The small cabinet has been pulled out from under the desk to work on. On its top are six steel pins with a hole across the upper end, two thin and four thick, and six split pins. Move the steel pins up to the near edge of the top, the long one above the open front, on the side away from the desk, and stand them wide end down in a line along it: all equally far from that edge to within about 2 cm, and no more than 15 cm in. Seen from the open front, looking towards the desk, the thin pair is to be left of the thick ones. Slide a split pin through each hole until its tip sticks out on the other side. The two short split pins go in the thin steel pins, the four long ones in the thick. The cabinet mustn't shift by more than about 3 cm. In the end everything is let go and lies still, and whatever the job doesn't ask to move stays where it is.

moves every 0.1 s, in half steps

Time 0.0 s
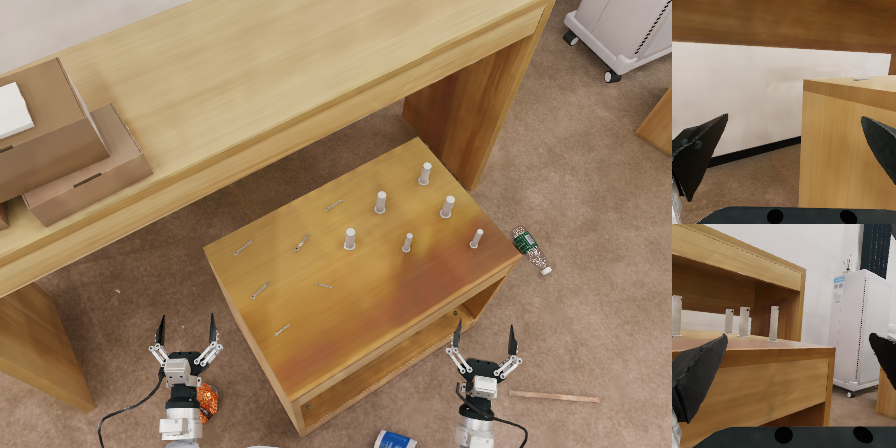C561 R578763342518459589598497479098e549781186 L422774350497487599600502503099e426775185

R496498504498498500500 L504498502494502503500
R493496509494494499500 L507494505490504505500
R484492516490490497487e568480493 L513482511483510510488e414488505
R478488520486486497487e584476493 L518478514475514513488e385484514
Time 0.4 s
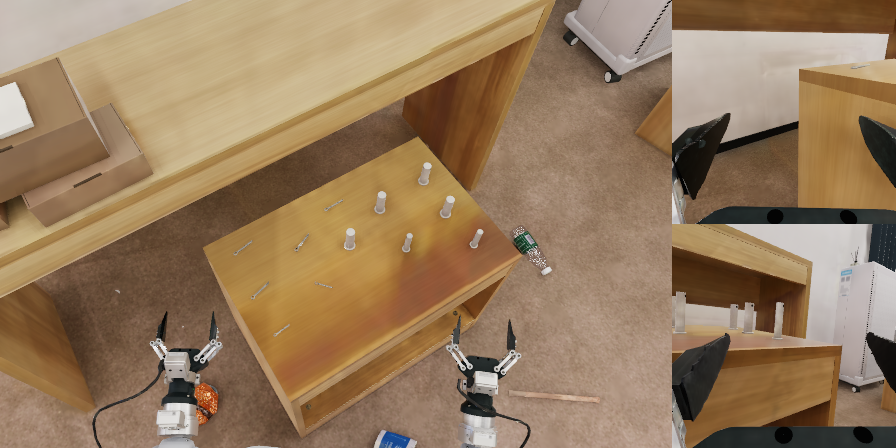C561 R577763344514464592599495483092e555779186 L423774352502499600600507498092e418774186

R469486527483482496480 L528466513473516515482
R471484527483482496487 L528464513471516515488
R473482527484482498481 L526460517471516515484e418508561
R475478527485482495487 L524458518473516515489e412512584
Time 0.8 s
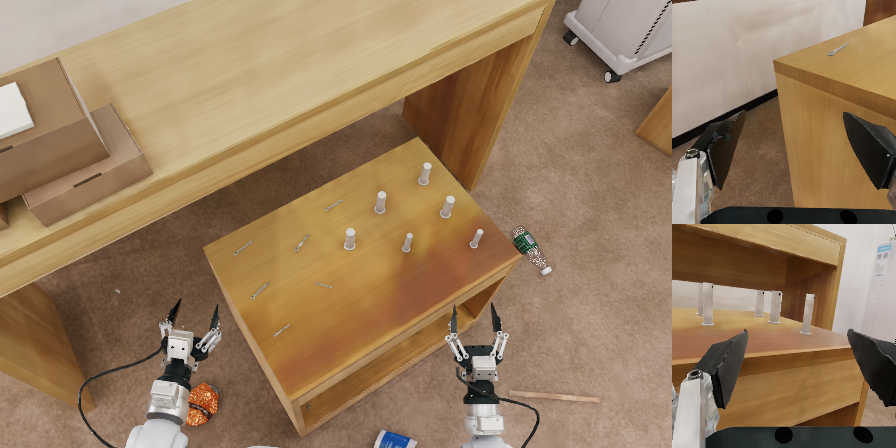C561 R571761350501477597600493497070e568776187 L428771355512524596598515485073e399773196

R473478529485482495482 L526460517473516515484
R475480529485482495489 L526464517471516515489
R475478529485482495493 L524462520473518515484e232316683
R477478529483482496500 L526482515464520522489e242236708
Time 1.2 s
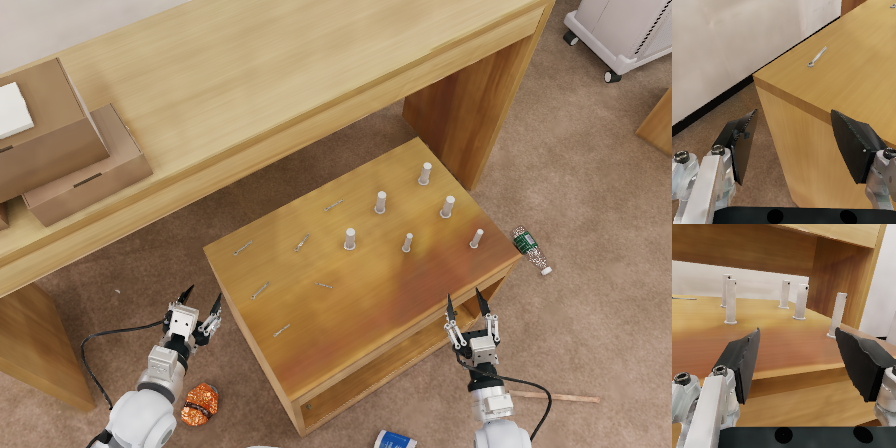C561 R566760356488489599599492511056e578773192 L434765358520540589594517471055e371761220

R475478529483482496500 L524482516459520526484e313220711
R475478529485482495500 L516480516455518529489e384232695
R475478529485484495500 L506478519457516529483e439256651
R477478531485484495500 L490480519466510520488e474298599
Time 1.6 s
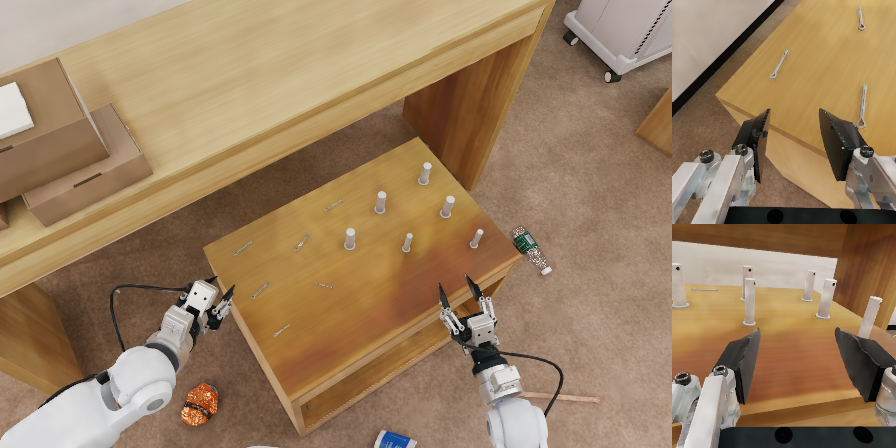C561 R561758361478501598597492522056e587771199 L443762360526557578588520456040e351728248

R484482518492488497500 L473488513464504522493e490310575
R486486520492490497500 L473484513457504527492e515240589
R480492524486486497500 L477482512447506532493e548178597
R475480529486482497500 L488480505440508539495e584132608
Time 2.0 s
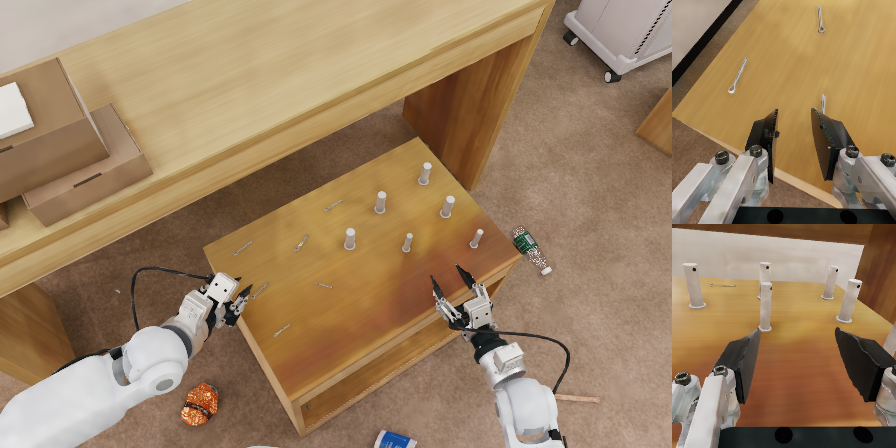C561 R556755365467511594594493534056e595768209 L456762359535566567581515443027e352715264

R479480530485484495500 L486476503435508547500e626080605
R488486521492490497500 L443472510445500552500e626084569
R488486519492490497500e543462542 L415466513448494562500e659066542
R480492522486486497500e550450553 L399462519451490568500e700060509
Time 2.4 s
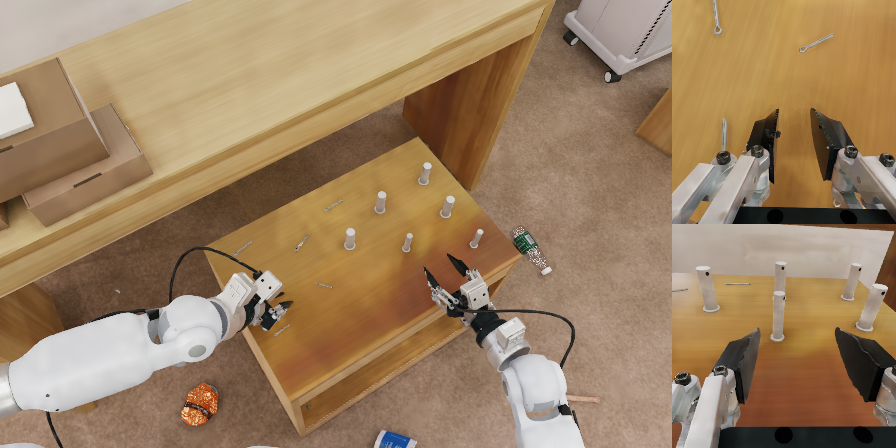C561 R552754370459520589590496543056e602763219 L476767350541582541566504425026e364690282

R490490519489490495500 L375452535464482560500e690118470
R497492510 L361440559485472546500e654210434
R491496511494494499500 L405448536489478533500e628310438
R484494518488488499500e537450544 L486482483484498520500
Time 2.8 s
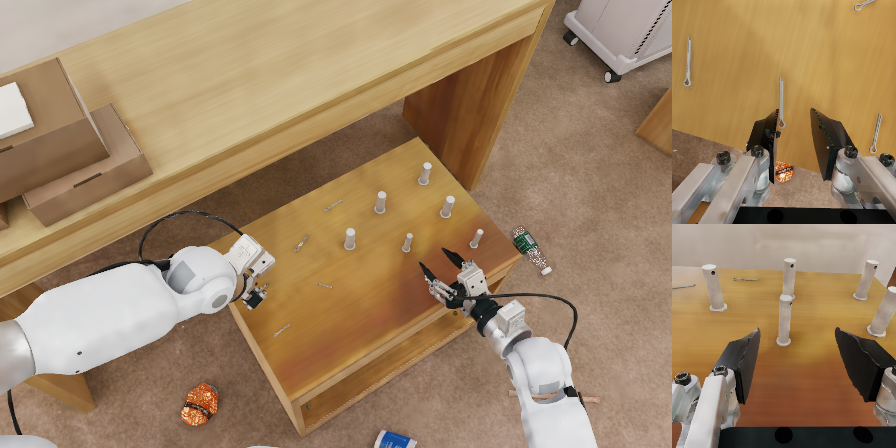C561 R549753372454525585587498548056e606758226 L462760352516595528569510429026e390644279

R488486521490490499500e543440544 L527512453479508510500
R496490519491492495500 L520506464485508508500e593444490
R492494515492492497500 L517506466487506507500e587452487
R492492515494494499500e519462528 L513506470489504507500
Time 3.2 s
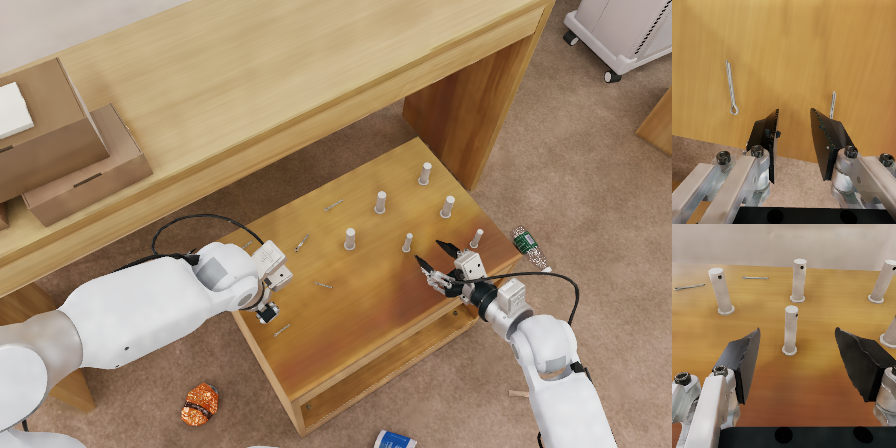C561 R547751375449531580584500554056e612750234 L466763343511598516565505424026e408634278

R493492511e522456520 L512504477490504505500
R499498508496496496500 L512504481492504505500e555478490
R499500506 L507502487496502504500e555478486
R501496508 L505500491496502502500
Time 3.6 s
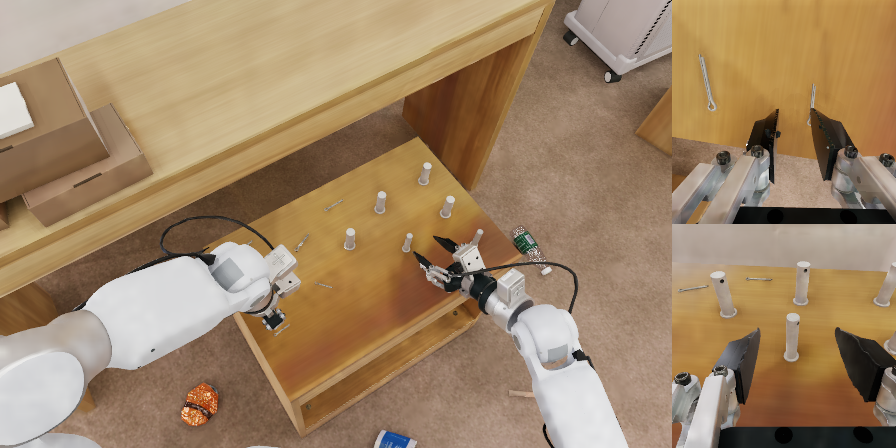C561 R546750377447534578583501556056e614744237 L468763339509599511563503422026e417630277

R496498504498498500500e515466508 L505502489
R494498505e519458510 L505502489496502502500e535490492
R505500506498498496500 L509502487494502503500e543488491
R500500504 L505502489496502502500
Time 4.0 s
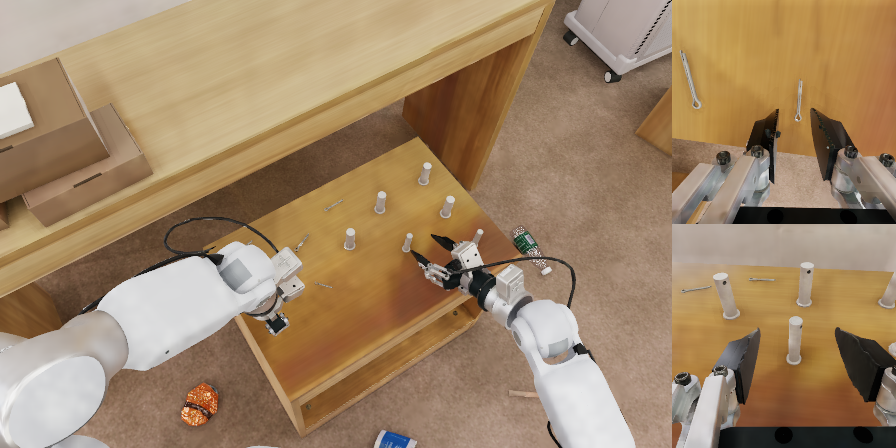C561 R545750377446535577582501557056e616740238 L470764337508599507562501421026e422629276

R500498504 L502500496
Re505486506
Re504486504
hold
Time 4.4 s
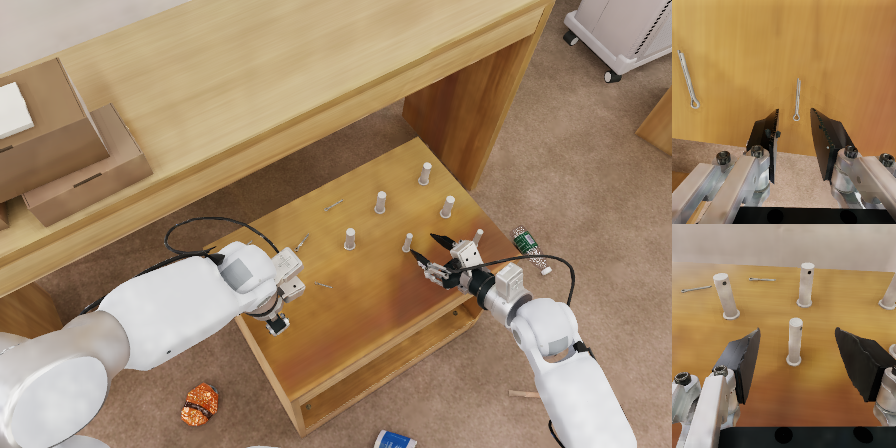C561 R545750377446535576582501558056e617738239 L470764336507599507562501421026e423629276

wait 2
L500504498
L498508496
L495512494500502500494
L493516495498502500494
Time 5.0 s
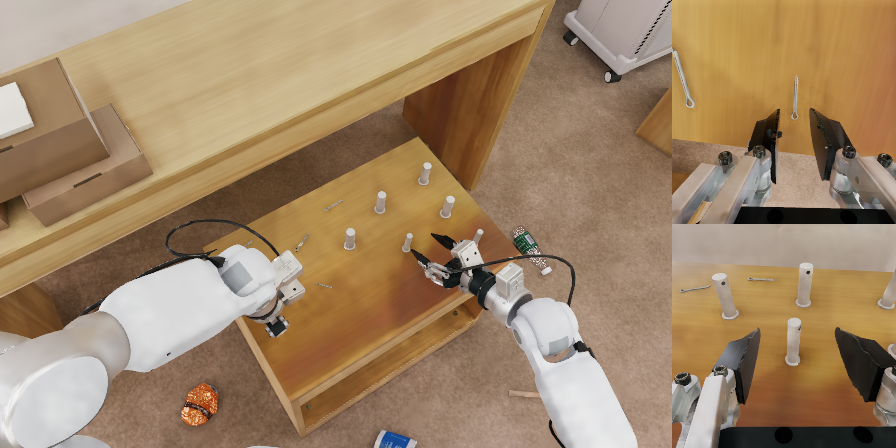C561 R545750378446535576582501557056e617738239 L469765335507600507561501420023e423629276

L496510496498500500495e512498501
L496510496500500500495e514496497
L496510496
L494508497
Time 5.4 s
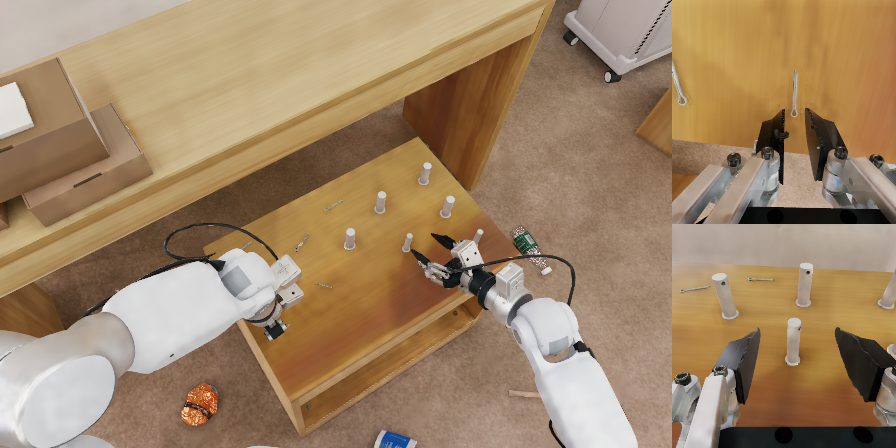C561 R545750378446535576582501557056e617738239 L469767334507600506560501420017e424629276

L496508498
L496510496
L496512496
L496512496
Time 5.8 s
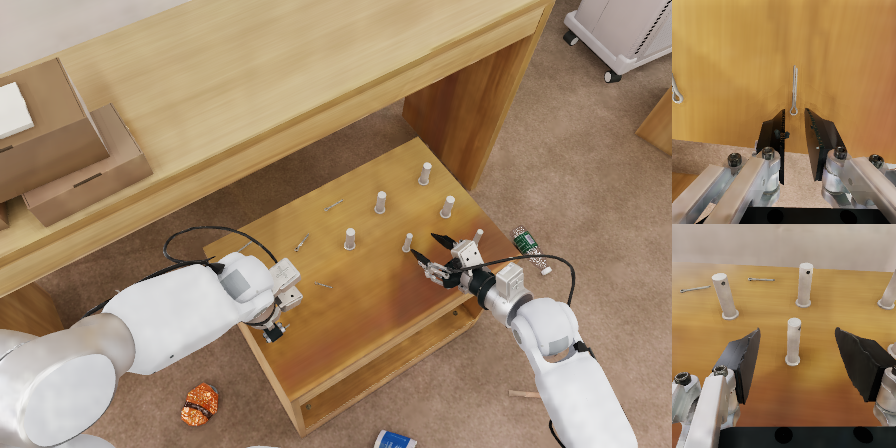C561 R545750378446535576582501557056e617738239 L468769334507600506560501420017e424629277

L496510498
L498510498
L498510500
L498510498
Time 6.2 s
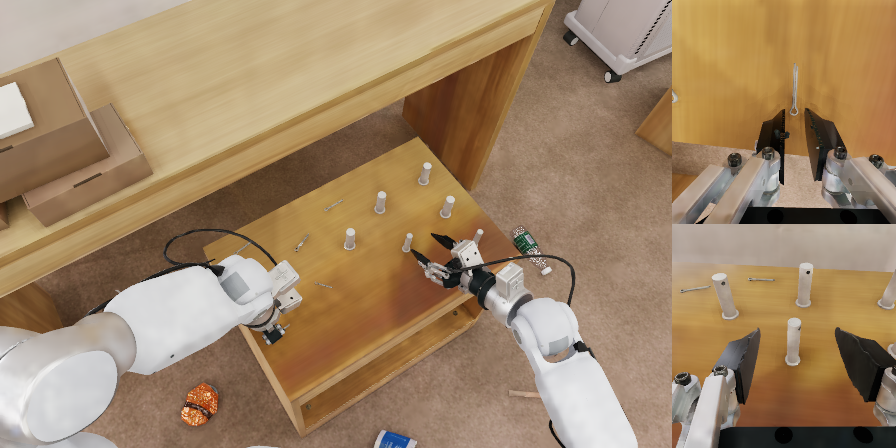C561 R545750378446535576582501557056e617738239 L468770333507600506560501420017e424629277

L496508498
L498508498
L496510498
L500500500
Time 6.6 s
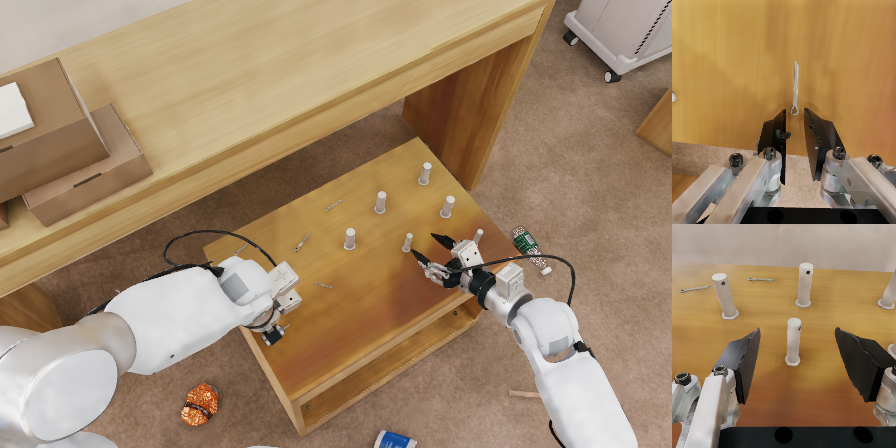C561 R545750378446535576582501557056e617738239 L467771333507600507560501420016e424630278

hold
L500498500
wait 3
R496508504498500500500
R493516509
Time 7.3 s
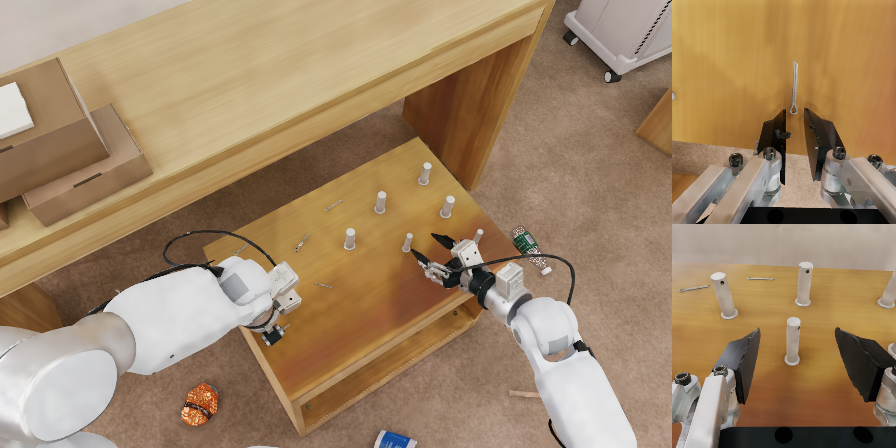C561 R545751378446535576582501557056e617738240 L467771333507600506560501420016e424629278

R486530518498500500489 L500498504
R482538522500498500489e494504523
R478542522500498500485e494502523 L500500502
R482544522498500500490 L498504500
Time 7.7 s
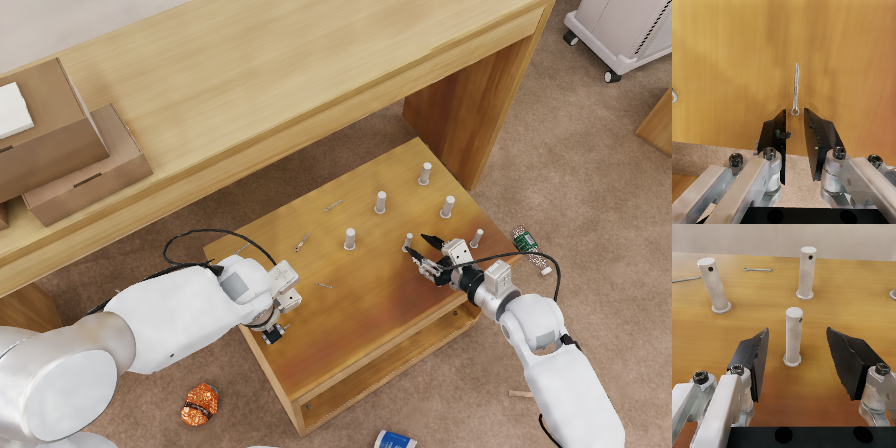C561 R542757382446536576582501558043e616740243 L467770333507600506560501420016e424629278

R482536520500500500487 L498504500
R484530518500500500491 L500504500
R487518511500500500491
R491512507500500500495e501494510
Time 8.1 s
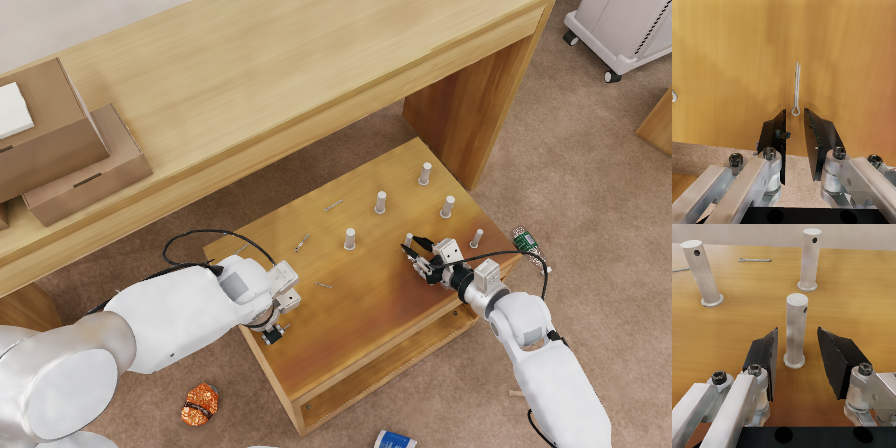C561 R539763385446536576582502557029e614743246 L467771333507600506561501420016e424630278

R494504505500500500470e505488506 L500502500502502500490
R500504500500500500472 L500502500502502500490
R500500500500500500483 L500502498500500500493
R500502500500500500489
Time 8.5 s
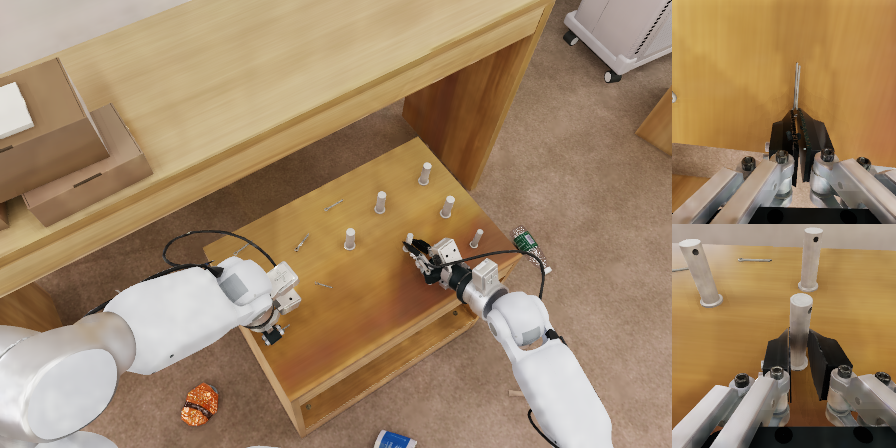C561 R539764386446536576582502557012e614741247 L467771333507600507560501420005e424630278

R500500500500500500488
R500500500500500500488
R498496500 L500492500500500500507
R498490500 L500486500
R500478500 L502474502
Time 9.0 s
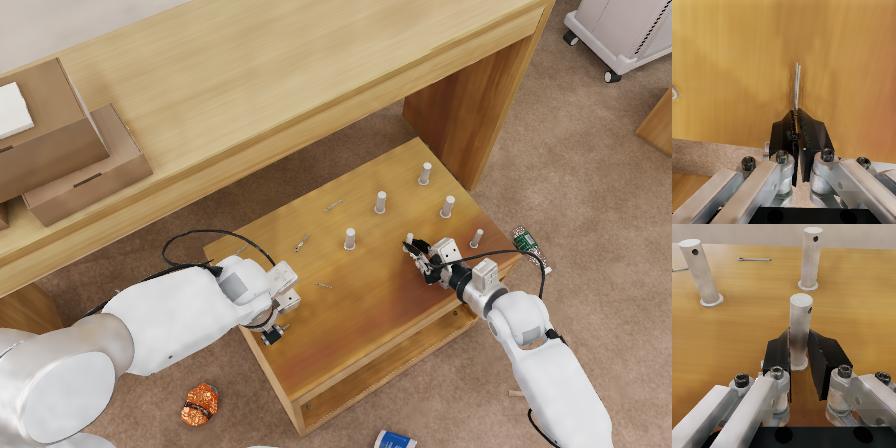C561 R539763385446536576582502557012e614741247 L467770333507600506560501420005e424629277

R500466500 L502468504
R500460500 L502466504
R498462500e511472505 L502466504
R500474502e509476505 L502478502
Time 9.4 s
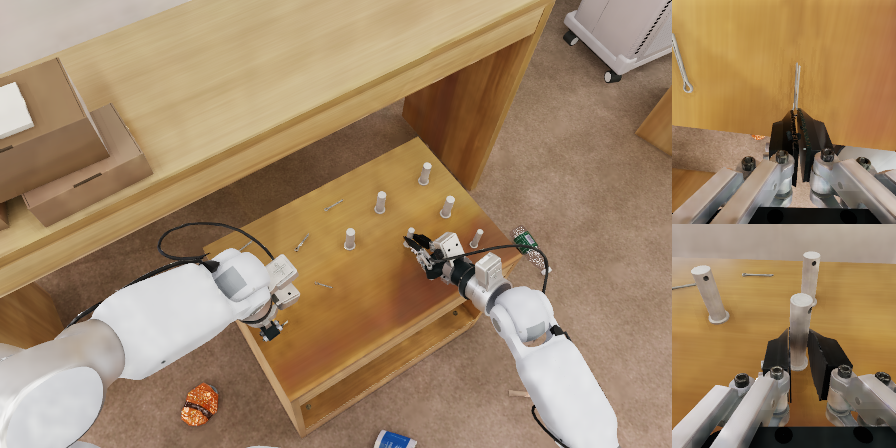C561 R539757385446536576582502557012e615739247 L467764333507600507560501420005e423628273

R502490502 L502490504
hold
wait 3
R489498487500498500490 L502498498500504500500
R477500474 L501496494500506500500
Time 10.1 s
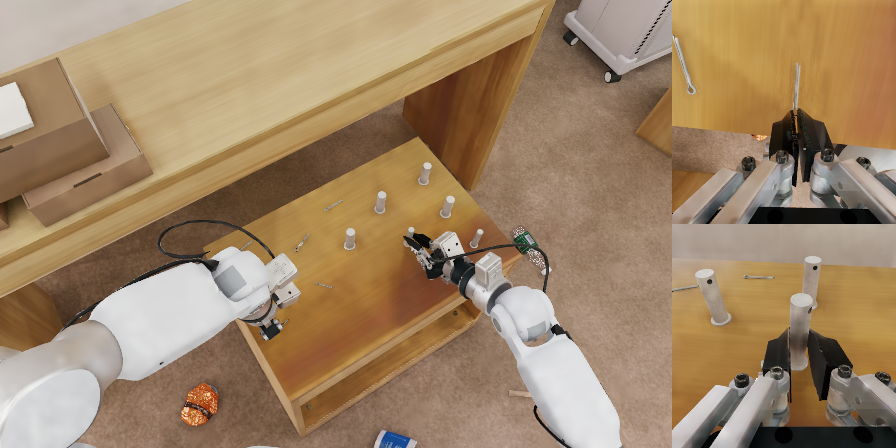C561 R538756384446536576582502558012e616737247 L467763333507600507559501419005e422627272

R461502456500494500490 L503494488500508500500
R452504443500492500490 L502494484500512500500e508492483
R454504443500494500490 L502494484500512500500e512490481
R452506443500494500490e512478477 L499494486500510500500
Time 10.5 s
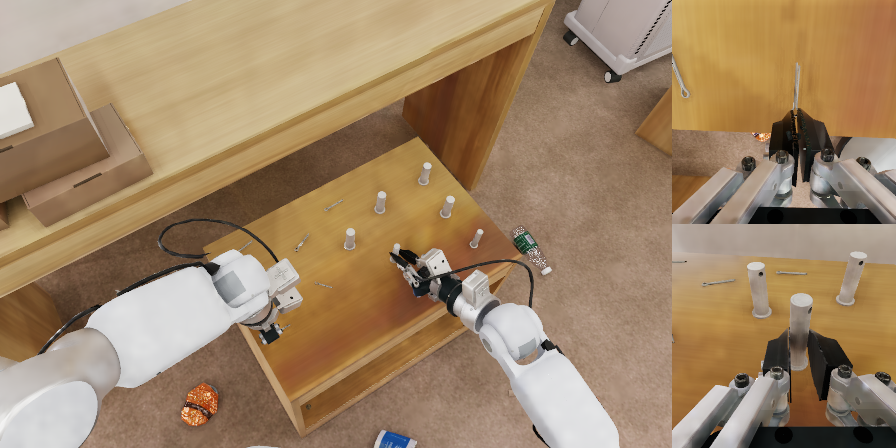C561 R530757376443536574580501560012e617736243 L468761331508599506553501415005e422626270

R450504441500494500490e512478479 L500494484500512500500
R449506439498492500490 L504494483500512500500
R463504456 L505496487500508500500e515492486
R465506457500496500490 L503496488500508500500e516492484
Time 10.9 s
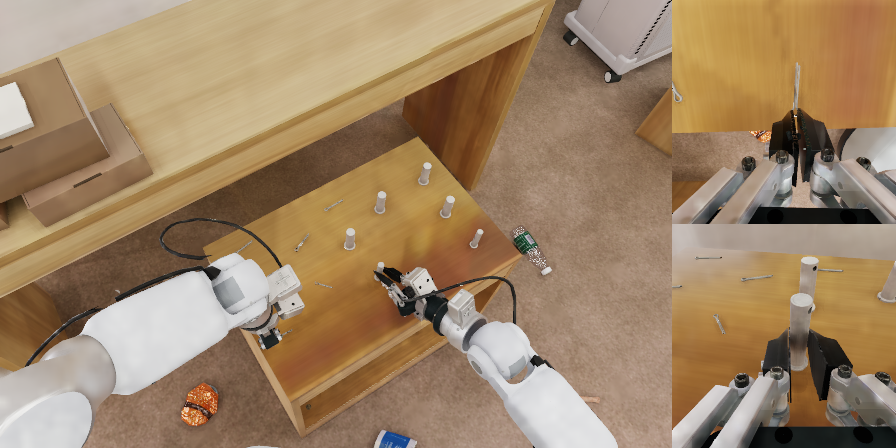C561 R521757365440535572577502564012e619733239 L469760328509599506546501411005e422625267

R457506450500496500490 L499496486500510502500
R445506437498492500490 L500494484498512500500
R463504456 L503496488500508500500
R465504457500496500490 L503496490500508500500e507494487
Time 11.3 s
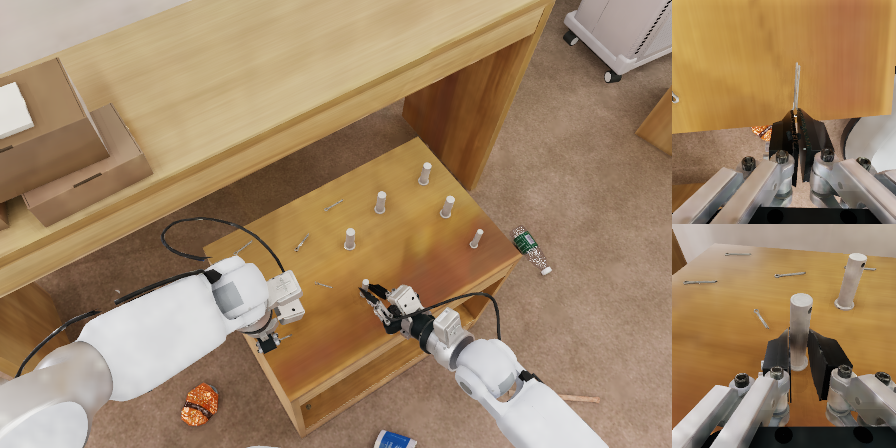C561 R513758356438536570575501566012e619732237 L469759326508600505540501409005e422625265

R459506450500496500490 L502496484500510500500
R445508435498492500490 L500494484500512500500
R463506456 L501496488500508500500
R465504455500494500490 L503496490500508500500
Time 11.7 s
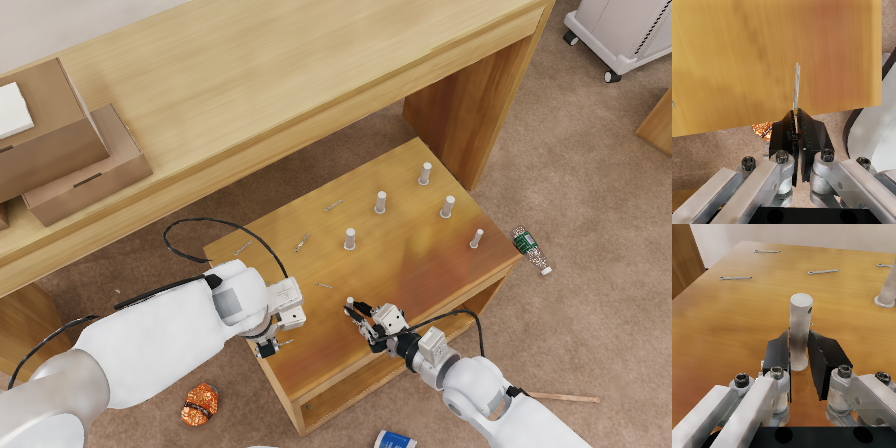C561 R505758347435536568573502569012e620732236 L469758324509600505534501406005e422624263

R459506450e502494498 L503494486500510500500
R447506437500494500490 L504494483500512500500
R461504454498494500490 L503496488500508500500e507496487
R466502459500494500490 L505498489500506498500e509496491
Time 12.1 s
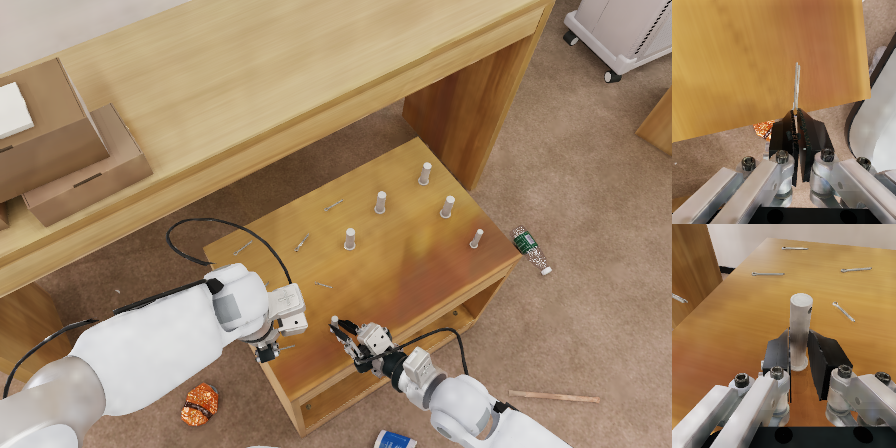C561 R498759338434536566571501571012e620732235 L470756322509599504528501404005e421624261

R466506459 L503498492500506500500
R461506456498494502490 L503500492
R468504463498494500490 L503500494500504500500
R477502474 L502500496
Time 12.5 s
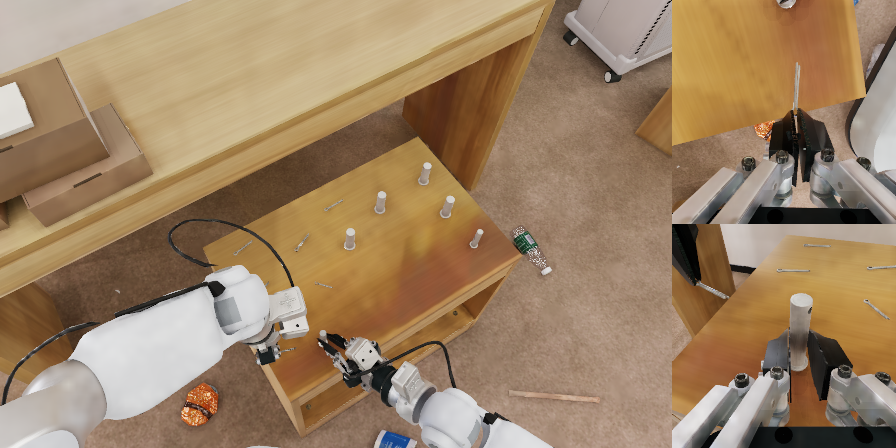C561 R492760331432536564569501573012e619733235 L471756321509599504525501403005e422623260

R482504478 L504500498
R484508482 L508500497500502500500
R486510483500498502490 L508502499
R486508485 L506502499
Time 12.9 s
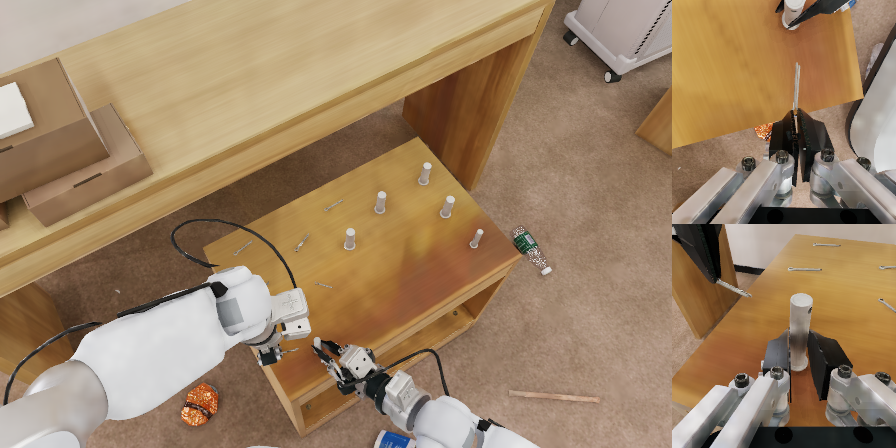C561 R489761328431535564568501573012e619735236 L472756320509599504524501403005e422623260

R488510485 L506502501
R489506489498498500490e501496508 L506502501
R493506493e503492508 L506502501
R498508498 L506502501
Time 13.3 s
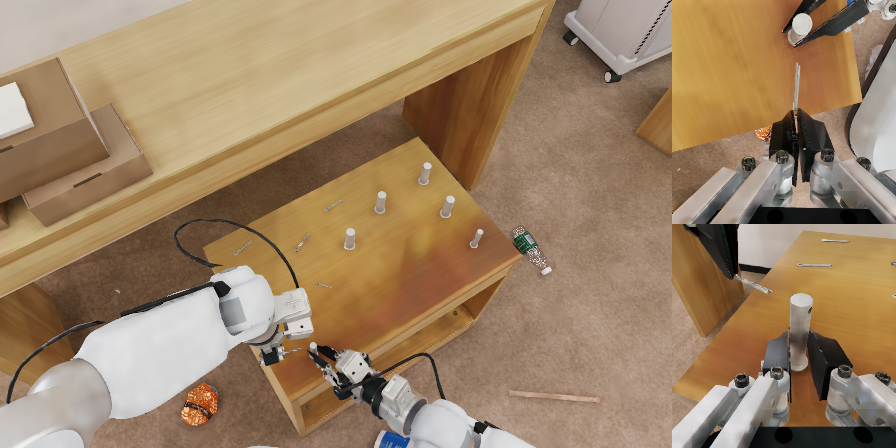C561 R488763326431536562567502574012e619735236 L473756320510599504524501403005e423623261

R502508500 L504502502
R500504500
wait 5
L502500500
L504500502
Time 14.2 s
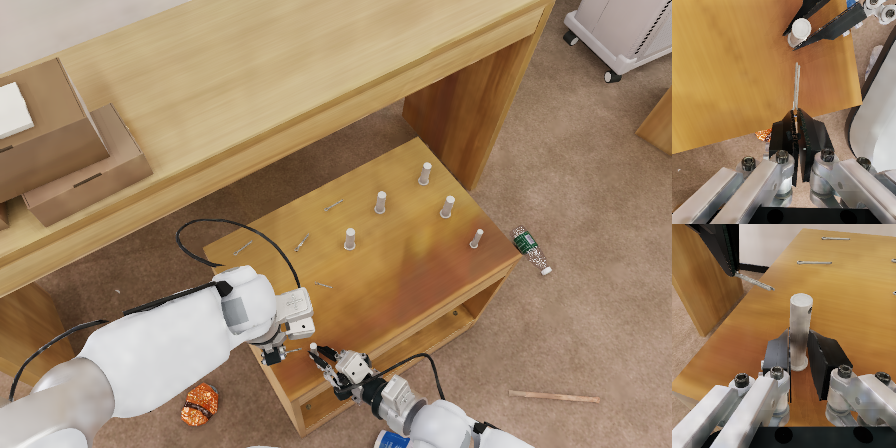C561 R488763326431536563568502574012e619735236 L473756321509599504524501403005e423623261

L508500501
L512502503
L510502503
L506500501
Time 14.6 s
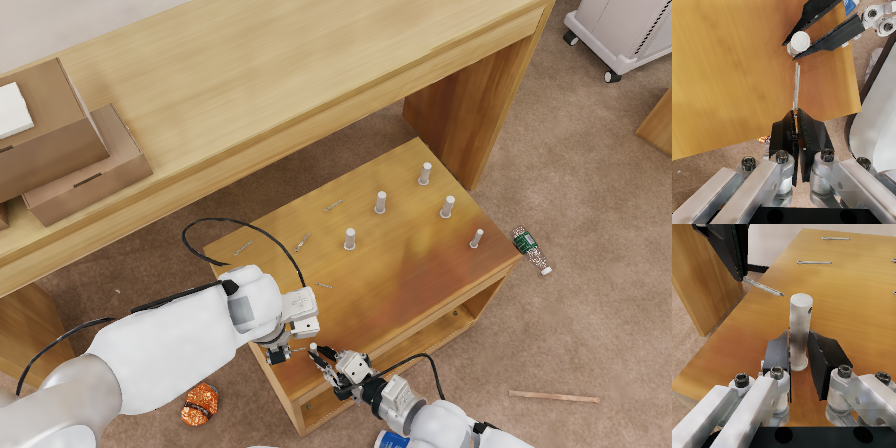C561 R488764326431536563568502574012e619735236 L475757321509599504524501403005e425623262

hold
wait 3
L502500500
L506500499
L506500499
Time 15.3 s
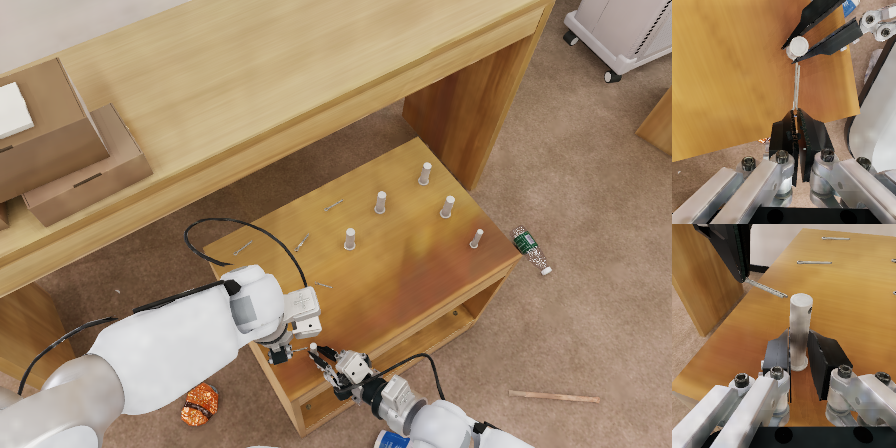C561 R488764326431536563568502574012e619735236 L476757321509599504524501403005e425623262

L506502501
L504502502
hold
L502500500e493504507
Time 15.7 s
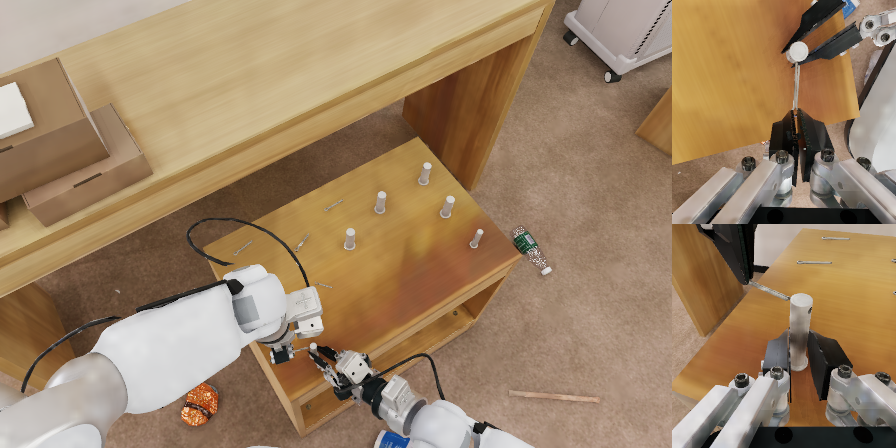C561 R488764326431536563568502574012e619735236 L477757321509600504524502403005e426623263

Le493504509
L504498500
hold
L502500502
hold
L502500504
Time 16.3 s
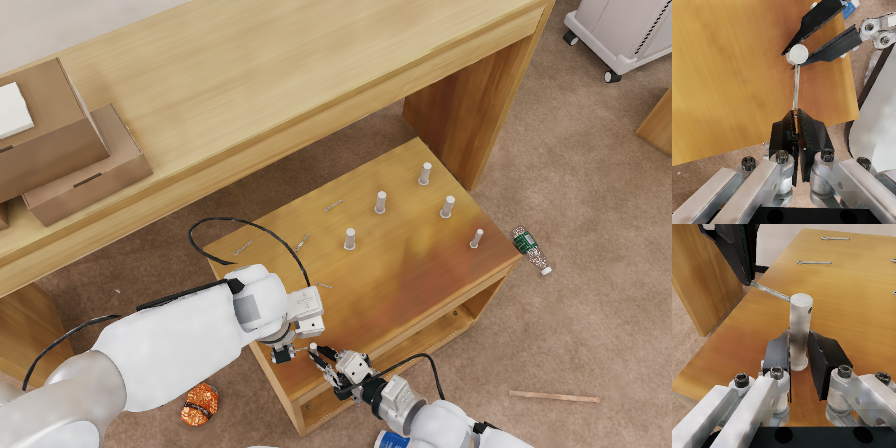C561 R488764326431536563568502574012e619735236 L477757321509599504524501403005e425624263

hold
L502500502
L504500502
L508500501
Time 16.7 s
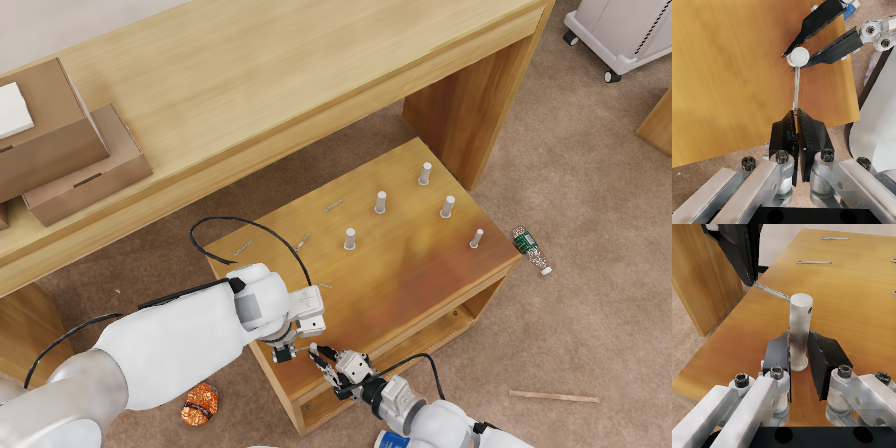C561 R488764326431536563568502574012e619735236 L478757322509599504524501403005e426624264

L510500501
L512500501
L512500503
L514500503
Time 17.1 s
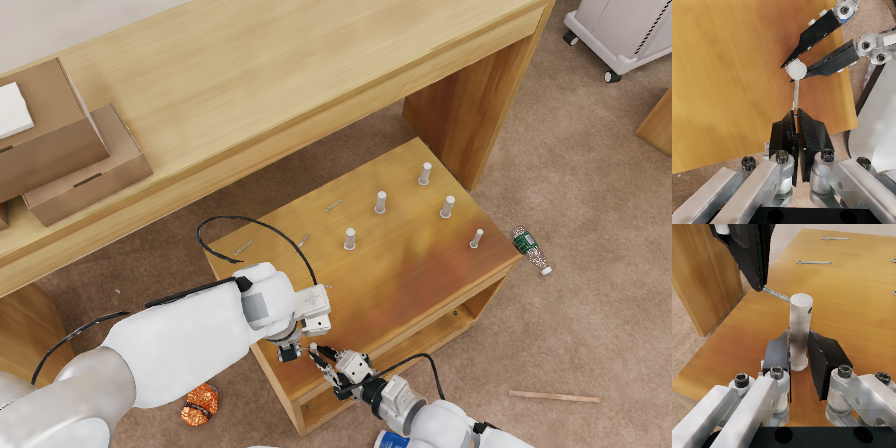C561 R488764326431536563568502574012e619735236 L480757322510599504524501403005e427624264

L514500503
L514500503e499504514
L515500505e498506516
L510500501
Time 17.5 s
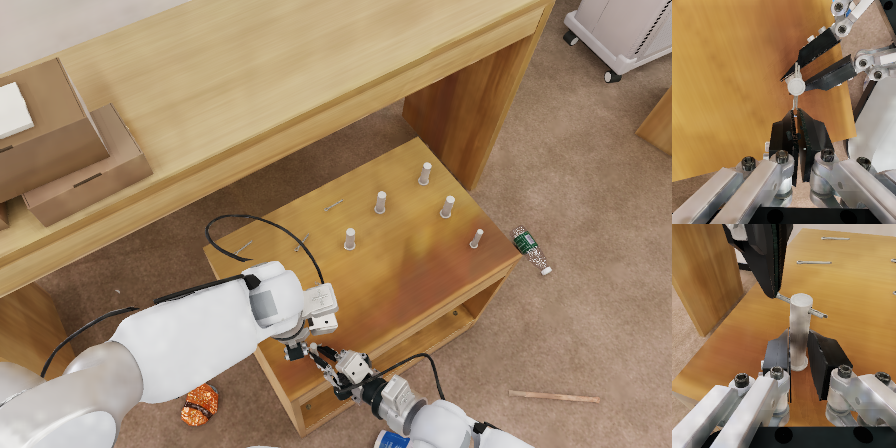C561 R488764326431536563568502574012e619735236 L483757323509599504524501403006e428624266

hold
hold
hold
R500500500500500500532 L500500500498500500519
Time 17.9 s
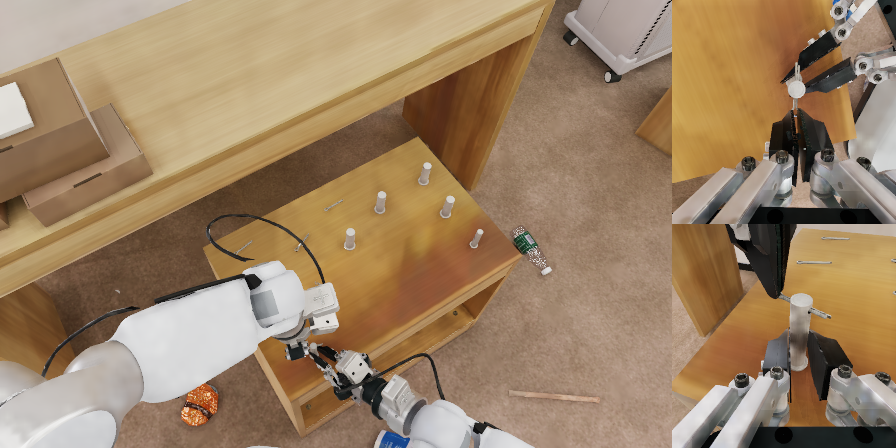C561 R488764326431536563568502574014e619735236 L483757323509599504524501403007e428624266

R500500500500500500532 L500500500498500500519
R500500500500500500527 L500500500500500500514
R500500500500500500509
hold
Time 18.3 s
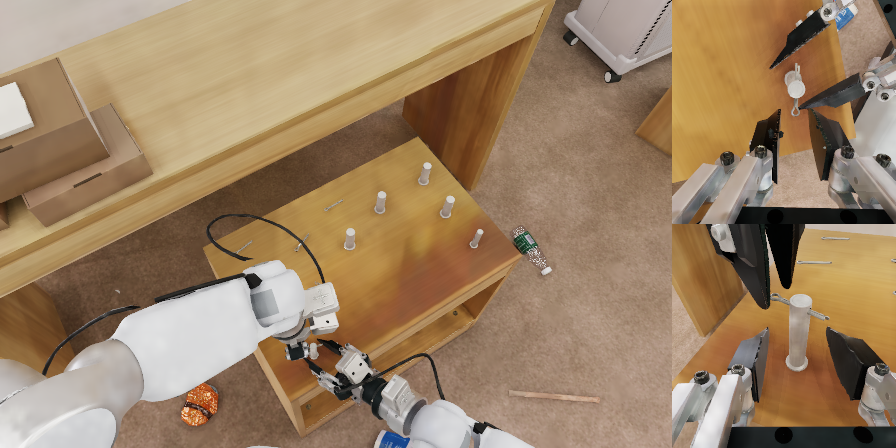C561 R488764326431536563568502574043e619734236 L483757323509600503524501403023e428624267

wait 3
R509498493500496500500 L500492500
R517494486500494500500 L498486500
R541490484500494498500 L500476518502498498500
R552486476500492500500 L501470532504496496500
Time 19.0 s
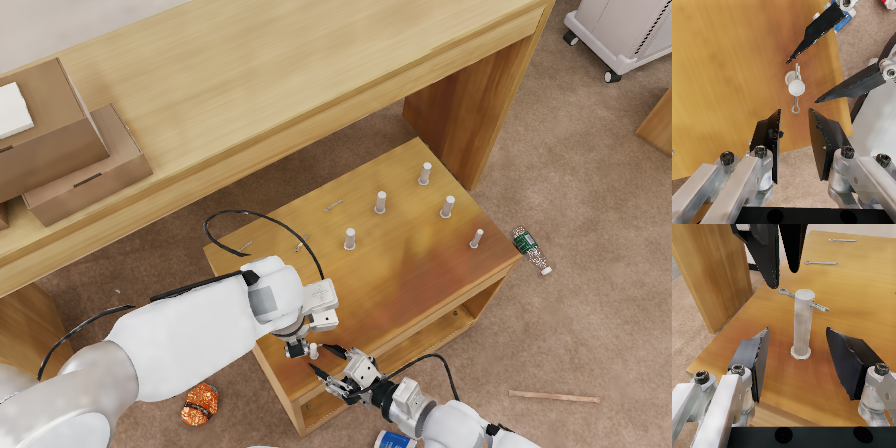C561 R491761322427535558563503577043e621726231 L483754324510599503525501403023e427624266

R565488503502502498500 L504470554505492493500
R569494529500514496500 L505472568507490489500
R549494529500512498500 L504482554505492491500
R542494540502516498508 L503490550503492494500
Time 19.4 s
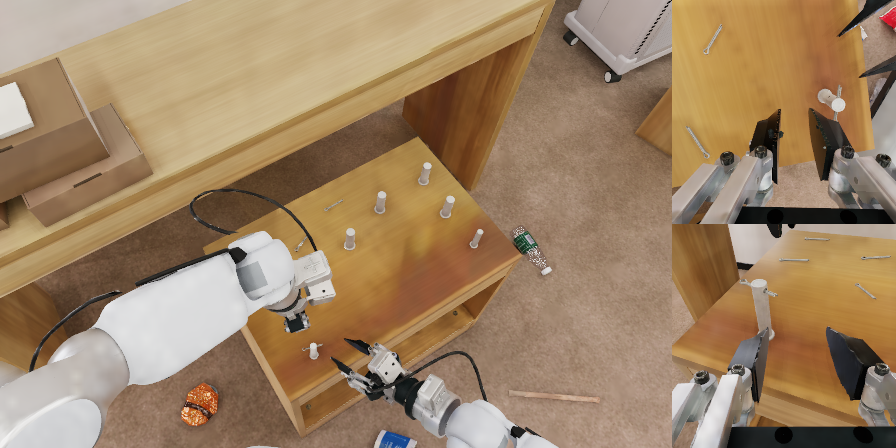C561 R501760325430536562567502574043e623715225 L484749333515599507530503405023e425625267

R546494554502522500508 L506496556503492494500
R551490561500524500505 L505496566505490491500
R530492537500514500500 L502496542503492494500
R530490539502516500500 L502498542503492494500
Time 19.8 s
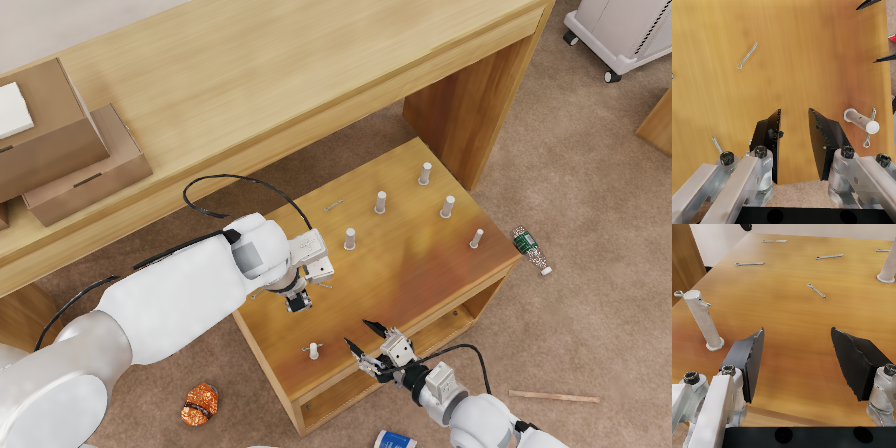C561 R510759335440536572577502564050e623715225 L486748344520597511536503407023e424627272

R542492552502522500500 L506500554505492491500
R549490561500524500500 L505500566505490491500
R528492537500514500500 L502500540504494496500
R528490537502514500505 L502500542504494496500
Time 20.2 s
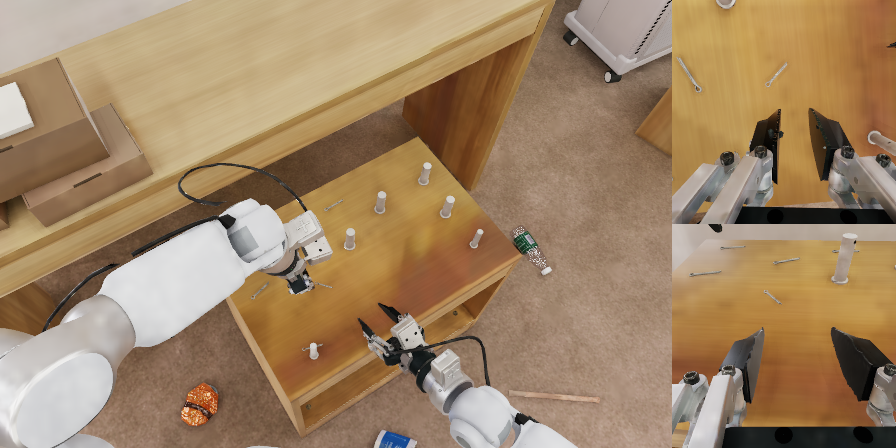C561 R517758344450536579585502553051e623718227 L487748353524596515540504409023e424629277

R541492550502520500505 L505500552503492492500
R549488561502524500500 L505502566505490489500
R528490537500516500500e495530513 L500500542504494496500
R526488537500516500500e494534515 L500500542504494496500
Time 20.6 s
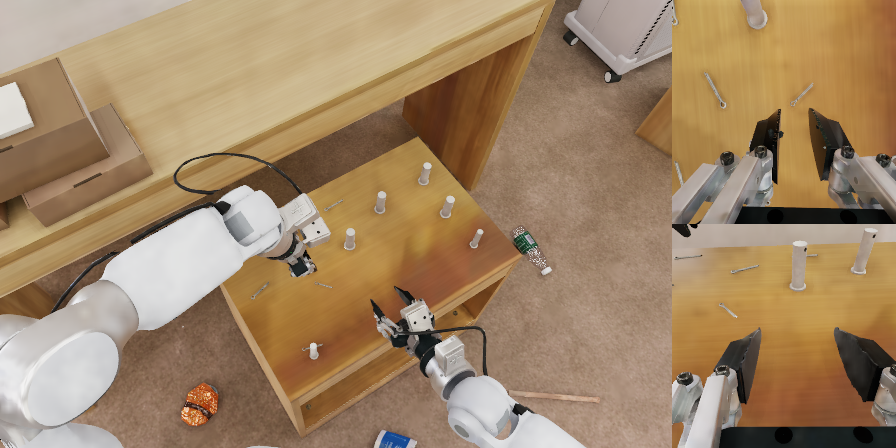C561 R524757352460536584591501542054e622722230 L488748362528594518545504411023e424632281

R539492550500520502500 L506500554503492494500
R547490561502524502500 L505502564505488491500
R530492539502514500500 L502500542503492494500e488516521
R526490535500514500500 L500504540503494494500e487518526
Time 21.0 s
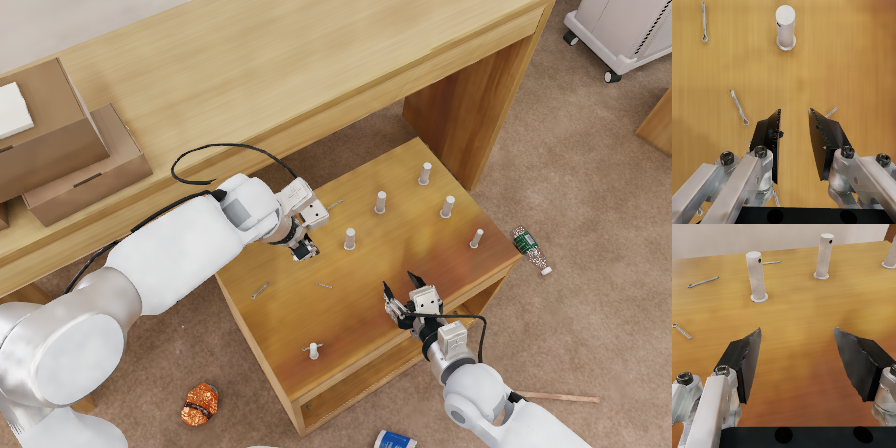C561 R532756361473536589596501529054e620729235 L489748372532592522550504414023e423635287

R541490550500522500500 L505508552505492493500
R547484561502524502500 L506512562505490491500
R547486561502524502500 L506518560505490491500
R549488561502524500500 L504526558505490491500
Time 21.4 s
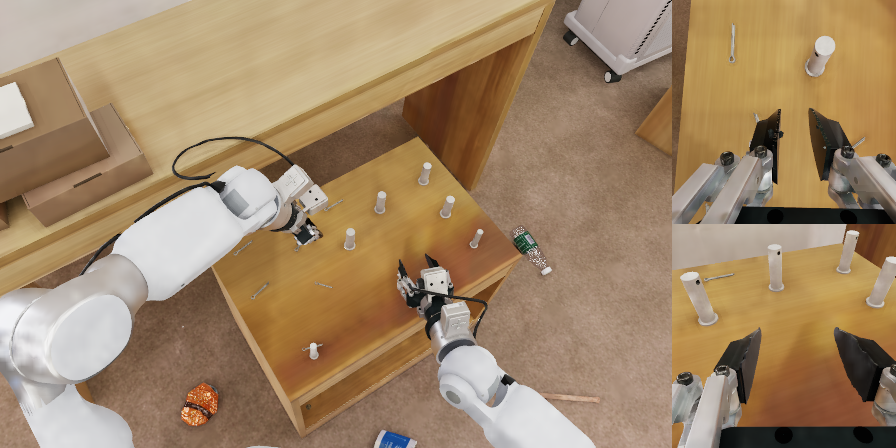C561 R541754371486536592599501514054e618735241 L490750382535590527555503416023e423639292

R546488559500524502500 L502530556505490491500e484540542
R526490537500514502500 L498518534502494496500e481528528
R526490539502514500500 L504518534501494494500
R541492550500522500500e485504546 L509522545505494491500
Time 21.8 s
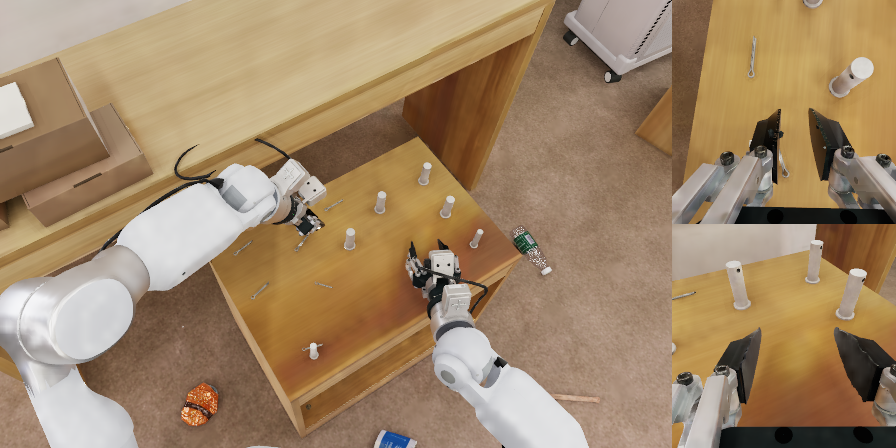C561 R549753381500536593600501499054e614741249 L491755391539587531560502420023e420645299

R546490557500524500500e482504556 L501536552505490491500
R528488537502514500500 L500522534504494496500
R523492532500512500500 L501516530502494496500e488528521
R528496535500514500500 L504516534503494494500e484532524
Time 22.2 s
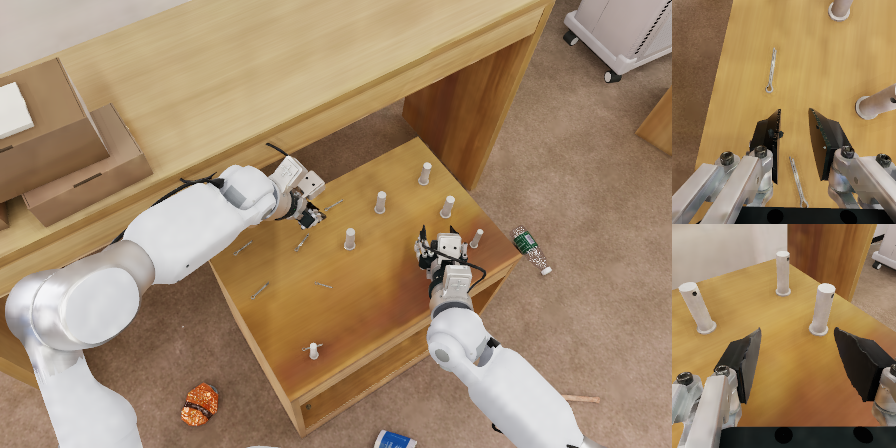C561 R556752388511536593599501488054e611741256 L492760399541584535564501423023e420651304

R526494537500514502500e490494535 L501522532504494496500
R523494530500512500500e495486529 L501516526502496498500
R521492524502510498500 L504510522502498496500
R514496517502508500500 L504508516
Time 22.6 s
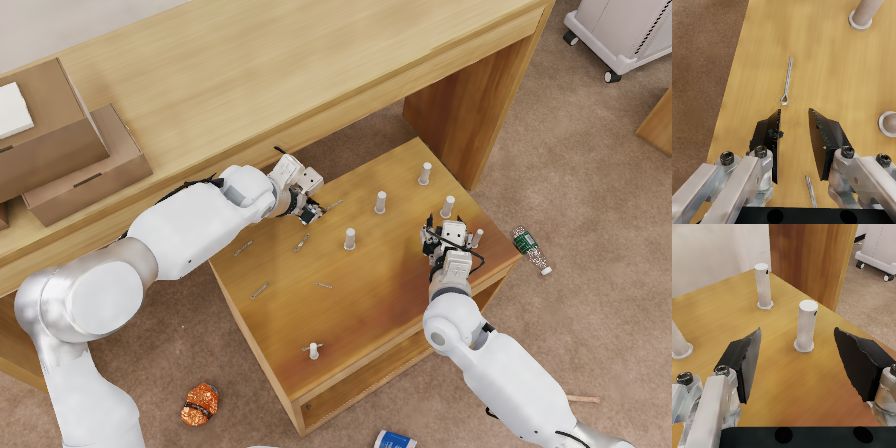C561 R560751394518536592598501480054e609741262 L492763403542583537566501424023e419655307

R511498513500506500500 L501510512502498498500
R511496513500506500500e499486514 L501506512e487516509
R511496513e501482514 L501508510500496498500e487518509
R511496513500506500500 L501508512
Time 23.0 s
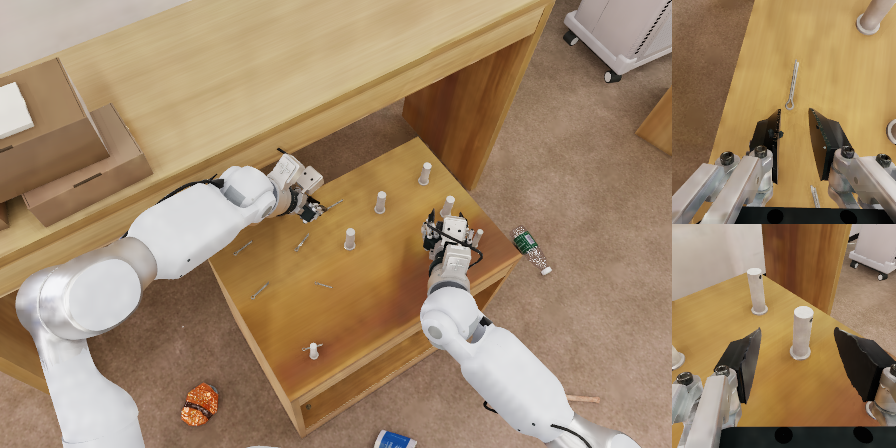C561 R562751396521536591597501477054e609740264 L493764405543582538567500426023e418658308

R515496512500506500500 L501508512502498498500
R507498509 L501506510
R505498506 L500504504
Re502490504
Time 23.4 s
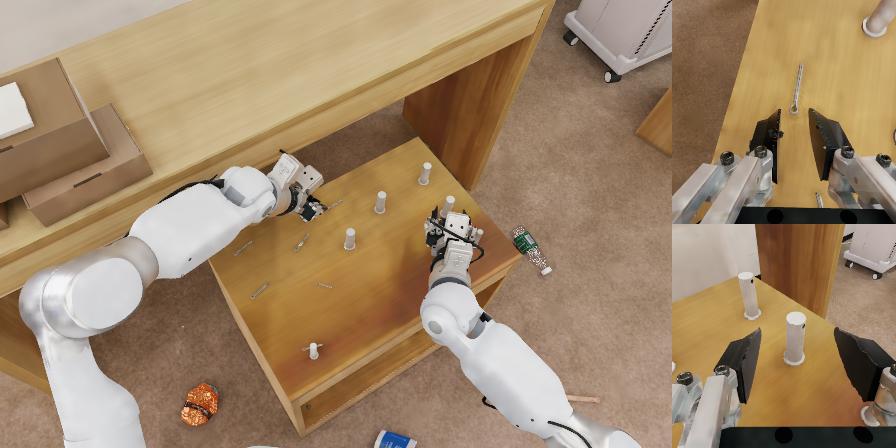C561 R563750397523536591597502475054e608739265 L493765407543581539567500426023e418659309

Re502490504
R504498500
R504500500
R504500500
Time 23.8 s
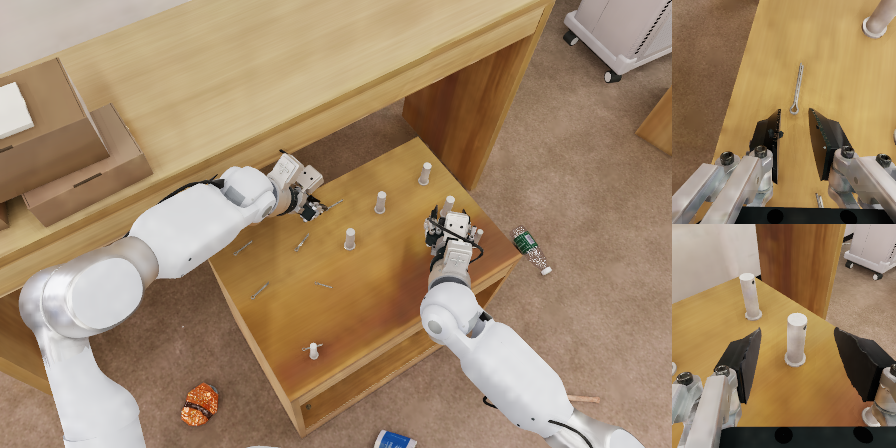C561 R563750397523536591597502475054e608739265 L493765407543581539567500426023e418659309

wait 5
R501508506 L502508502
R503516512 L506518503
R504528522500502500493 L508524503500502500492
R505540528500502500493 L508522503500502500492
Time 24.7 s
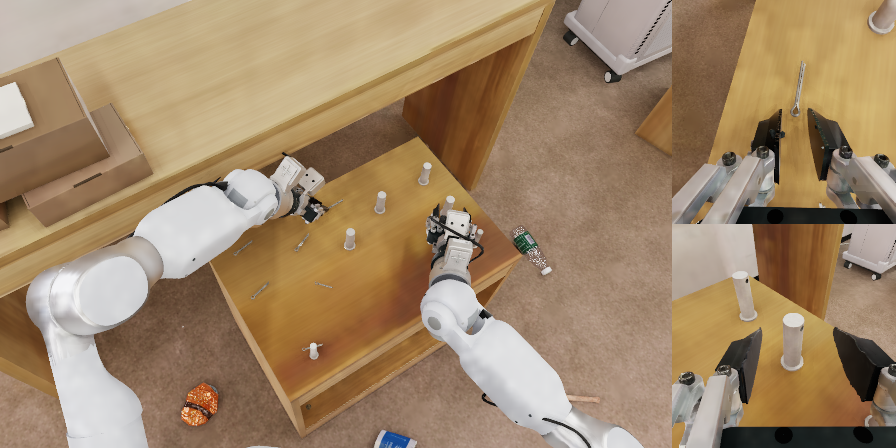C561 R565753400524535591597502474051e608739266 L494768408543581539567500426020e418661311

R503546530498500500490 L506516501498500500494
R505548530498500500494 L504512502e491518509
R505538526500500500490 L502508500e487516507
R502536520498500500492 L500508500
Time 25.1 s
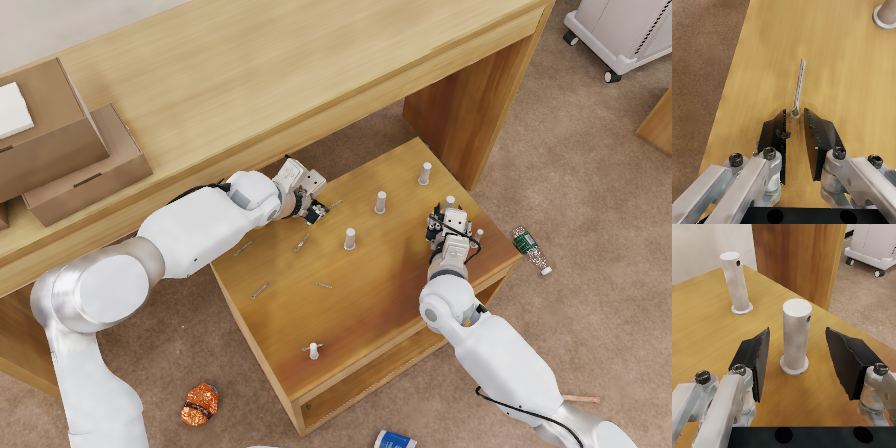C561 R566761406524536590597502474040e606741268 L494771408543581539567500426016e418664312

R501524514498500500491 L500506500
R499514510500500500495 L500504500
R498506504500500500464 L498504498500500500491
R496504500500498500466 L498504498500500500491
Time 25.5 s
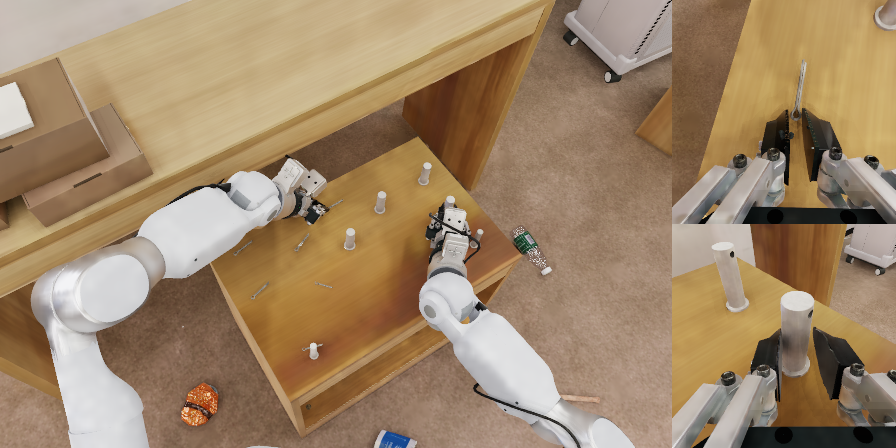C561 R566763407524536590597502474021e605742269 L495771408543581539567500426010e418664312

R496502500500498500477 L498504496500500500494
R498504500500500500483 L498504498
R500504498500500498483 L498502498
R500502498500500498482
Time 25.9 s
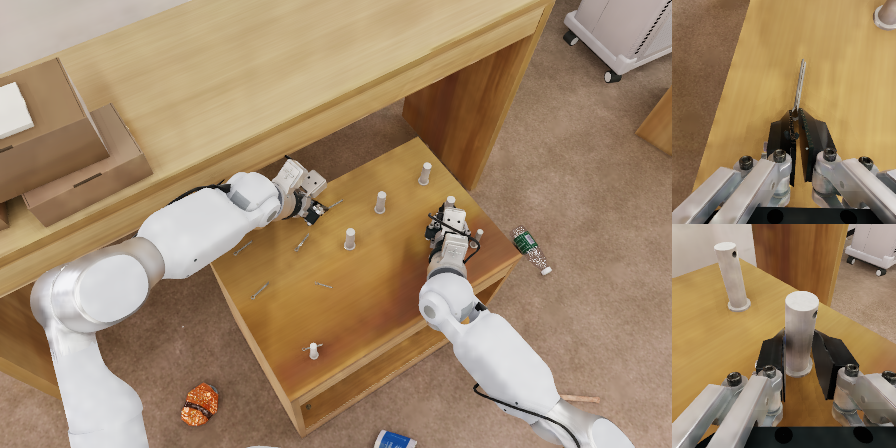C561 R566763408523536591597502474018e605742269 L495771408543581539567500426008e417664312

R500498500 L498496498
R500492500 L498488498
R500480500 L500476500
R500468500 L502464502
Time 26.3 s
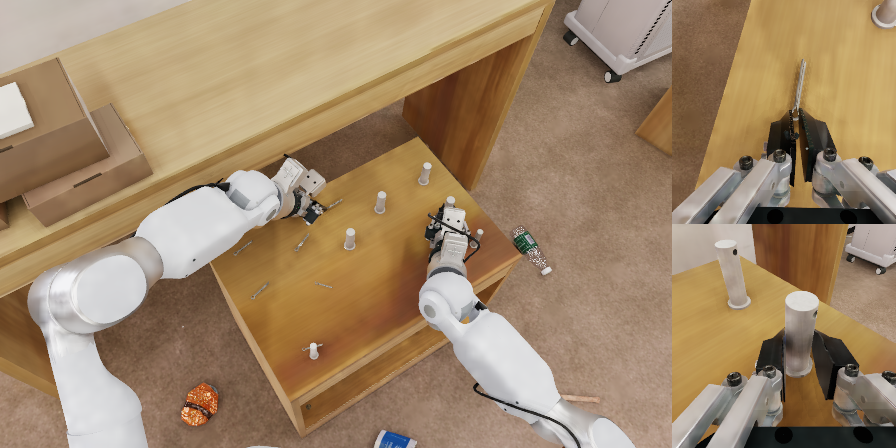C561 R566763407523537590597501475018e605742269 L494769407543582539567500426008e417663312

R500456502 L504460504
R502454504 L504460502e489492493
R500468504 L504474504e492498497
R502480502 L505486506
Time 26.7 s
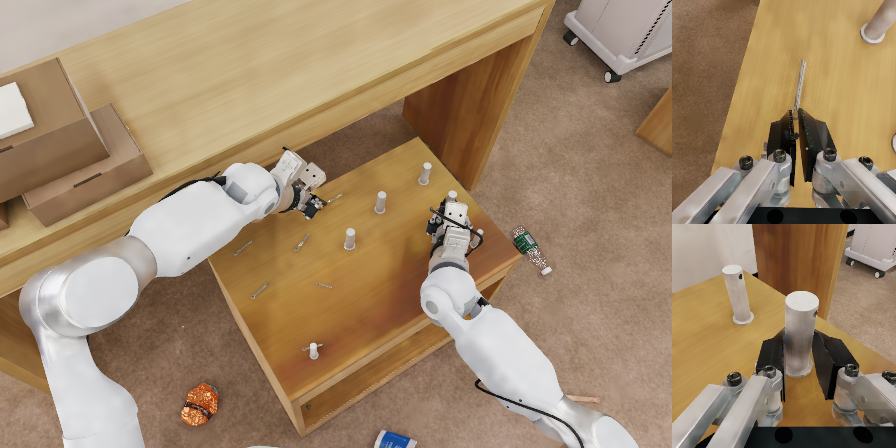C561 R566758407523536590597501475018e605740270 L494764407543582539567500426008e416661310

R502490500 L504494502
R502490502 L504494502
R502490502 L504494502
R500490502 L504494504
R500492502 L504494502
R500494502 L502496502
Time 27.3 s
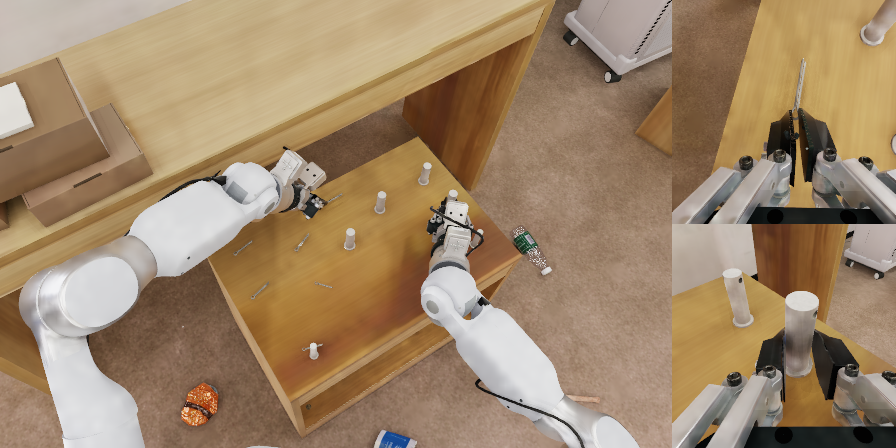C561 R566757407524536590597501474018e605740270 L494764408543581539567500426008e416661310

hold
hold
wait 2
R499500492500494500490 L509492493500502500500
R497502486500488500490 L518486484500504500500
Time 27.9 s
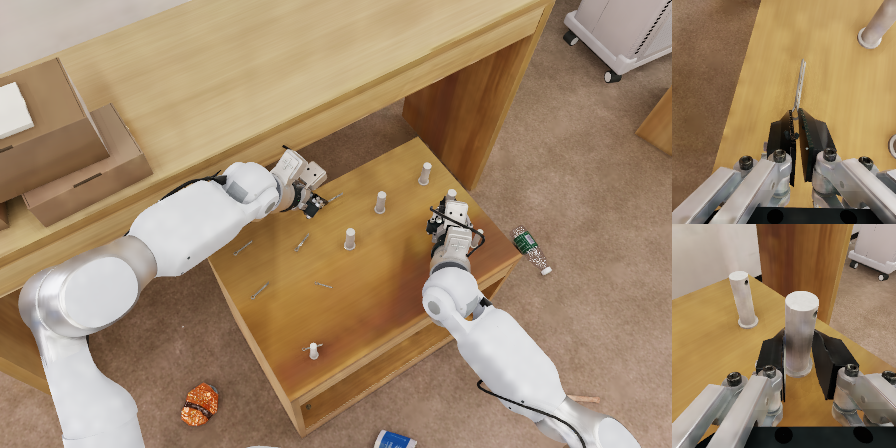C561 R565756407522536591597502476018e606740269 L495763408543581539567500426008e416661310

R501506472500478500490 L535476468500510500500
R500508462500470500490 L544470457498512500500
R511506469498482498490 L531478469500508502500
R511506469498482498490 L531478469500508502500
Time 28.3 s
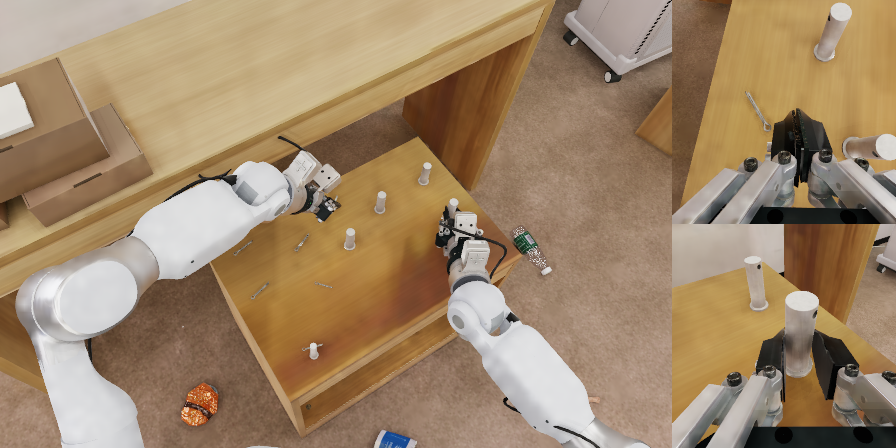C561 R564757401505536593600502494018e613735259 L502757401546581536562501421004e417657308

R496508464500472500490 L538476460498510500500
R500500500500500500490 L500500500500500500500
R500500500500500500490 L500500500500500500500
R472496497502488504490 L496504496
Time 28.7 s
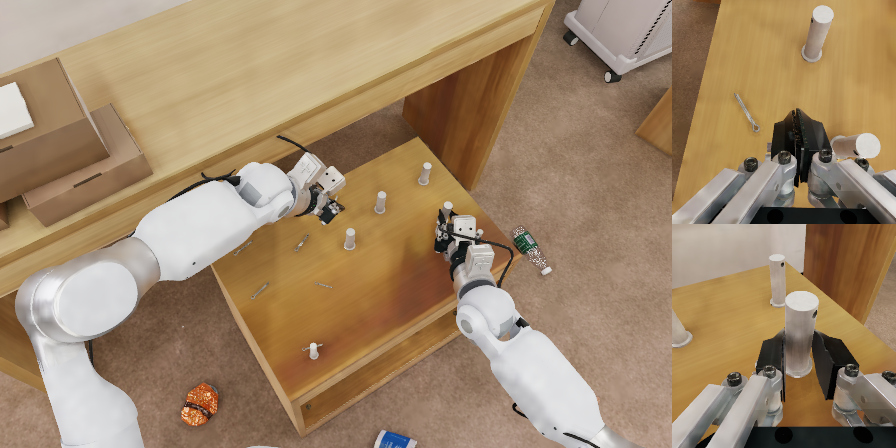C561 R562756400497535594600503503018e615733255 L505755399546581535560500420003e418656307

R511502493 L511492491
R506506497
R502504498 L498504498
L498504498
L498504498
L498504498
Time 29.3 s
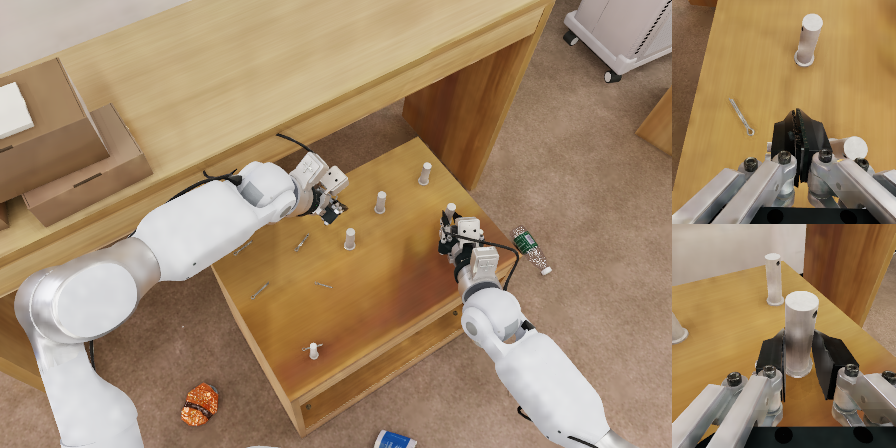C561 R563756399496535594600502503018e616732254 L506755398547581535560500420003e418655307

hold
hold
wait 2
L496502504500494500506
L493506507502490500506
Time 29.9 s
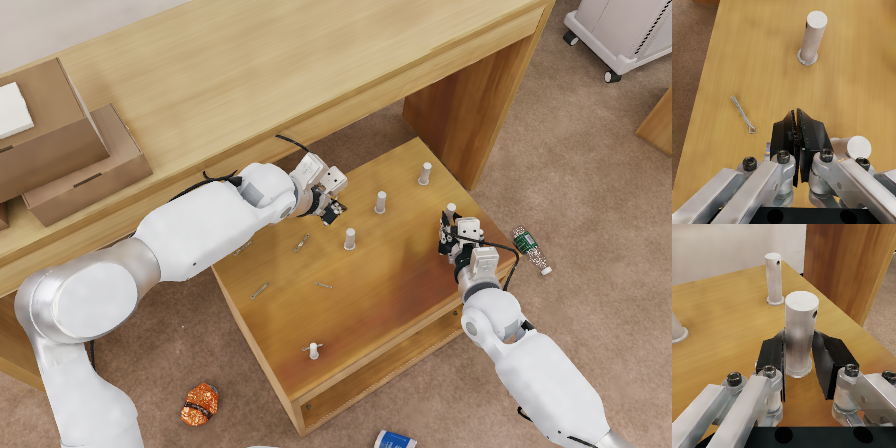C561 R563756399496535594600502503018e616732254 L505755399546581536562501421006e418655307

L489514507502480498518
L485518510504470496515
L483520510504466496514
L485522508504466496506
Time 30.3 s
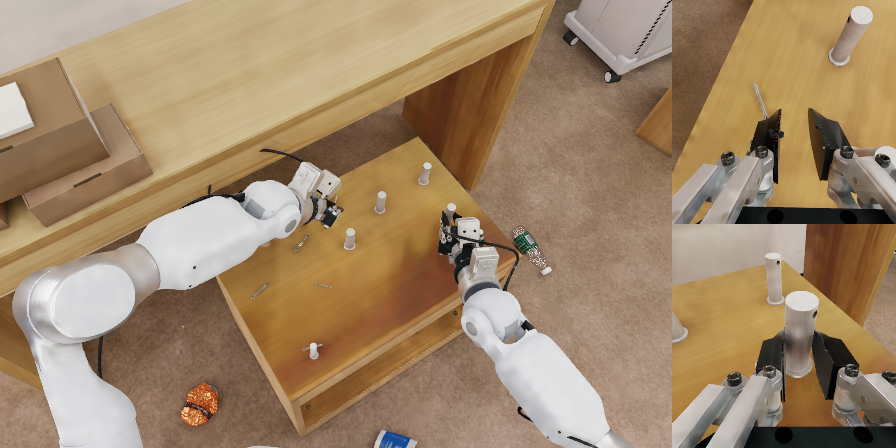C561 R563756399496535594600502503018e616732254 L501759402538579548578501437024e417656307

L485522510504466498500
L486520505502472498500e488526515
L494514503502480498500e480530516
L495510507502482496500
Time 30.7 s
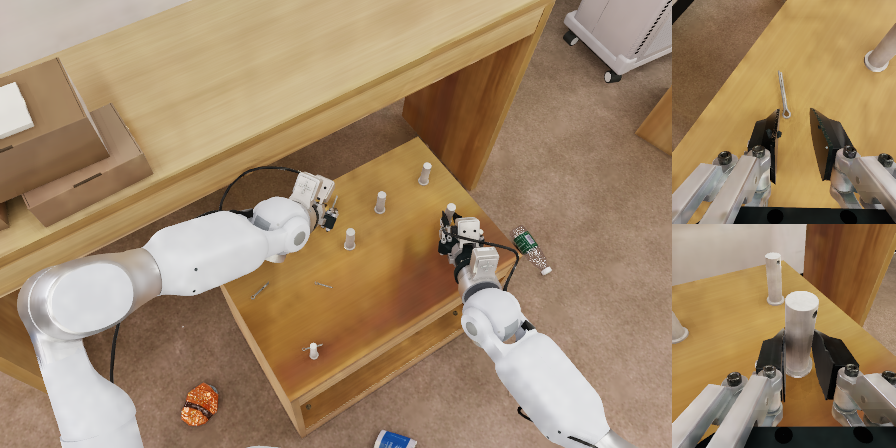C561 R563756399496535594600502503018e616732254 L497763403529578556588501453025e416660309

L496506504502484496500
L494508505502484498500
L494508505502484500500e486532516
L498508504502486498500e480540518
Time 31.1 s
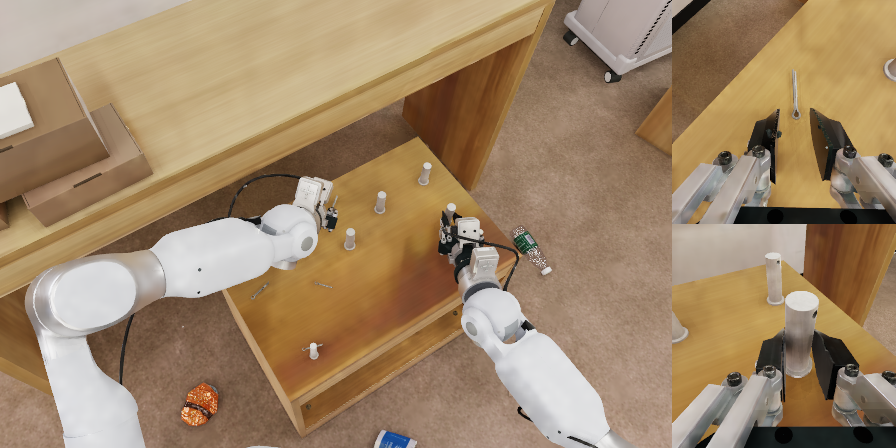C561 R563756399496535594600502503018e616732254 L496764405523577560593502462025e415663311

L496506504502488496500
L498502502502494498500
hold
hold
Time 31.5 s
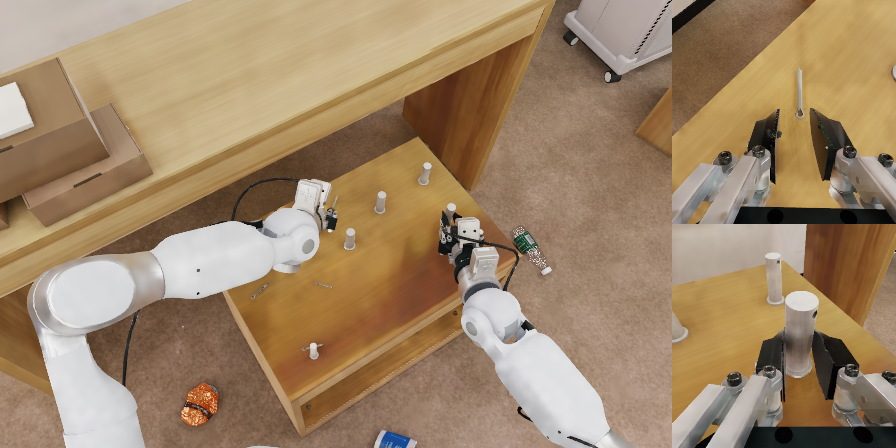C561 R563756399496535594600502503018e616732254 L495765405521576561594500467025e414666313

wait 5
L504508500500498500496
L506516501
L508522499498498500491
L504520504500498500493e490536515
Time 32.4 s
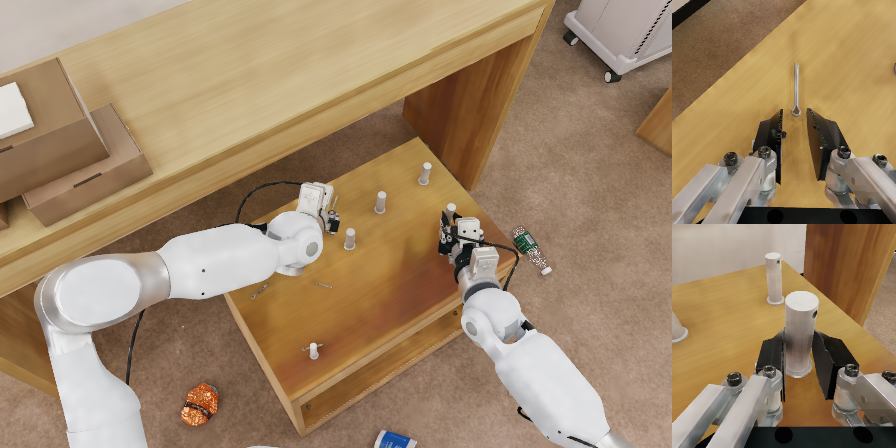C561 R563756399496535594600502503018e616732254 L496768405520576562595500468019e415668314

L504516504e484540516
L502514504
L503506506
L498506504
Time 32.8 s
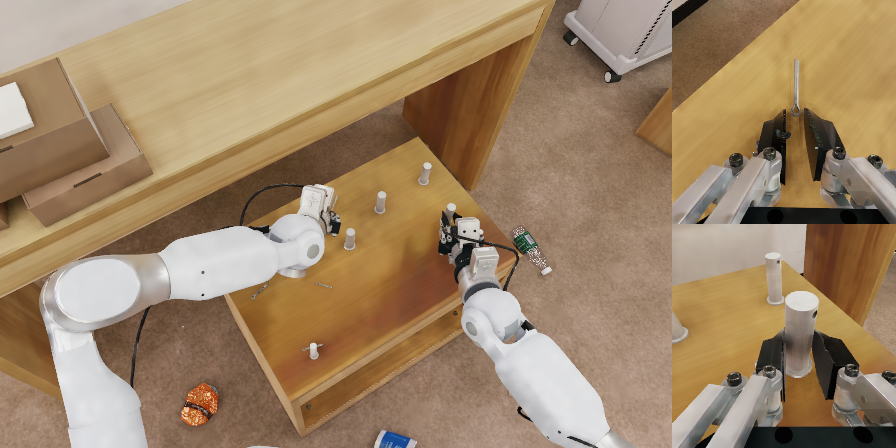C561 R563756399496535594600502503018e616732254 L496771405520576562595500469016e413673316

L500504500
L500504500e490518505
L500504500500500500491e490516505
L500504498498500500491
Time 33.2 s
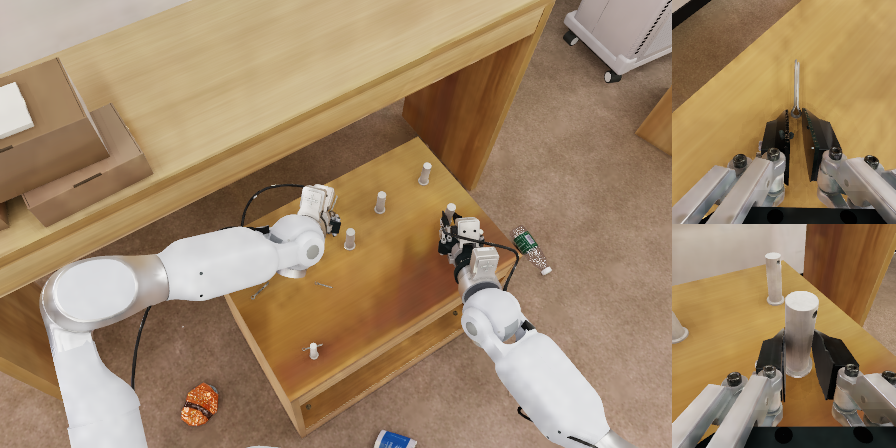C561 R563756399496535594600502503018e616732254 L497771406520576562595500469010e412675316

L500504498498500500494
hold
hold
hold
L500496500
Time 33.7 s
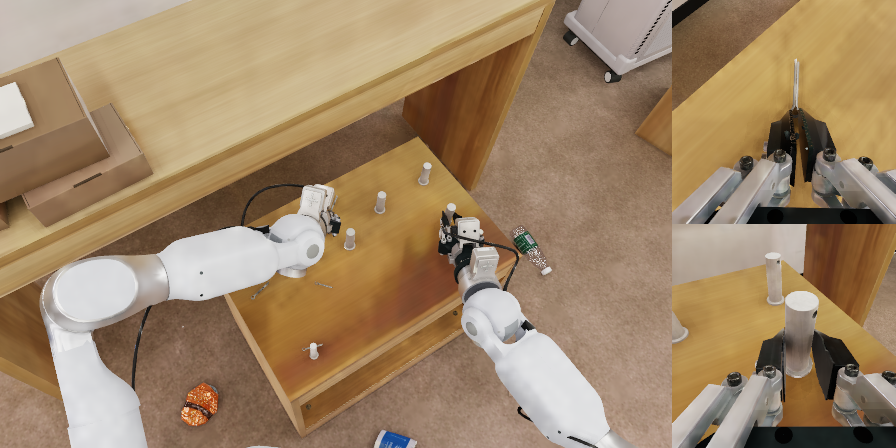C561 R563756399496535594600502503018e616732254 L497771406520576562595500469007e412675316

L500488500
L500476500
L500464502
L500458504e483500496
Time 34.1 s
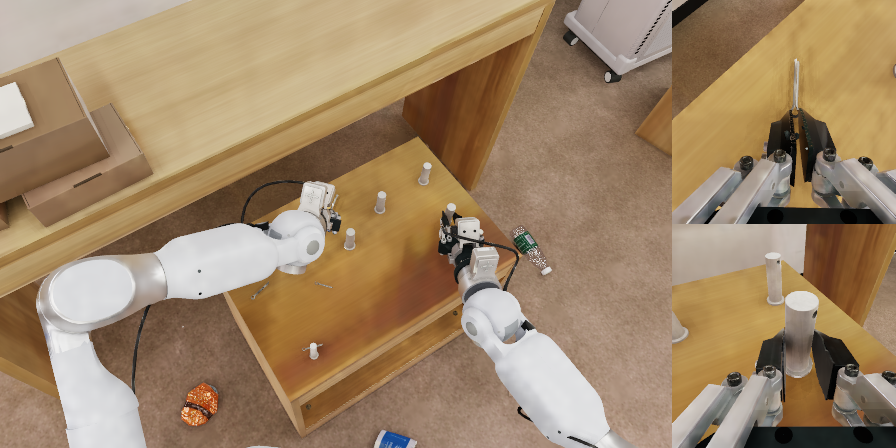C561 R563756399496535594600502503018e616732254 L497767405520577561595500468007e412673315

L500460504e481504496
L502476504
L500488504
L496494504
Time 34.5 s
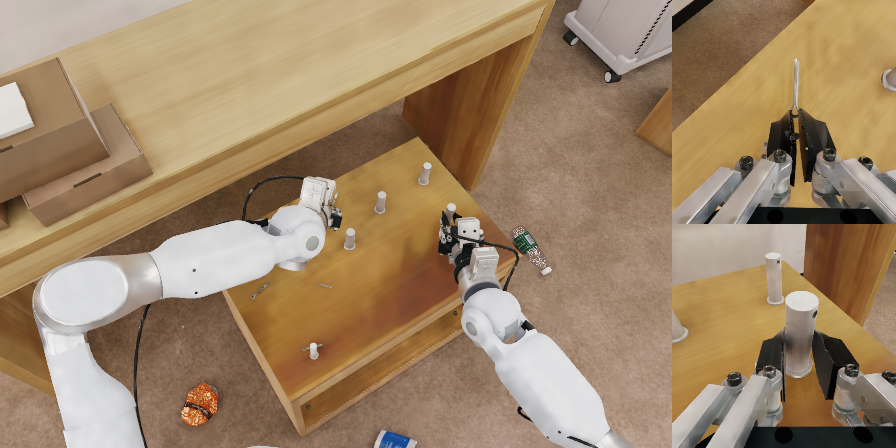C561 R563756399496535594600502503018e616732254 L497764405520577561595500468007e410674315

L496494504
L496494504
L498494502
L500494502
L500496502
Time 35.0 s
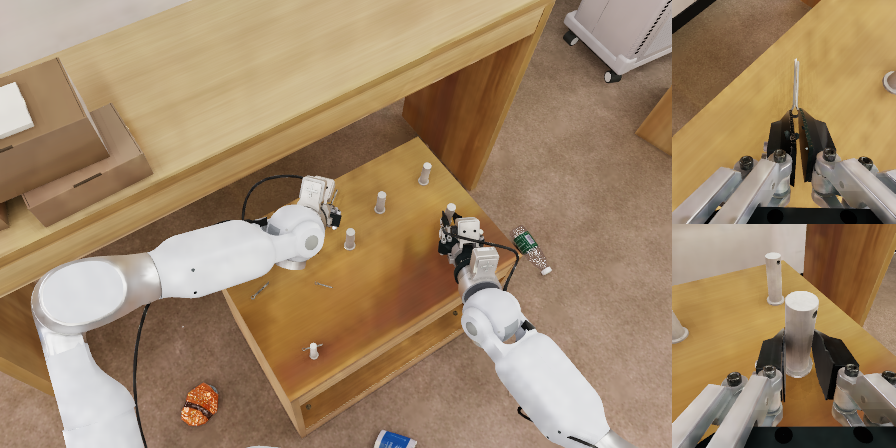C561 R563756399496535594600502503018e616732253 L497764405520576561595500469007e410674315

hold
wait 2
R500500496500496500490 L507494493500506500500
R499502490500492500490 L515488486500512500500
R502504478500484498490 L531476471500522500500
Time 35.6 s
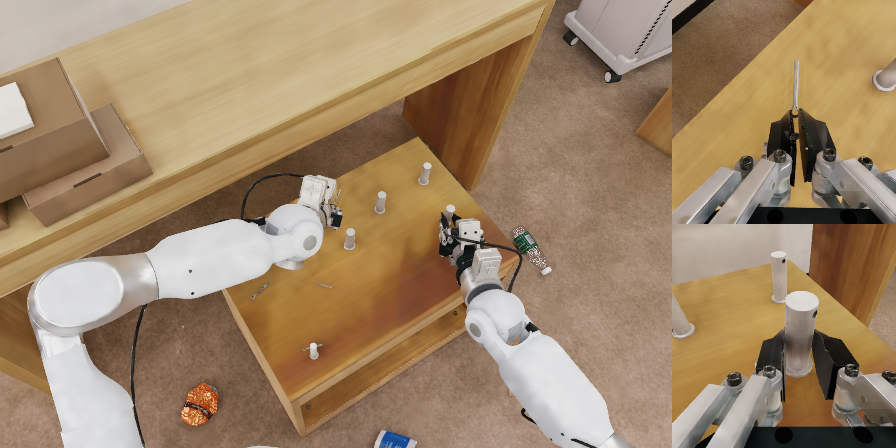C561 R562756398493535594600503506018e617731252 L498762405523576561594500465007e409673314

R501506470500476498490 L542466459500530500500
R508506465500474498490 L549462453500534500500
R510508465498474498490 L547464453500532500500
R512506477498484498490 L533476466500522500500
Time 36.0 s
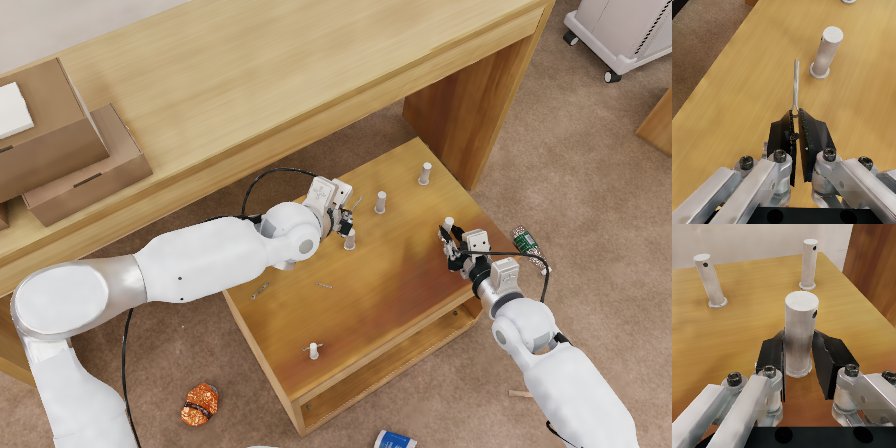C561 R561757391474535590596503527018e620725243 L508754396536576554583500444007e406669312

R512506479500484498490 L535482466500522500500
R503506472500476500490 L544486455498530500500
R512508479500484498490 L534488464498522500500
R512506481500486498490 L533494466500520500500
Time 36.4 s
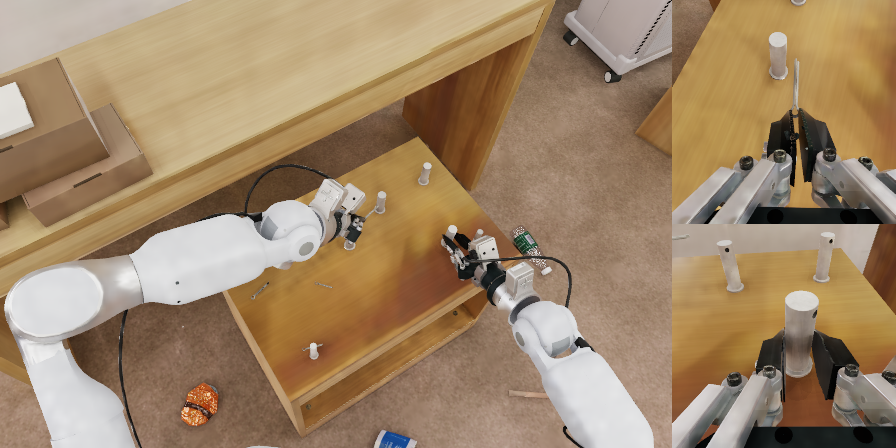C561 R561758387463535586592502539018e622722240 L514751390544576548574500433007e406668311

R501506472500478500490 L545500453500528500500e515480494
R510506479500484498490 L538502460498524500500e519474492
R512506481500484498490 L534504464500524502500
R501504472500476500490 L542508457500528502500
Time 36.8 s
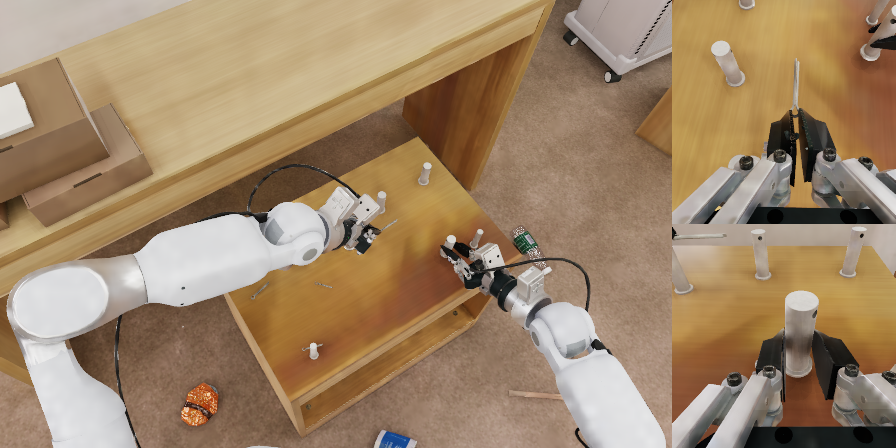C561 R559759381451536579585502552018e622720237 L522751383552576540561500421007e408665310

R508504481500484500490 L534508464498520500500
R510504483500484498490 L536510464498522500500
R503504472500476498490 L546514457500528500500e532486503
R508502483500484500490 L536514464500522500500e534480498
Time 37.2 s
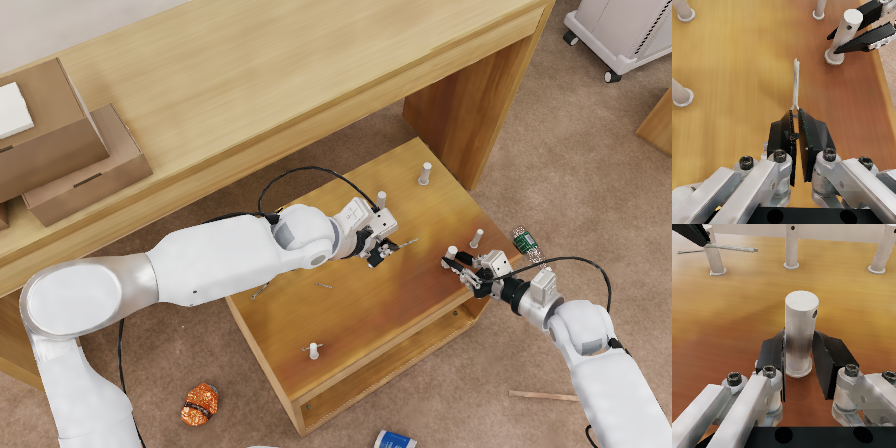C561 R559760375438536570575502566018e622719237 L532753373559576528543500410007e413664311

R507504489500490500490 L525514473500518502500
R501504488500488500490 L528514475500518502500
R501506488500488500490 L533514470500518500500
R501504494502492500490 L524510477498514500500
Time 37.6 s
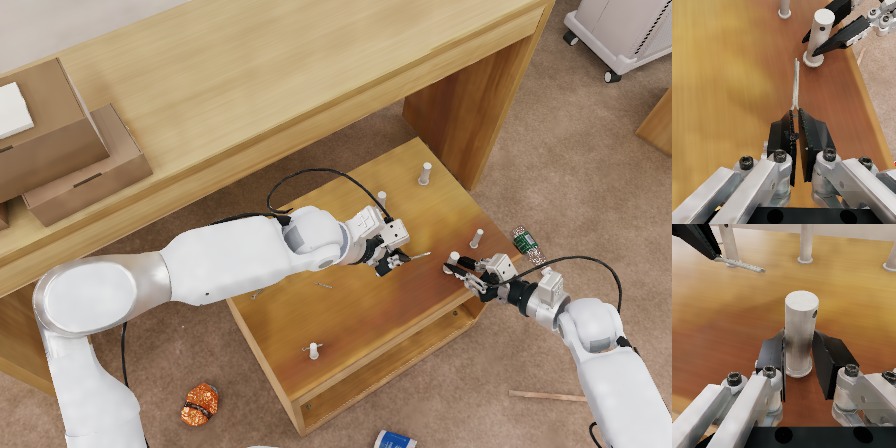C561 R560761372432536564569502572018e622719238 L538755368562576521532500405007e417663312

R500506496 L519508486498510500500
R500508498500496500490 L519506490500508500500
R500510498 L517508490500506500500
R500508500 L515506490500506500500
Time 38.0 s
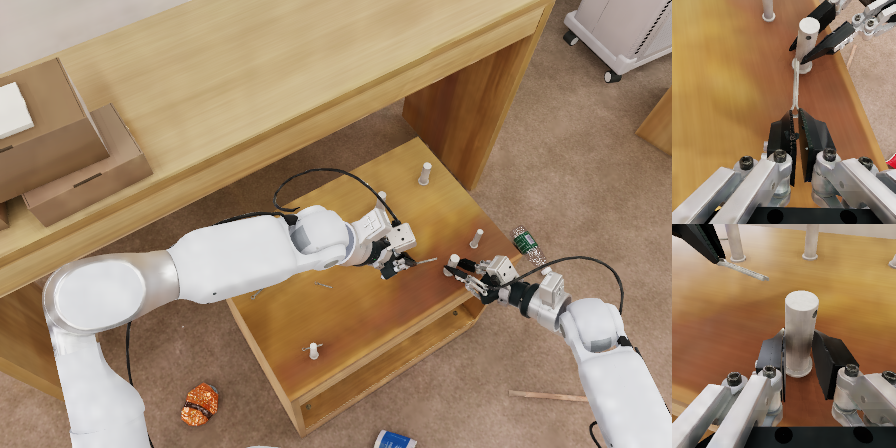C561 R560762371431536563568502574018e622720238 L541756366563576518527500404007e419664312

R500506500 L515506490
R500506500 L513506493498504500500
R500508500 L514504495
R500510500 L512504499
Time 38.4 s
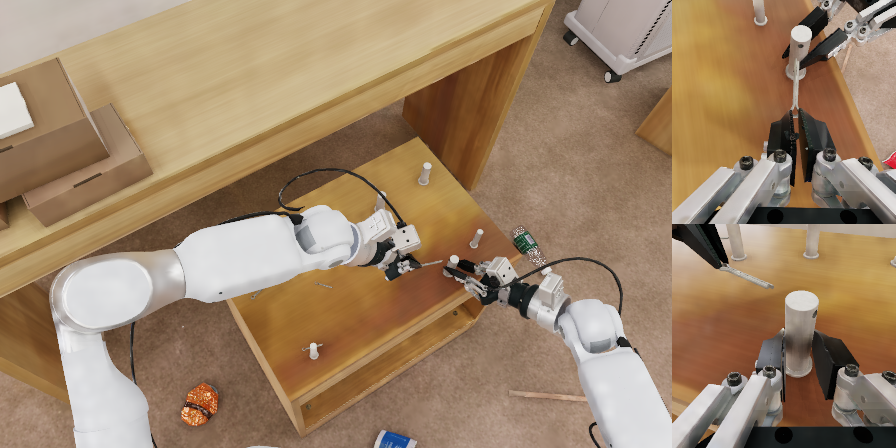C561 R559763371431536563568502574018e622720238 L543756365563576516525500403007e421664313

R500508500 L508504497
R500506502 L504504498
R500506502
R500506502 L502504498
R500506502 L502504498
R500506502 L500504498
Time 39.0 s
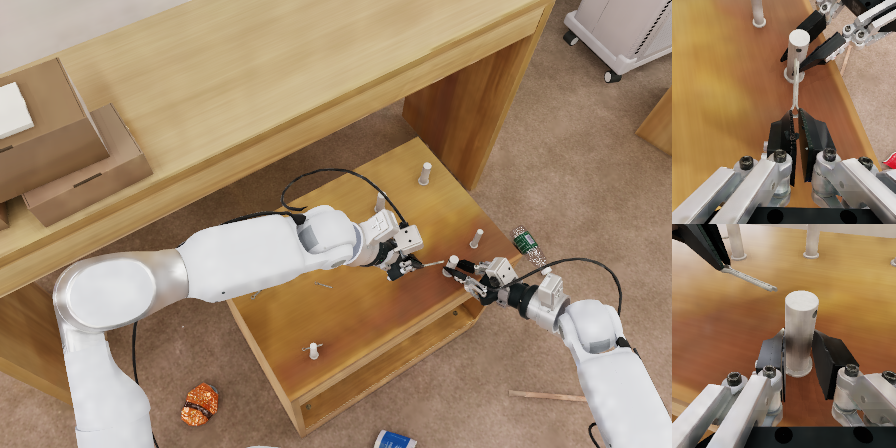C561 R559763371431535563568501574018e622720238 L544756365563576516525500403007e422664313

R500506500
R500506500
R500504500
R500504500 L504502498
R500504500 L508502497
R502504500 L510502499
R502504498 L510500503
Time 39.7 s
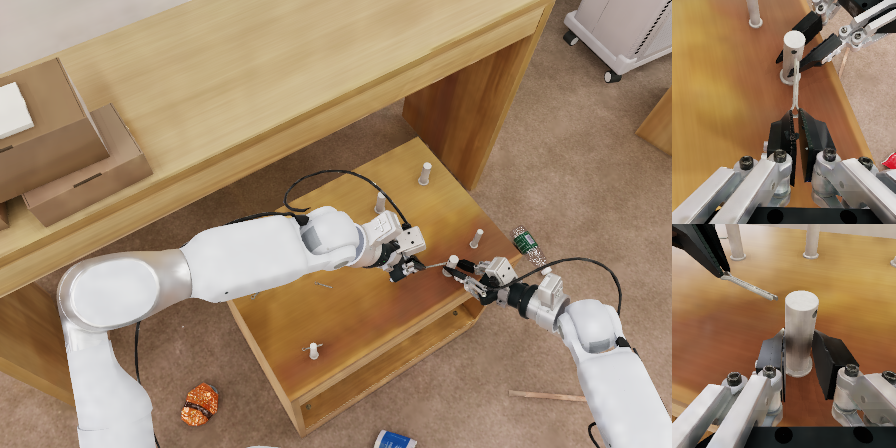C561 R559763372431535563568501574018e622720238 L545757365563576516525499403007e423665314

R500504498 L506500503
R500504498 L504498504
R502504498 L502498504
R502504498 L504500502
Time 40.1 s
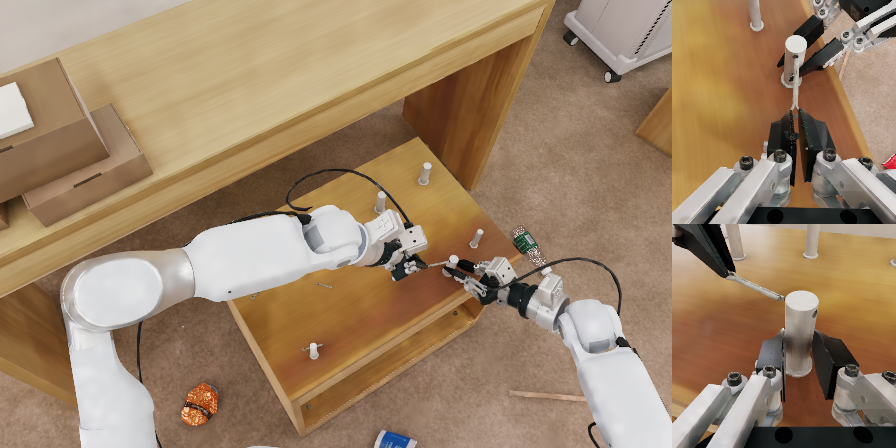C561 R559763372431535563568501574018e622720238 L546757365563576516525500403007e424665314

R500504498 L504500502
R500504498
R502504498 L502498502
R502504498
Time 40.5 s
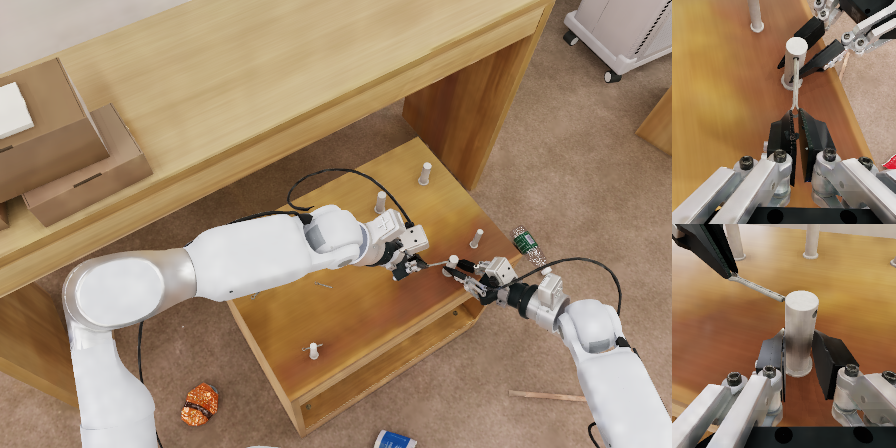C561 R559763372431535563568501574018e622720238 L547757366563576516525500403007e424665314

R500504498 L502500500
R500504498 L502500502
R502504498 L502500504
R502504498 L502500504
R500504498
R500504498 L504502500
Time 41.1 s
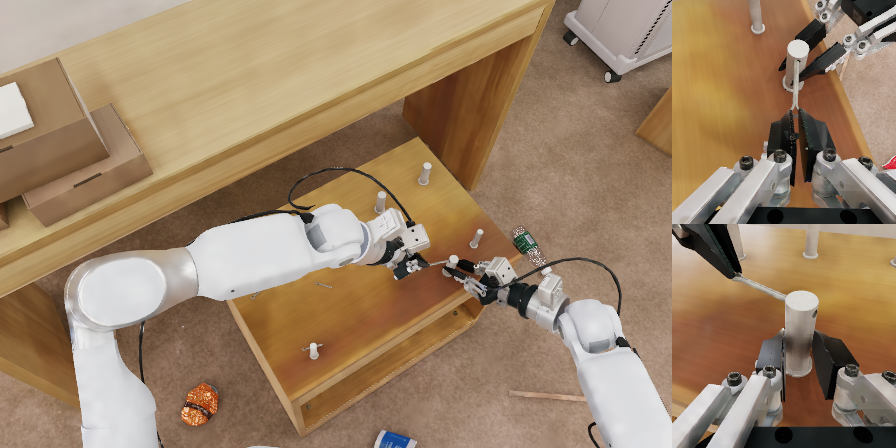C561 R559763372431535563568501574018e622720238 L547757366563576516525500403007e425665314

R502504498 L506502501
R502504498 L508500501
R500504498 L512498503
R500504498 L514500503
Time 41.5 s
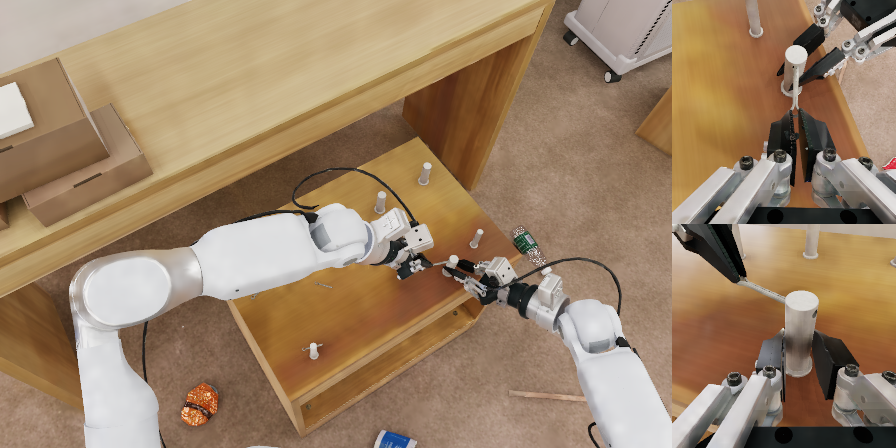C561 R559763372431535563568501574018e622720238 L549757366563576516525500403007e426666315

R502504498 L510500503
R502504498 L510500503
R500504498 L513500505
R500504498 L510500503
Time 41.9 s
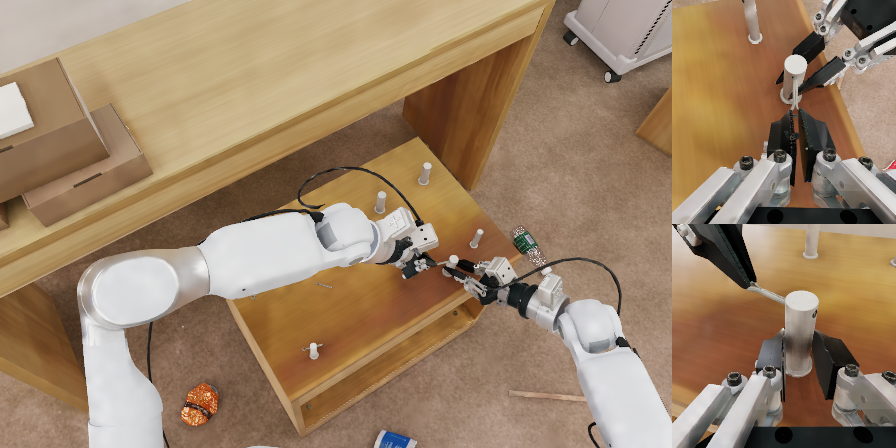C561 R559763372431535563568501574018e622720238 L551757367563576516525500403007e428666315

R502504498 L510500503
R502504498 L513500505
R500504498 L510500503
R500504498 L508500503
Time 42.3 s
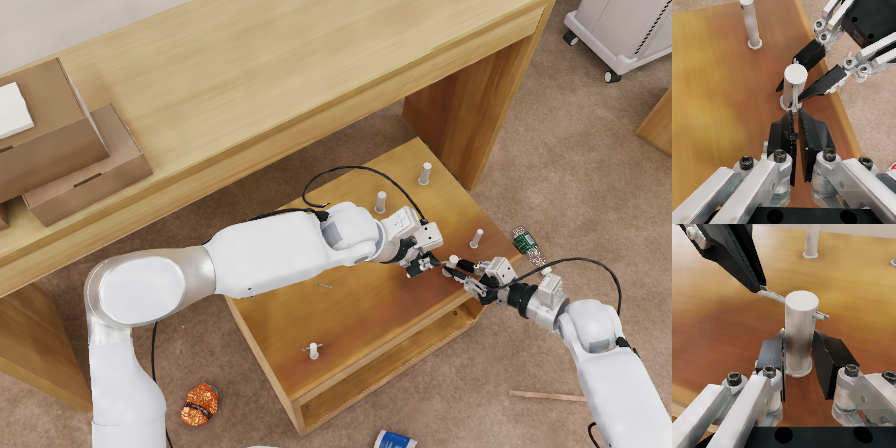C561 R559763372431535563568501574018e622720238 L553757367563576516525500403007e430667315

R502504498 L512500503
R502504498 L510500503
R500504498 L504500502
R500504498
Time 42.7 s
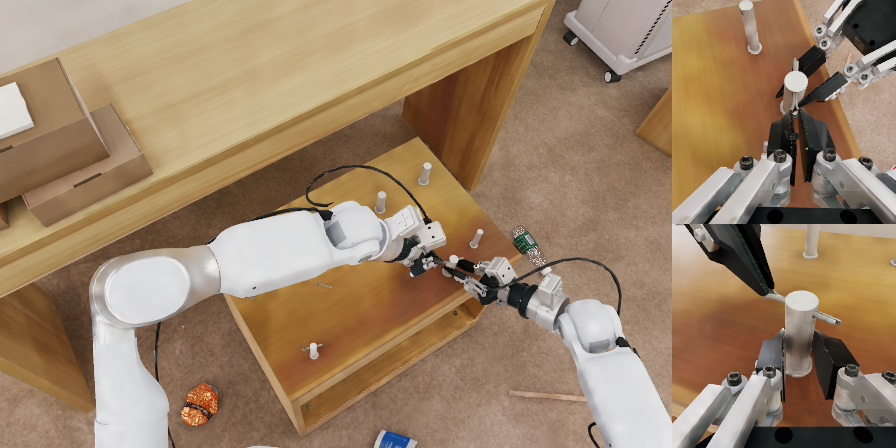C561 R559763372431535563568501574018e622720238 L555757368563576516525500403007e432667316

R502504498
R502504498
R500504498
R500504498
R502504498
R502504498
R500504498498498500526 L500500500500500500517
R500504498498498500526 L500500500500500500517
R500500500500498500523 L500500500500500500513
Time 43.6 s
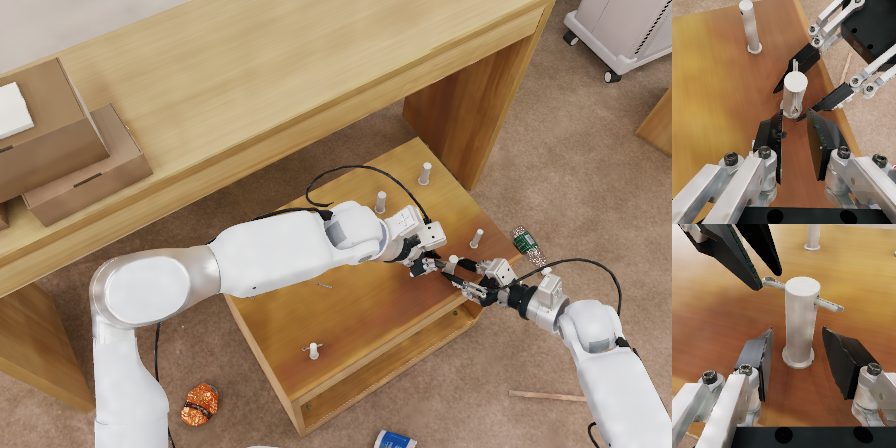C561 R560765371431537562567503574040e622720239 L555757368563576516525500403021e432667316

R498490502502500500507
R498492504
R498492502
R502494502
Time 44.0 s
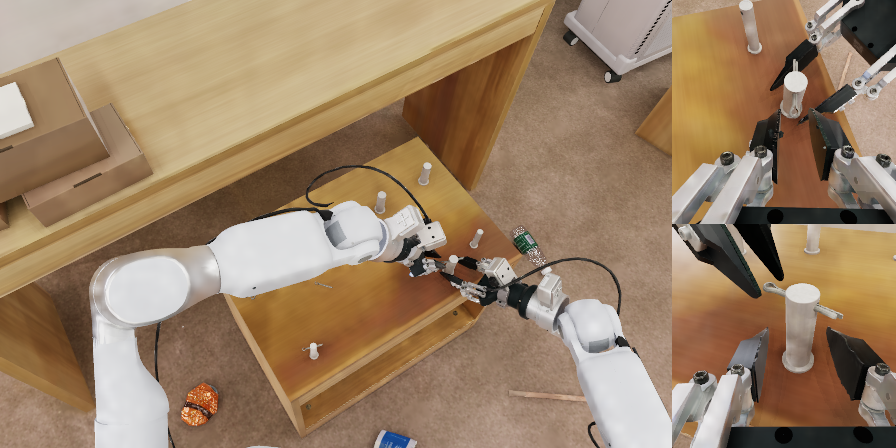C561 R559764371431536562567502574043e622720238 L555757368563576516525500403023e432667316

hold
R510496495 L496494498
R517494486 L490490499
R532484475 L468482501500496502500
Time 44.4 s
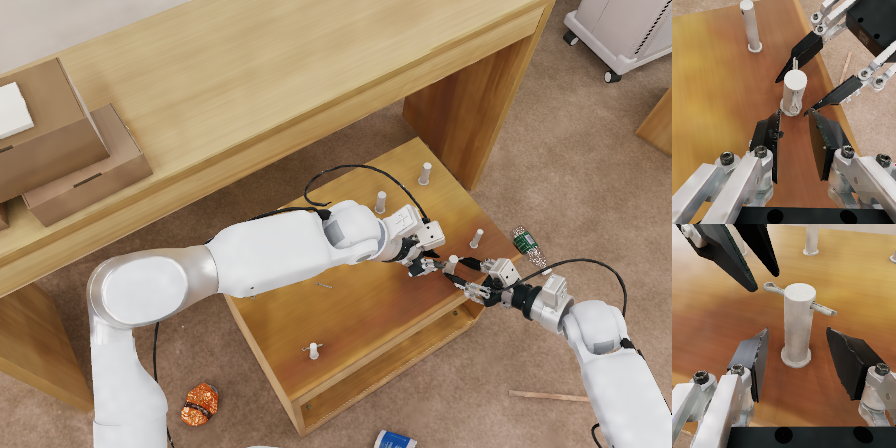C561 R562763370431536562567502574043e623719237 L553756367563576516525499403023e430666315

R541480466500502500500 L450478505498490504500
R537466474500510500507 L435482511498484504500
R524456483500516500507 L429490511498482504500
R511458489500514500505 L437496509496486504500
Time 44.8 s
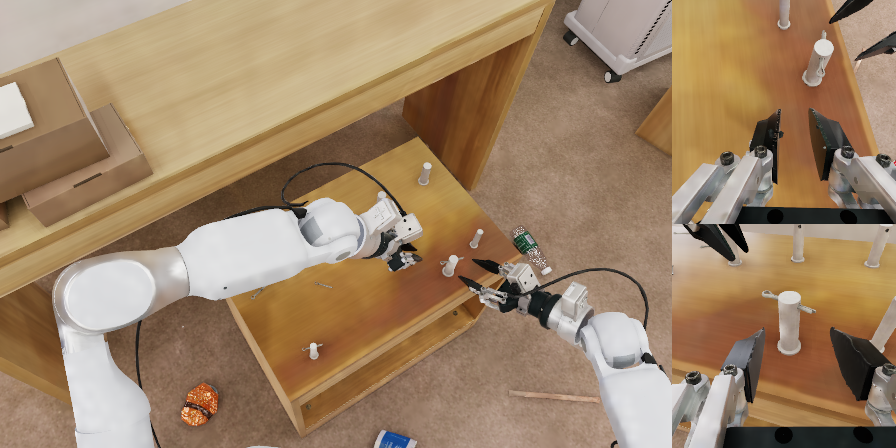C561 R568757366435536567572502569049e624713230 L542753370559578521535499406023e422662312

R501466506500518500506 L439494508496486504500
R493468527500524500505 L431494513497482506500
R483466528500520500500 L433494513497482506500e475468472
R478478541502520500500 L435496513496482504500e481464470
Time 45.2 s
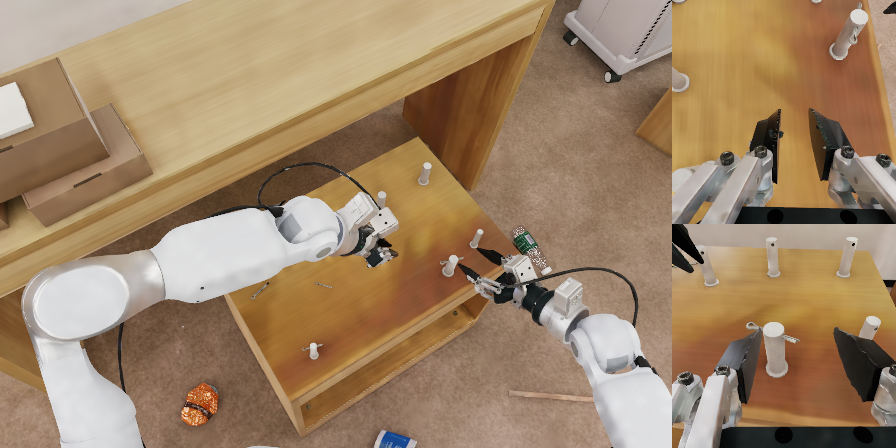C561 R568750371448536577583502556054e624711227 L528752372553581525546497411023e415658308

R478488557502524500500 L427498516499482506500
R470496555500520500500 L429500515499482506500
R468494558500520500500 L433500511496482504500
R471496565500524502500 L429502511496482504500e489468469
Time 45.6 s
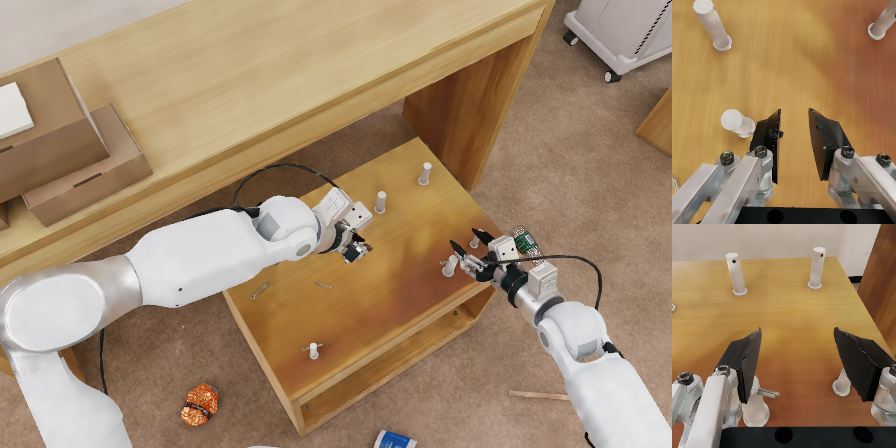C561 R566750381461537584591501542054e623716234 L516751375547583530556498417023e411655304

R468496560502520502500 L431502513497484506500e496462466
R468496560502520502500 L433508513499484506500
R471498565500524502500e475556573 L433516513497480506500
R468498560500520502500e471552571 L435518511497482506500e498480480
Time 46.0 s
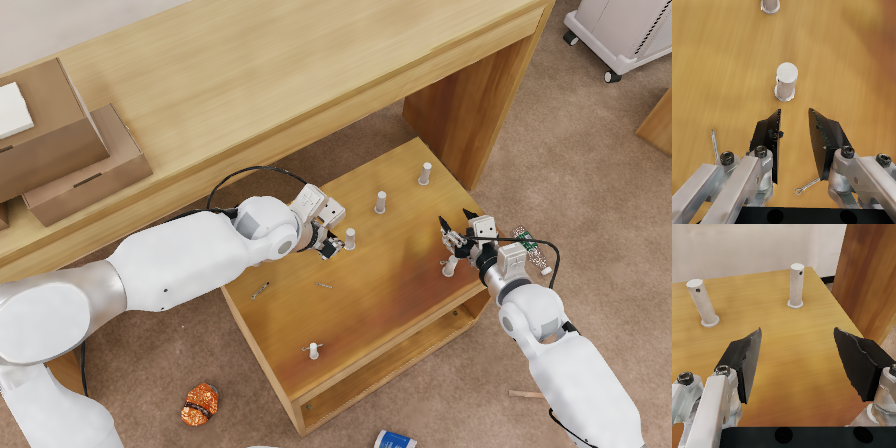C561 R562750396478536590597501523054e619726248 L500754378539586534568498427023e409650299

R468500560500520502500 L441522510496484504500e506478481
R475502565500524502500 L437530513497482506500
R468500564500522502500 L437534511497482506500
R471502553500518502500 L449526509498486504500
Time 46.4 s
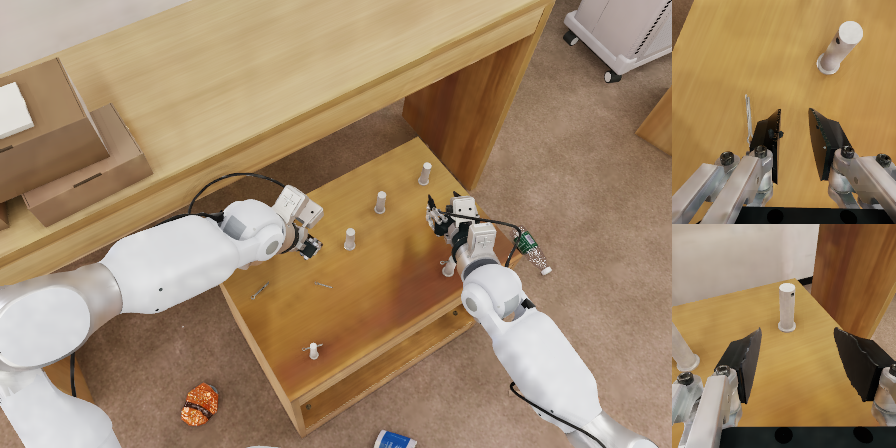C561 R558750408493536593600501507054e612733262 L488759380532588536576499435023e409647297

R477502545500514502500e470504559 L457522509498488502500e507490493
R482504536500512500500e477494549 L464518506498488502500e515486492
R487502532500510498500 L470514503498492504500
R487502526500508500500 L476512504498494502500
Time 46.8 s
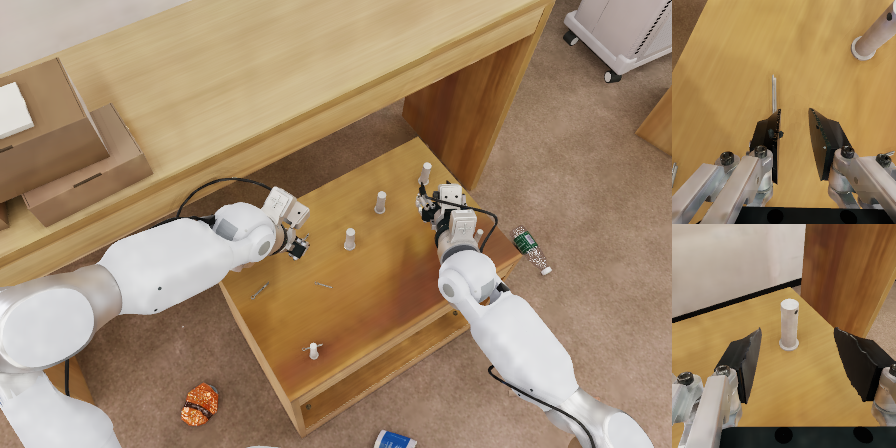C561 R556750414501536593600501499054e607734271 L482762381528589537580500440023e410646296

R490502517500506502500 L482508504500494502500
R491502513500506502500e492488519 L484508504
R495502513e494482519 L486508501500496502500
R494502515500504498500 L484508502e510494497
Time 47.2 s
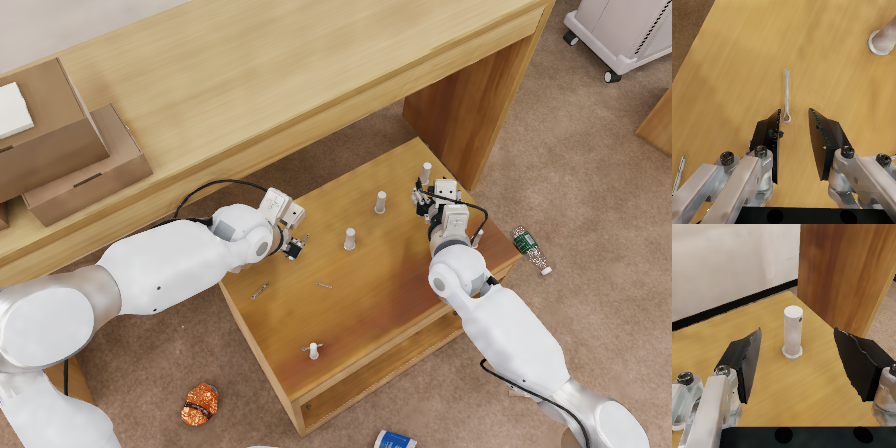C561 R555750417504536593600502495054e605733275 L479764382526589538582501443023e410646296

R495502515498506498500 L486508501498496500500e510494497
R491504513498506500500 L486506503498496502500
R495500509 L490502503
R496502502e500490504 L496500502
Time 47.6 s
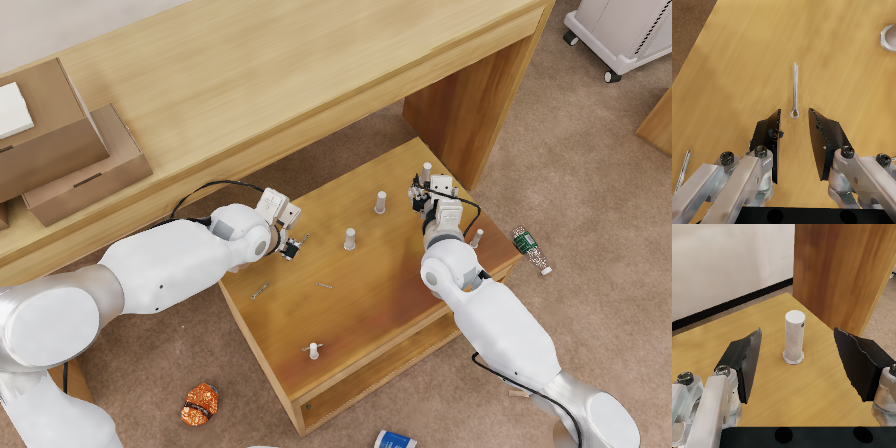C561 R554751419508536593600502491054e603733278 L477765382524590537583501444023e411645296

Re504488500
hold
hold
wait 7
R501506506 L500508500
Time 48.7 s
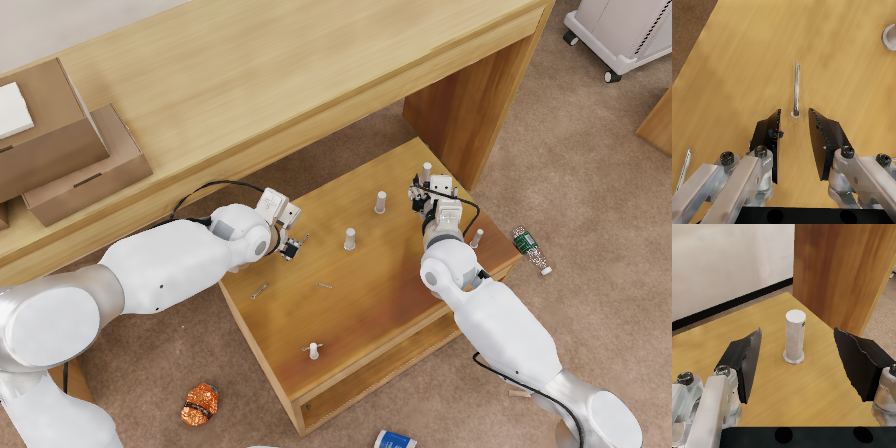C561 R554751419508537593600501491054e603732279 L477765382524590537583501445023e412646296

R501514514 L500518498
R501528524500498500494 L502524496500500498492
R499538530500498500494 L501526494500502500492
R501546532500500500490 L502520496500502500494
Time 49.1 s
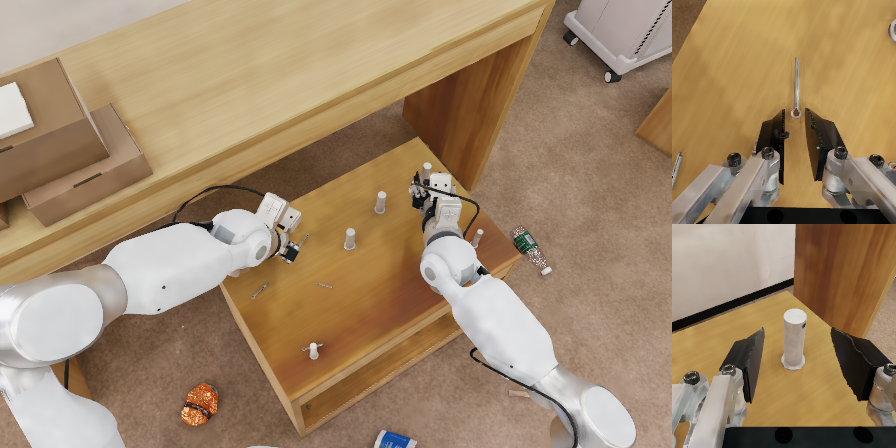C561 R555756424507536593600502492049e601733280 L477769382524589538583501444017e412647297

R499548530500500500493 L502516498
R499542526500500500489 L502512498
R500534522498500498492 L500512498
R499524514498500498492 L500508498
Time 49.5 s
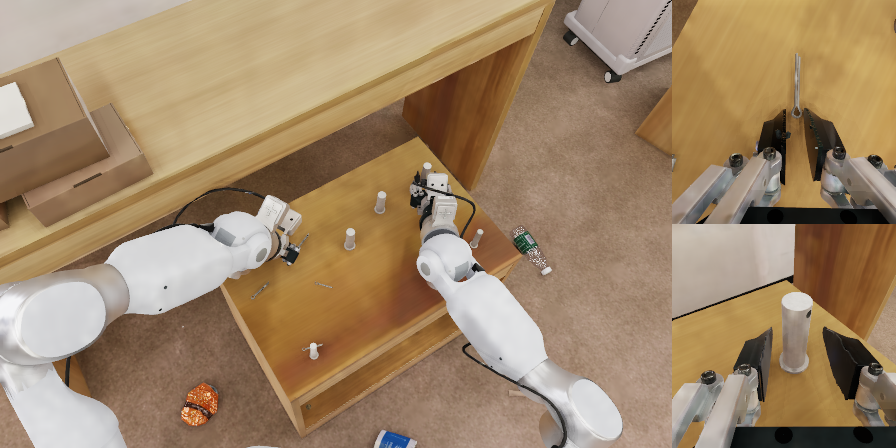C561 R555763429508536593600501491037e598735283 L477771382525589538583501444016e412648298

R497514510500500500495 L500508498
R497506506500500500464 L502504498500500500491
R496506502500500500466 L502504498500500500491
R496504500500498500477 L502504498500500500494
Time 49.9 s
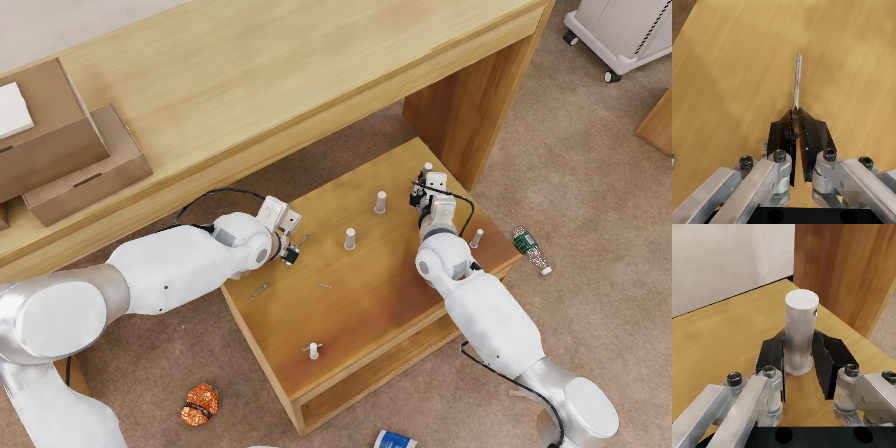C561 R555763430508536593600502491018e597736283 L477771382524589538583501444008e412648299

R498504500500498500483 L502504498
R500504500500500500482 L502504496
R500504500500500500482 L502502496
R500498500 L502496496
R500492500 L502488496
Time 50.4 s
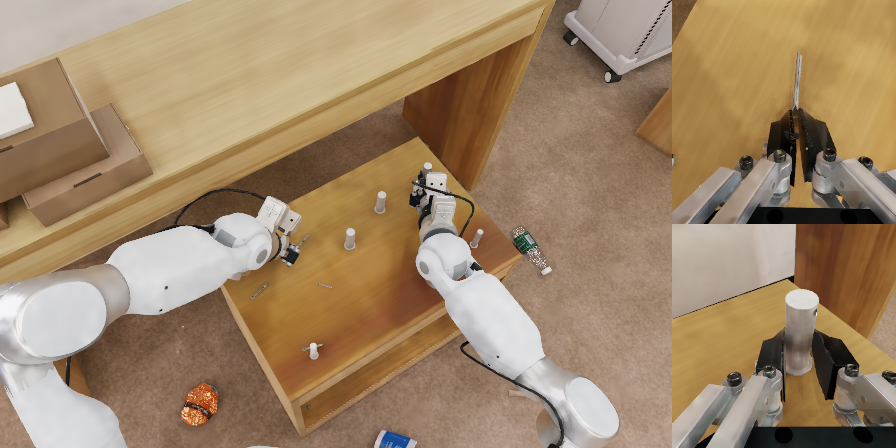C561 R555763430507535593600502492018e597736283 L477771382524589538583501445007e412648299

R500480500 L502476498
R500468500 L502464502
R500458502 L502462504
R500454502 L503462506
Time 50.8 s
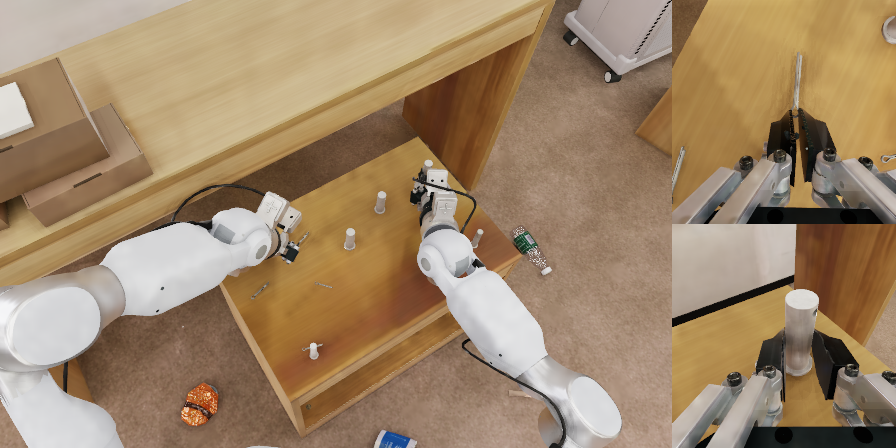C561 R555760430507537593600501492018e598734284 L477766381524590537583501444007e412646296

R500468502 L501474506
R500480502 L501486506
R500490502 L500494504
R500492502 L500494504
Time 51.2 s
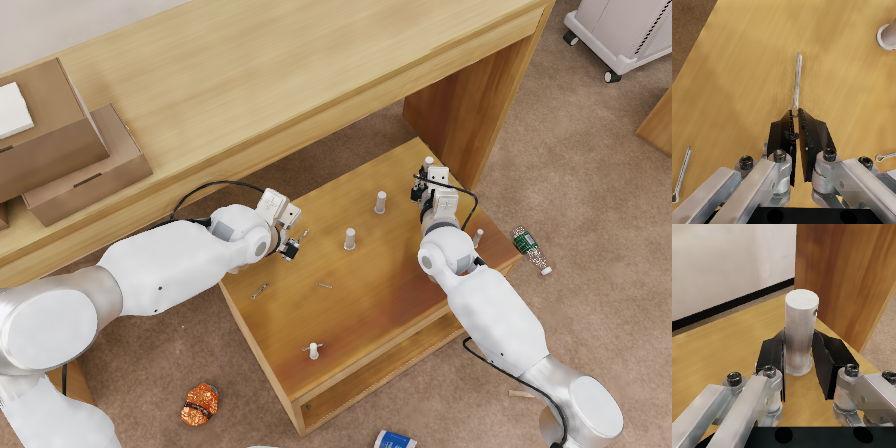C561 R555757430507536593600501492018e598733284 L477764381524590537583501444007e411645295

R500492502 L500494504
R500494500 L500494504
L500496502
hold
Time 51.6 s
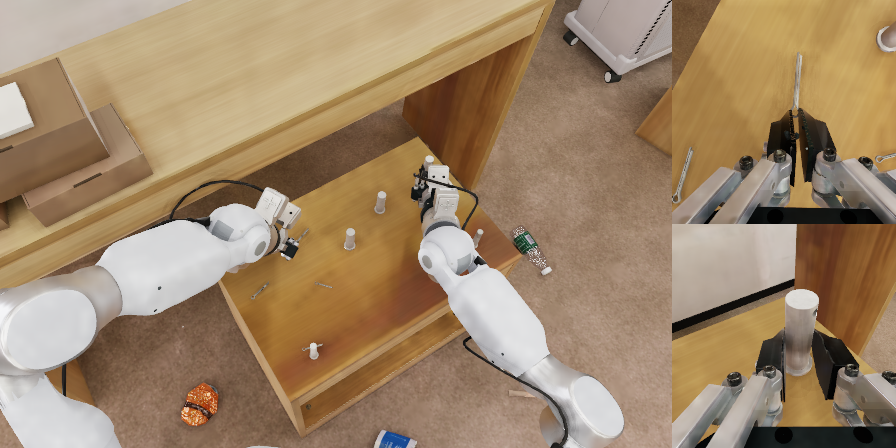C561 R555757430507536593600502492018e599733283 L477764381524589538583501444007e411645295

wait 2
R499496486500496500490 L510494497500504500500
R497492472500490500490 L517488492500508500500
R495488448500482500490 L529476485500514500500
R495486432498478498490 L538472480500518500500
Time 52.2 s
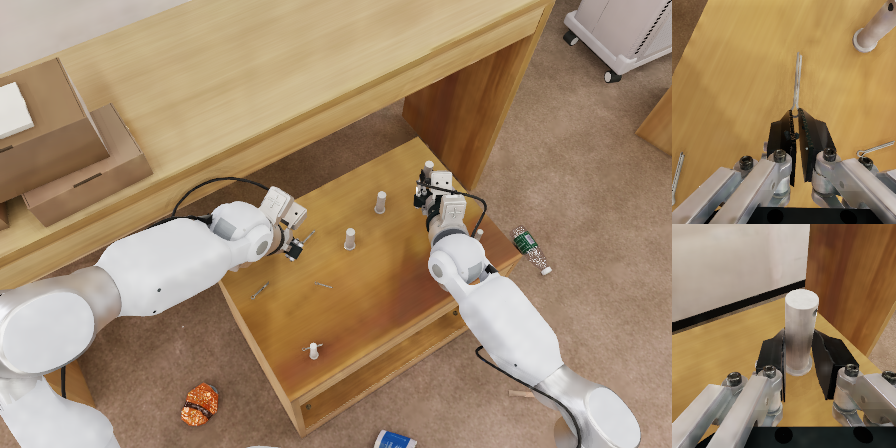C561 R553754423498536593600502501018e604731278 L482760379527589535579500439007e411644294

R498488438498480498490 L537474484500516500500
R496486438500480500490 L535476484500514502500
R493490430500478500490 L536474482502516502500e523482488
R497490430500478500490 L540472480502518500500e525480485
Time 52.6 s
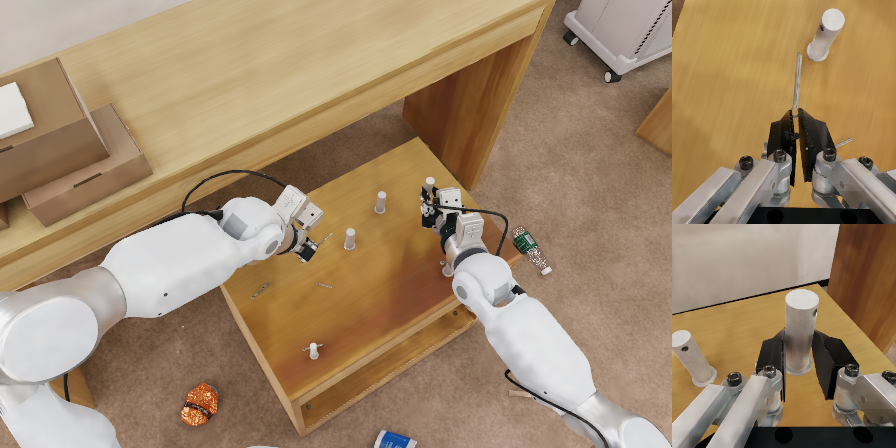C561 R551751412486536592599502515018e611728267 L489756376531589532572500431007e414642292

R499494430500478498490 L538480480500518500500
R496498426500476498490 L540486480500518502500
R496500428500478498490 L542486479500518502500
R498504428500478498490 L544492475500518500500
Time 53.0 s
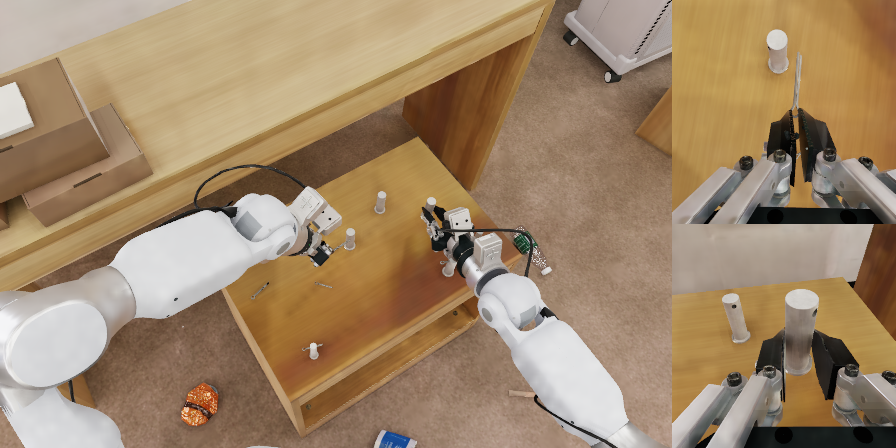C561 R549749397469535588594501533018e619722253 L498752371535589528562500421007e417640291

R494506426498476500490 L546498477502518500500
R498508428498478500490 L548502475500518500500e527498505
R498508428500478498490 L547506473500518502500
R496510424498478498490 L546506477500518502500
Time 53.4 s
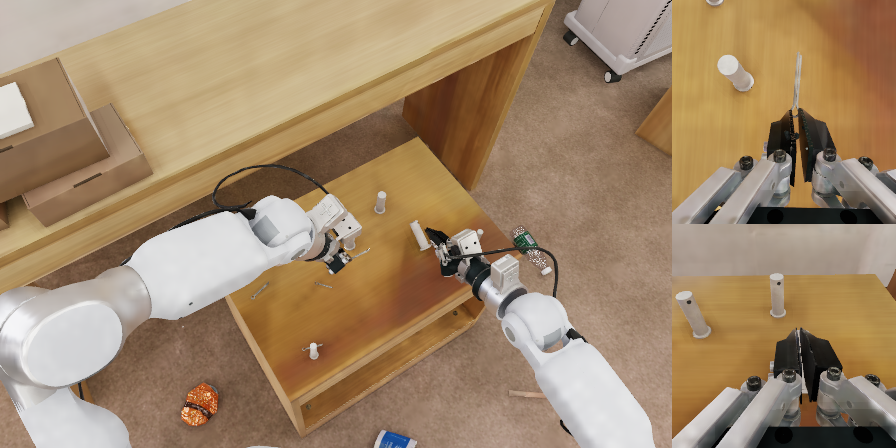C561 R547749382454535582587502549001e622717242 L508751366538589523551500414007e421639292

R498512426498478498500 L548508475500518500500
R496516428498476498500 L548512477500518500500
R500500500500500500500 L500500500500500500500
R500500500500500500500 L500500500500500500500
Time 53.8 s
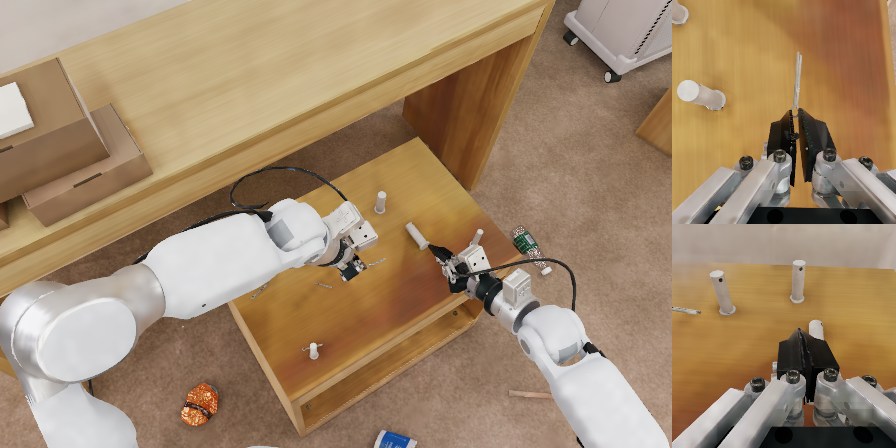C561 R547748375447535578583501556000e623714235 L513752363540589520545500411007e424640294

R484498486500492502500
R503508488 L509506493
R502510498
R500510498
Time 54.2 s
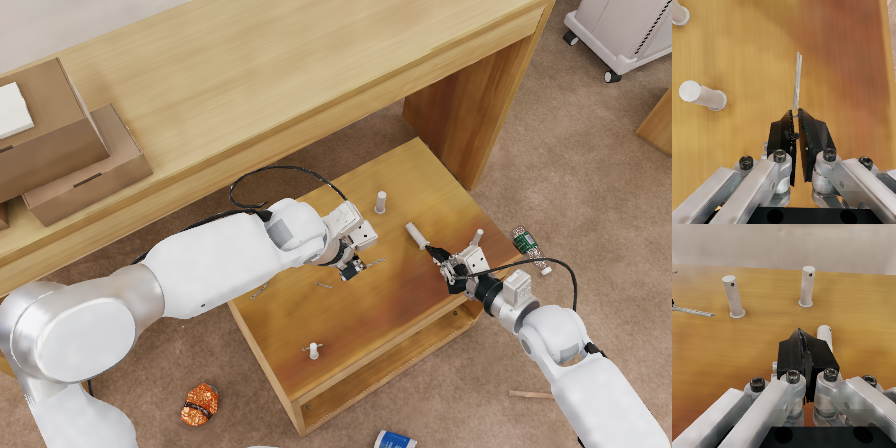C561 R546748374445534576582501558000e623714235 L514752363540589520545500410007e424640294

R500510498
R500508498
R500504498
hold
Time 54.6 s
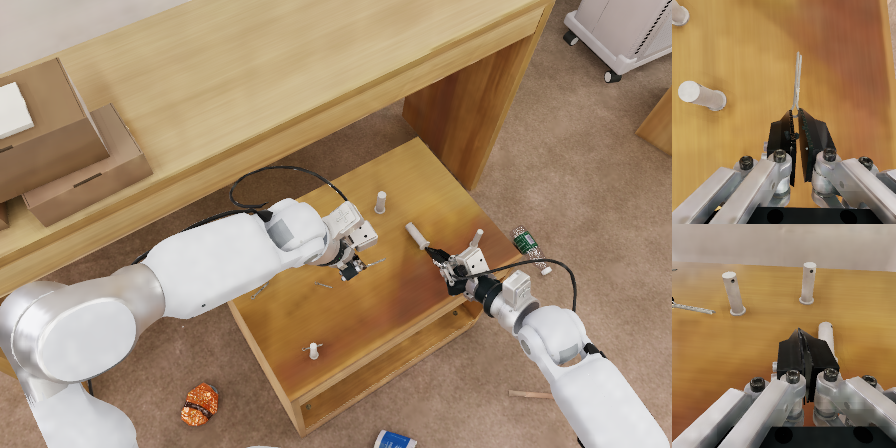C561 R546749373445535576582501558000e623714235 L514752363540589520544500410007e424640294

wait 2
R500502504496500496514
R499506510491502493510
R496502523485502488531
R495504529478504484523
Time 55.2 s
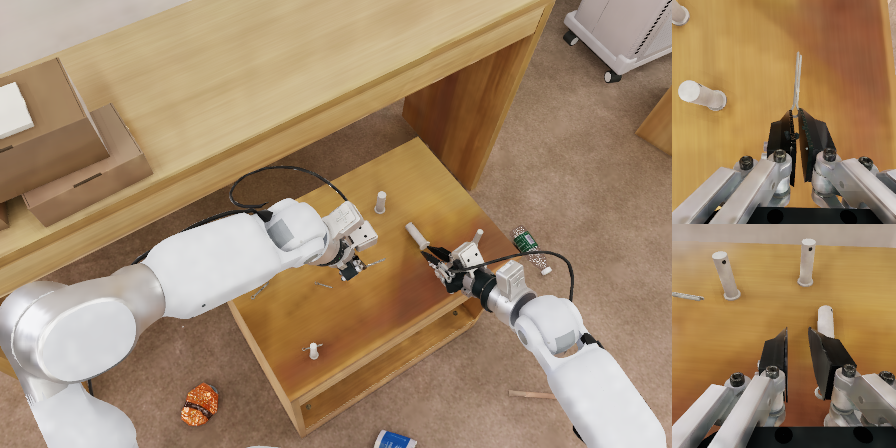C561 R547753375450547572583502556022e623714241 L514752363540589520544500410007e424640294

R494498537476504480540
R490498537474504481528
R490496541474504481518
R500500540471504477500
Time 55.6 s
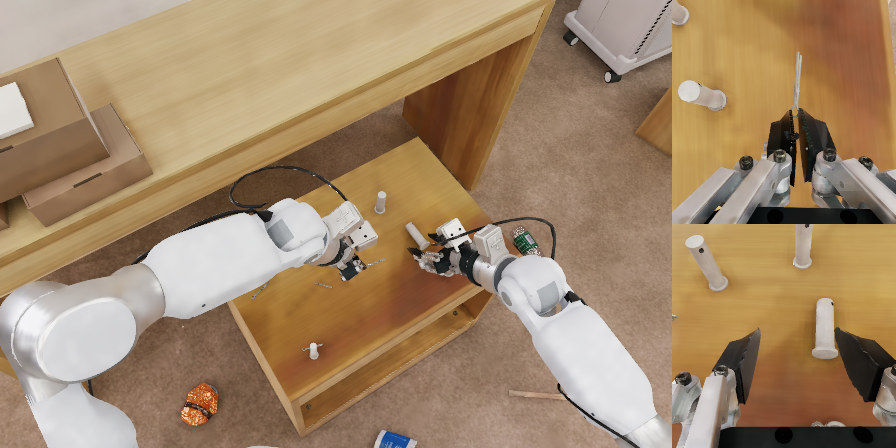C561 R544756380457565562584504554056e618704257 L514752363540589520544500410007e424640294

R509504543469506471500e432292598
R517504546466508467500e398282603
R523500550468508465500e370292600
R527494547475508468500e360332585
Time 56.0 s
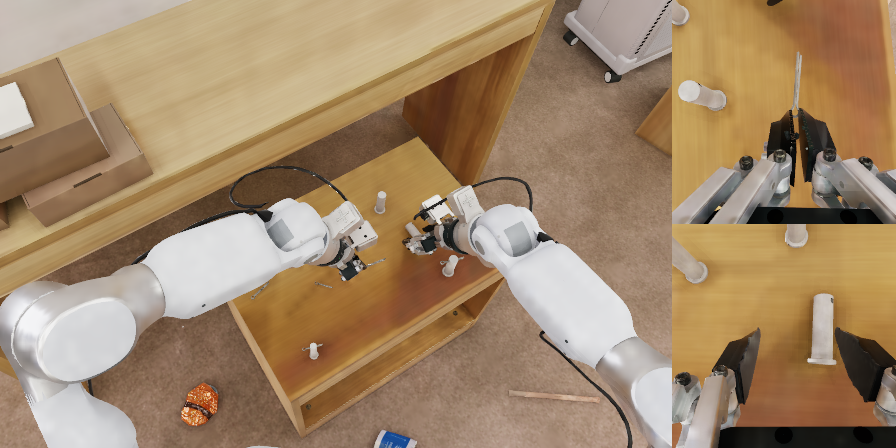C561 R543759386470584546586503551056e602672274 L514752363540589520544500410007e424640294

R520492536486504477500
R512502523488502483500
R506506517487504487500e408446540
R504502518487502487500e400450541
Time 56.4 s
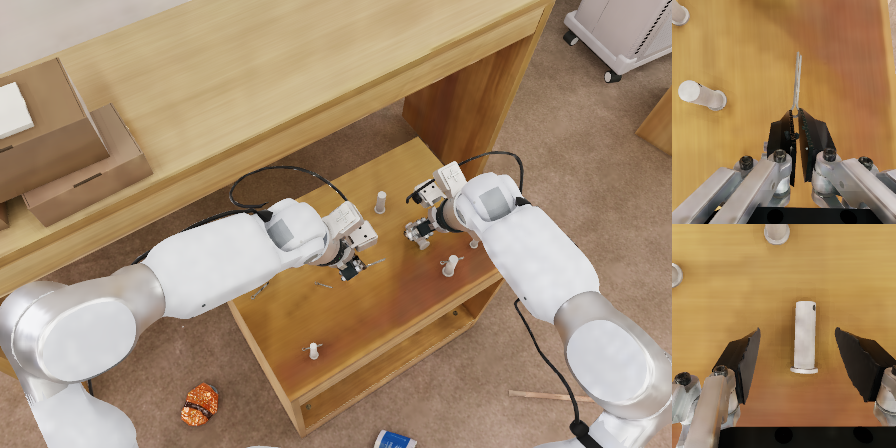C561 R544760390479591537587500549056e583657284 L514752363540589520544500410007e424640294

R506502519489502487500
R508500515495502490500
R503502512495502492500
R501504510489502493500e419484529
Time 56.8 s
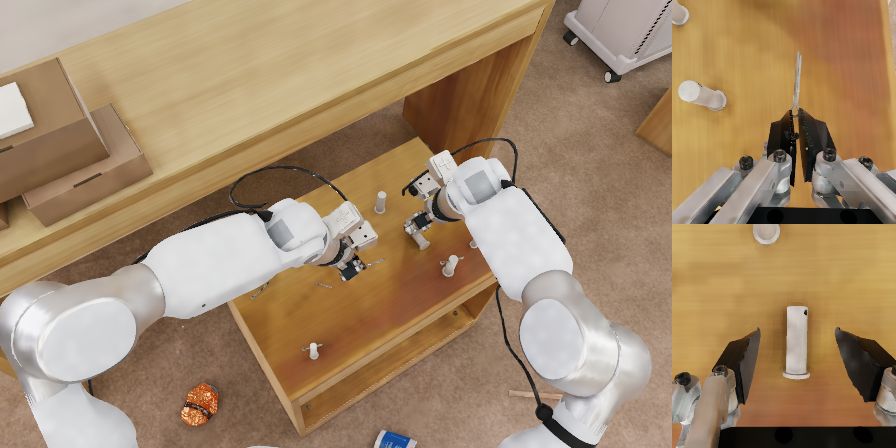C561 R545760392484594531588499548056e570653289 L514752363540589520544500410007e424640294

R501502510493500493500e434488523
R507500509499500494500
R504500502
hold
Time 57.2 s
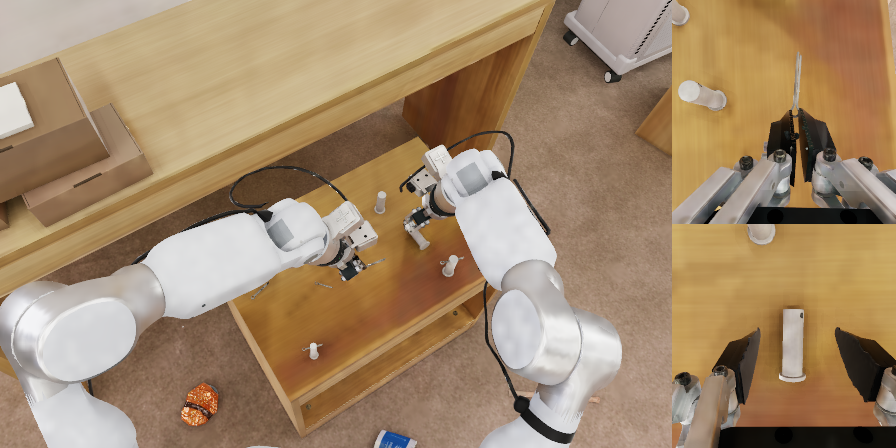C561 R546760393487595529588498548056e563652292 L514752363540589520544500410007e424640294

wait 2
R498508500
R498516500
R498530498500500500490
R498538496500500500490e485504510
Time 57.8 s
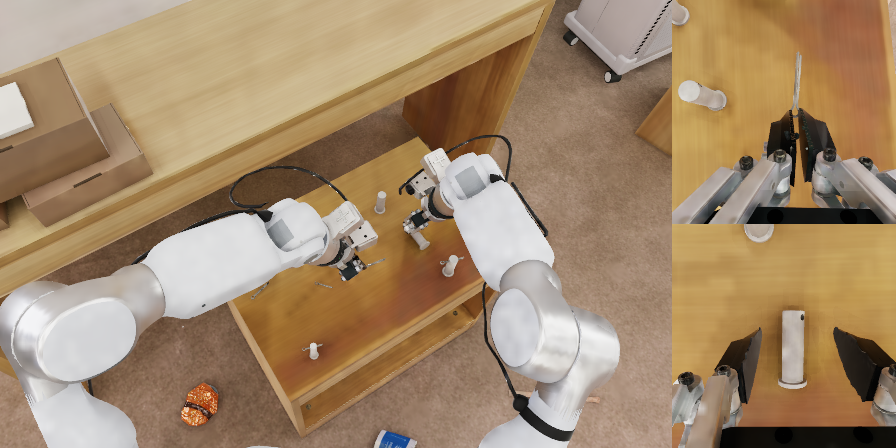C561 R545764393486594530588498547051e563653293 L514752363540589520544500410007e424640294

R497528494500500500492e479498506
R504522496
R502520498
R500516498
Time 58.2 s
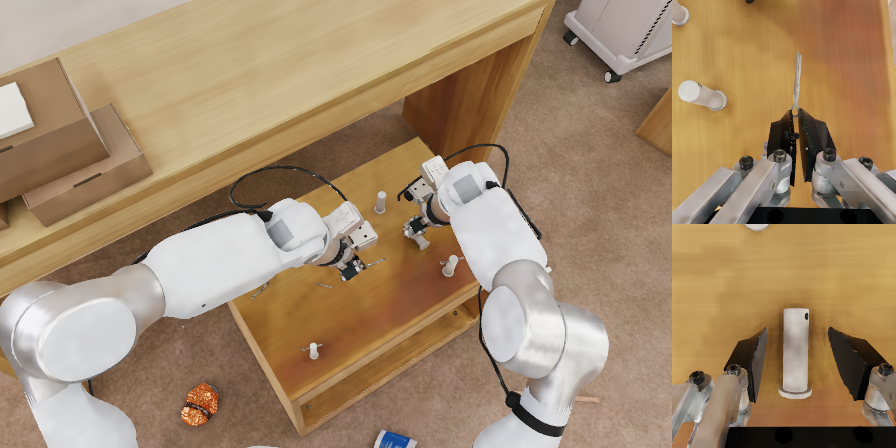C561 R545768393487595530588497547046e561654294 L514752363540589520544500410007e424640294

R500514498
R500510500
R500508500500500500460
R500502500500500500460e490498501
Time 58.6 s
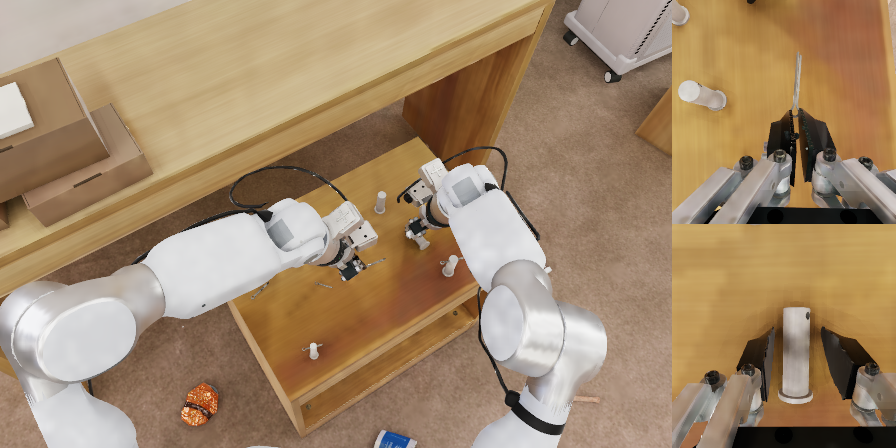C561 R545770393487594530588497547027e561655294 L514752363540589520544500410007e424640294

R498502498500500500465e490498501
R500502498500500500483
R500502498500500500483
R500502498500500500482
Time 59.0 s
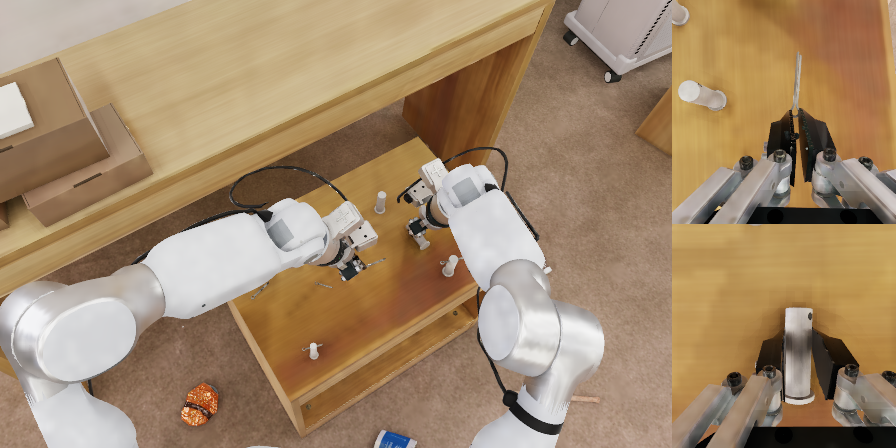C561 R545770393487594530588497547018e560654294 L514752363540589520544500410007e424640294

R500496498
R500492498
R500484500
R500474504
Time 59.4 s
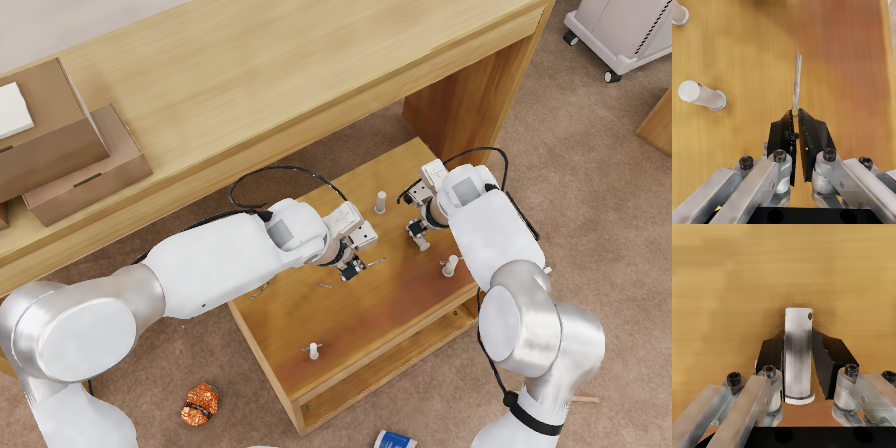C561 R545769392486595529588498547018e560654294 L514752363540589520544500410007e424640294

R501478506
R501486508
R502492504
R502494504
R500494504
R500494504
R500494504
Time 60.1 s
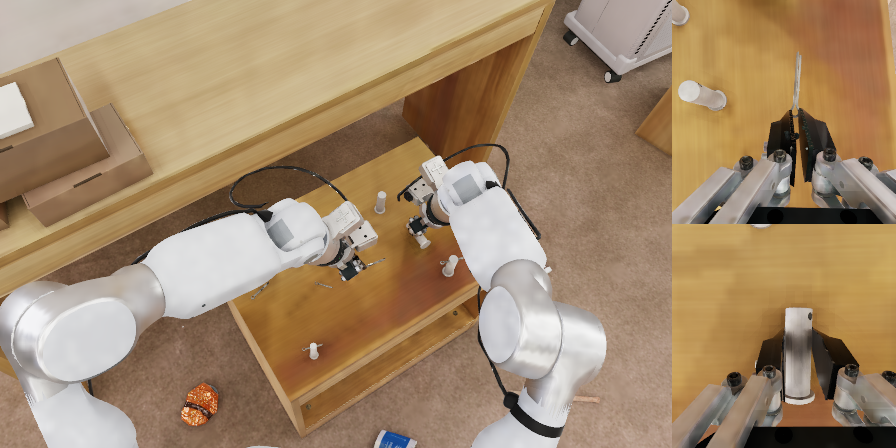C561 R545767392487595530588498547018e560653293 L514752363540589520544500410007e424640294

R500496504
hold
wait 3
R498494496504500504490
R495490494511500505490
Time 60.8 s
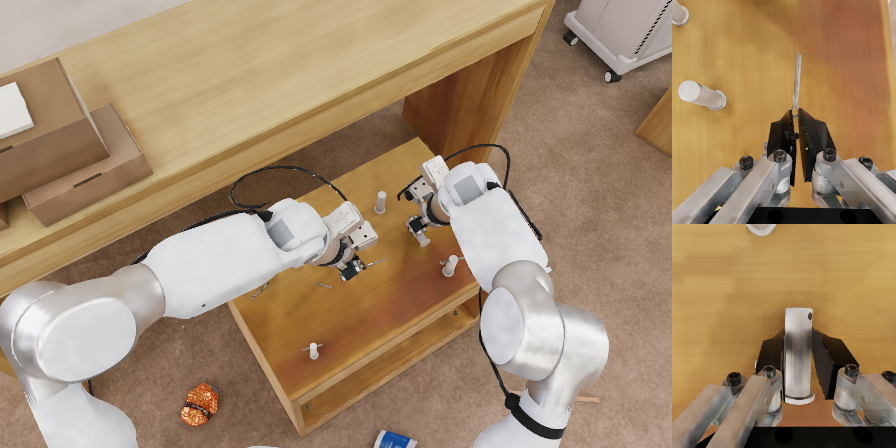C561 R545766393486593533588497547018e561651292 L514752363540589520544500410007e424640294

R492482483519502510490
R485474475528504513490
R485468467532504517490
R480468464532504519490
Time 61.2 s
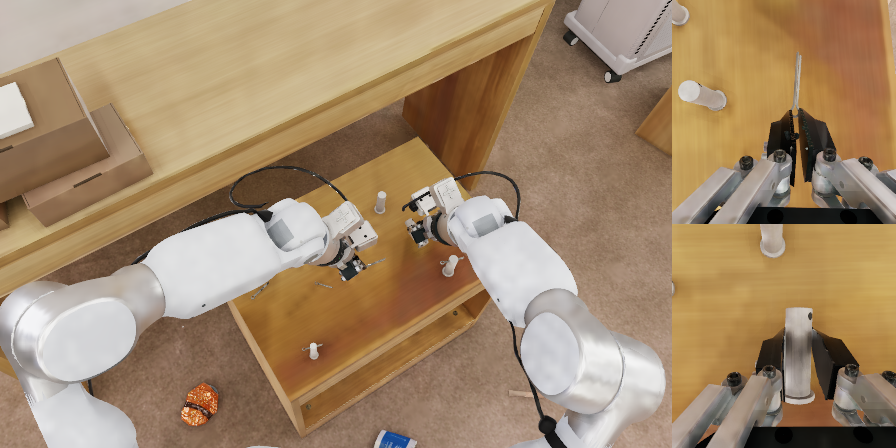C561 R543760390479583552590495544018e570645281 L514752363540589520544500410007e424640294

R480470462532504519490
R482470462532504517490
R484472463532504517490e574508440
R484472463532504517490e575518446
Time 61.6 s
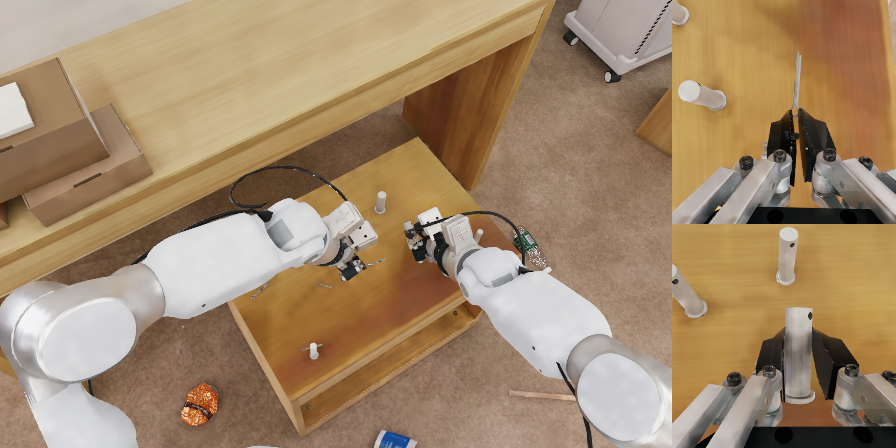C561 R540753385473564572592494540018e583644269 L514752363540589520544500410007e424640294

R486480459532502519490
R489486455534502519490
R501500450532504519490
R503506447530504517490
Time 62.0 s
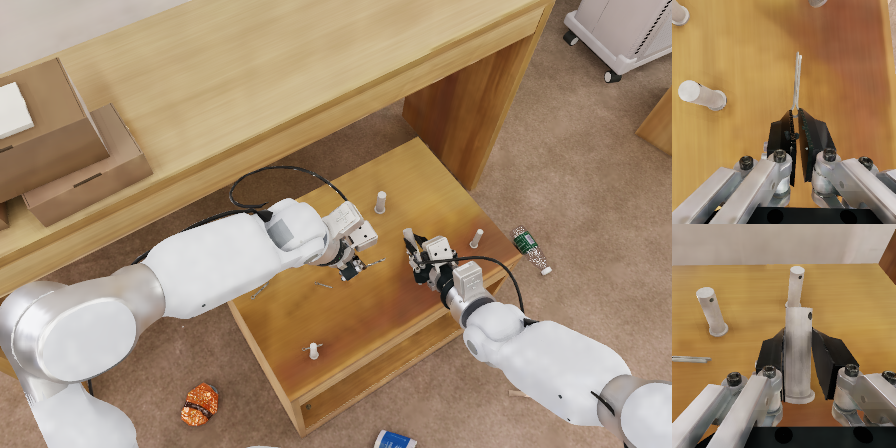C561 R539748378468539586593495537018e594651263 L514752363540589520544500410007e424640294

R507514447530504517490
R505514447530504517490e568582495
R511522451530504517490e576602496
R516516458532506521490
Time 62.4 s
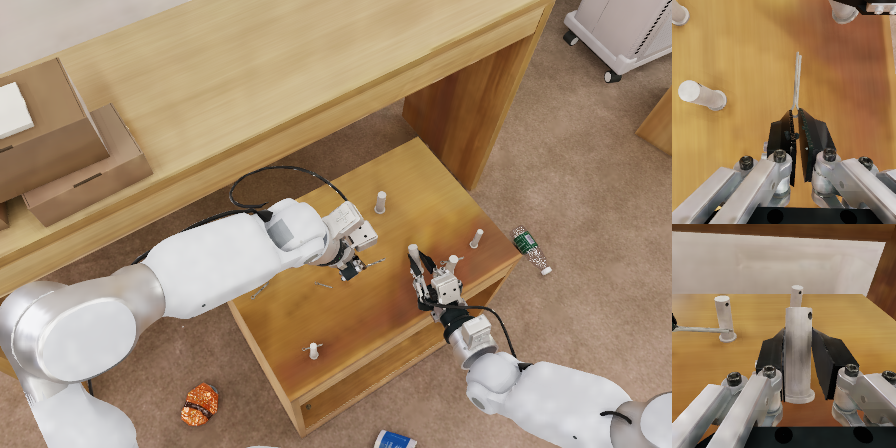C561 R540748370467513594594496534018e606667261 L514752363540589520544500410007e424640294

R522526463530506521490
R527532467530506521490e593694428
R539532474530508519490e573700410
R544530479526510517490
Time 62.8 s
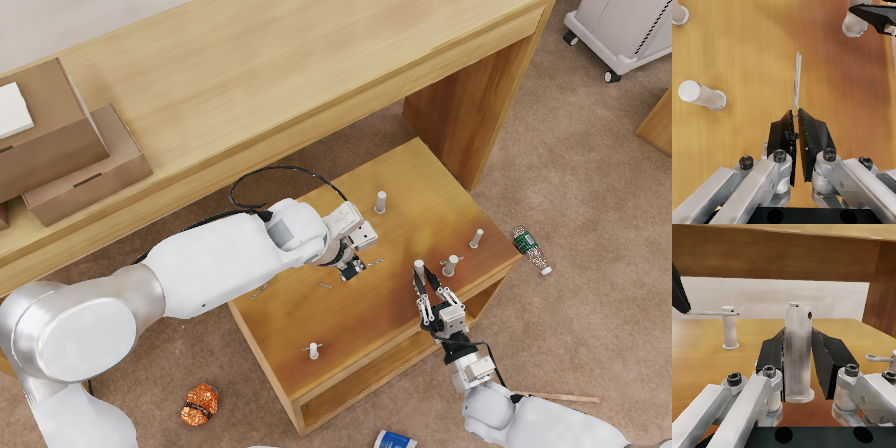C561 R543751364468488594595499532018e620698252 L514752363540589520544500410007e424640294

R537524484520508514490
R532522483519506510490e508624425
R528520483517504508490e500618422
R528518483517504508490e492614420
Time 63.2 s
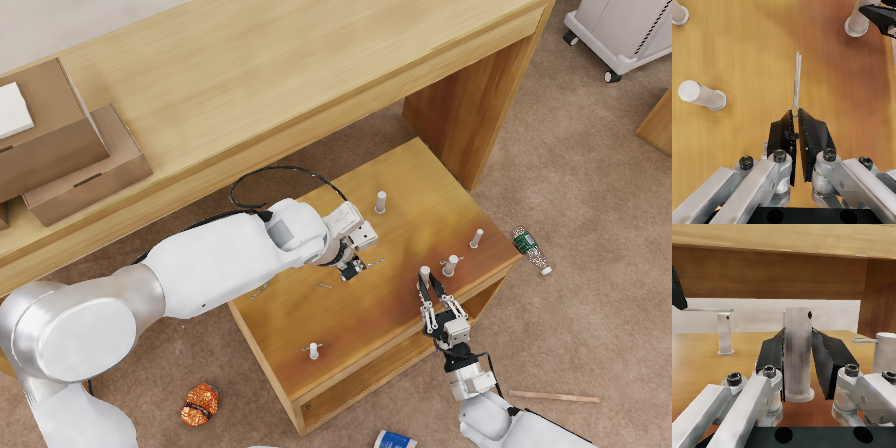C561 R546753362470475592595502531018e622719241 L514752363540589520544500410007e424640294

R530518483515506508490e483614417
R531520485513506507490e480604424
R531520485513506507490e472606421
R531520485513506507490e461606420
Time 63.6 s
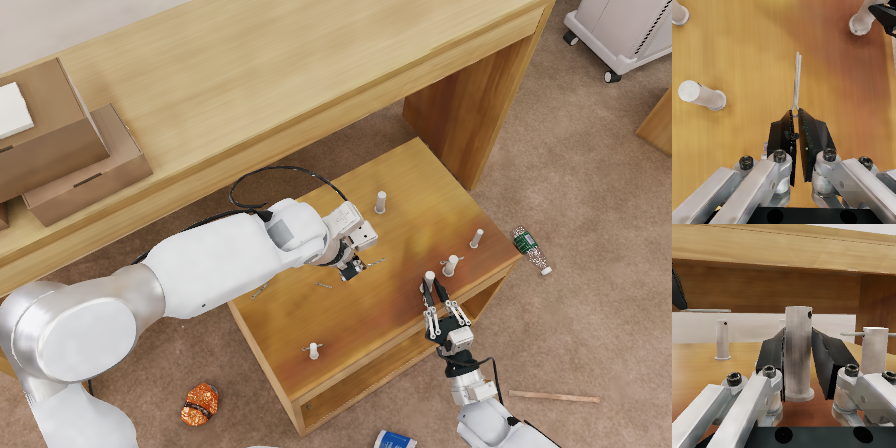C561 R548754360472465590595503530018e619735230 L514752363540589520544500410007e424640294

R523516490509506505490
R516512496502506504490
hold
hold
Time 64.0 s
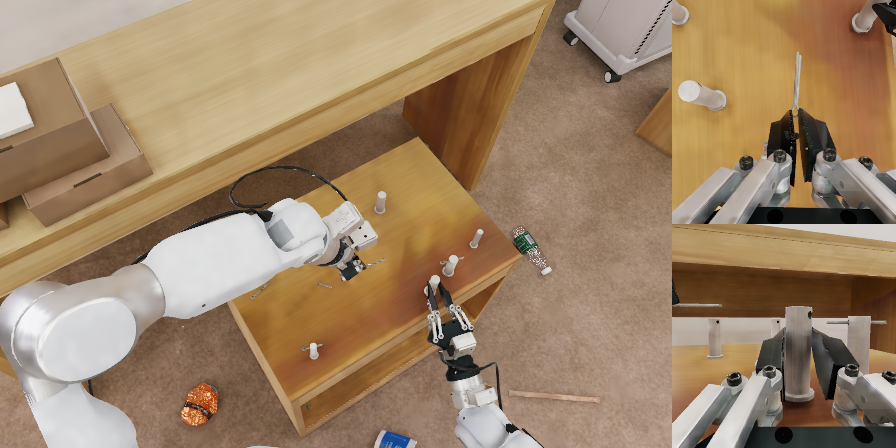C561 R551756359476463590596504528018e615743224 L514752363540589520544500410007e424640294

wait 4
R500502498
R500506498
R498508500
R500508500
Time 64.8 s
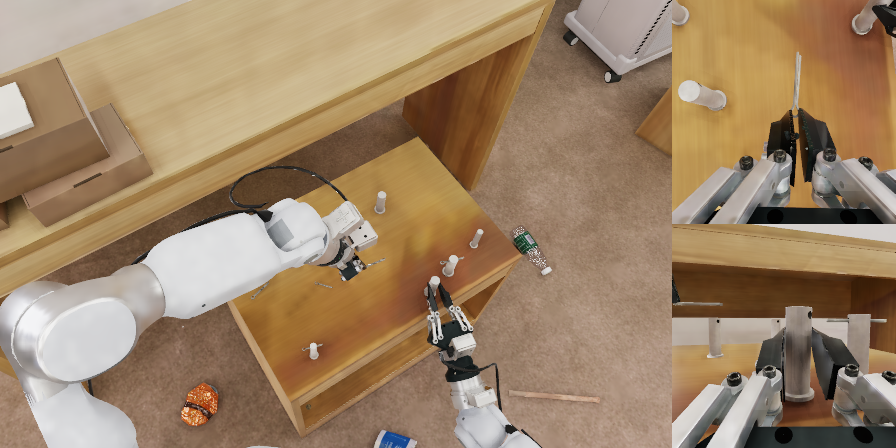C561 R551757359476462589596504528018e615745224 L514752363540589520544500410007e424640294

R500508500e488522479
R500510500e483528474
R502512500
R502512500
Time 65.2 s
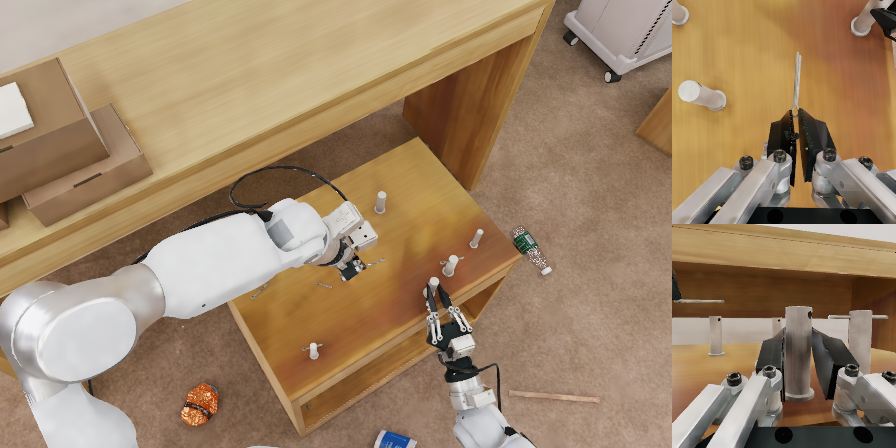C561 R550758359476462589596504528018e612749221 L514752363540589520544500410007e424640294

R502514500
R502516500e481526476
R500500500500500500490
R500500500
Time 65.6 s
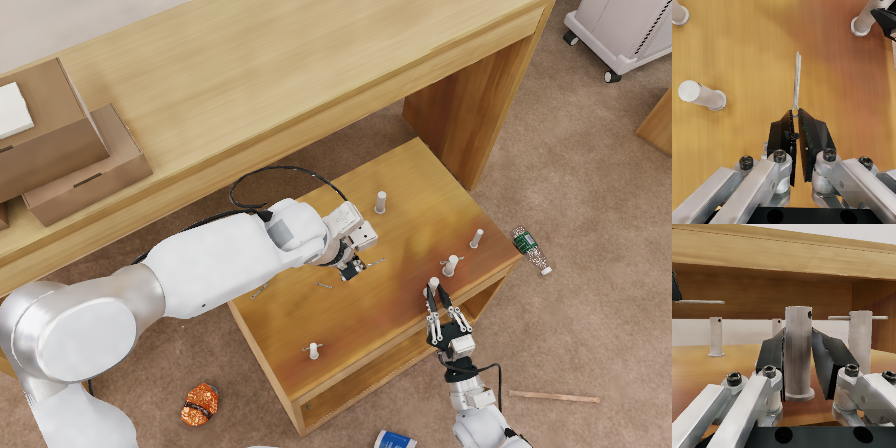C561 R550758359475461589596504528018e610752219 L514752363540589520544500410007e424640294

hold
hold
hold
Re509486511
R498502500500498498526
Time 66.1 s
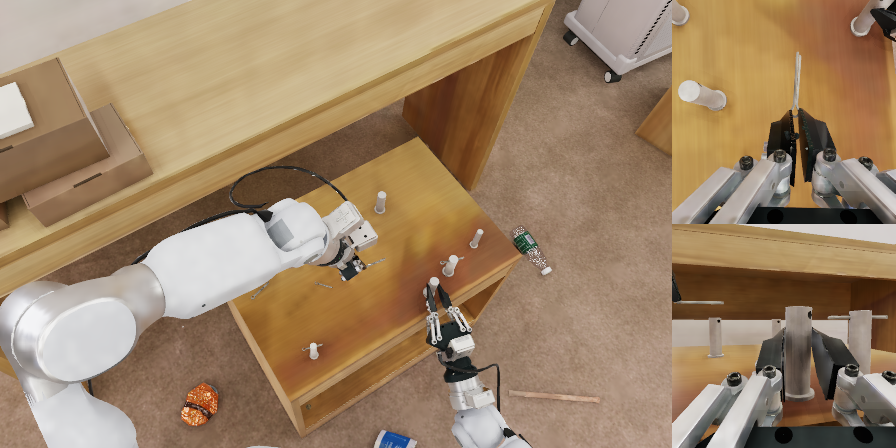C561 R550758359476461589596505528018e610751219 L514752363540589520544500410007e424640294

R498502500500498498526e498502496
R502502502500500500523e493510491
R504504500500502500507
hold
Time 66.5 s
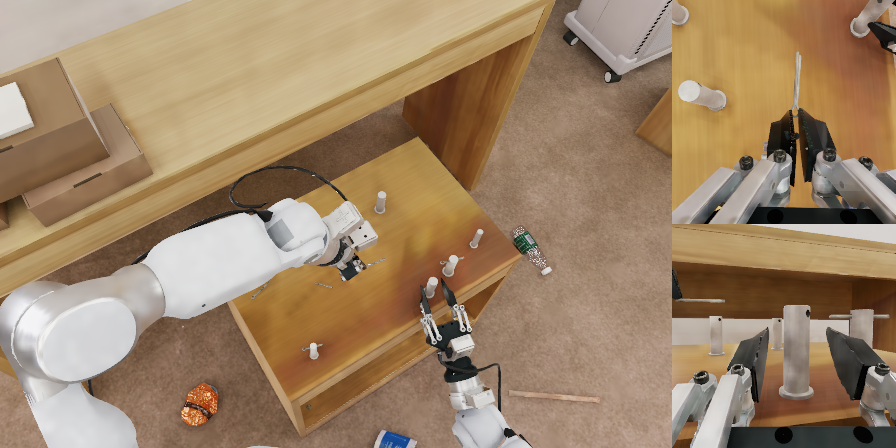C561 R550758359475461589596504528043e610752219 L514752363540589520544500410007e424640294

hold
hold
hold
R503496490
R506494481
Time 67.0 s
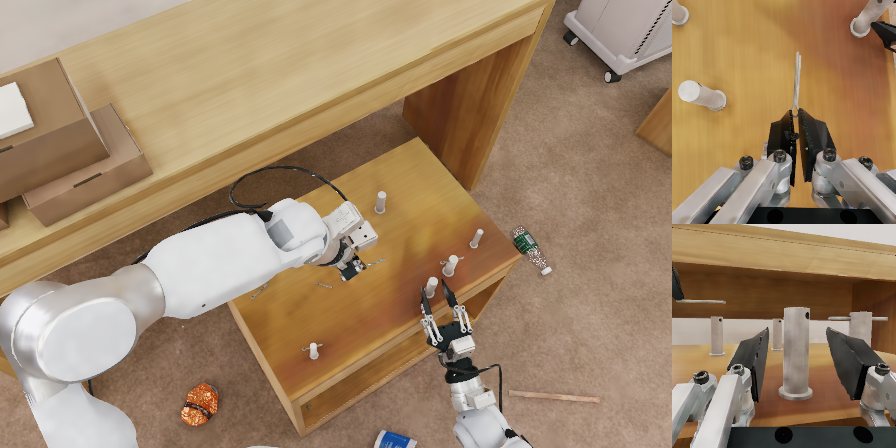C561 R550758358475461589596503528043e610751218 L514752363540589520544500410007e424640294

R510490463498500500500e504482459
R513488454e505476447
R510494465
R507494475490500497505
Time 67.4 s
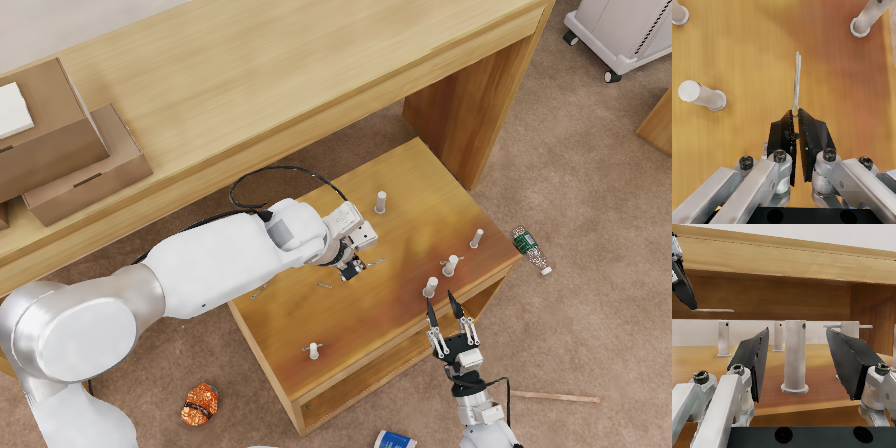C561 R553756351475463589596503528044e612746211 L514752363540589520544500410007e424640294

R508490477481500494505e523438465
R502488482487498495500e506468465
R499492490481498496506
R500496500471500491506
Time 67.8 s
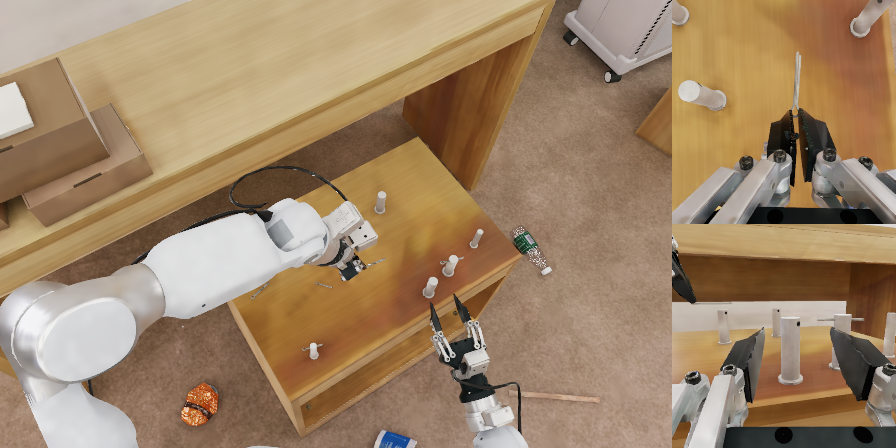C561 R555755349474477594596504527050e616734208 L514752363540589520544500410007e424640294

R492484499468498487506e542376522
R488486499467498487500e539346546
R490488497467498487500
R470498497464492486500e484512439
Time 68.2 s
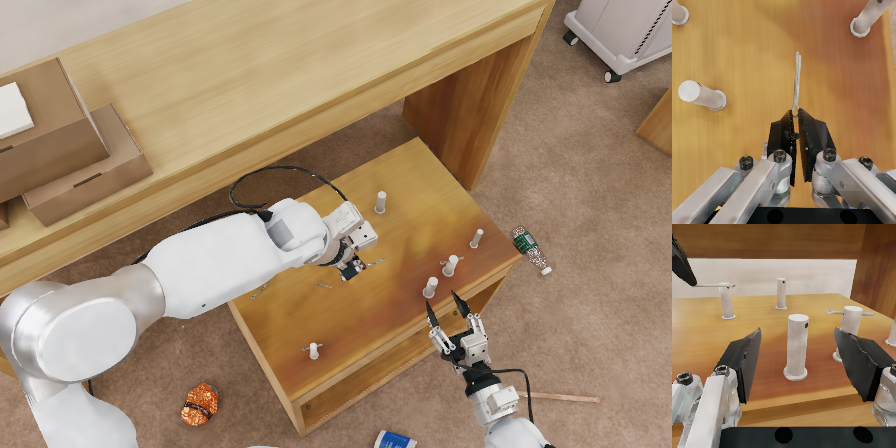C561 R552754350471500596596501529054e622712213 L514752363540589520544500410007e424640294

R506482497467502493500e478540426
R502474500471500491500
R500474502473500491500
R498476502475500491500
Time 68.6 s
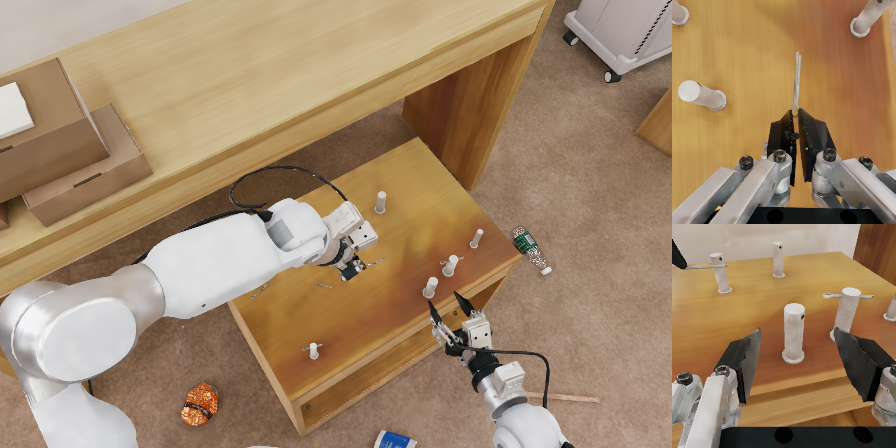C561 R553753349474528592596502527054e620718204 L514752363540589520544500410007e424640294

R496476504483500492500
R496480504489500493500
R498490502494500497500
R498492502
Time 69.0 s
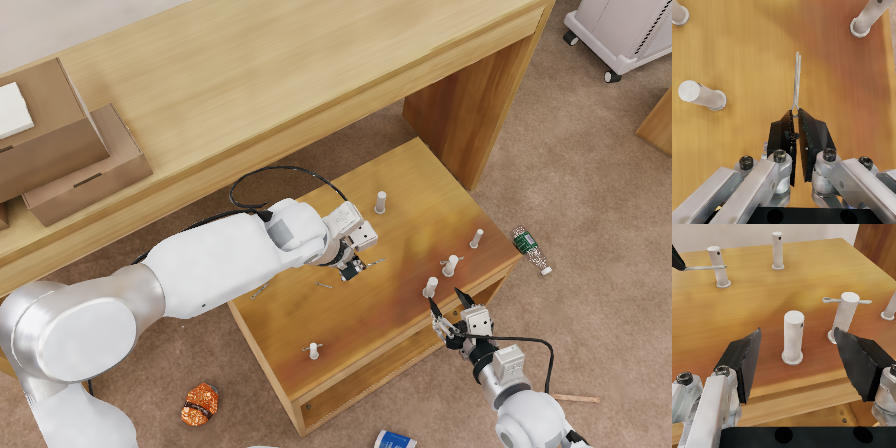C561 R553751350475536590596501527054e621716207 L514752363540589520544500410007e424640294

hold
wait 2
R497508506
R495516511
R492532519500500500493
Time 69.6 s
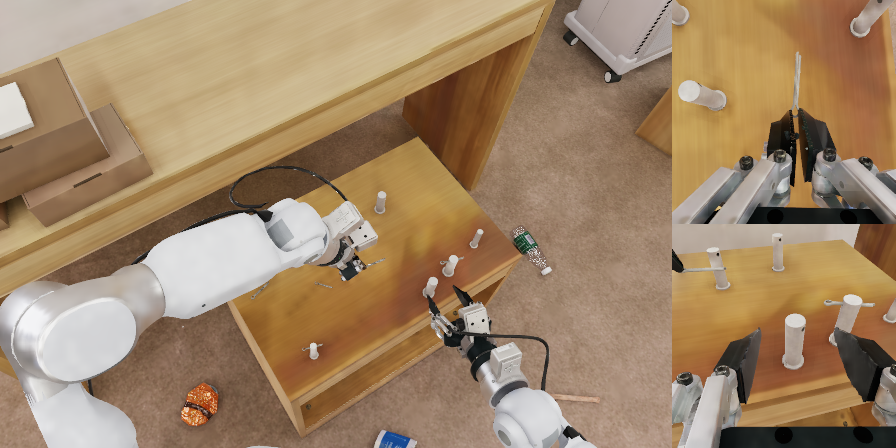C561 R552752352475535590596501526054e622713210 L514752363540589520544500410007e424640294

R493542525498500500493
R491552525496498498490
R491550527498500498493
R492546523498500498490
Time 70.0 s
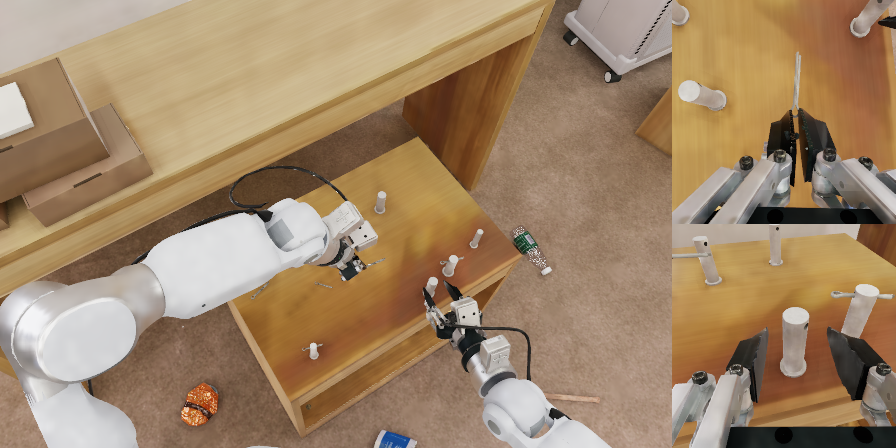C561 R551758357475534591597501526044e624705221 L514752363540589520544500410007e424640294

R492542517496498498493
R495528511498500500492
R497520506498500500495
R498514502498500500463
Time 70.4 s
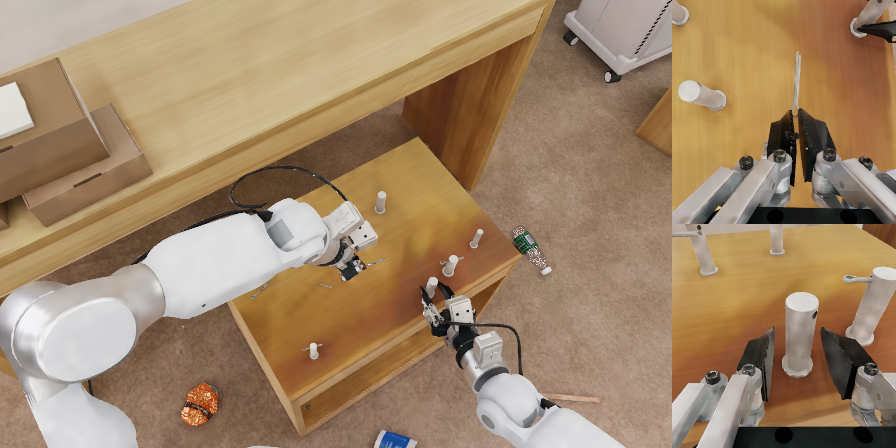C561 R550763360475535590596501527029e624699230 L514752363540589520544500410007e424640294

R502506500500500498465
R502504498500500500477
R502504498500500500483
R502504498498500500483
R502504498498500500483
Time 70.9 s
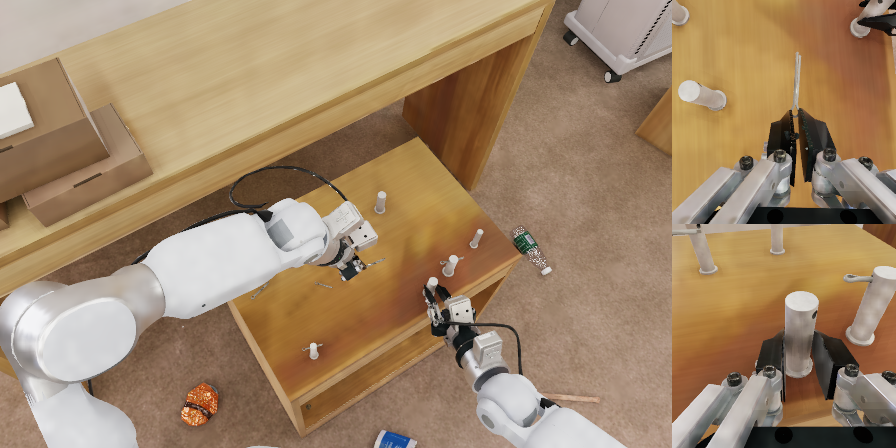C561 R550763360475535590596501527018e624699230 L514752363540589520544500410007e424640294

R502498500
R500494500
R500480500
R500468500
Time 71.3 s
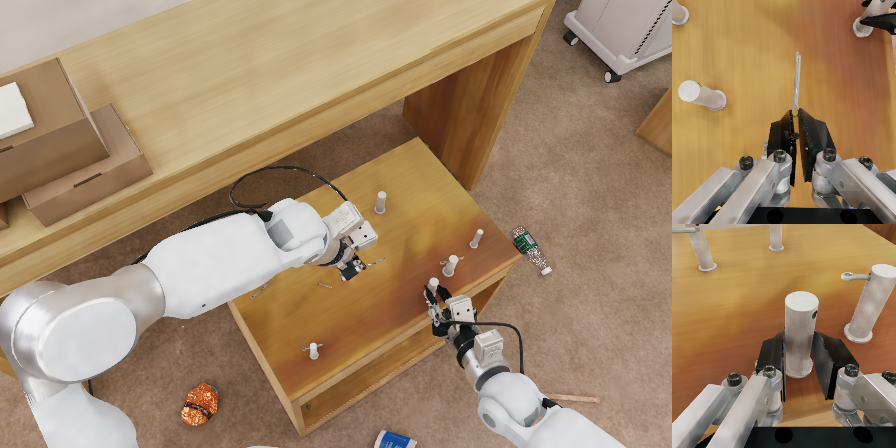C561 R550763359475537589596501527018e624700229 L514752363540589520544500410007e424640294

R498458502
R496456504
R496470504
R496480504
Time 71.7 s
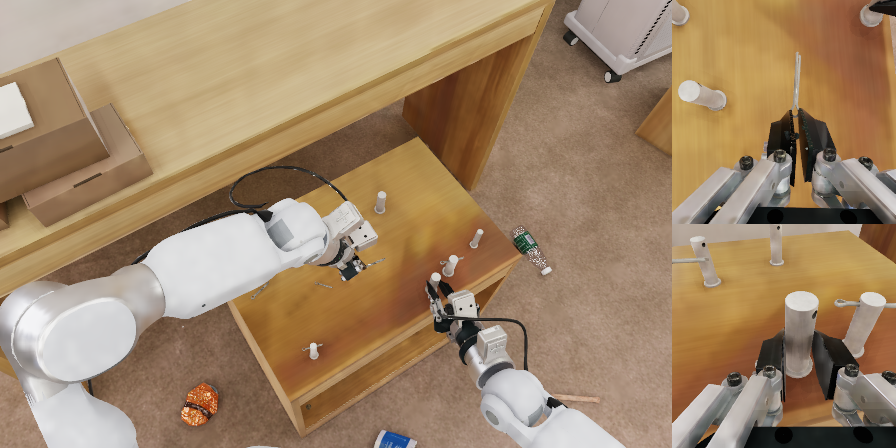C561 R550758360475537590596501526018e624701226 L514752363540589520544500410007e424640294

R498490500
R498492500
R498492502
R498492502
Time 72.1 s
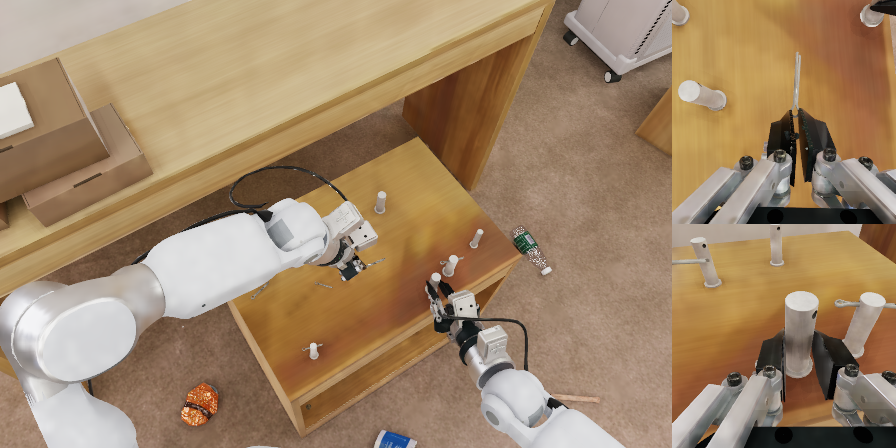C561 R550757359475537590596502526018e624701226 L514752363540589520544500410007e424640294

R498494502
R498496502
hold
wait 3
R500500500500496500490 L506502497500502500500
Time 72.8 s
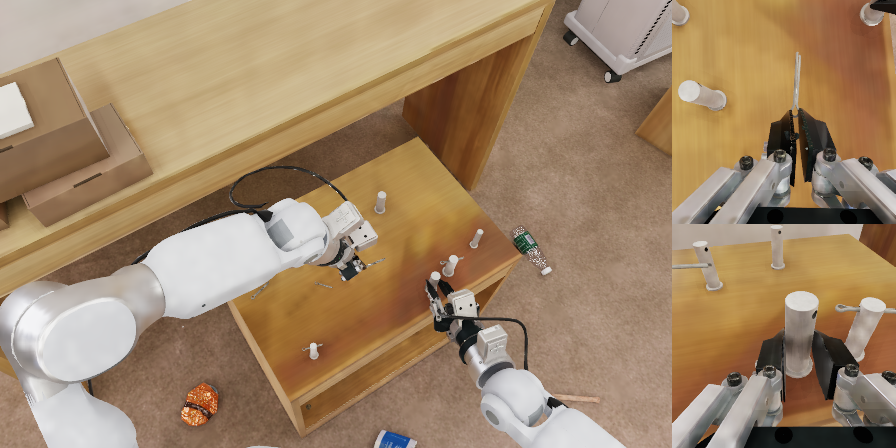C561 R549757360474536589596501528018e624701226 L514752363540589520544500410007e424640294

R498502502500490500490 L512504495500504500500
R500506504500480500490 L523508488500510500500
R499508506500472500490 L532510483500512500500
R505510510500470500490 L538510480500514500500
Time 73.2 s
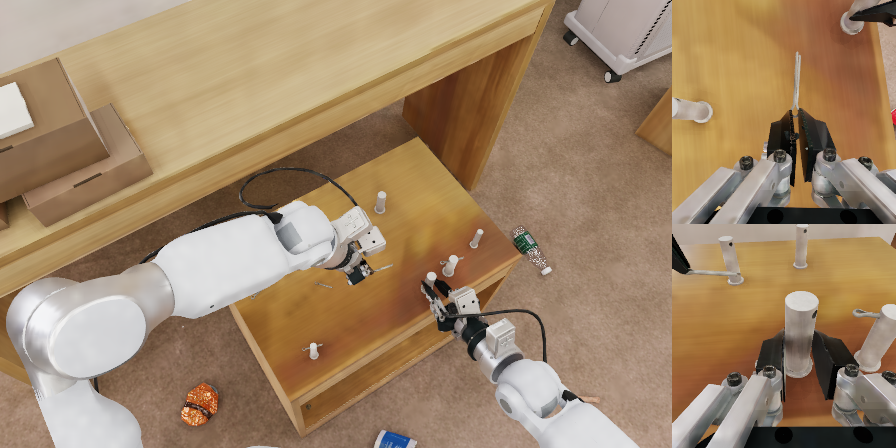C561 R547757360459536584590502543018e624701226 L518754360541590517538500408007e427641295

R503510510500466500490 L540510480500516500500
R503512510500466498490 L536510482500514498500e506518521
R505516510500470498490 L533510485500512498500e502520522
R505514506498480498490 L521506490500508500500
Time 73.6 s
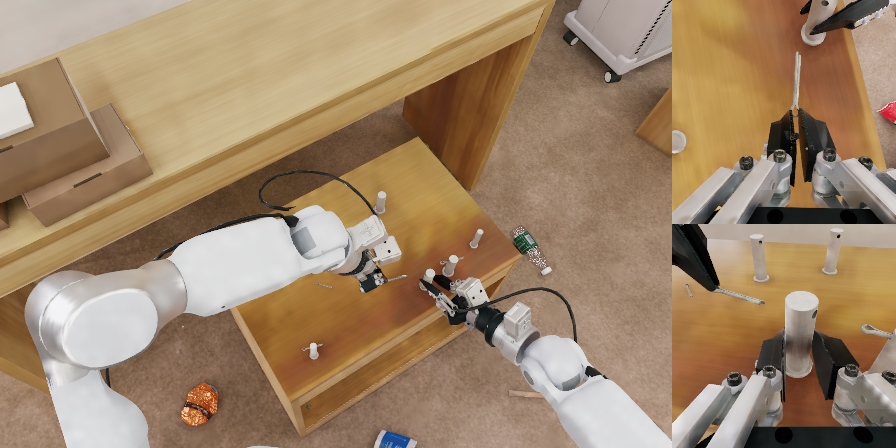C561 R546758362441535573578501562018e623697232 L525756357543589514529500404007e429644298

R502518504498480498490 L519504494
R496516502498476498490 L519504494500504500500
R502518504498484498490 L514504497
R502516504498490500490 L510502501
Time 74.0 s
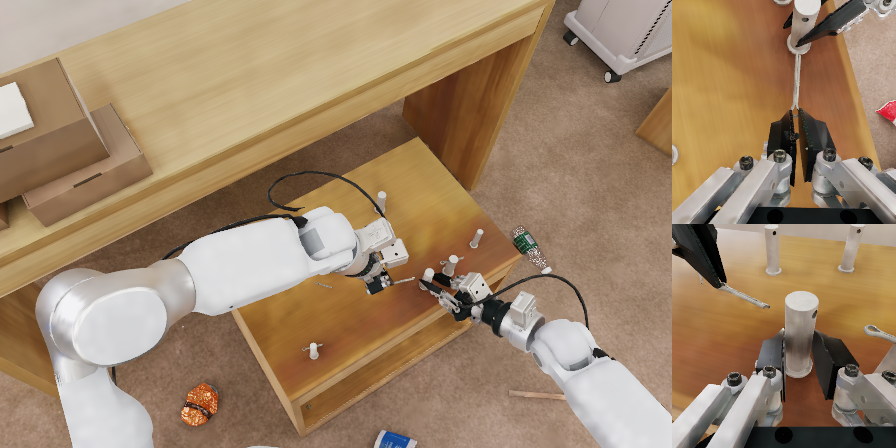C561 R545760363432535565569501572018e622693239 L528757356543589513527500404007e431645299

R500518498498492500490 L510500501e497512510
R500518500498494498490 L510500501e495512513
R500516498 L506500503
R500516498 L504500504
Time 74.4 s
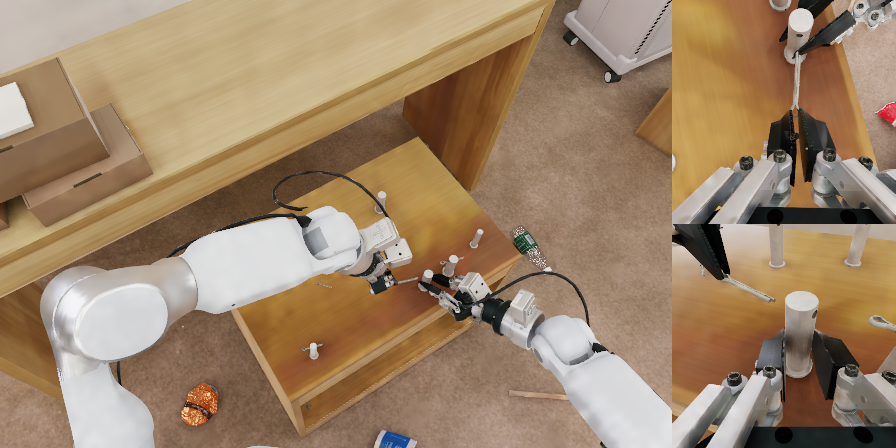C561 R545763363431536562567501574018e622692242 L530757356543589512527500404007e431646301

R500512496
R500508496
R502504498
R502504498
R500504496
R500504496
R500504498
hold
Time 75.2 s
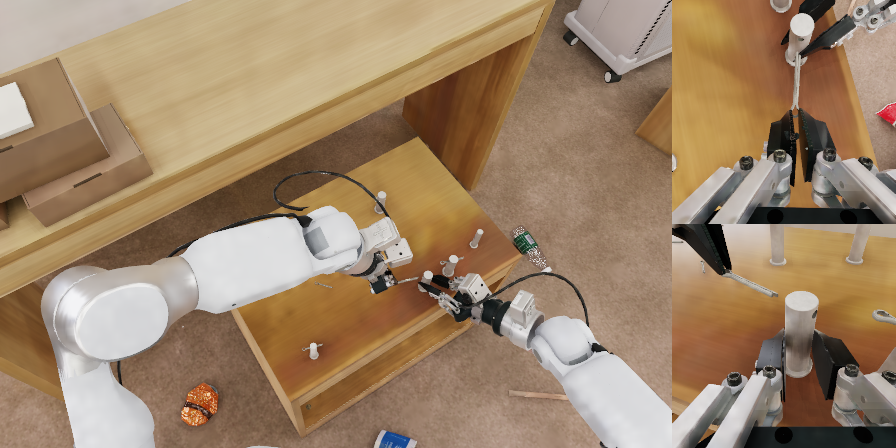C561 R545763363430536562567501574018e622692242 L530757356543589513527500404007e431646301

hold
hold
L506498499
L512496499
L512496499
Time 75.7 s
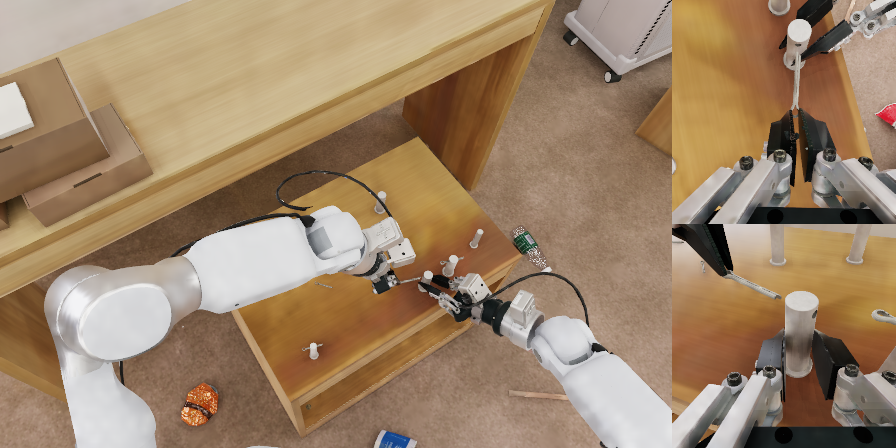C561 R545763363430536562567501574018e622692242 L531757356543589513527501404007e432646301

L506498499
L502500502
L504500500
hold
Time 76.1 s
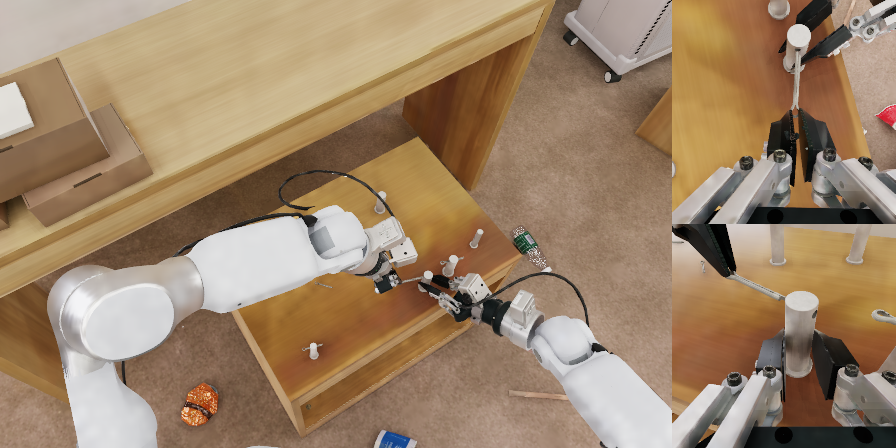C561 R545763363430536562567501574018e622692242 L532757356543589513527501404007e432646301

L504500500
hold
L502500502
hold
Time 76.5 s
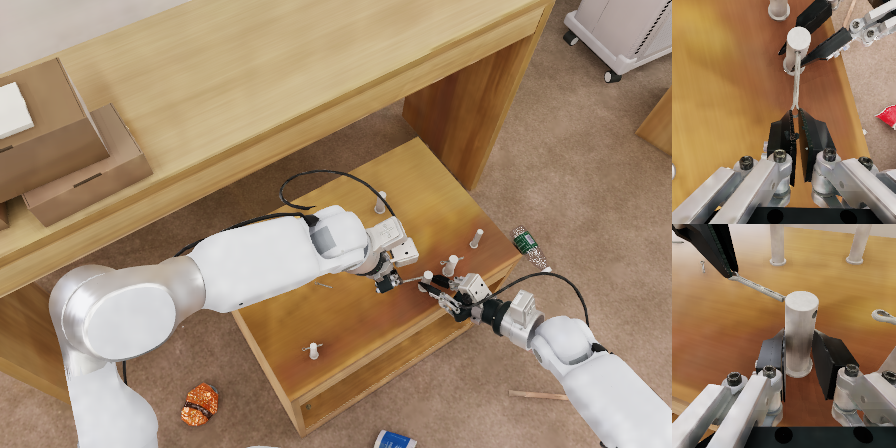C561 R545763363430536562567501574018e622692242 L532757357543589513527501404007e433647301

hold
L502500500
L502500502
hold
L502500502
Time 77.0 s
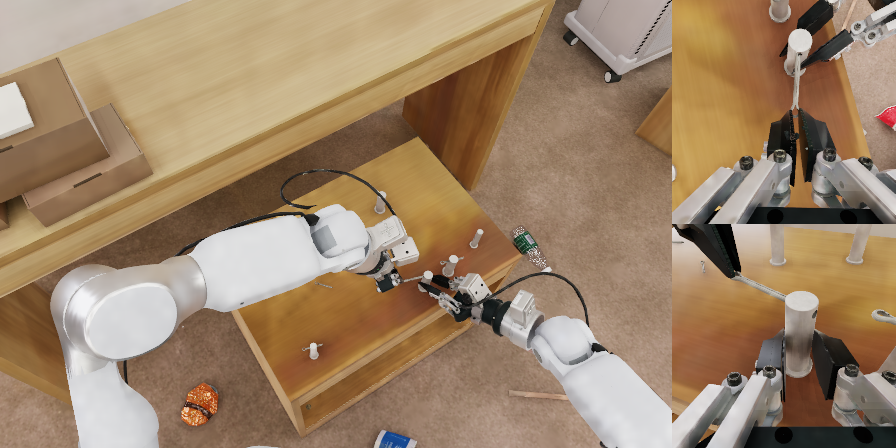C561 R545763363430536562567501574018e622692242 L533757357543589513527500404007e433647302

L504500502
L506500501
L508500501e501508508
L512500501e501510510
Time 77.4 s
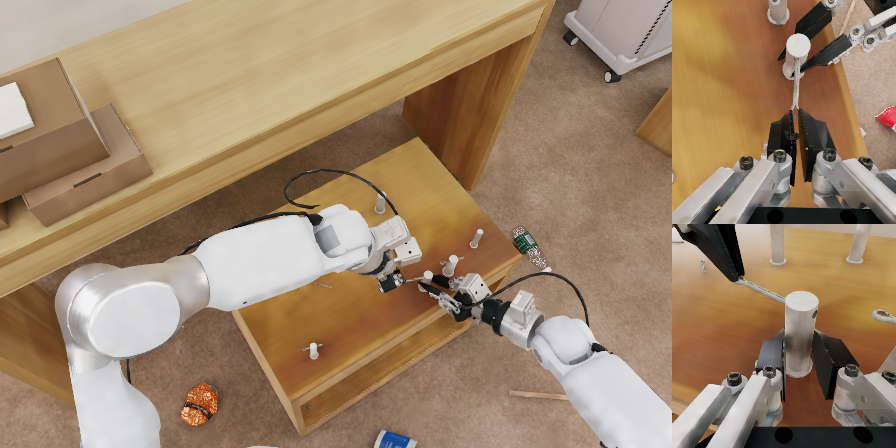C561 R545763363430536562567501574018e622692242 L534757357543590512527500404007e434648302

L515498505
L511498505
L510500503
L512500503
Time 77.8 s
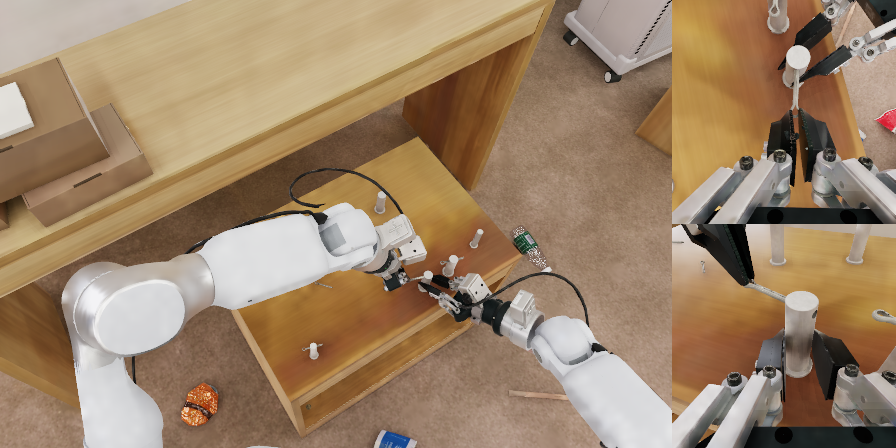C561 R545763363430536562567501574018e622692242 L536757358543589512527500404007e435649303

L510500503
L510498503
L512500503
L510500503
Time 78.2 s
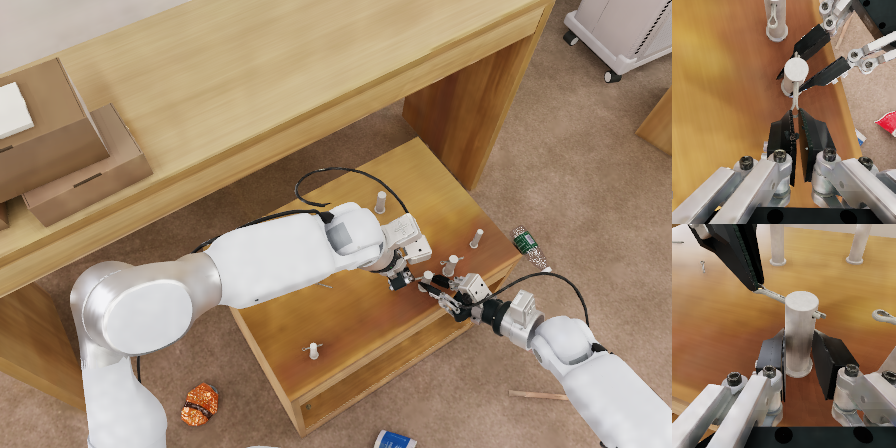C561 R545763363430536562567501574018e622692242 L539757358543589513527500404007e437649304

L510500503
L512498503
L510500501
L504500502
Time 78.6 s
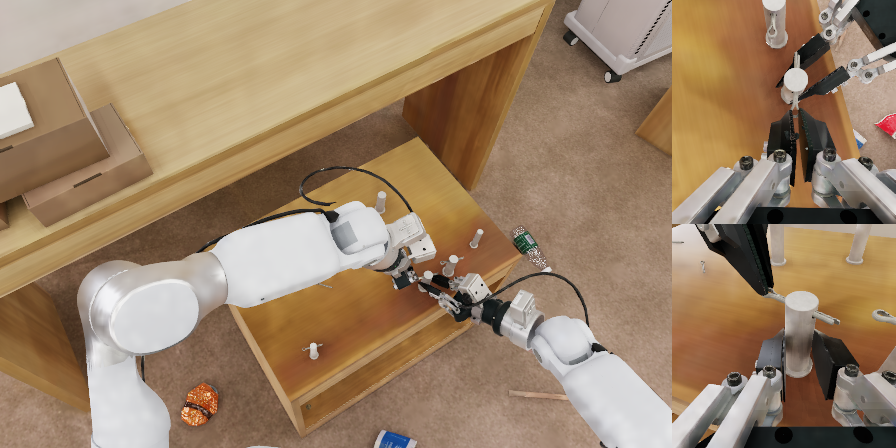C561 R545763363430536562567501574018e622692242 L540757358543589513527501404007e438650304

hold
hold
hold
R500502498500500500526 L500500500500500500517
R500502498500500500527 L500500500500500500517
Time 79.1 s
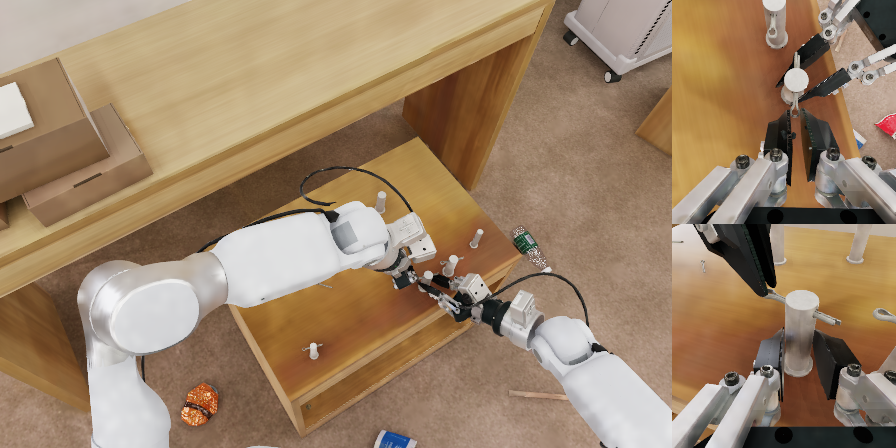C561 R545764363430536562567501574029e622692242 L540757358543589513527501404015e438650304

R500500500500500500523 L500500500500500500513
R500496502502500500507
R500496502
R500496502
hold
R508494495 L496494500
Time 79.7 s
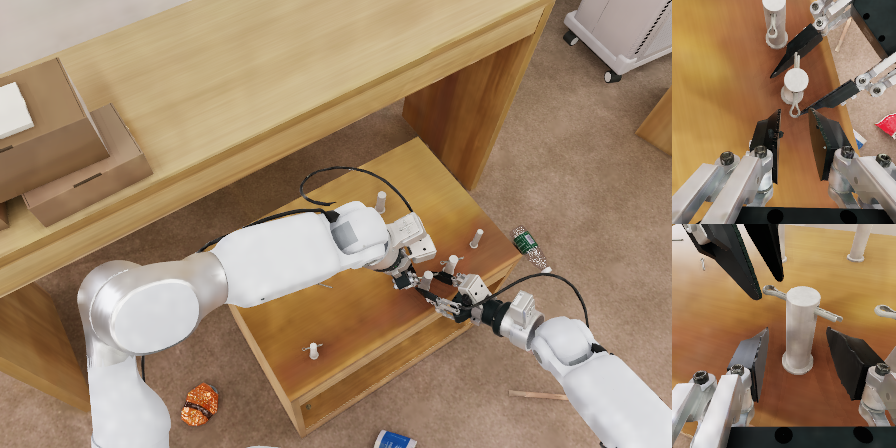C561 R546764362430536562567501574043e622693241 L540757358543589513527500404023e438649304

R513494489 L492488499
R528488477 L468484499500496500500
R539484468 L447486495500492500500
R536470476500504502500 L431498495500488500500
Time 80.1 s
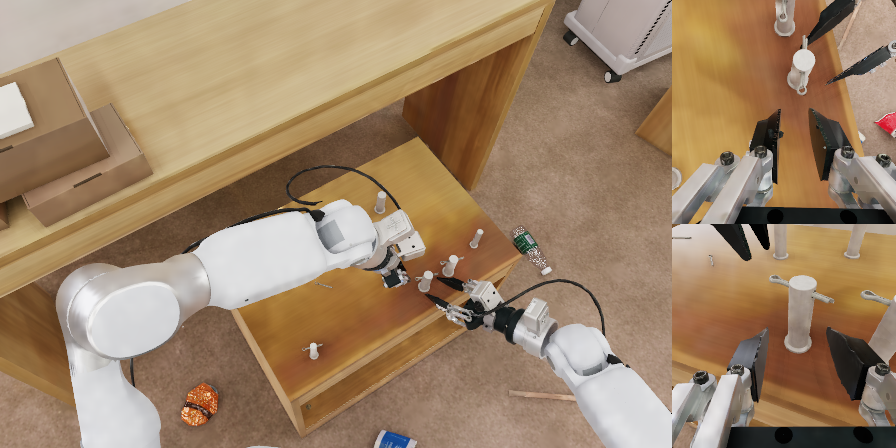C561 R550762358430537562566501575043e623696235 L535754358543589514530500405023e434647302

R524460483500508502500 L427508494500488500500
R515458488502506502500 L429512493498488502500
R504450496502508502511 L429512491498488502500
R494448503502512500511 L427512494500488500500
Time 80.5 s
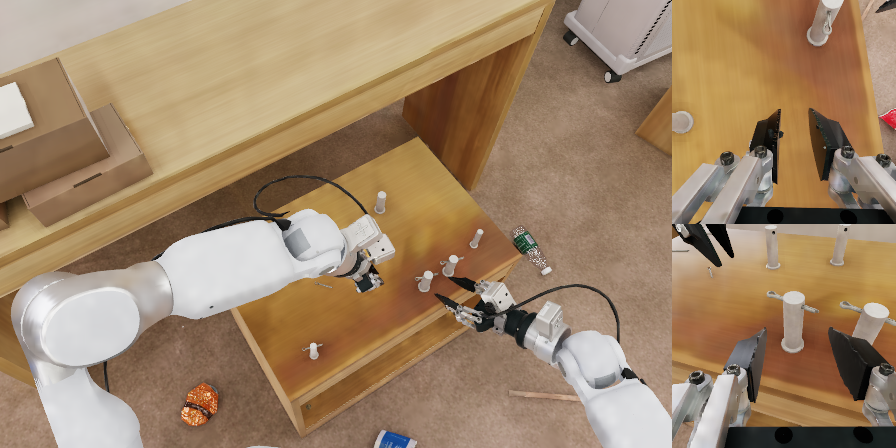C561 R554755356435537566572502570049e624702224 L519756358541589518539500408023e422645298

R486442505504512500508 L427512494500488500500
R473458513502512502500 L427514492500486500500
R462472520502512502500 L427512492500486500500
R454484517500510500500 L427514492498488502500e466482467
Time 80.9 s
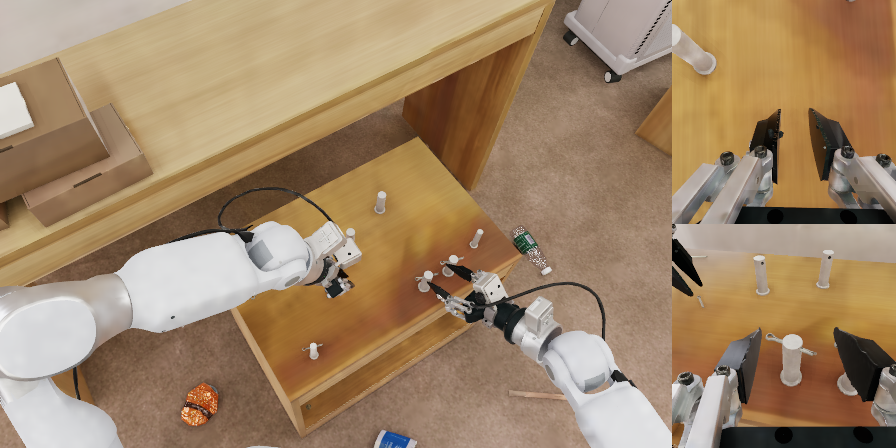C561 R549747359442535573578501562054e624702223 L505758357539589522548500412023e412643294

R446492520500510500500 L429512493500488500500e474480465
R440498522500512500500 L425510494500486500500
R436506521498510498500 L423514492498486502500
R436508521498508498500 L429512493500486500500
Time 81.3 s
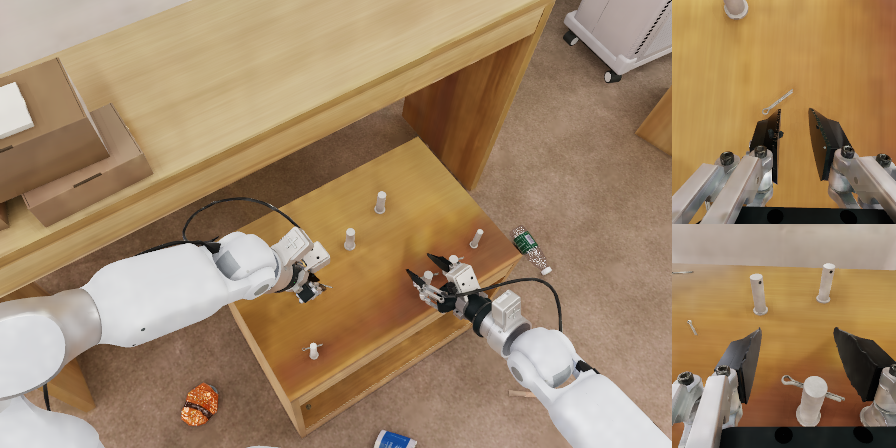C561 R540746365449535579584501554054e623695233 L490760356537589525556500417023e406641287

R436506525498510498500 L427512494500486500500e470488465
R436506523498510500500 L427512492500488500500e476486464
R434508521500508500500 L427510494500488500500
R436514523498510498500 L427512494498486500500
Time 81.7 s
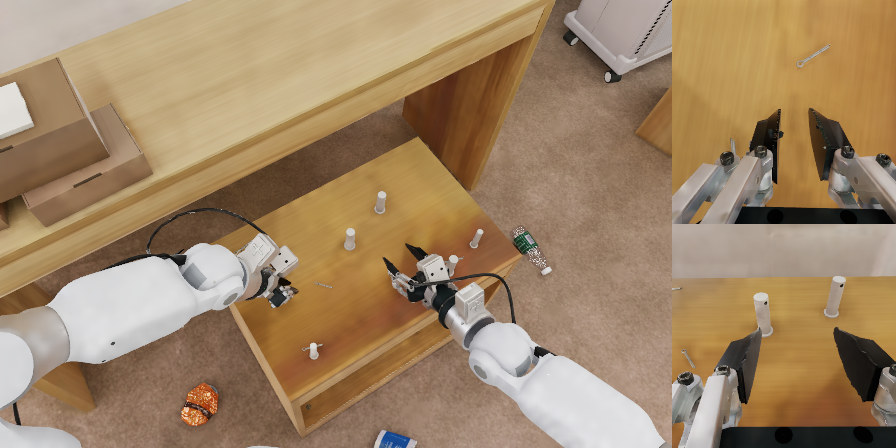C561 R529746371457535583589501546054e619686247 L476762355535589529564500423023e399639281

R438516521498510498500 L429512493500486500500
R442514518500508498500 L437510495500488500500
R451516515498506500500 L447510493500490500500e487494475
R459514512498504500500 L457506496500492502500e498490478
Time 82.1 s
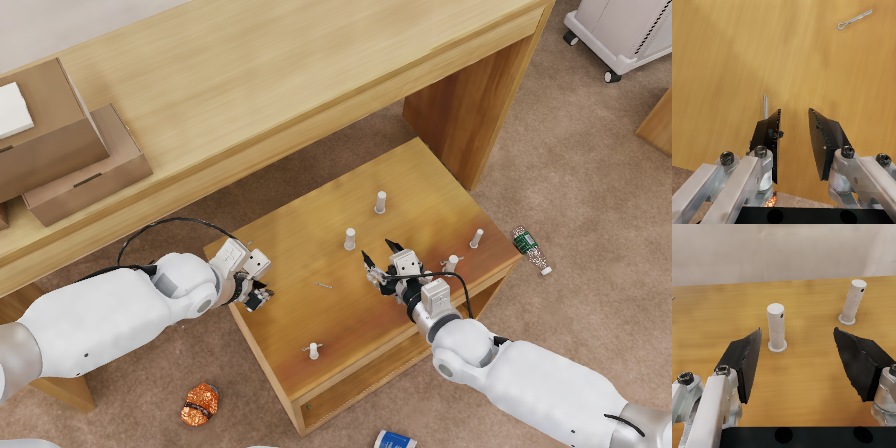C561 R520748375463535586592501540054e614681262 L464764355532589532570500428023e394640276

R471512511500504500500 L465506496
R477510508500504500500 L474504497500496500500
R483508506 L479504496
R485506506498502500500 L483502496500496500500e507490489
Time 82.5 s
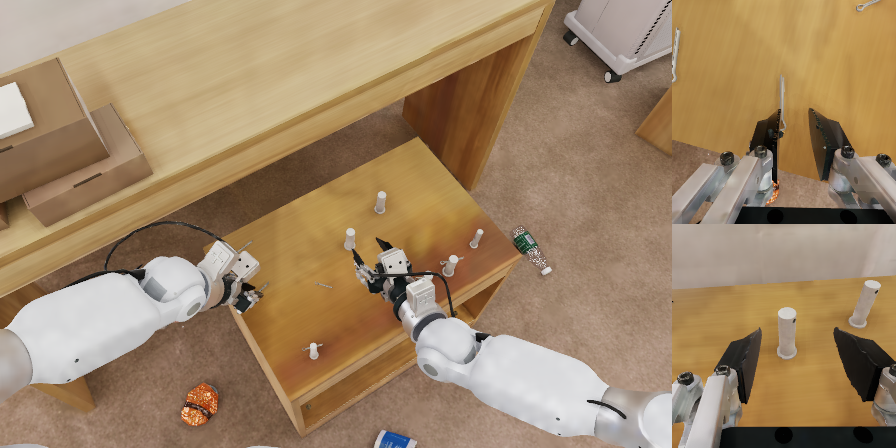C561 R516750376465536587593501537054e610680268 L459765354531589532572500430023e392639274

R489506507 L486502497e511488491
R487504507500502500500 L484502498
R489504507500504500500 L484504498500498500500
R486506505 L486502497
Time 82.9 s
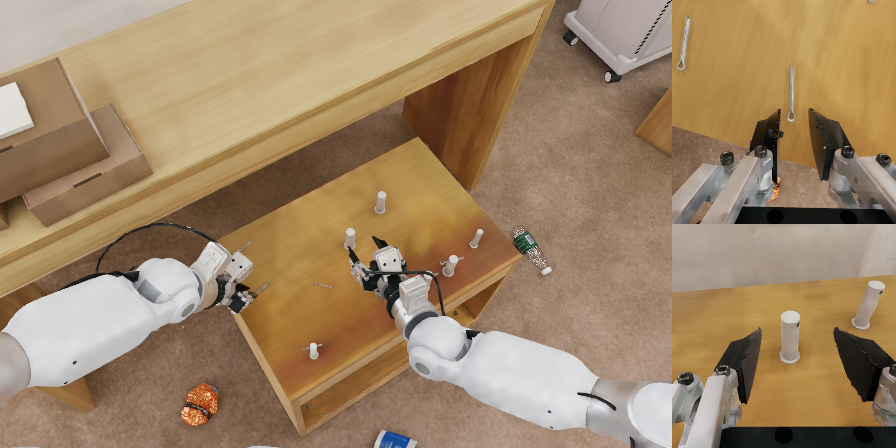C561 R514750378467536587594501535054e608680271 L456765354530590533573500432023e393638273

R490504503 L490502499
R496502502 L496500498e508494497
Le510494497
hold
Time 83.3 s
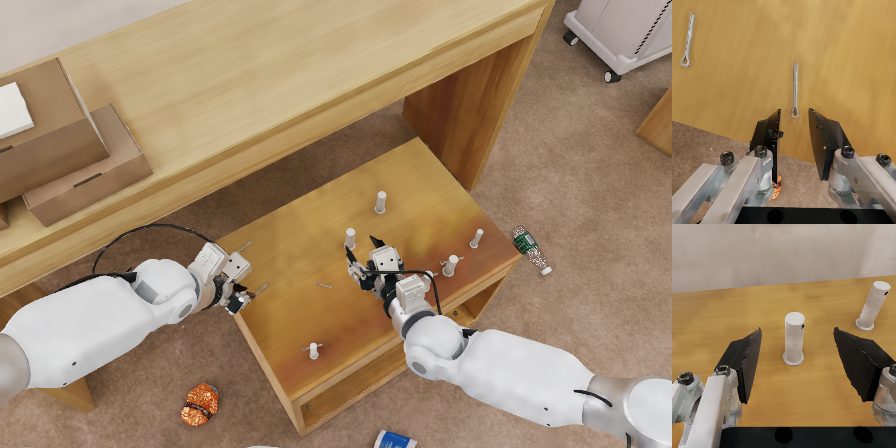C561 R513750378467536587594501535054e607680273 L455765354530590533573501432023e394638272

hold
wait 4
R498508504 L500508500
R495516511 L500516500
R490530521500502500494 L500524500500498500492
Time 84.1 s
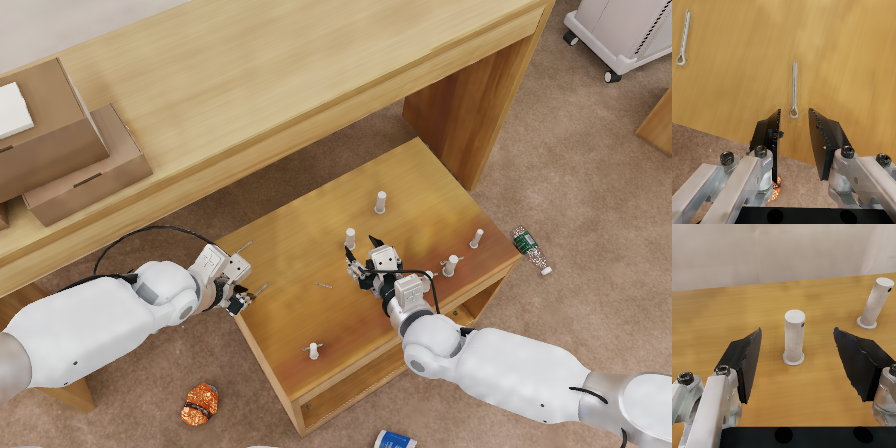C561 R512752379467536587594502535054e607680274 L455766354530589533573500432023e394638273

R487538528500500498494 L500524500500500500492
R485544528500500498490 L502520498498500500494
R487542530500500500493 L500516498
R488538523500500500490 L500510502
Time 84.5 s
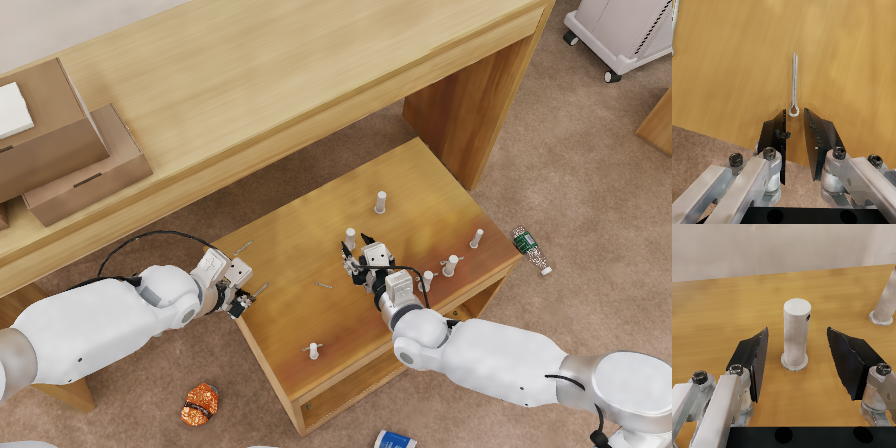C561 R510760385468536588594502534043e602684282 L455770354530590533573500432016e394639276

R490530521500498500493 L500508502
R491520513500498500492 L500506502
R495512509500500500495 L500504502
R496506504500500500463 L498504500500500502491
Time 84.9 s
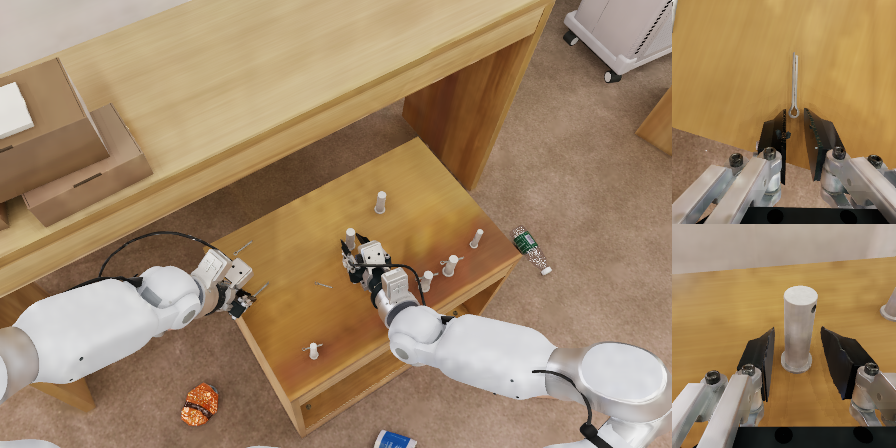C561 R509764388467536587594502534029e599686285 L456771354530589533573500432014e394640276

R498502502502500500465 L498504500500500502491
R500498500502500500477 L500504500500500500494
R500498500500500498483
R500500498500500498482
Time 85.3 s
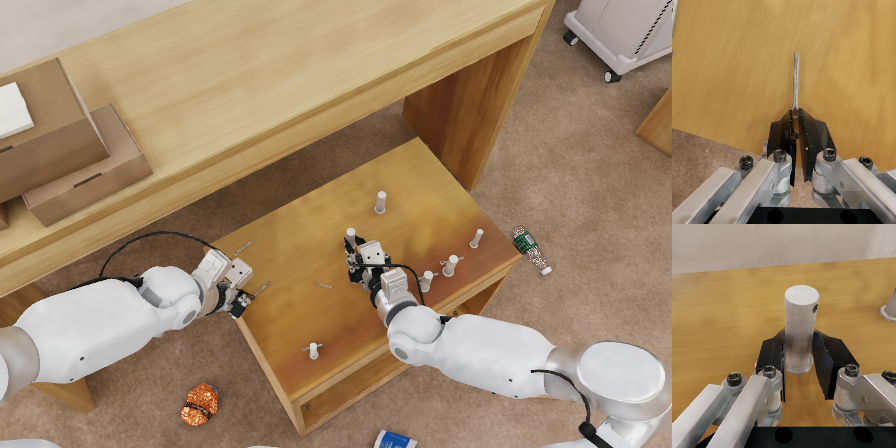C561 R509764388468536588594501534018e599686286 L456771354530589533573500432007e394640276

R500500498500498500482
R498494500 L500494498
R502488502 L500488498
R502476502 L500476500
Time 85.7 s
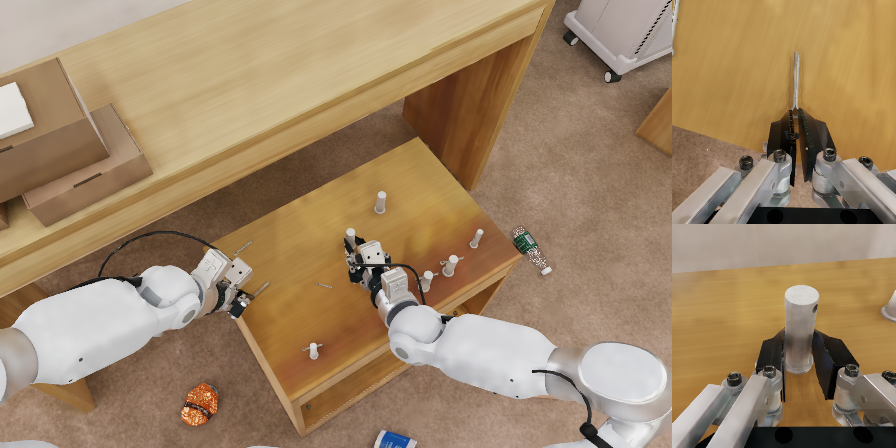C561 R508764388467536587594501535018e599686285 L455770354530590533573500432007e394639276

R500466502 L500468502
R498460502 L500464504
R498460502 L500464504
R498474500 L500478504
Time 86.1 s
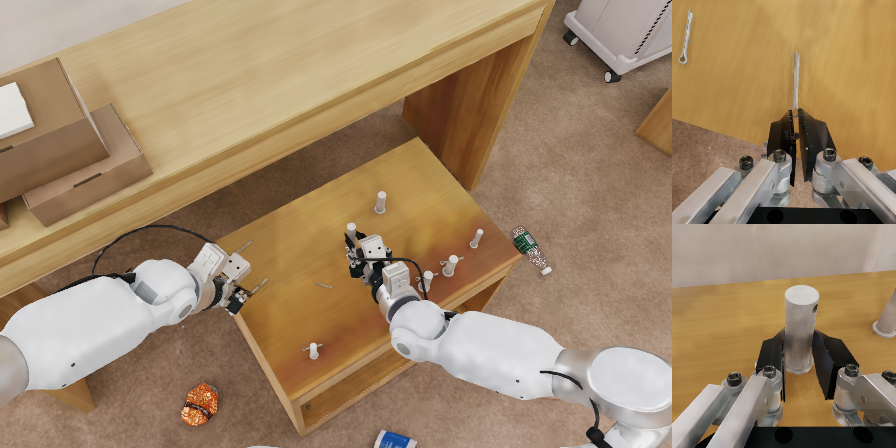C561 R509758388467536587594501535018e600683283 L455764353530590533573500432007e393637271

R498486500 L500490504
R500496500
R500496502
R500496502
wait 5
R507494489500498500490 L516498498500506500500
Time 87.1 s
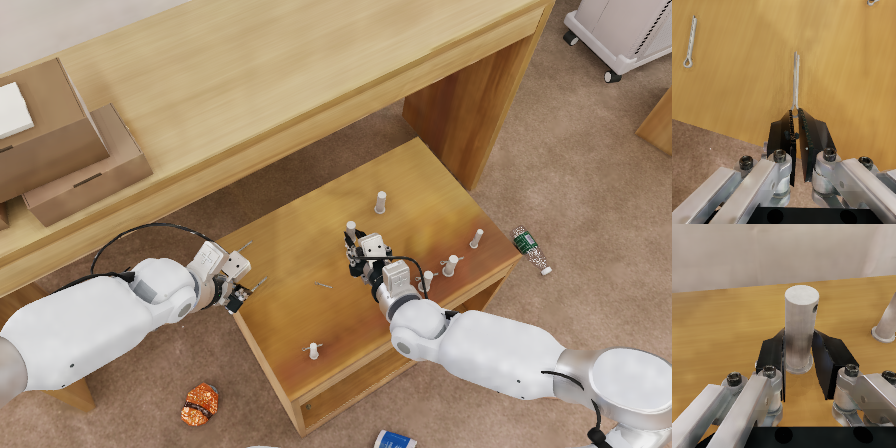C561 R508757388467536587594501535018e601682282 L456763354531589533573500432007e394637271

R514488480500494500490 L530496497500510500500
R525482465500486500490 L552494495500516502500
R533478454500482500490 L565494491500520502500
R534480462500488500490 L557494492500518500500
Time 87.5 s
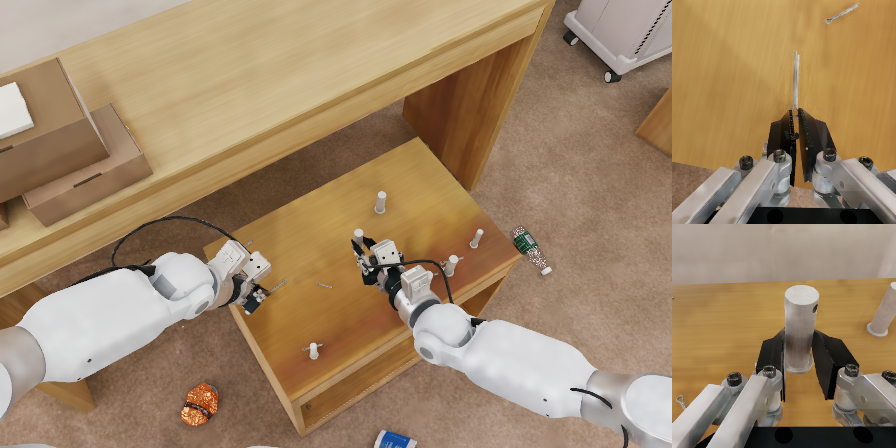C561 R513753381458536583590502544018e608682272 L466762352534590529565500424007e399636274

R534484460500488500490 L556494494500516500500
R533486452500484500490 L564494493500518500500e538492520
R538488456500486500490 L567492491500520500500
R538496456502486500490 L566492493500520500500
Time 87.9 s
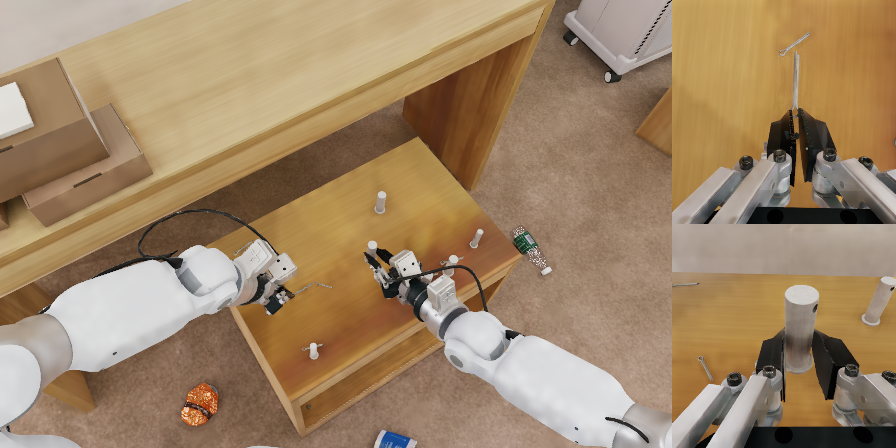C561 R518750372449536578584501555018e616684258 L479760351537590524555500416007e405635278

R537504452502484500490 L570492493502522500500
R537510454498486500490 L566494493502520500500
R536518458498486502490 L566492493500518500500
R536526458500484502490 L570492493500520500500
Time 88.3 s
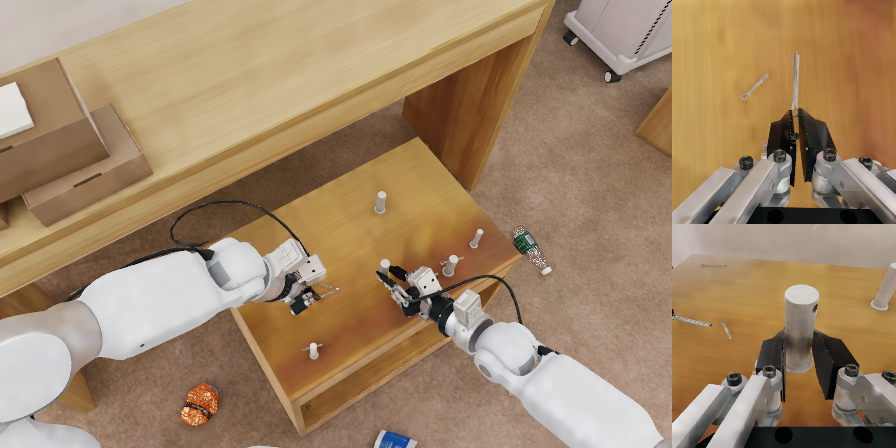C561 R524753362439536571576501565018e620688246 L493759349540590519543500410007e412635282

R536534462500486500490 L566492495500520500500
R531532471500488500490 L562492496500518500500e517514528
R524530475500490500490 L558492496502516500500e511516529
R520530478500492500490 L554492494502516498500
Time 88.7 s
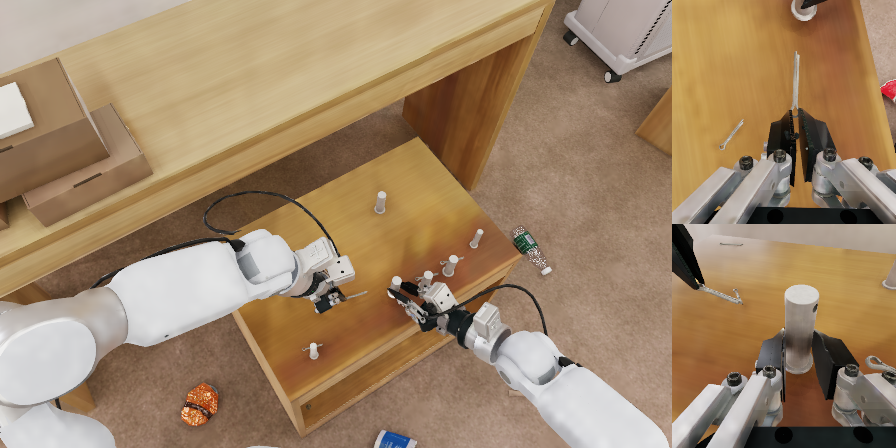C561 R529758356433535565570501572018e622693239 L505757348542590514531500405007e416637287

R514526480498494500490 L540496496500512500500
R511522489 L532498499500508500500
R505516493500498500490 L526500499500506500500
R501516494 L522500500e502512518
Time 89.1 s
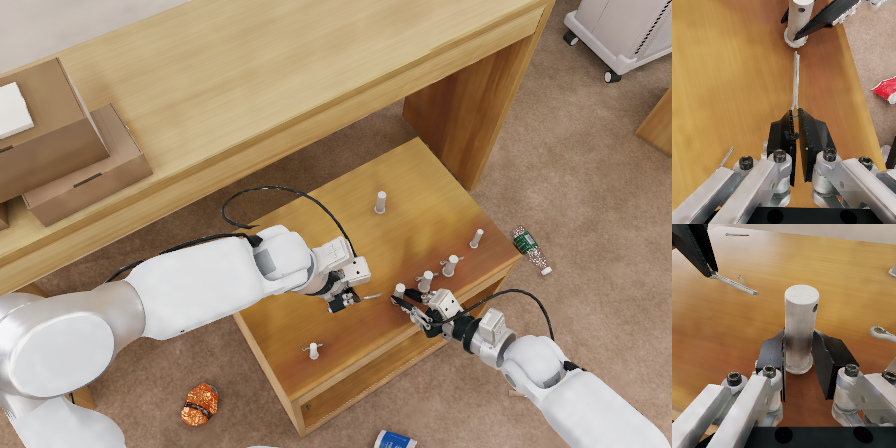C561 R530761354431536564568501573018e623694238 L511757347543590512526500403007e420638289

R501514494 L518500500500504500500e498514516
R501514494498498500490 L518498502
R502512496 L514500503500504500500
R502510498 L510502499
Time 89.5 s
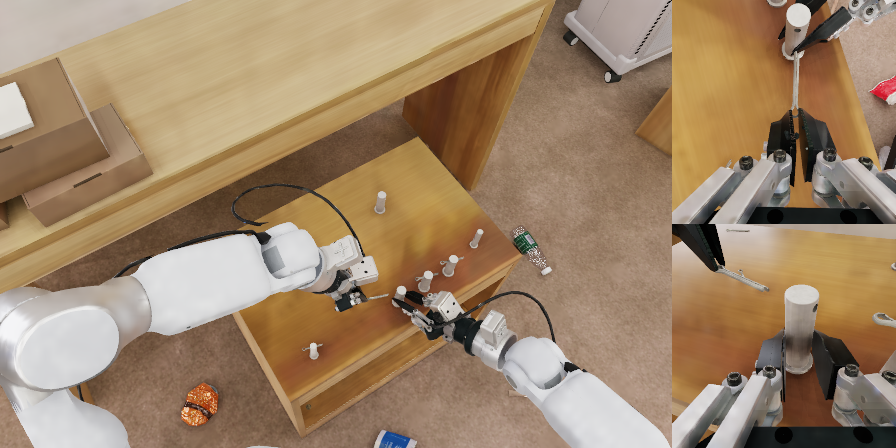C561 R531763354431536563568502574018e623694238 L514756347543590511523500403007e421639292

R500510496 L508502501
R498512496 L512502501
R498512496 L508502501
R498508498 Le493508507
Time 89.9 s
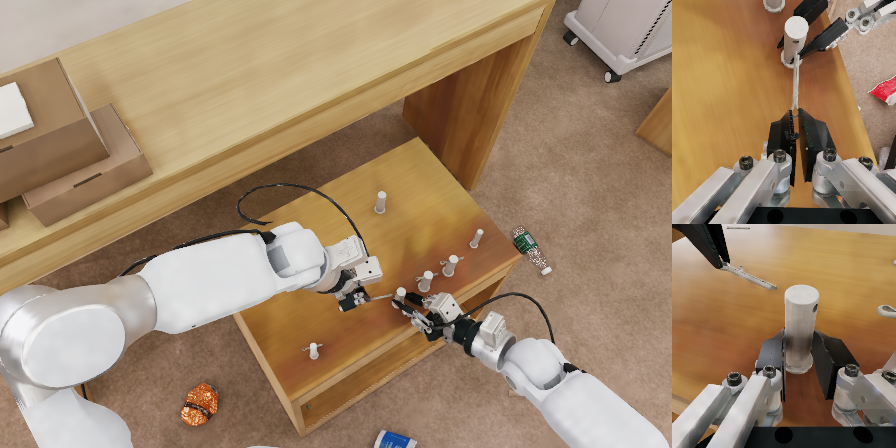C561 R531764354431536563568502574018e623694239 L516756347543590510523500403007e422639292

R500504498 Le491508507
hold
hold
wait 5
L506500501
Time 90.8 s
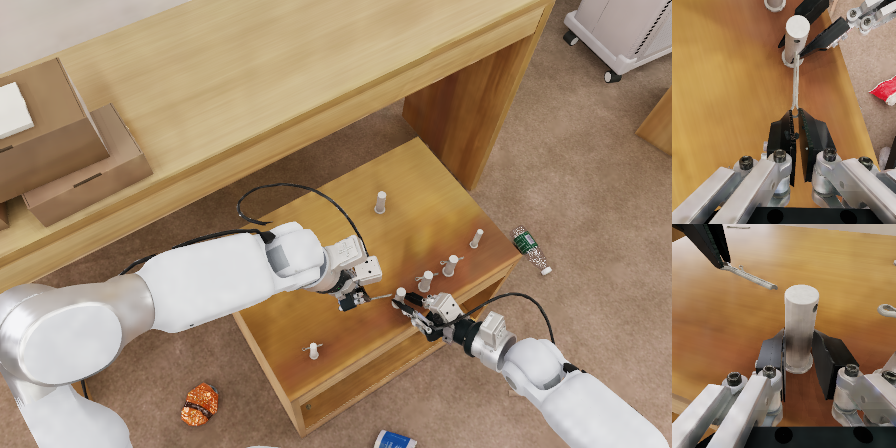C561 R531764354431536563567502574018e623694239 L516757347543590510523500403007e421640293

L512500501
L512502501
L508502499
L504502500
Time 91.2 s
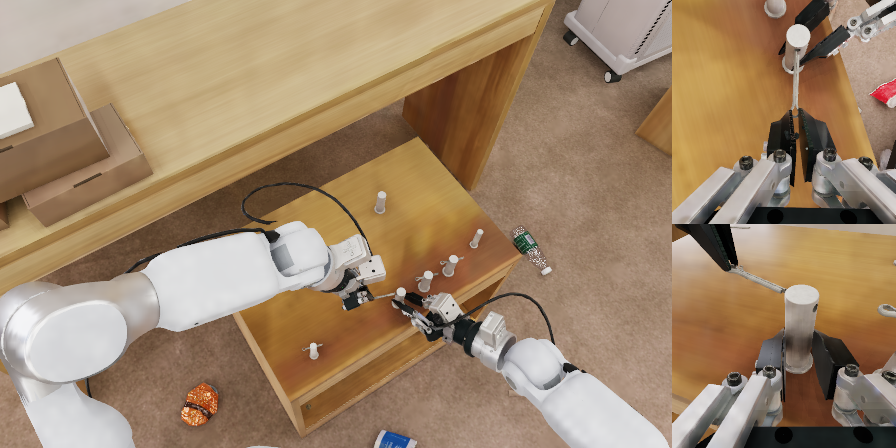C561 R531764354431536563567502574018e623694239 L517757348543590511523500403007e422641294

L504500498
L504500498
hold
L502502500
L502502500
L504502500
L504500502e495506507
L502500502e493506507
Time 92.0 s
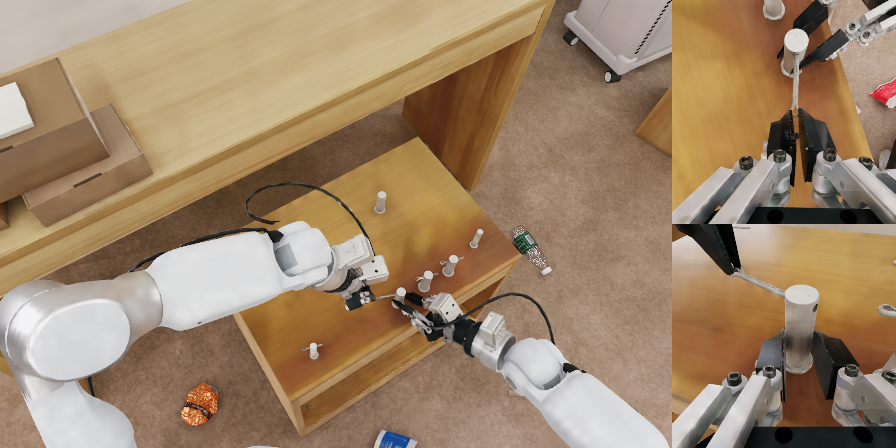C561 R531764354431536563567501574018e623694239 L518757348543590510523500403007e422641294

L500500504
hold
L502500502
L506500501
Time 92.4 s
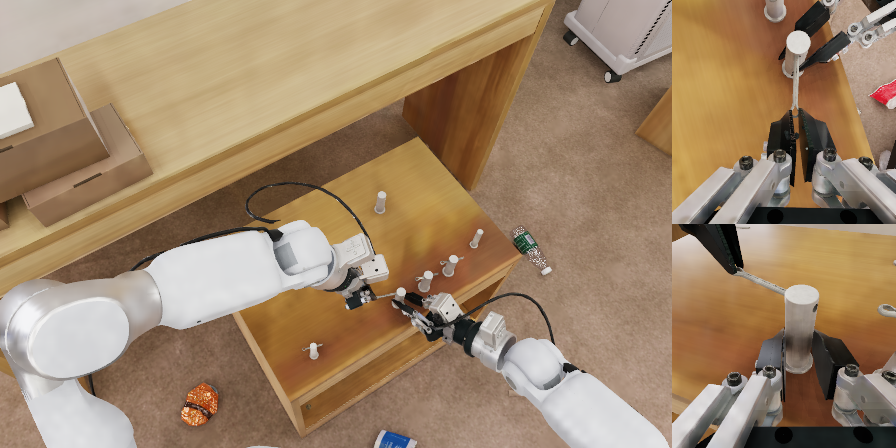C561 R531764354431536563567501574018e623694239 L519757348543590510523500403007e422642295

L508500501
L512500503
L514500503
L510500501
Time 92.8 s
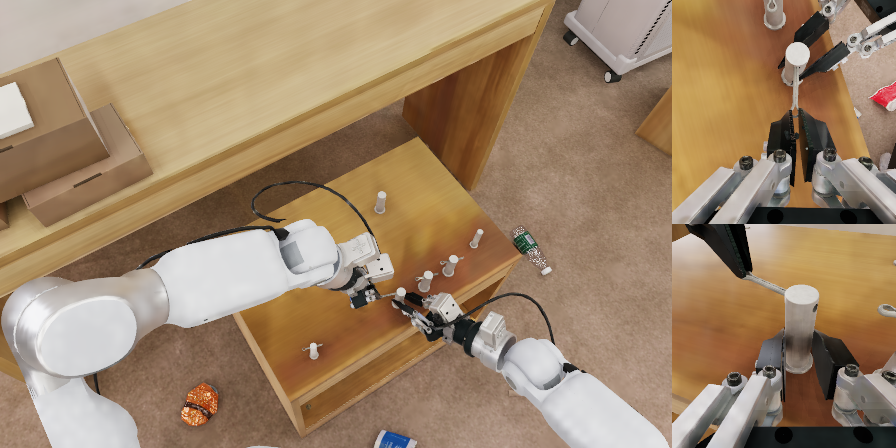C561 R531764354431536563568501574018e623694239 L521757349543590510523500403007e424642296

L510500501
L512500503
L510500503
L510500503
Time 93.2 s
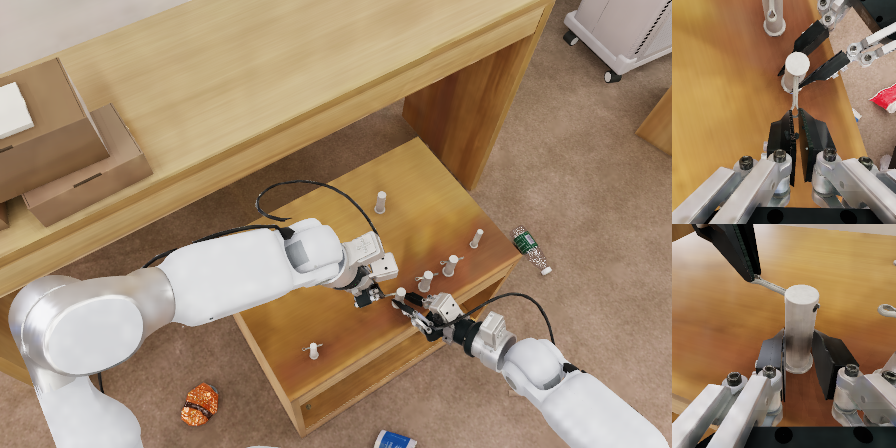C561 R531764354431536563568501574018e623694239 L523757349543590510523500403007e426642296

L512500503
L510500501e499508508
L510500503e499510510
L512500503
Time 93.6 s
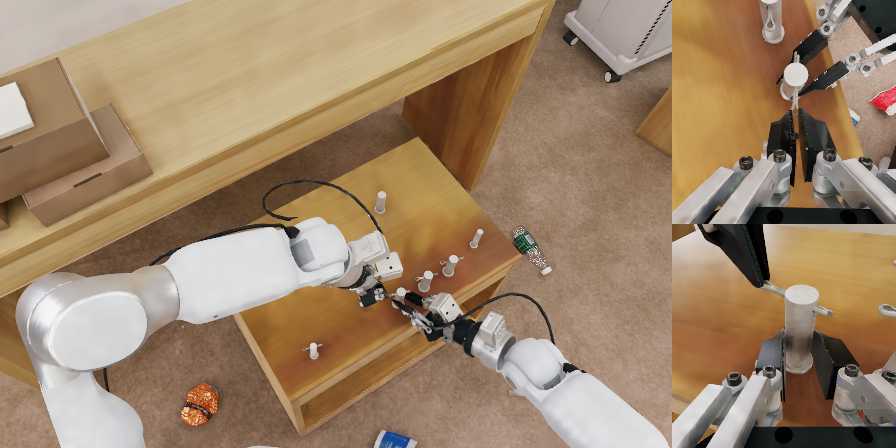C561 R531764354431536563568501574018e623694239 L525757349543590510523500403007e426643298

L510500503
L506500499
L500500500
hold
hold
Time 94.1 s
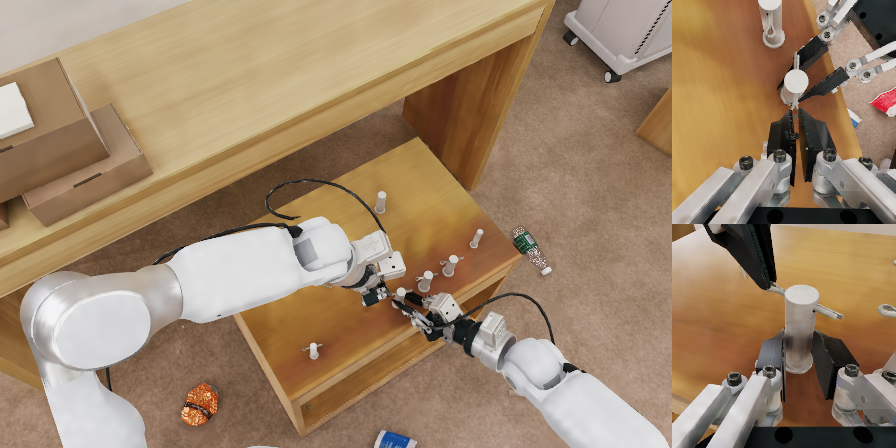C561 R531764354431536563568501574018e623694239 L526757350543590510523500403007e427644298

R500502500500498500526 L500500500500500500517
R500502500500498500526 L500500500500500500517
R500500502500500500523 L500500500500500500513
R499492506502500500507
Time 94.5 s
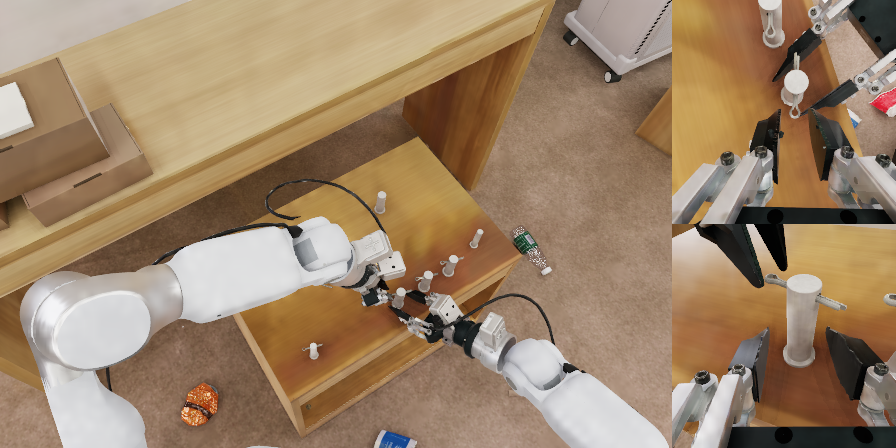C561 R531766353430536562567502574043e623694239 L526757350543590510523500403023e427644298

R498492504
R498494504
R500496502
hold
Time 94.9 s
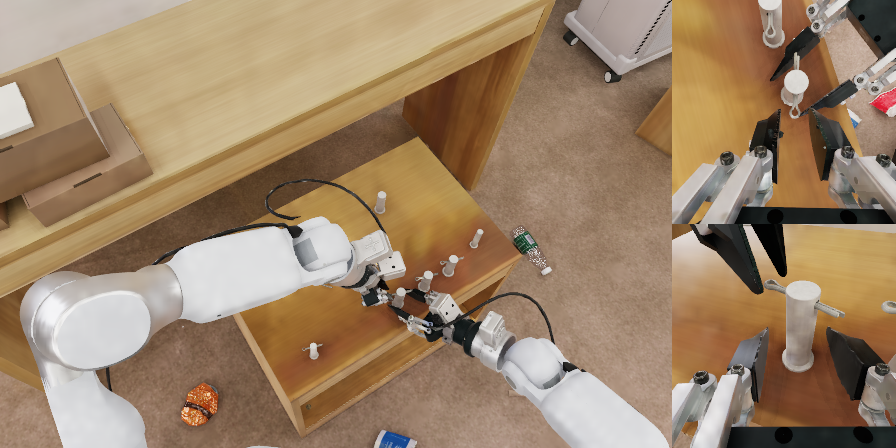C561 R531765353430536562567501574043e623694239 L526757350543590510523500403023e427644298

R509496493 L496494500
R517494486 L492490501
R532486477500502500500 L471486507500496500500
R541478468500504500500 L449486513500492500500
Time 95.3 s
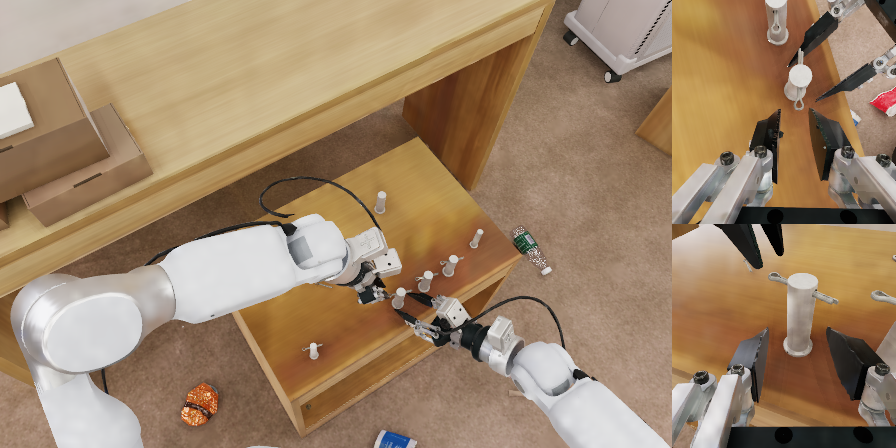C561 R535764350431537562567501574043e623698231 L523755351543589511525500403023e424643297

R534462476502512502507 L434496521502490500500
R521450488502516504507 L430506521502488502500
R511446491502514502505 L432510519500488502500
R503452510504518502506 L434508521500488500500
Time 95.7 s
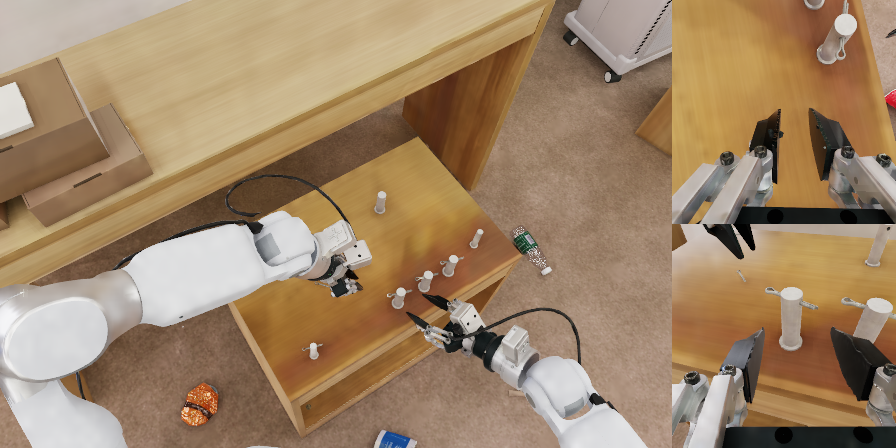C561 R540756347438537569575502567050e623708218 L509755355542590515533501405023e416642294

R495456525504524502505 L430510523502488500500
R487464526500522500500 L430510525502488502500e480488478
R480476536500520500500 L430510523500488502500e488486477
R477488551502522500500 L430510523500488502500
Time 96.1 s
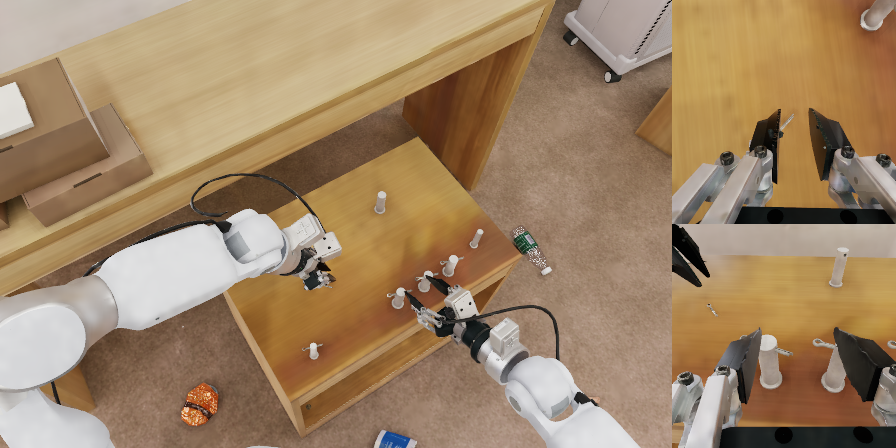C561 R539749356451534580586502552054e623704222 L495757361540590520541502409023e410641290

R475502553500522498500 L430510523500488500500
R473510551496520496500 L430510523502488500500
R474510555498520498500 L430510525502488500500e486492481
R474506557500520498500 L430510523500488502500e494490483
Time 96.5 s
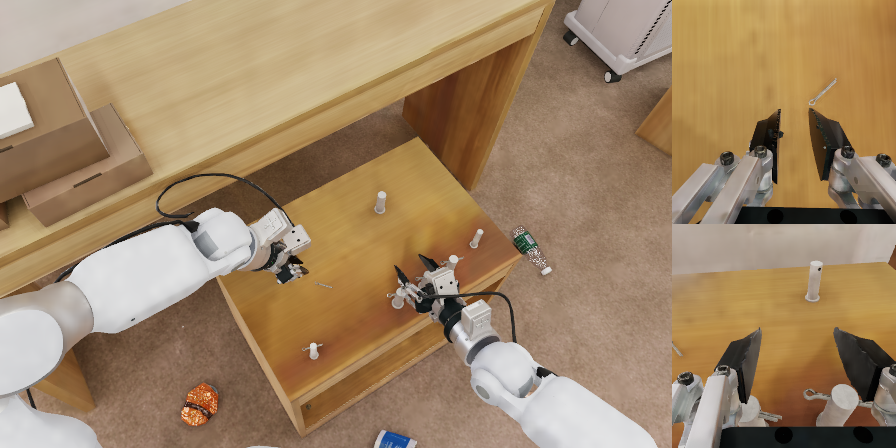C561 R536748368466535587593502536054e621689242 L482759366538589524548503412023e405641287

R476512557498520498500 L428510524500486502500
R474508559498520498500 L430508525502486500500
R476506559498522498500 L428510528502488500500
R474506559500522498500 L432512525500488502500e487500491
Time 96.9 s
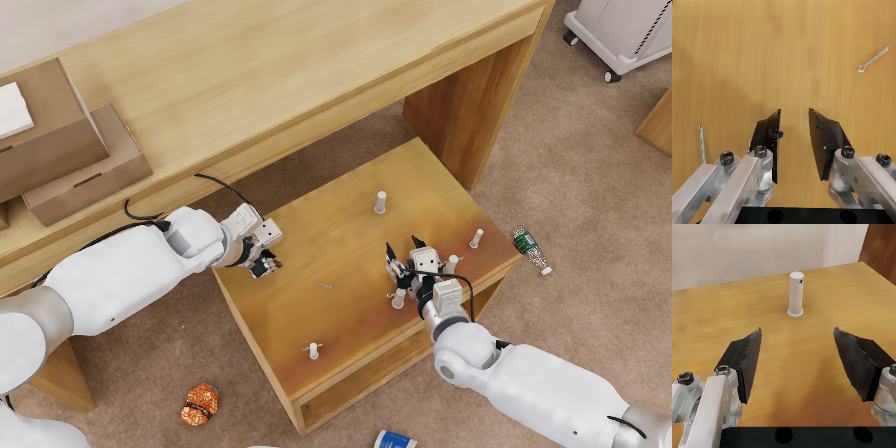C561 R534749380481535592598502519054e613681262 L467761370535590528556504417023e400642285

R474506559500522498500 L430512527502486502500e491500493
R474508559500520498500 L432510527502488500500
R480504536500510500500 L457506515500492500500
R485506532500510500500 L463506514500492500500
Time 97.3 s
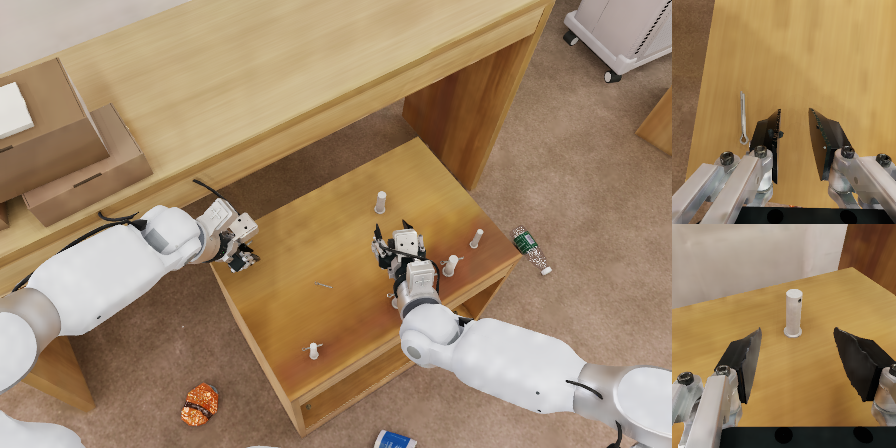C561 R530750389493535593600501507054e604679277 L457763374532590531562505421023e398642284

R492506535500514500500 L463508514502492500500
R484504536500512500500 L457508517502492500500e498500498
R489504529498510500500 L467506513e504498500
R492504523500510500500 L473504511500496502500
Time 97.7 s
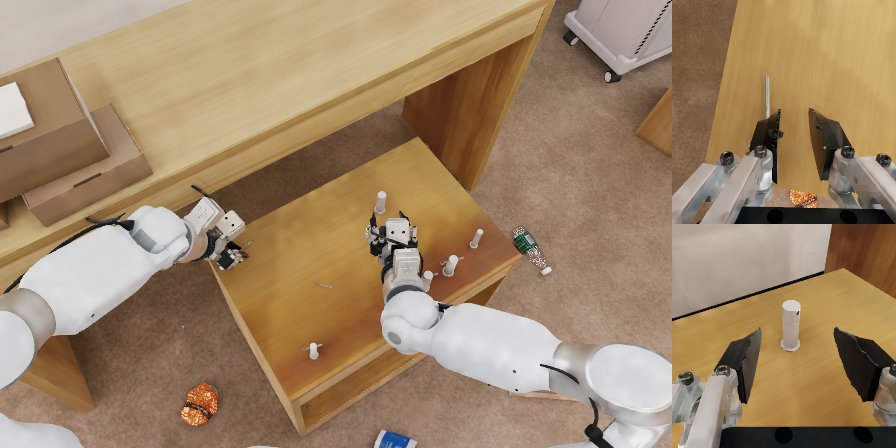C561 R529750395500536593600502499054e598679284 L450764377531589532565505424023e397642284

R494502517500506500500 L479502510
R491506513498504500500 L485504506500496500500
R497504512500506500500 L485504506
R495504513 L482506504
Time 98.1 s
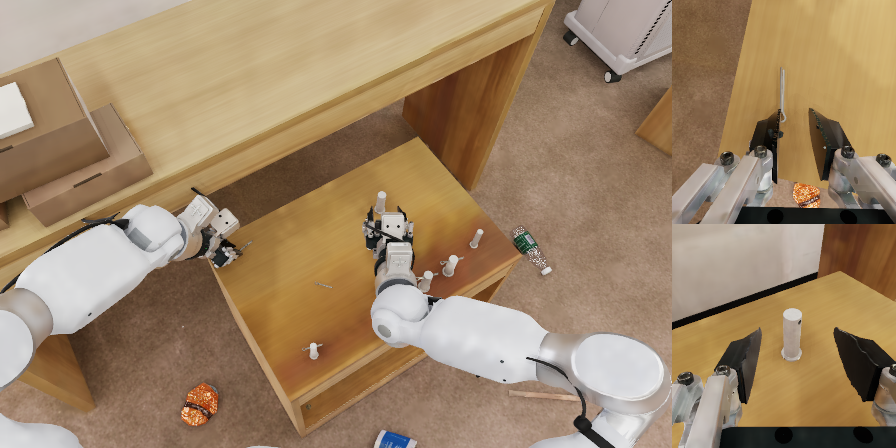C561 R528750398505535593600502494054e594680288 L447764378530589533566505425023e397643284

R495506511500504498500 L485504506500496500500
R497504512500506500500 L485504506
R495502509 L488502503
R498502504 L492502501e508496499
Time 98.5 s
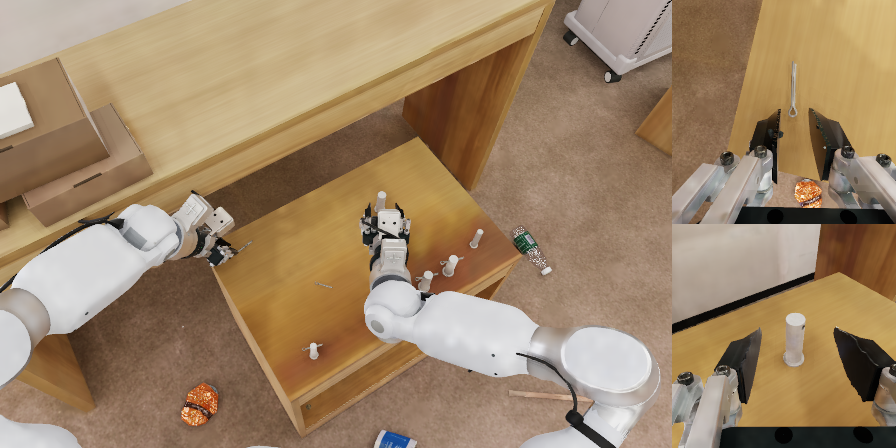C561 R527750400507535593600502492054e592680290 L444765379529589534568505427023e396643284

Le510494501
hold
R500504498
hold
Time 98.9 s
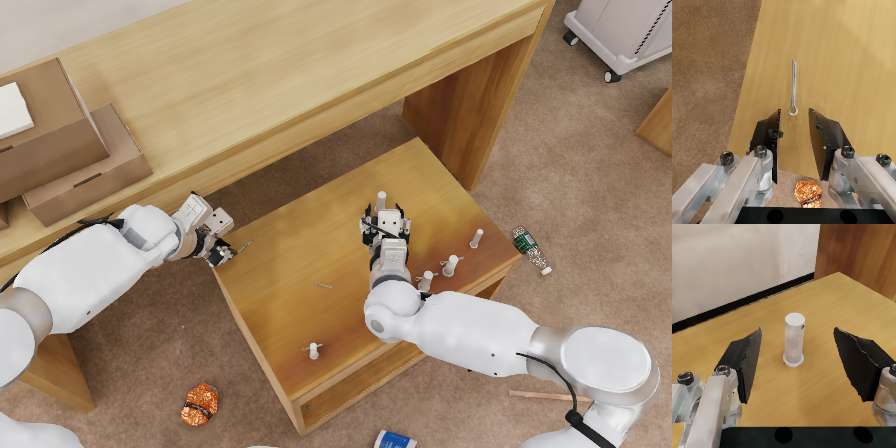C561 R527750400507535593600502492054e592680291 L444765379529589534568505427023e397643285

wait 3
R499508506 L500508502
R499516512 L500518502
R503530524498500498494 L500524502500502500492
R503538530500500498494 L500524502500502500492
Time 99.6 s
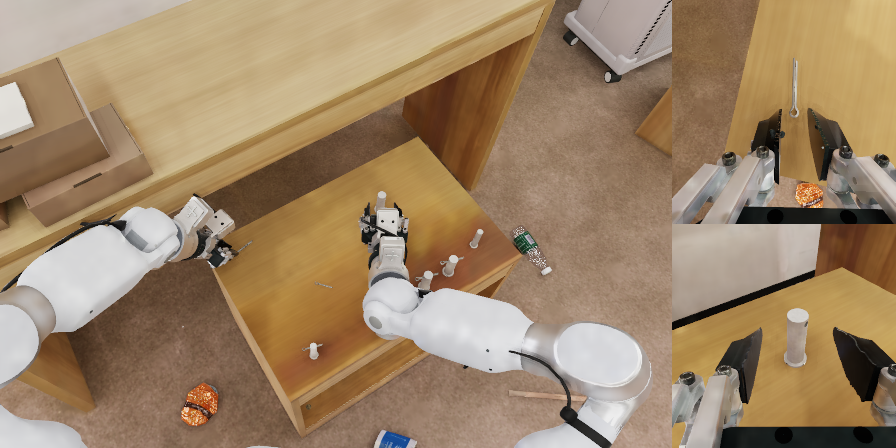C561 R527754403507535593600502491051e590682293 L444768380530589534567505426020e398644286

R503542532500500500490 L500520502500500500494
R503544532500500500493 L500516500
R505536530500500498489 L502512500
R504530524500500498492 L502510498
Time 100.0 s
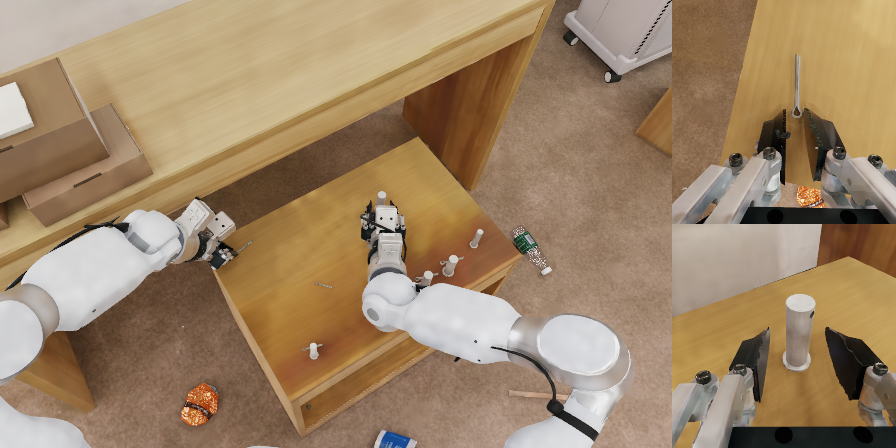C561 R528762409507536593600501492040e588687296 L444770380530589534567506426016e398645288

R502520516500500500492 L502508498
R501514510500500500495 L502506498
R501506506500500500464 L502506498500500500491
R500500502500500500466 L502504498500500500491
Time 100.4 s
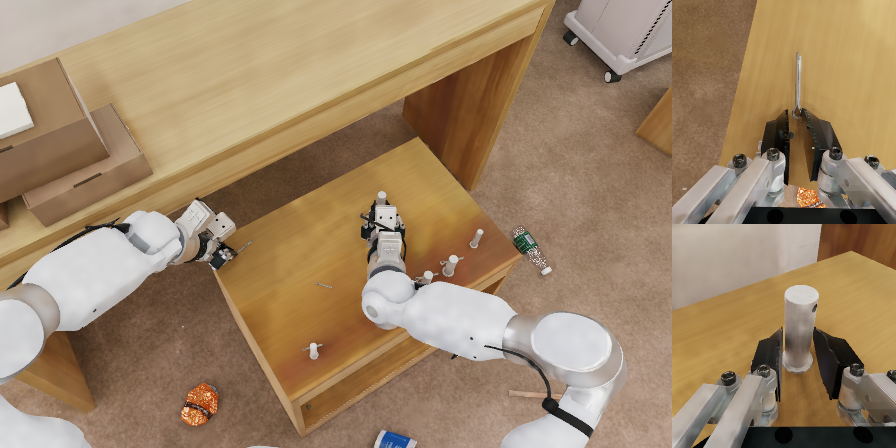C561 R528764410508536593600501491020e587688298 L444771380530589534567506426010e398645288

R500498502500500500478 L502504496500500500494
R500498502500500500482
R500498502500500500482
R500500500500500500482
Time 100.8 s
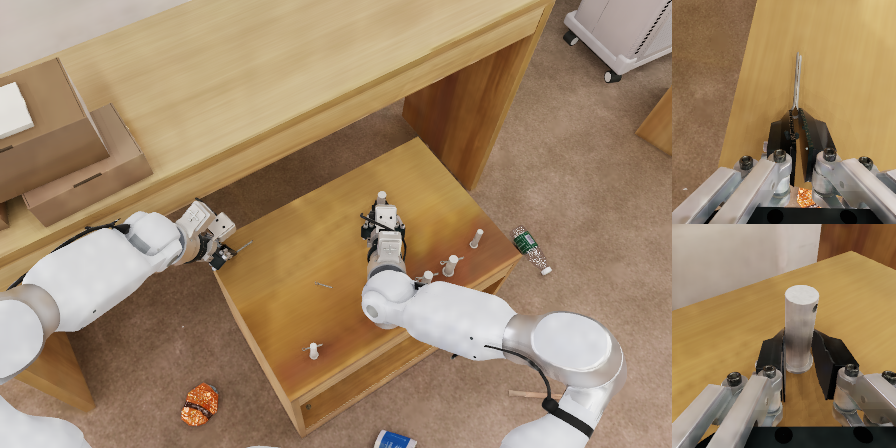C561 R528764411508536593600501491018e587688298 L444771380530589534567506426007e397645288

R500494500 L500494498
R500488500 L500488498
R500476500 L500476500
R502466502 L498466502
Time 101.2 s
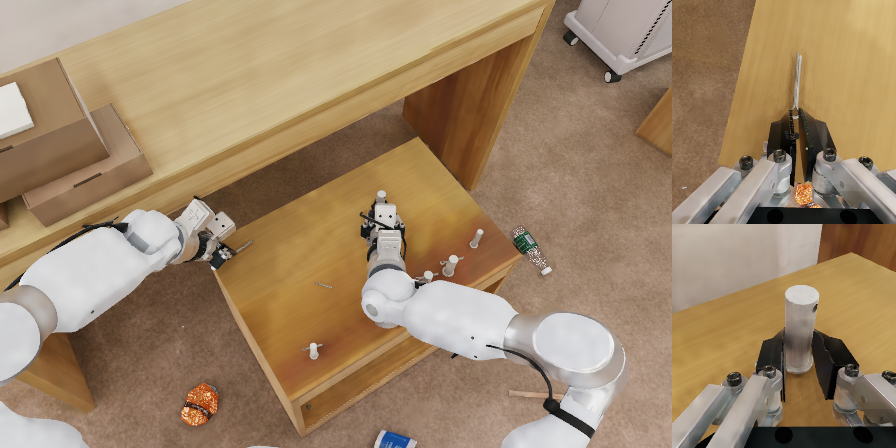C561 R528762410507537593600501492018e587687297 L445768379530589534567505426007e397644286

R502460504 L498464504
R502462502 L498466504
R502474502 L498478504
R502486502 L498490504
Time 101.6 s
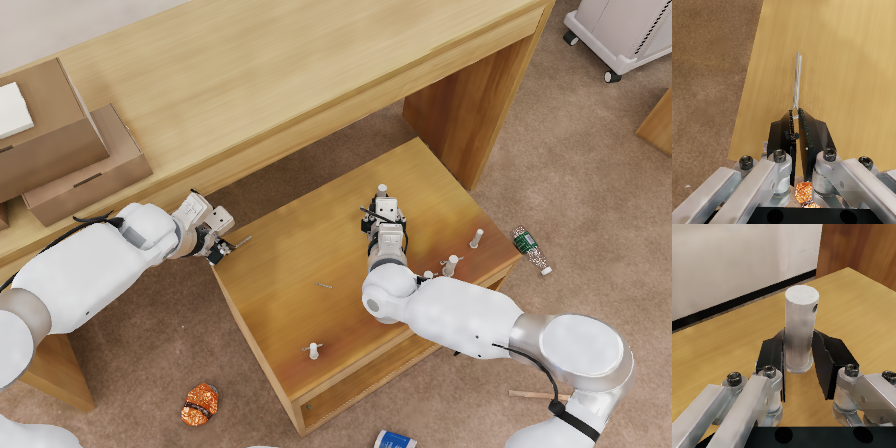C561 R527757411507536593600501492018e588685296 L445764379530589534567506426007e397642284

R504496500 L496498504
R502496500 L496498504
R502496502 L498498504
R502496502 L498498502
R502496502
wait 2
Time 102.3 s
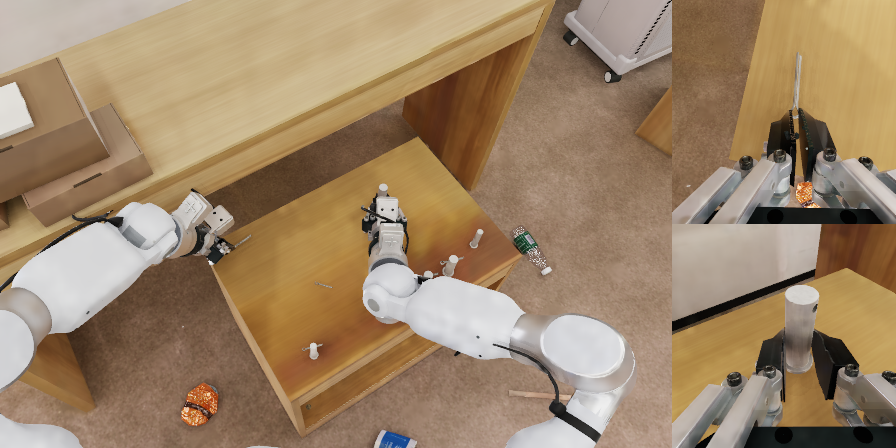C561 R528757411508536593600501491018e589684295 L445763380530589534567506426007e398642284

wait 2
R497496486500494500490 L509498493500504500500
R495492470500488500490 L521496486
R494488446500482498490 L537494470500510500500
R493484432500478498490 L550494461500514500500
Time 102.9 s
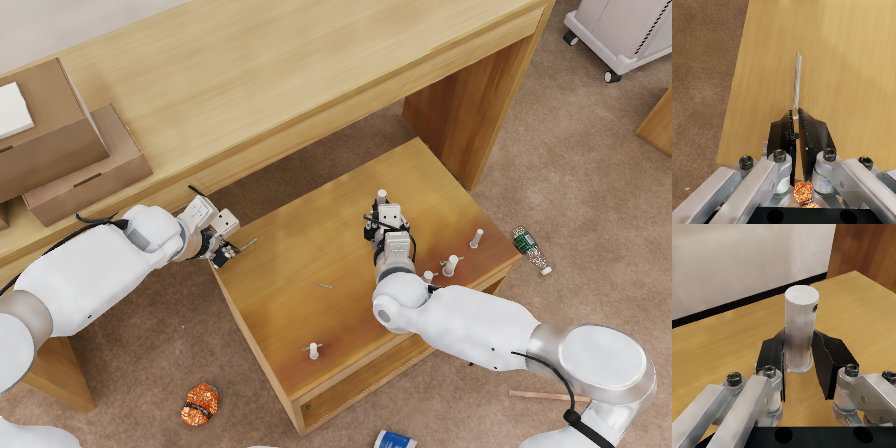C561 R526754404499535594600501501018e594683290 L449762376531589533564506424007e399641283

R494486438498482500490 L547496465500512500500
R496488438498482500490 L547496465500512500500
R491488431500476500490 L550494461500512500500
R494490428500478500490 L552494460500512498500
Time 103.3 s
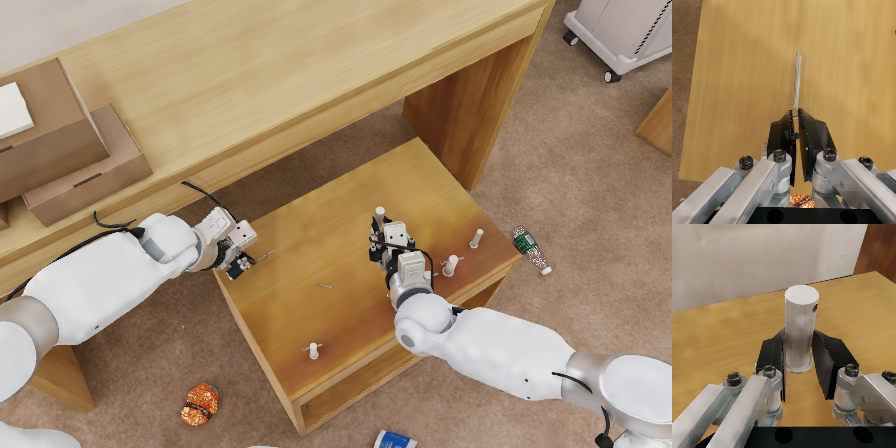C561 R524751391484535592599501517018e603681279 L458761369533589530558506419007e401639281

R496496428498478500490 L552494460500512498500
R492498424498476500490 L550494459500514500500
R496500428498480500490 L552494460500514500500
R494502428498480500490 L550494461500512500500
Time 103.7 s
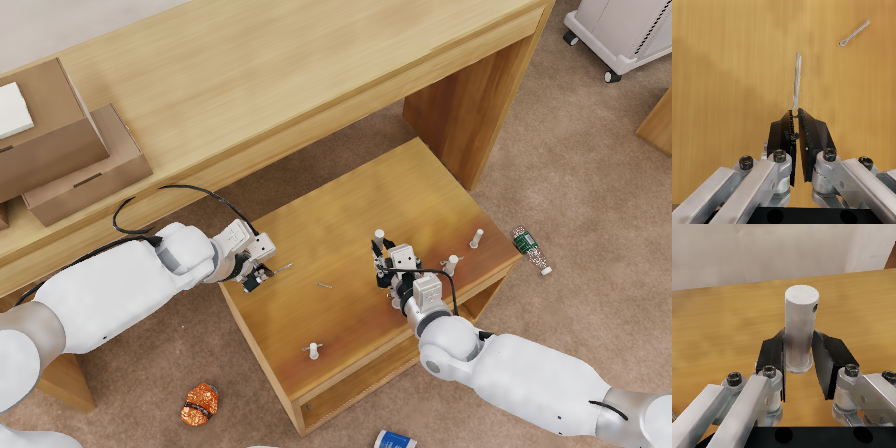C561 R522750378469536588595501532018e612682265 L468760362536589527551506414007e403637279

R492502426500476500490 L552494458500512500500e502498496
R494502428500478502490 L550494459500514500500e500498498
R496504428498480502490 L550496459500514498500
R492502426498478500490 L550494459500514500500
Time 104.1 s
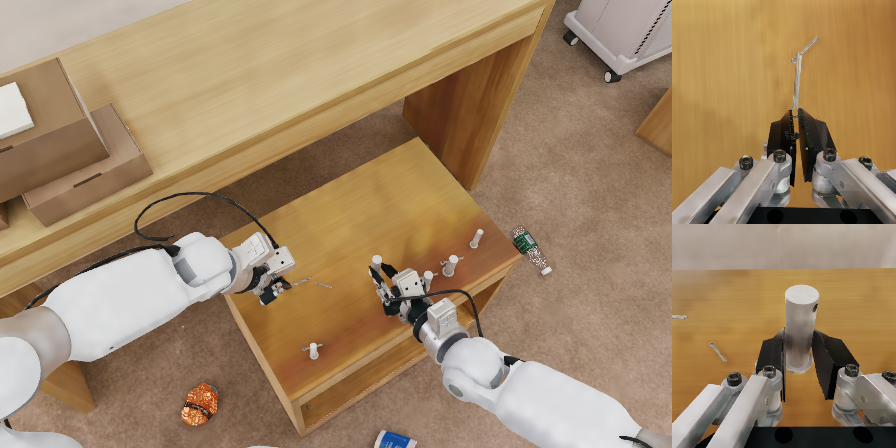C561 R519750363455536582588501548018e618686251 L477759355538589524543506410007e404636279

R493500430498478500490 L550494461500512500500
R495506430500478502490 L554492458500512500500
R494512428500476502490 L557494452500514500500
R496516442498480500490 L548494461500514500500
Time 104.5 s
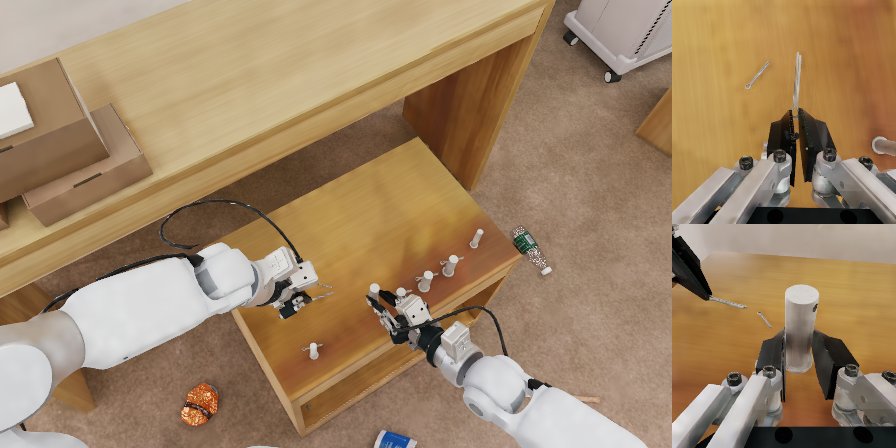C561 R517752349441536572578501563018e622692238 L488758347540589521536506407007e408634278

R498524466498484500490 L543496465500512500500
R498534480498484502490 L541496470500510500500
R503540486498486500490 L539496470500510500500e503504508
R503536488498490498490 L528496477500508500500e495506509
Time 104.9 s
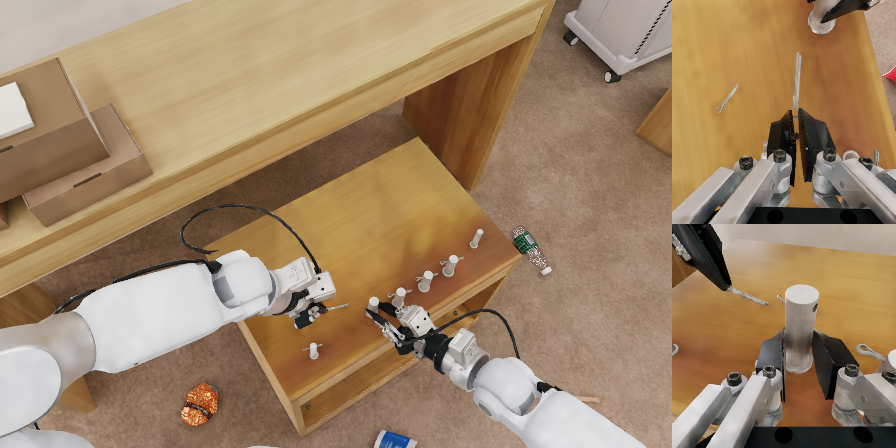C561 R517757345433535566570500571018e623694235 L495757342541589518529506405007e410633279

R499530492498492500490 L524500481
R500528496 L521502488
R500528498498496500490 L517502490500504500500
R498524496 L513502491
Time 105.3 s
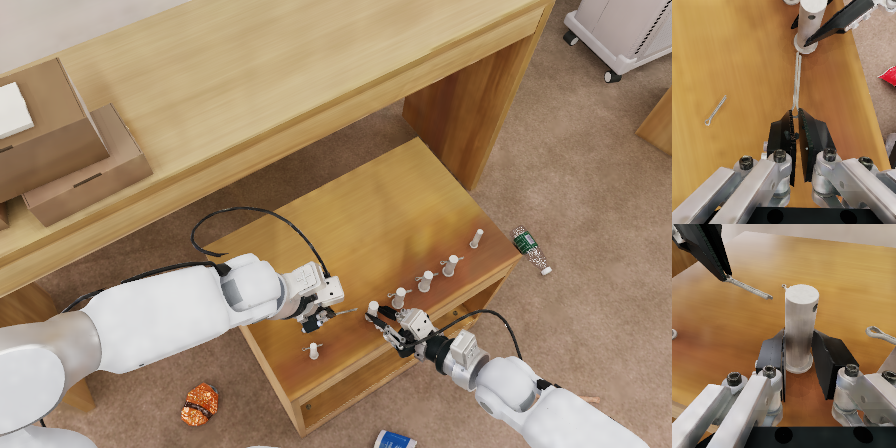C561 R517761345431535563568501573018e623694238 L498757340541589518528506404007e411634280

R500522496498496498490 L513502493
R500520496 L513500493
R500516498 L514502497
R498518496 L512502499e497508512
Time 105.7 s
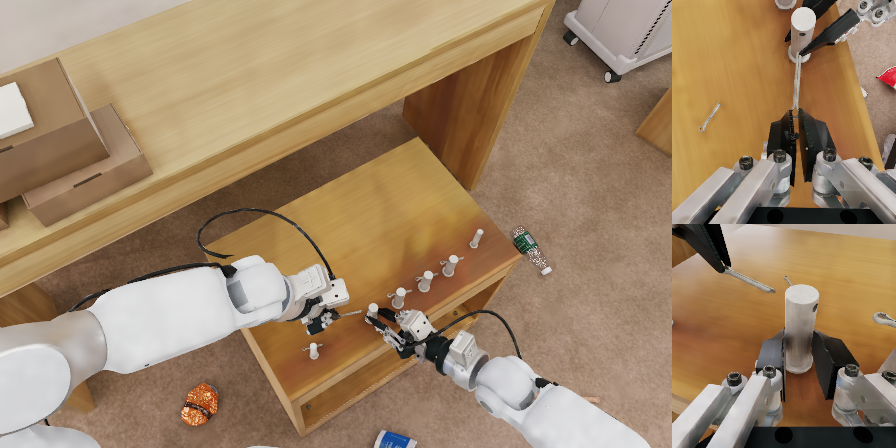C561 R517763345430535562567501574018e622693240 L501757339541589517527506404007e412634280

R498512496 L508502499e495508511
R500508496 L504498500
R500504498
R500504498
R498504496
R498504496
R498504498
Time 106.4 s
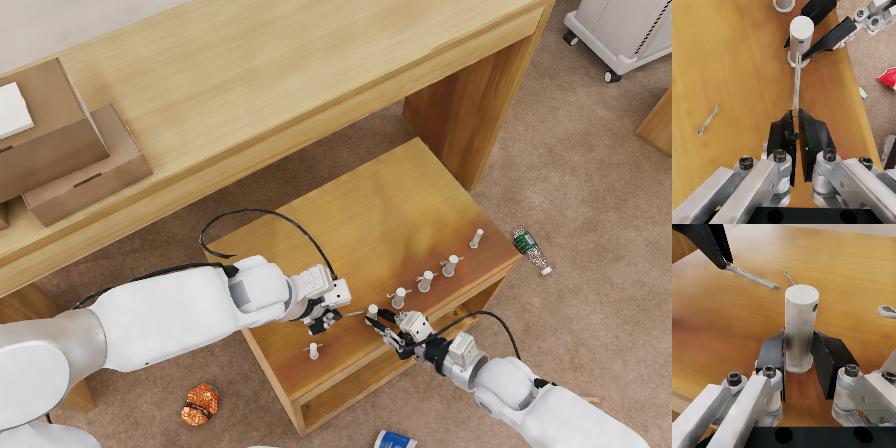C561 R517764345430536562567501574018e622693240 L501757339541589517527506404007e412634281

hold
hold
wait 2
L506500499
L510500499
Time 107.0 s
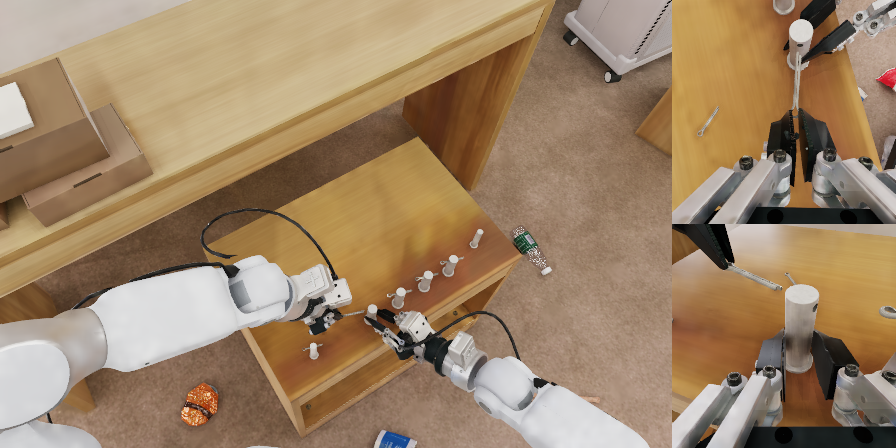C561 R516764345430536562567501575018e622693241 L502757339542589517527506404007e412634281

L508500499
L504502500
L504502500
L504500500
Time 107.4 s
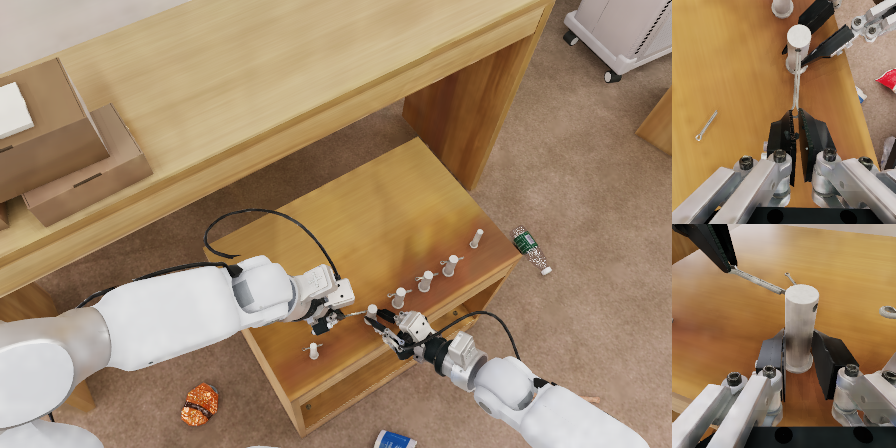C561 R516764345430536562567501575018e622693241 L503757339542589517527506404007e413634282

L504500502
hold
L504502500
hold
Le495506507
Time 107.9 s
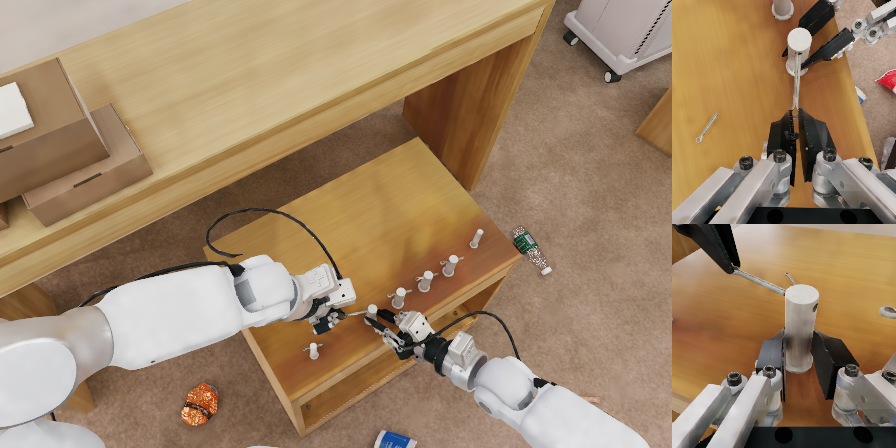C561 R516764345430536562567501575018e622693241 L503757339541589517527506404007e413635282

L502500502e495506507
hold
L500500504
L502500502
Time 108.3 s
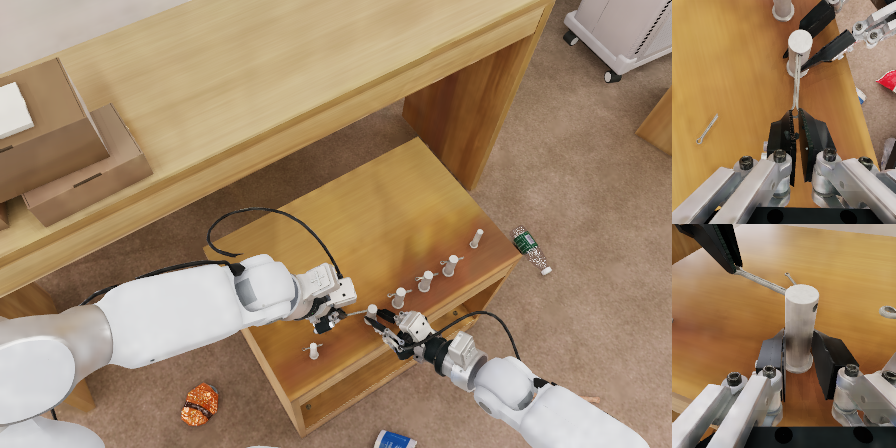C561 R516764345430536562567501575018e622693241 L504757339541589517527506404007e413635283

L504500502
L506502501
L510502501
L512500503
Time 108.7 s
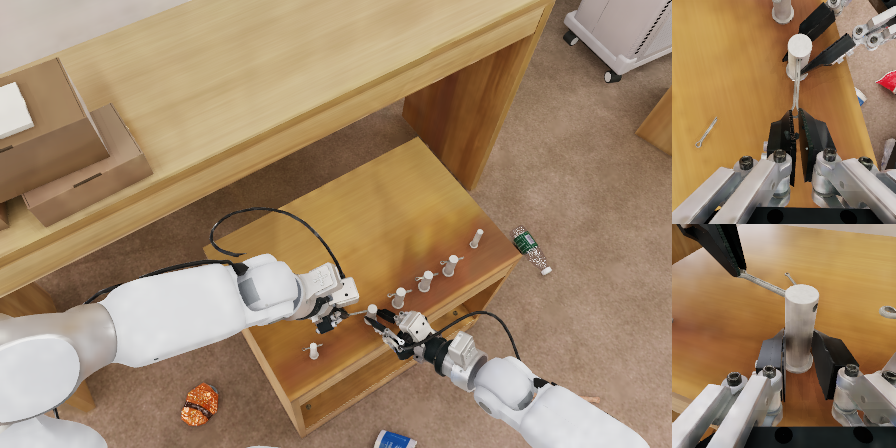C561 R516764345430536562567501575018e622693241 L505757339541589517527506404007e414635283

L515498505
L510500503
L510502503
L512502503
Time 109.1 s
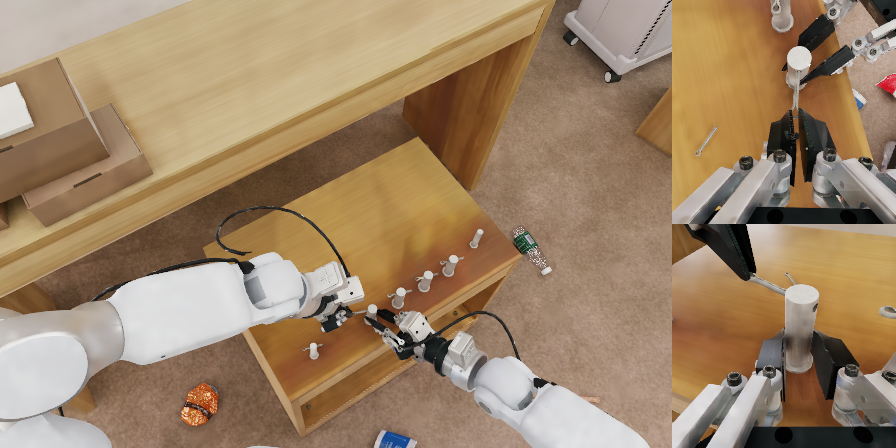C561 R516764345430536562567501575018e622693241 L507757340542589517527506404007e415635284

L510500503
L510500503e497510512
L512500503e497510514
L510500503
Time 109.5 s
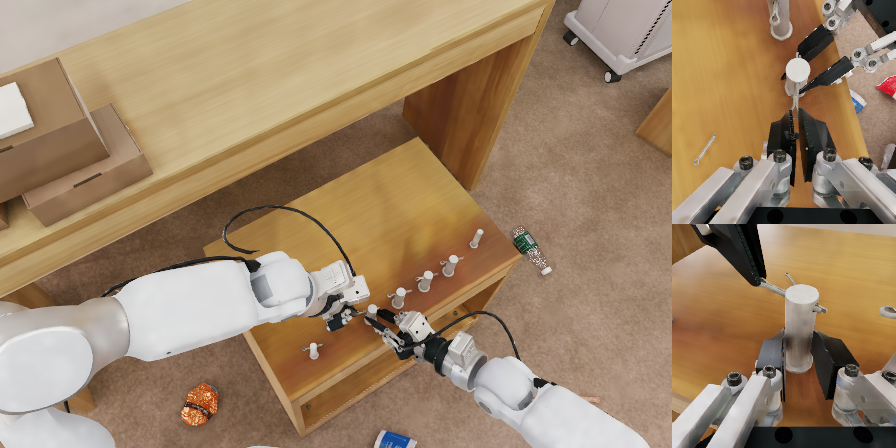C561 R516764345430536562567501575018e622693241 L509757341541589517527506404007e416636286

L510500503
L512500503
L510500503
L504500502
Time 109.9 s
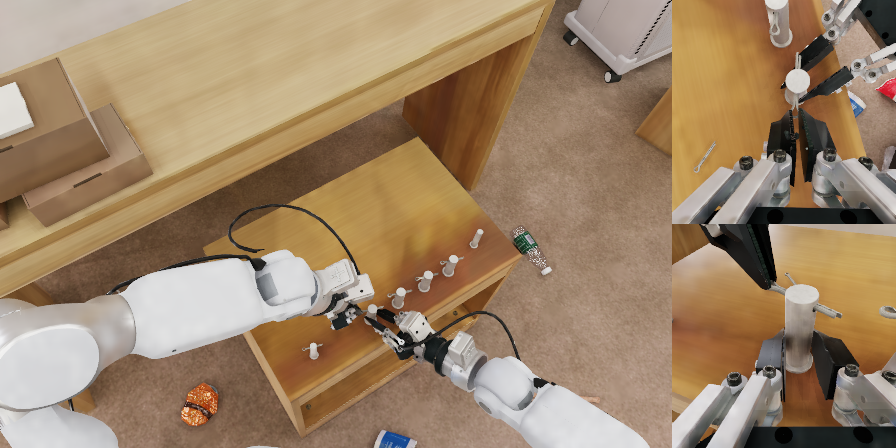C561 R516764345430536562567501575018e622693241 L511757341542589517527506404007e417636287

hold
hold
hold
R502502498500500500526 L500500500498502500517
R502502498500500500526 L500500500498502500517
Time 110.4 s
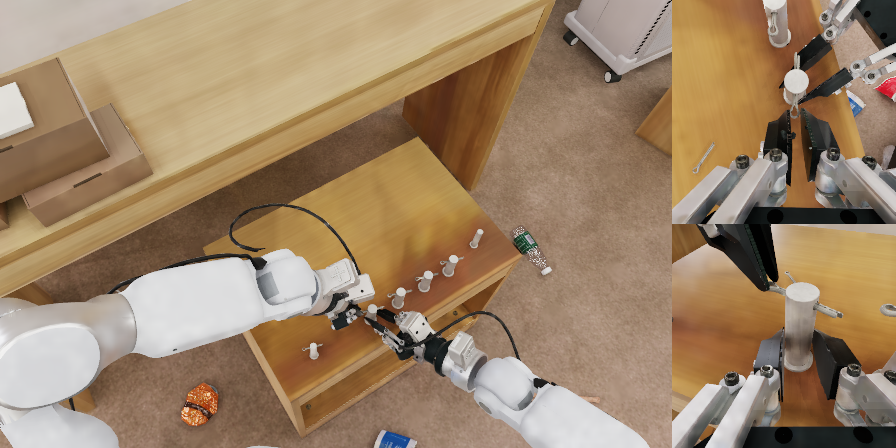C561 R516765344430536562567501575020e622693241 L511757341541589517526506404011e418637287

R500500500500500500523 L500500502500500500513
R498494502500500502507
R498494502
R500496500
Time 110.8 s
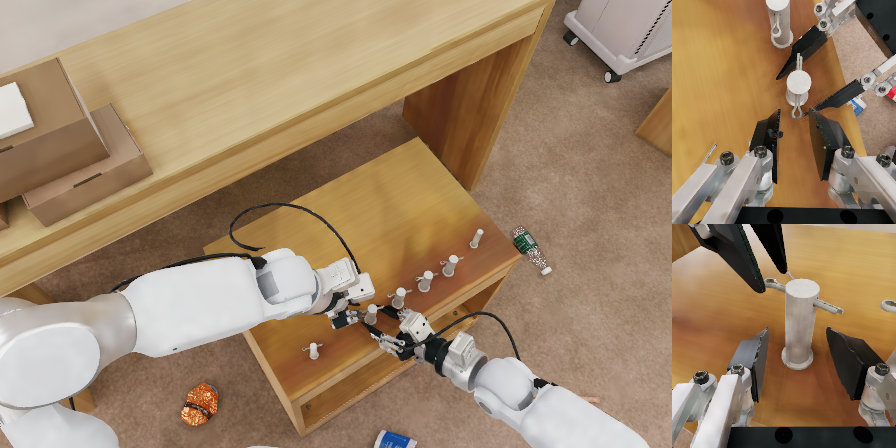C561 R517765344430536562567502574043e622693240 L511757341541589517526506404024e417637287

hold
hold
R507494493 L498496498
R517492486 L496492498
R540488476 L490484501
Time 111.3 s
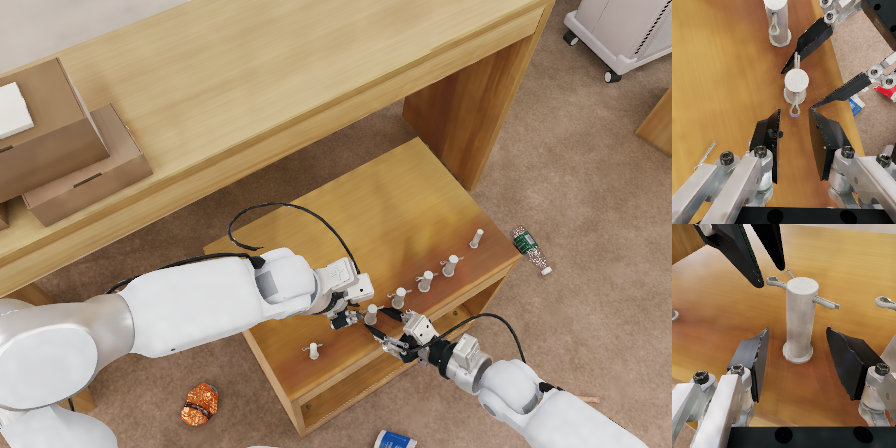C561 R519764342430536561566502575043e623696234 L511756341542590516526505404024e417636287

R557482470500504500500 L485478506500504502500
R571478487502512502506 L480482516499508506500
R573474502502516504506 L477484529499508508500
R565480507502514502500 L479488530501506508500
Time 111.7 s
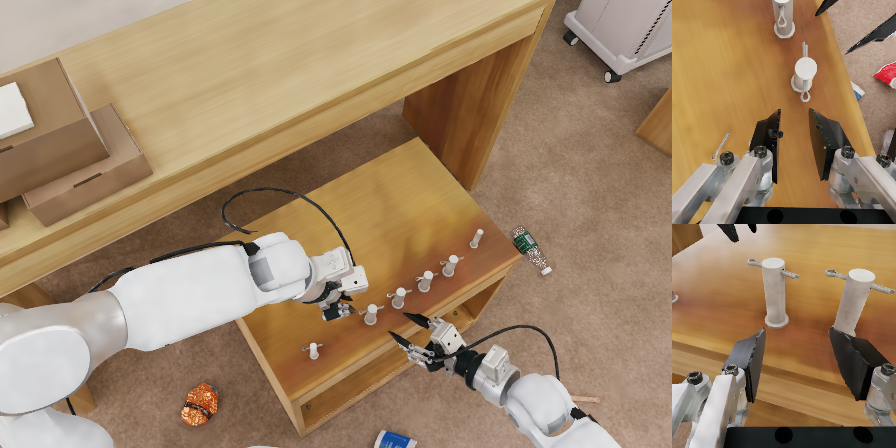C561 R530762339433537565570502571048e623709216 L507753342539591513521505402024e416636286

R566480517502514502507 L479492528501508508500
R569484523502516500506 L477496529499510510500
R575486526502520500500 L475496535499510510500e526496503
R548490517500512500500 L487496526501506506500e524494499
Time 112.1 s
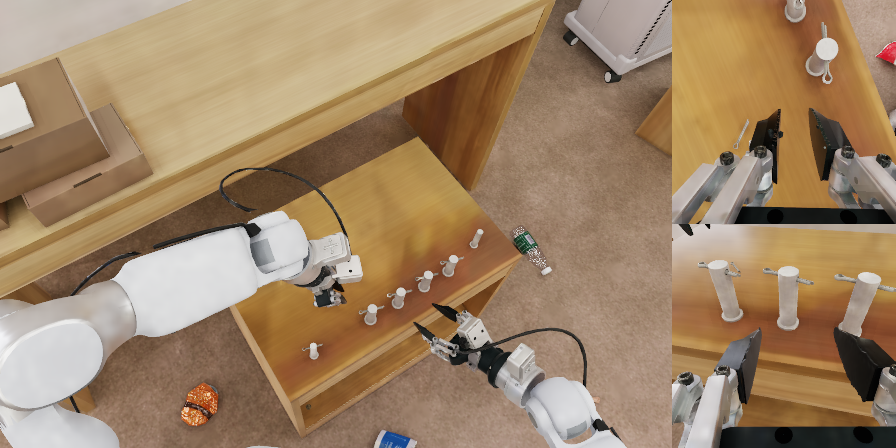C561 R545759343441536572578501563054e620717207 L503752348533594509513505401024e419636287

R545490523500512500500 L485498526501506508500
R554488533500514500500 L481498526499510510500
R564486539500518500500 L477500535499510510500
R543490528502512500500 L485500526501504506500
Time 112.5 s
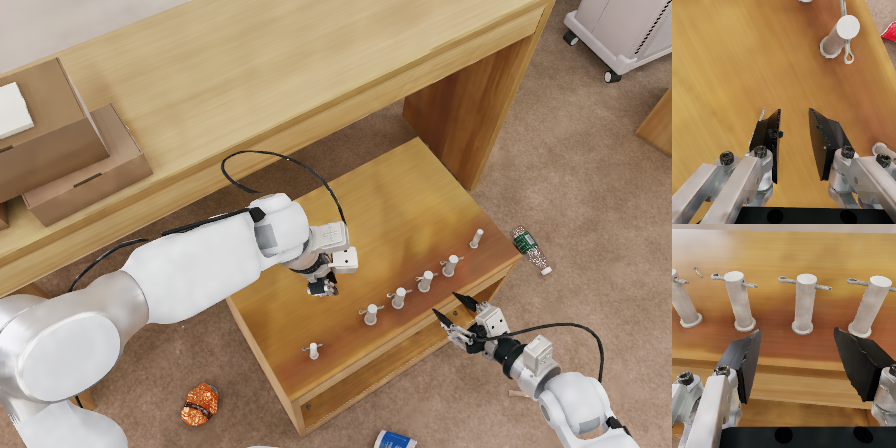C561 R555757349448536578583501555054e620718206 L499752352528596506506505400024e422637289

R539490530502512500500 L488506521501506506500
R550490539500514500500 L484512520499510508500
R559490546500516500500 L480516524499510510500
R539494530500510500500 L488510519501506506500
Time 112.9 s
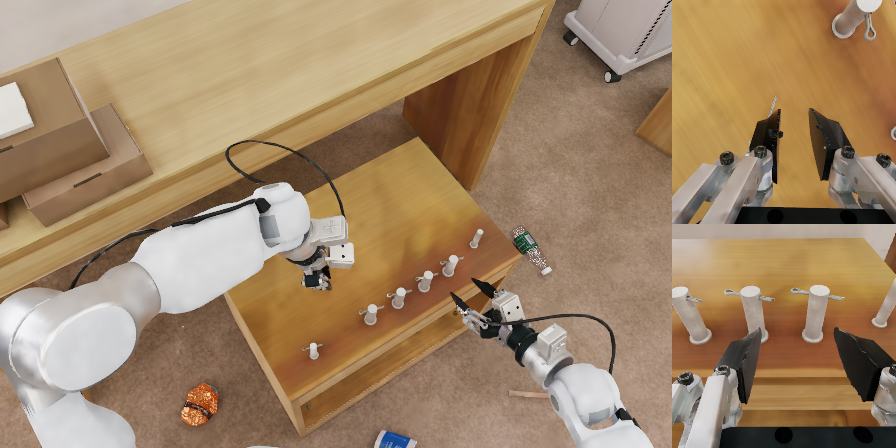C561 R564755355455535582588501547054e621717208 L496754355523597504500504400024e425638291

R534494535500510500500 L492516517501506506500e502516522
R539492548498516500500 L488524517499510510500e505522528
R546490557498518498500 L488528517497512510500
R526494535500508498500 L495514515499506506500
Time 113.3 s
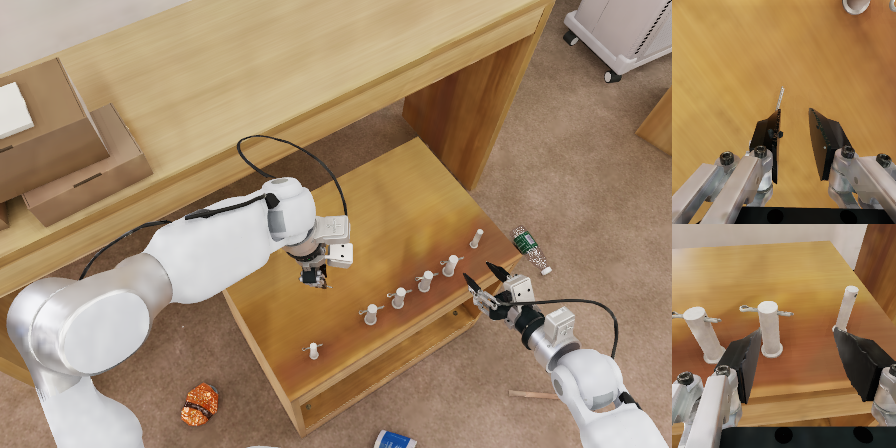C561 R572753365464536586593501538054e623711215 L494759358517599501493503400024e427642296

R521496532500508498500 L495514513500504504500
R522498536500510500500 L491516513501506506500e500518518
R520496538500510500500 L489518511499508506500e498522522
R519500530498508500500 L497512510498506504500
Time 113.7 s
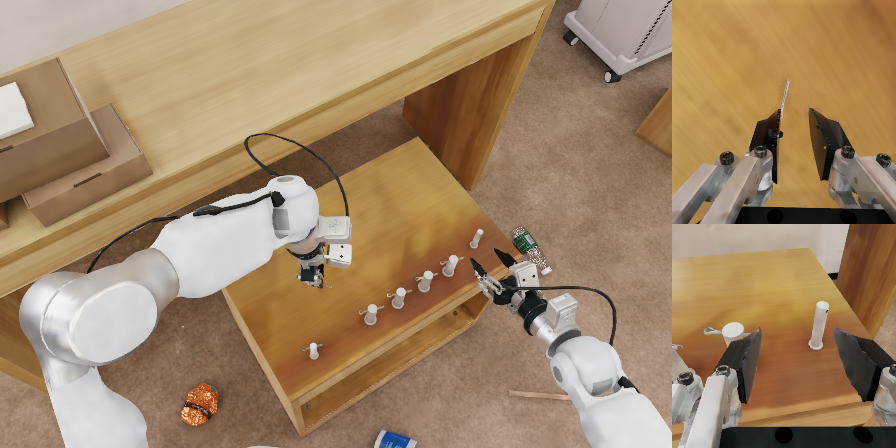C561 R577751372470535589595502532054e624705221 L492762360513599500489501401024e428644299

R514502523 L497508510
R510502517500504498500 L499508506500502502500
R507504513 L497506506500502504500
R505504512498504500500 L497506506e491514513
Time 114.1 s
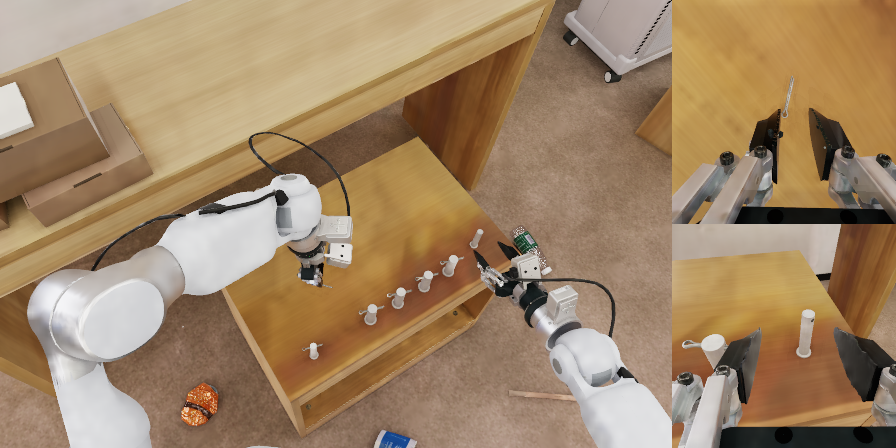C561 R579750375472535589596501529054e624701224 L491763361512599500487501401024e429645300

R509502513 L497506506500504502500e487516513
R507502513498504500500 L498506504
R507500513 L500504504500502502500
R505500510 L500502504
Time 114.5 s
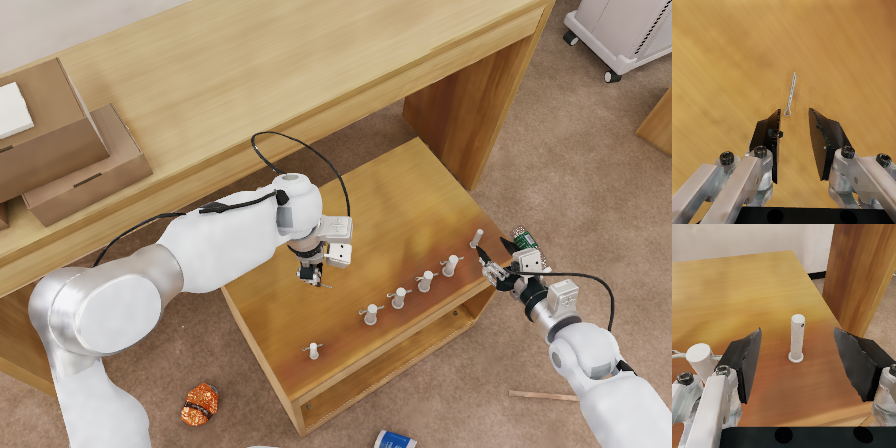C561 R580750378474536590596502527054e624699227 L491765361510599499485501401024e427648302

R502500504
R500502500 L498500504e494506505
Le494506505
hold
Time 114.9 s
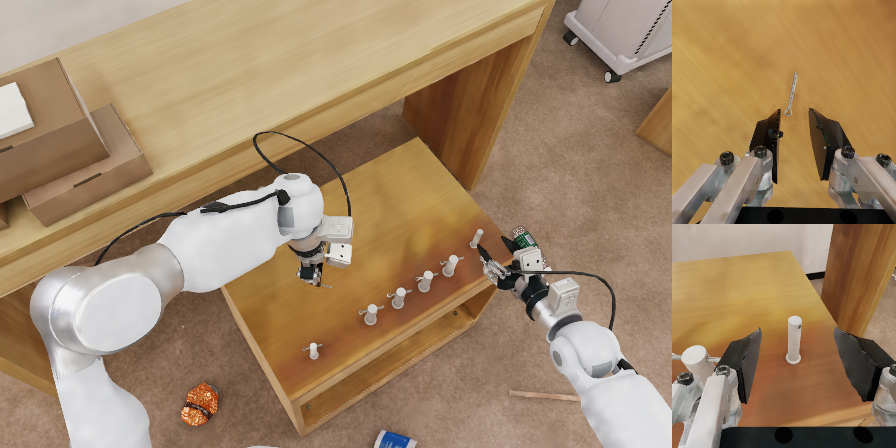C561 R581750378475536590596502527054e624698228 L491765362510600499485501401024e427648303

hold
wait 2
R497508506 L498508502500502500500
R495516513 L494518505
R496532521500502498490 L492524505500502500490
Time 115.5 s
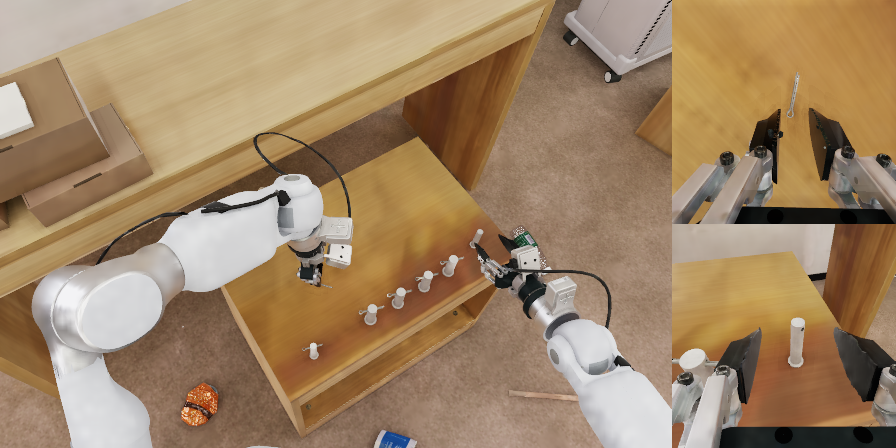C561 R580752380474535590596502527053e623696231 L490767362510600499484501401022e427649303

R495542525500502498490 L491522507500502500490
R491550525498500498486 L492518505500502500493e485518514
R493550527498500498491 L492514505e483516512
R495542525498500498487 L498510500
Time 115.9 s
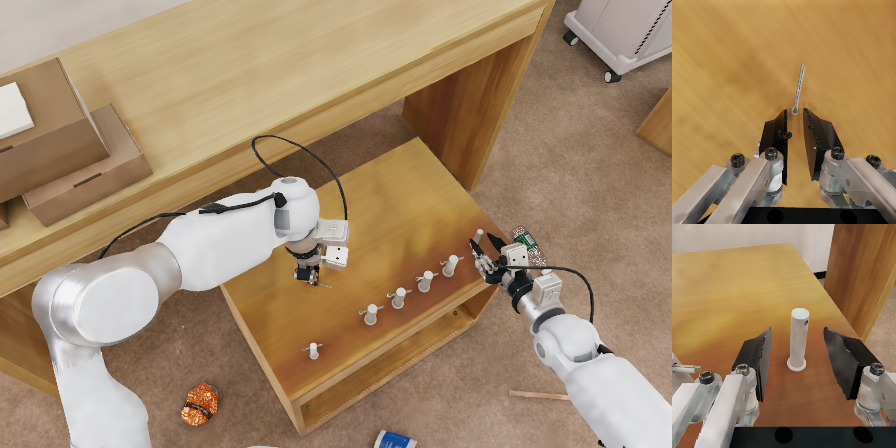C561 R578759385475535590596501526038e622692241 L489770363510600499483501401015e425652305

R496534521498500498491 L500510500
R499522514498500500491 L500508498
R501516508500500500495 L500506498
R500506504500500500470 L500504500500500500491
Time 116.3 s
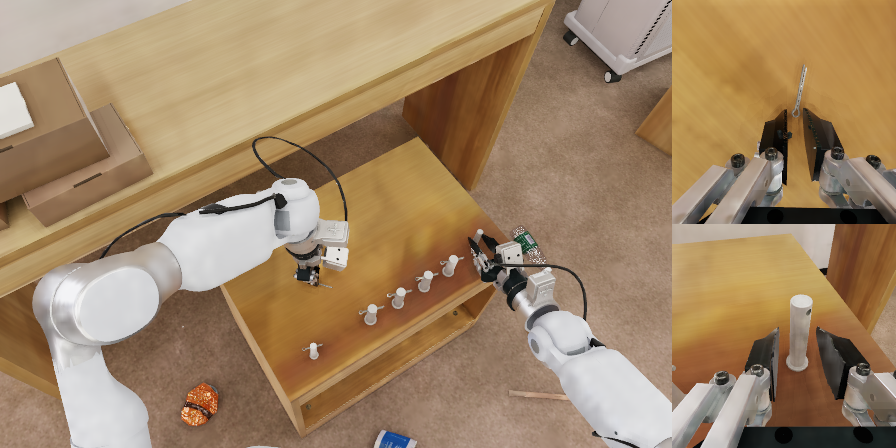C561 R577763388475535590596502526023e621691246 L489771363510600499483501401013e425652306

R500504502500500498472 L500504498500500500491
R502500502500500498483 L498502498500500500495
R502498502500500500488
R502498500500502500488
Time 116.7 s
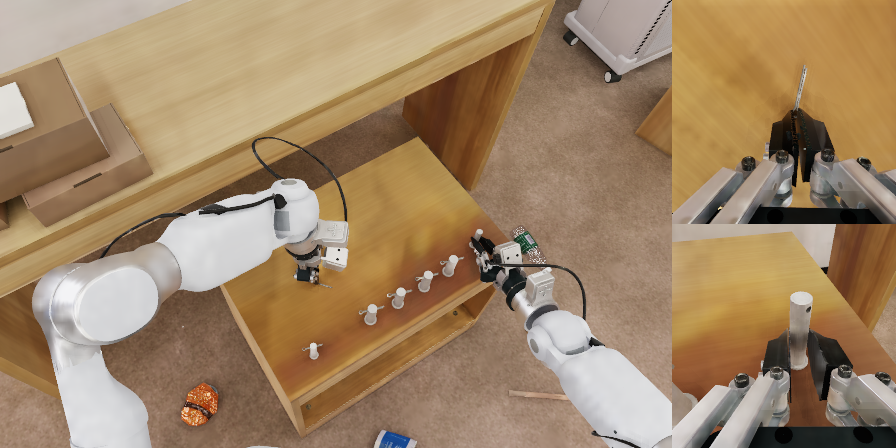C561 R577764388475536590596501526012e621691246 L489771363510600499483501401006e425652306

R502498500500502500488
R500494500 L500494500500500500507
R502488500 L500486500
R500476502 L500474500
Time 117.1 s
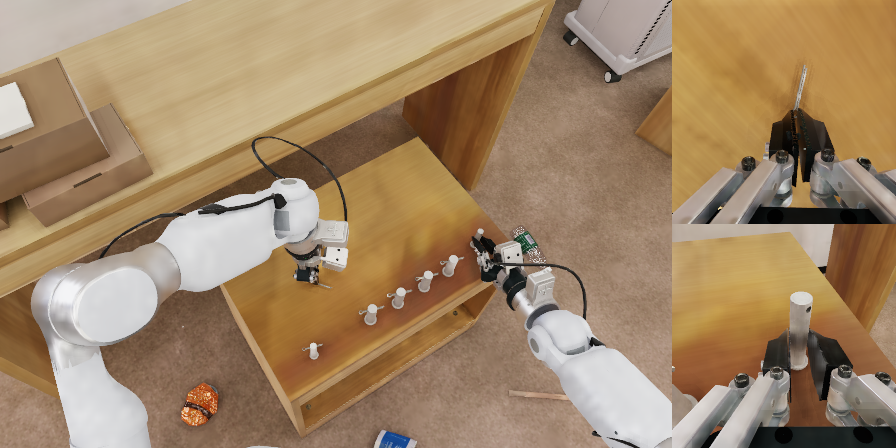C561 R578763388475536590597501526012e621690246 L489770362510600499483500401006e425652305

R500468502 L500466502
R498462502 L500464504
R500462500 L501466506
R498474500 L501478506
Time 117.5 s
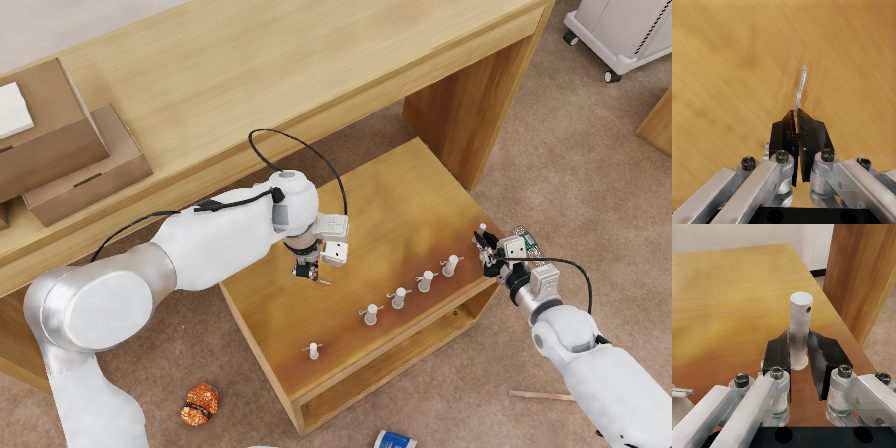C561 R578758388475536590597501526012e621690243 L489765362510600499483500401006e425649303

R500488502 L503490506e494504503
R500498500 L502496504e494506505
L502498502
hold
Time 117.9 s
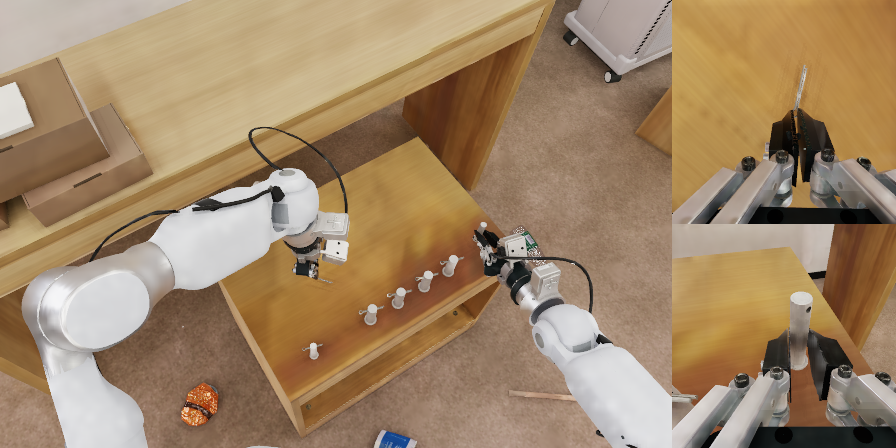C561 R578756388475536590597501526012e621690243 L489763363510600499483501401006e424650303

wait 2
R489488493500498500490
R478476486500496500490
R463460476502492500490
R457450470502490500490
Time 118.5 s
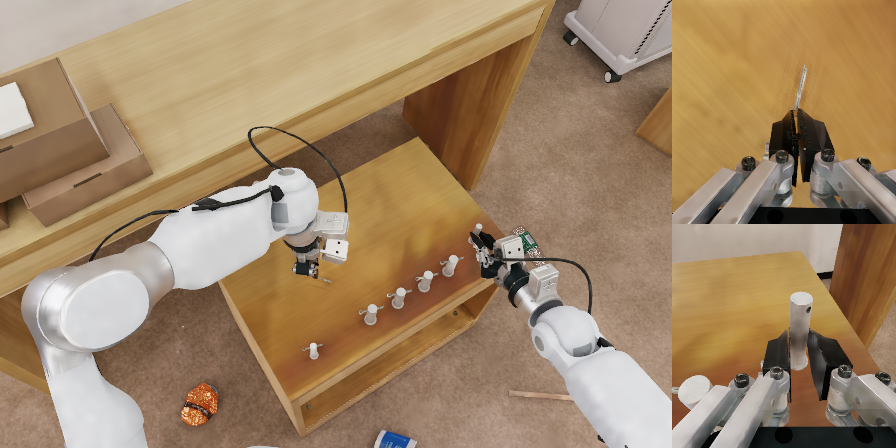C561 R573752384472537589596502529012e622691239 L489763363510600499483501401006e424650303

R455450471502490500490
R450458469502492500490
R444468462502490500490
R439474458502490500490
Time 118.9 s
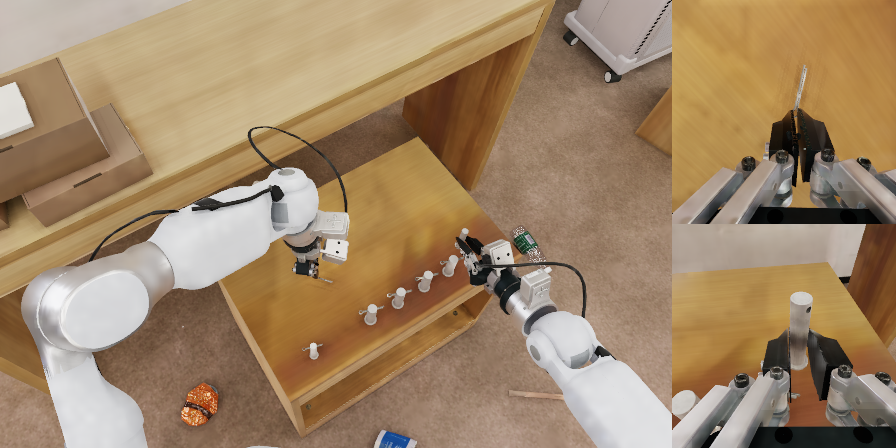C561 R563745377467536587594501535012e623693233 L489763363510600499483501401006e424650303

R439482458502490500490
R435490459500490500490
R437496456500490500490
R457498470500494500490
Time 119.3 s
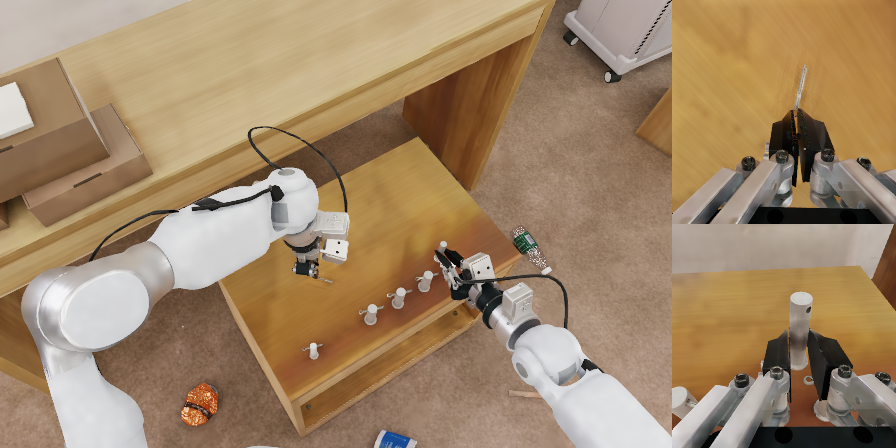C561 R551743369461536585591501541012e623696230 L489763363510600499483501401006e424650303

R459500470500494500490
R448500463500492500490
R435500455500490500490
R456500468500494500490
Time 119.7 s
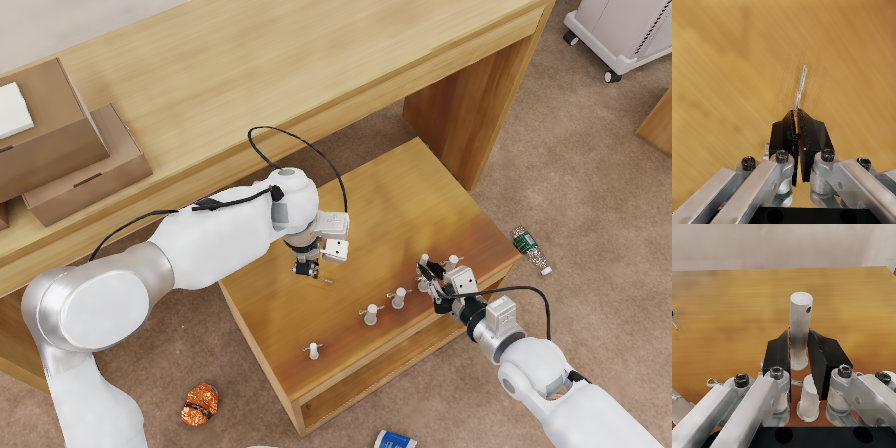C561 R541743362457536583589502545012e624697228 L489763363510600499483501401006e424650303

R456500468500494500490
R450500463502492500490
R437500454500488500490
R459502470500494500490
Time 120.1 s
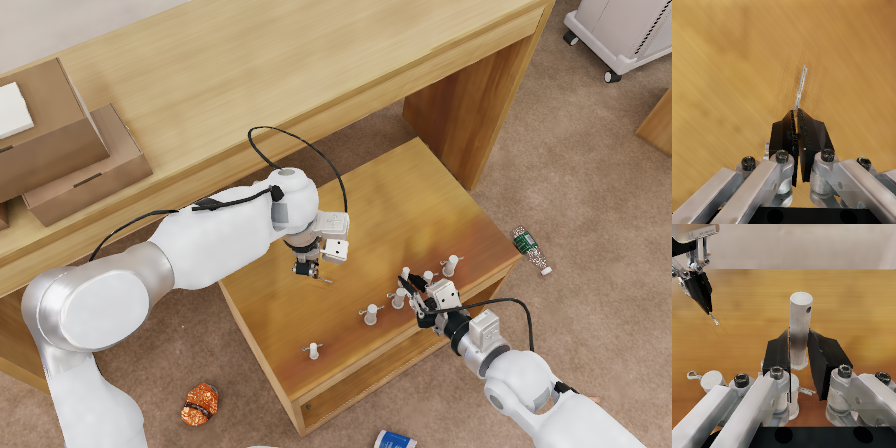C561 R532743356453536581587501550012e624697228 L489763363510600499483501401006e424650303

R457502470500494500490
R446502461500492500490
R435504453498490500490
R454504467498492500490
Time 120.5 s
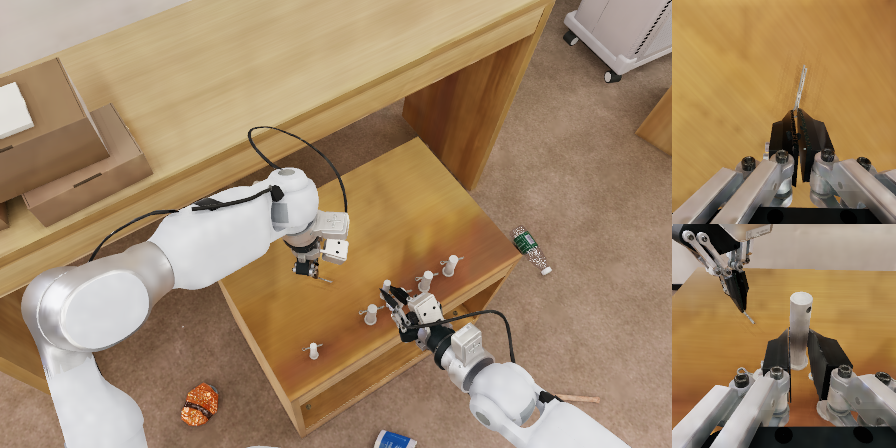C561 R522743349449536578584502554012e623696229 L489763363510600499483501401006e423650303

R454504467500492498490 L499496490500498500500
R448502463500492500490 L498494480500496500500
R433502453500488500490 L501494474500494500500
R454504469500492498490 L502496480
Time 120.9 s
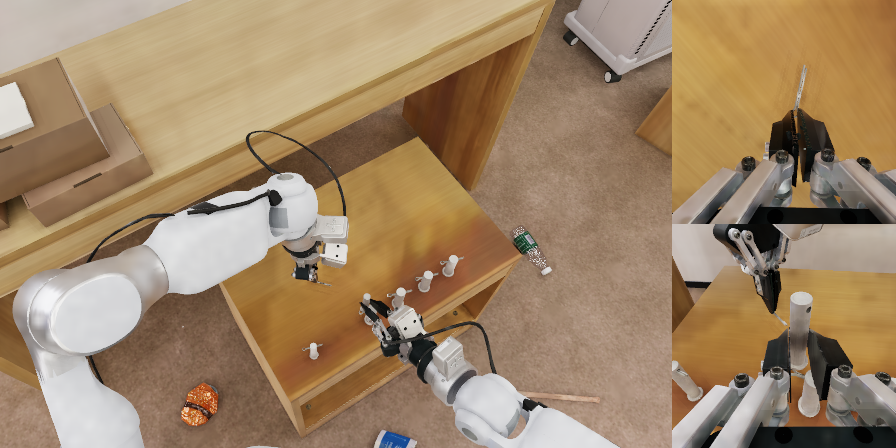C561 R512743342445535576581501558012e623693233 L488762360510600499487501401006e422648301

R459516470500492498490 L498492462500492500500
R456526468500490500490 L496486440500484500500e490462459
R456532464498490500490 L497486432500486500500e497456452
R473546477498490498490 L493488434500486502500
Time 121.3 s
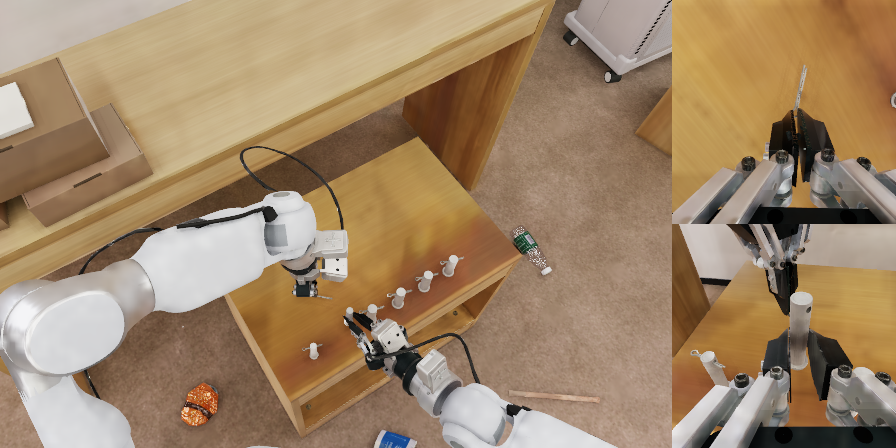C561 R505746338441535573578501562012e622690238 L488760351510599501495501400006e420643296

R484556486498490498490 L491492437498484502500
R495560492496494498490 L496490442498488500500e507462453
R495550494498496498490 L497492452500492500500e521460452
R498528496 L494496477
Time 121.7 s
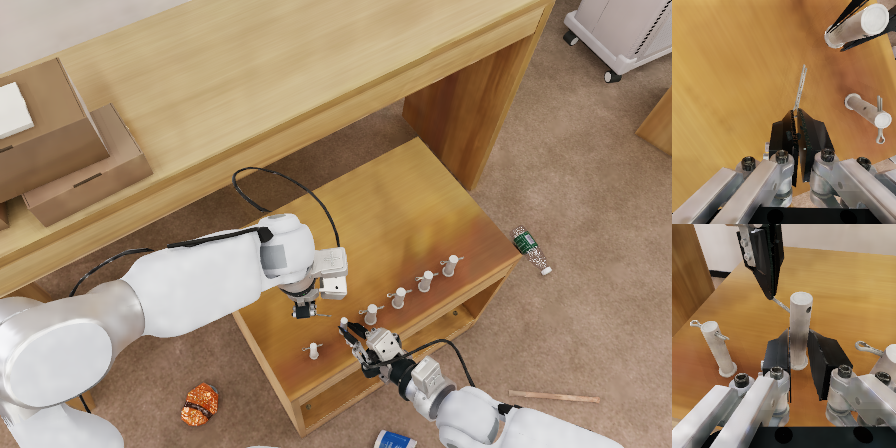C561 R503755336438535570575501566012e621690244 L488757340510599501505501400006e420636287

R500526498 L498500480500496502500
R500526498500498500490 L502500482500494500500e533476470
R500530498 L504498479e538472464
R500524498 L497498486500496502500
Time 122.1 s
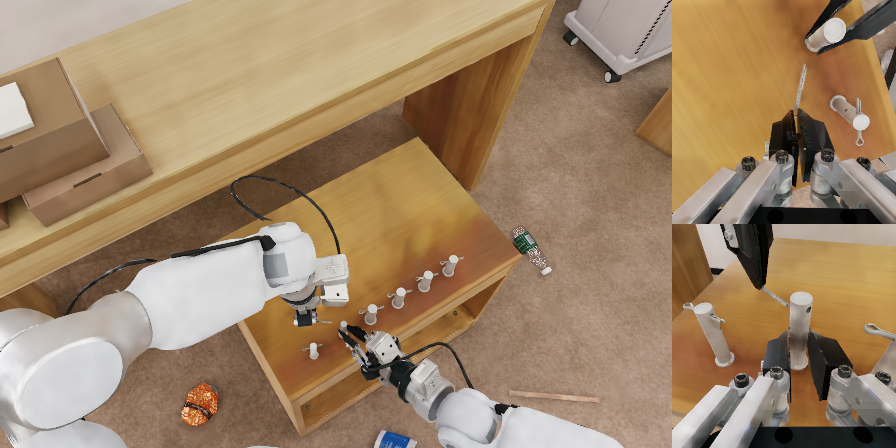C561 R503759336437535569574501567012e621690246 L488757337510599501508501400006e425632282

R500520498498498500490 L499500486
R500520498 L501500486500496502500
R502516500 L501500490e522486480
R500514500 L505500493e526488483
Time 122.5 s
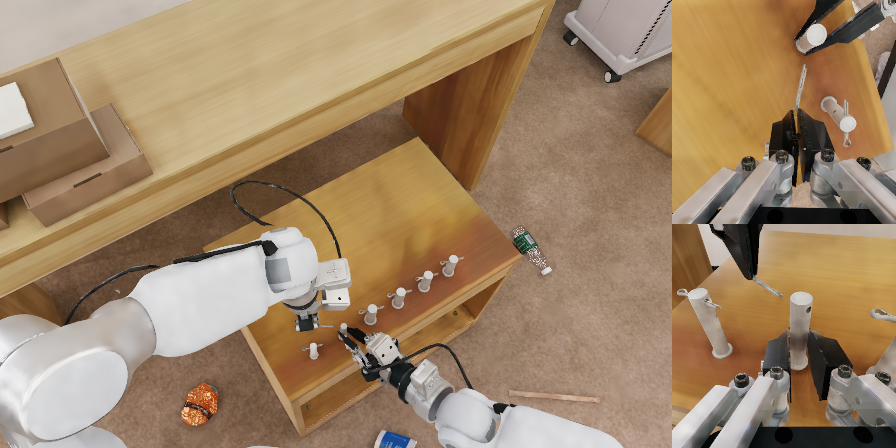C561 R503762335437535569574502567012e620690248 L488757334510600501510500401006e427630280

R500514500 L506502495
R500512498 L506502497
R500506498
hold
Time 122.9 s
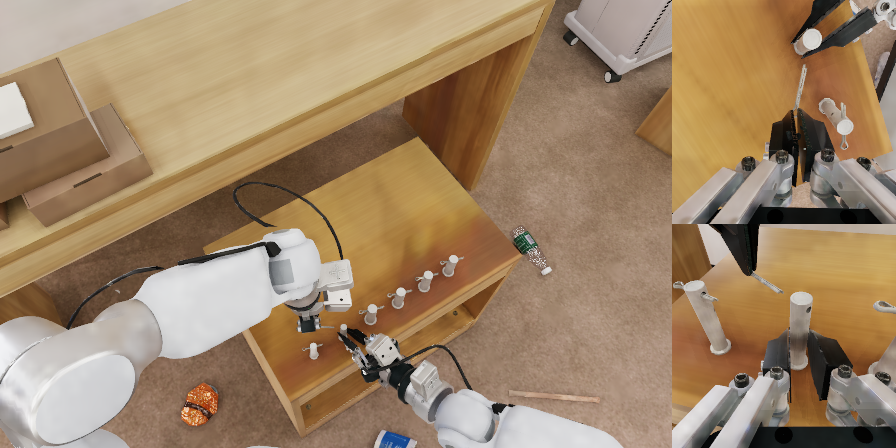C561 R503764335437535569574502567012e620690249 L489757334509600501510500401006e429630279

hold
L508498499
L512498499
L510498499
L506498499
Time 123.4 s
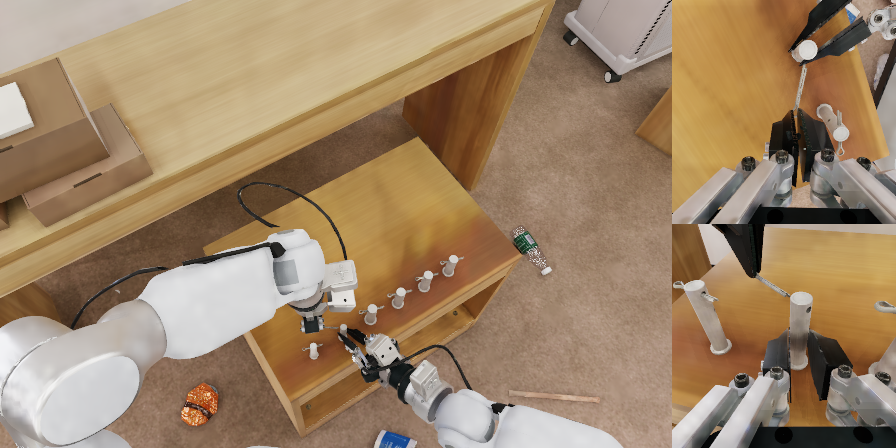C561 R503764335437536569574502567012e620690249 L491757333509600501510500401006e430630279

L504500500
L504500500
L504500500
hold
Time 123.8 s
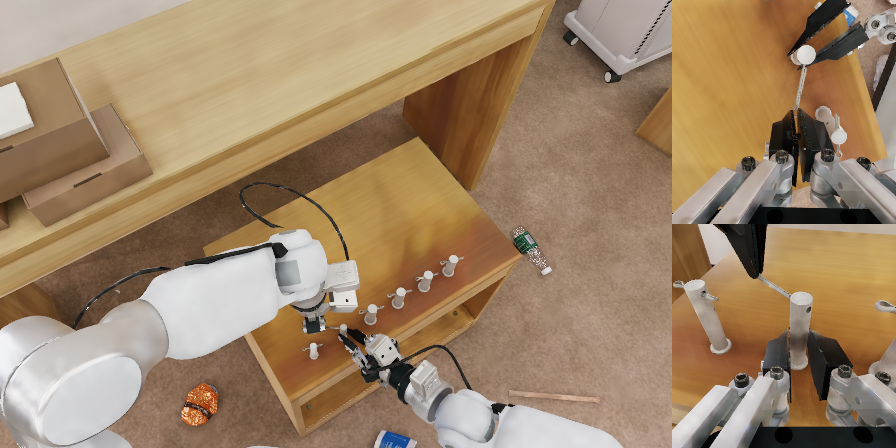C561 R503764335437536569574502567012e620690249 L492757333509600502510501401006e431630279

L502500502
hold
L504500500
hold
L504500502
L504500502
L504500502
L506500501
L508500499
L500500500
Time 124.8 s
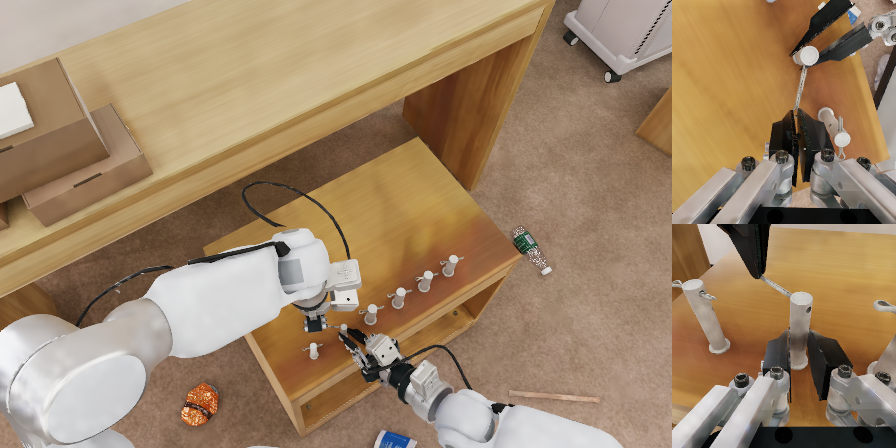C561 R503764336437536569574502567012e620690249 L492757334509600502511501401006e431630279

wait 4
L498500498
L496500496
L494500497
L492500499
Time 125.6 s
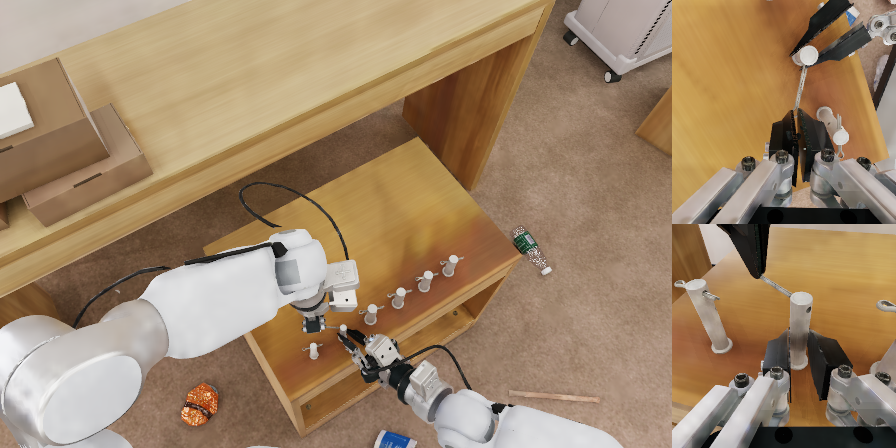C561 R502764335436536569574502567012e620690249 L491757334510600501510500401006e430630279

L490500501
L490500501
L492500501e505496493
L494500501e507496493
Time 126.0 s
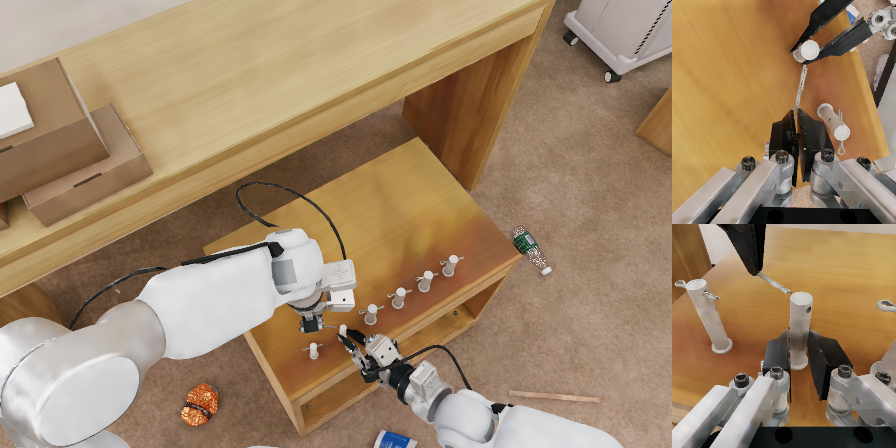C561 R502764335436536568574502567012e620690249 L490757334510599501510500401006e430629279

L496502500
hold
hold
L500502498
L502504496
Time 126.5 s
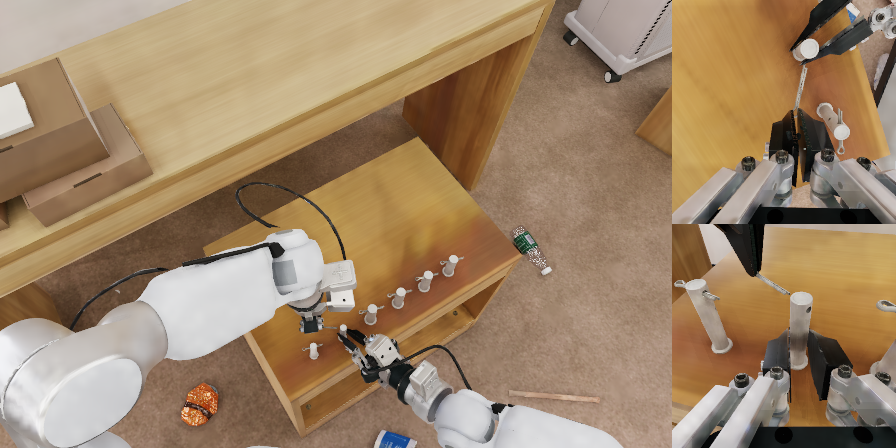C561 R502764335437536569574502567012e620690249 L490757333510600501510500401006e431629278

L504502498
L506500499
L506500499
L506500501
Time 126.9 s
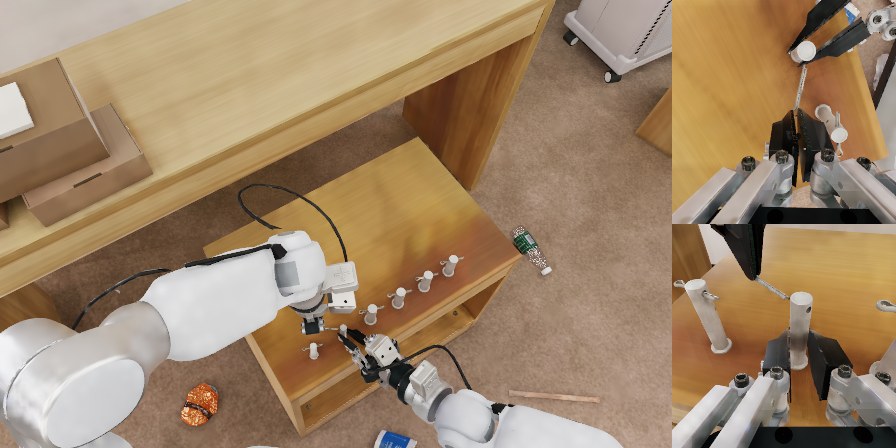C561 R502764335437536569574502567012e620690249 L491757333509600501510500401006e431629278

L504500502
L504498502
L504498500
L504498500
L502500502
hold
L502500504
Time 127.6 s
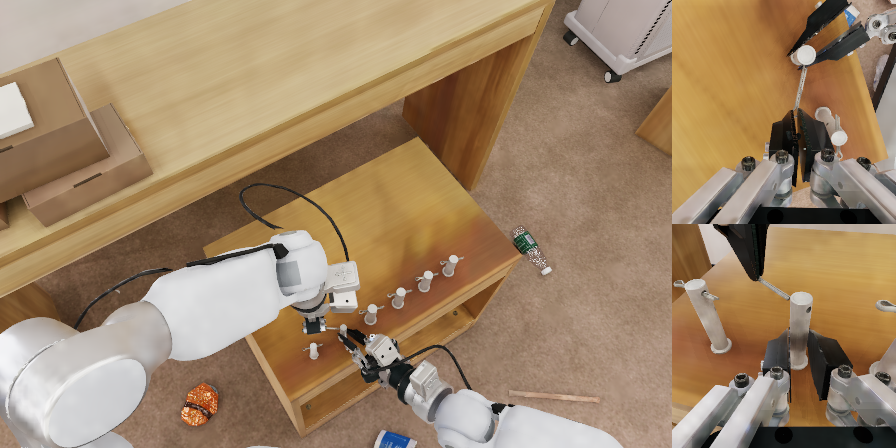C561 R502764335437536569574502567012e620690249 L492757333509600502510501401006e432629278

hold
L504500502
L506500499
L508502497
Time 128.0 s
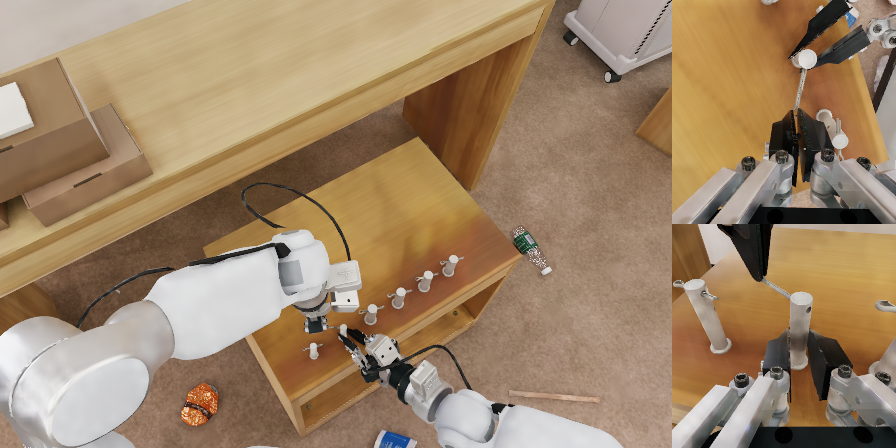C561 R503764335437536569574502567012e620690249 L492757334509600502510501401006e432629279

L510502497
L512500499
L514500499
L514500499
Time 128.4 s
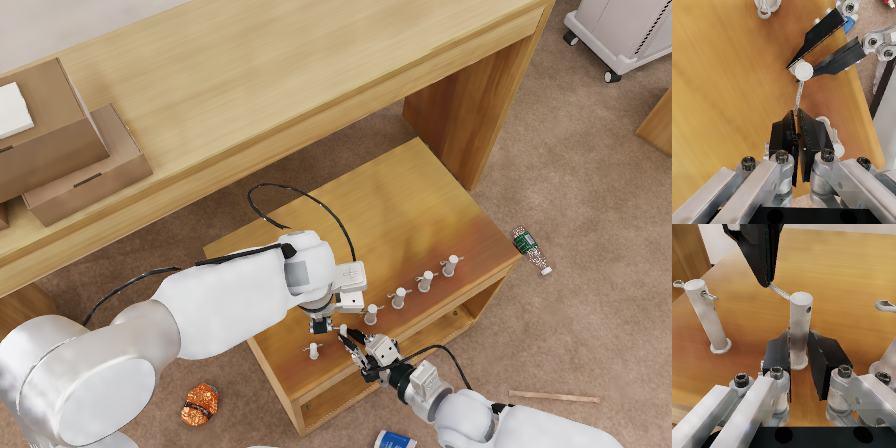C561 R503764335437536569574502567012e620690249 L495757333509600502510501401006e434630279

L514500499
L516500498
L516500498
L510500499
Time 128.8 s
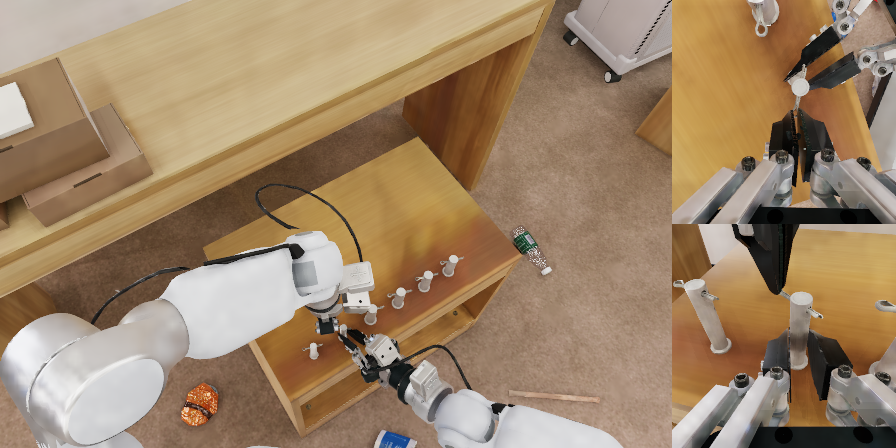C561 R502764335437536569574502567012e620690249 L497757333509600502510501401006e436630279

hold
hold
hold
R500500500500498500532 L500500498500498500519
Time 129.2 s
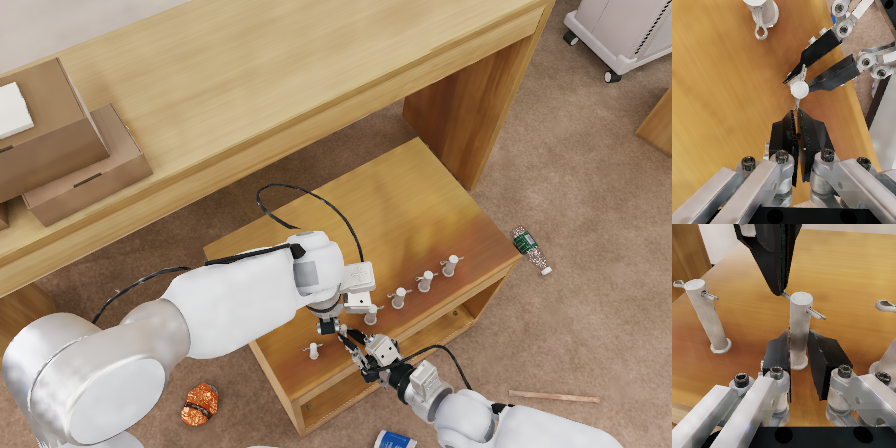C561 R502764335436536568574502568014e620690249 L498757333509600502511501401008e436630279

R500500500500498500532 L500500498500498500519
R502500502500500498527 L500500500500500500514
R502502500500500498509
hold
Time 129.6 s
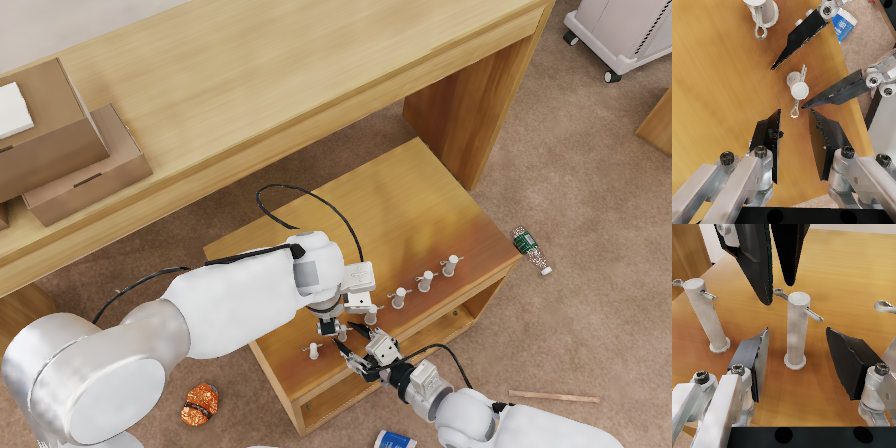C561 R503764335436536568573501568043e620690248 L498757333509600502511500401023e436630279

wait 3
R507498493 L500494500
R513494487 L498488500
R528488475 L490472501502500496512
R535482466 L484462504501500492512
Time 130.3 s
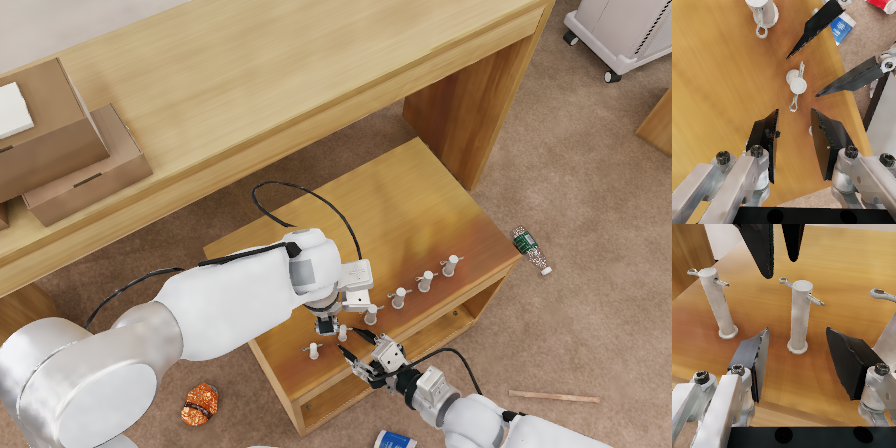C561 R506763331436537567573501569043e622695238 L497753333511599502511501401030e433629277

R528484479 L486472501501500492509
R528470479502500504500 L476470501501500486511
R535462468502494502500 L464456500502500480509
R532452481502498504500 L464460504502498482506
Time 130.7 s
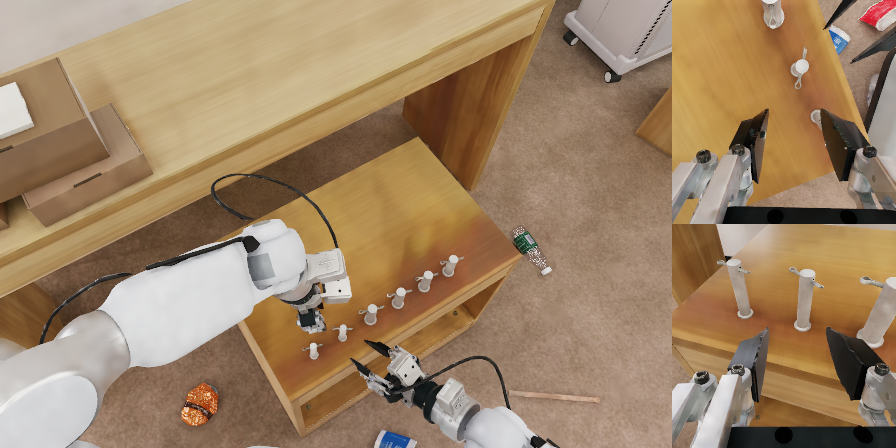C561 R512759324434538565570501571043e623711215 L492746334522597503511501401043e421628273

R525452493504500504500 L476476499501498488500
R512472497 L488490497e486496483
R506488503 L494496499e501494488
hold
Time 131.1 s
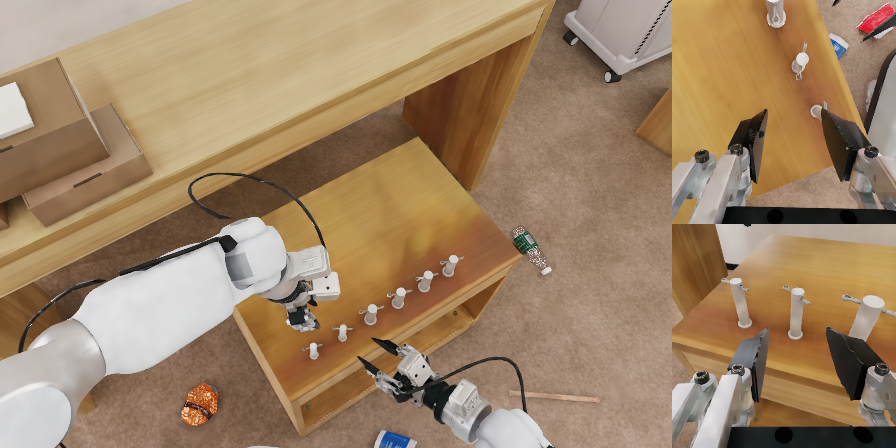C561 R514754324433536565570501571043e620719206 L490743334526597504511501401043e417627270

hold
hold
hold
hold
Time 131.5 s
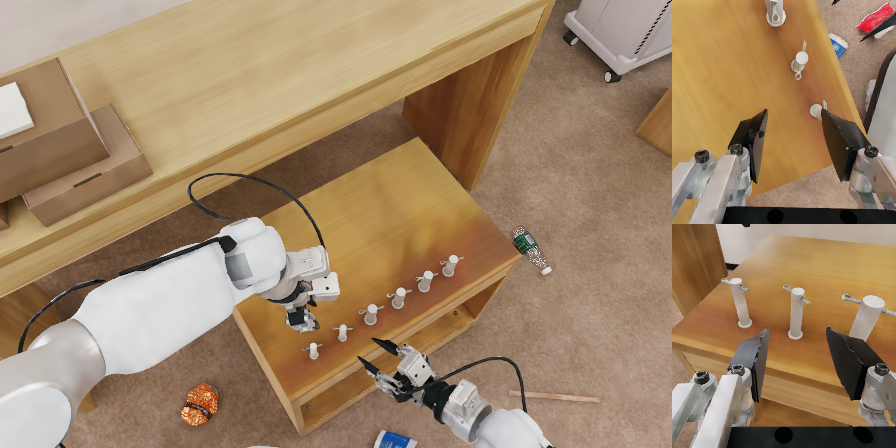C561 R514754324433536565570501571043e620719206 L490743334526597504511501401043e417627270

hold
hold
hold
hold
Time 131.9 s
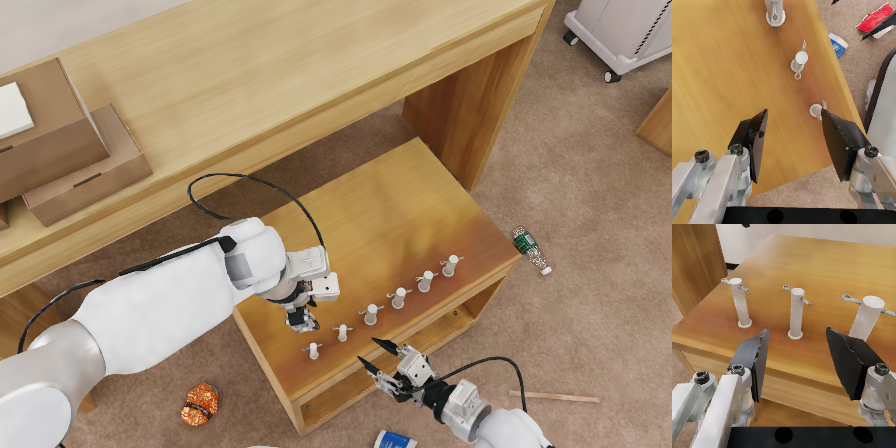C561 R514754324433536565570501571043e620719206 L490743333526597504511501401043e417627270

hold
hold
hold
hold
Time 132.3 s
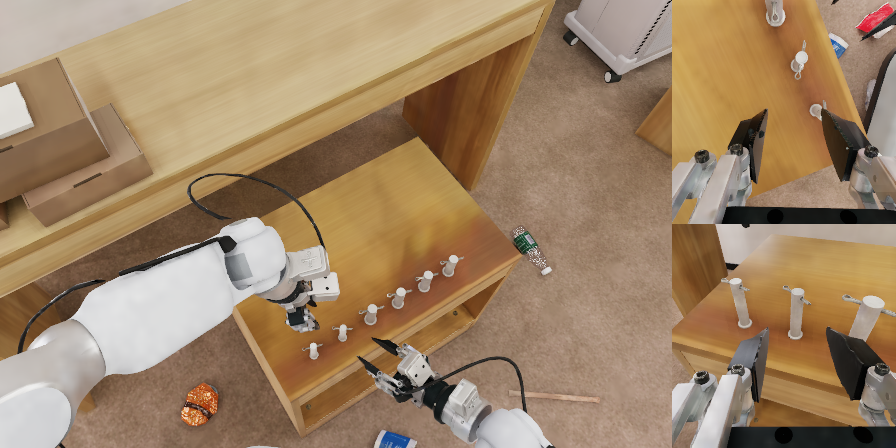C561 R514754324433536565570501571043e620719206 L490743333526597504511501401043e417627270

done
